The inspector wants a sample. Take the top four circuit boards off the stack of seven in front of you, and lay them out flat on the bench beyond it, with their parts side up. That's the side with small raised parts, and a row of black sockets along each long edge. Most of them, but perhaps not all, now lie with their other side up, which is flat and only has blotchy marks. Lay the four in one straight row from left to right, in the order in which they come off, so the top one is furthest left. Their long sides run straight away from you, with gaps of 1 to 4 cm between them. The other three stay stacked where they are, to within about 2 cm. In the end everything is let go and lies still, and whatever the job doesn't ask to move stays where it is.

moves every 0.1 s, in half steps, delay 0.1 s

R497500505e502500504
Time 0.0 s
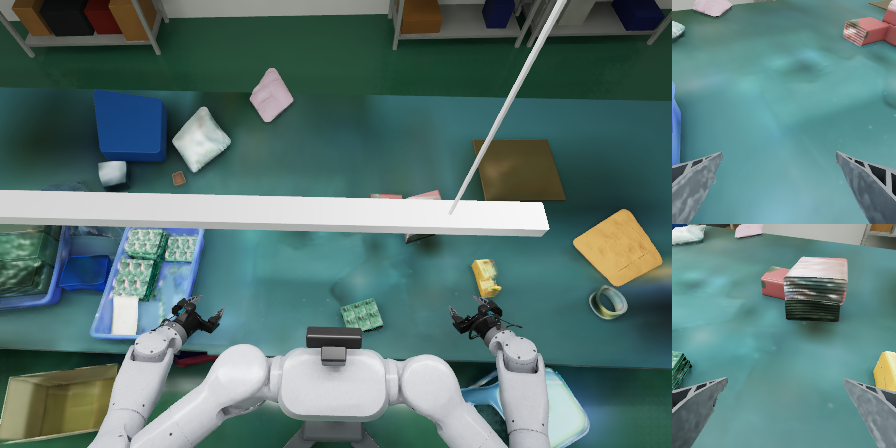C562 R599800341470556577593499536082e597736223 L404804342535559572590499457083e394719234

R490498517500500504500e514500512
R479494536501500510500e526500527
R466494555499500513500e539500541
R455496566498500515500e548500557
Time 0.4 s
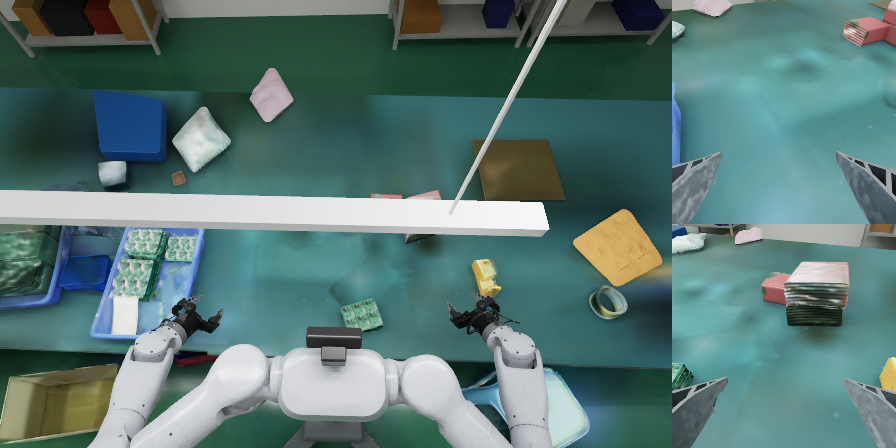C562 R596799346469554578594504535082e600735226 L404804342535559572590499457083e394719234

R440498576496498519500e555498573
R427504578491496520500e560496588
R416510578485494519500e559494603
R404518571478494518500e554490614
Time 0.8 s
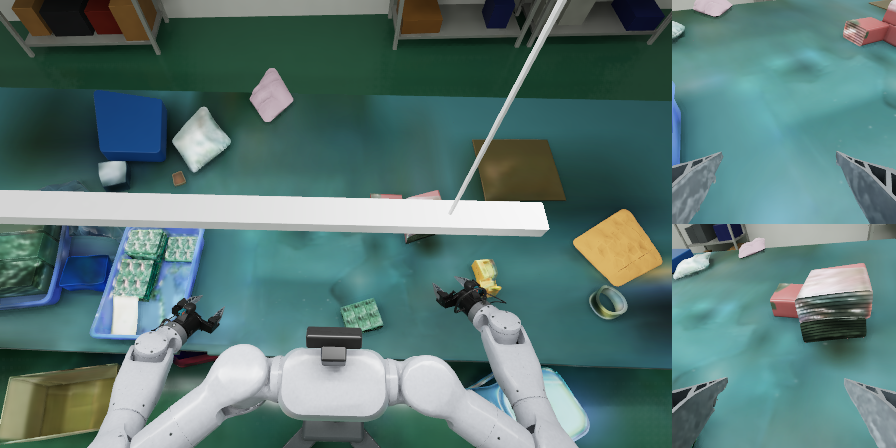C562 R585799360462553576593519533082e610735240 L404804342535559572590499457083e394719234

R393528561473492515500e546484625
R386538545469490510500e536480634
R383546527463488504500e524478638
R385554508459486499500e511474642
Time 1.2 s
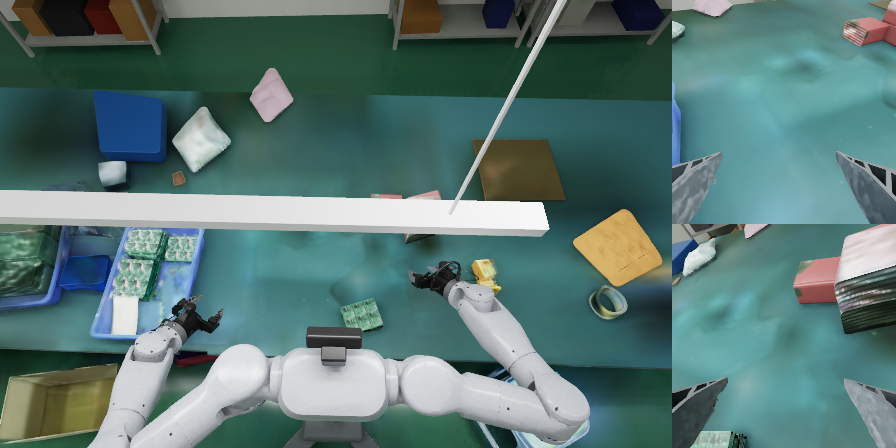C562 R566806371455563563589536528082e618732264 L404804342535559572590499457083e394719234

R389556489458484492500e497472641
R397564466457484487500e483470638
R414554457458482481500e471464631
R429548448462480478500e463464621
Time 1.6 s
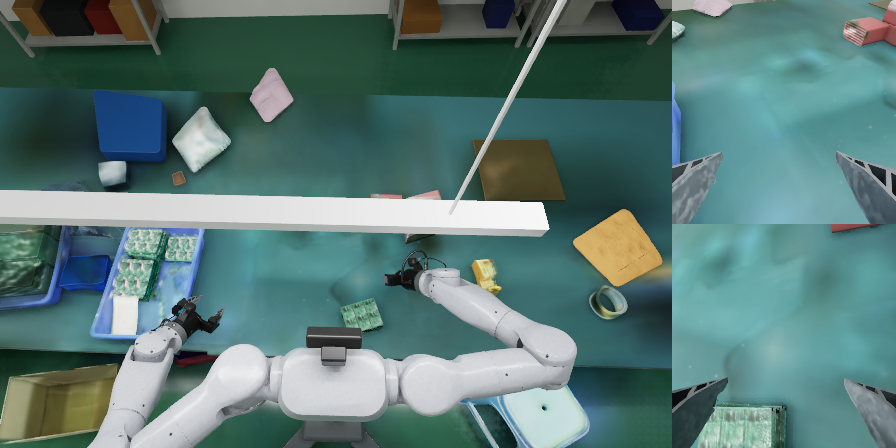C562 R546818367455581536589539522082e617726290 L404804342535559572590499457083e394719234

R446546441464480475500e455466610
R462540437467482474500e451468597
R476530442471482474500e450472582
R486524448477484475500e452476567
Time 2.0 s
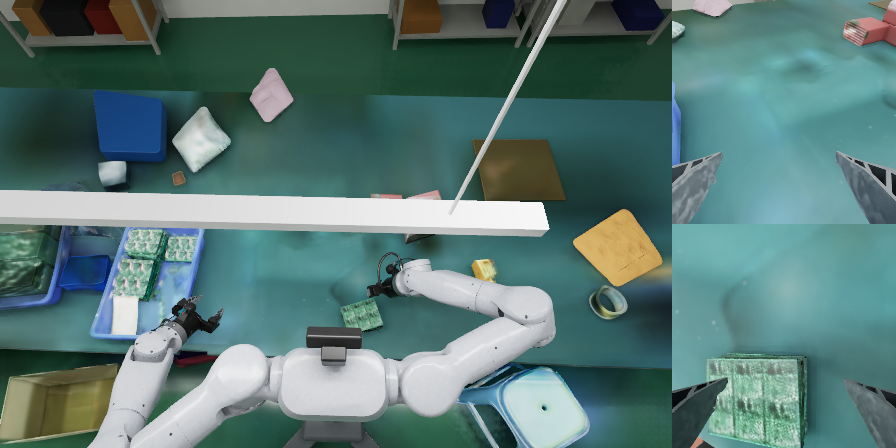C562 R537827355467594509592531523082e609720310 L404804342535559572590499457083e394719234

R493516459482486478500e457480554
R497510468486490485500e466484538
R500506484493494492500e480490523
R502502497499496495500e491496508
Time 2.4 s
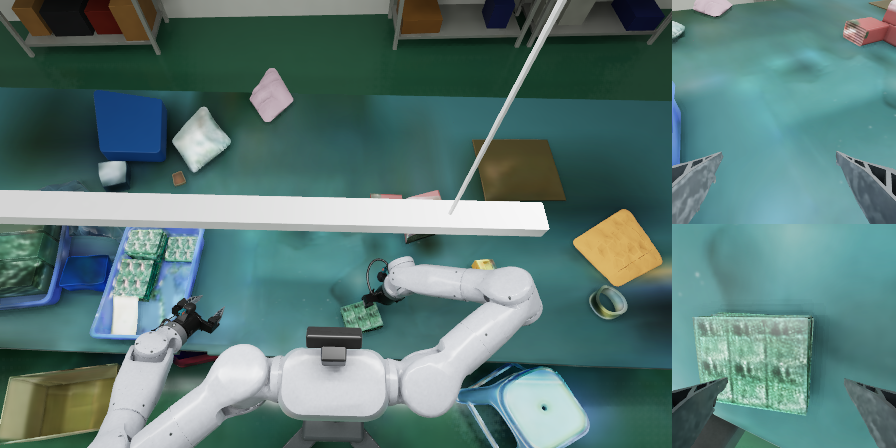C562 R535830347478597495594522527082e602717320 L404804342535559572590499457083e394719234

hold
hold
hold
hold
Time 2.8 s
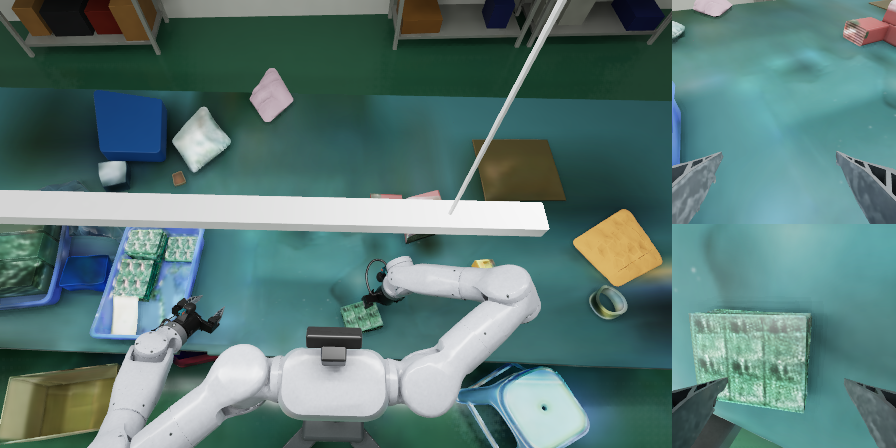C562 R535830346480598494594521528082e601717320 L404804342535559572590499457083e394719234

R500504500500500500460
R501508498500500500460
R501510498500500500469
R501510498500500500488
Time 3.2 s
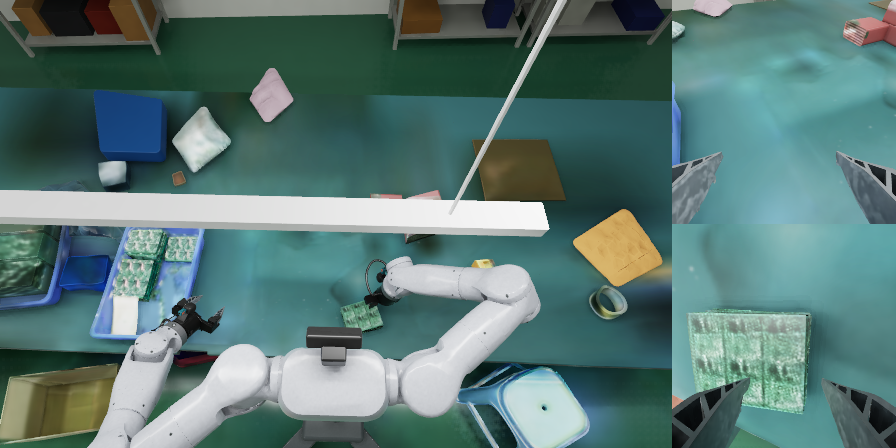C562 R535831346480598494594521528046e601717321 L404804342535559572590499457083e394719234

R501510498
R501510498
R501510498
R501510498
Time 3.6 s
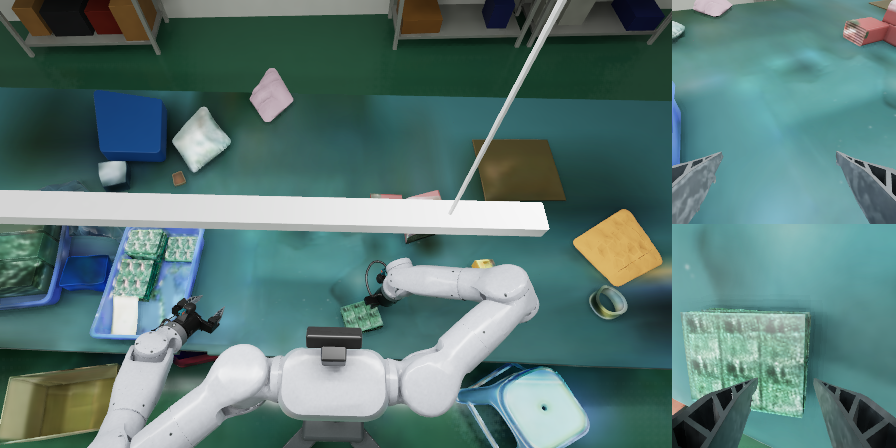C562 R536833346480598494594521528039e601718321 L404804342535559572590499457083e394719234

R501510498
R501510498
R501510498
R501510498
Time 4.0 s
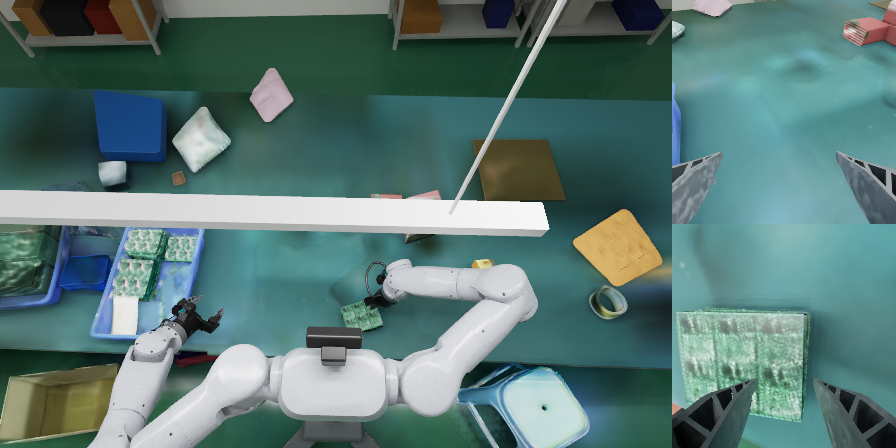C562 R536834346480598494594521528039e600719322 L404804342535559572590499457083e394719234

R503510499
R503510499
R501510498
R501508498
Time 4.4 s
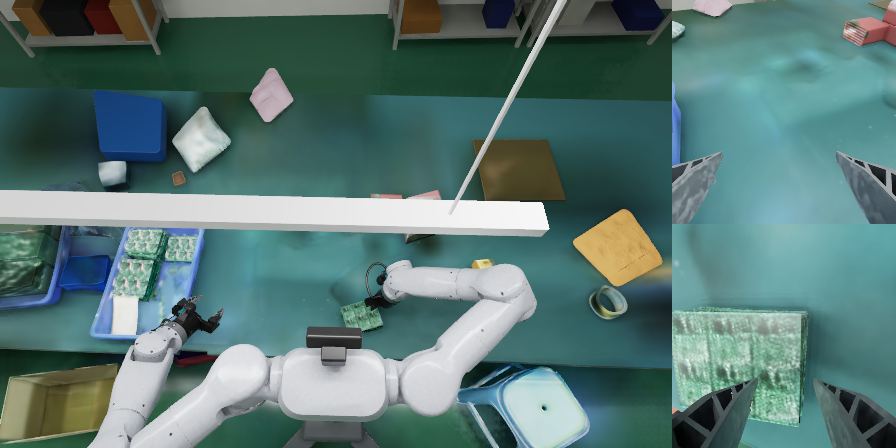C562 R536836346480598494594521528039e600720322 L404804342535559572590499457083e394719234

R502508497
R501510498
R501510498
R501510498
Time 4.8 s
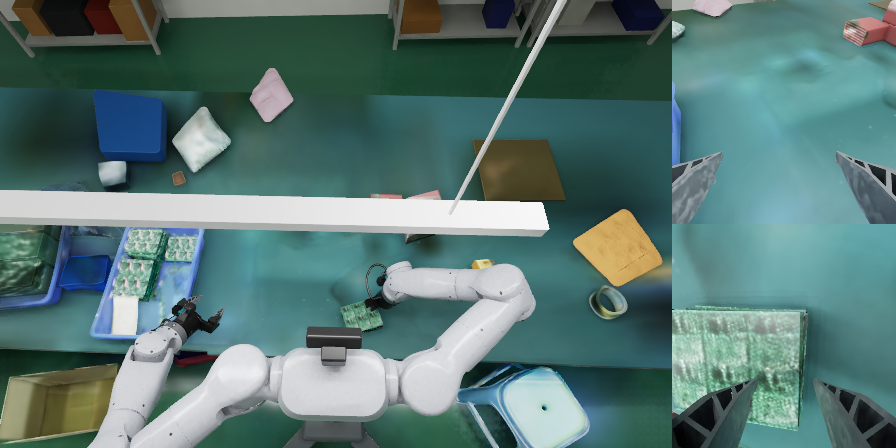C562 R536838345480598494594521528039e600721323 L404804342535559572590499457083e394719234

R501510498
R502510497
R502510497
R501510498
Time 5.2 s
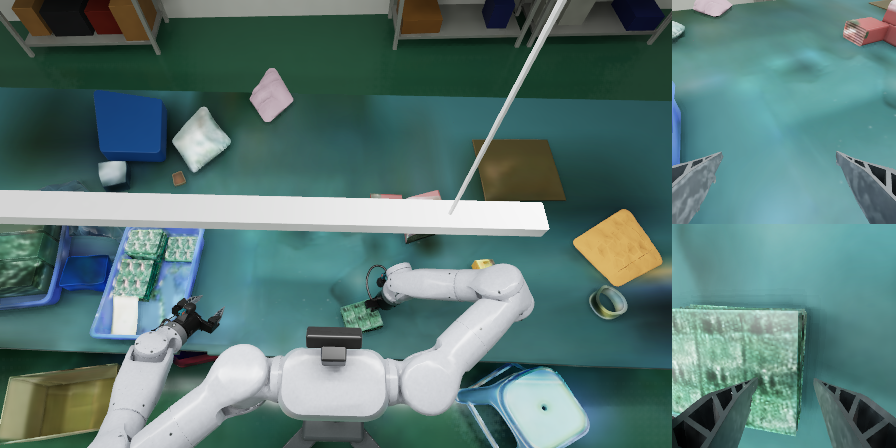C562 R536839345480598494594521528039e600722323 L404804342535559572590499457083e394719234

R501510498
R500508500
R500508500
R500508500
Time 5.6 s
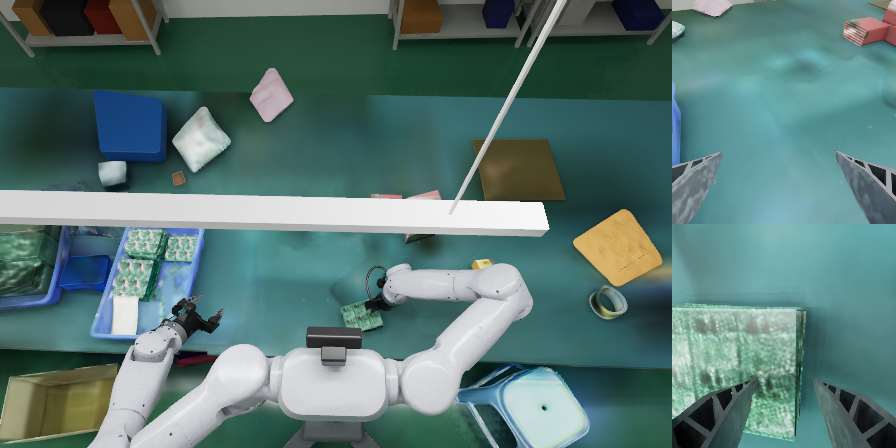C562 R537841345480598494594521528039e599722323 L404804342535559572590499457083e394719234

R500508500
R500508500
R500508500
R500500500
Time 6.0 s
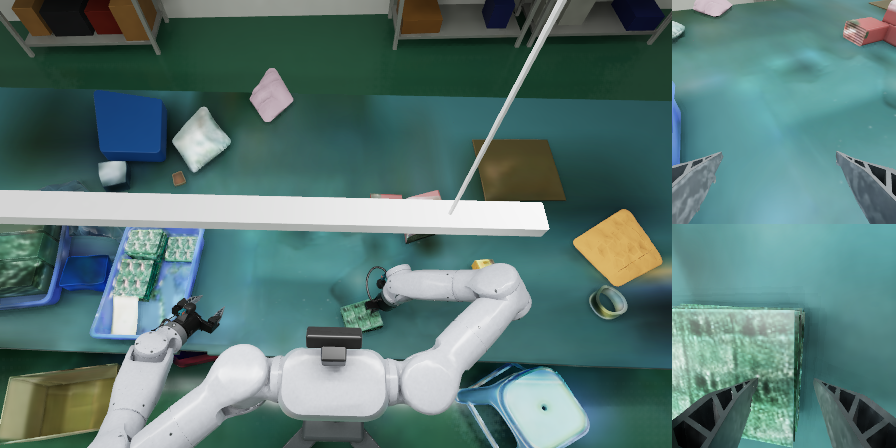C562 R537842345480598494594521528039e599723324 L404804342535559572590499457083e394719234

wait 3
R492494498
R484490496
R474492492
R473494494
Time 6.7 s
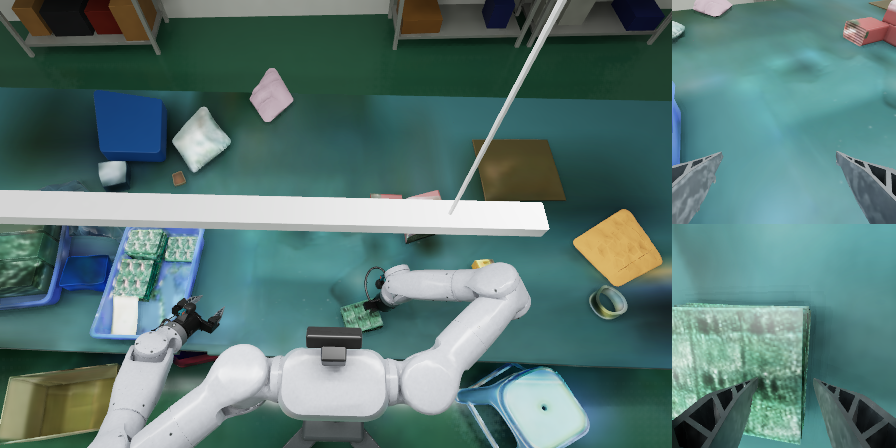C562 R535841344480598494594520527039e598723325 L404804342535559572590499457083e394719234

R473498491
R474500490
R472500489
R472498489
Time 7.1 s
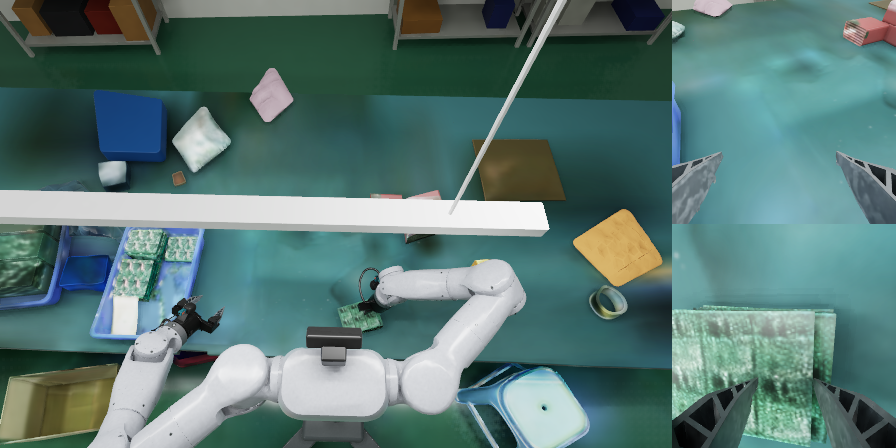C562 R530841343481598494594520527039e596723327 L404804342535559572590499457083e394719234

R482498492
R493500496
R511490502498500508500
R524478507496500514500
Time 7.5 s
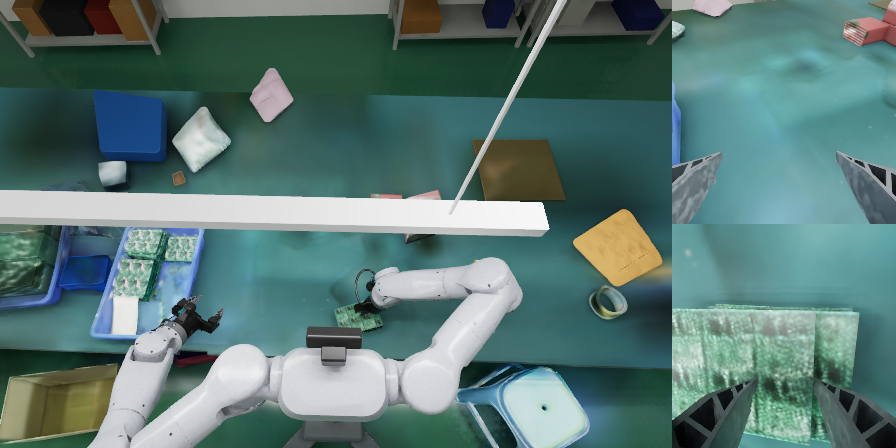C562 R528841342479598493594522528039e596723327 L404804342535559572590499457083e394719234

R546468517494502519500
R555460525493504524500
R558460527496506523500
R555462525496506523500
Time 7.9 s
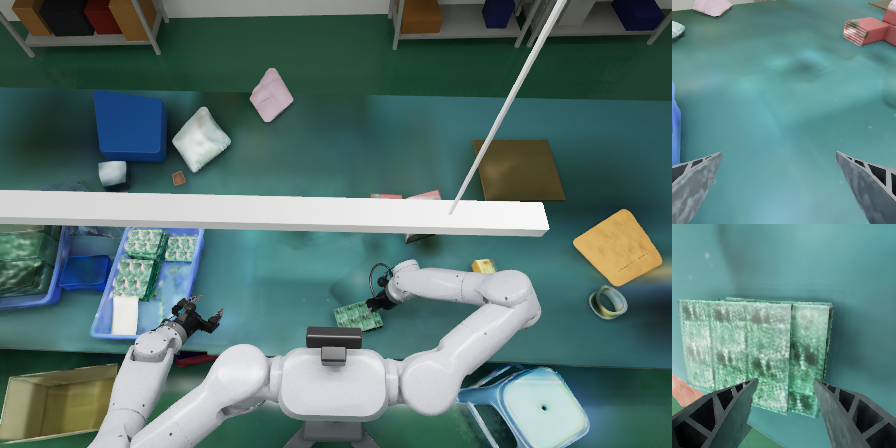C562 R535834343465593488589537528039e604722318 L404804342535559572590499457083e394719234

R535478515497504512500
R518494513
R503498502
hold
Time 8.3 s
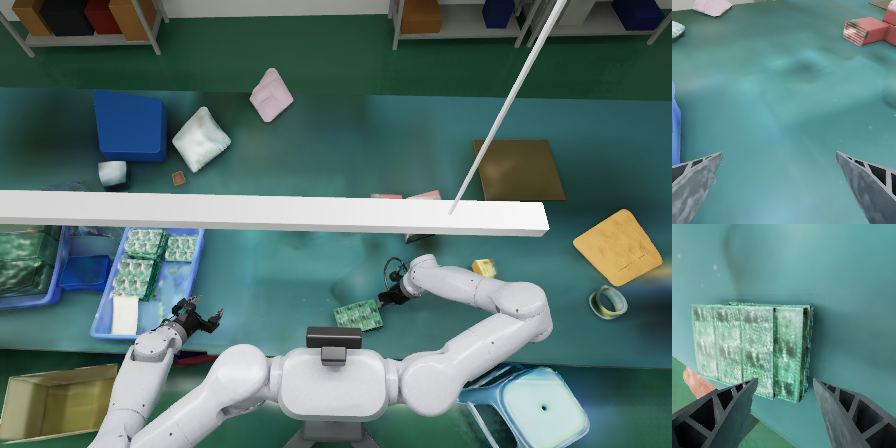C562 R540831346458590487586544526039e609721311 L404804342535559572590499457083e393719234

hold
L505500503e498500503
L518502513500500493500e489500515
L539504525497502485500e478502531
L558506536497502477500e469504547
L576510541495502472500e463506560
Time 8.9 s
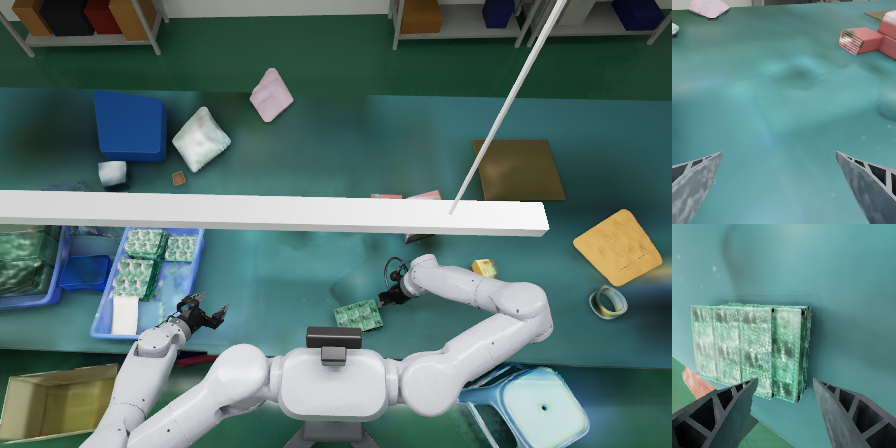C562 R541830346458590487586544526039e609721311 L408804346539557572590492458083e391720238

L593516542491502467500e460510574
L606522540486502464500e459514587
L621528535482502462500e462520598
L632534527476502461500e466526607
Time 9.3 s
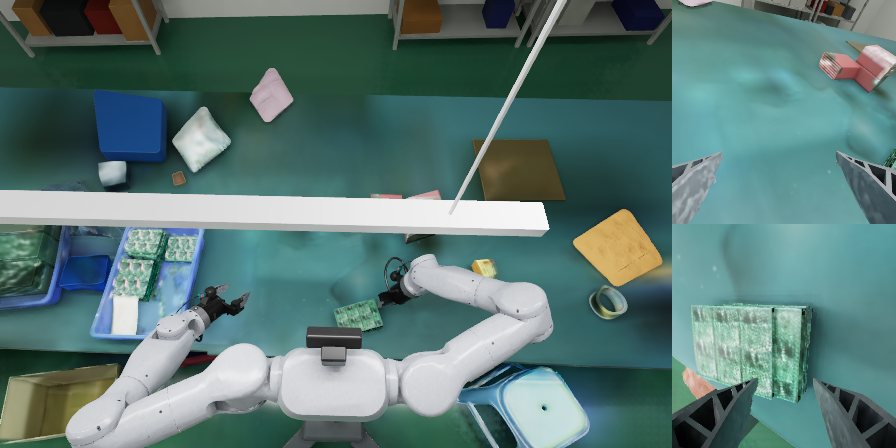C562 R541830346458590487586544526039e609721311 L426807355551551569586468461083e383722253

L640542513470502460500e474530614
L643546499464502463500e483536617
L646552482460502465500e495540617
L648554467456504468500e504544613
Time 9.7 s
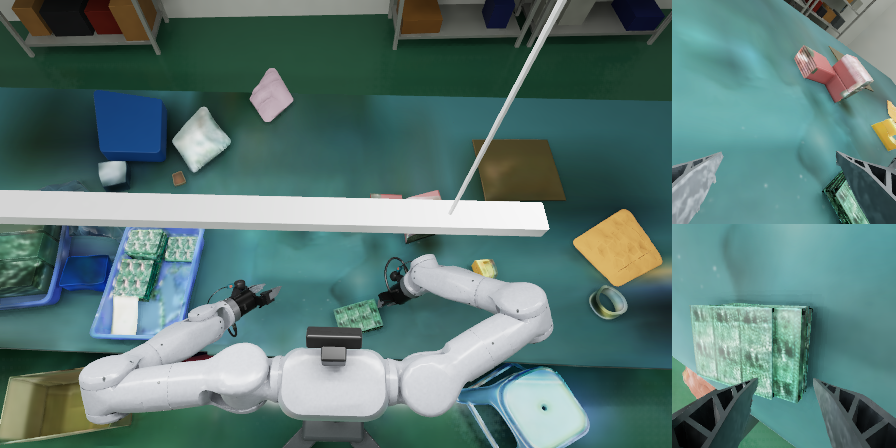C562 R541830346458590487586544526039e609721311 L453815358563549560574438473083e379728275

L643556451453504473500e514548607
L632550442455506479500e523546601
L624542437457506482500e529544590
L609538431460506486500e531542578
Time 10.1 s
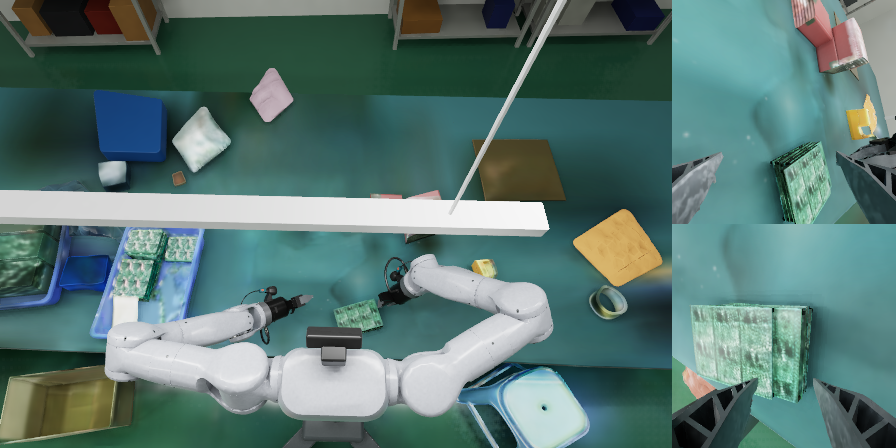C562 R541830346458590487586544526039e609721311 L479826349573553542560420496083e382737295

L592532428464506491500e532538565
L575524434471506495500e528530551
L556516447478506494500e523524536
L533510466486504496500e515516522
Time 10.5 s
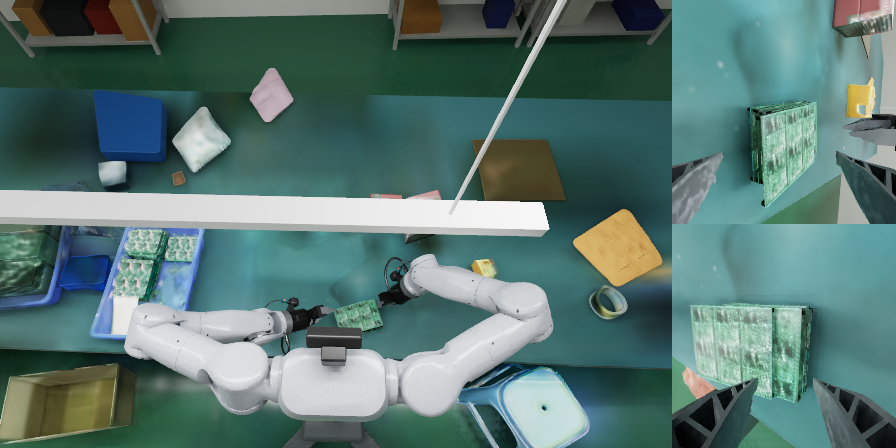C562 R541830346458590487586544526039e609721311 L496831337578557527556418514083e387743307

L513506485494502499500e507506508
L503504495
hold
hold
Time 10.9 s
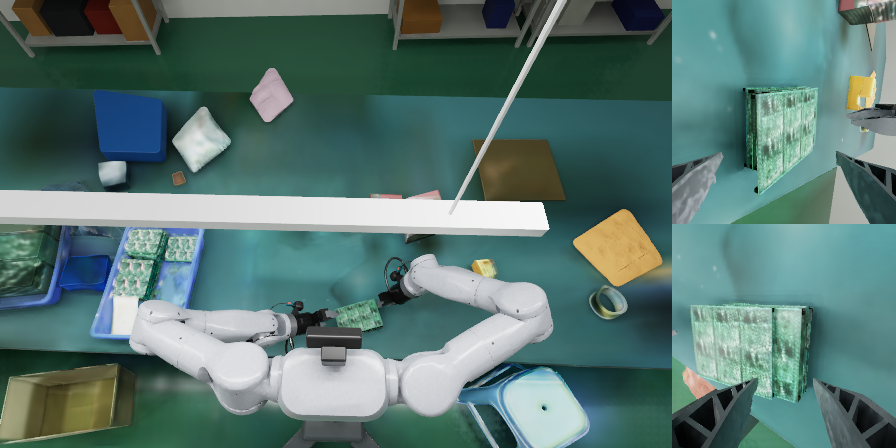C562 R541830346458590487586544526039e609721311 L499832334578557524555418517083e389745309

hold
L505512499500502500460
L507522500500502500460
L509526501500500500468
L509526501500500500487
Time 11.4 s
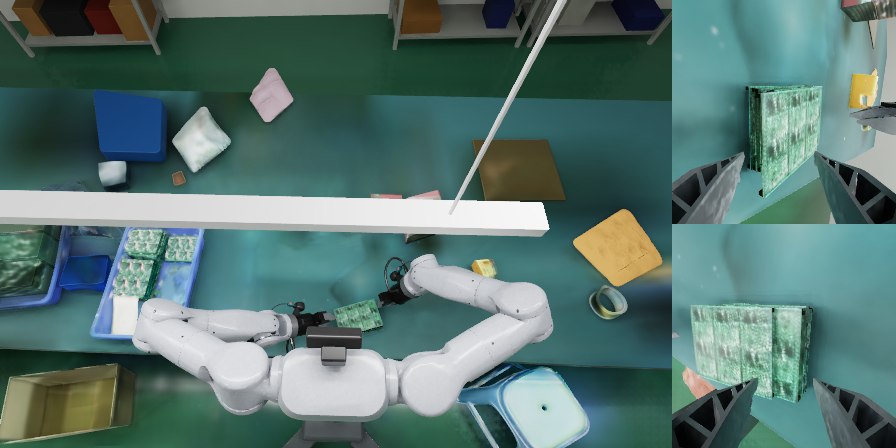C562 R541830346458590487586544526039e609721311 L500835334579557523555418516046e390747311

L511526502
L510526503
L511524504
L514524504
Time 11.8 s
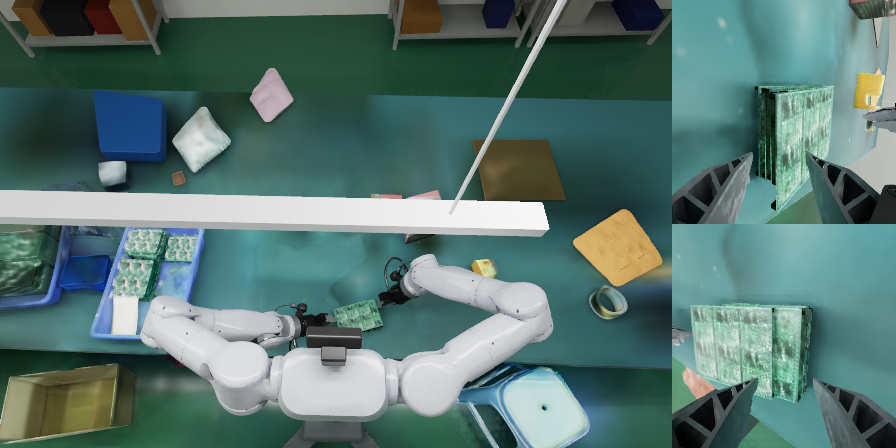C562 R541830346458590487586544526039e609721311 L501840334579557523555418516038e393750313

L519516506
L524508507
L523502508
L519500506
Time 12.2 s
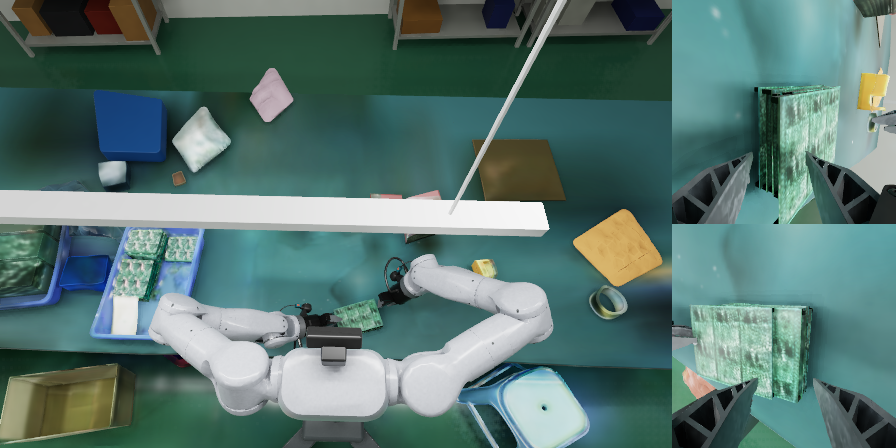C562 R541830346458590487586544526039e609721311 L505843335579557523555418516038e396753316

L507498504500500500481
L497496501500500500481
L493494500500500500476
L493492500502498501486
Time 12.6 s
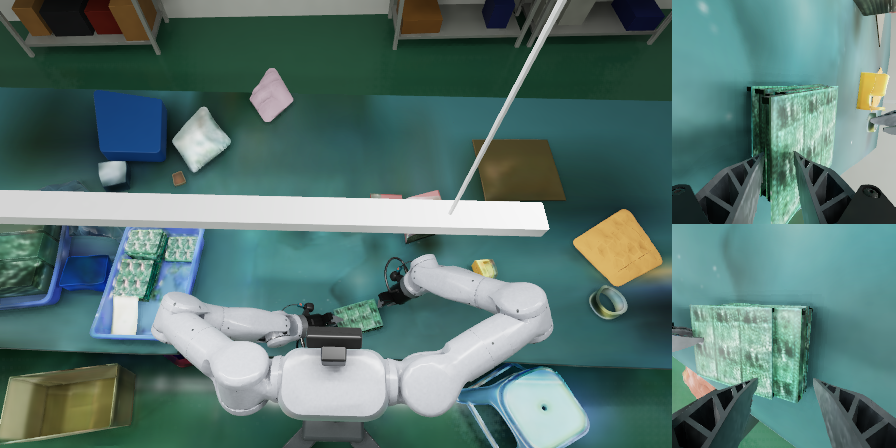C562 R541830346458590487586544526039e609721311 L507842335579557522555418516020e397753317

L495480501502498501481
L497468501499500502482
L502456504499500502483
L508448507502500501484
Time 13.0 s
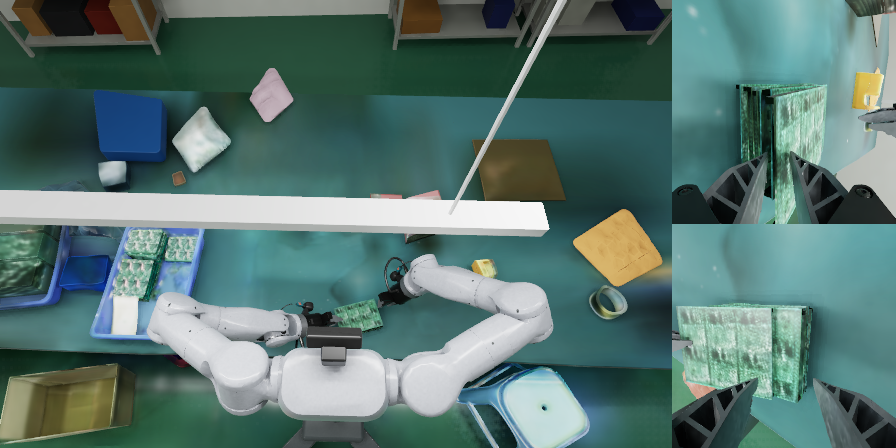C562 R541830346458590487586544526039e609721311 L507838335579557523555418516015e395751316

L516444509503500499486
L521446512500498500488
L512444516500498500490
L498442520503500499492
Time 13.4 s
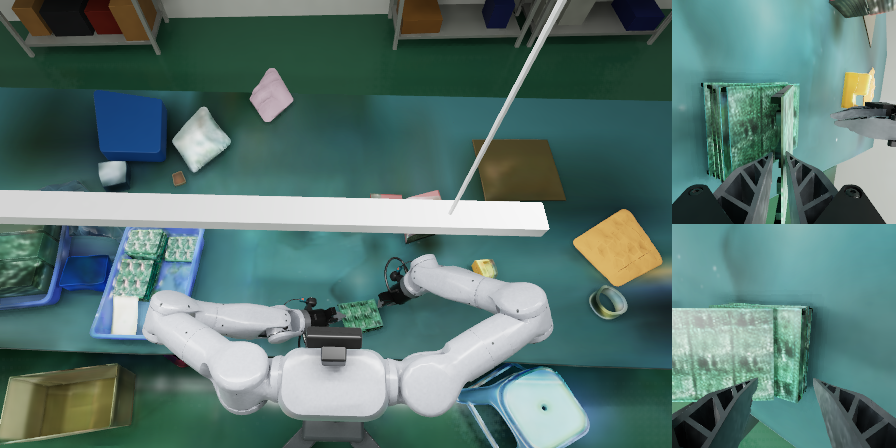C562 R541830346458590487586544526039e609721311 L510827336579558522555418517008e393747316

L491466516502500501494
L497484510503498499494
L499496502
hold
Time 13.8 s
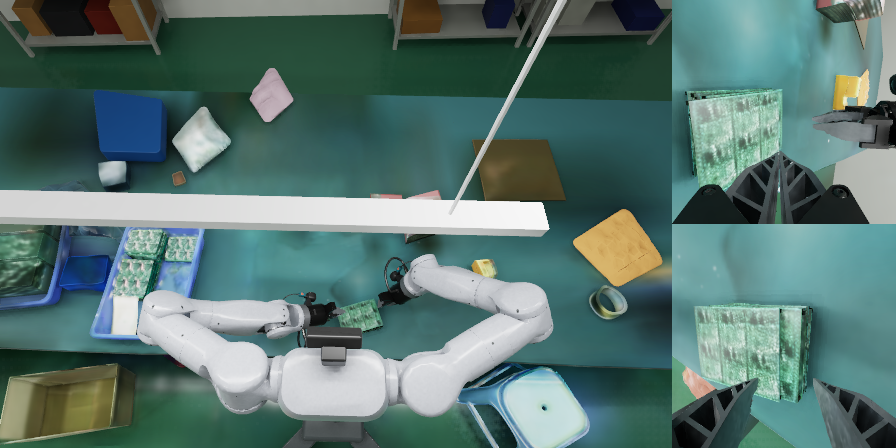C562 R541830346458590487586544526039e609721311 L509822338579557523555418516000e391744314

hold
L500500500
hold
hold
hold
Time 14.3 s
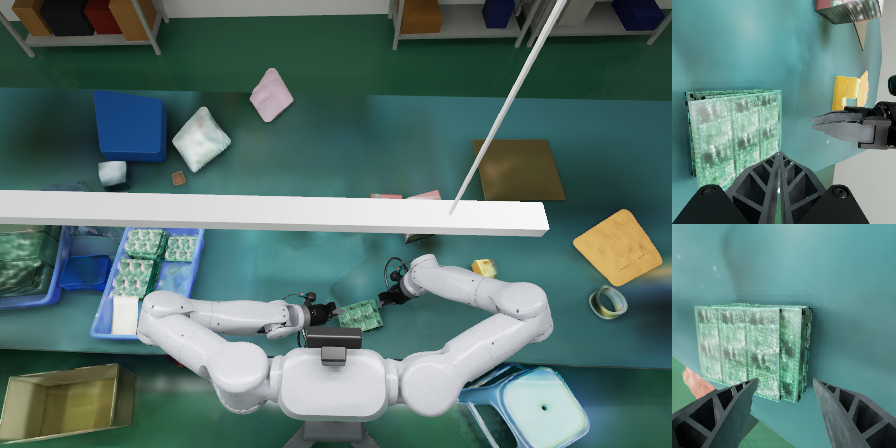C562 R541830346458590487586544526039e608721311 L509822338579557524555418516000e391744314

R494508499501500494500 L498502499500500500538
R488514497503500490500 L495504497500500500538
R482518492504498489500 L492506498500500500528
R483520490503500488500 L492506498500500500509
R481518489503498488500 L492506498
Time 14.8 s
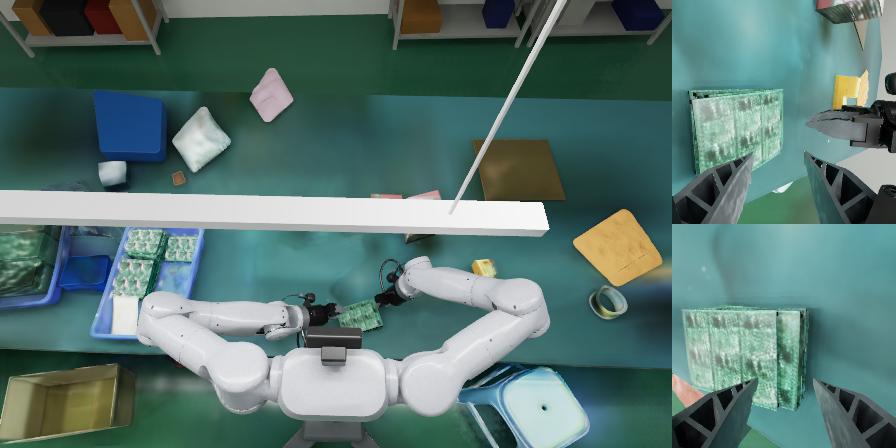C562 R539833346464593490589537526039e607721314 L508822337579557524555418516036e391744314

R482518492504498486500 L492508498
R482518492504498486500 L492508498
R480518491503498488500 L492508498
R480518491503498488500 L492506498
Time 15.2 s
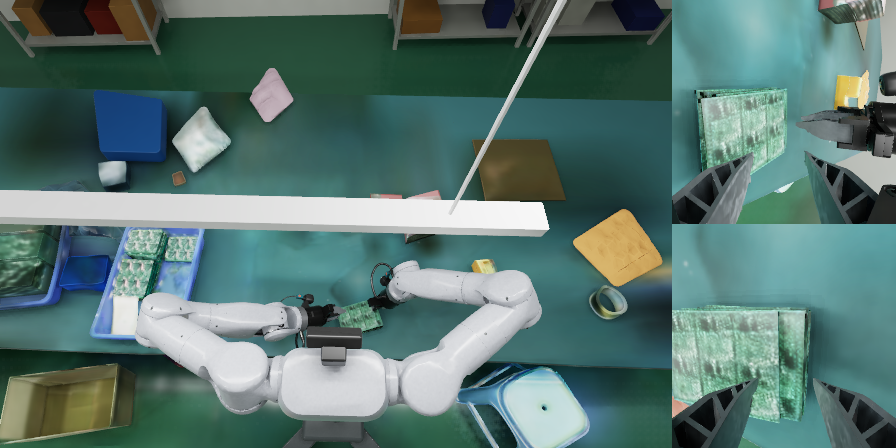C562 R536837345474596493593527526039e603721319 L507823337579557524555418516037e391744313

R480520491504498489500 L490506497
R483518493502498492500 L492506498
R486516492 L492508498
R484510496 L493508496
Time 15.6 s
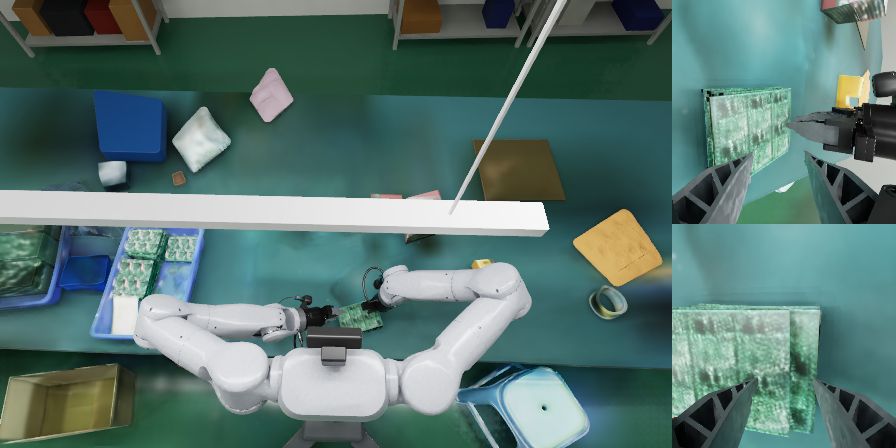C562 R533840344480598495594521527039e599723324 L506824336579557524555418516037e390744312

R482506495 L491508495
R481502494 L492508498
R481500494 L492508498
R481500494 L492508498
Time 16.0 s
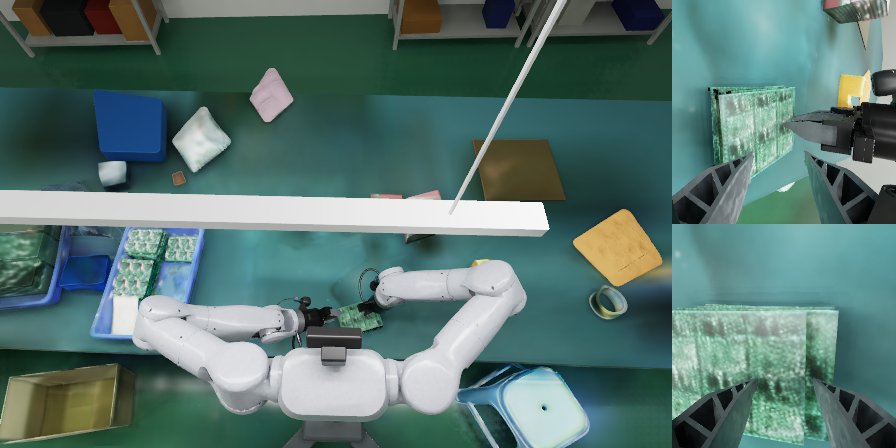C562 R530841343480598495594520527039e597724326 L505825335579557524555418516037e390744311

R481500494 L492508498
R487500495 L492508498
R493500496 L492508498
R504494500499498506500 L492508498
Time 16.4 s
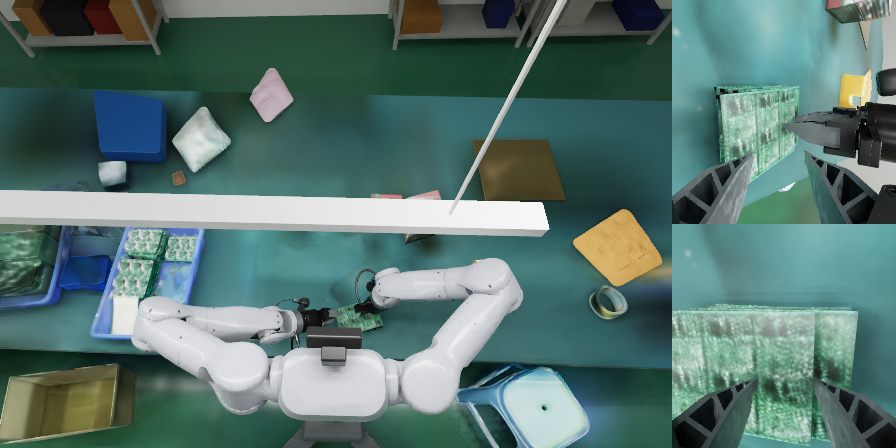C562 R528841342480598495594520527039e596724327 L504827335579557524555418516037e389744311

R512490503496498511500 L492508498
R521486507496502511500 L494508499
R523488513498504511500 L494508499
R516492509499502509500 L497506498
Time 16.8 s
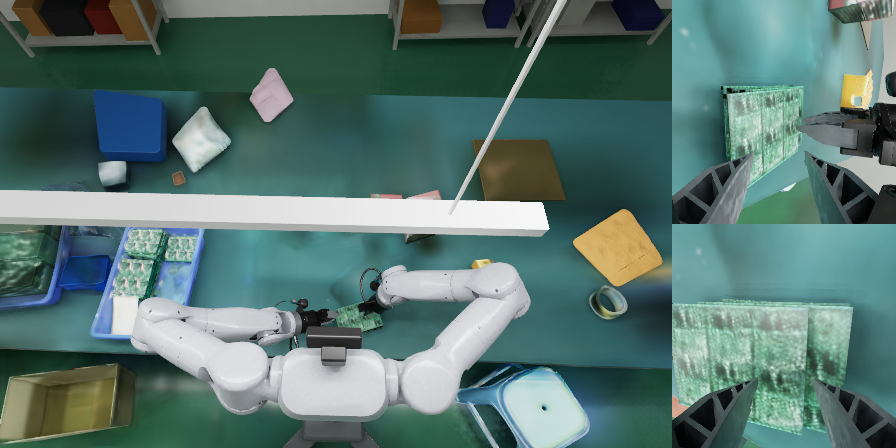C562 R529839342473596492592528528039e599723324 L503828334579557524555418516037e389744310

R517492507499502506500 L497506498
R517490507498502508500 L496506500
R515492511499502506500 L496506500
R514494508499502506500 L496506500
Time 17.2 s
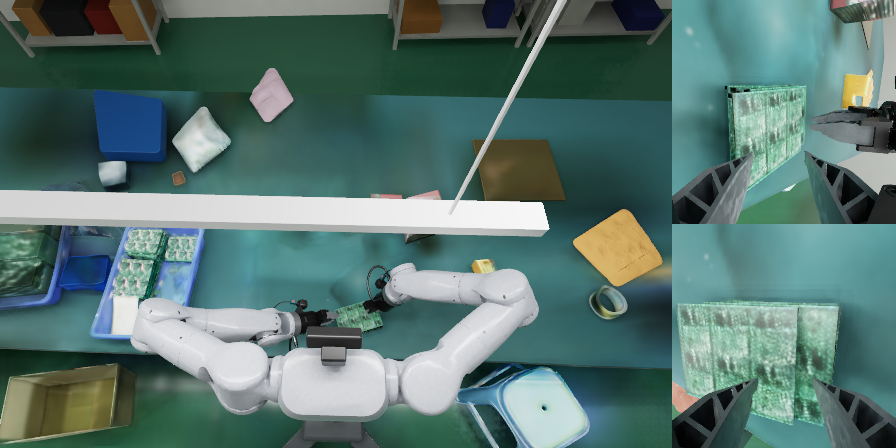C562 R532837343467594490590534527039e603723320 L502829334579557524555418516037e389745310

R512494507499500506500 L495508497
R512496507 L495508497
R510494506500502504500 L496508500
R509494505499502506500 L497506501
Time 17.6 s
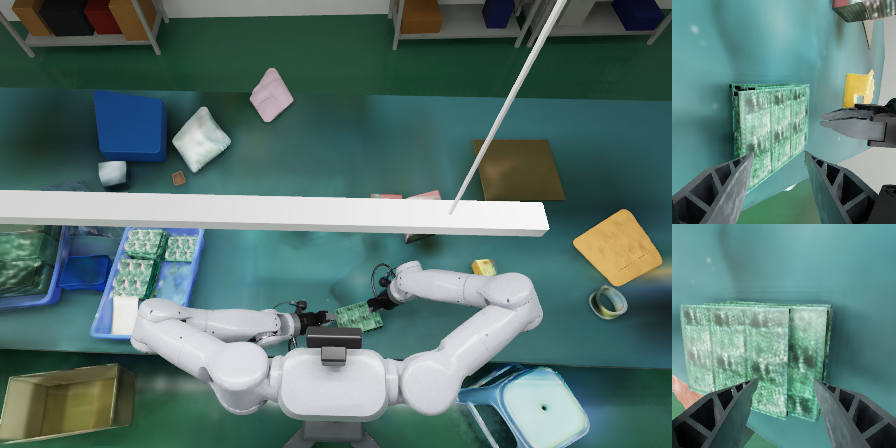C562 R534835343464593489589538527039e605723317 L501830334579557524555418516037e389745310

R512496507 L497506501
R508498507 L498504499
R507498504499500502500 L498504499
R507496504500500504500 L499506497
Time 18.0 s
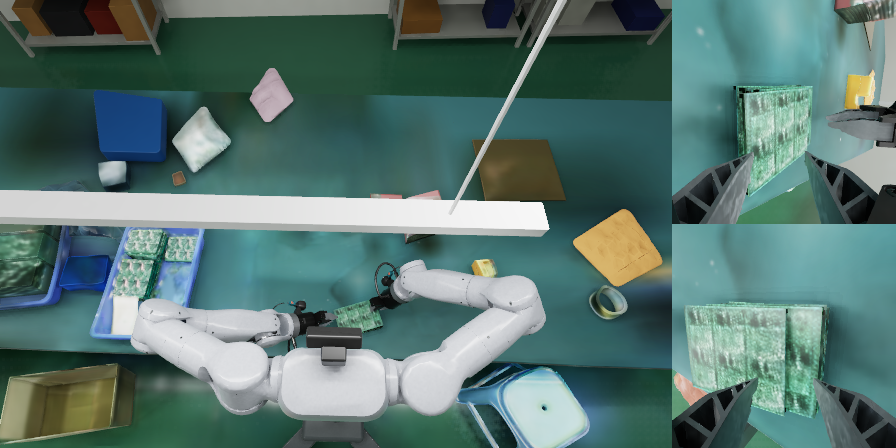C562 R535835344461592489588540526039e606722316 L501831334579557524555418516037e389745310

R510496506500502504500 L498506499
R509498505 L500504500
R509498505499500502500 L500504500
R507496504498500503500 L500506500
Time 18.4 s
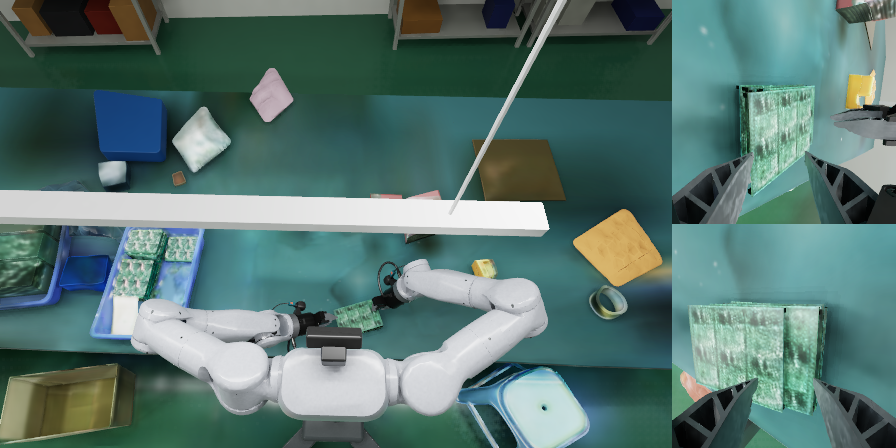C562 R536834344459590488587543526039e607723314 L501832334579557524555418516037e389745310

R508498507 L500508500
R508498507501502503500 L500508500
R507496504 L501508498
R507498504 L502506501
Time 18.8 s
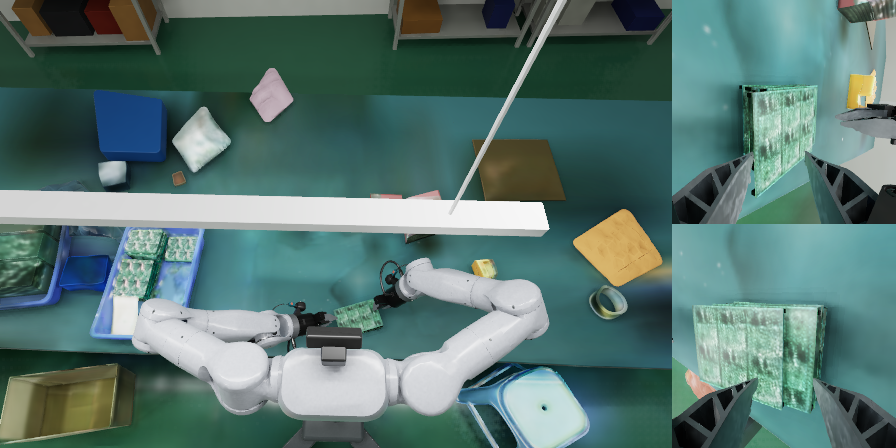C562 R537833344457589487586545525039e607723313 L500833333579557524555418516037e389746310

R505498503499500502500 L502506501
R505498503498500503500 L502508501
R507498504 L502506501
R505500503
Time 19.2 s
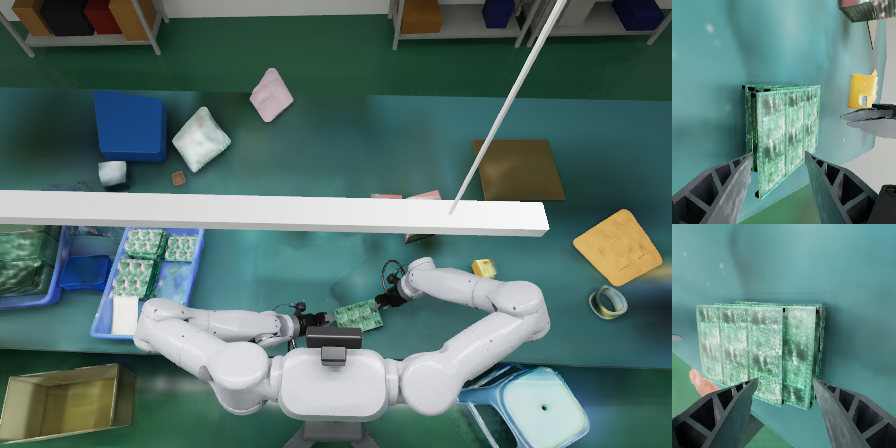C562 R537832344455588487585547525039e608723313 L501834333579557524555418516037e390747311

R503500502
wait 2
L502510501
L503520502500502500500
L504518500
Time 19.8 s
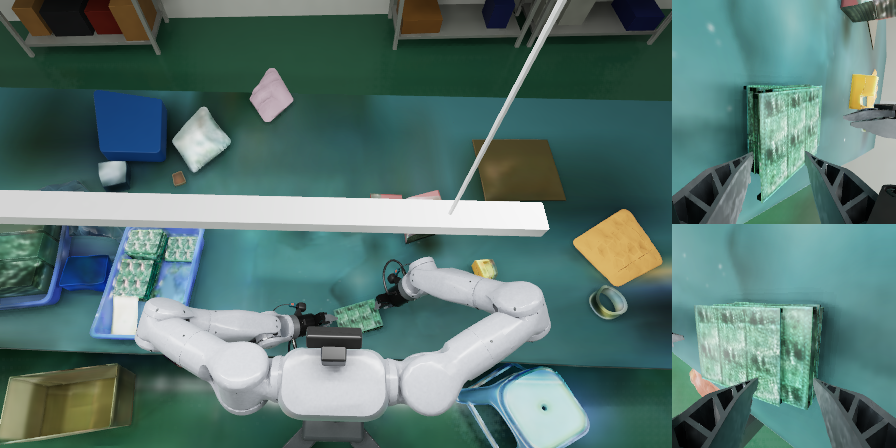C562 R538832345455588487585547525039e608723312 L501836334579557524555418516037e391747311

L504516500
L506516501
L505518503
L503510502
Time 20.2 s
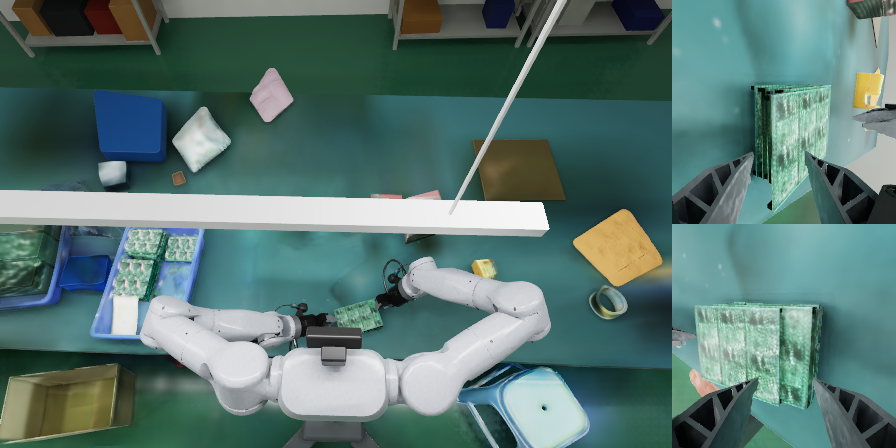C562 R538832345455588487585547525039e608723312 L502839334579557523555418516037e393750313

L504508500
L506510501
L508512502
L505510503
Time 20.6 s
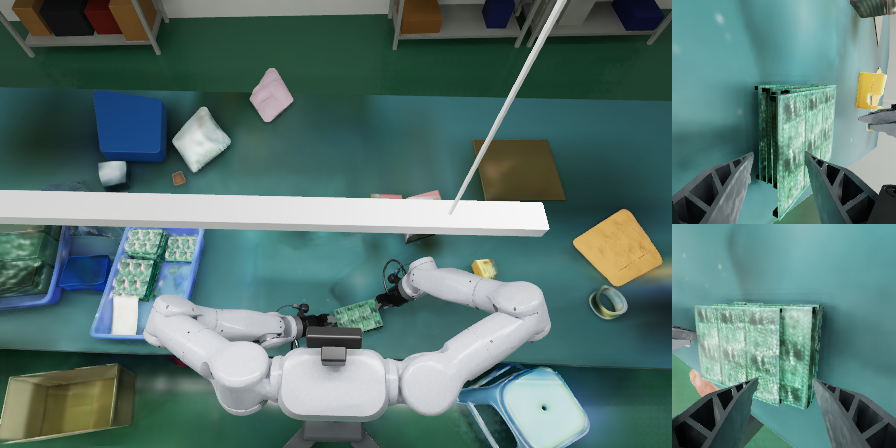C562 R538832345455588487585547525039e608723312 L503841334579557523555418516037e394751314

L503506502
L506504501
L508502502
L508502502
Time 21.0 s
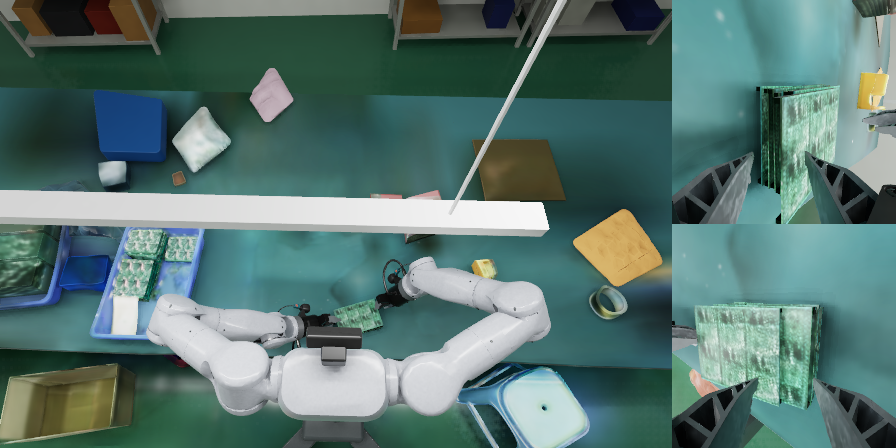C562 R538832345455588487585547525039e608723312 L504842334579557523555418516037e395752315

L507502504
L508502502
L508502502
L508502502
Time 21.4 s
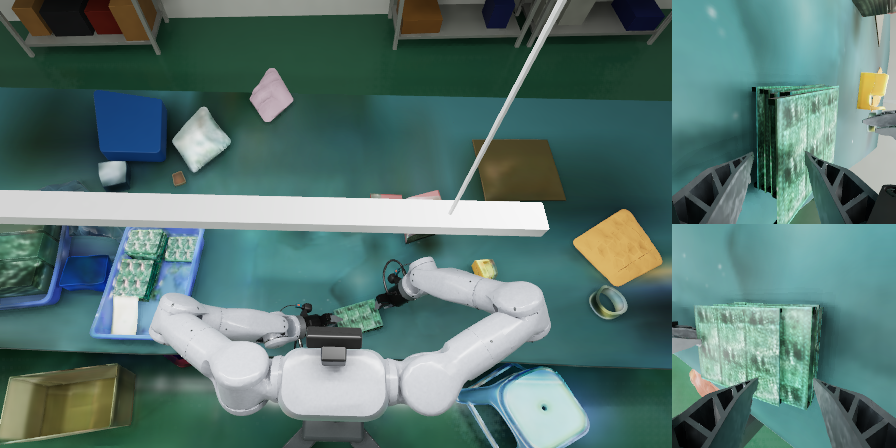C562 R538832345455588487585547525039e608723312 L505843335579557523555418515037e396753316

L505502503
L505500503
L505500503
L508500502
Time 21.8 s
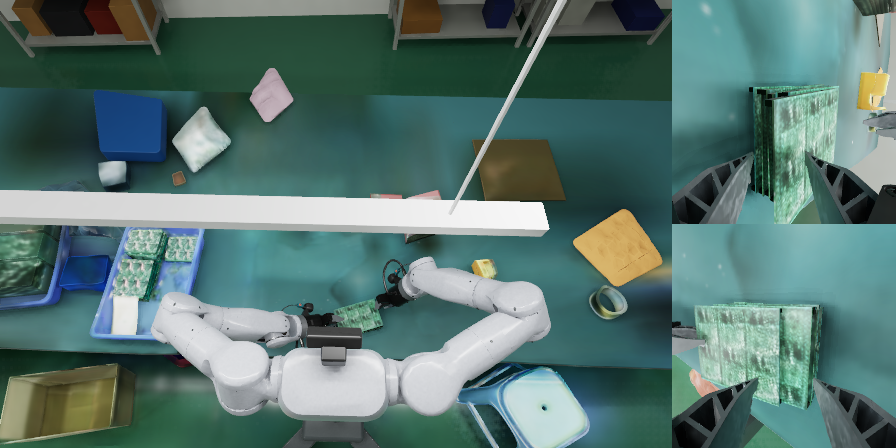C562 R538832345455588487585547525039e608723312 L506843335579557523555418516037e397754317

L508500502
L506500501
hold
hold
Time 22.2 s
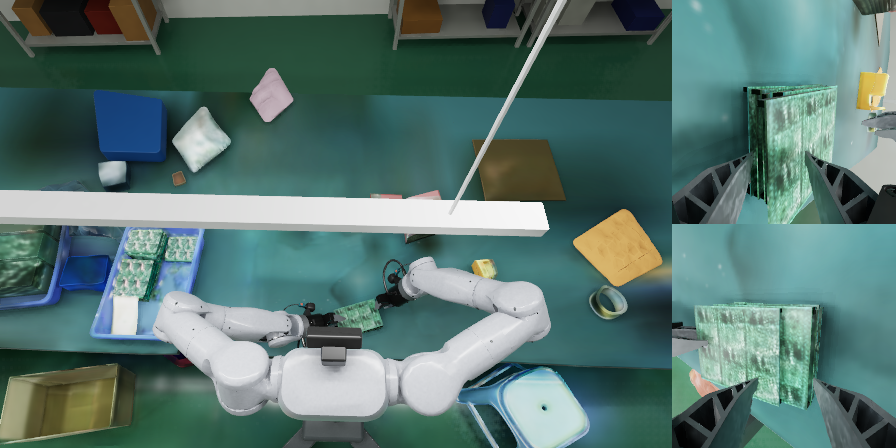C562 R538832345455588487585547525039e608723312 L508843335579557523555418515037e398754317

hold
hold
L497498501500500500482
L494496499500500500482
L492494498500500500476
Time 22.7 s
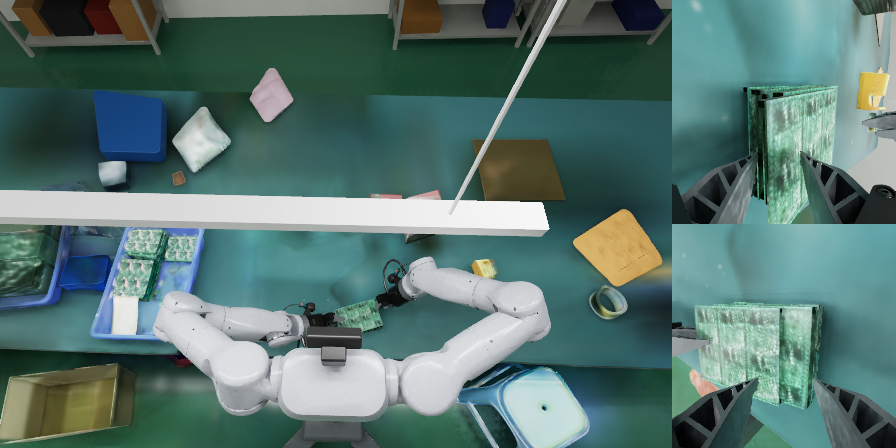C562 R538832345455588487585547525039e608723312 L508843336579557523555418516026e397754317

L492492498500500500485
L494480499499500502479
L496468500499500502480
L503456502499500502481
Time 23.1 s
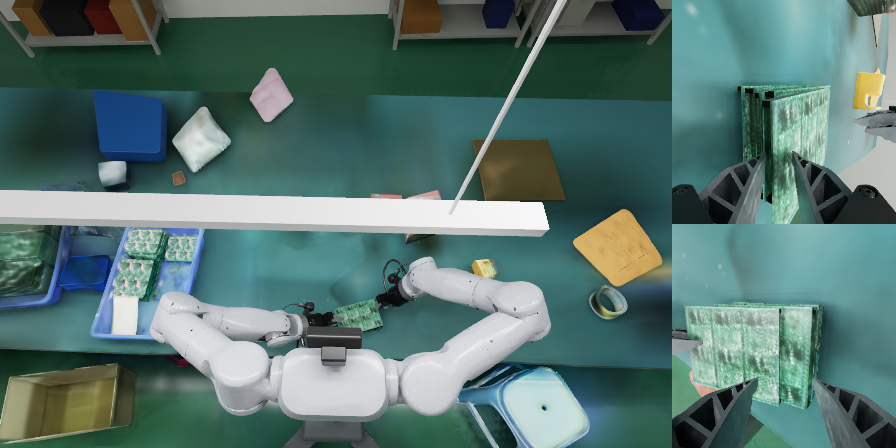C562 R538832345455588487585547525039e608723312 L507839335579557523555418516018e396752317

L507450504500500500483
L517446507500502500485
L520448509500500500487
L511444513501500498489
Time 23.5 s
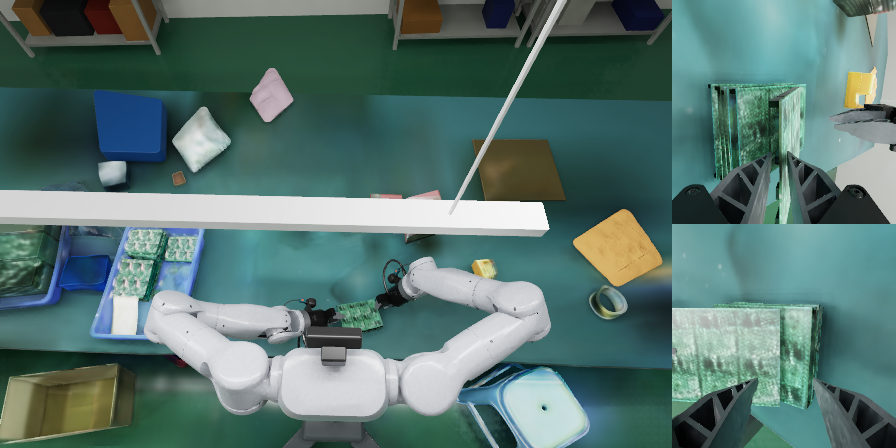C562 R538832345455588487585547525039e608723312 L510830336579558522555418516010e394748316

L496444514500500500492
L492464514502500501494
L498480508503500499494
L500496500501500498494
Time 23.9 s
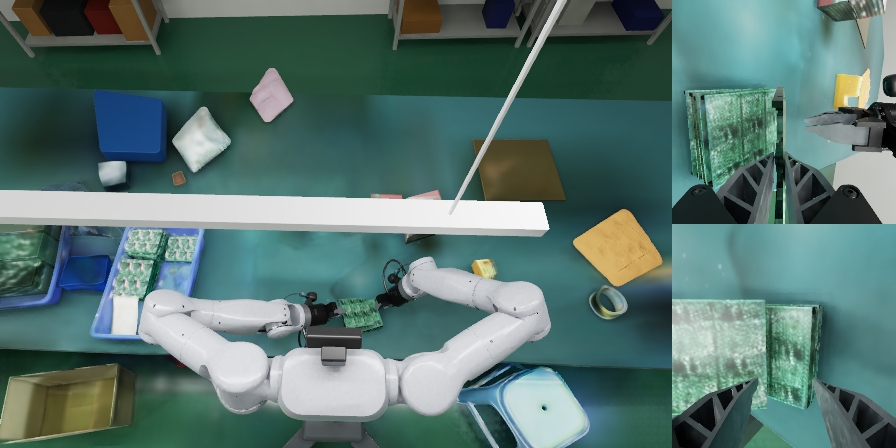C562 R538832345455588487585547525039e608723312 L510822338579558522555418516007e392744315

hold
hold
hold
hold
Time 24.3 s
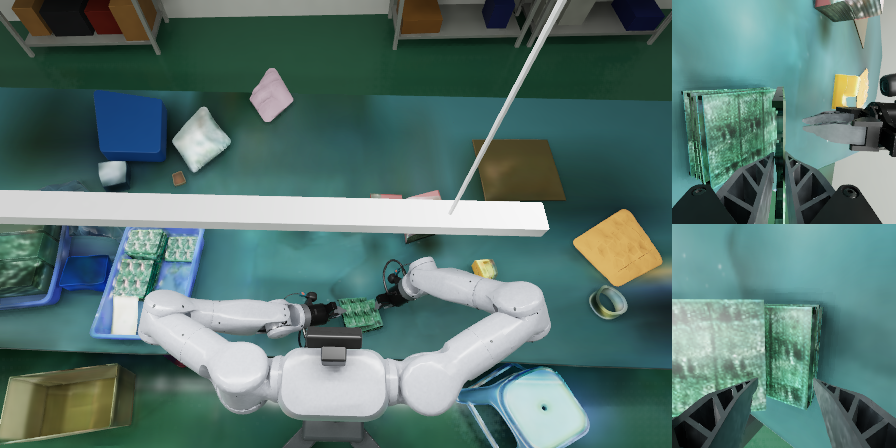C562 R538832345455588487585547525039e608723312 L510822338579557523555418516007e391744314

L482486515515504506494
L465474528528506511494
L449458545534506513494
L440450549533506514494
L433446556534506517494
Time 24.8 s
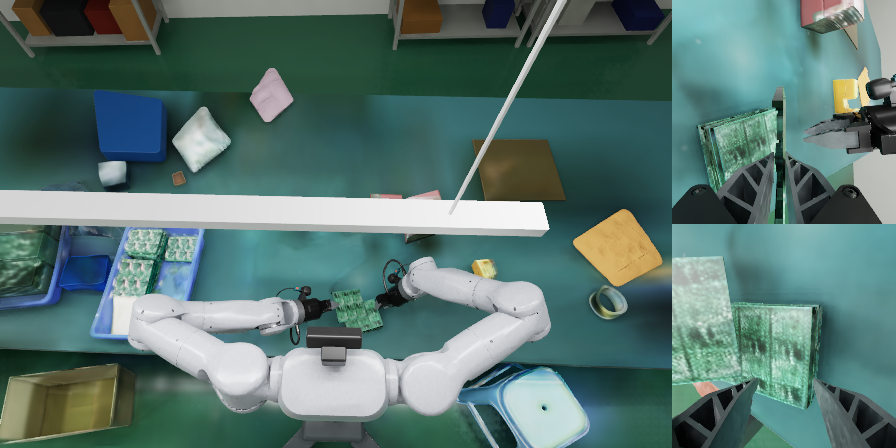C562 R538832345455588487585547525039e608723312 L502816344576558530562421498007e388739309

L433444556534506517494
L435444557534506517494
L435444557533506519494
L435444557533506519494
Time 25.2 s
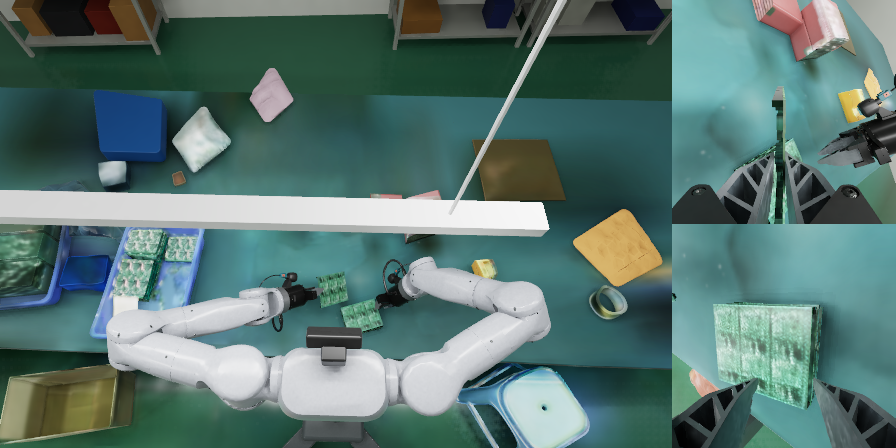C562 R538832345455588487585547525039e608723312 L489807354570560539571433477007e382732297

L435444557532506521494
L435444557529506521494
L434442559529506521494
L442450552529506521494
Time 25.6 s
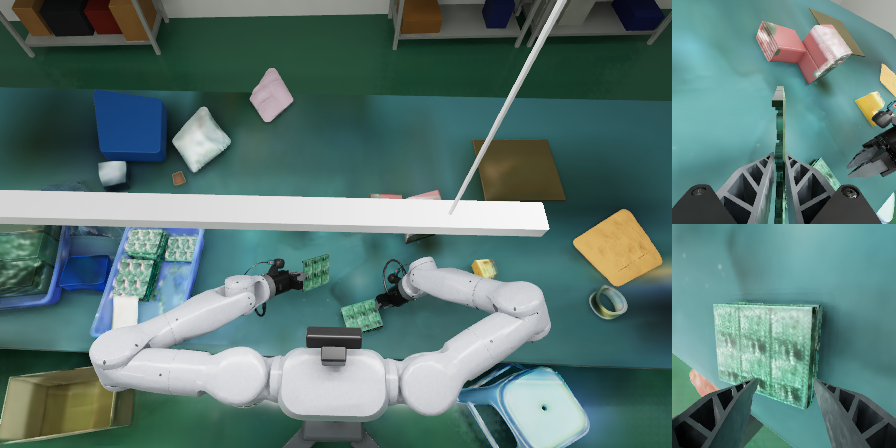C562 R538832345455588487585547525039e608723312 L476797364563561548578452460007e379729287

L450458543528506523494
L464478530521506519494
L474492525516504516494
L476504521513504514494
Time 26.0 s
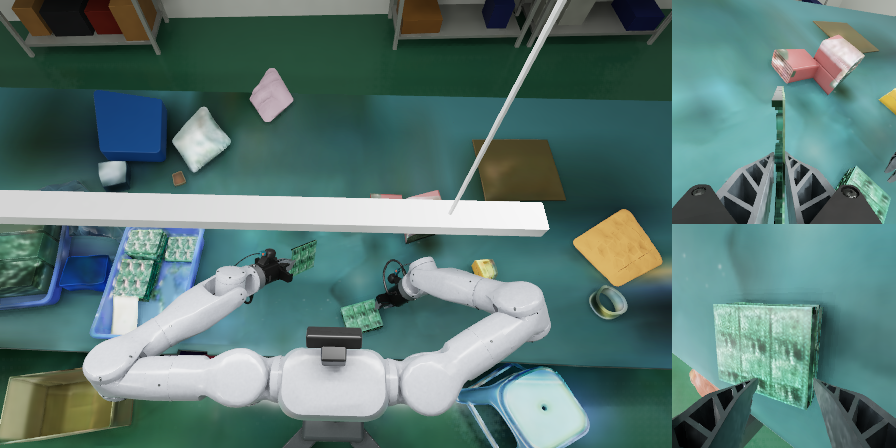C562 R538832345455588487585547525039e608723312 L467791371556562555581471449007e379729282

L477504519514504512494
L478508518511504513494
L479514516511504513494
L479516516510504515494
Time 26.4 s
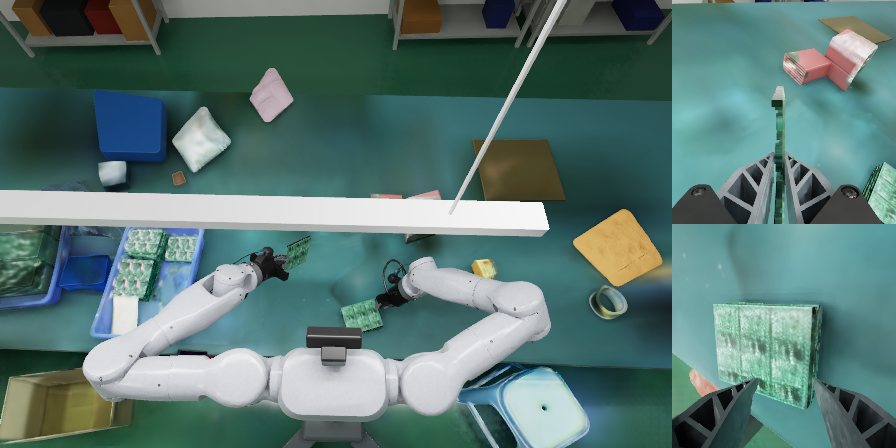C562 R538832345455588487585547525039e608723312 L462792375551562560582485445007e379729282

L483516513509504512494
L482514515508506514494
L482516515508506514494
L482516515510504515494
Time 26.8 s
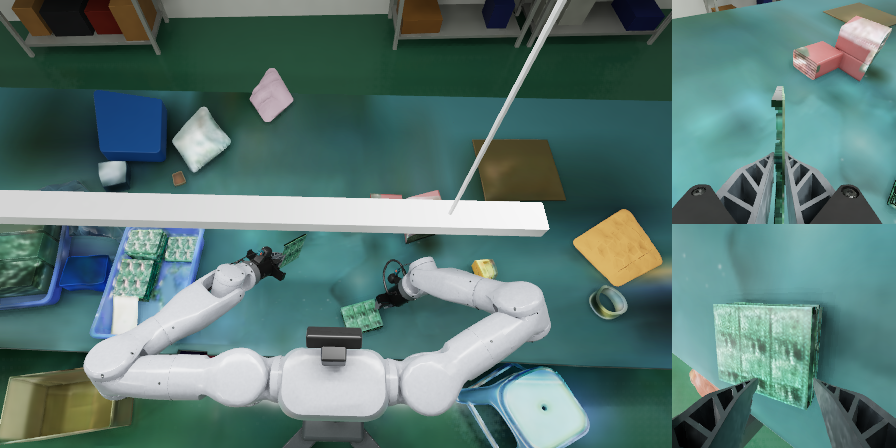C562 R538832345455588487585547525039e608723312 L458795379547562562581497441007e379729283

L483518513510504515494
L483518513508504514494
L485518514508506514494
L484518516507506516494
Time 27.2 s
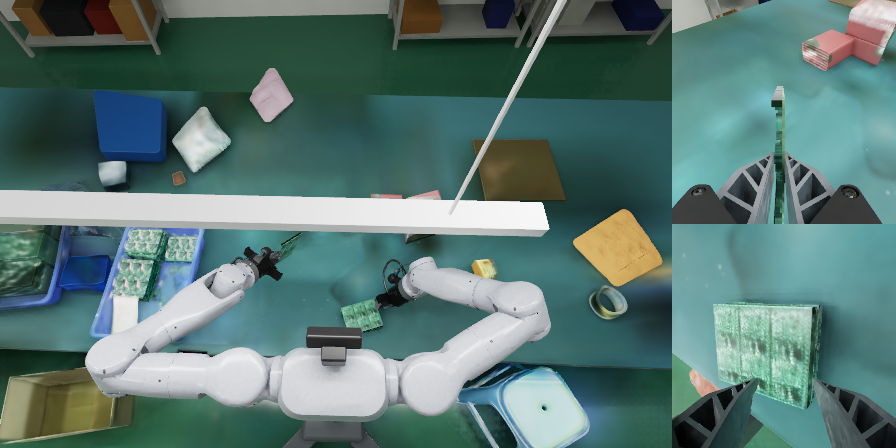C562 R538832345455588487585547525039e608723312 L454798382542563565579510439007e379729284

L485520514507504516494
L483520513507504516494
L484520512507506516494
L483520513507506516494
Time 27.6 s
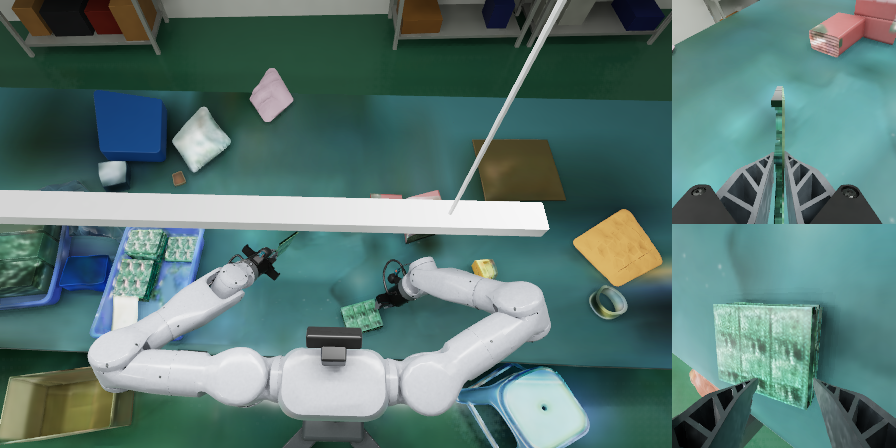C562 R538832345455588487585547525039e608723312 L450802385537563568575523438007e379729287

L486520513508506514494
L486520513507504516494
L484522512504504516494
L486522513504506516494
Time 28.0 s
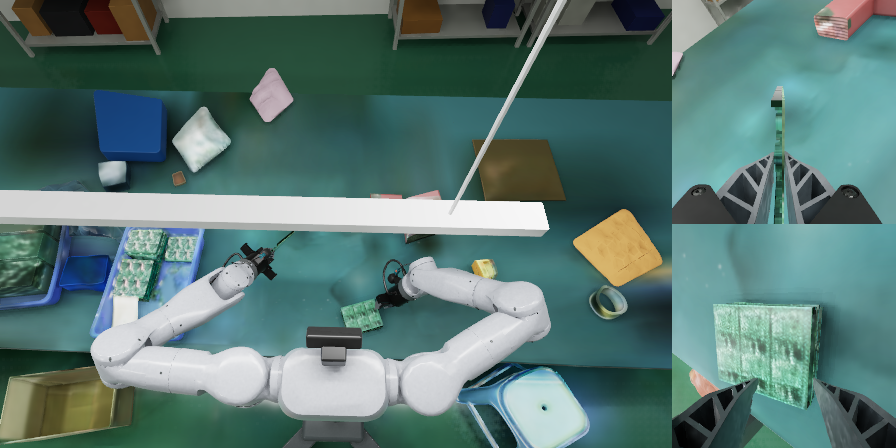C562 R538832345455588487585547525039e608723312 L447805387532564570569535437007e380729289

L485522514505506515494
L484522512504506516494
L484522512506506517494
L486522513506504517494
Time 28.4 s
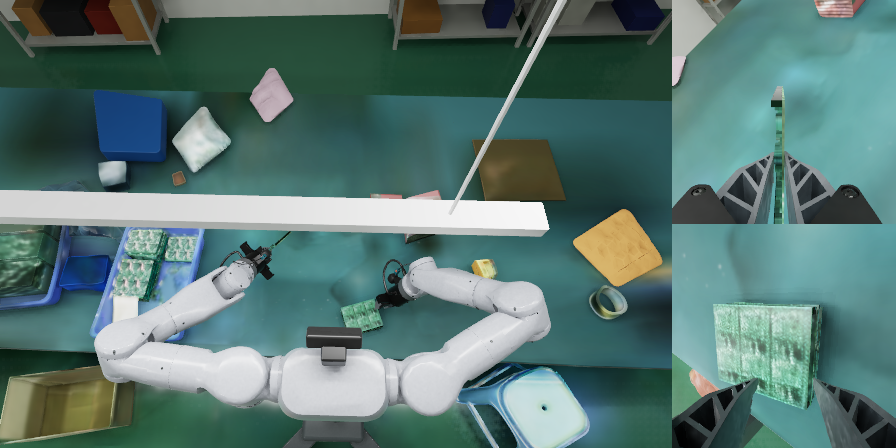C562 R538832345455588487585547525039e608723312 L443809390528564572562545436007e380730292

L487524511504504516494
L487524511503506515494
L486524513503506515494
L486524513503506518494
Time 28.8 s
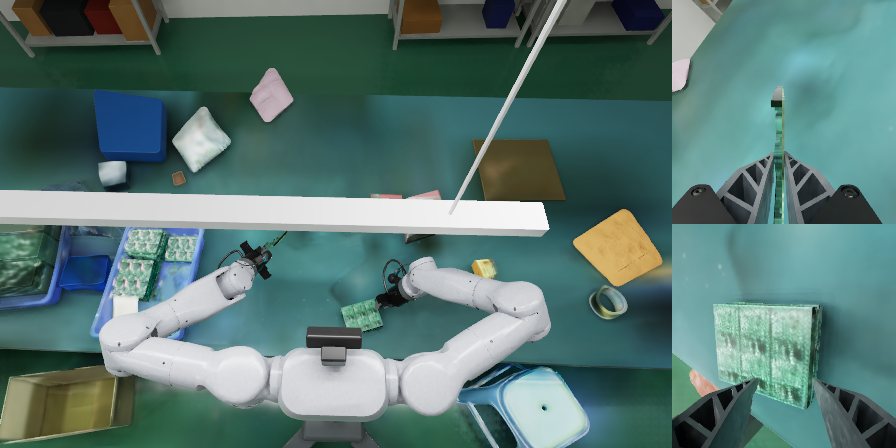C562 R538832345455588487585547525039e608723312 L440813393523564573554554436007e381730296

L487524511503506518494
L487524511502506520494
L487524511503506523494
L489524512503508523494
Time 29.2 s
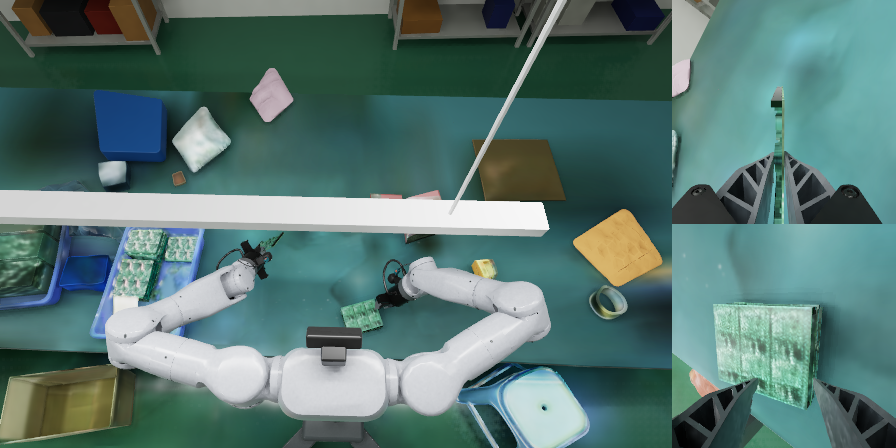C562 R538832345455588487585547525039e608723312 L436818395516565574543563435007e382731300

L490526510501508522494
L488526509501508522494
L490526510503508523494
L488526509500508523494
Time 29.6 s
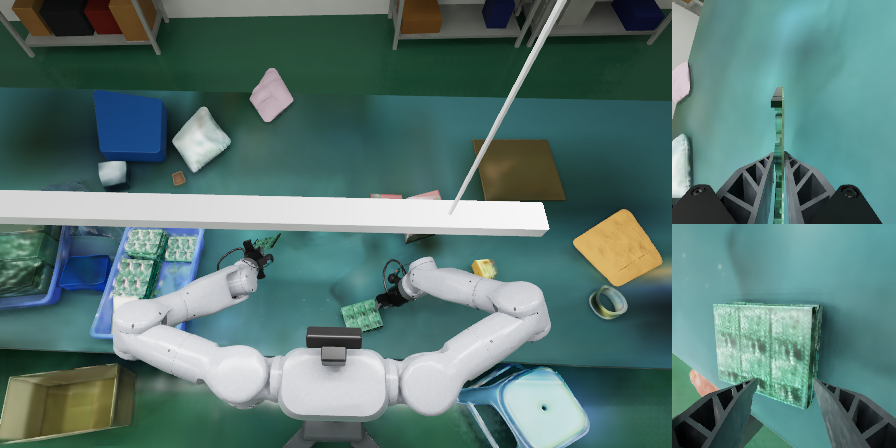C562 R538832345455588487585547525039e608723312 L433822397510566575529570435007e384731305

L491528508500508523494
L492526509501508522494
L493528508498510527494
L491528508497510533494
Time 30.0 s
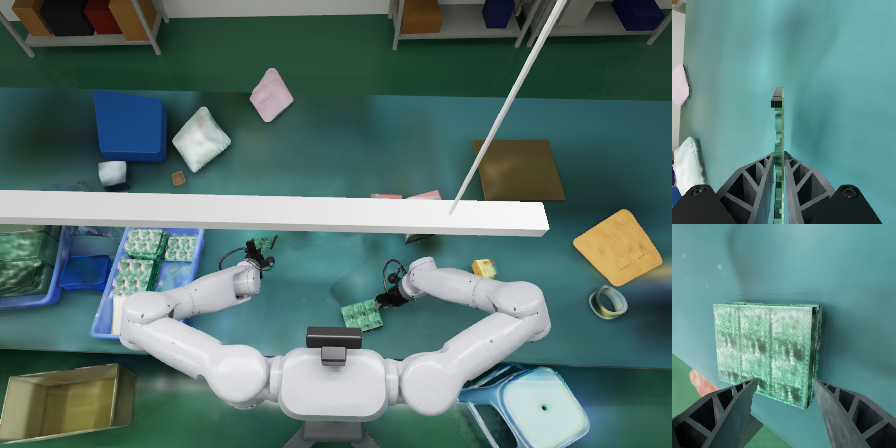C562 R538832345455588487585547525039e608723312 L431828399502566575513574434007e387733310

L495526509498508520494
L497524510
L495524504
L500520500
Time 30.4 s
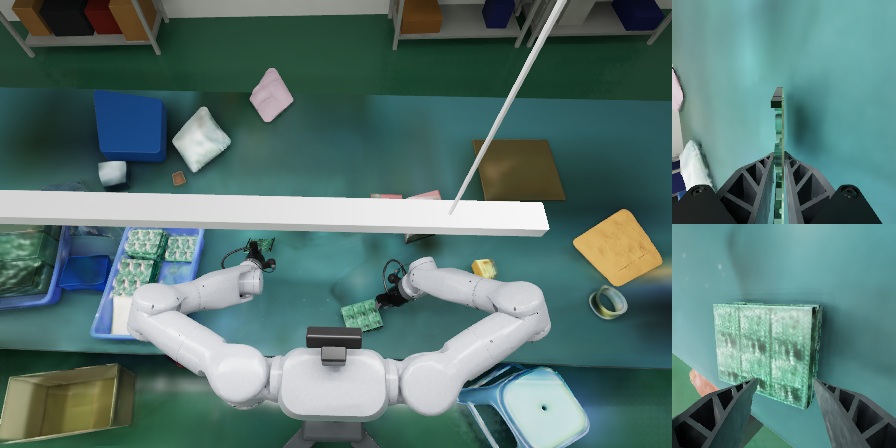C562 R538832345455588487585547525039e608723312 L429833401498567574502574433007e390734315

L504514498
L504510498
L505510496501500498532
L504512493501500498532
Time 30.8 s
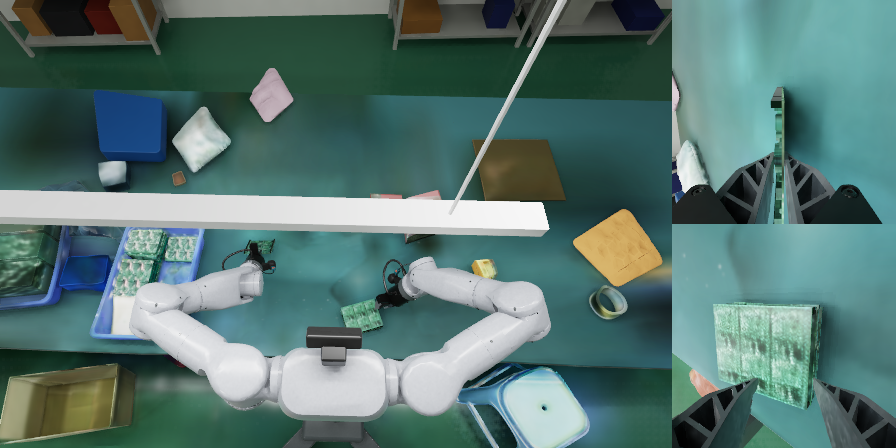C562 R538832345455588487585547525039e608723312 L429835400498567574502574433010e391735316

L503518490500500500524
L503522490500500500506
L504528489
L504530489
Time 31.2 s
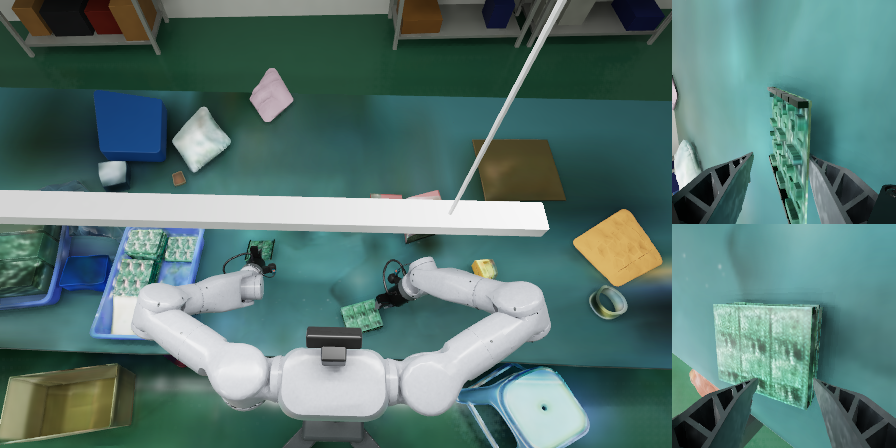C562 R538832345455588487585547525039e608723312 L429839399497567575502575433037e391737317

L504528489
L503528490
L505528491
L504528493
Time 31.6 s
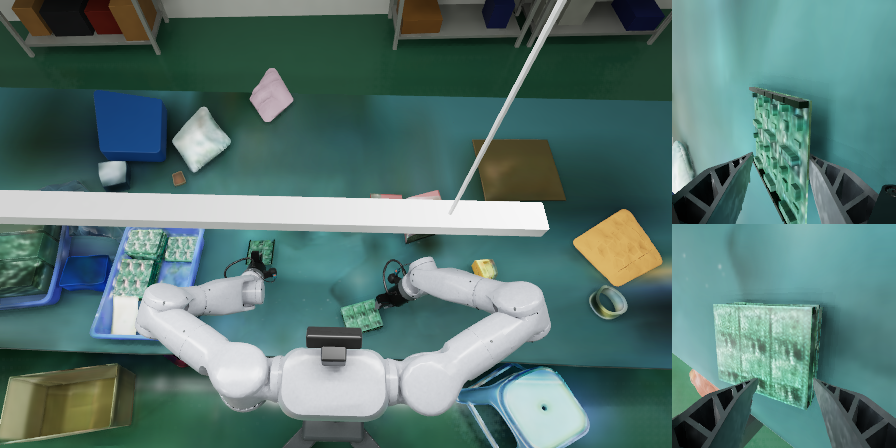C562 R538832345455588487585547525039e608723312 L429844396497567574502575433037e392740318

L506528494
L504516486
L505504475
L503488467
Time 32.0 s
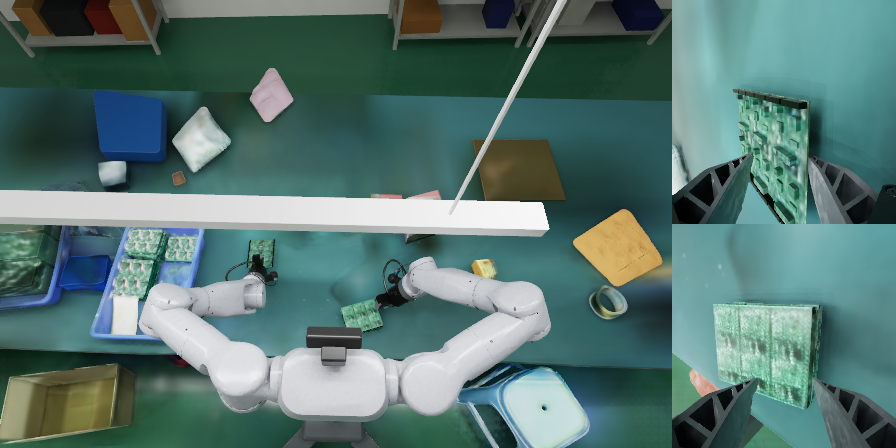C562 R538832345455588487585547525039e608723312 L429848394498567575502575433037e393742318

L502478464
L502448457
L501426445
L500448463
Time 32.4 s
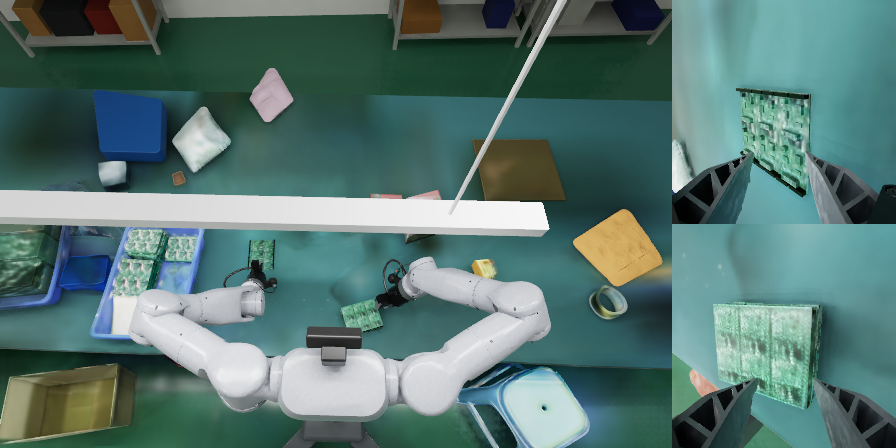C562 R538832345455588487585547525039e608723312 L430841386498567574501574433037e389738313

L502480489
L501496503
hold
hold
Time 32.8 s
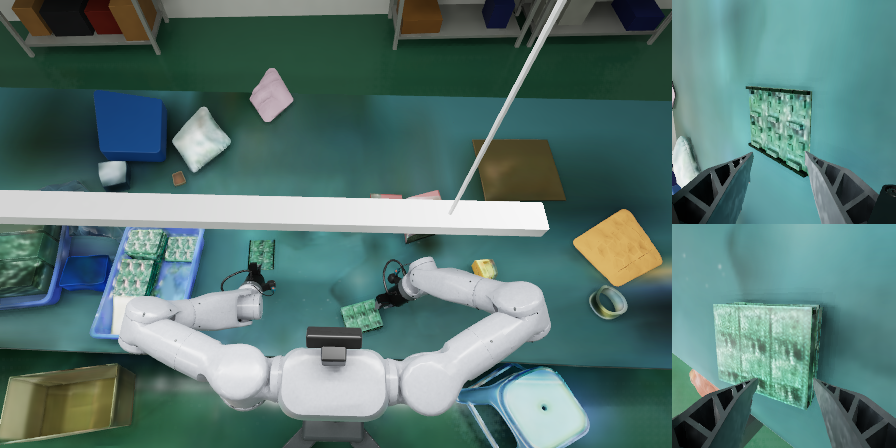C562 R538832345455588487585547525039e608723312 L430837383498567574502574433037e386735308

L511498493501498491500
L520496486501494482500
L515498486501496487500
L513498485499496486500
L520496481499494481500
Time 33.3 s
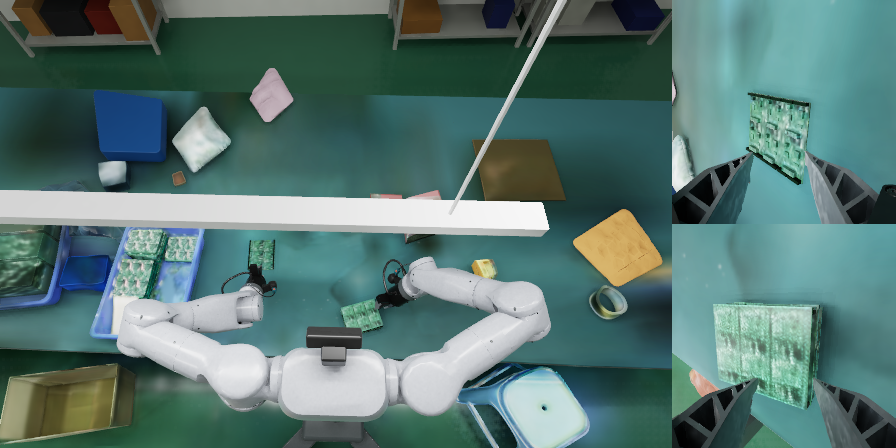C562 R538832345455588487585547525039e608723312 L432836381502566575511574434037e385736306

L515498486499494486500
L516500484499496486500
L521498484499494481500
L513500485499494486500
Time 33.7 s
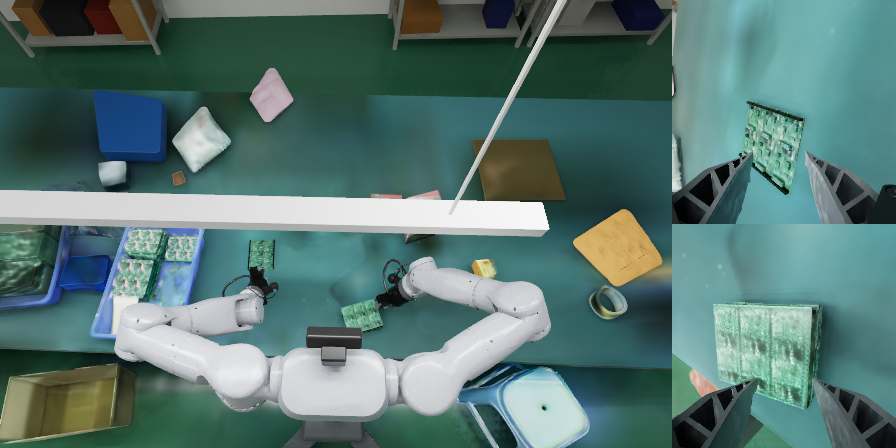C562 R538832345455588487585547525039e608723312 L436835378507566575522572434037e384736304

L515498486499496486500
L520498481499494481500
L515498486499496486500
L516500484497496485500
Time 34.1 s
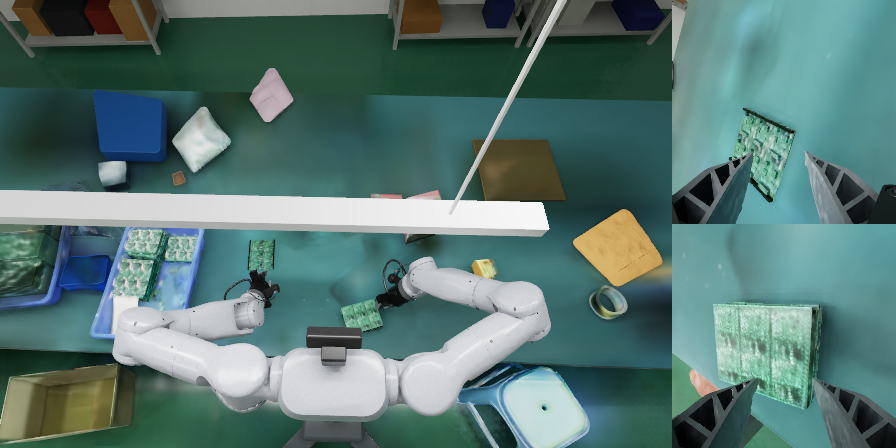C562 R538832345455588487585547525039e608723312 L439835375511565575532569435037e384736302

L521498484498494480500
Re496492507 L515498486498496487500
Re494492506 L515498486496496486500
L522498482495494481500
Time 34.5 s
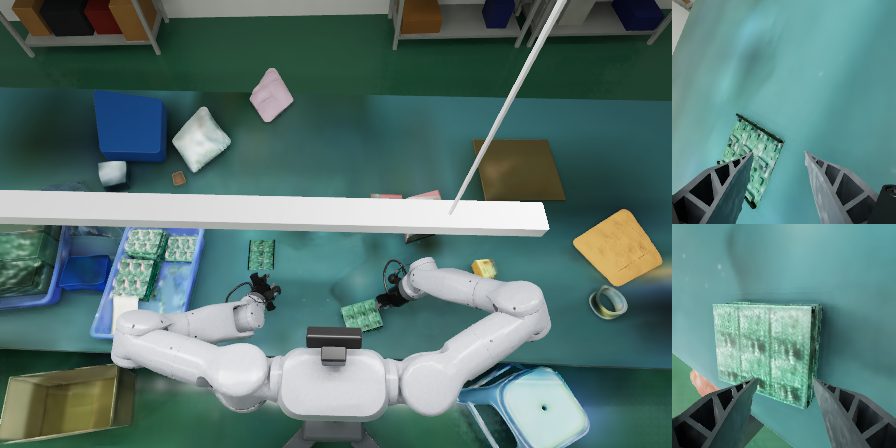C562 R538832345455588487585547525039e608722312 L443834373516565574541564435037e383736300

L515500486497496485500
L515500486497496485500
L519498483497494482500
L516498488496494486500
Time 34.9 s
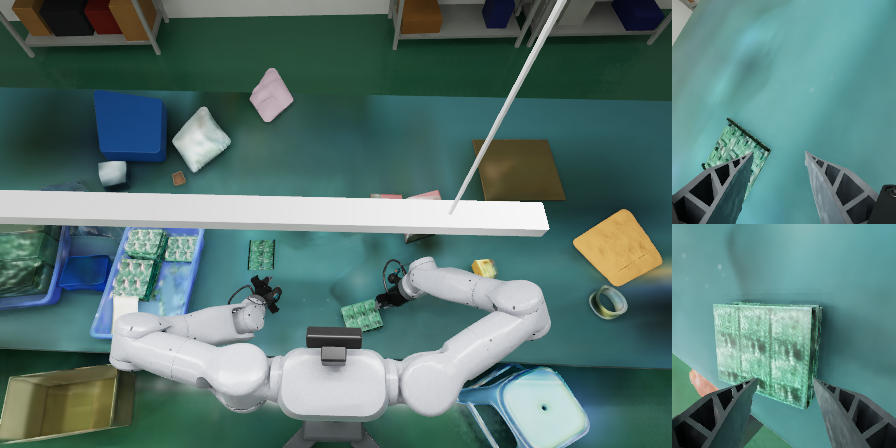C562 R538832345455588487585547525039e608722313 L446834370521565573551557435037e383736299

L517500487496494486500
L521498484495494481500
L518500485496498486500
L515500486495496488500
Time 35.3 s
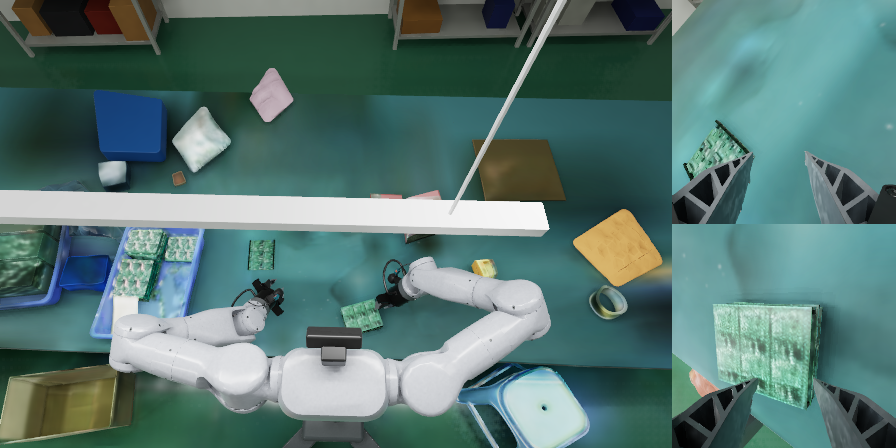C562 R538832345455588487585547525039e608722313 L450834367526564572559549436037e382737298

L522500482494494483500
L517498487495496485500
L514500487495496485500
L521498484494494483500
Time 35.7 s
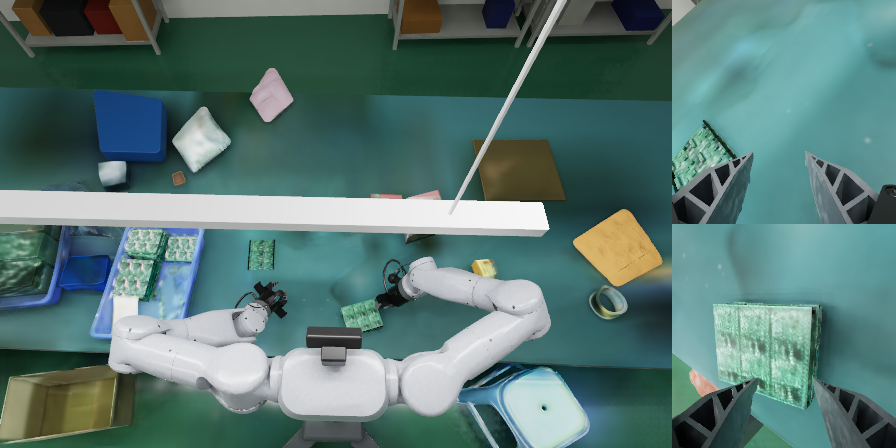C562 R538832345455588487585547525039e608722313 L453834365530564571565540436037e382737297

L517500487494496487500
L517500487495496485500
L521498484492494482500
L515502486494496487500
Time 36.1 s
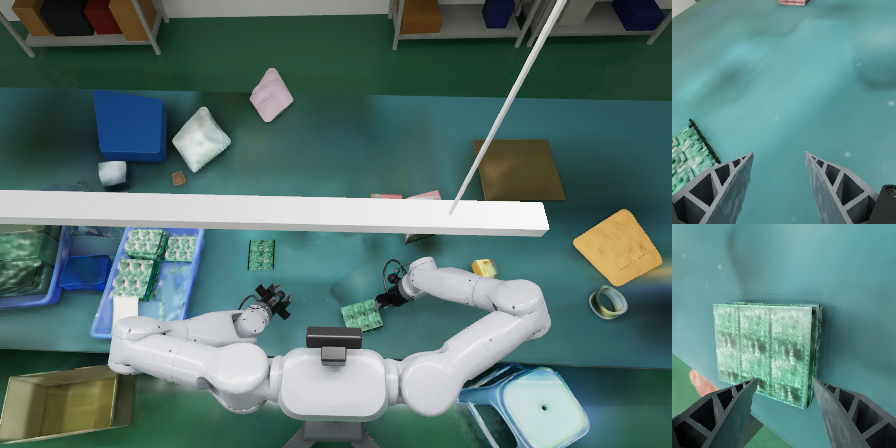C562 R538832345455588487585547525039e607722313 L457833362535563569572530437037e382737297

R499512502503500490500 L519500488494496487500
R499522502505500482500 L522500485491496483500
R494518494504498486500 L519500488494498487500
R495518493504500486500 L519500488494496487500
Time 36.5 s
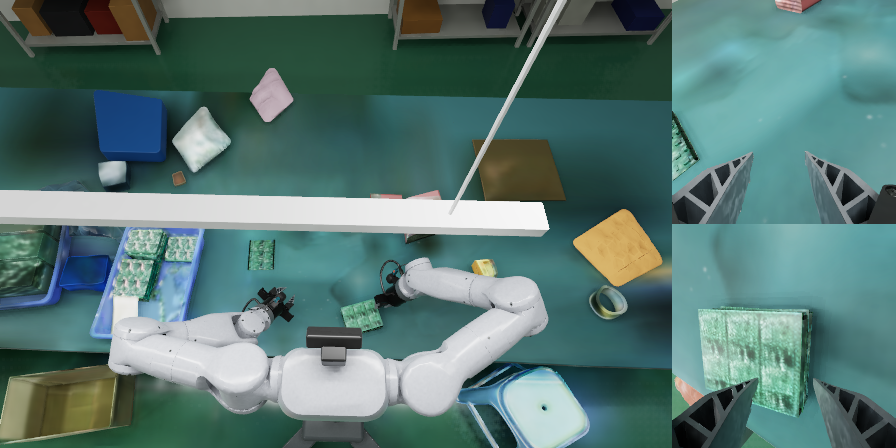C562 R538835346462592490588540525039e606721315 L460833360539563567576519438037e382737297

R499524495505500480500 L523500483490494481500
R496518491502498485500 L521500487492498486500
R495518493504498486500 L520500486493498489500
R497524498506500481500 L525500484491496483500
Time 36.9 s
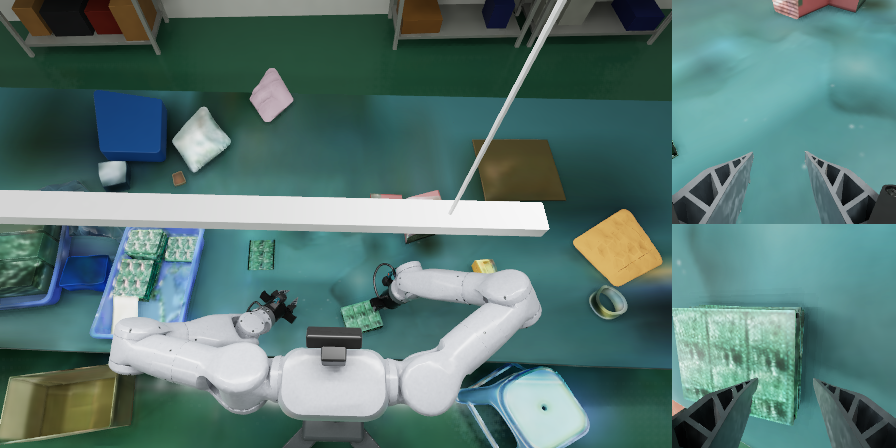C562 R538839346473596493592528526039e603721320 L464833357543563565579508440037e382738297

R494518494504498486500 L521500487492496486500
R491512492 L519502488491496488500
R491512495 L525500484489496482500
R494510494 L521500487492498486500
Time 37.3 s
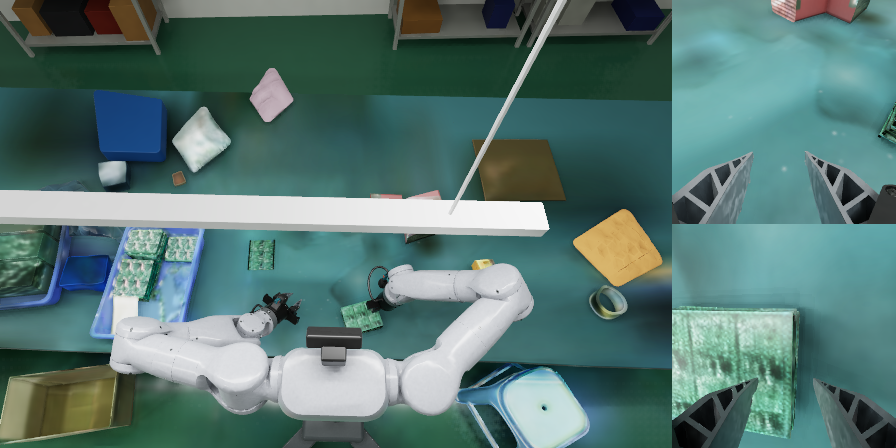C562 R537842345480598495594521527039e599722323 L468833355547562562581496442037e382738297

R491506495 L519500488491496488500
R486502496 L522500485488496484500
R487500495 L520500489491498488500
R483500493 L519502488490496490500
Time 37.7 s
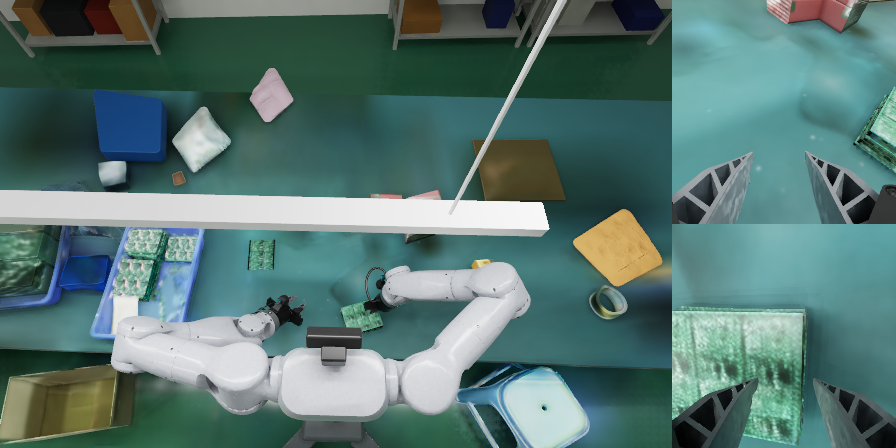C562 R536843345480598495594521526039e598723325 L471833352552562559582484445037e383739298

R480500491 L524502486487496486500
R483500493 L521500487491498488500
R482502492 L520500489491496488500
R480502491 L522502485487494486500
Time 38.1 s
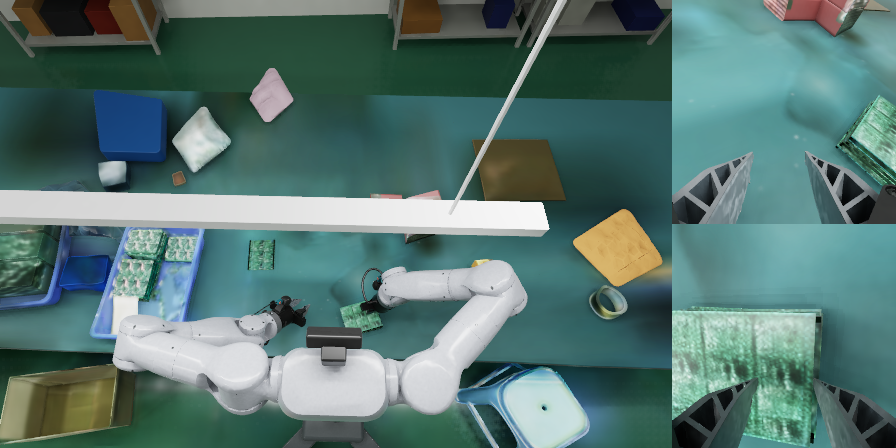C562 R533843344480598496594520526039e597723326 L475833350555561556582473449037e383740299

R483500490 L518502489490498490500
R482500492 L518502489490498490500
R479500493 L523502488487496486500
R482500492 L520502489490498490500
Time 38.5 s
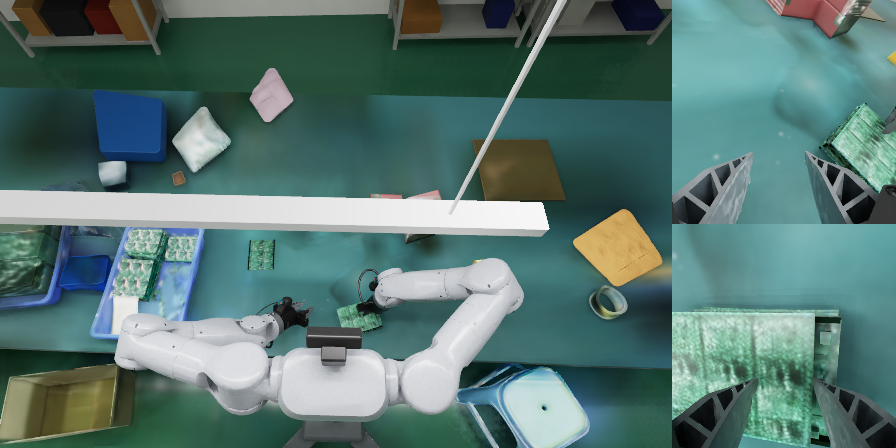C562 R529843343480598495594520526039e595724328 L479834347559561553580462454037e384741300

R492500493 L519502488490496490500
R498500496 L522502485485496487500
L519502488490498490500
R507496500497500505500 L517502491489498491500
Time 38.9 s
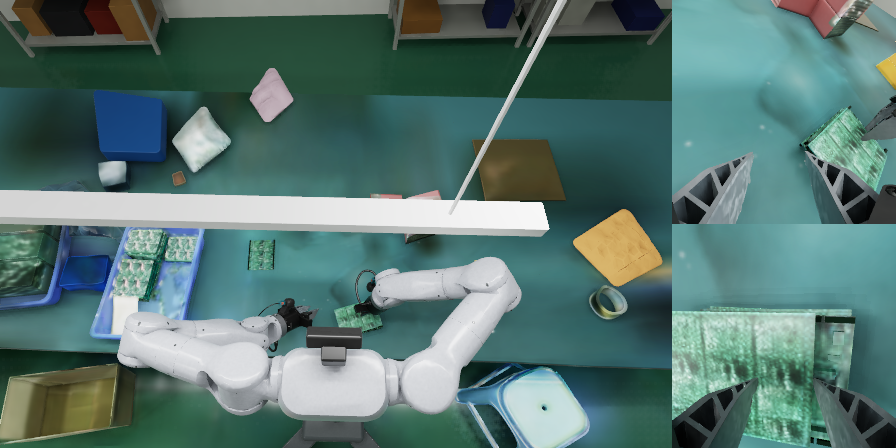C562 R528842343480598495594520527039e595724328 L483834344563560549578451460037e384742301

R515490502497500510500 L524504486484496488500
R519492506499502506500 L519502490489496491500
R522492510499502506500 L520502489489496491500
R523490508497502510500 L522504485485496487500
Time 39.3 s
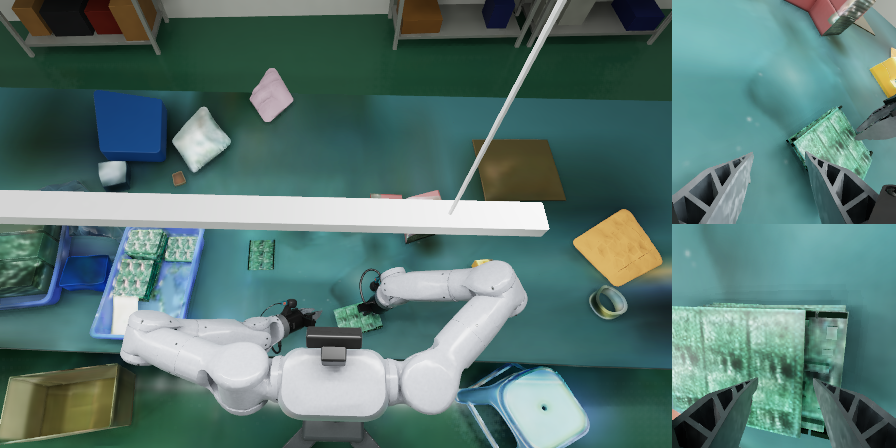C562 R529841342475597493593526527039e598723325 L486834342566560545575443467037e385744303

R522492510499504506500 L520502489488498489500
R520494509499502506500 L515504490488498493500
R518492508498500508500 L519502490486498492500
R522492510499502506500 L519502490489498491500
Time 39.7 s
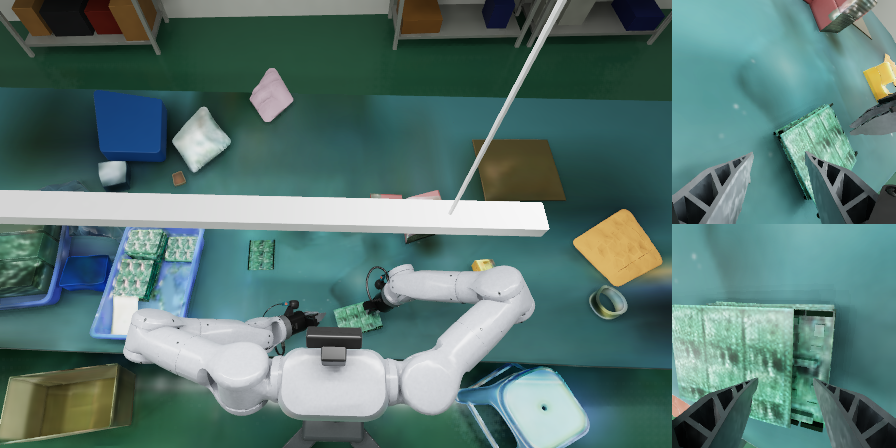C562 R532839343469595491591532526039e601723322 L490835340569560541571435475037e386745304

R520492509499502506500 L518502489487496490500
R519492506499502506500 L516504488484496491500
R518494508 L514502492486498492500
R517494507500502504500 L513502494486498492500
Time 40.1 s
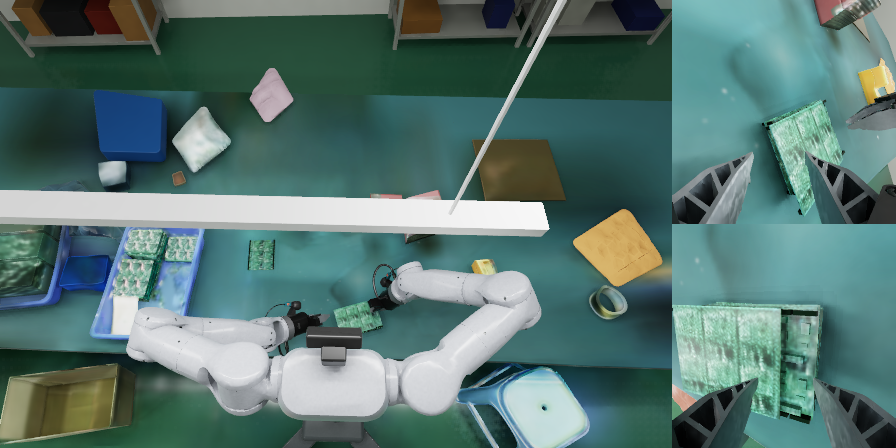C562 R535838344465593490590536526039e604722318 L493835338572559537568428483037e387746305

R515494506499502506500 L513502494484496491500
R515496506 L513502494486496492500
R513496505500502504500 L510502494488498493500
R511496504 L510502494485498494500
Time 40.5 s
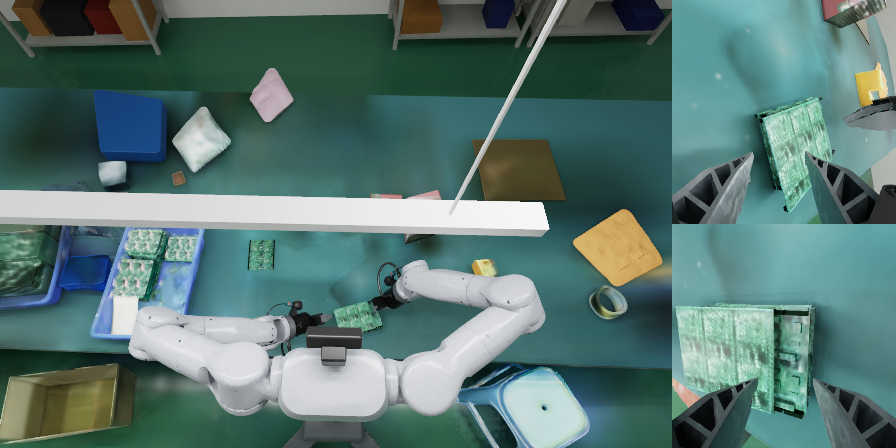C562 R537837345462592489588540525039e605722316 L495835337574558533564423493037e388747306

R516498504499500502500 L509502496485498494500
R510498503 L506502497491498495500
R509498505501502503500 L506502497493498496500
R510496503 L507502495489498496500
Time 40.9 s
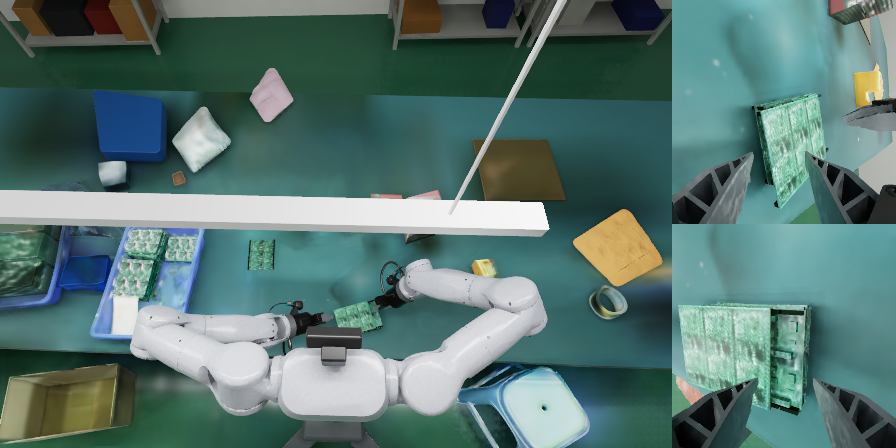C562 R539836345460591489587542525039e606722315 L497836336576558529561420500037e388748307

R511496504498502503500 L509502496485498494500
R509498505 L505502499491498495500
R510500506 L506502497489498496500
R510498503501500503500 L507502495482496495500
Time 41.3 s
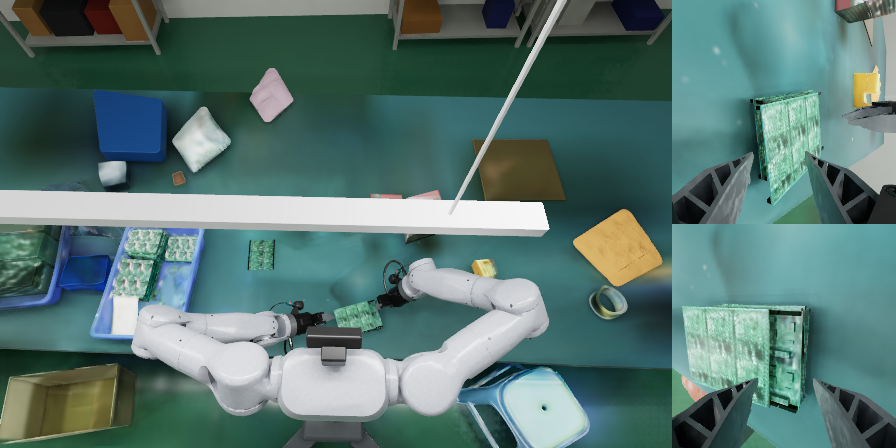C562 R540835346458590488587544524039e607722314 L498836335578558525558419508037e389748307

R508496502 L508500498485496494500
R510498503499502502500 L506500497495498497500
R510498503 L507502495
R511498504499500502500 L507502495
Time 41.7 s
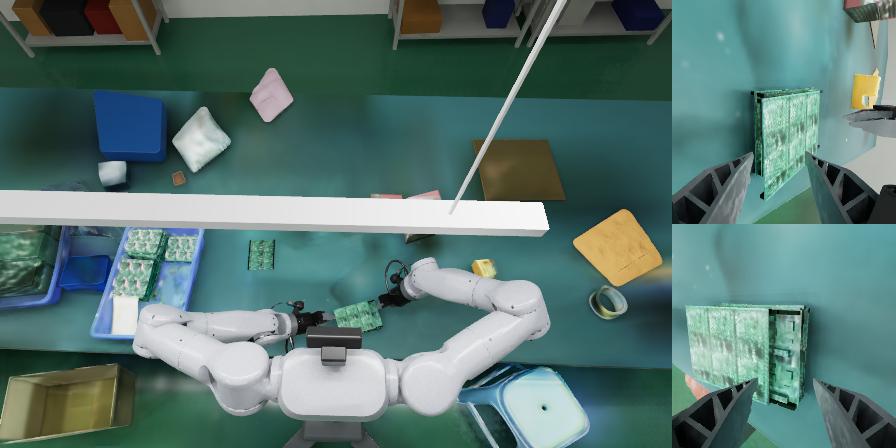C562 R541835346456589488586545524039e608722313 L499836335579557523555418516037e389749308

R511496504500500504500 L508502493
R510498503 L507500495
R508500502 L505500496
R504500500e498494503
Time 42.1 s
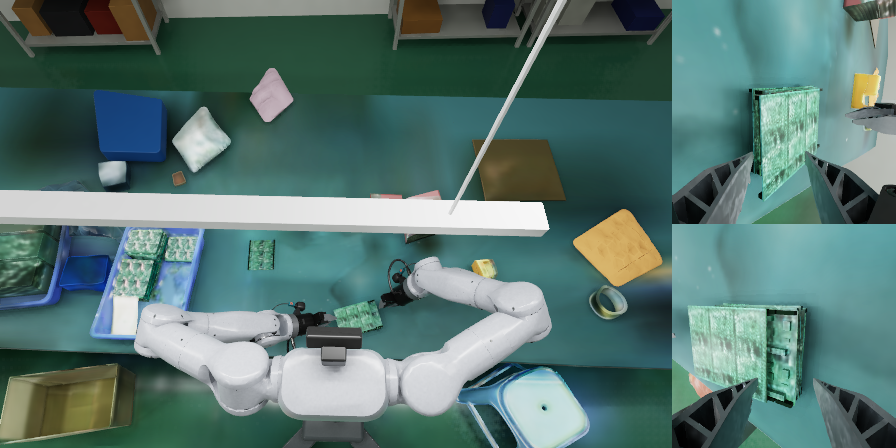C562 R542834346454588487585547524039e608722312 L500836334579557523555418515037e389749308

Re497494505
hold
hold
hold
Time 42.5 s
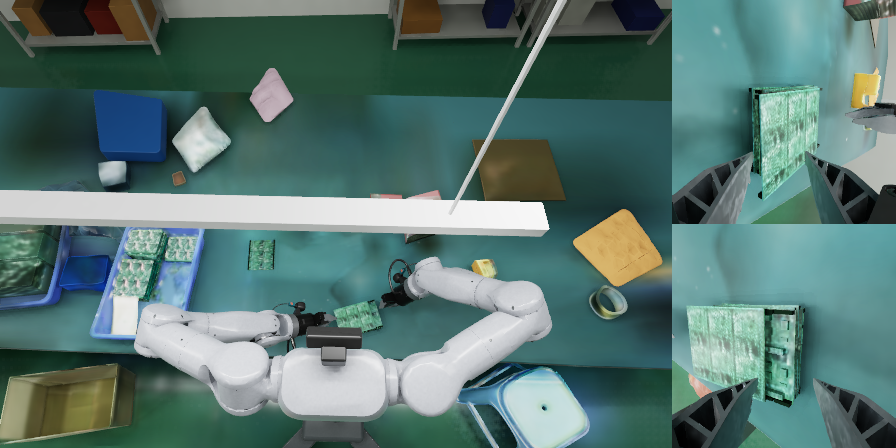C562 R542834346454588488585547524039e608722312 L500836334579557523555418515037e390749308

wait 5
L502510501
L506522501
L506530501
L506530501498502499500
L508528502
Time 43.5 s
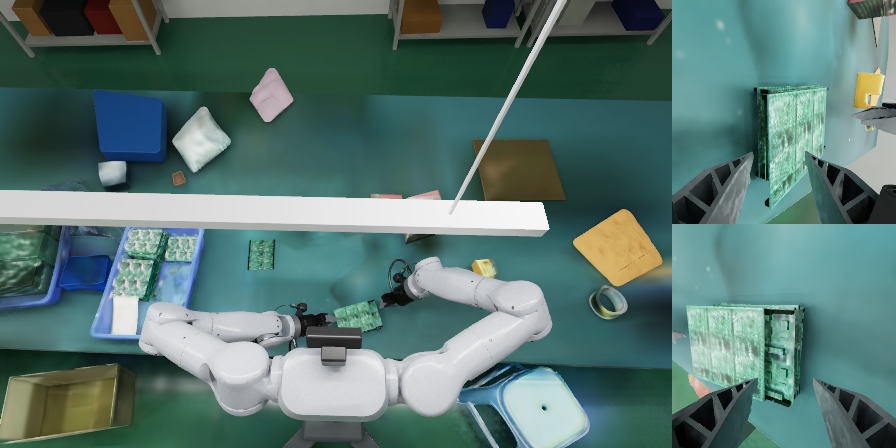C562 R542834346454588488585547524039e608722312 L501840334579557523555418515037e392752310

L512528503
L520518505
L524510507
L521504507
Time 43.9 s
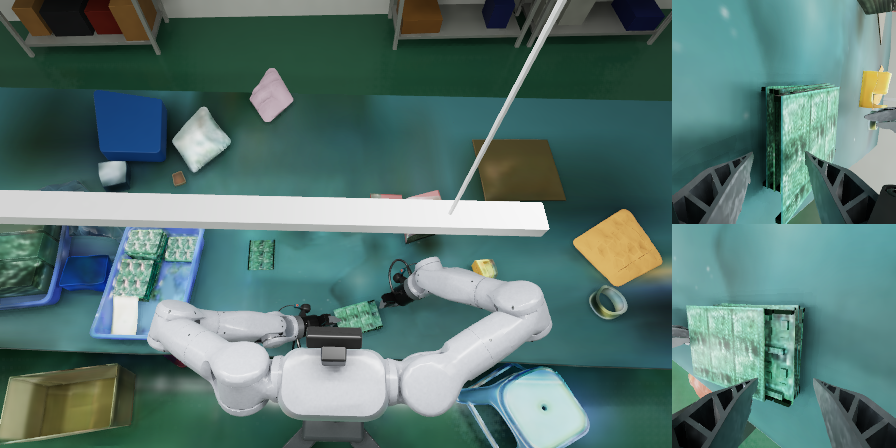C562 R542834346454588488585547524039e608722312 L504844335579557522555418515037e395755313

L517502507
L507500504501500503482
L497496501502500501482
L493492500500500500476
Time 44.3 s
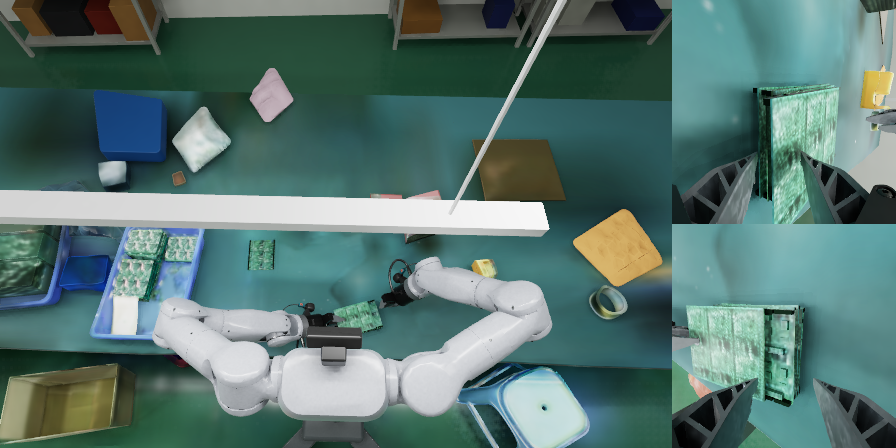C562 R542834346454588488585547524039e608722312 L507845335579557522555418515026e396757314

L489492503500500500485
L494480503499500502481
L496470502499498502482
L501456505500498500482
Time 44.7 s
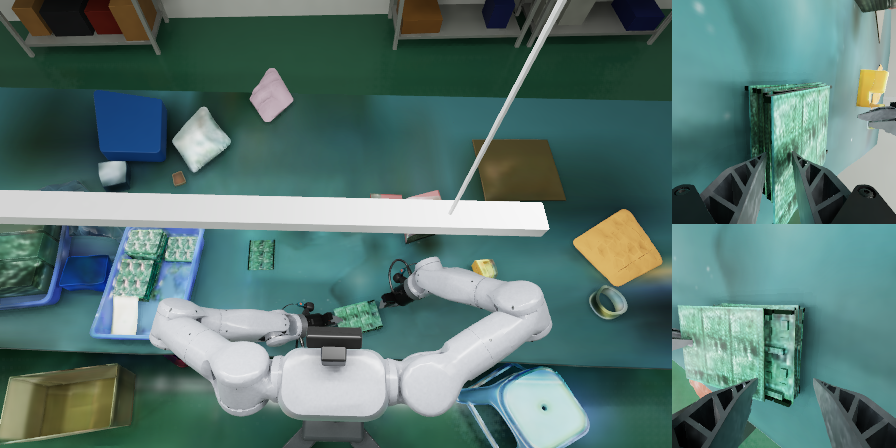C562 R542834346454588488585547524039e608722312 L507841335579557521555418515017e395755313

L508448507500500500484
L515446511502500501486
L519446511502500501488
L508446514500500500490
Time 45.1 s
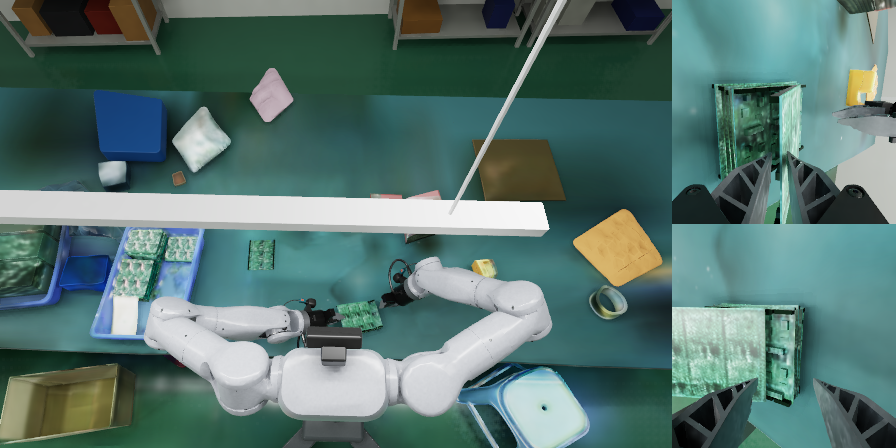C562 R542834346454588488585547524039e608722312 L509832336579558521555418516009e393751313

L496444519501500498492
L491466516503498499494
L497486510502498501494
L498498503500500500494
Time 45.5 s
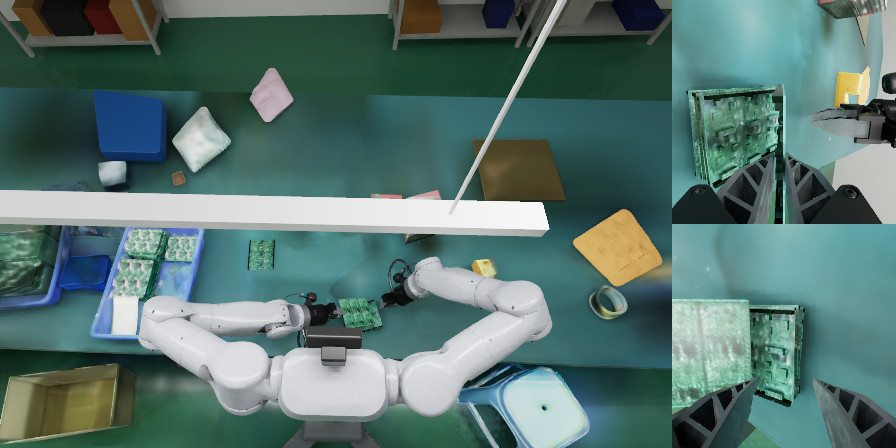C562 R542834346454588488585547524039e608722312 L509824338579557522555418515007e391747312

L500496504
L498498503
L498498503
hold
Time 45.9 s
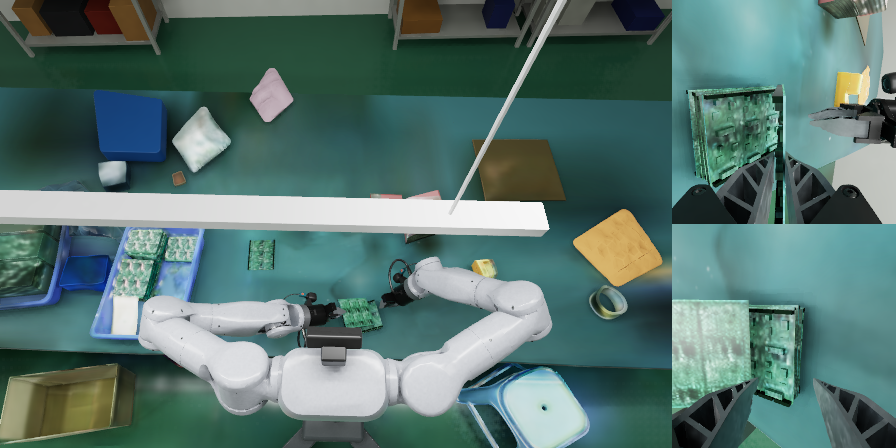C562 R542834346454588488585547524039e608722312 L509824338579557521555418515007e391747312

hold
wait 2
L488488516515502506494
L476476534530506512494
L463462548534506513494
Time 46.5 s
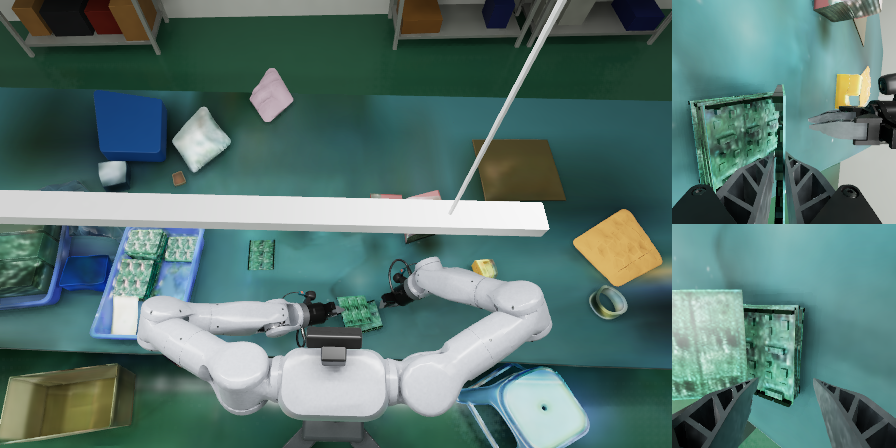C562 R542834346454588488585547524039e608722312 L508822340578558524558419508007e390746311

L455456557533506514494
L452454563532506516494
L454450564534506517494
L454450564534506517494
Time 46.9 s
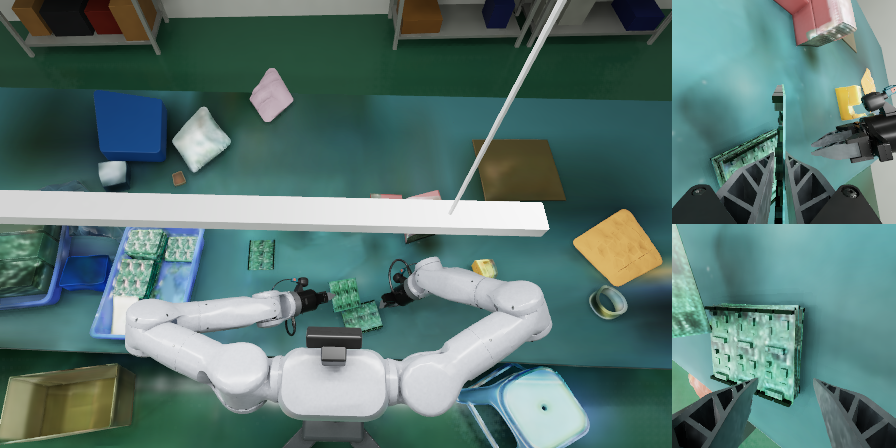C562 R542834346454588488585547524039e608722312 L499814351573559534566426486007e386739307

L454450564531506518494
L454452564530506520494
L454450564532508521494
L461456556531508522494
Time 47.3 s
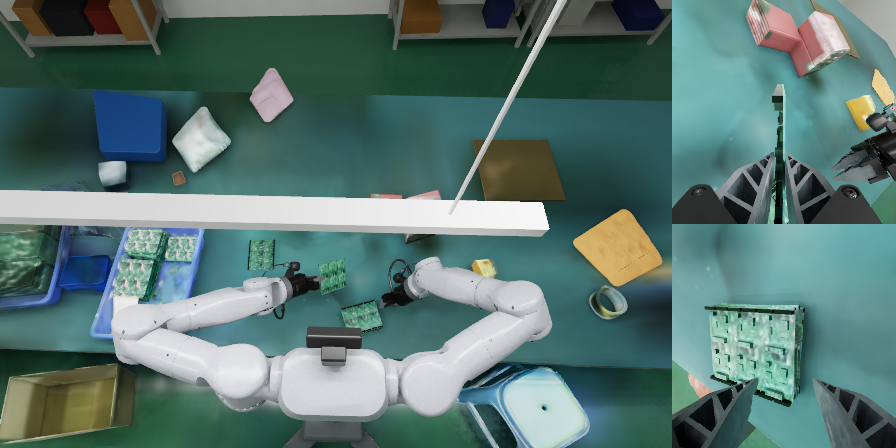C562 R542834346454588488585547524039e608722312 L490805363567560544574441467007e383734302

L465464549528506523494
L476482534523506520494
L481496526521506516494
L484506521516506516494
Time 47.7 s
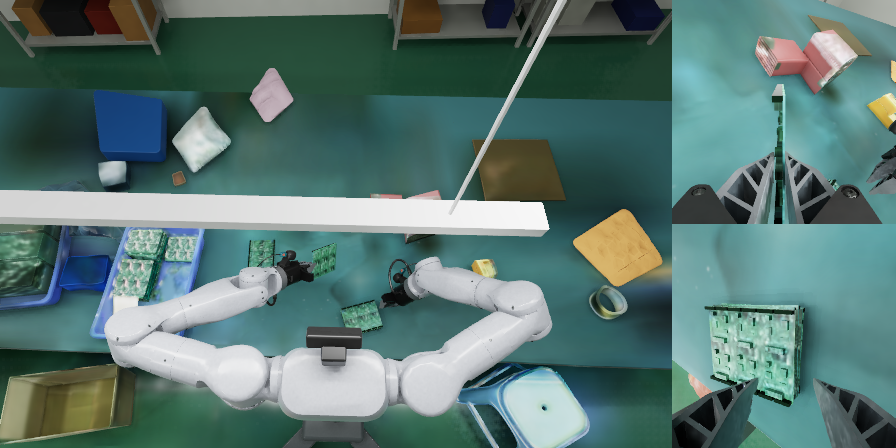C562 R542834346454588488585547524039e608722312 L484799372560561552580461454007e383731300

L484512521515504518494
L485514522517506519494
L487516518515506518494
L487516518513506517494
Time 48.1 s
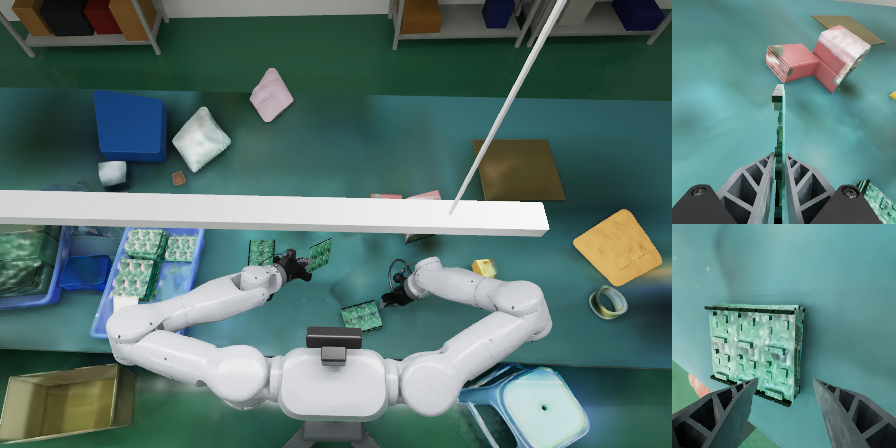C562 R542834346454588488585547524039e608722312 L480801377554561557582477447007e383731302

L487516518515506518494
L487518518514506520494
L488520516512506519494
L488520516511506520494
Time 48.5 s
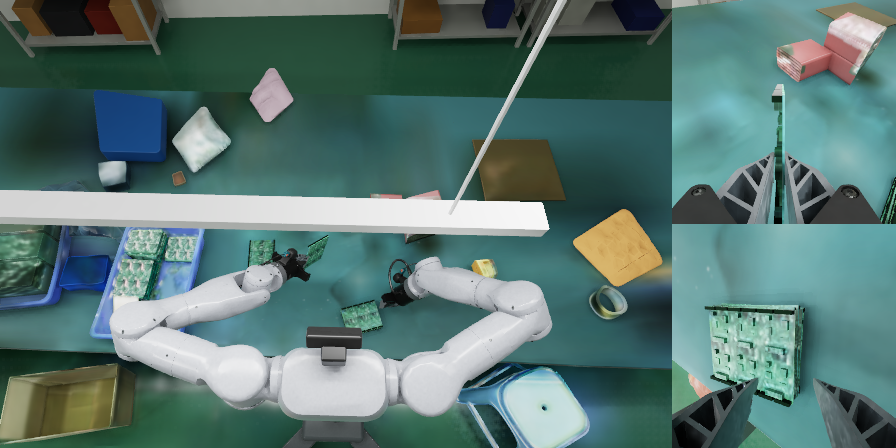C562 R542834346454588488585547524039e608722312 L477804381548562562581494442007e384732304

L487520515511506520494
L490518517511508520494
L487520518511506520494
L488520516511506520494
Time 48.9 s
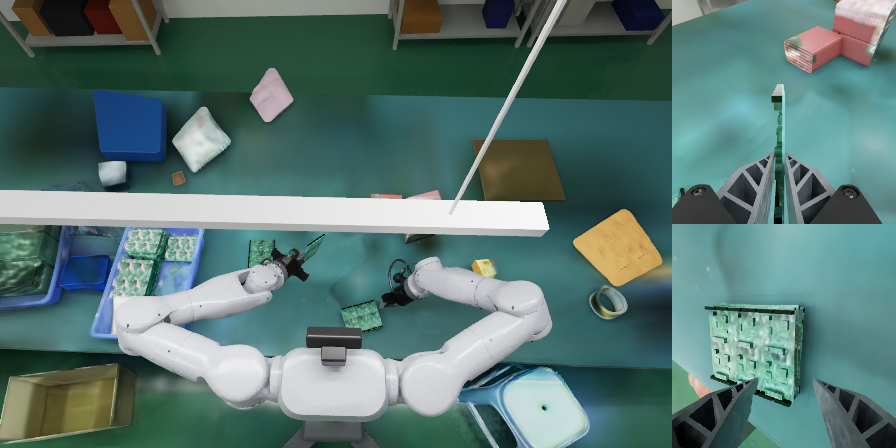C562 R542834346454588488585547524039e608722312 L474807385542563565578512439007e385732307

L489522515510506519494
L489522515509508521494
L489522515509508521494
L490522517509506521494
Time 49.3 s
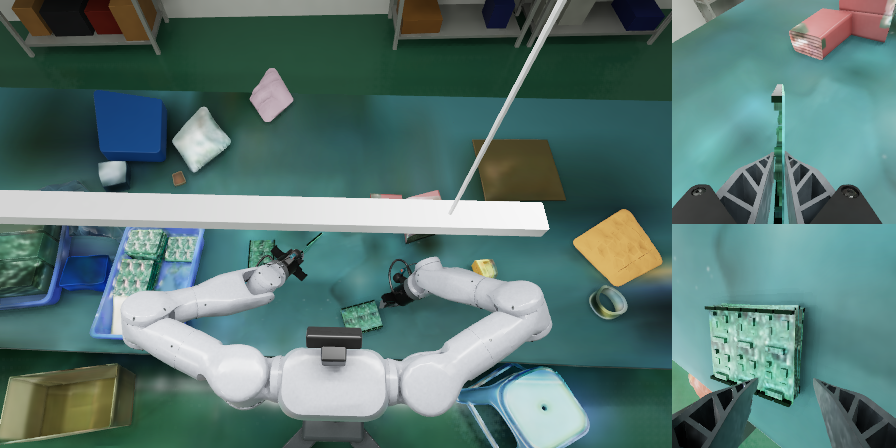C562 R542834346454588488585547524039e608722312 L471811388536564568572527437007e387733311

L490522517510506522494
L492522514509508521494
L490524513506508522494
L489524515508506523494
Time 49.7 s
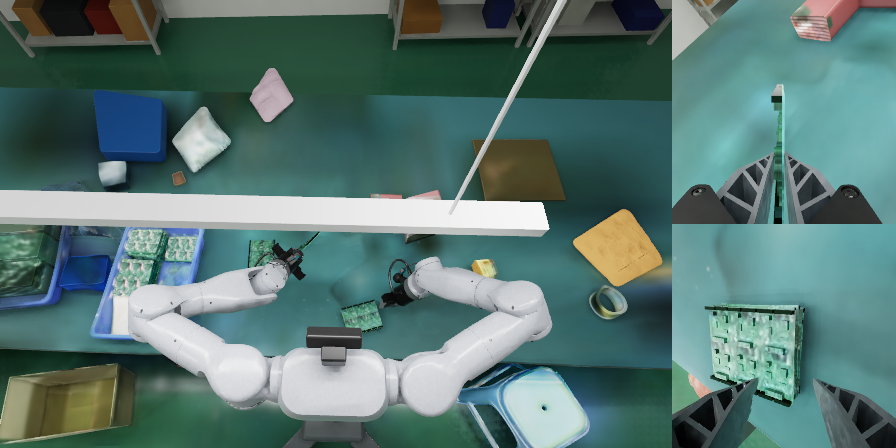C562 R542834346454588488585547524039e608722312 L468815392529564571564542436007e390733315

L491522516508506523494
L491524511506508526494
L491524511507510532494
L492522514506512534494
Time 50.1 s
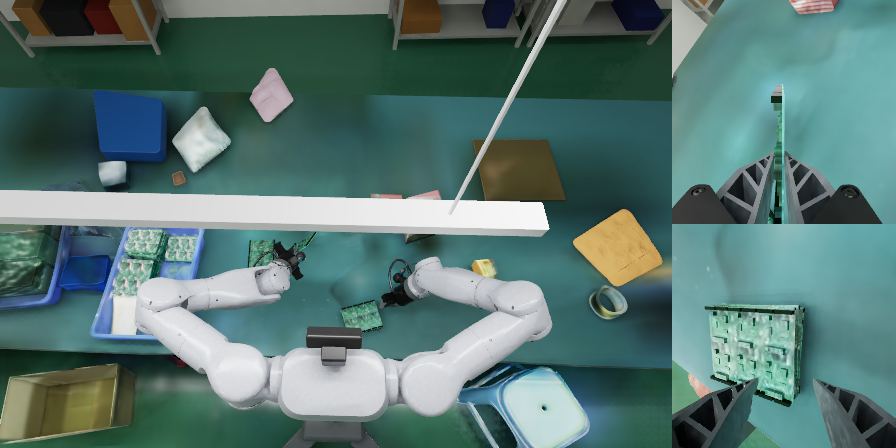C562 R542834346454588488585547524039e608722312 L465819395521565573552556436007e393734320

L494524515506512534494
L494524515506512534494
L496524511503512534494
L493524512502512533494
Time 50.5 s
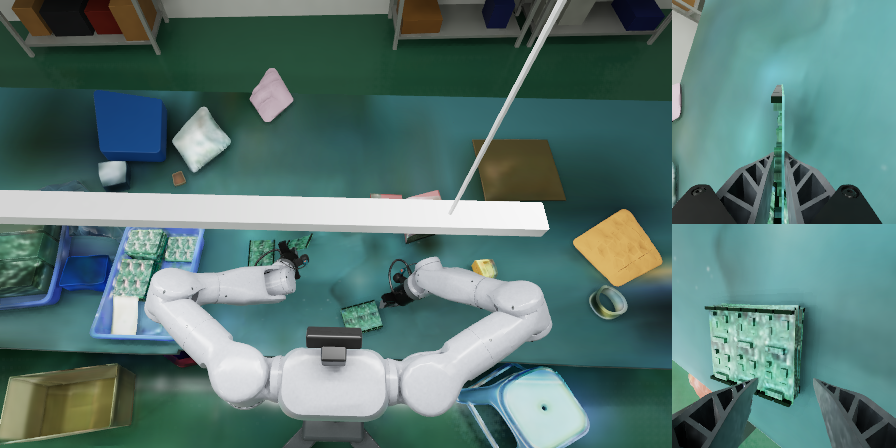C562 R542834346454588488585547524039e608722312 L463824397510566575531569435007e399734326

L495522513502512533494
L493526512501512535494
L497526512499512534494
L498526511498508520494e541490533
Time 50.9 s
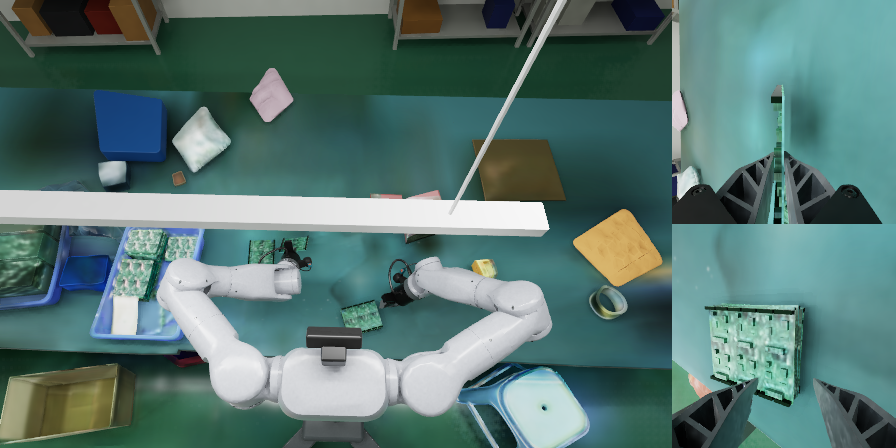C562 R542834346454588488585547524039e608722312 L461829400500567574508574433007e406734333

L498524511500504507494e529492521
L496520507
L499518502
L503518495
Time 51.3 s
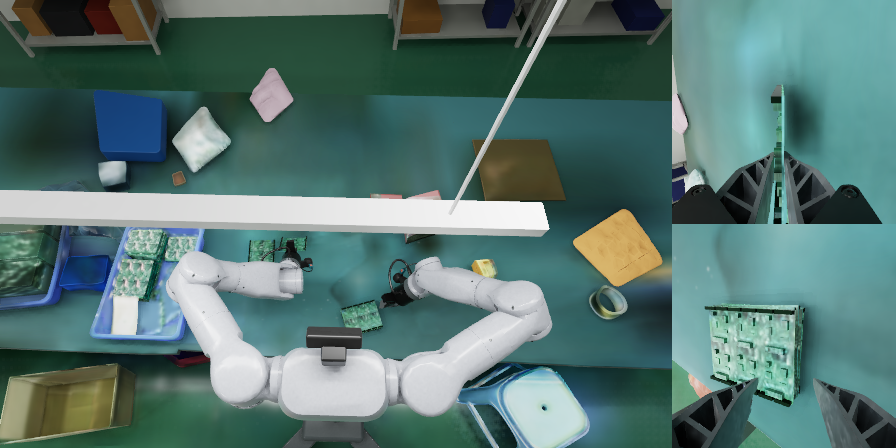C562 R542834346454588488585547524039e608722312 L460833402497567574502575433007e411733336

L504514493
L505514491498500499532e513496510
L503514490498500499532e515494511
L502516492502502501524
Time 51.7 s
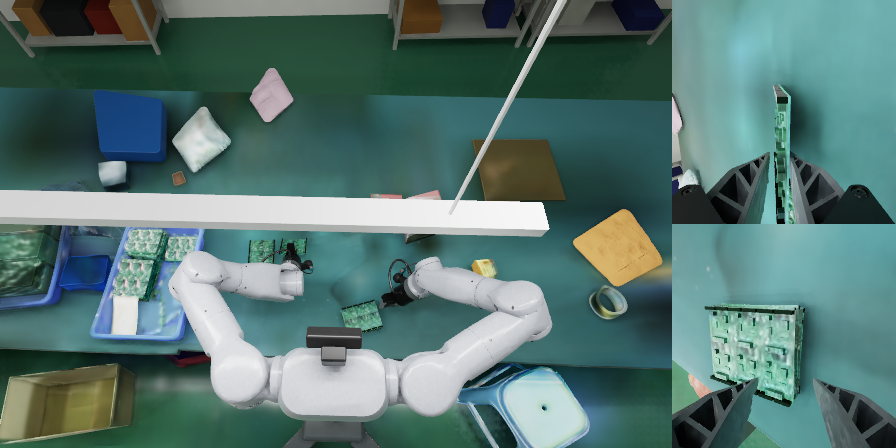C562 R542834346454588488585547524039e608722312 L460836400497567574503574433023e412734337

L502522489500502500506
L502532485
L504532486
L504532486
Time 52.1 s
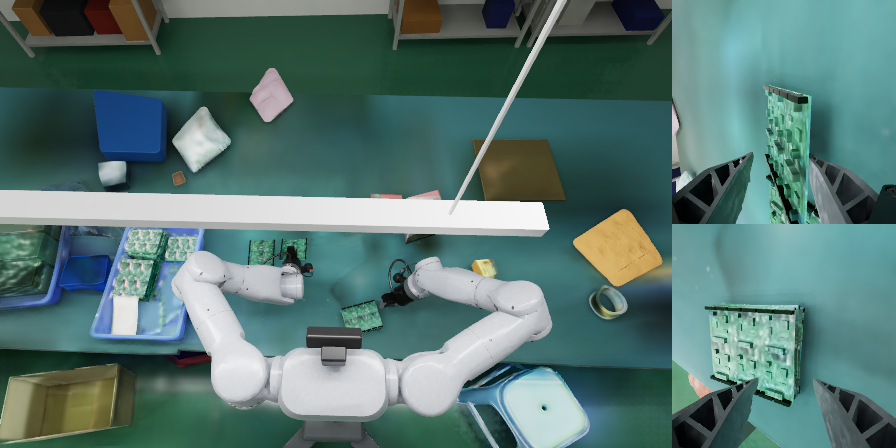C562 R542834346454588488585547524039e608722312 L460839399497567574502574433037e414736338

L504532486
L503532488e520516509
L503532490e520514509
L504530493
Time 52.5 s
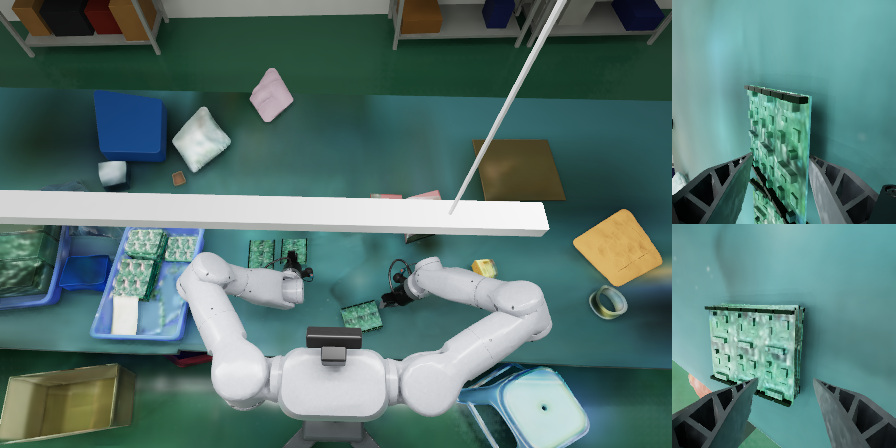C562 R542834346454588488585547524039e608722312 L460845397498567574502574433037e415739338

L503518483
L503508471
L503492463
L500482461
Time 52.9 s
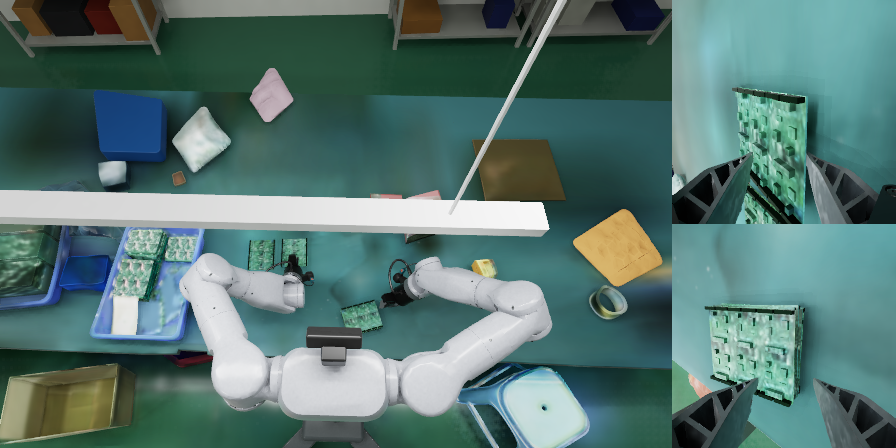C562 R542834346454588488585547524039e608722312 L461847394498567574502574433037e416741338

L502452453
L502428444
L505450464e484466496
L503482488e504480505
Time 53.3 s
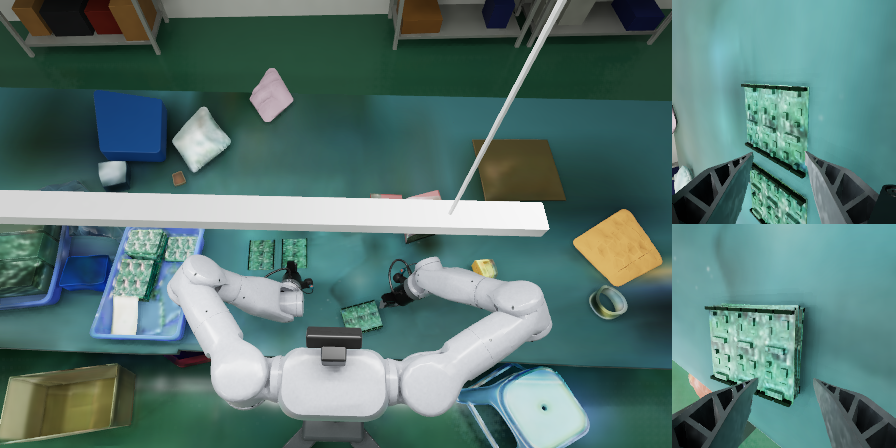C562 R542834346454588488585547524039e608722312 L461838384497567574502574433037e411737336

hold
L504502498
L504502498
L504502498
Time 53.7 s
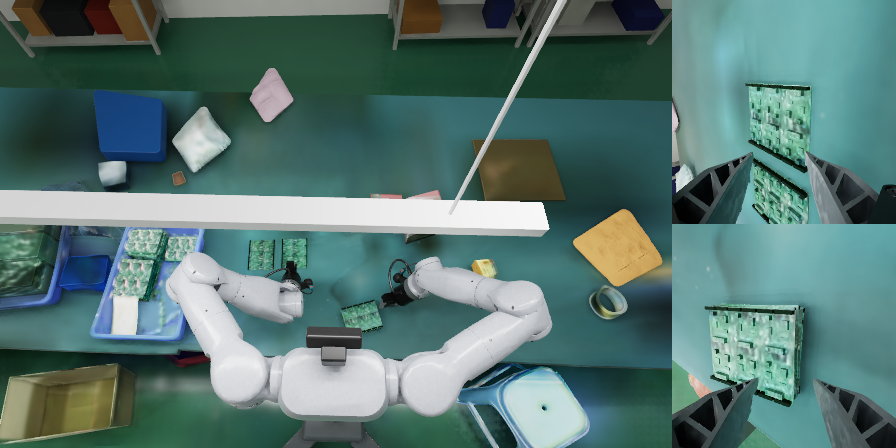C562 R542834346454588488585547524039e608722312 L461836384498567574502574433037e411734336

L502502497
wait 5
L506498490503506499500
L511496481503514499500
L510496474500516500500
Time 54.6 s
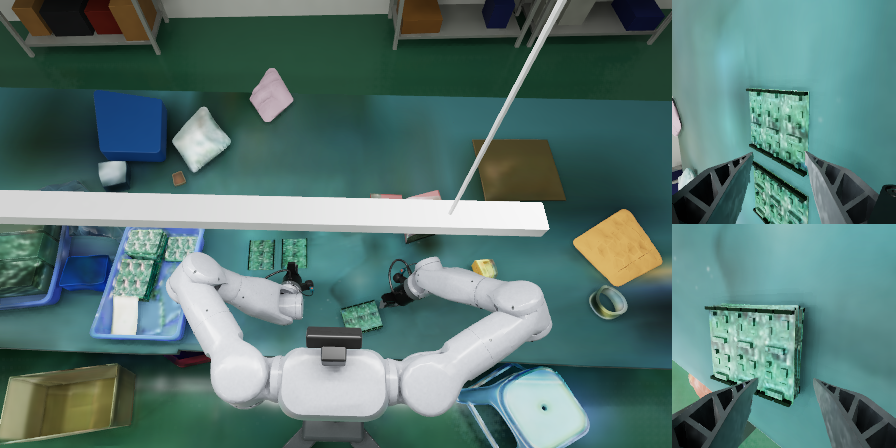C562 R542834346454588488585547524039e608722312 L462836382501566575500575434037e411734336

L508492477502514501500
L510492478502514501500e513478510
L511494476502516501500e516476512
L516492479502518501500
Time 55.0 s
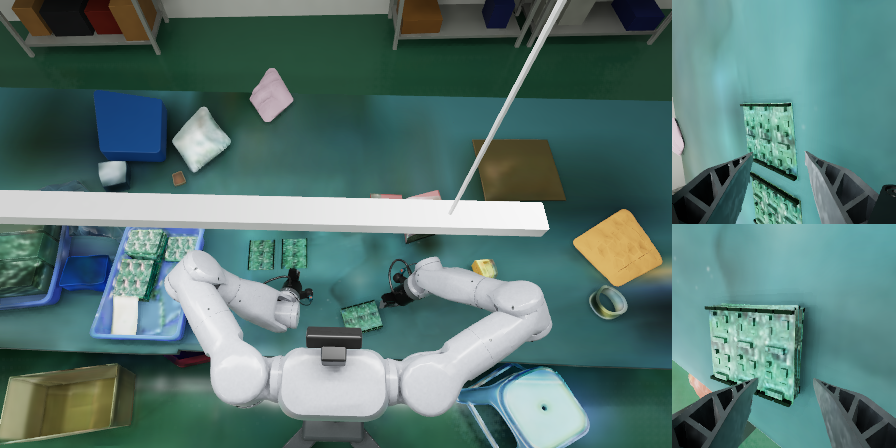C562 R542834346454588488585547524039e608722312 L465836377509566575493575434037e411732337

L515494478502516501500
L515494478503516499500
L515496478503516499500
R496510500502500492500 L515496478502516501500
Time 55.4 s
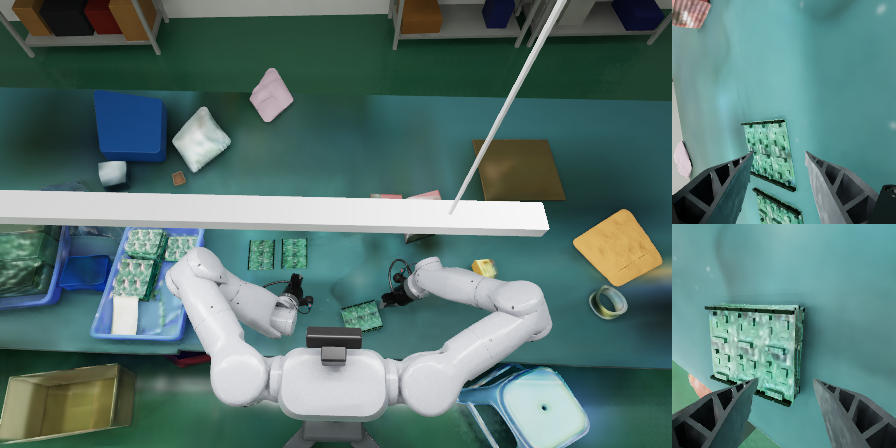C562 R542834346454588488585547524039e608722313 L468835372518565574485576437037e413729338

R490518497504502484500 L516496477502516501500
R484520491504500481500 L516496477501516498500
R484520488504498481500 L516496479501516498500
R484522491504498481500 L515496481502516501500
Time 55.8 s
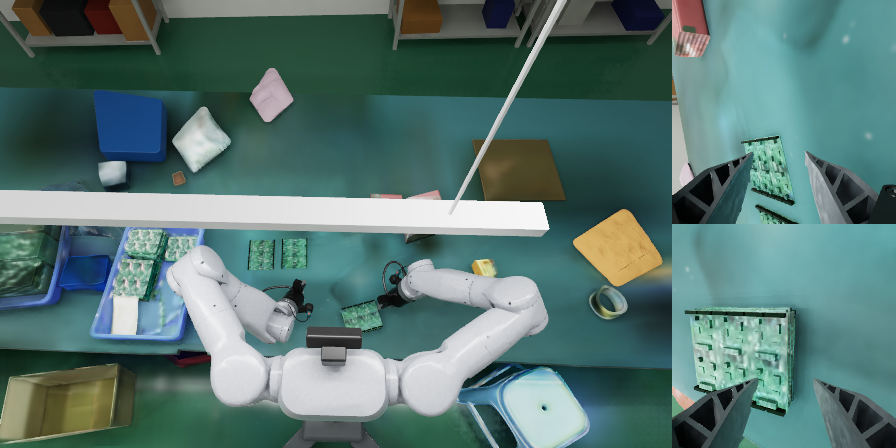C562 R541838346464593491590537524039e606721316 L472834367527564572478577439037e414728339

R484522491503498483500 L516496479502516501500
R484522491503498483500 L517498478503516499500
R485522489504500481500 L517498478503516499500
R485518489502498489500 L516500477500516500500
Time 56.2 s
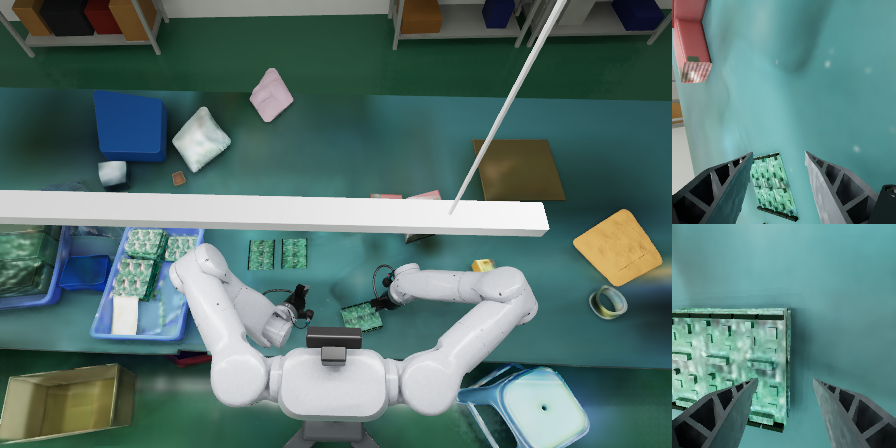C562 R540842346477597495594524524039e601722322 L475834363535563569472577443037e416727340

R485516489 L517500478500516500500
R485510494 L518498480503516499500
R480504495 L519498479503518499500
R476500493 L517502478500518500500
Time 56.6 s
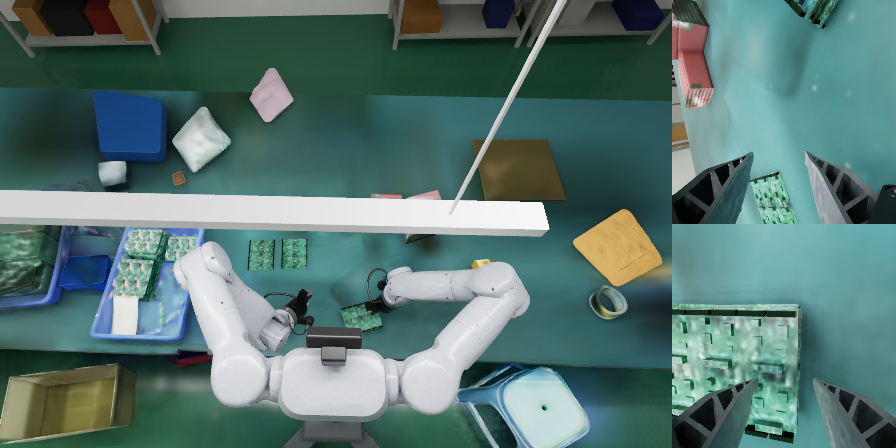C562 R537844344480598495595521525039e598723325 L479834358543562565466578448037e419727341

R474500490 L516502479502516501500
R474500490 L516500479503516499500
R473500491 L517502478503516499500
R474500490 L517504478500516500500
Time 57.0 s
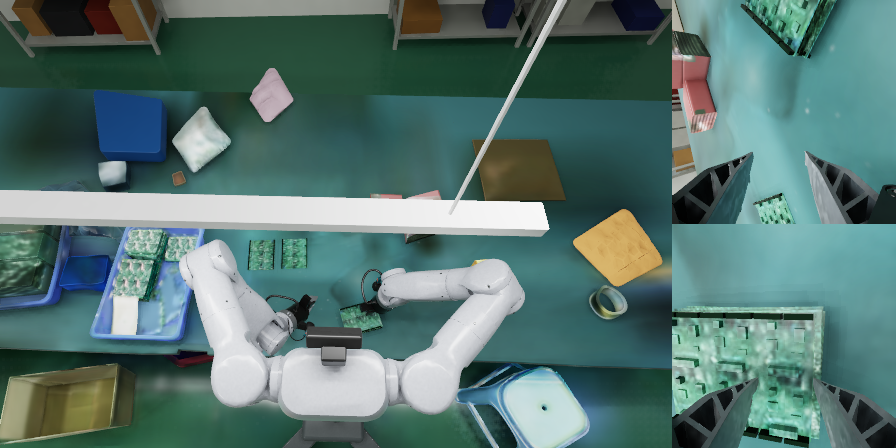C562 R532844343480598495595521525039e596724327 L483834353551562560460579453037e422727343

R474500490 L519502479500516500500
R483500493 L518502480502516501500
R491500495 L519502483503516499500
R507496500499500506500 L520504481503516499500
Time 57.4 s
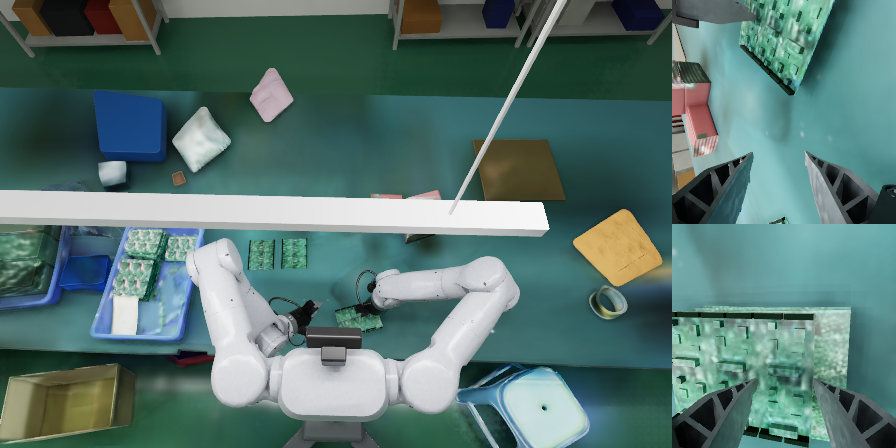C562 R528844342480598495595521525039e594725329 L487835348558561554456579458037e425727344

R517490503498500511500 L518504480501516498500
R528488507497502510500 L518504480501516498500
R529486510497504510500 L517504482503516499500
R520492509499504506500 L511504488502510501500
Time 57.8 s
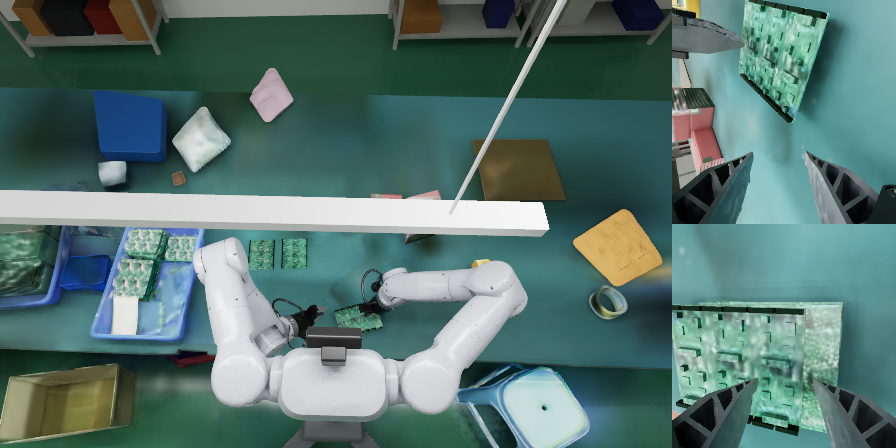C562 R531842342473596492593528526039e598724325 L491835344564560548452580464037e429728345

R520494509499502506500 L510504490500510500500
R519492506499500509500 L513504489500512500500
R521492507500502507500 L510504490502510501500
R519492506499502506500 L509502492503510499500
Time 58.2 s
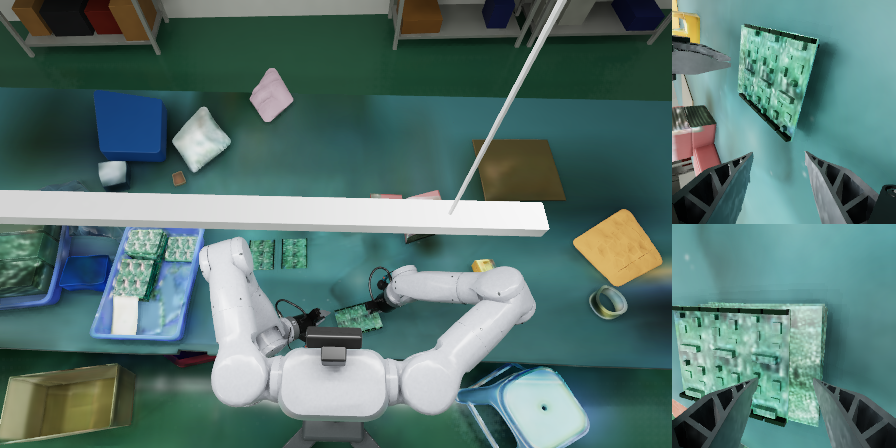C562 R534841343468594491591533525039e601723321 L493836341568560543450580467037e432728346

R518492508499502506500 L510502490503512499500
R518494508499502506500 L509504492500510500500
R516494504 L508504493500510500500
R515494506498502503500 L509502496503512499500
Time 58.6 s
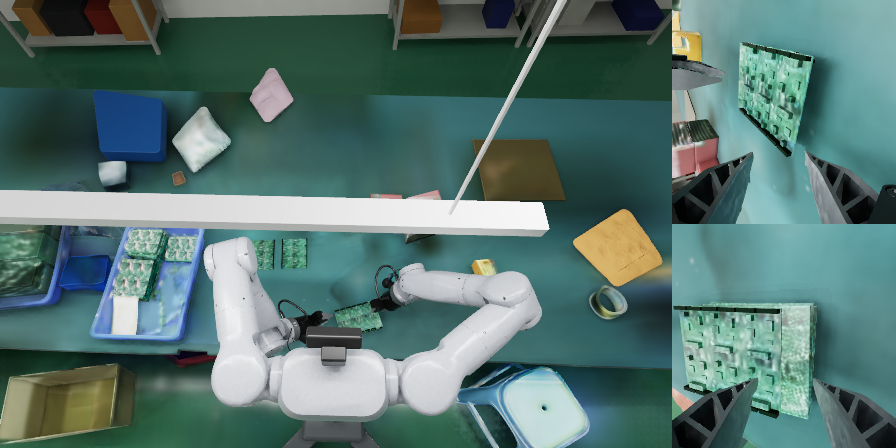C562 R537839344464593490589537525039e604723318 L495836339571559538448580471037e435728347

R511494504500502504500 L508502498503512499500
R513496505500502504500 L506502497503510499500
R511496504 L505500499502510501500
R513496505498500503500 L506500497500510500500
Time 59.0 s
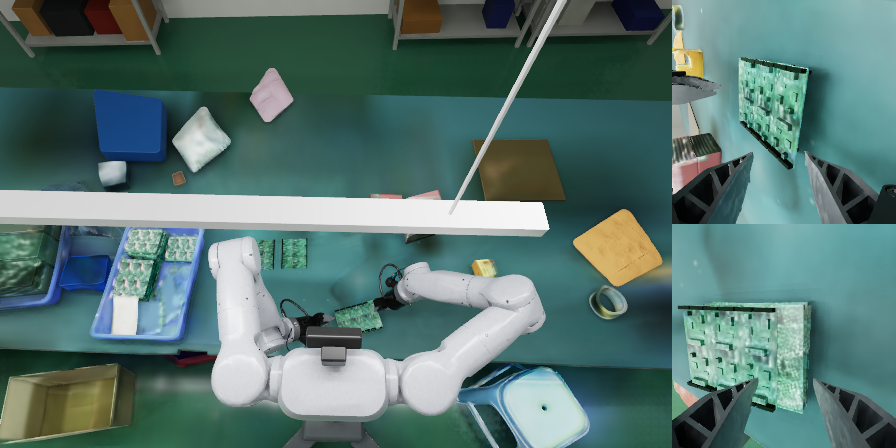C562 R538838344461591490588540524039e605723316 L497837337574559532447581476037e437728347

R510498503 L503500502503506499500
R510498503 L503502502503506499500
R508498502501502503500 L505502499501510498500
R508496502 L505502496500510500500
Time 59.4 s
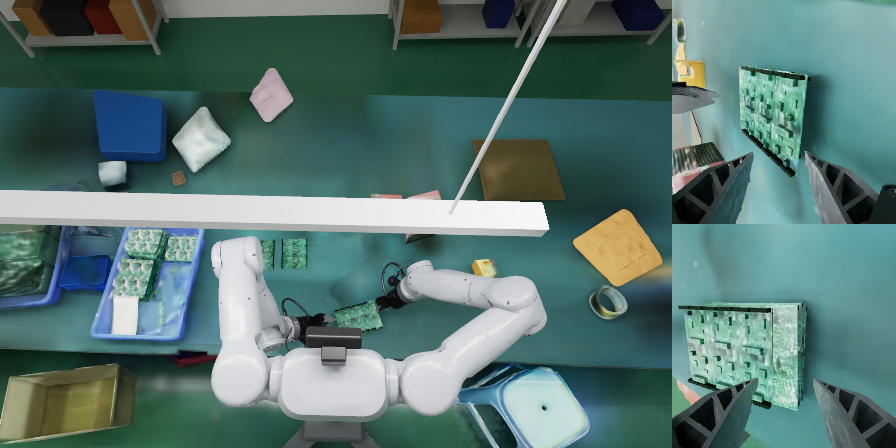C562 R540838345459591489587542524039e606722315 L498837336576558528446581479037e439728348

R508498502 L502500501502506501500
R507498504499500502500 L503500502503508499500
R510498503498500503500 L504500500503512499500
R510498503 L504500500503512499500
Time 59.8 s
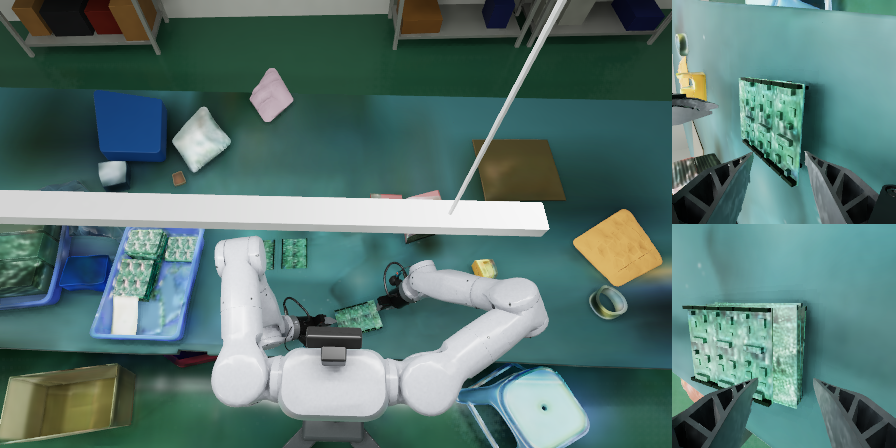C562 R540837345457590489587544524039e607722314 L499837335578558524445582482037e441727348

R510498503501502503500 L503500502
R510496503500502504500 L503502502
R510496503 L505502499
R510498503499500502500 L508502498
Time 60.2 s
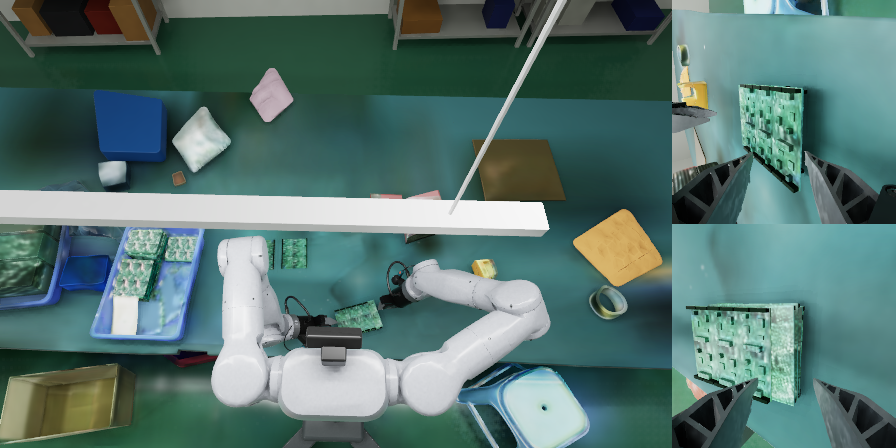C562 R542836345455589488586546523039e608723313 L500838334579557521445582485037e443727348

R508498502 L505500499
R506500501
hold
hold
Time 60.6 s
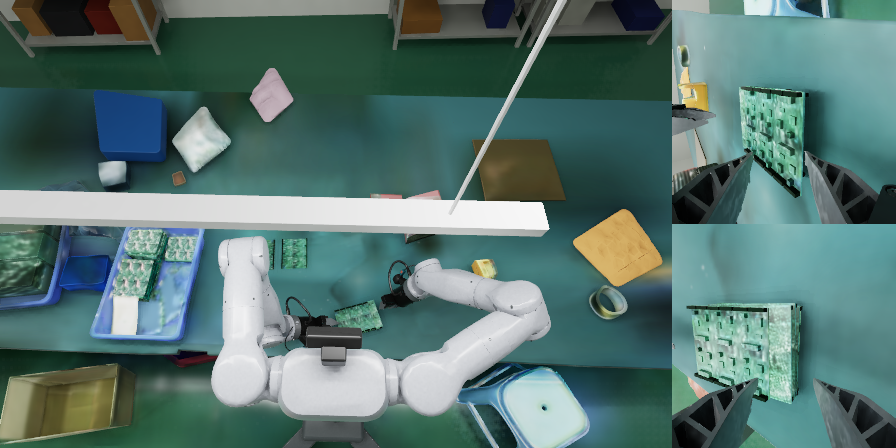C562 R542836346455588488585547523039e608723313 L500838334579557521445582485037e443728348

hold
L503510502
L506522501500498500500
L508528502
L509530501
L510528503
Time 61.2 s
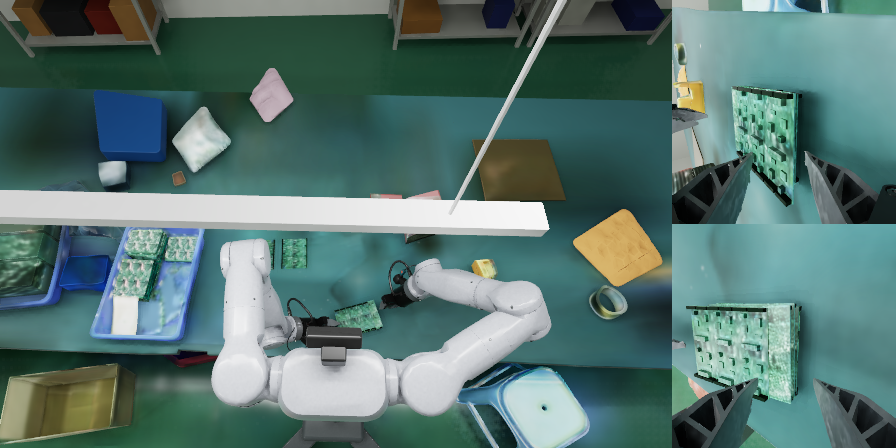C562 R543836346455588488585547523039e608723313 L501842334579557522445582485037e443732348

L512526503
L519518506
L524510507
L524502507
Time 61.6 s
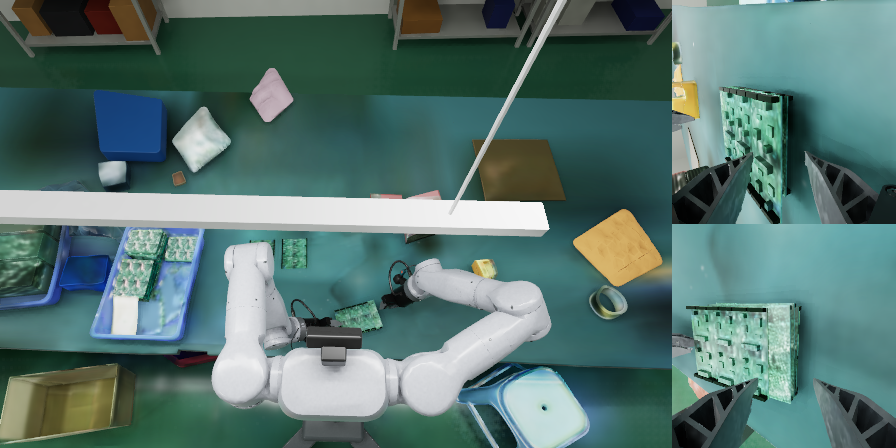C562 R543836346455588488585547523039e608723313 L504846335579557522445582485037e445736348

L520500505
L508498502500500500482
L499496502500500500482
L493494500500500500476
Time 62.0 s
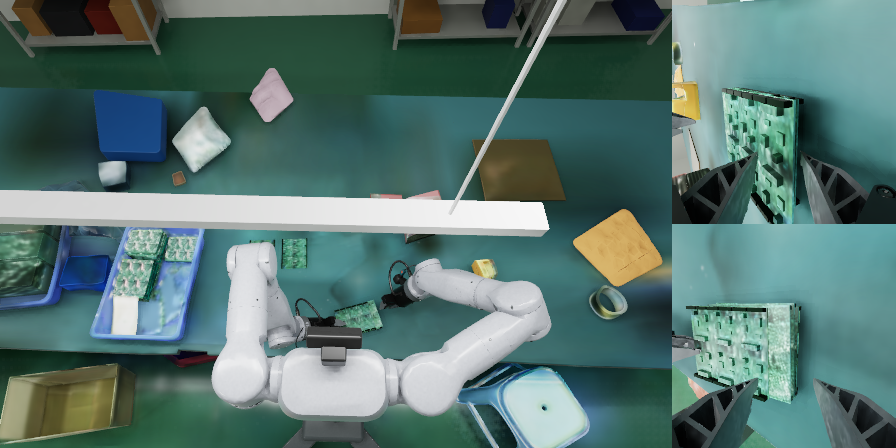C562 R543836346455588488585547523039e608723313 L507846335579557521445582485026e446736348

L492492502500500500485
L495480501500498500481
L496468502499498502482
L503454506500500500483
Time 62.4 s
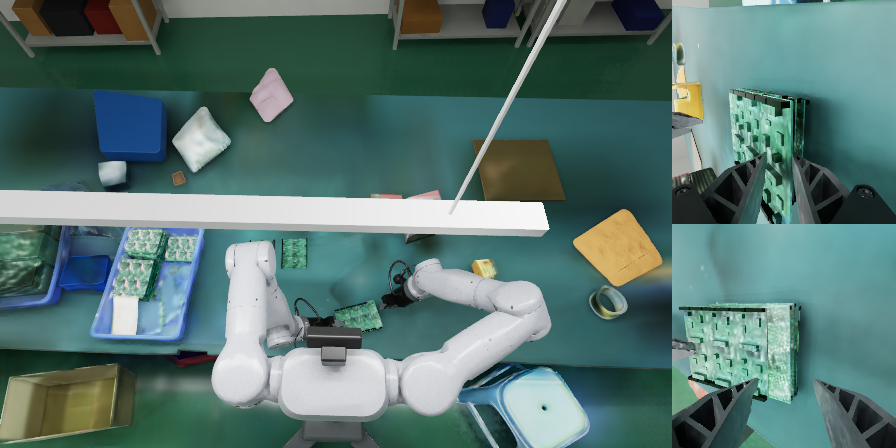C562 R543836346455588488585547523039e608723313 L507843335579557521445582484017e446733348

L508446509502500501484
L517446510502500501486
L522446510500500500488
L513444514500500500490
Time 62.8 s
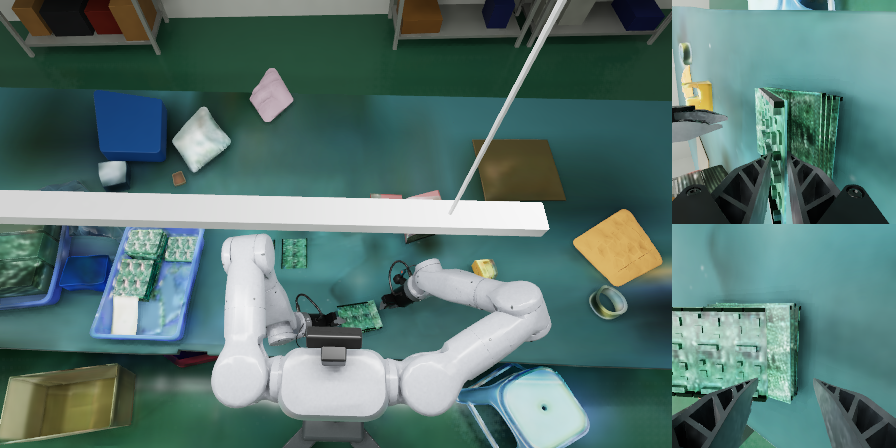C562 R543836346455588488585547523039e608723313 L509834336579558521444582484010e446723348

L499444518503500499492
L494466515503500499494
L498486508500498500494
L499496502500498500494
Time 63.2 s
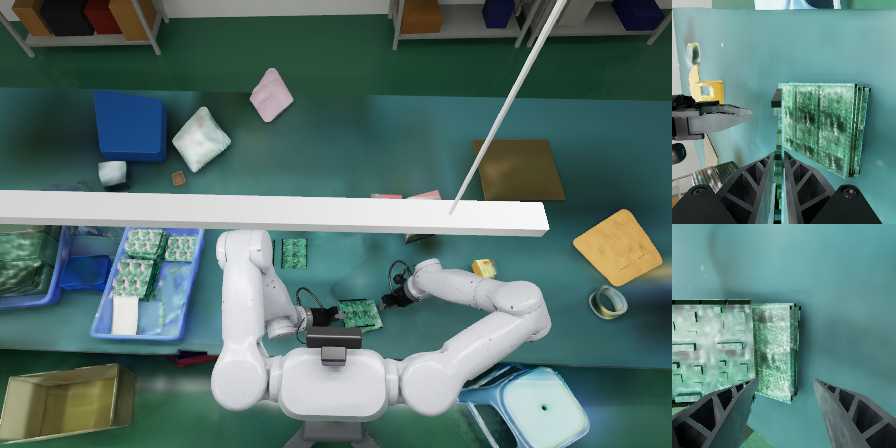C562 R543836346455588488585547523039e608723313 L510826338579558521444582485007e446714347

L501496503
L500498504
L500498504
hold
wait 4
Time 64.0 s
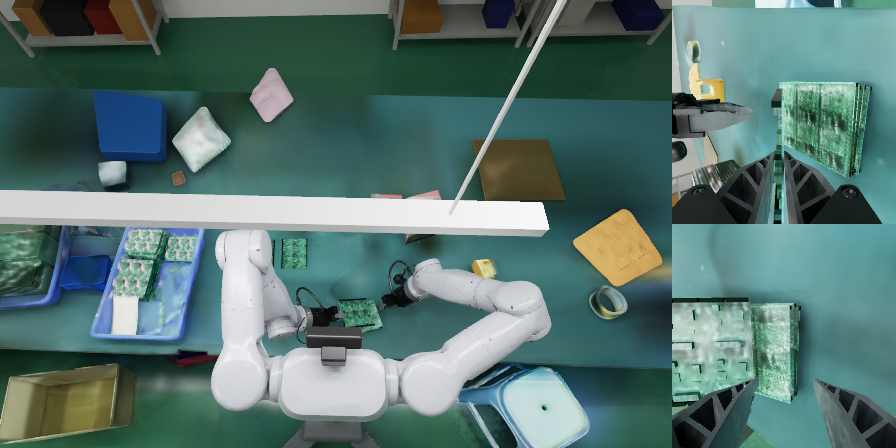C562 R543836346455588488585547523039e608723313 L510825338579557522445582484007e445714347

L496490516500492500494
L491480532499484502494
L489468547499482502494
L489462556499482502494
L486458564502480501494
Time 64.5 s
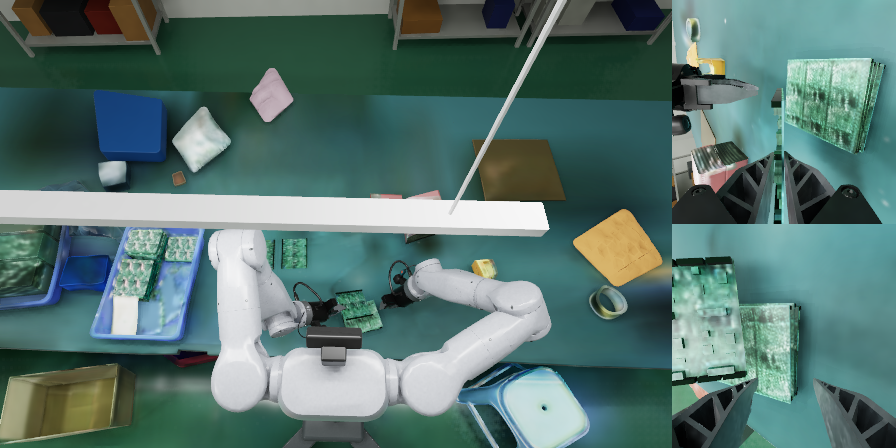C562 R543836346455588488585547523039e608723313 L508821345575559530446581478007e442709345

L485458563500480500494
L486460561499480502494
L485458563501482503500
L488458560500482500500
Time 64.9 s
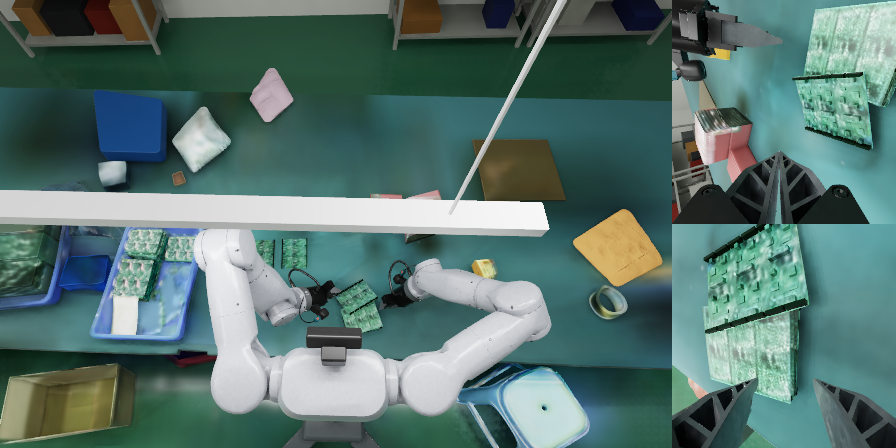C562 R543836346455588488585547523039e608723313 L504813358570560540448580470000e438700342

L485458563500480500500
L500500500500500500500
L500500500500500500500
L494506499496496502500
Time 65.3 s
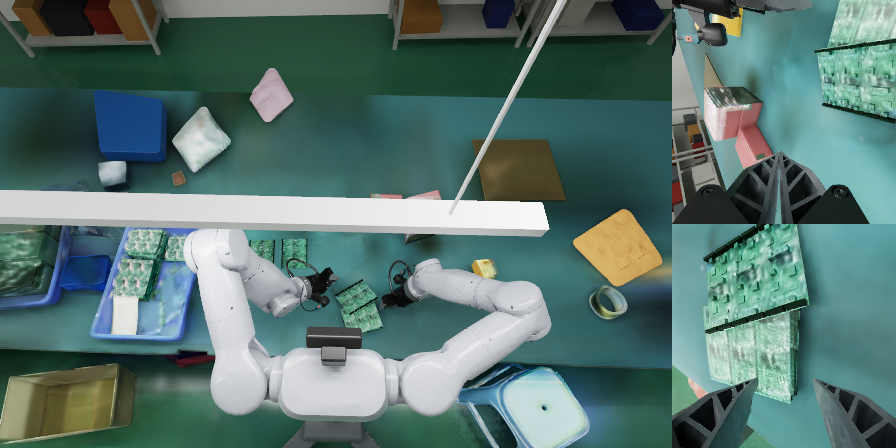C562 R543836346455588488585547523039e608723313 L503809365567560545451580467000e435695339

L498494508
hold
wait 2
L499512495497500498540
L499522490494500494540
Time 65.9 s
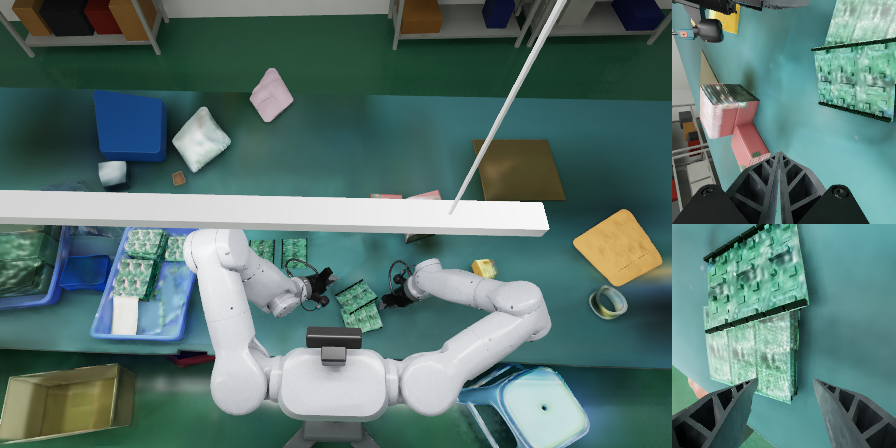C562 R543836346455588488585547523039e608723313 L502809365566560545451580465005e435696339

L497528489495500493530
L495530488495498493510
L496530486494498494500
L498530487492500493500
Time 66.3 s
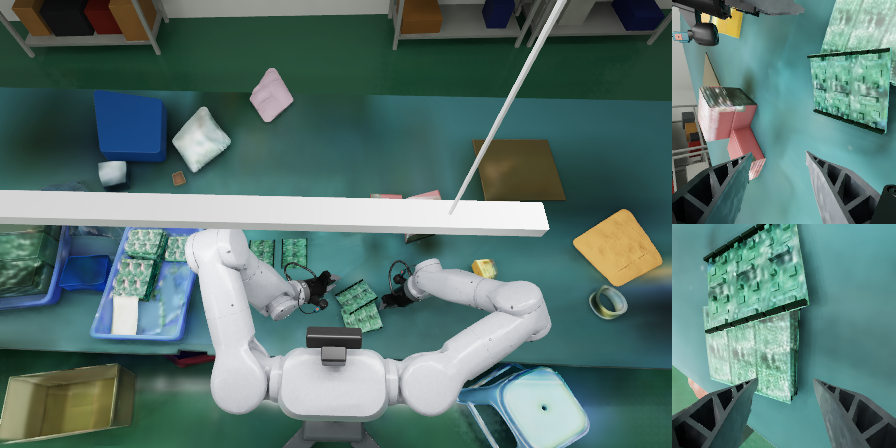C562 R543836346455588488585547523039e608723313 L502813364569558544455581463039e434701341

L498528487493500492500
L495530488494500494500
L496530486494500494500
L497530489494500494500
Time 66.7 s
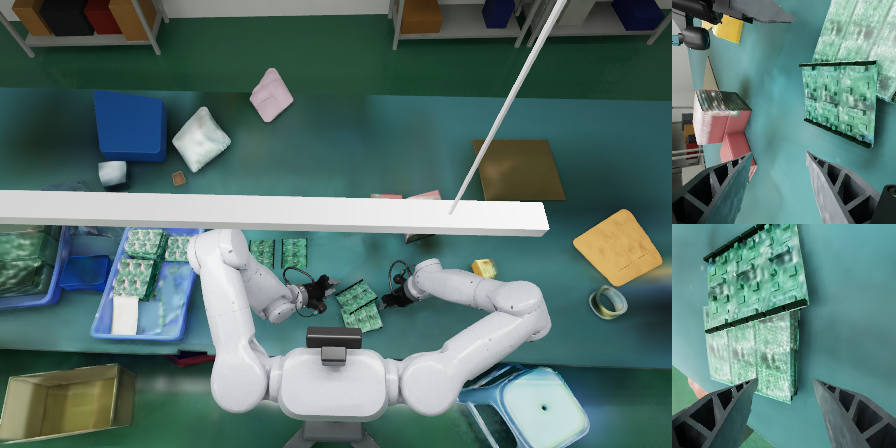C562 R543836346455588488585547523039e608723313 L502818361572556541459582460039e433707343

L497530489494500494500
L497530489494500494500
L497530489494500494500
L497530489494500494500
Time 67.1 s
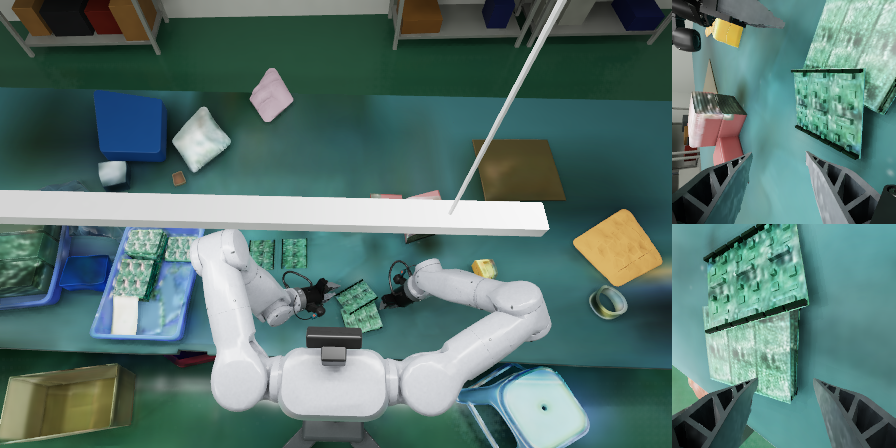C562 R543836346455588488585547523039e608723313 L502823360575554539463582457039e432713345

L497530489494500494500
L497530489494500494500
L498520492
L500518493497500498500
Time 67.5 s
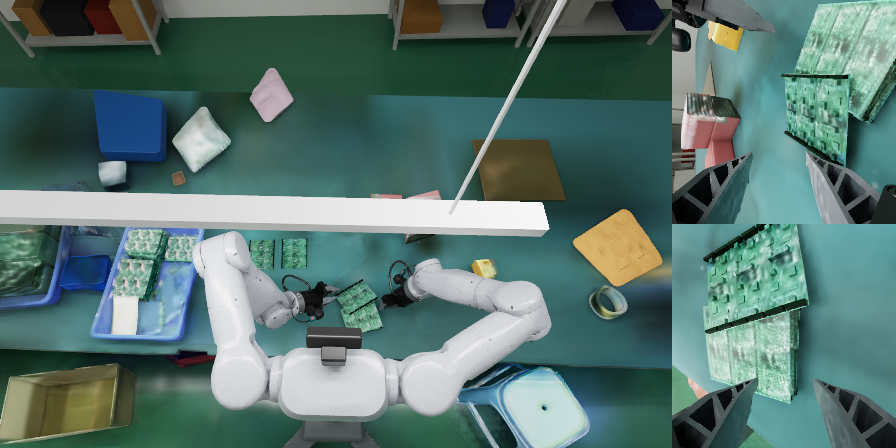C562 R543836346455588488585547523039e608723313 L502828358577552537466582455039e431719345

L500518493
L500520493497500498500
L501518494496500495500
L501516494
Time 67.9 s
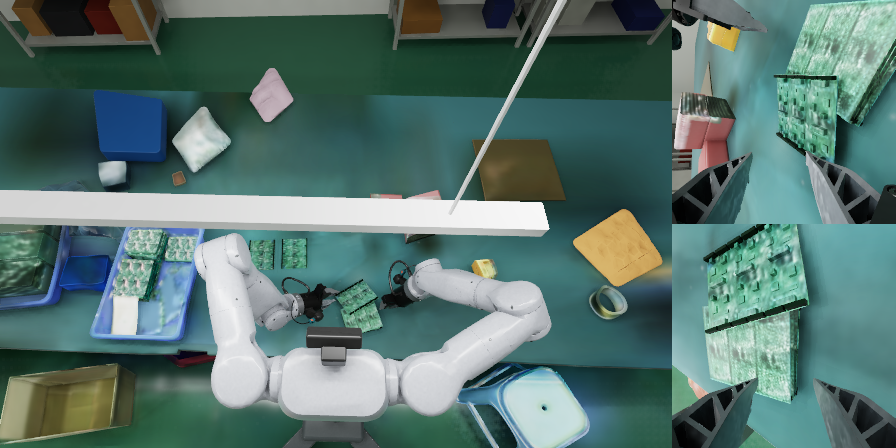C562 R543836346455588488585547523039e608723313 L501831357578551537467582453039e431723346

L500516496
L500514496497502498500
L502512497
L499514497
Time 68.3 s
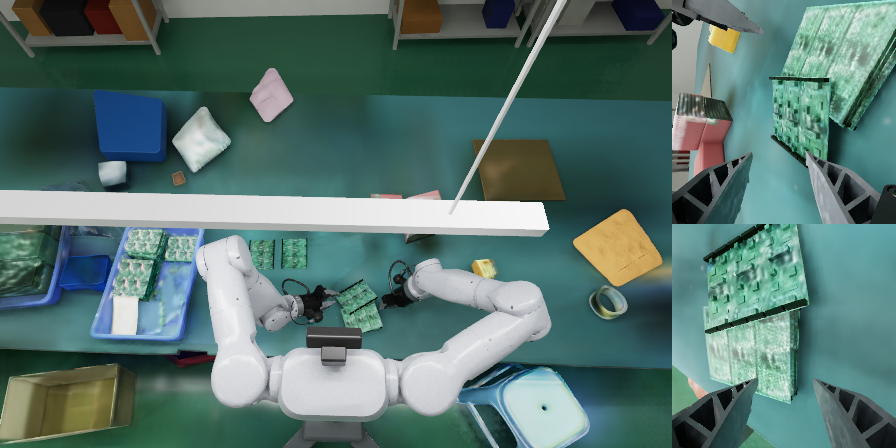C562 R543836346455588488585547523039e608723313 L502834356579550535469582452039e431726346

L501514494
L503510495
L503508495
L504510498498500499500
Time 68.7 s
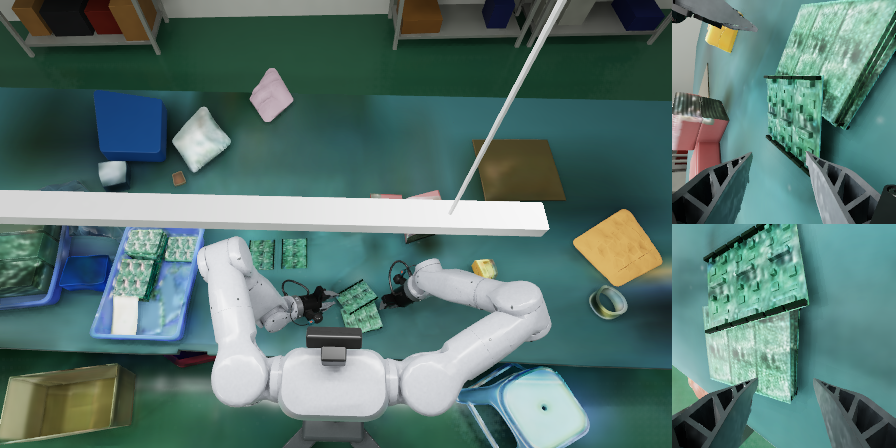C562 R543836346455588488585547523039e608723313 L501836356579551535469582452039e431728346

L504508498
L504508498
L502508497
L502510497
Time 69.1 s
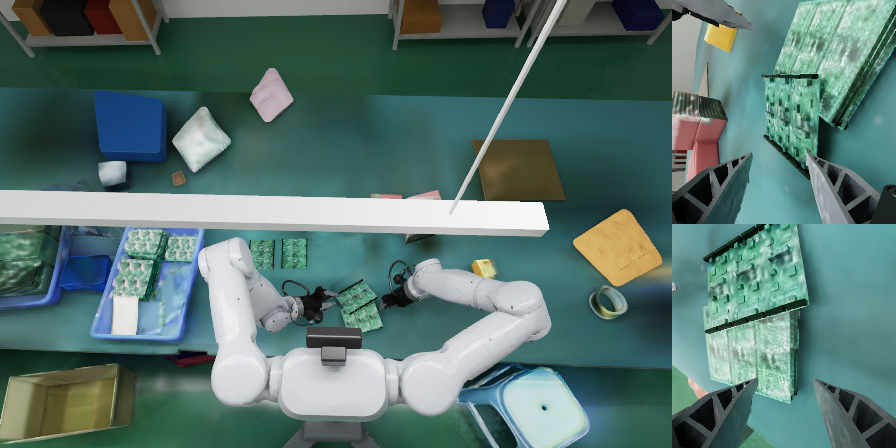C562 R543836346455588488585547523039e608723313 L501837356579551535469582451039e431729346

L504508498
L505508496
L504508498
L504510498
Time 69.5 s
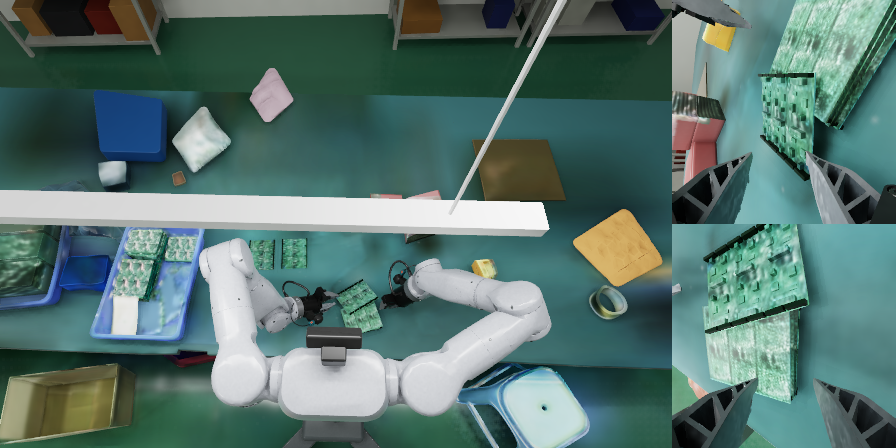C562 R543836346455588488585547523039e608723313 L502839356579551535469582451039e432730346

L504508498
L504504498
L504502498
L502502497
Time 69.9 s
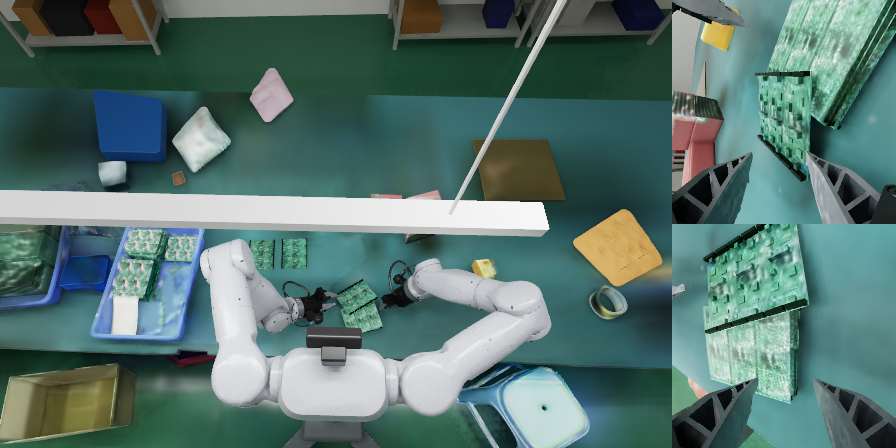C562 R543836346455588488585547523039e608723313 L502840356579551535469582451039e432732346

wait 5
L505510499
L508520498
L506516497
L505516499
L507516500
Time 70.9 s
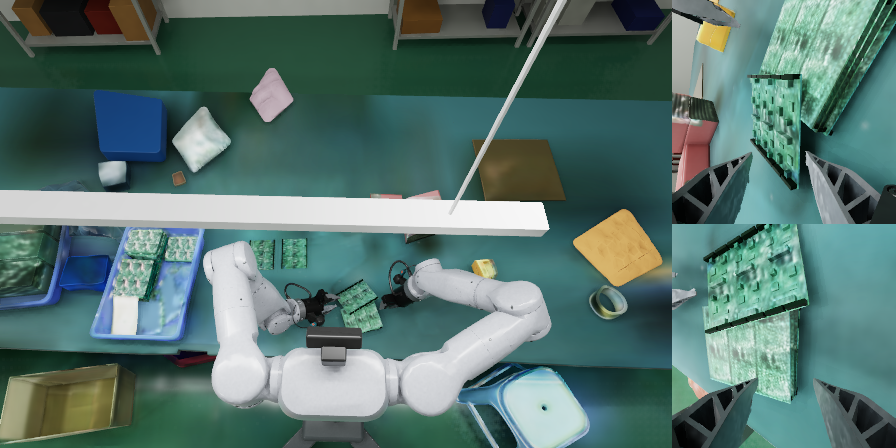C562 R543836346455588488585547523039e608723313 L503843355579551535469582451039e433734346

L507516500
L511514502
L511512504
L512510503
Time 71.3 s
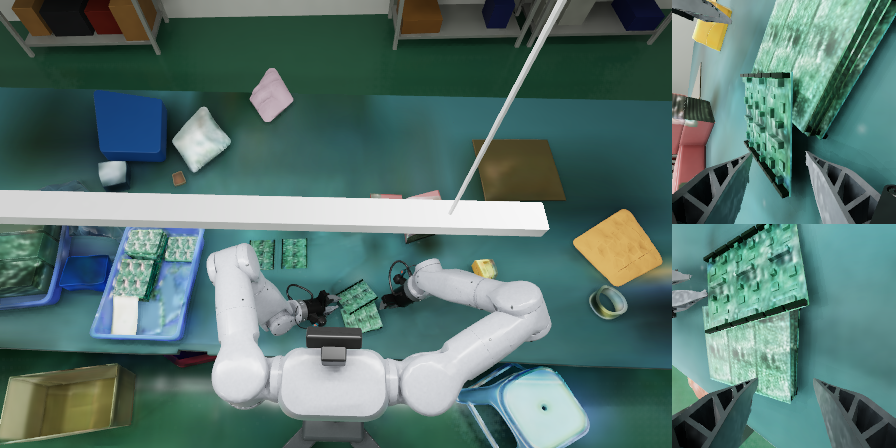C562 R543836346455588488585547523039e608723313 L505846355579551535469582451039e434737346

L508508502
L510506503
L509504505
L510502506
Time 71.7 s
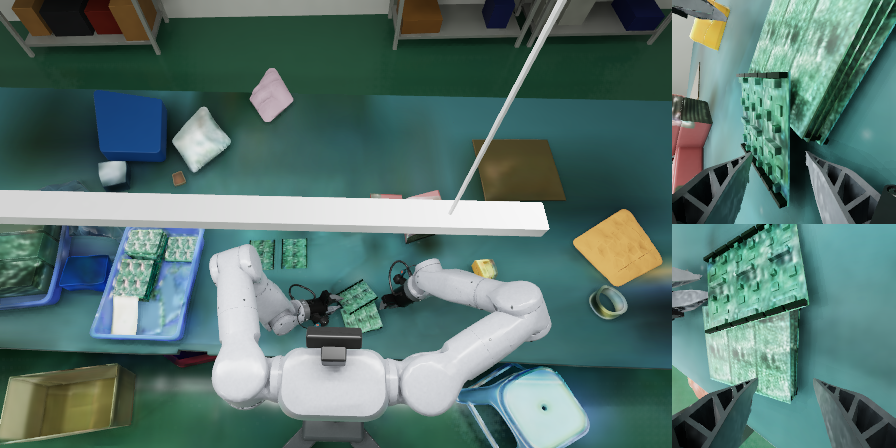C562 R543836346455588488585547523039e608723313 L506847356579551535469582451039e436739346

L509502505
L509500505
L507500504
L505500503
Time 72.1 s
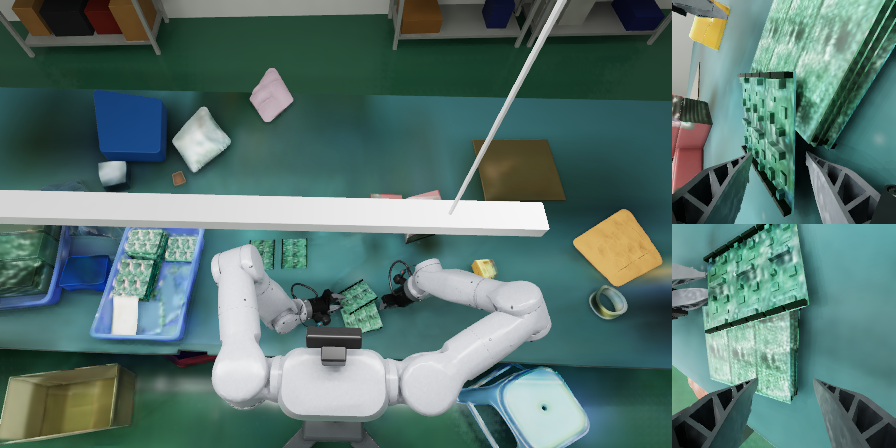C562 R543836346455588488585547523039e608723313 L508847357579551535469582451039e437739346

L505502503
L506502501
L508500502
L507500504
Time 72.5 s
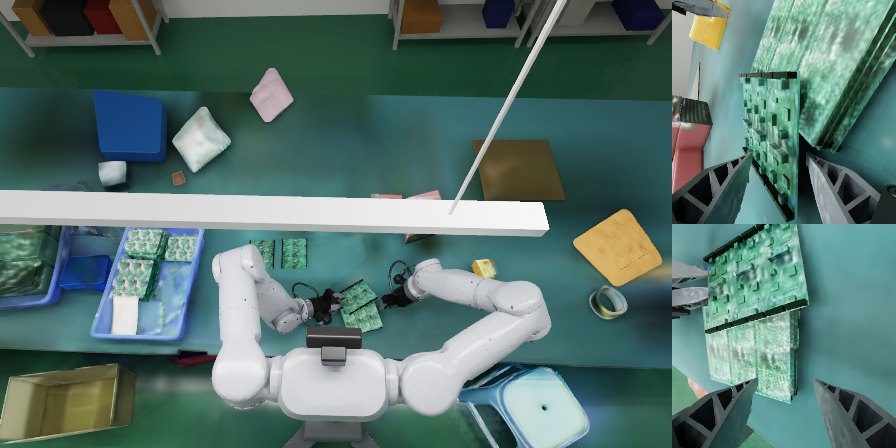C562 R543836346455588488585547523039e608723313 L509848358579551535469582451039e437740346

L506500506
L507500504
L509500505
L507502504
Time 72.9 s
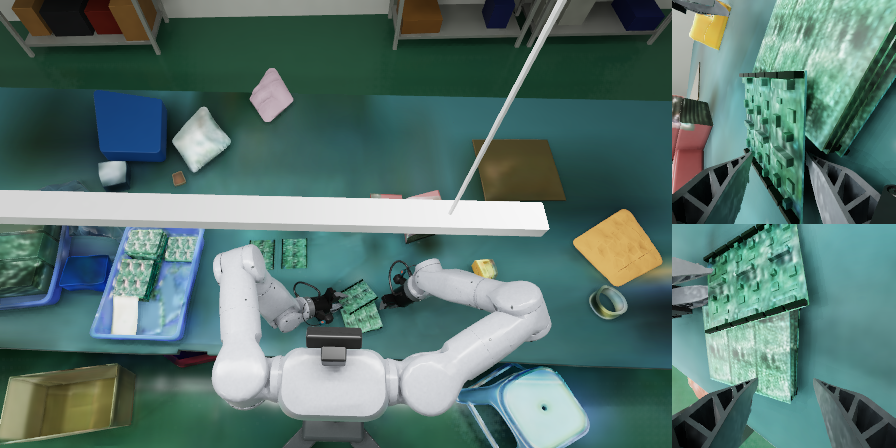C562 R543836346455588488585547523039e608723313 L510848359579551535469582451039e438740346

L503502502
hold
hold
hold
L499500497500500500485
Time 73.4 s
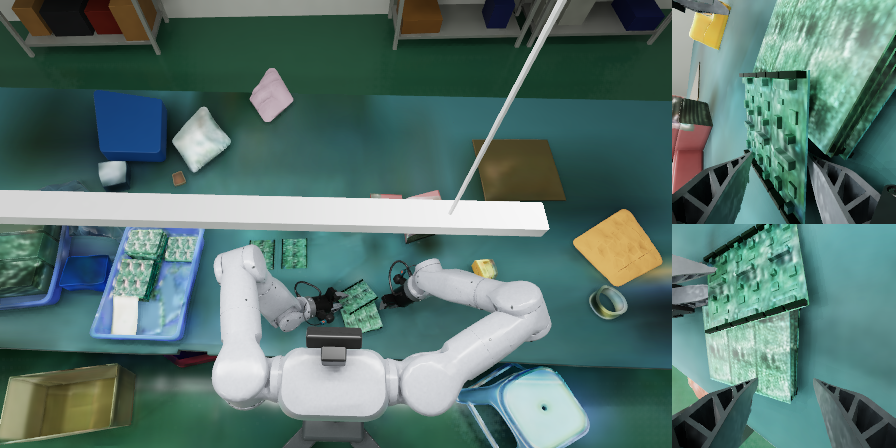C562 R543836346455588488585547523039e608723313 L511848359579551535469582451039e438740346

L498502496501500498485
L495500497501500498476
L492498498500500500484
L493486505500500500481
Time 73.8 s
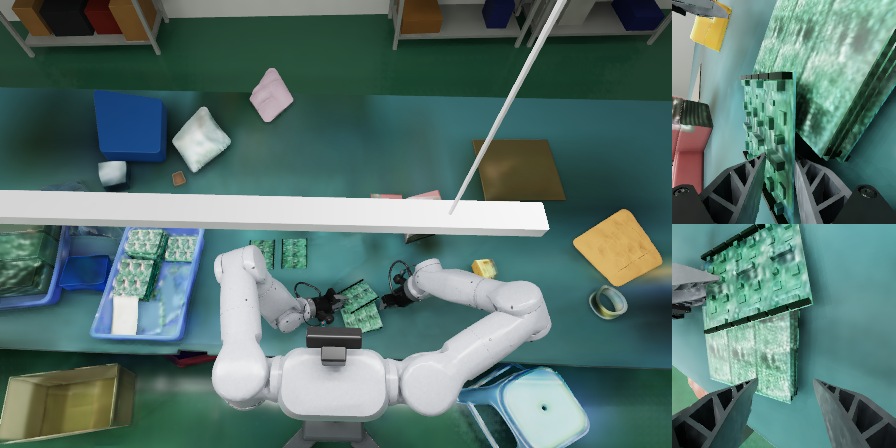C562 R543836346455588488585547523039e608723313 L511848358580550535470582452018e438740346

L493478508499500502482
L496470511499500502483
L496466514499498502485
L499466518499498502487
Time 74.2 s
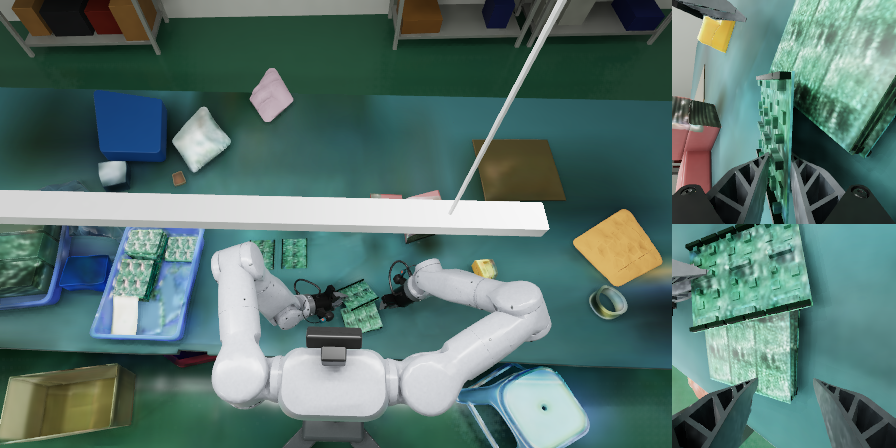C562 R543836346455588488585547523039e608723313 L511843360580550535470582451013e437736347

L502466520500500500489
L501480514500500500490
L497494505499500502493
L496500500499500502494
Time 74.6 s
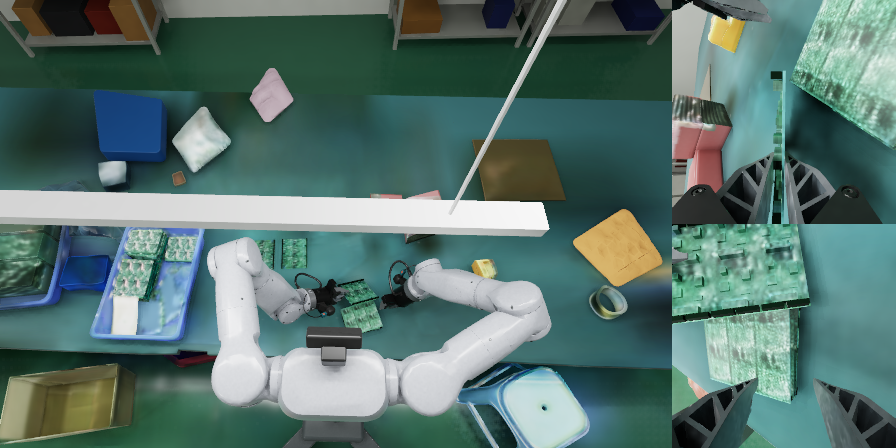C562 R543836346455588488585547523038e608723313 L512838363580550534470582451007e436731347

L496500500500498500494
L496502500
L496502500
hold
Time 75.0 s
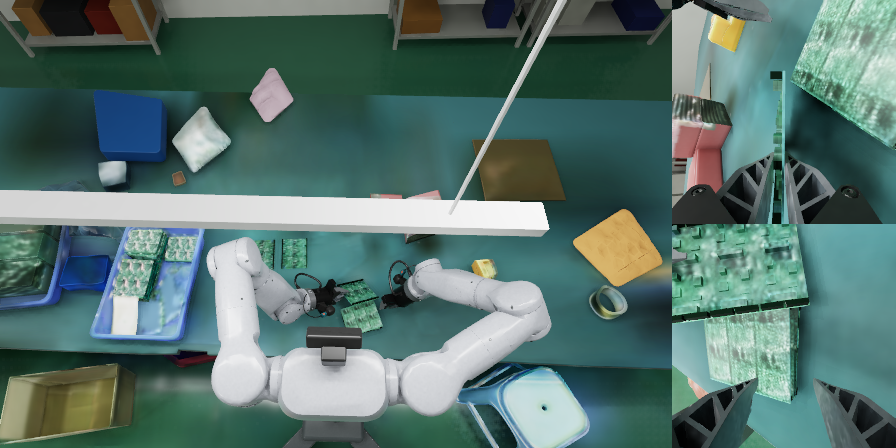C562 R543836346455588488585547523038e608723313 L512837362580550535470582451007e436730347

hold
L494490506501496503494
L492480514502492504494
L491466520502488504494
L493456524502486504494
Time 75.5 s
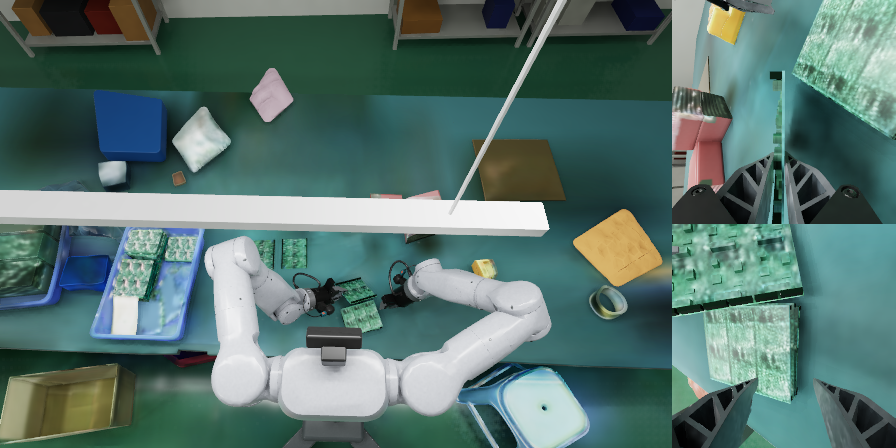C562 R543836346455588488585547523038e608723313 L510836364577552538470581450007e435728347

L492458530504482505494
L489464535506478506494
L489474531504480505494
L494478527502484504494
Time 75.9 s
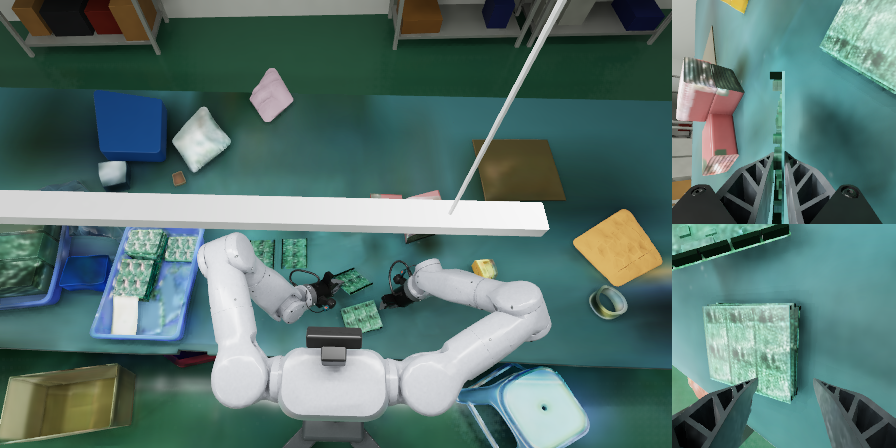C562 R543836346455588488585547523038e608723313 L507830370568554550473581448007e433722346

L492482526502484504494
L494482527502484504494
L492484526502484504494
L494484527502486504494
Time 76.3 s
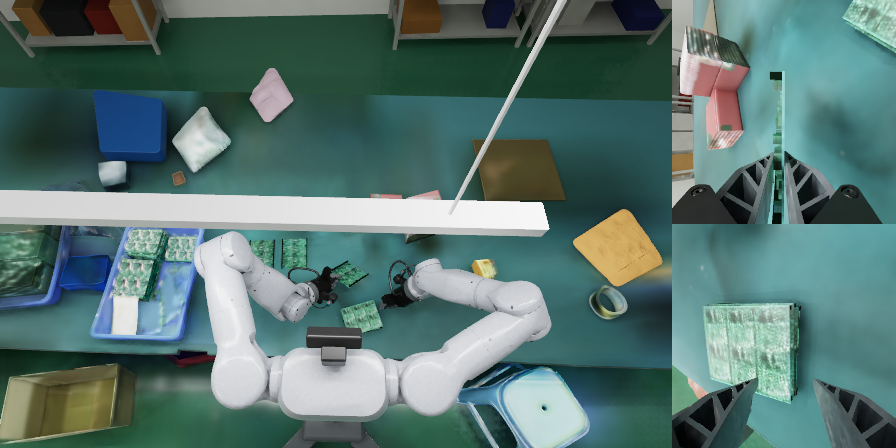C562 R543836346455588488585547523038e608723313 L504828375559557558477580445007e432721346

L493486528502484504494
L493486528502482504494
L494488527501484503494
L492490526501484503494
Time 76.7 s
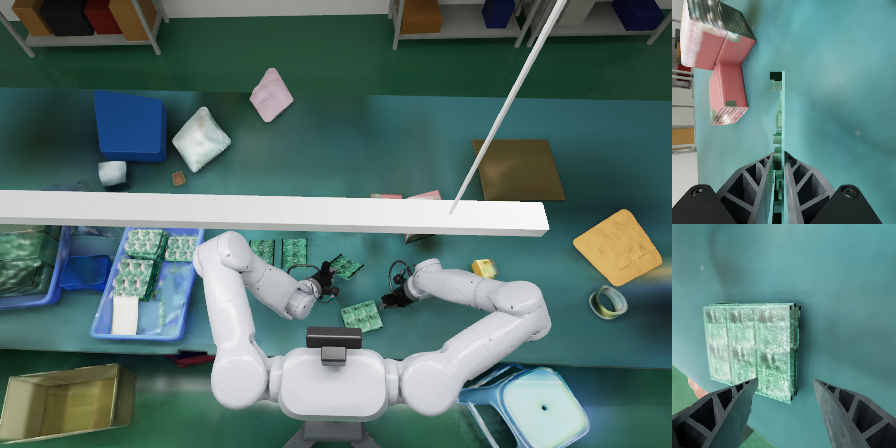C562 R543836346455588488585547523038e608723313 L501826380549559565480580443007e431720346

L490492529501482505494
L492494530501482505494
L493496528500482504494
L494496527500482504494
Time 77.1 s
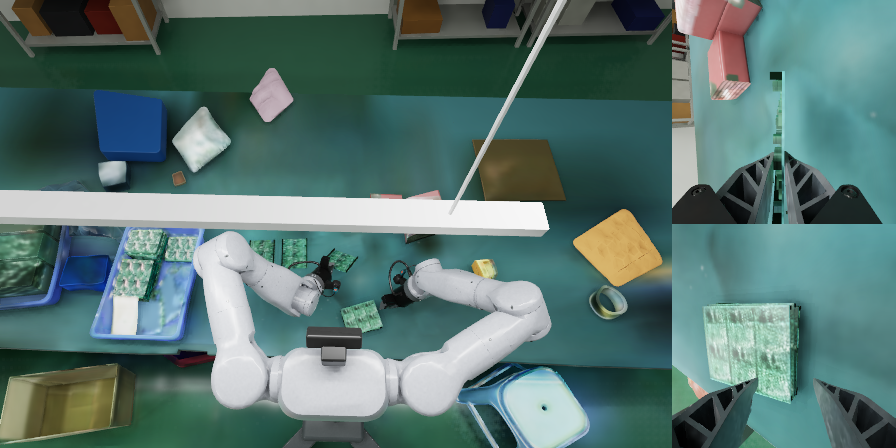C562 R543836346455588488585547523038e608723313 L498826385537561570484578440007e431721346

L495498525500482504494
L496500528501482505494
L496502528500482504494
L497502526500482504494
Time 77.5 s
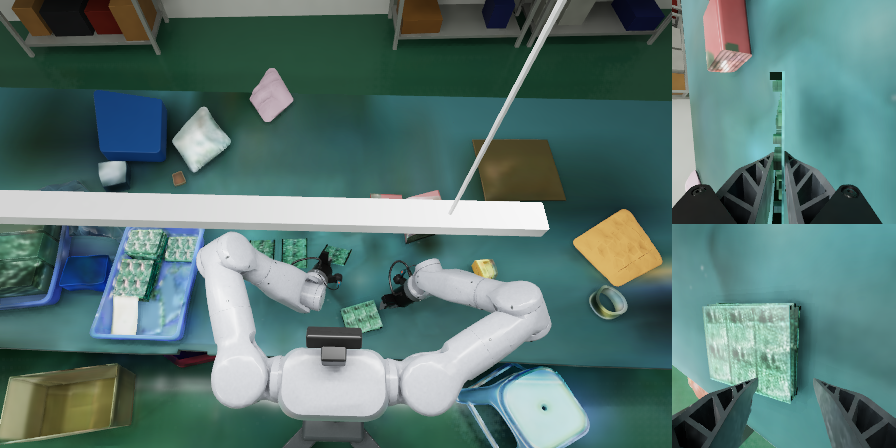C562 R543836346455588488585547523038e608723313 L494826390524563574489577437007e432723346

L494502527500482504494
L495504525498482503494
L494506527498482503494
L497506526500484504494
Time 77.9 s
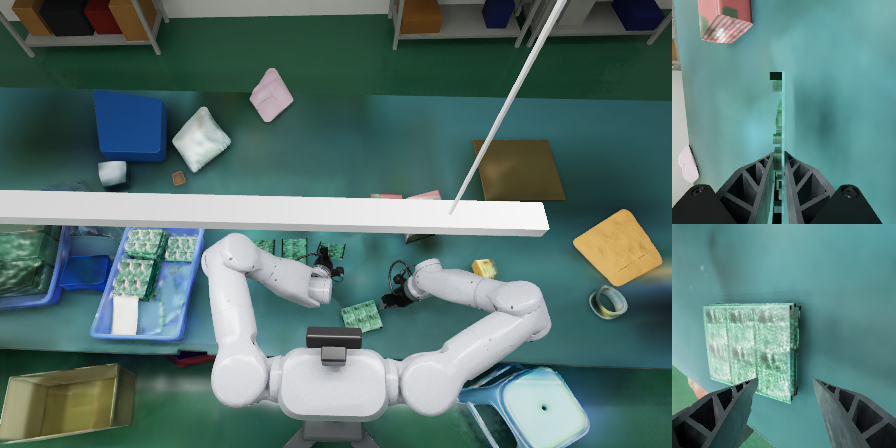C562 R543836346455588488585547523038e608723313 L491828395511566575495575434007e435726347

L497508526500486504494e529504505
L497508526499488502494e531500506
L496508528501490503494
L494510527501492503494
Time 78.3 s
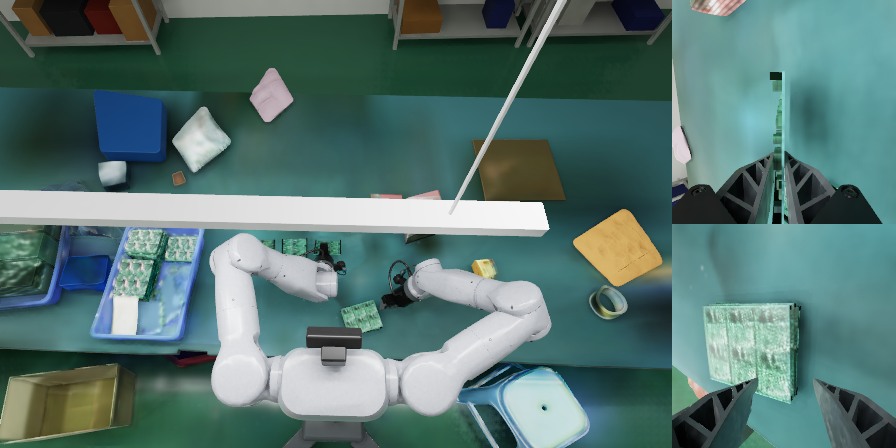C562 R543836346455588488585547523038e608723313 L489831399501567574500574433007e439727348

L495516520
L496518519
L500516512e520504502
L504514505e521504503
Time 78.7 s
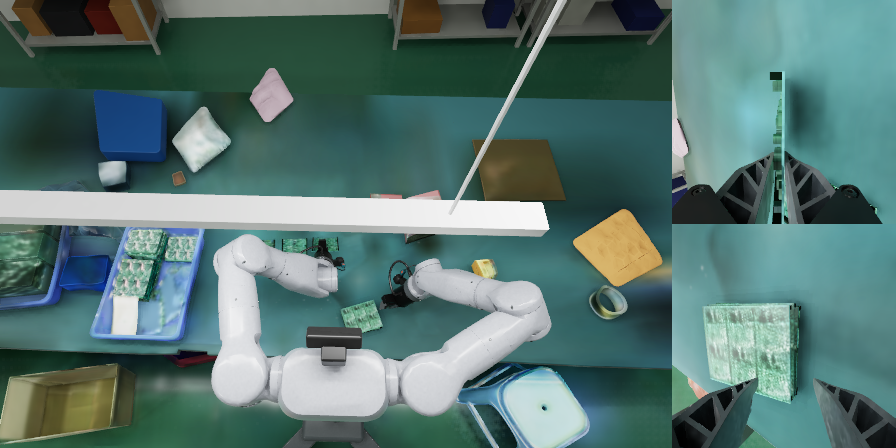C562 R543836346455588488585547523038e608723313 L487834403498568574501574432007e441729348

L506506501
L504506500
L505508496501498498532
L506510494501498498532
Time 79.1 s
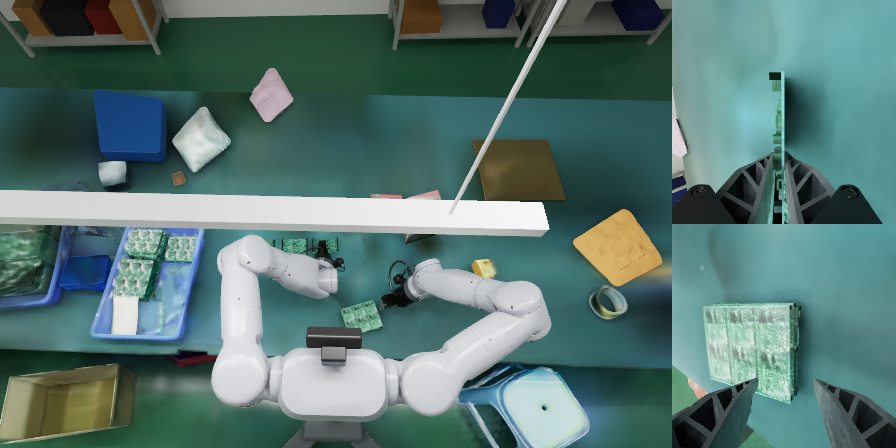C562 R543836346455588488585547523038e608723313 L487836403498567574501574433010e443730348

L508514493501500498524
L508518493500502500506
L508522491
L506524490
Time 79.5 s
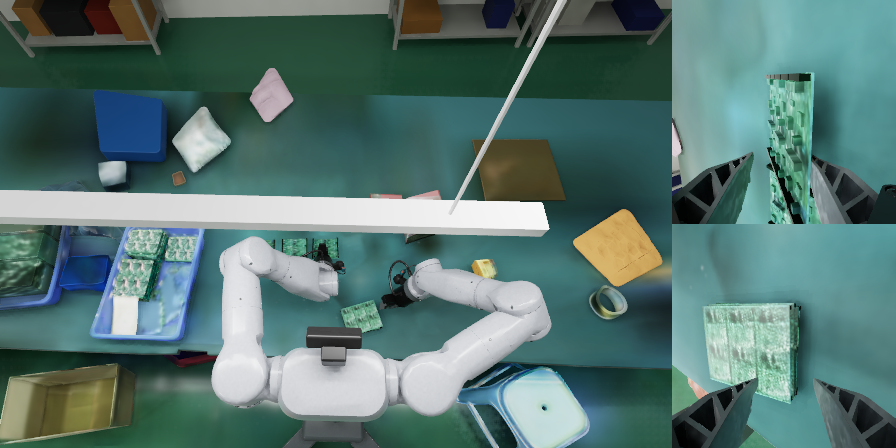C562 R543836346455588488585547523038e608723313 L487840401497568574502574432037e443733348

L505524491
L504524493
L506524494
L506524494
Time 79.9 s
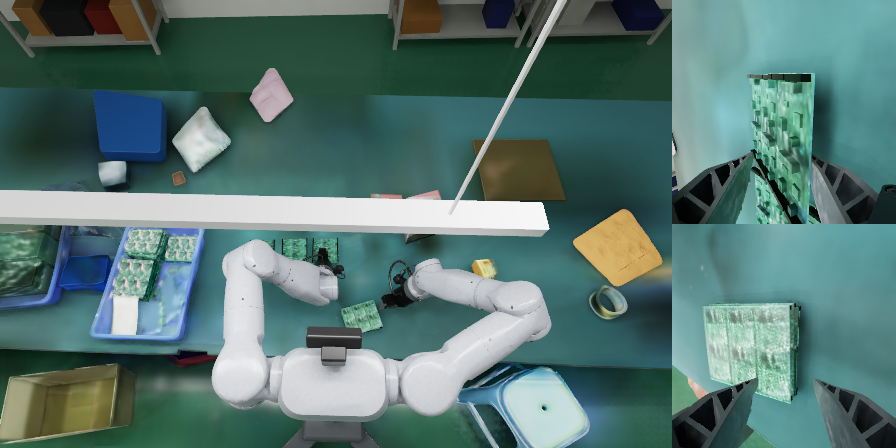C562 R543836346455588488585547523038e608723313 L487845399497568574502574432037e444737348

L507522495
L506512490
L507502483
L507498479
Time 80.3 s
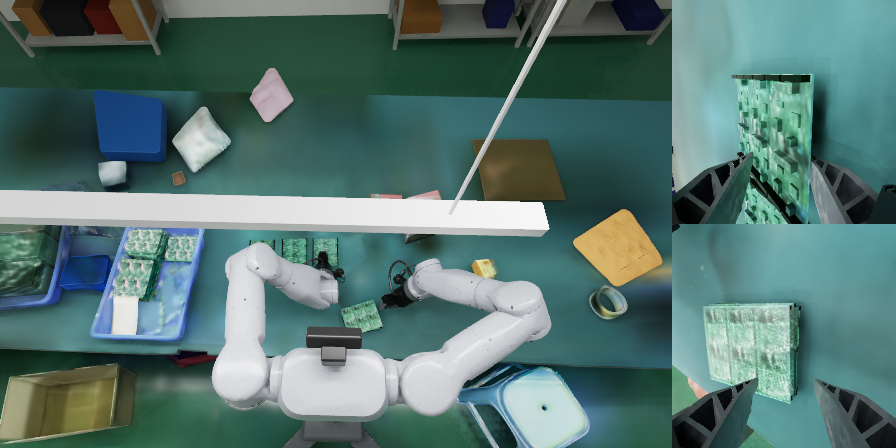C562 R543836346455588488585547523038e608723313 L488848397497567574501574433037e445740347

L505496480
L503486474
L504474470
L506444462
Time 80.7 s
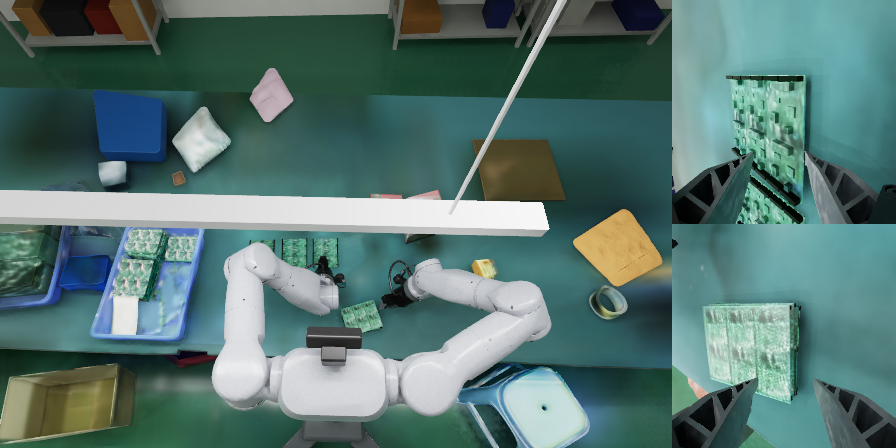C562 R543836346455588488585547523038e608723313 L488847392497568574501574432037e444739347

L506422453
L507446472
L507478492e505480503
L502494504e511488502
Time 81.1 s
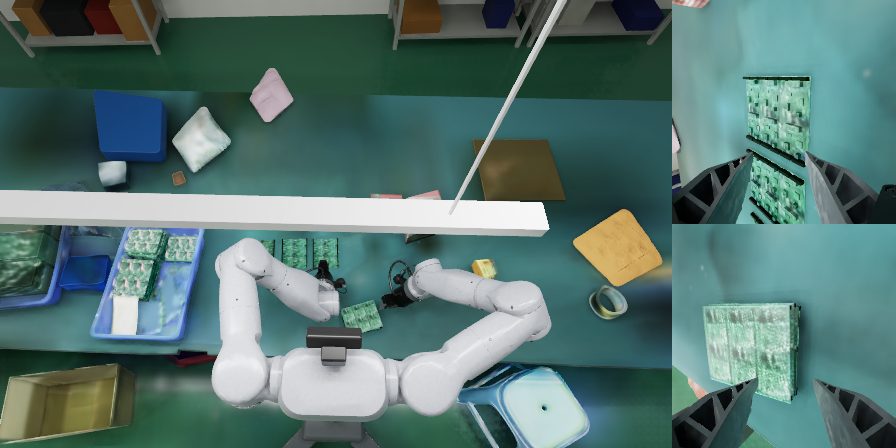C562 R543836346455588488585547523038e608723313 L488837385497568573502573432037e440734347

L507494504
L505496503
L505496503
L505496503
L503496502
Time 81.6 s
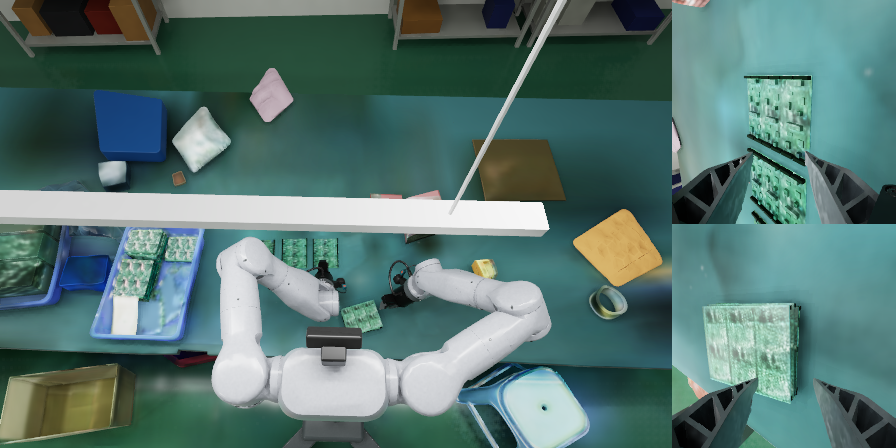C562 R543836346455588488585547523038e608723313 L488837385498568574501574432037e441733348

hold
hold
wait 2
R496510500502500492500 L500498488501496487500
R491518499504500484500 L501496478502490473500
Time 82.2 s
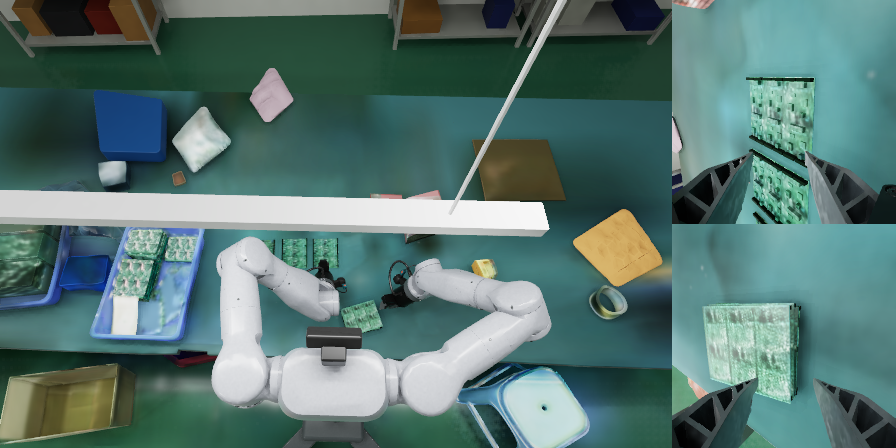C562 R543836346456589489586546523038e608723313 L489836385499567574503574433037e440733348

R481520494504496484500 L495500469500488468500
R479520493504494484500 L496500467497488468500
R481522494504496481500 L494500466495488469500
R481520494504496481500 L496500467496488467500
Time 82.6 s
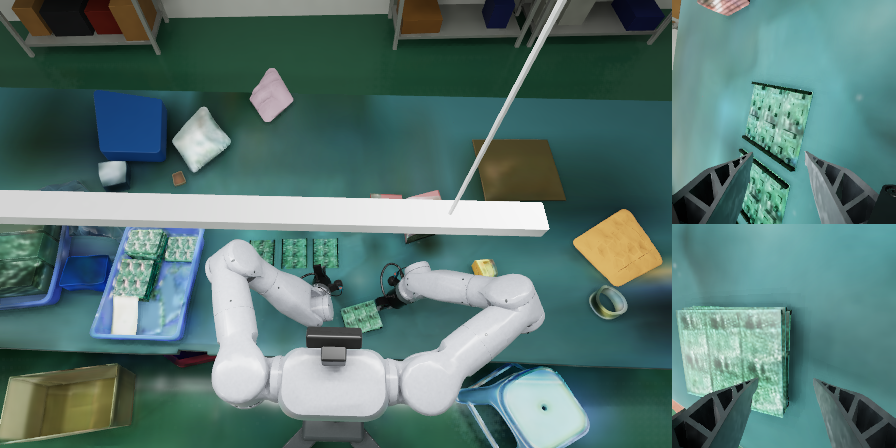C562 R541841346467594492591534525038e604723318 L489835380508566575525571435037e433735346

R482520492504496481500 L496500467496488467500
R482522492504496481500 L494502466493490468500
R482518492501496491500 L496502467493490468500
R482516492 L494504466492488470500
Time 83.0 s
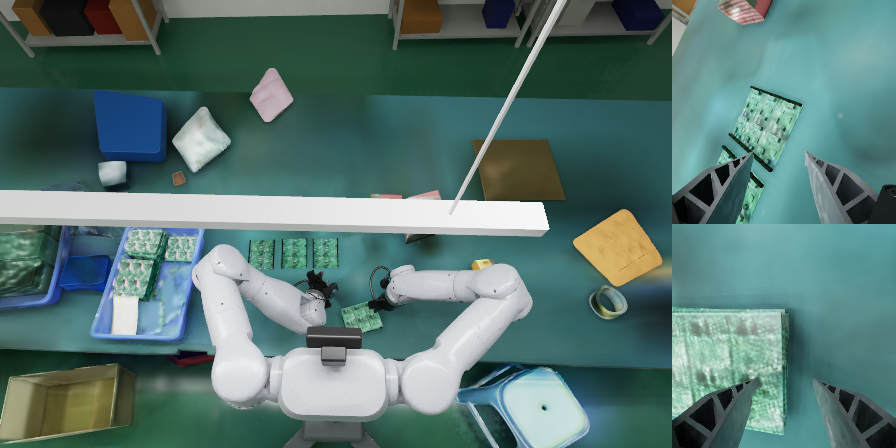C562 R539845345480598495594521526038e599723324 L490834374519564574546561435037e424737343

R482510495 L497504466489488471500
R479504493 L497504466487490470500
R476500493 L497502468488490468500
R475500491 L496504467487490470500
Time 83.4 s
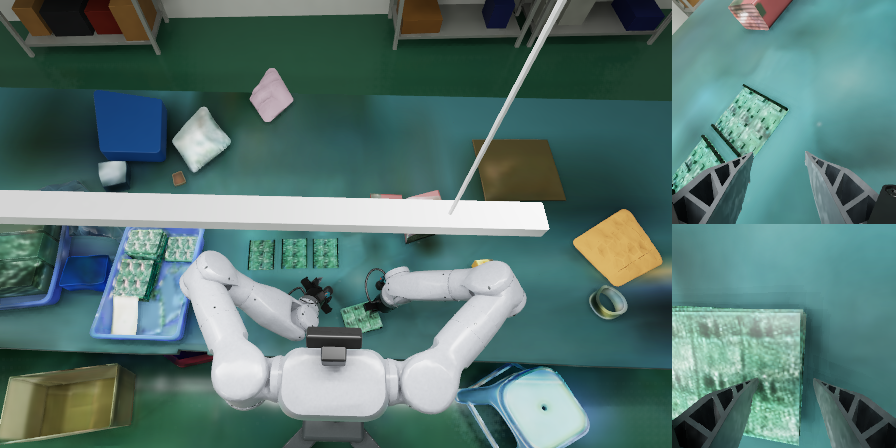C562 R535846345480598494594521527038e597725326 L491833368528564572562544436037e416739339

R474500490 L496506467486490471500
R474500490 L497506468486488471500
R472500489 L498506467485488470500
R474500490 L501506466482490471500
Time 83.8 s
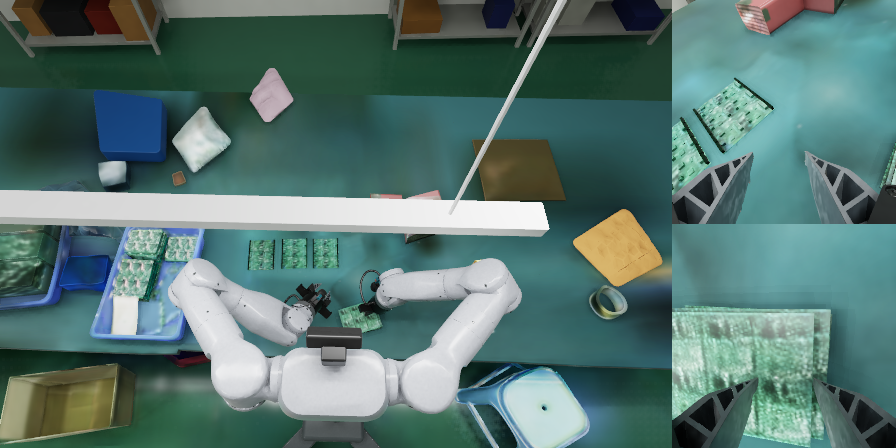C562 R531846343480598494594521527038e594726328 L491834362537563568575523438037e409741334

R474500490 L499504469482490471500
R474500490 L501504470482490471500
R482500492 L499506469481490473500
R490500494 L499506469481490473500
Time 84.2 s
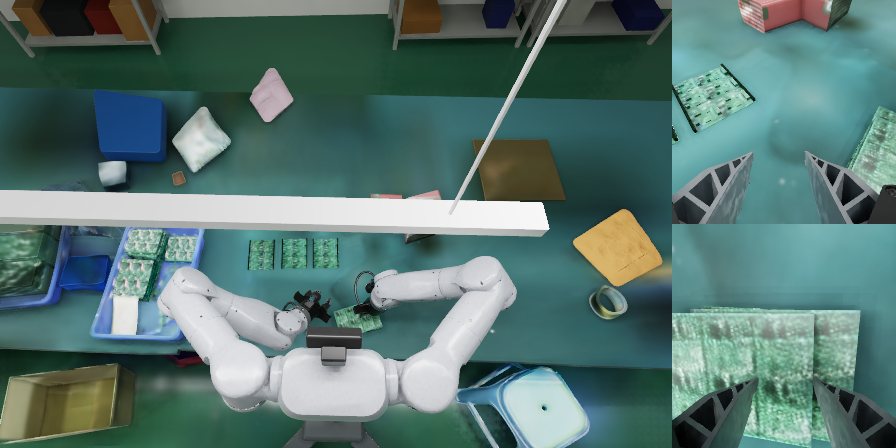C562 R527846342480598494594521527038e593726330 L492834356547562563581499441037e403743329

R504496500500498504500 L501506470480490475500
R515492502498498508500 L502508469477490475500
R525490505497502510500 L504508470477490475500
R526488510499502509500 L503508471477490475500
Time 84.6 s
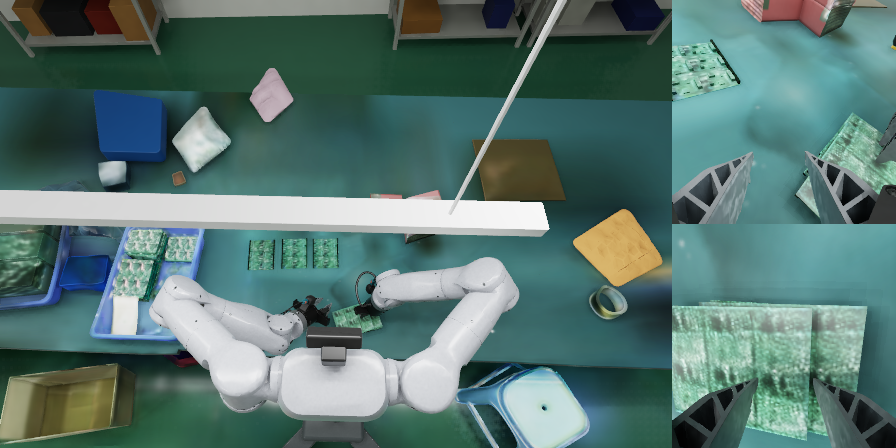C562 R527845341476597492593525528038e594726328 L494835350555561557582475449037e399744324

R527488513499502509500 L503508471476492477500
R525490512498502508500 L501508475476492477500
R520494509 L497506485485494487500
R518494508500502504500 L496508486485494489500
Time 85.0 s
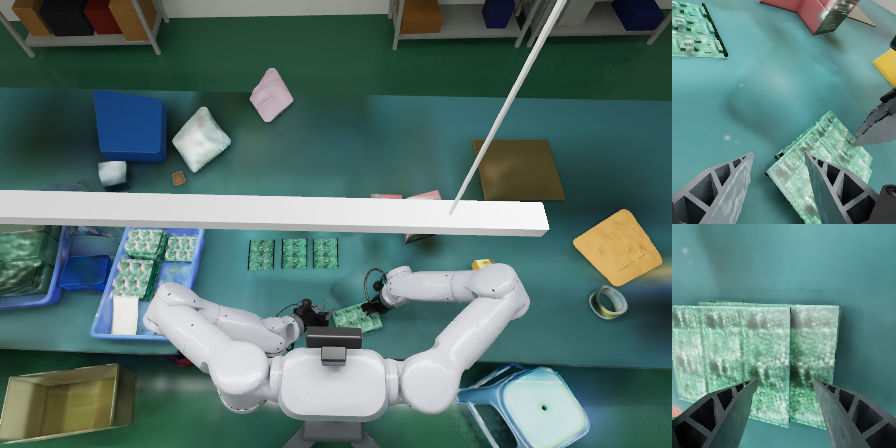C562 R532843343470595491591531527038e599725324 L495836345562560550578454458037e395745320

R517492507498502508500 L504508481483494486500
R518494508499502506500 L500508484484494488500
R520494509500502504500 L500508484482494487500
R518492508499500506500 L500508484480494486500
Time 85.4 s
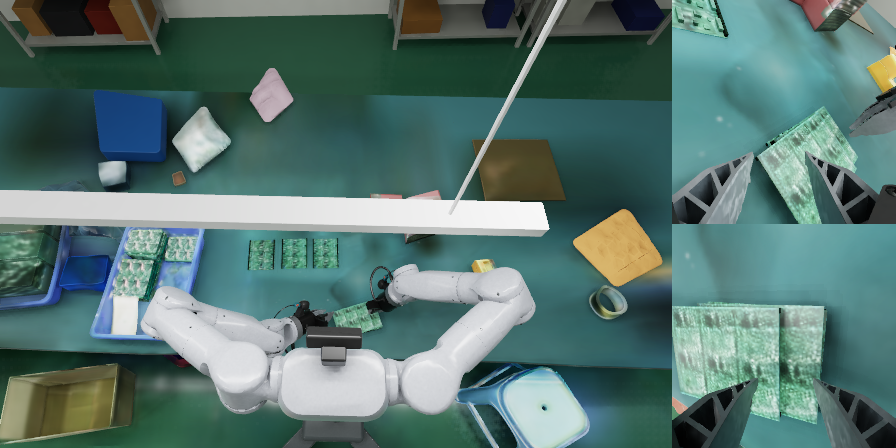C562 R534842344466593490590535527038e601724321 L496836342566560546575442467037e394746318

R517494507 L499508486484494488500
R517494507500502504500 L500506488481494489500
R515494506 L501508487477494487500
R514496508498502503500 L499506490481494489500
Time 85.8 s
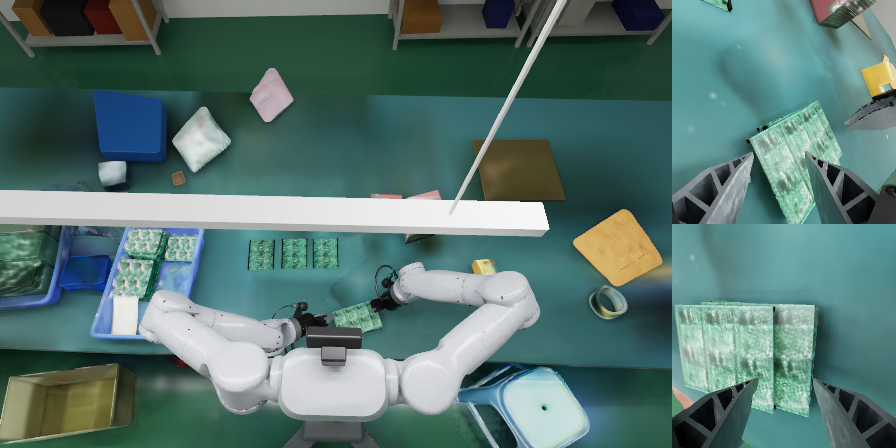C562 R537840344463592489588539527038e603724319 L497837339570559540570431479037e393746315

R510496506 L497508489483494490500
R513496505500502504500 L499506490481496489500
R511496504 L498508492480496491500
R511498504 L498504496489496496500
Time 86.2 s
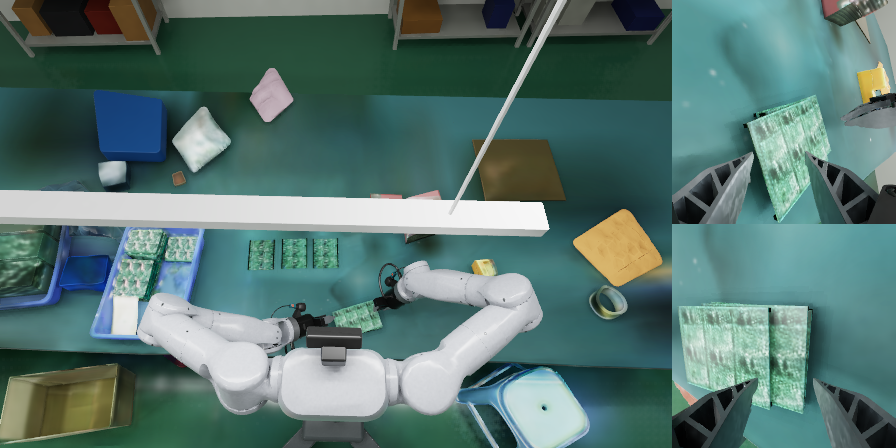C562 R538840345460591488587542526038e604724318 L498838337574558534564424491037e392747314

R509498505499500502500 L499504495489496496500
R510496503 L501504491482496492500
R511498504499500502500 L500504493480496491500
R507498504 L496506495487496495500
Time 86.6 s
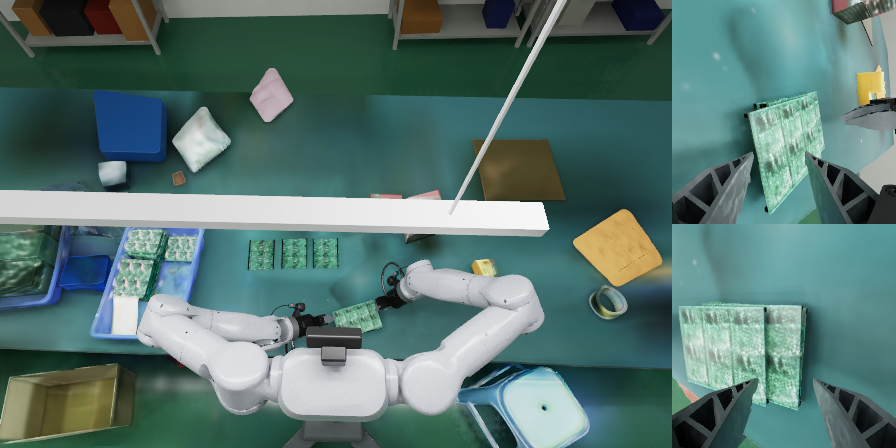C562 R539839345459590488586543526038e605724317 L498838336576558530560420502037e392747313

R509498505501502503500 L497506494485496494500
R508496502 L499506490477496492500
R510498503 L499504495479494493500
R510498503499500502500 L498504496490496497500
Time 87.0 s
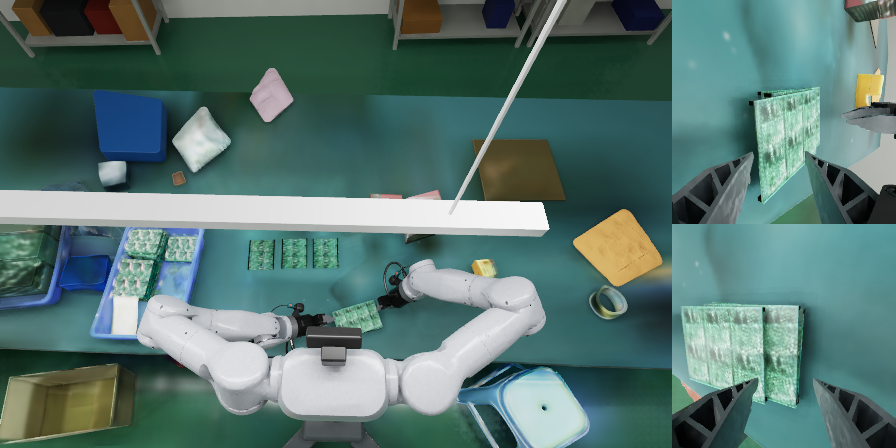C562 R540839346457590488586545525038e606724316 L499839334578557524556418514037e391747313

R510496503498500503500 L499504495
R511496504 L500506493
R511498504501500503500 L501506491
R507498504 L501504491
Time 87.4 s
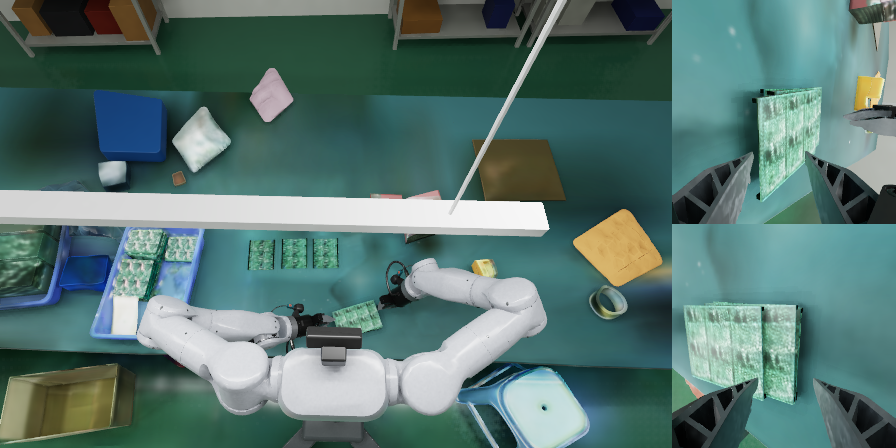C562 R542838346455589487585547525038e606724315 L499839334578557524555418517037e391748313

R505500503 L501502494
L500502496
L500502496
L500502496
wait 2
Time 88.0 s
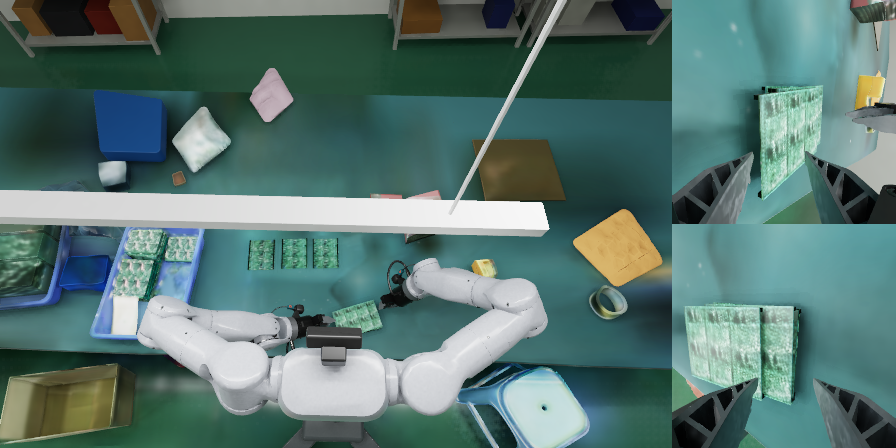C562 R542838346455588487584547526038e607724315 L499839333578557524555418517037e392748313

hold
hold
hold
R509494501502498501512 L502508501501500494500
R517488503502496504512 L506518501503498490500
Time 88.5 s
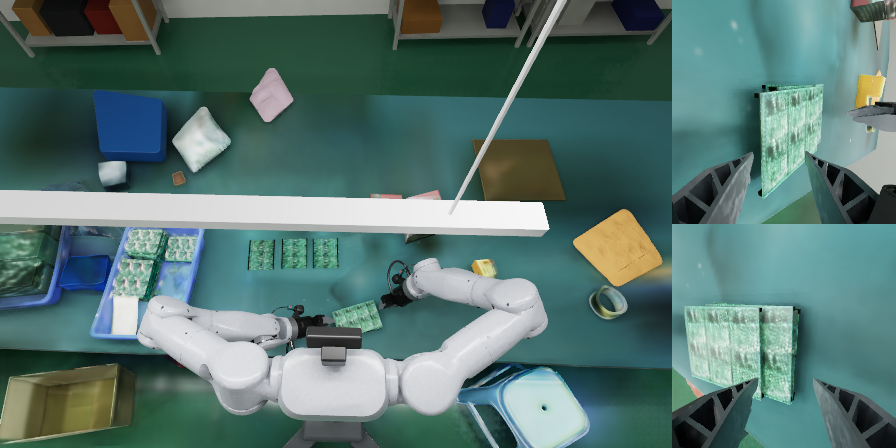C562 R543838346455588487584547526040e607723314 L499839333579556524554417517037e392748313

R520484505504496505508 L504522500501498494500
R524482507505496503500 L505516499500500496500
R525480505507496504500 L503512502500500496500
R522480506506496506500 L503512502502500497500
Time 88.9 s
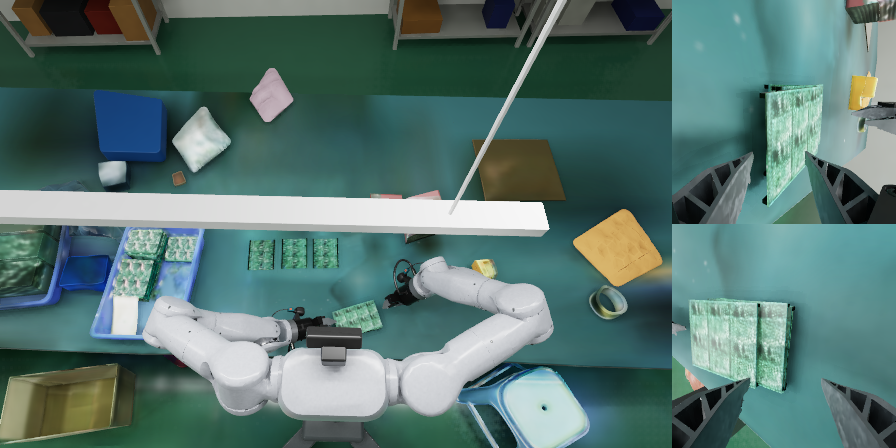C562 R547835347453587488582548531050e609722310 L500843333582552525550415516037e394752314

R515486502 L502510501
R518488505505498503500 L502508501
R520484505507496504500 L502508504
R522482506507496504500 L504508505501498498500
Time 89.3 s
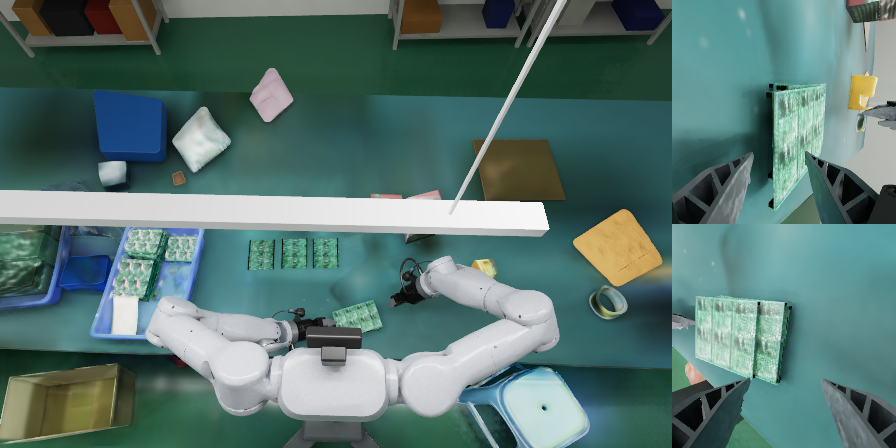C562 R550831347451586489580550535050e612722306 L501845333582551525549414515037e395754314

R524482507507496504500 L504508505
R524482507507496504500 L503510502
R516488504e502488492 L503506502
R516488504503498502500e501488494 L505504503
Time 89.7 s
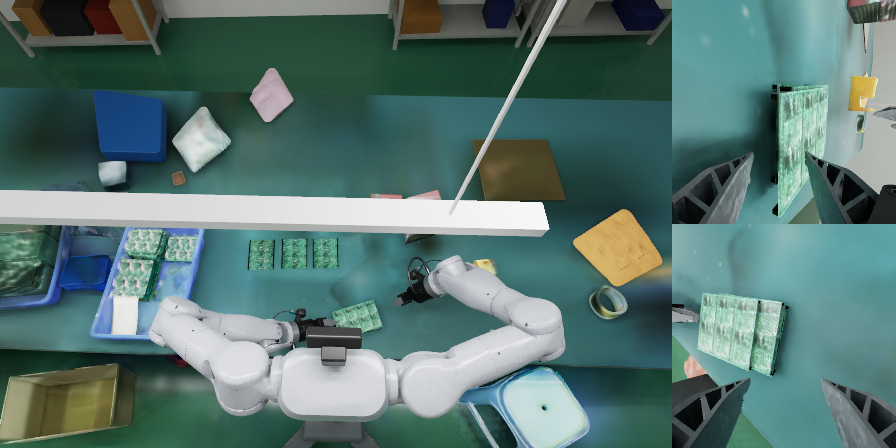C562 R555828348449585491577550539050e614721301 L501846333582550526548414515037e396755315

R518484505505494503500 L507504504
R521482507507496504500 L506506506
R519484506505498503500 L506506506
R518486505505498503500 L506504506
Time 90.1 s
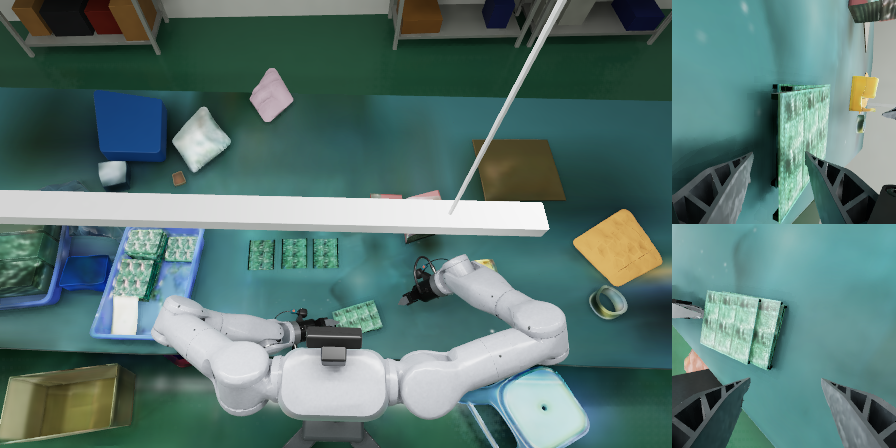C562 R558825348447584492575551543050e614720299 L503847333582550526548414515037e397756315

R515488506506496501500 L507502504
R513490505 L505502503
R511490504503498502500 L507502504
R512490503503498502500 L506502506
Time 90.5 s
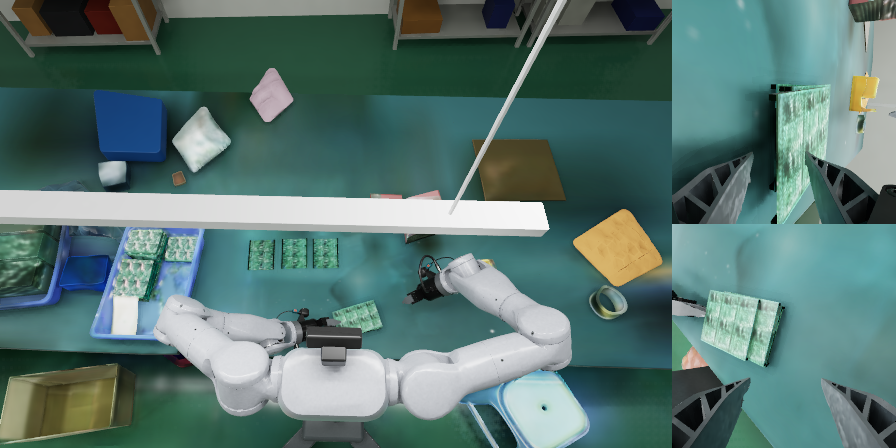C562 R561823349446584493573550546050e615720296 L504847334582550526548414515037e398757316

R511492504505498503500 L506500506
R509492505 L504500505
R508494502 L504500505
R508494502502498501500 L504502505
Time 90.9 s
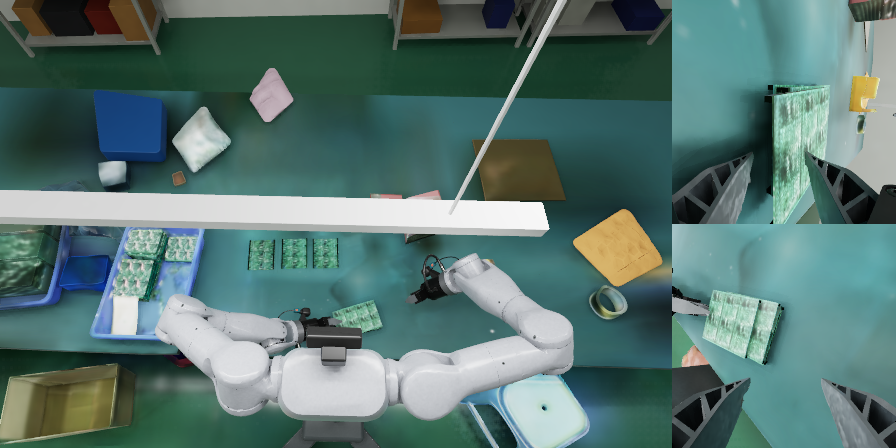C562 R563822349445583495572550548050e616720294 L505847334582550526548414515037e399757317

R508494502 L502502504
R507496504503500502500 L503500502
R505496503 L504500505
R506496501502498501500 L507500504
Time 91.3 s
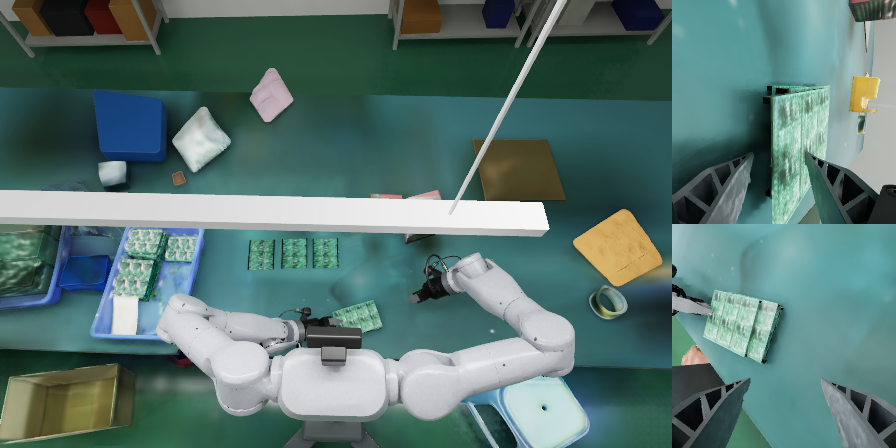C562 R565821350444583495571550550050e616720293 L506848335582550526548414515037e399758317

R506494501 L507500504
R505494503503498499500 L505500503
R505494503 L504500505
R504494500503498502500 L507500504
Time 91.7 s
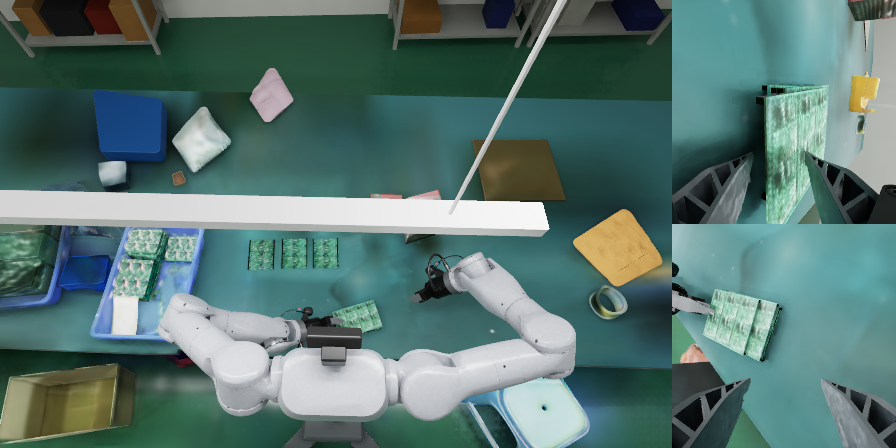C562 R566820350444583496570550551050e617720292 L507847335582550526548414515037e400758317

R504496500 L507502504
R506496501 L507500504
R505496503 L504500505
L502500504
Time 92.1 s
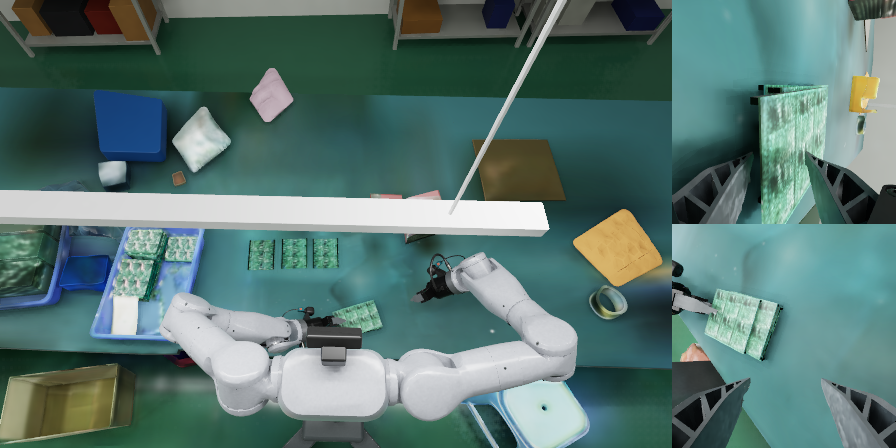C562 R567819350444583496569550552050e617720291 L508848335582550526548414515037e401759318

hold
hold
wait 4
L496502500500500500486
L494502499498500499486
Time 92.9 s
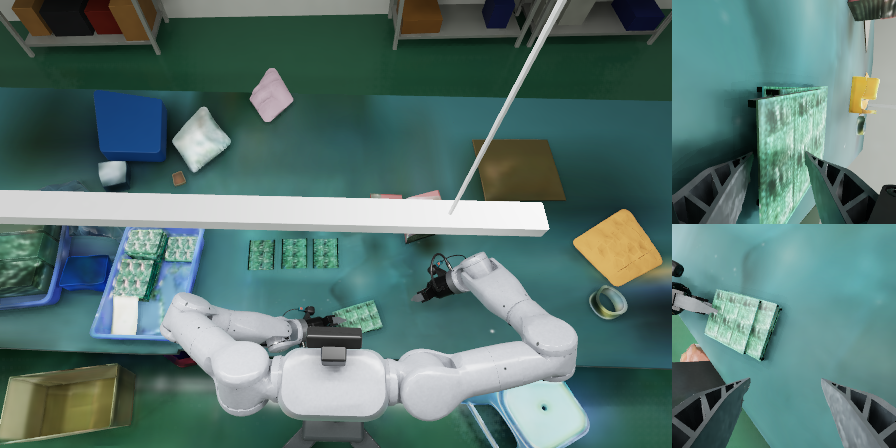C562 R567819350444583496569550552050e617720291 L509848336582550526548414515035e401759318

L492500498498500499477
L492496498500500500485
L494484499500500500478
L496474500499500502479
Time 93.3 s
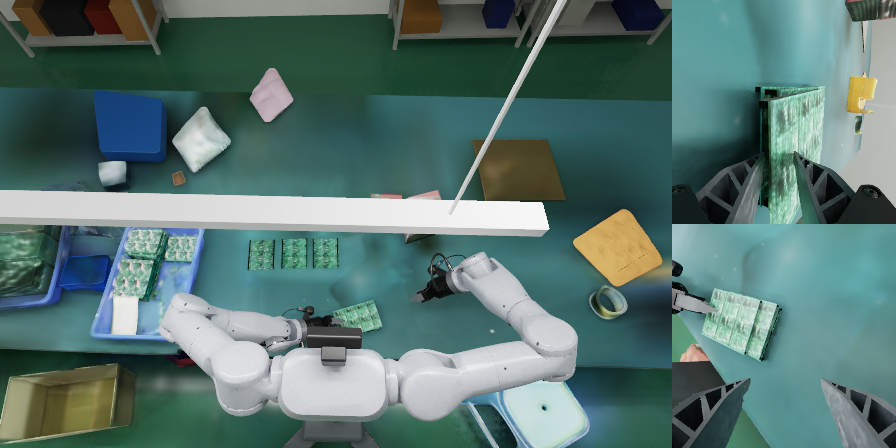C562 R567819350444583496569550552050e617720291 L508846335583549526547413515020e400758318

L499466502499500502481
L503462502499500502483
L507458504499500502485
L512456507502500501487
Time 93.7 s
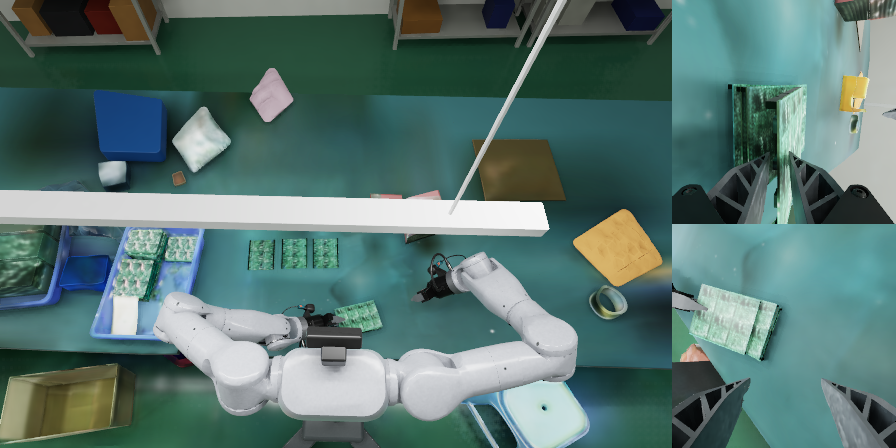C562 R567819350444583496569550552050e617720291 L509839335583550526547413516012e397754317

L503450511502500501490
L494444515500500500493
L494460515500500500494
L498482508503500499494
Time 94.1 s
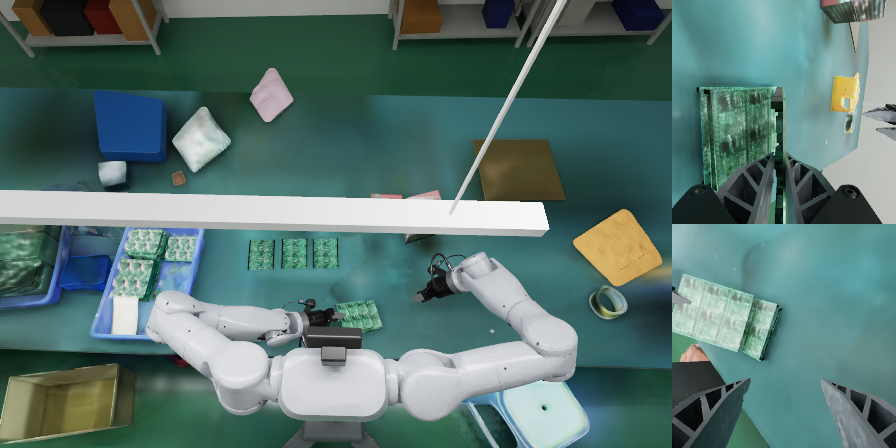C562 R567819350444583496569550552050e617720291 L510830337582551525548414516007e395750316

L499496502501500498494
hold
hold
hold
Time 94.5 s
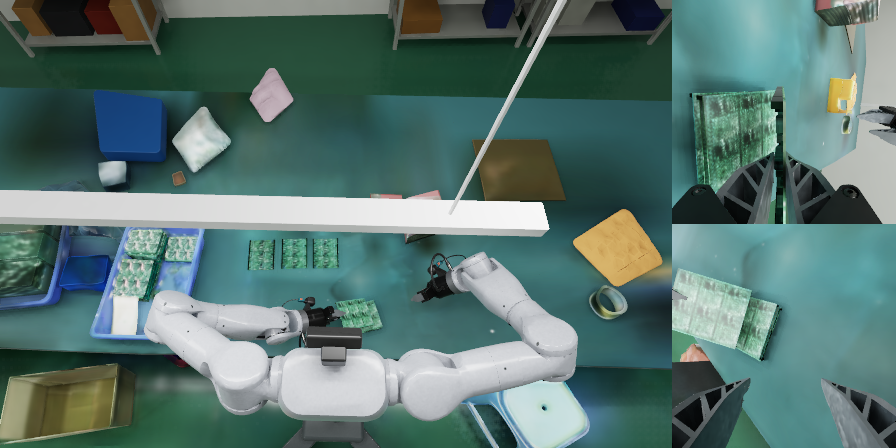C562 R567819350444583496569550552050e617720291 L510829338583550526548413515007e394749316

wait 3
L504488516514502508494
L508478534529504514494
L516460553538504515494
L518456561537506516494
L522452566534506517494
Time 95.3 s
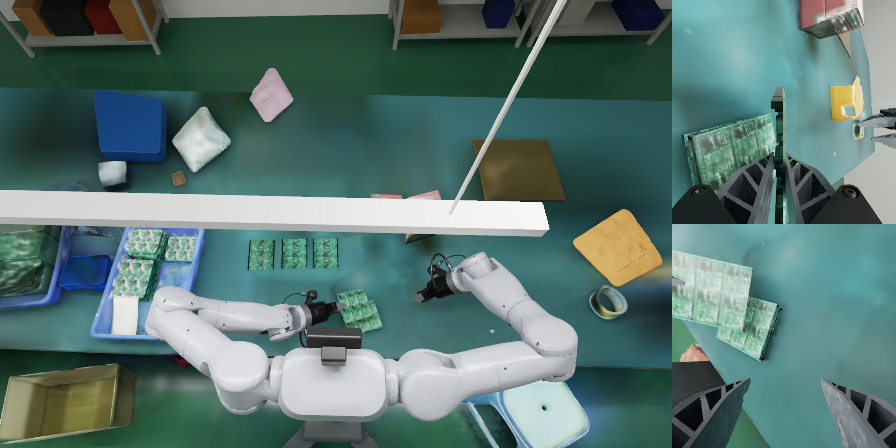C562 R567819350444583496569550552050e617720291 L510825345578553534557418498007e395746319

L522450570536506518494
L519456559535506520494
L517462551535506520494
L516478537528508519494
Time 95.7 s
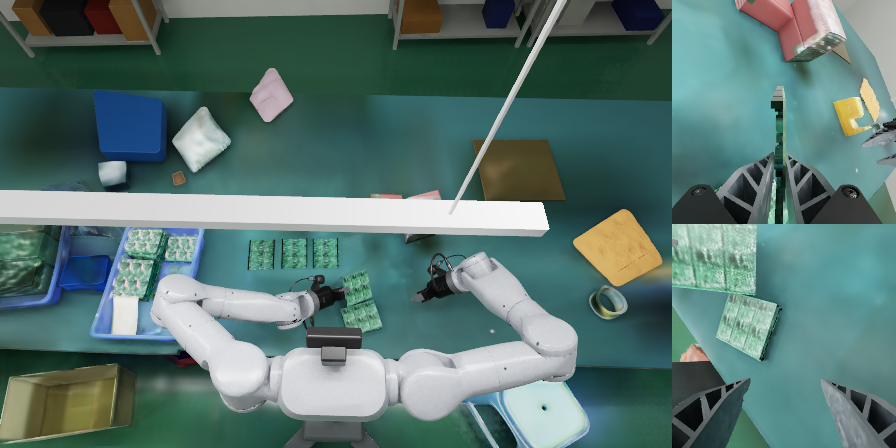C562 R567819350444583496569550552050e617720291 L513818358571554544568430477007e399742325

L513492530522506517494
L509500528519504515494
L511500529519504515494
L510502531521506516494
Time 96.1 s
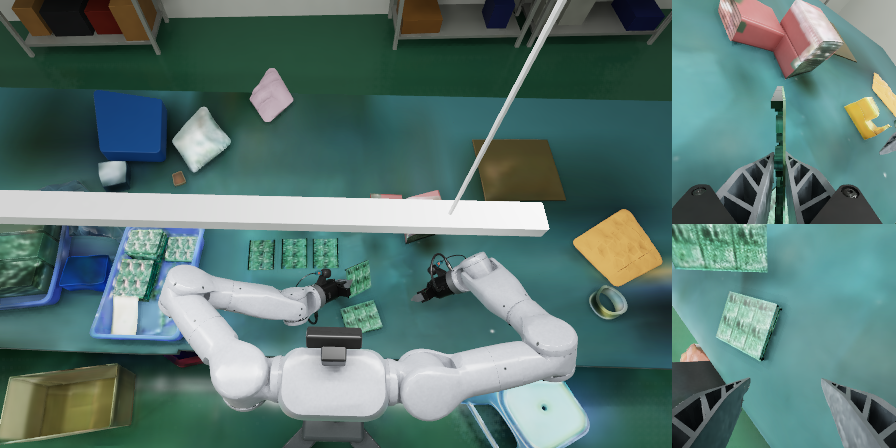C562 R567819350444583496569550552050e617720291 L515816364566556550575444465007e404740330

L510502531521506516494
L508506530522506522494
L509504528525506526494
L510504527525508528494
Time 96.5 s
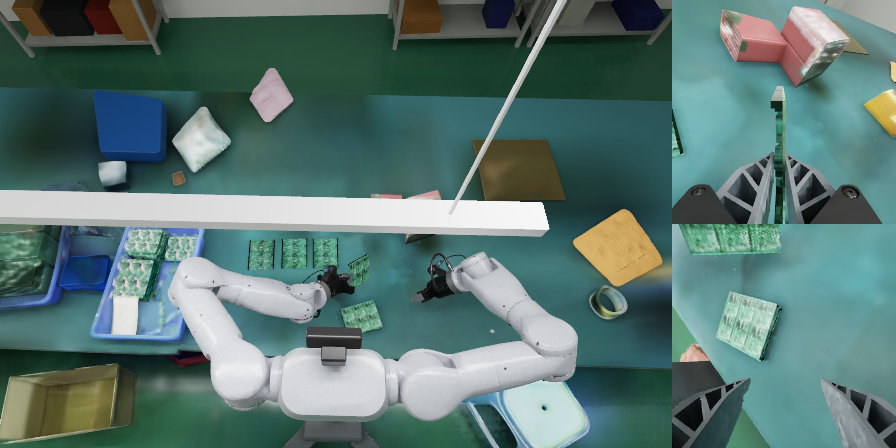C562 R567819350444583496569550552050e617720291 L516818370560557557580461455007e411738335

L510504527525510528494
L512504528524510530494
L511506529522508531494
L512504528522508531494
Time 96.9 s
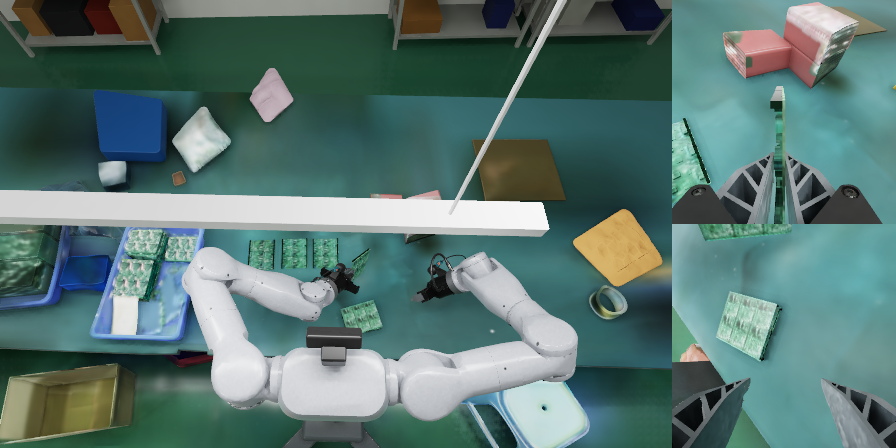C562 R567819350444583496569550552050e617720291 L517820376551559563583487446007e420735341

L509504528522510531494
L512506528519510532494
L511506529518510533494
L512504528516510532494
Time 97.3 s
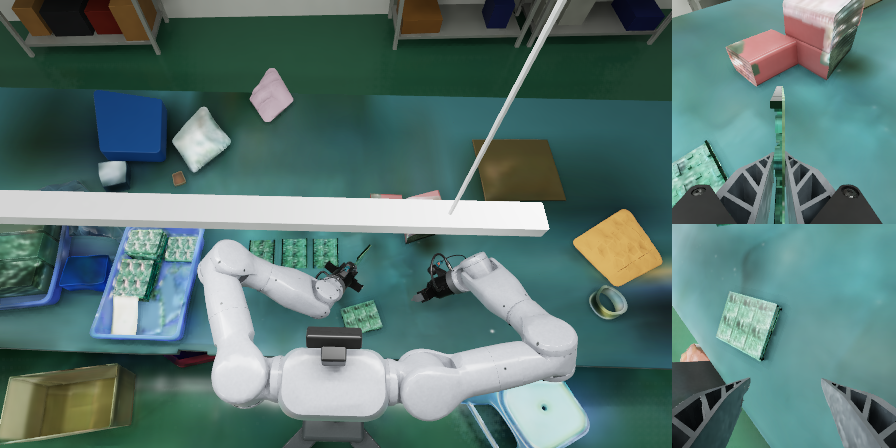C562 R567819350444583496569550552050e617720291 L518822381541561568579514441007e430733345

L509504528516510532494
L510506531515510534494
L511506529513510533494
L511506529513510533494
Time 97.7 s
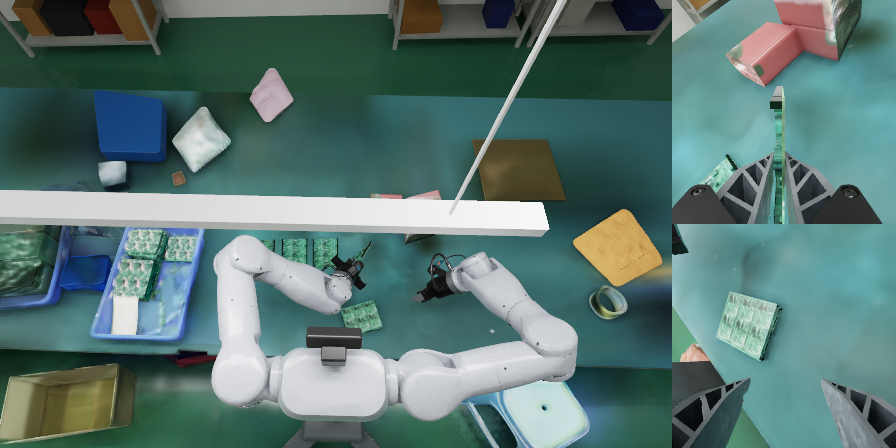C562 R567819350444583496569550552050e617720291 L519824386530563572569538438007e441730348

L509506528512510535494
L511506529511510534494
L511506529509510533494
L509508528506512534494
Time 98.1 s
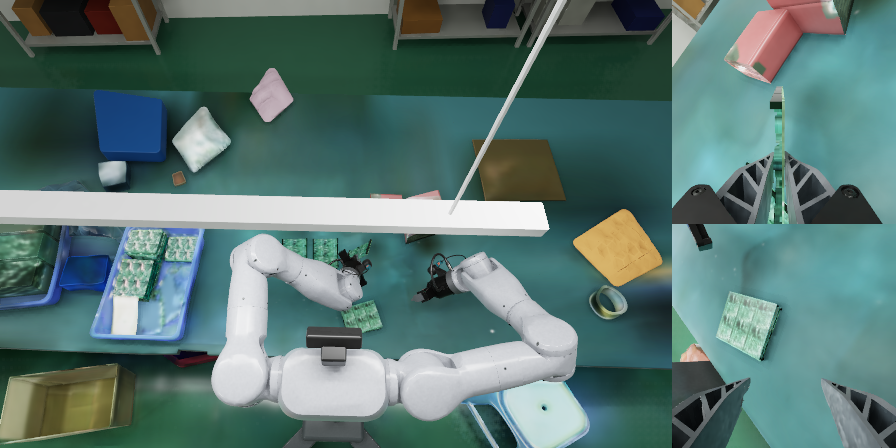C562 R567819350444583496569550552050e617720291 L520826391520564574553557437007e451729348

L511508529506512534494
L510506531506512534494
L509508528505512535494
L509508528503510534494
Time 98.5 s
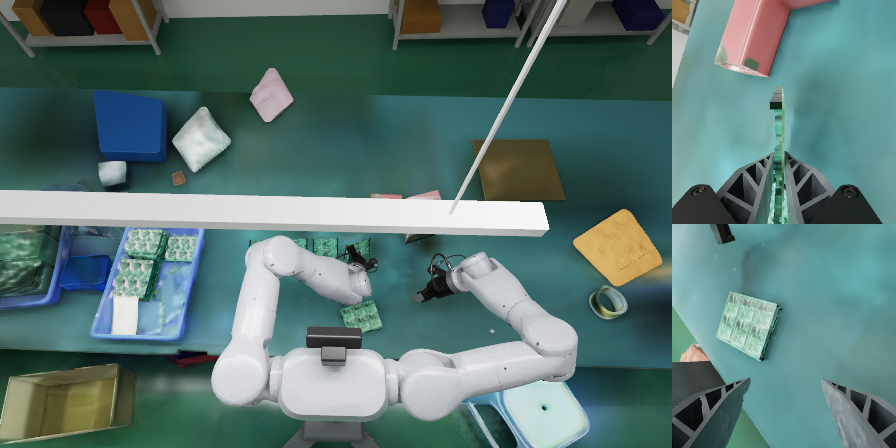C562 R567819350444583496569550552050e617720291 L520829396510566574531569435007e461728347

L512508528502512533494
L510512527500512532494
L508512526499512534494
L510514522501508519494
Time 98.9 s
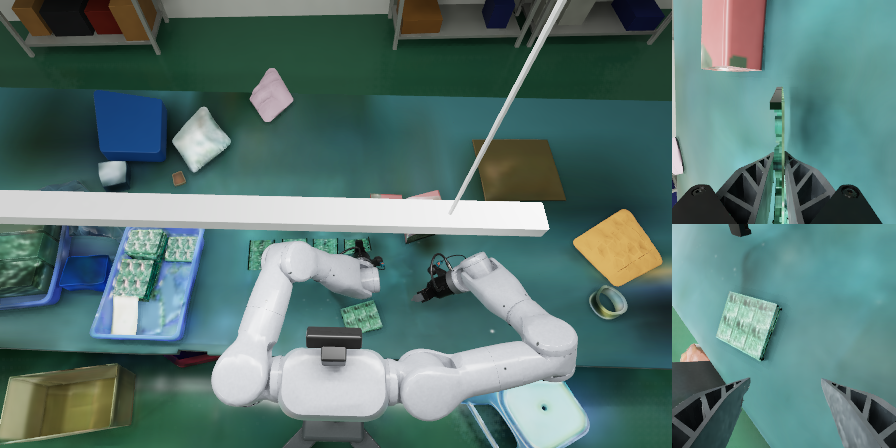C562 R567819350444583496569550552050e617720291 L521832401499568573508573432007e471729345

L512516523502502504494e510530494
L505518512e498530499
L501518503
L501512498
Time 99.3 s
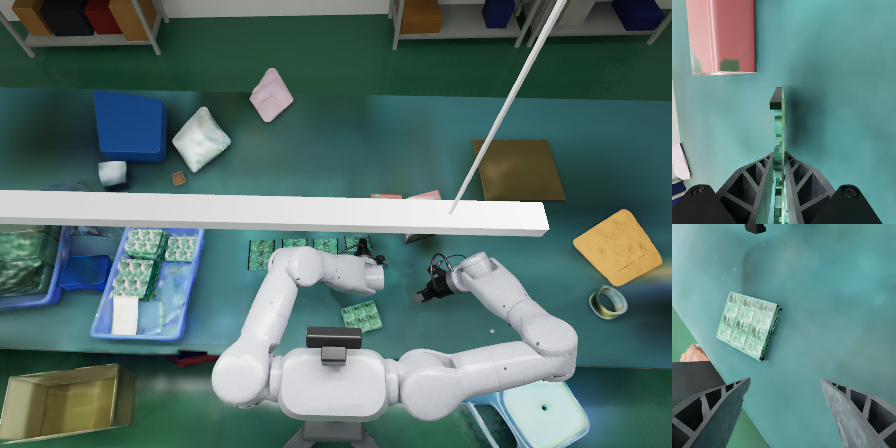C562 R567819350444583496569550552050e617720291 L522835405497567574503574433007e474733344

L502510497
L505508496502502501532
L504510493500502500532
L503516490500500500524e493520500
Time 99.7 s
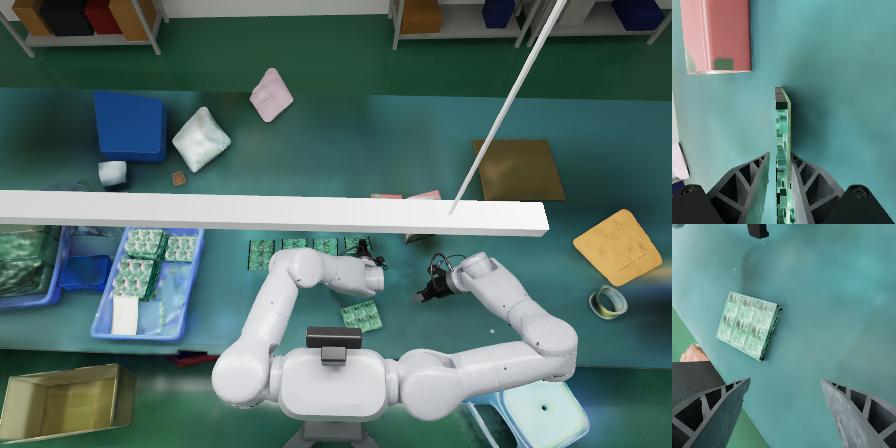C562 R567819350444583496569550552050e617720291 L522837404497567574503574433023e474735344

L503518490500500500506e494526499
L501526487
L501526491
L502524492
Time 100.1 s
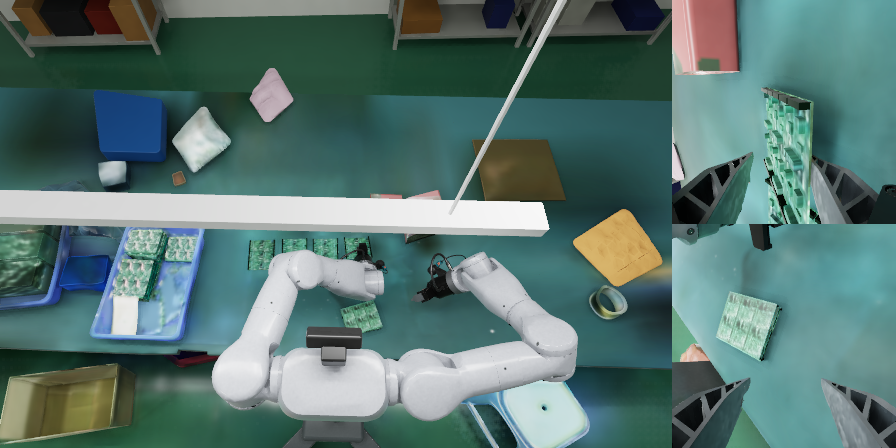C562 R567819350444583496569550552050e617720291 L522841402497568574503574433037e474739343

L505524491
L505524491
L505524491
L504522493
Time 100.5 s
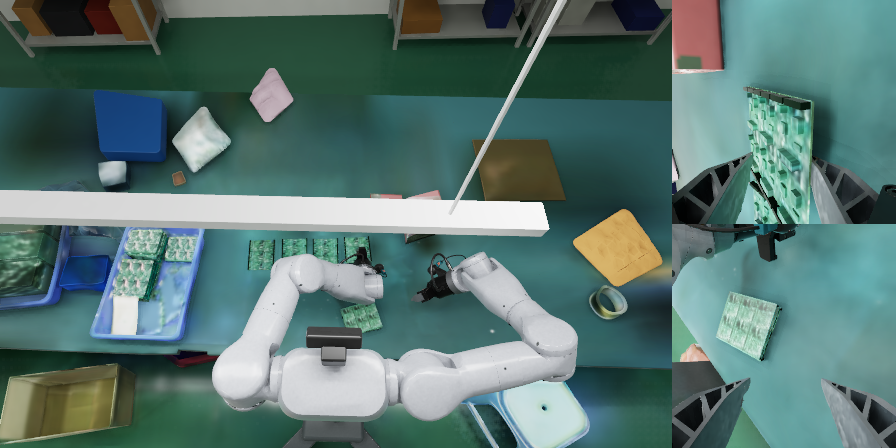C562 R567819350444583496569550552050e617720291 L522846400496568574503574432037e474743342

L504512484e492520498
L505504475e487514502
L503502467
L503488467
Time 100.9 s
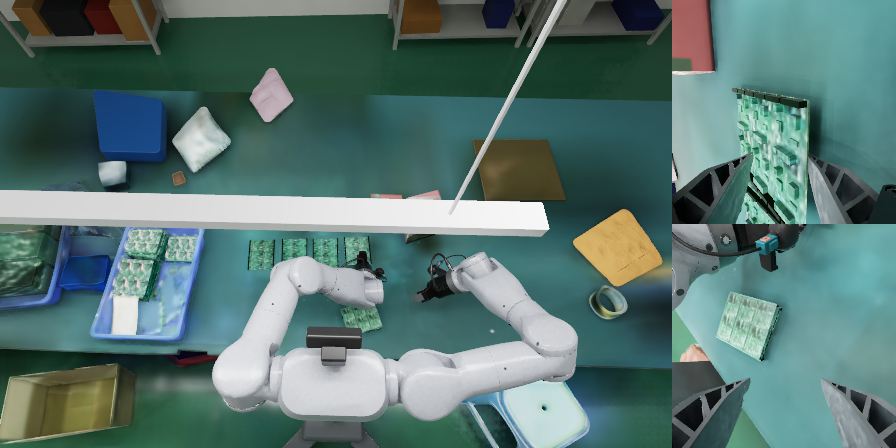C562 R567819350444583496569550552050e617720291 L523848397497567574503574433037e473746342

L504476465
L504446461
L505426452
L505446471
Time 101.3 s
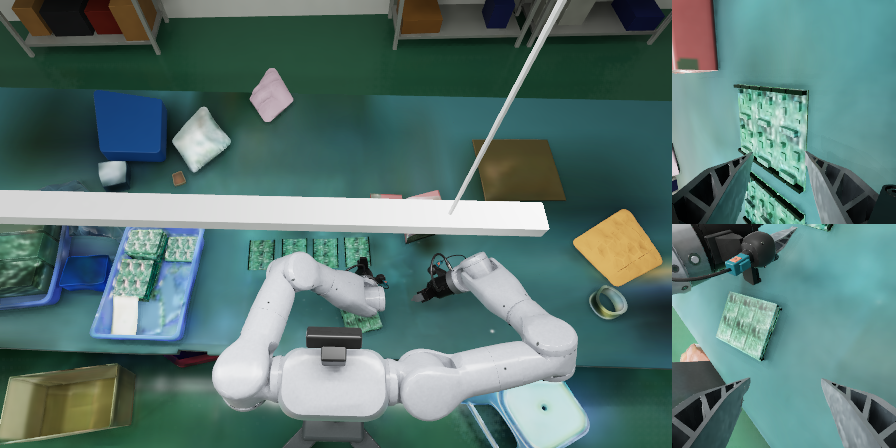C562 R567819350444583496569550552050e617720291 L523841389496567574503574433037e471743343

L505480491
L499496502
hold
hold
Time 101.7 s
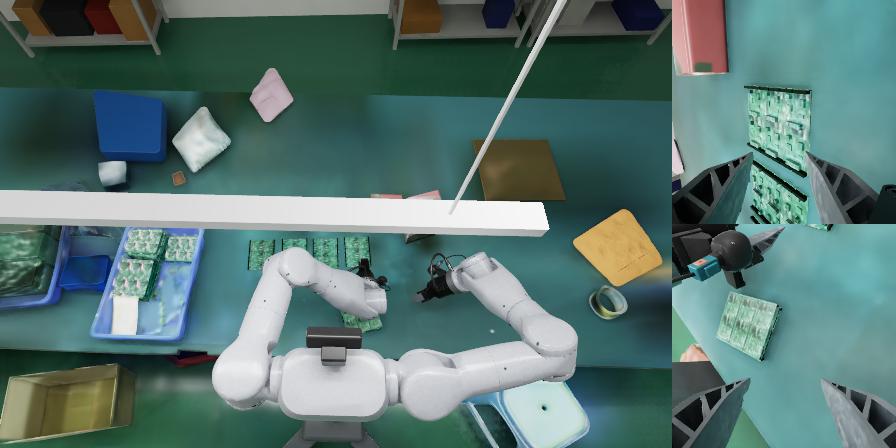C562 R567819350444583496569550552050e617720291 L523837386497568574503574432037e469739345

hold
hold
hold
hold
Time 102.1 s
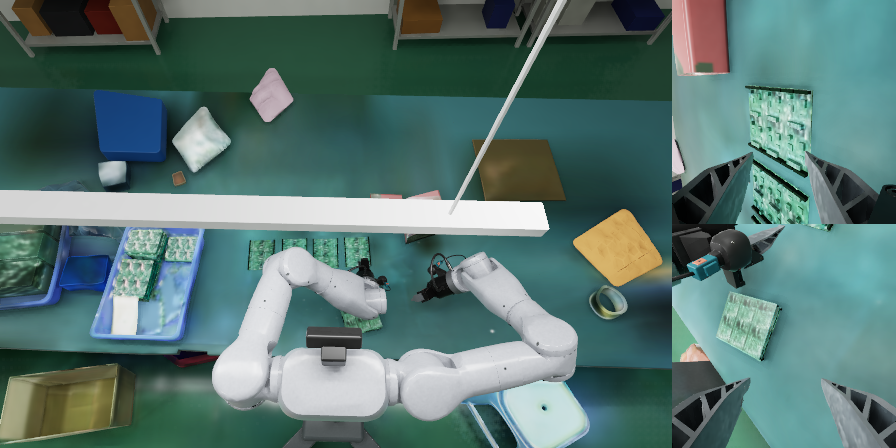C562 R567819350444583496569550552050e617720291 L523837386497567574503574433037e469739345

hold
hold
hold
hold
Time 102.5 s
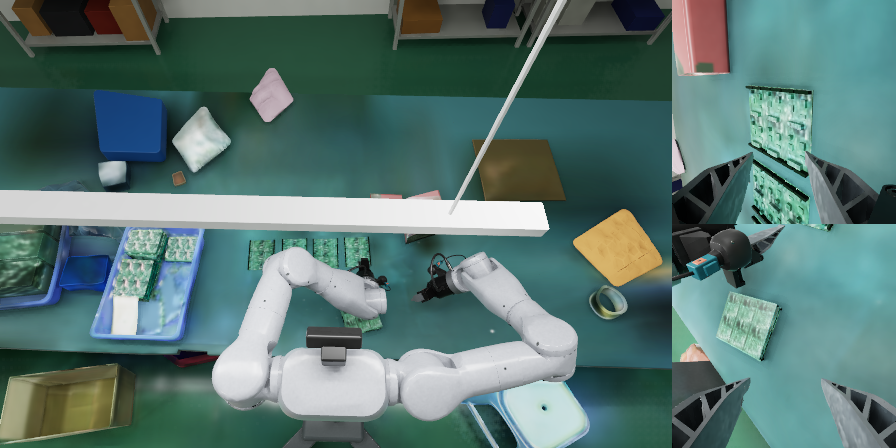C562 R567819350444583496569550552050e617720291 L523837386497567574503574433037e469739345

hold
hold
hold
hold
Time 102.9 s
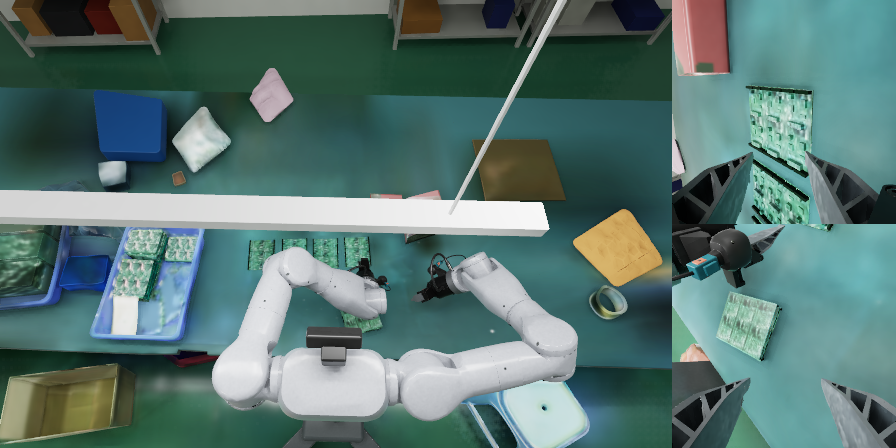C562 R567819350444583496569550552050e617720291 L523837386497567574503574433037e469739345

done
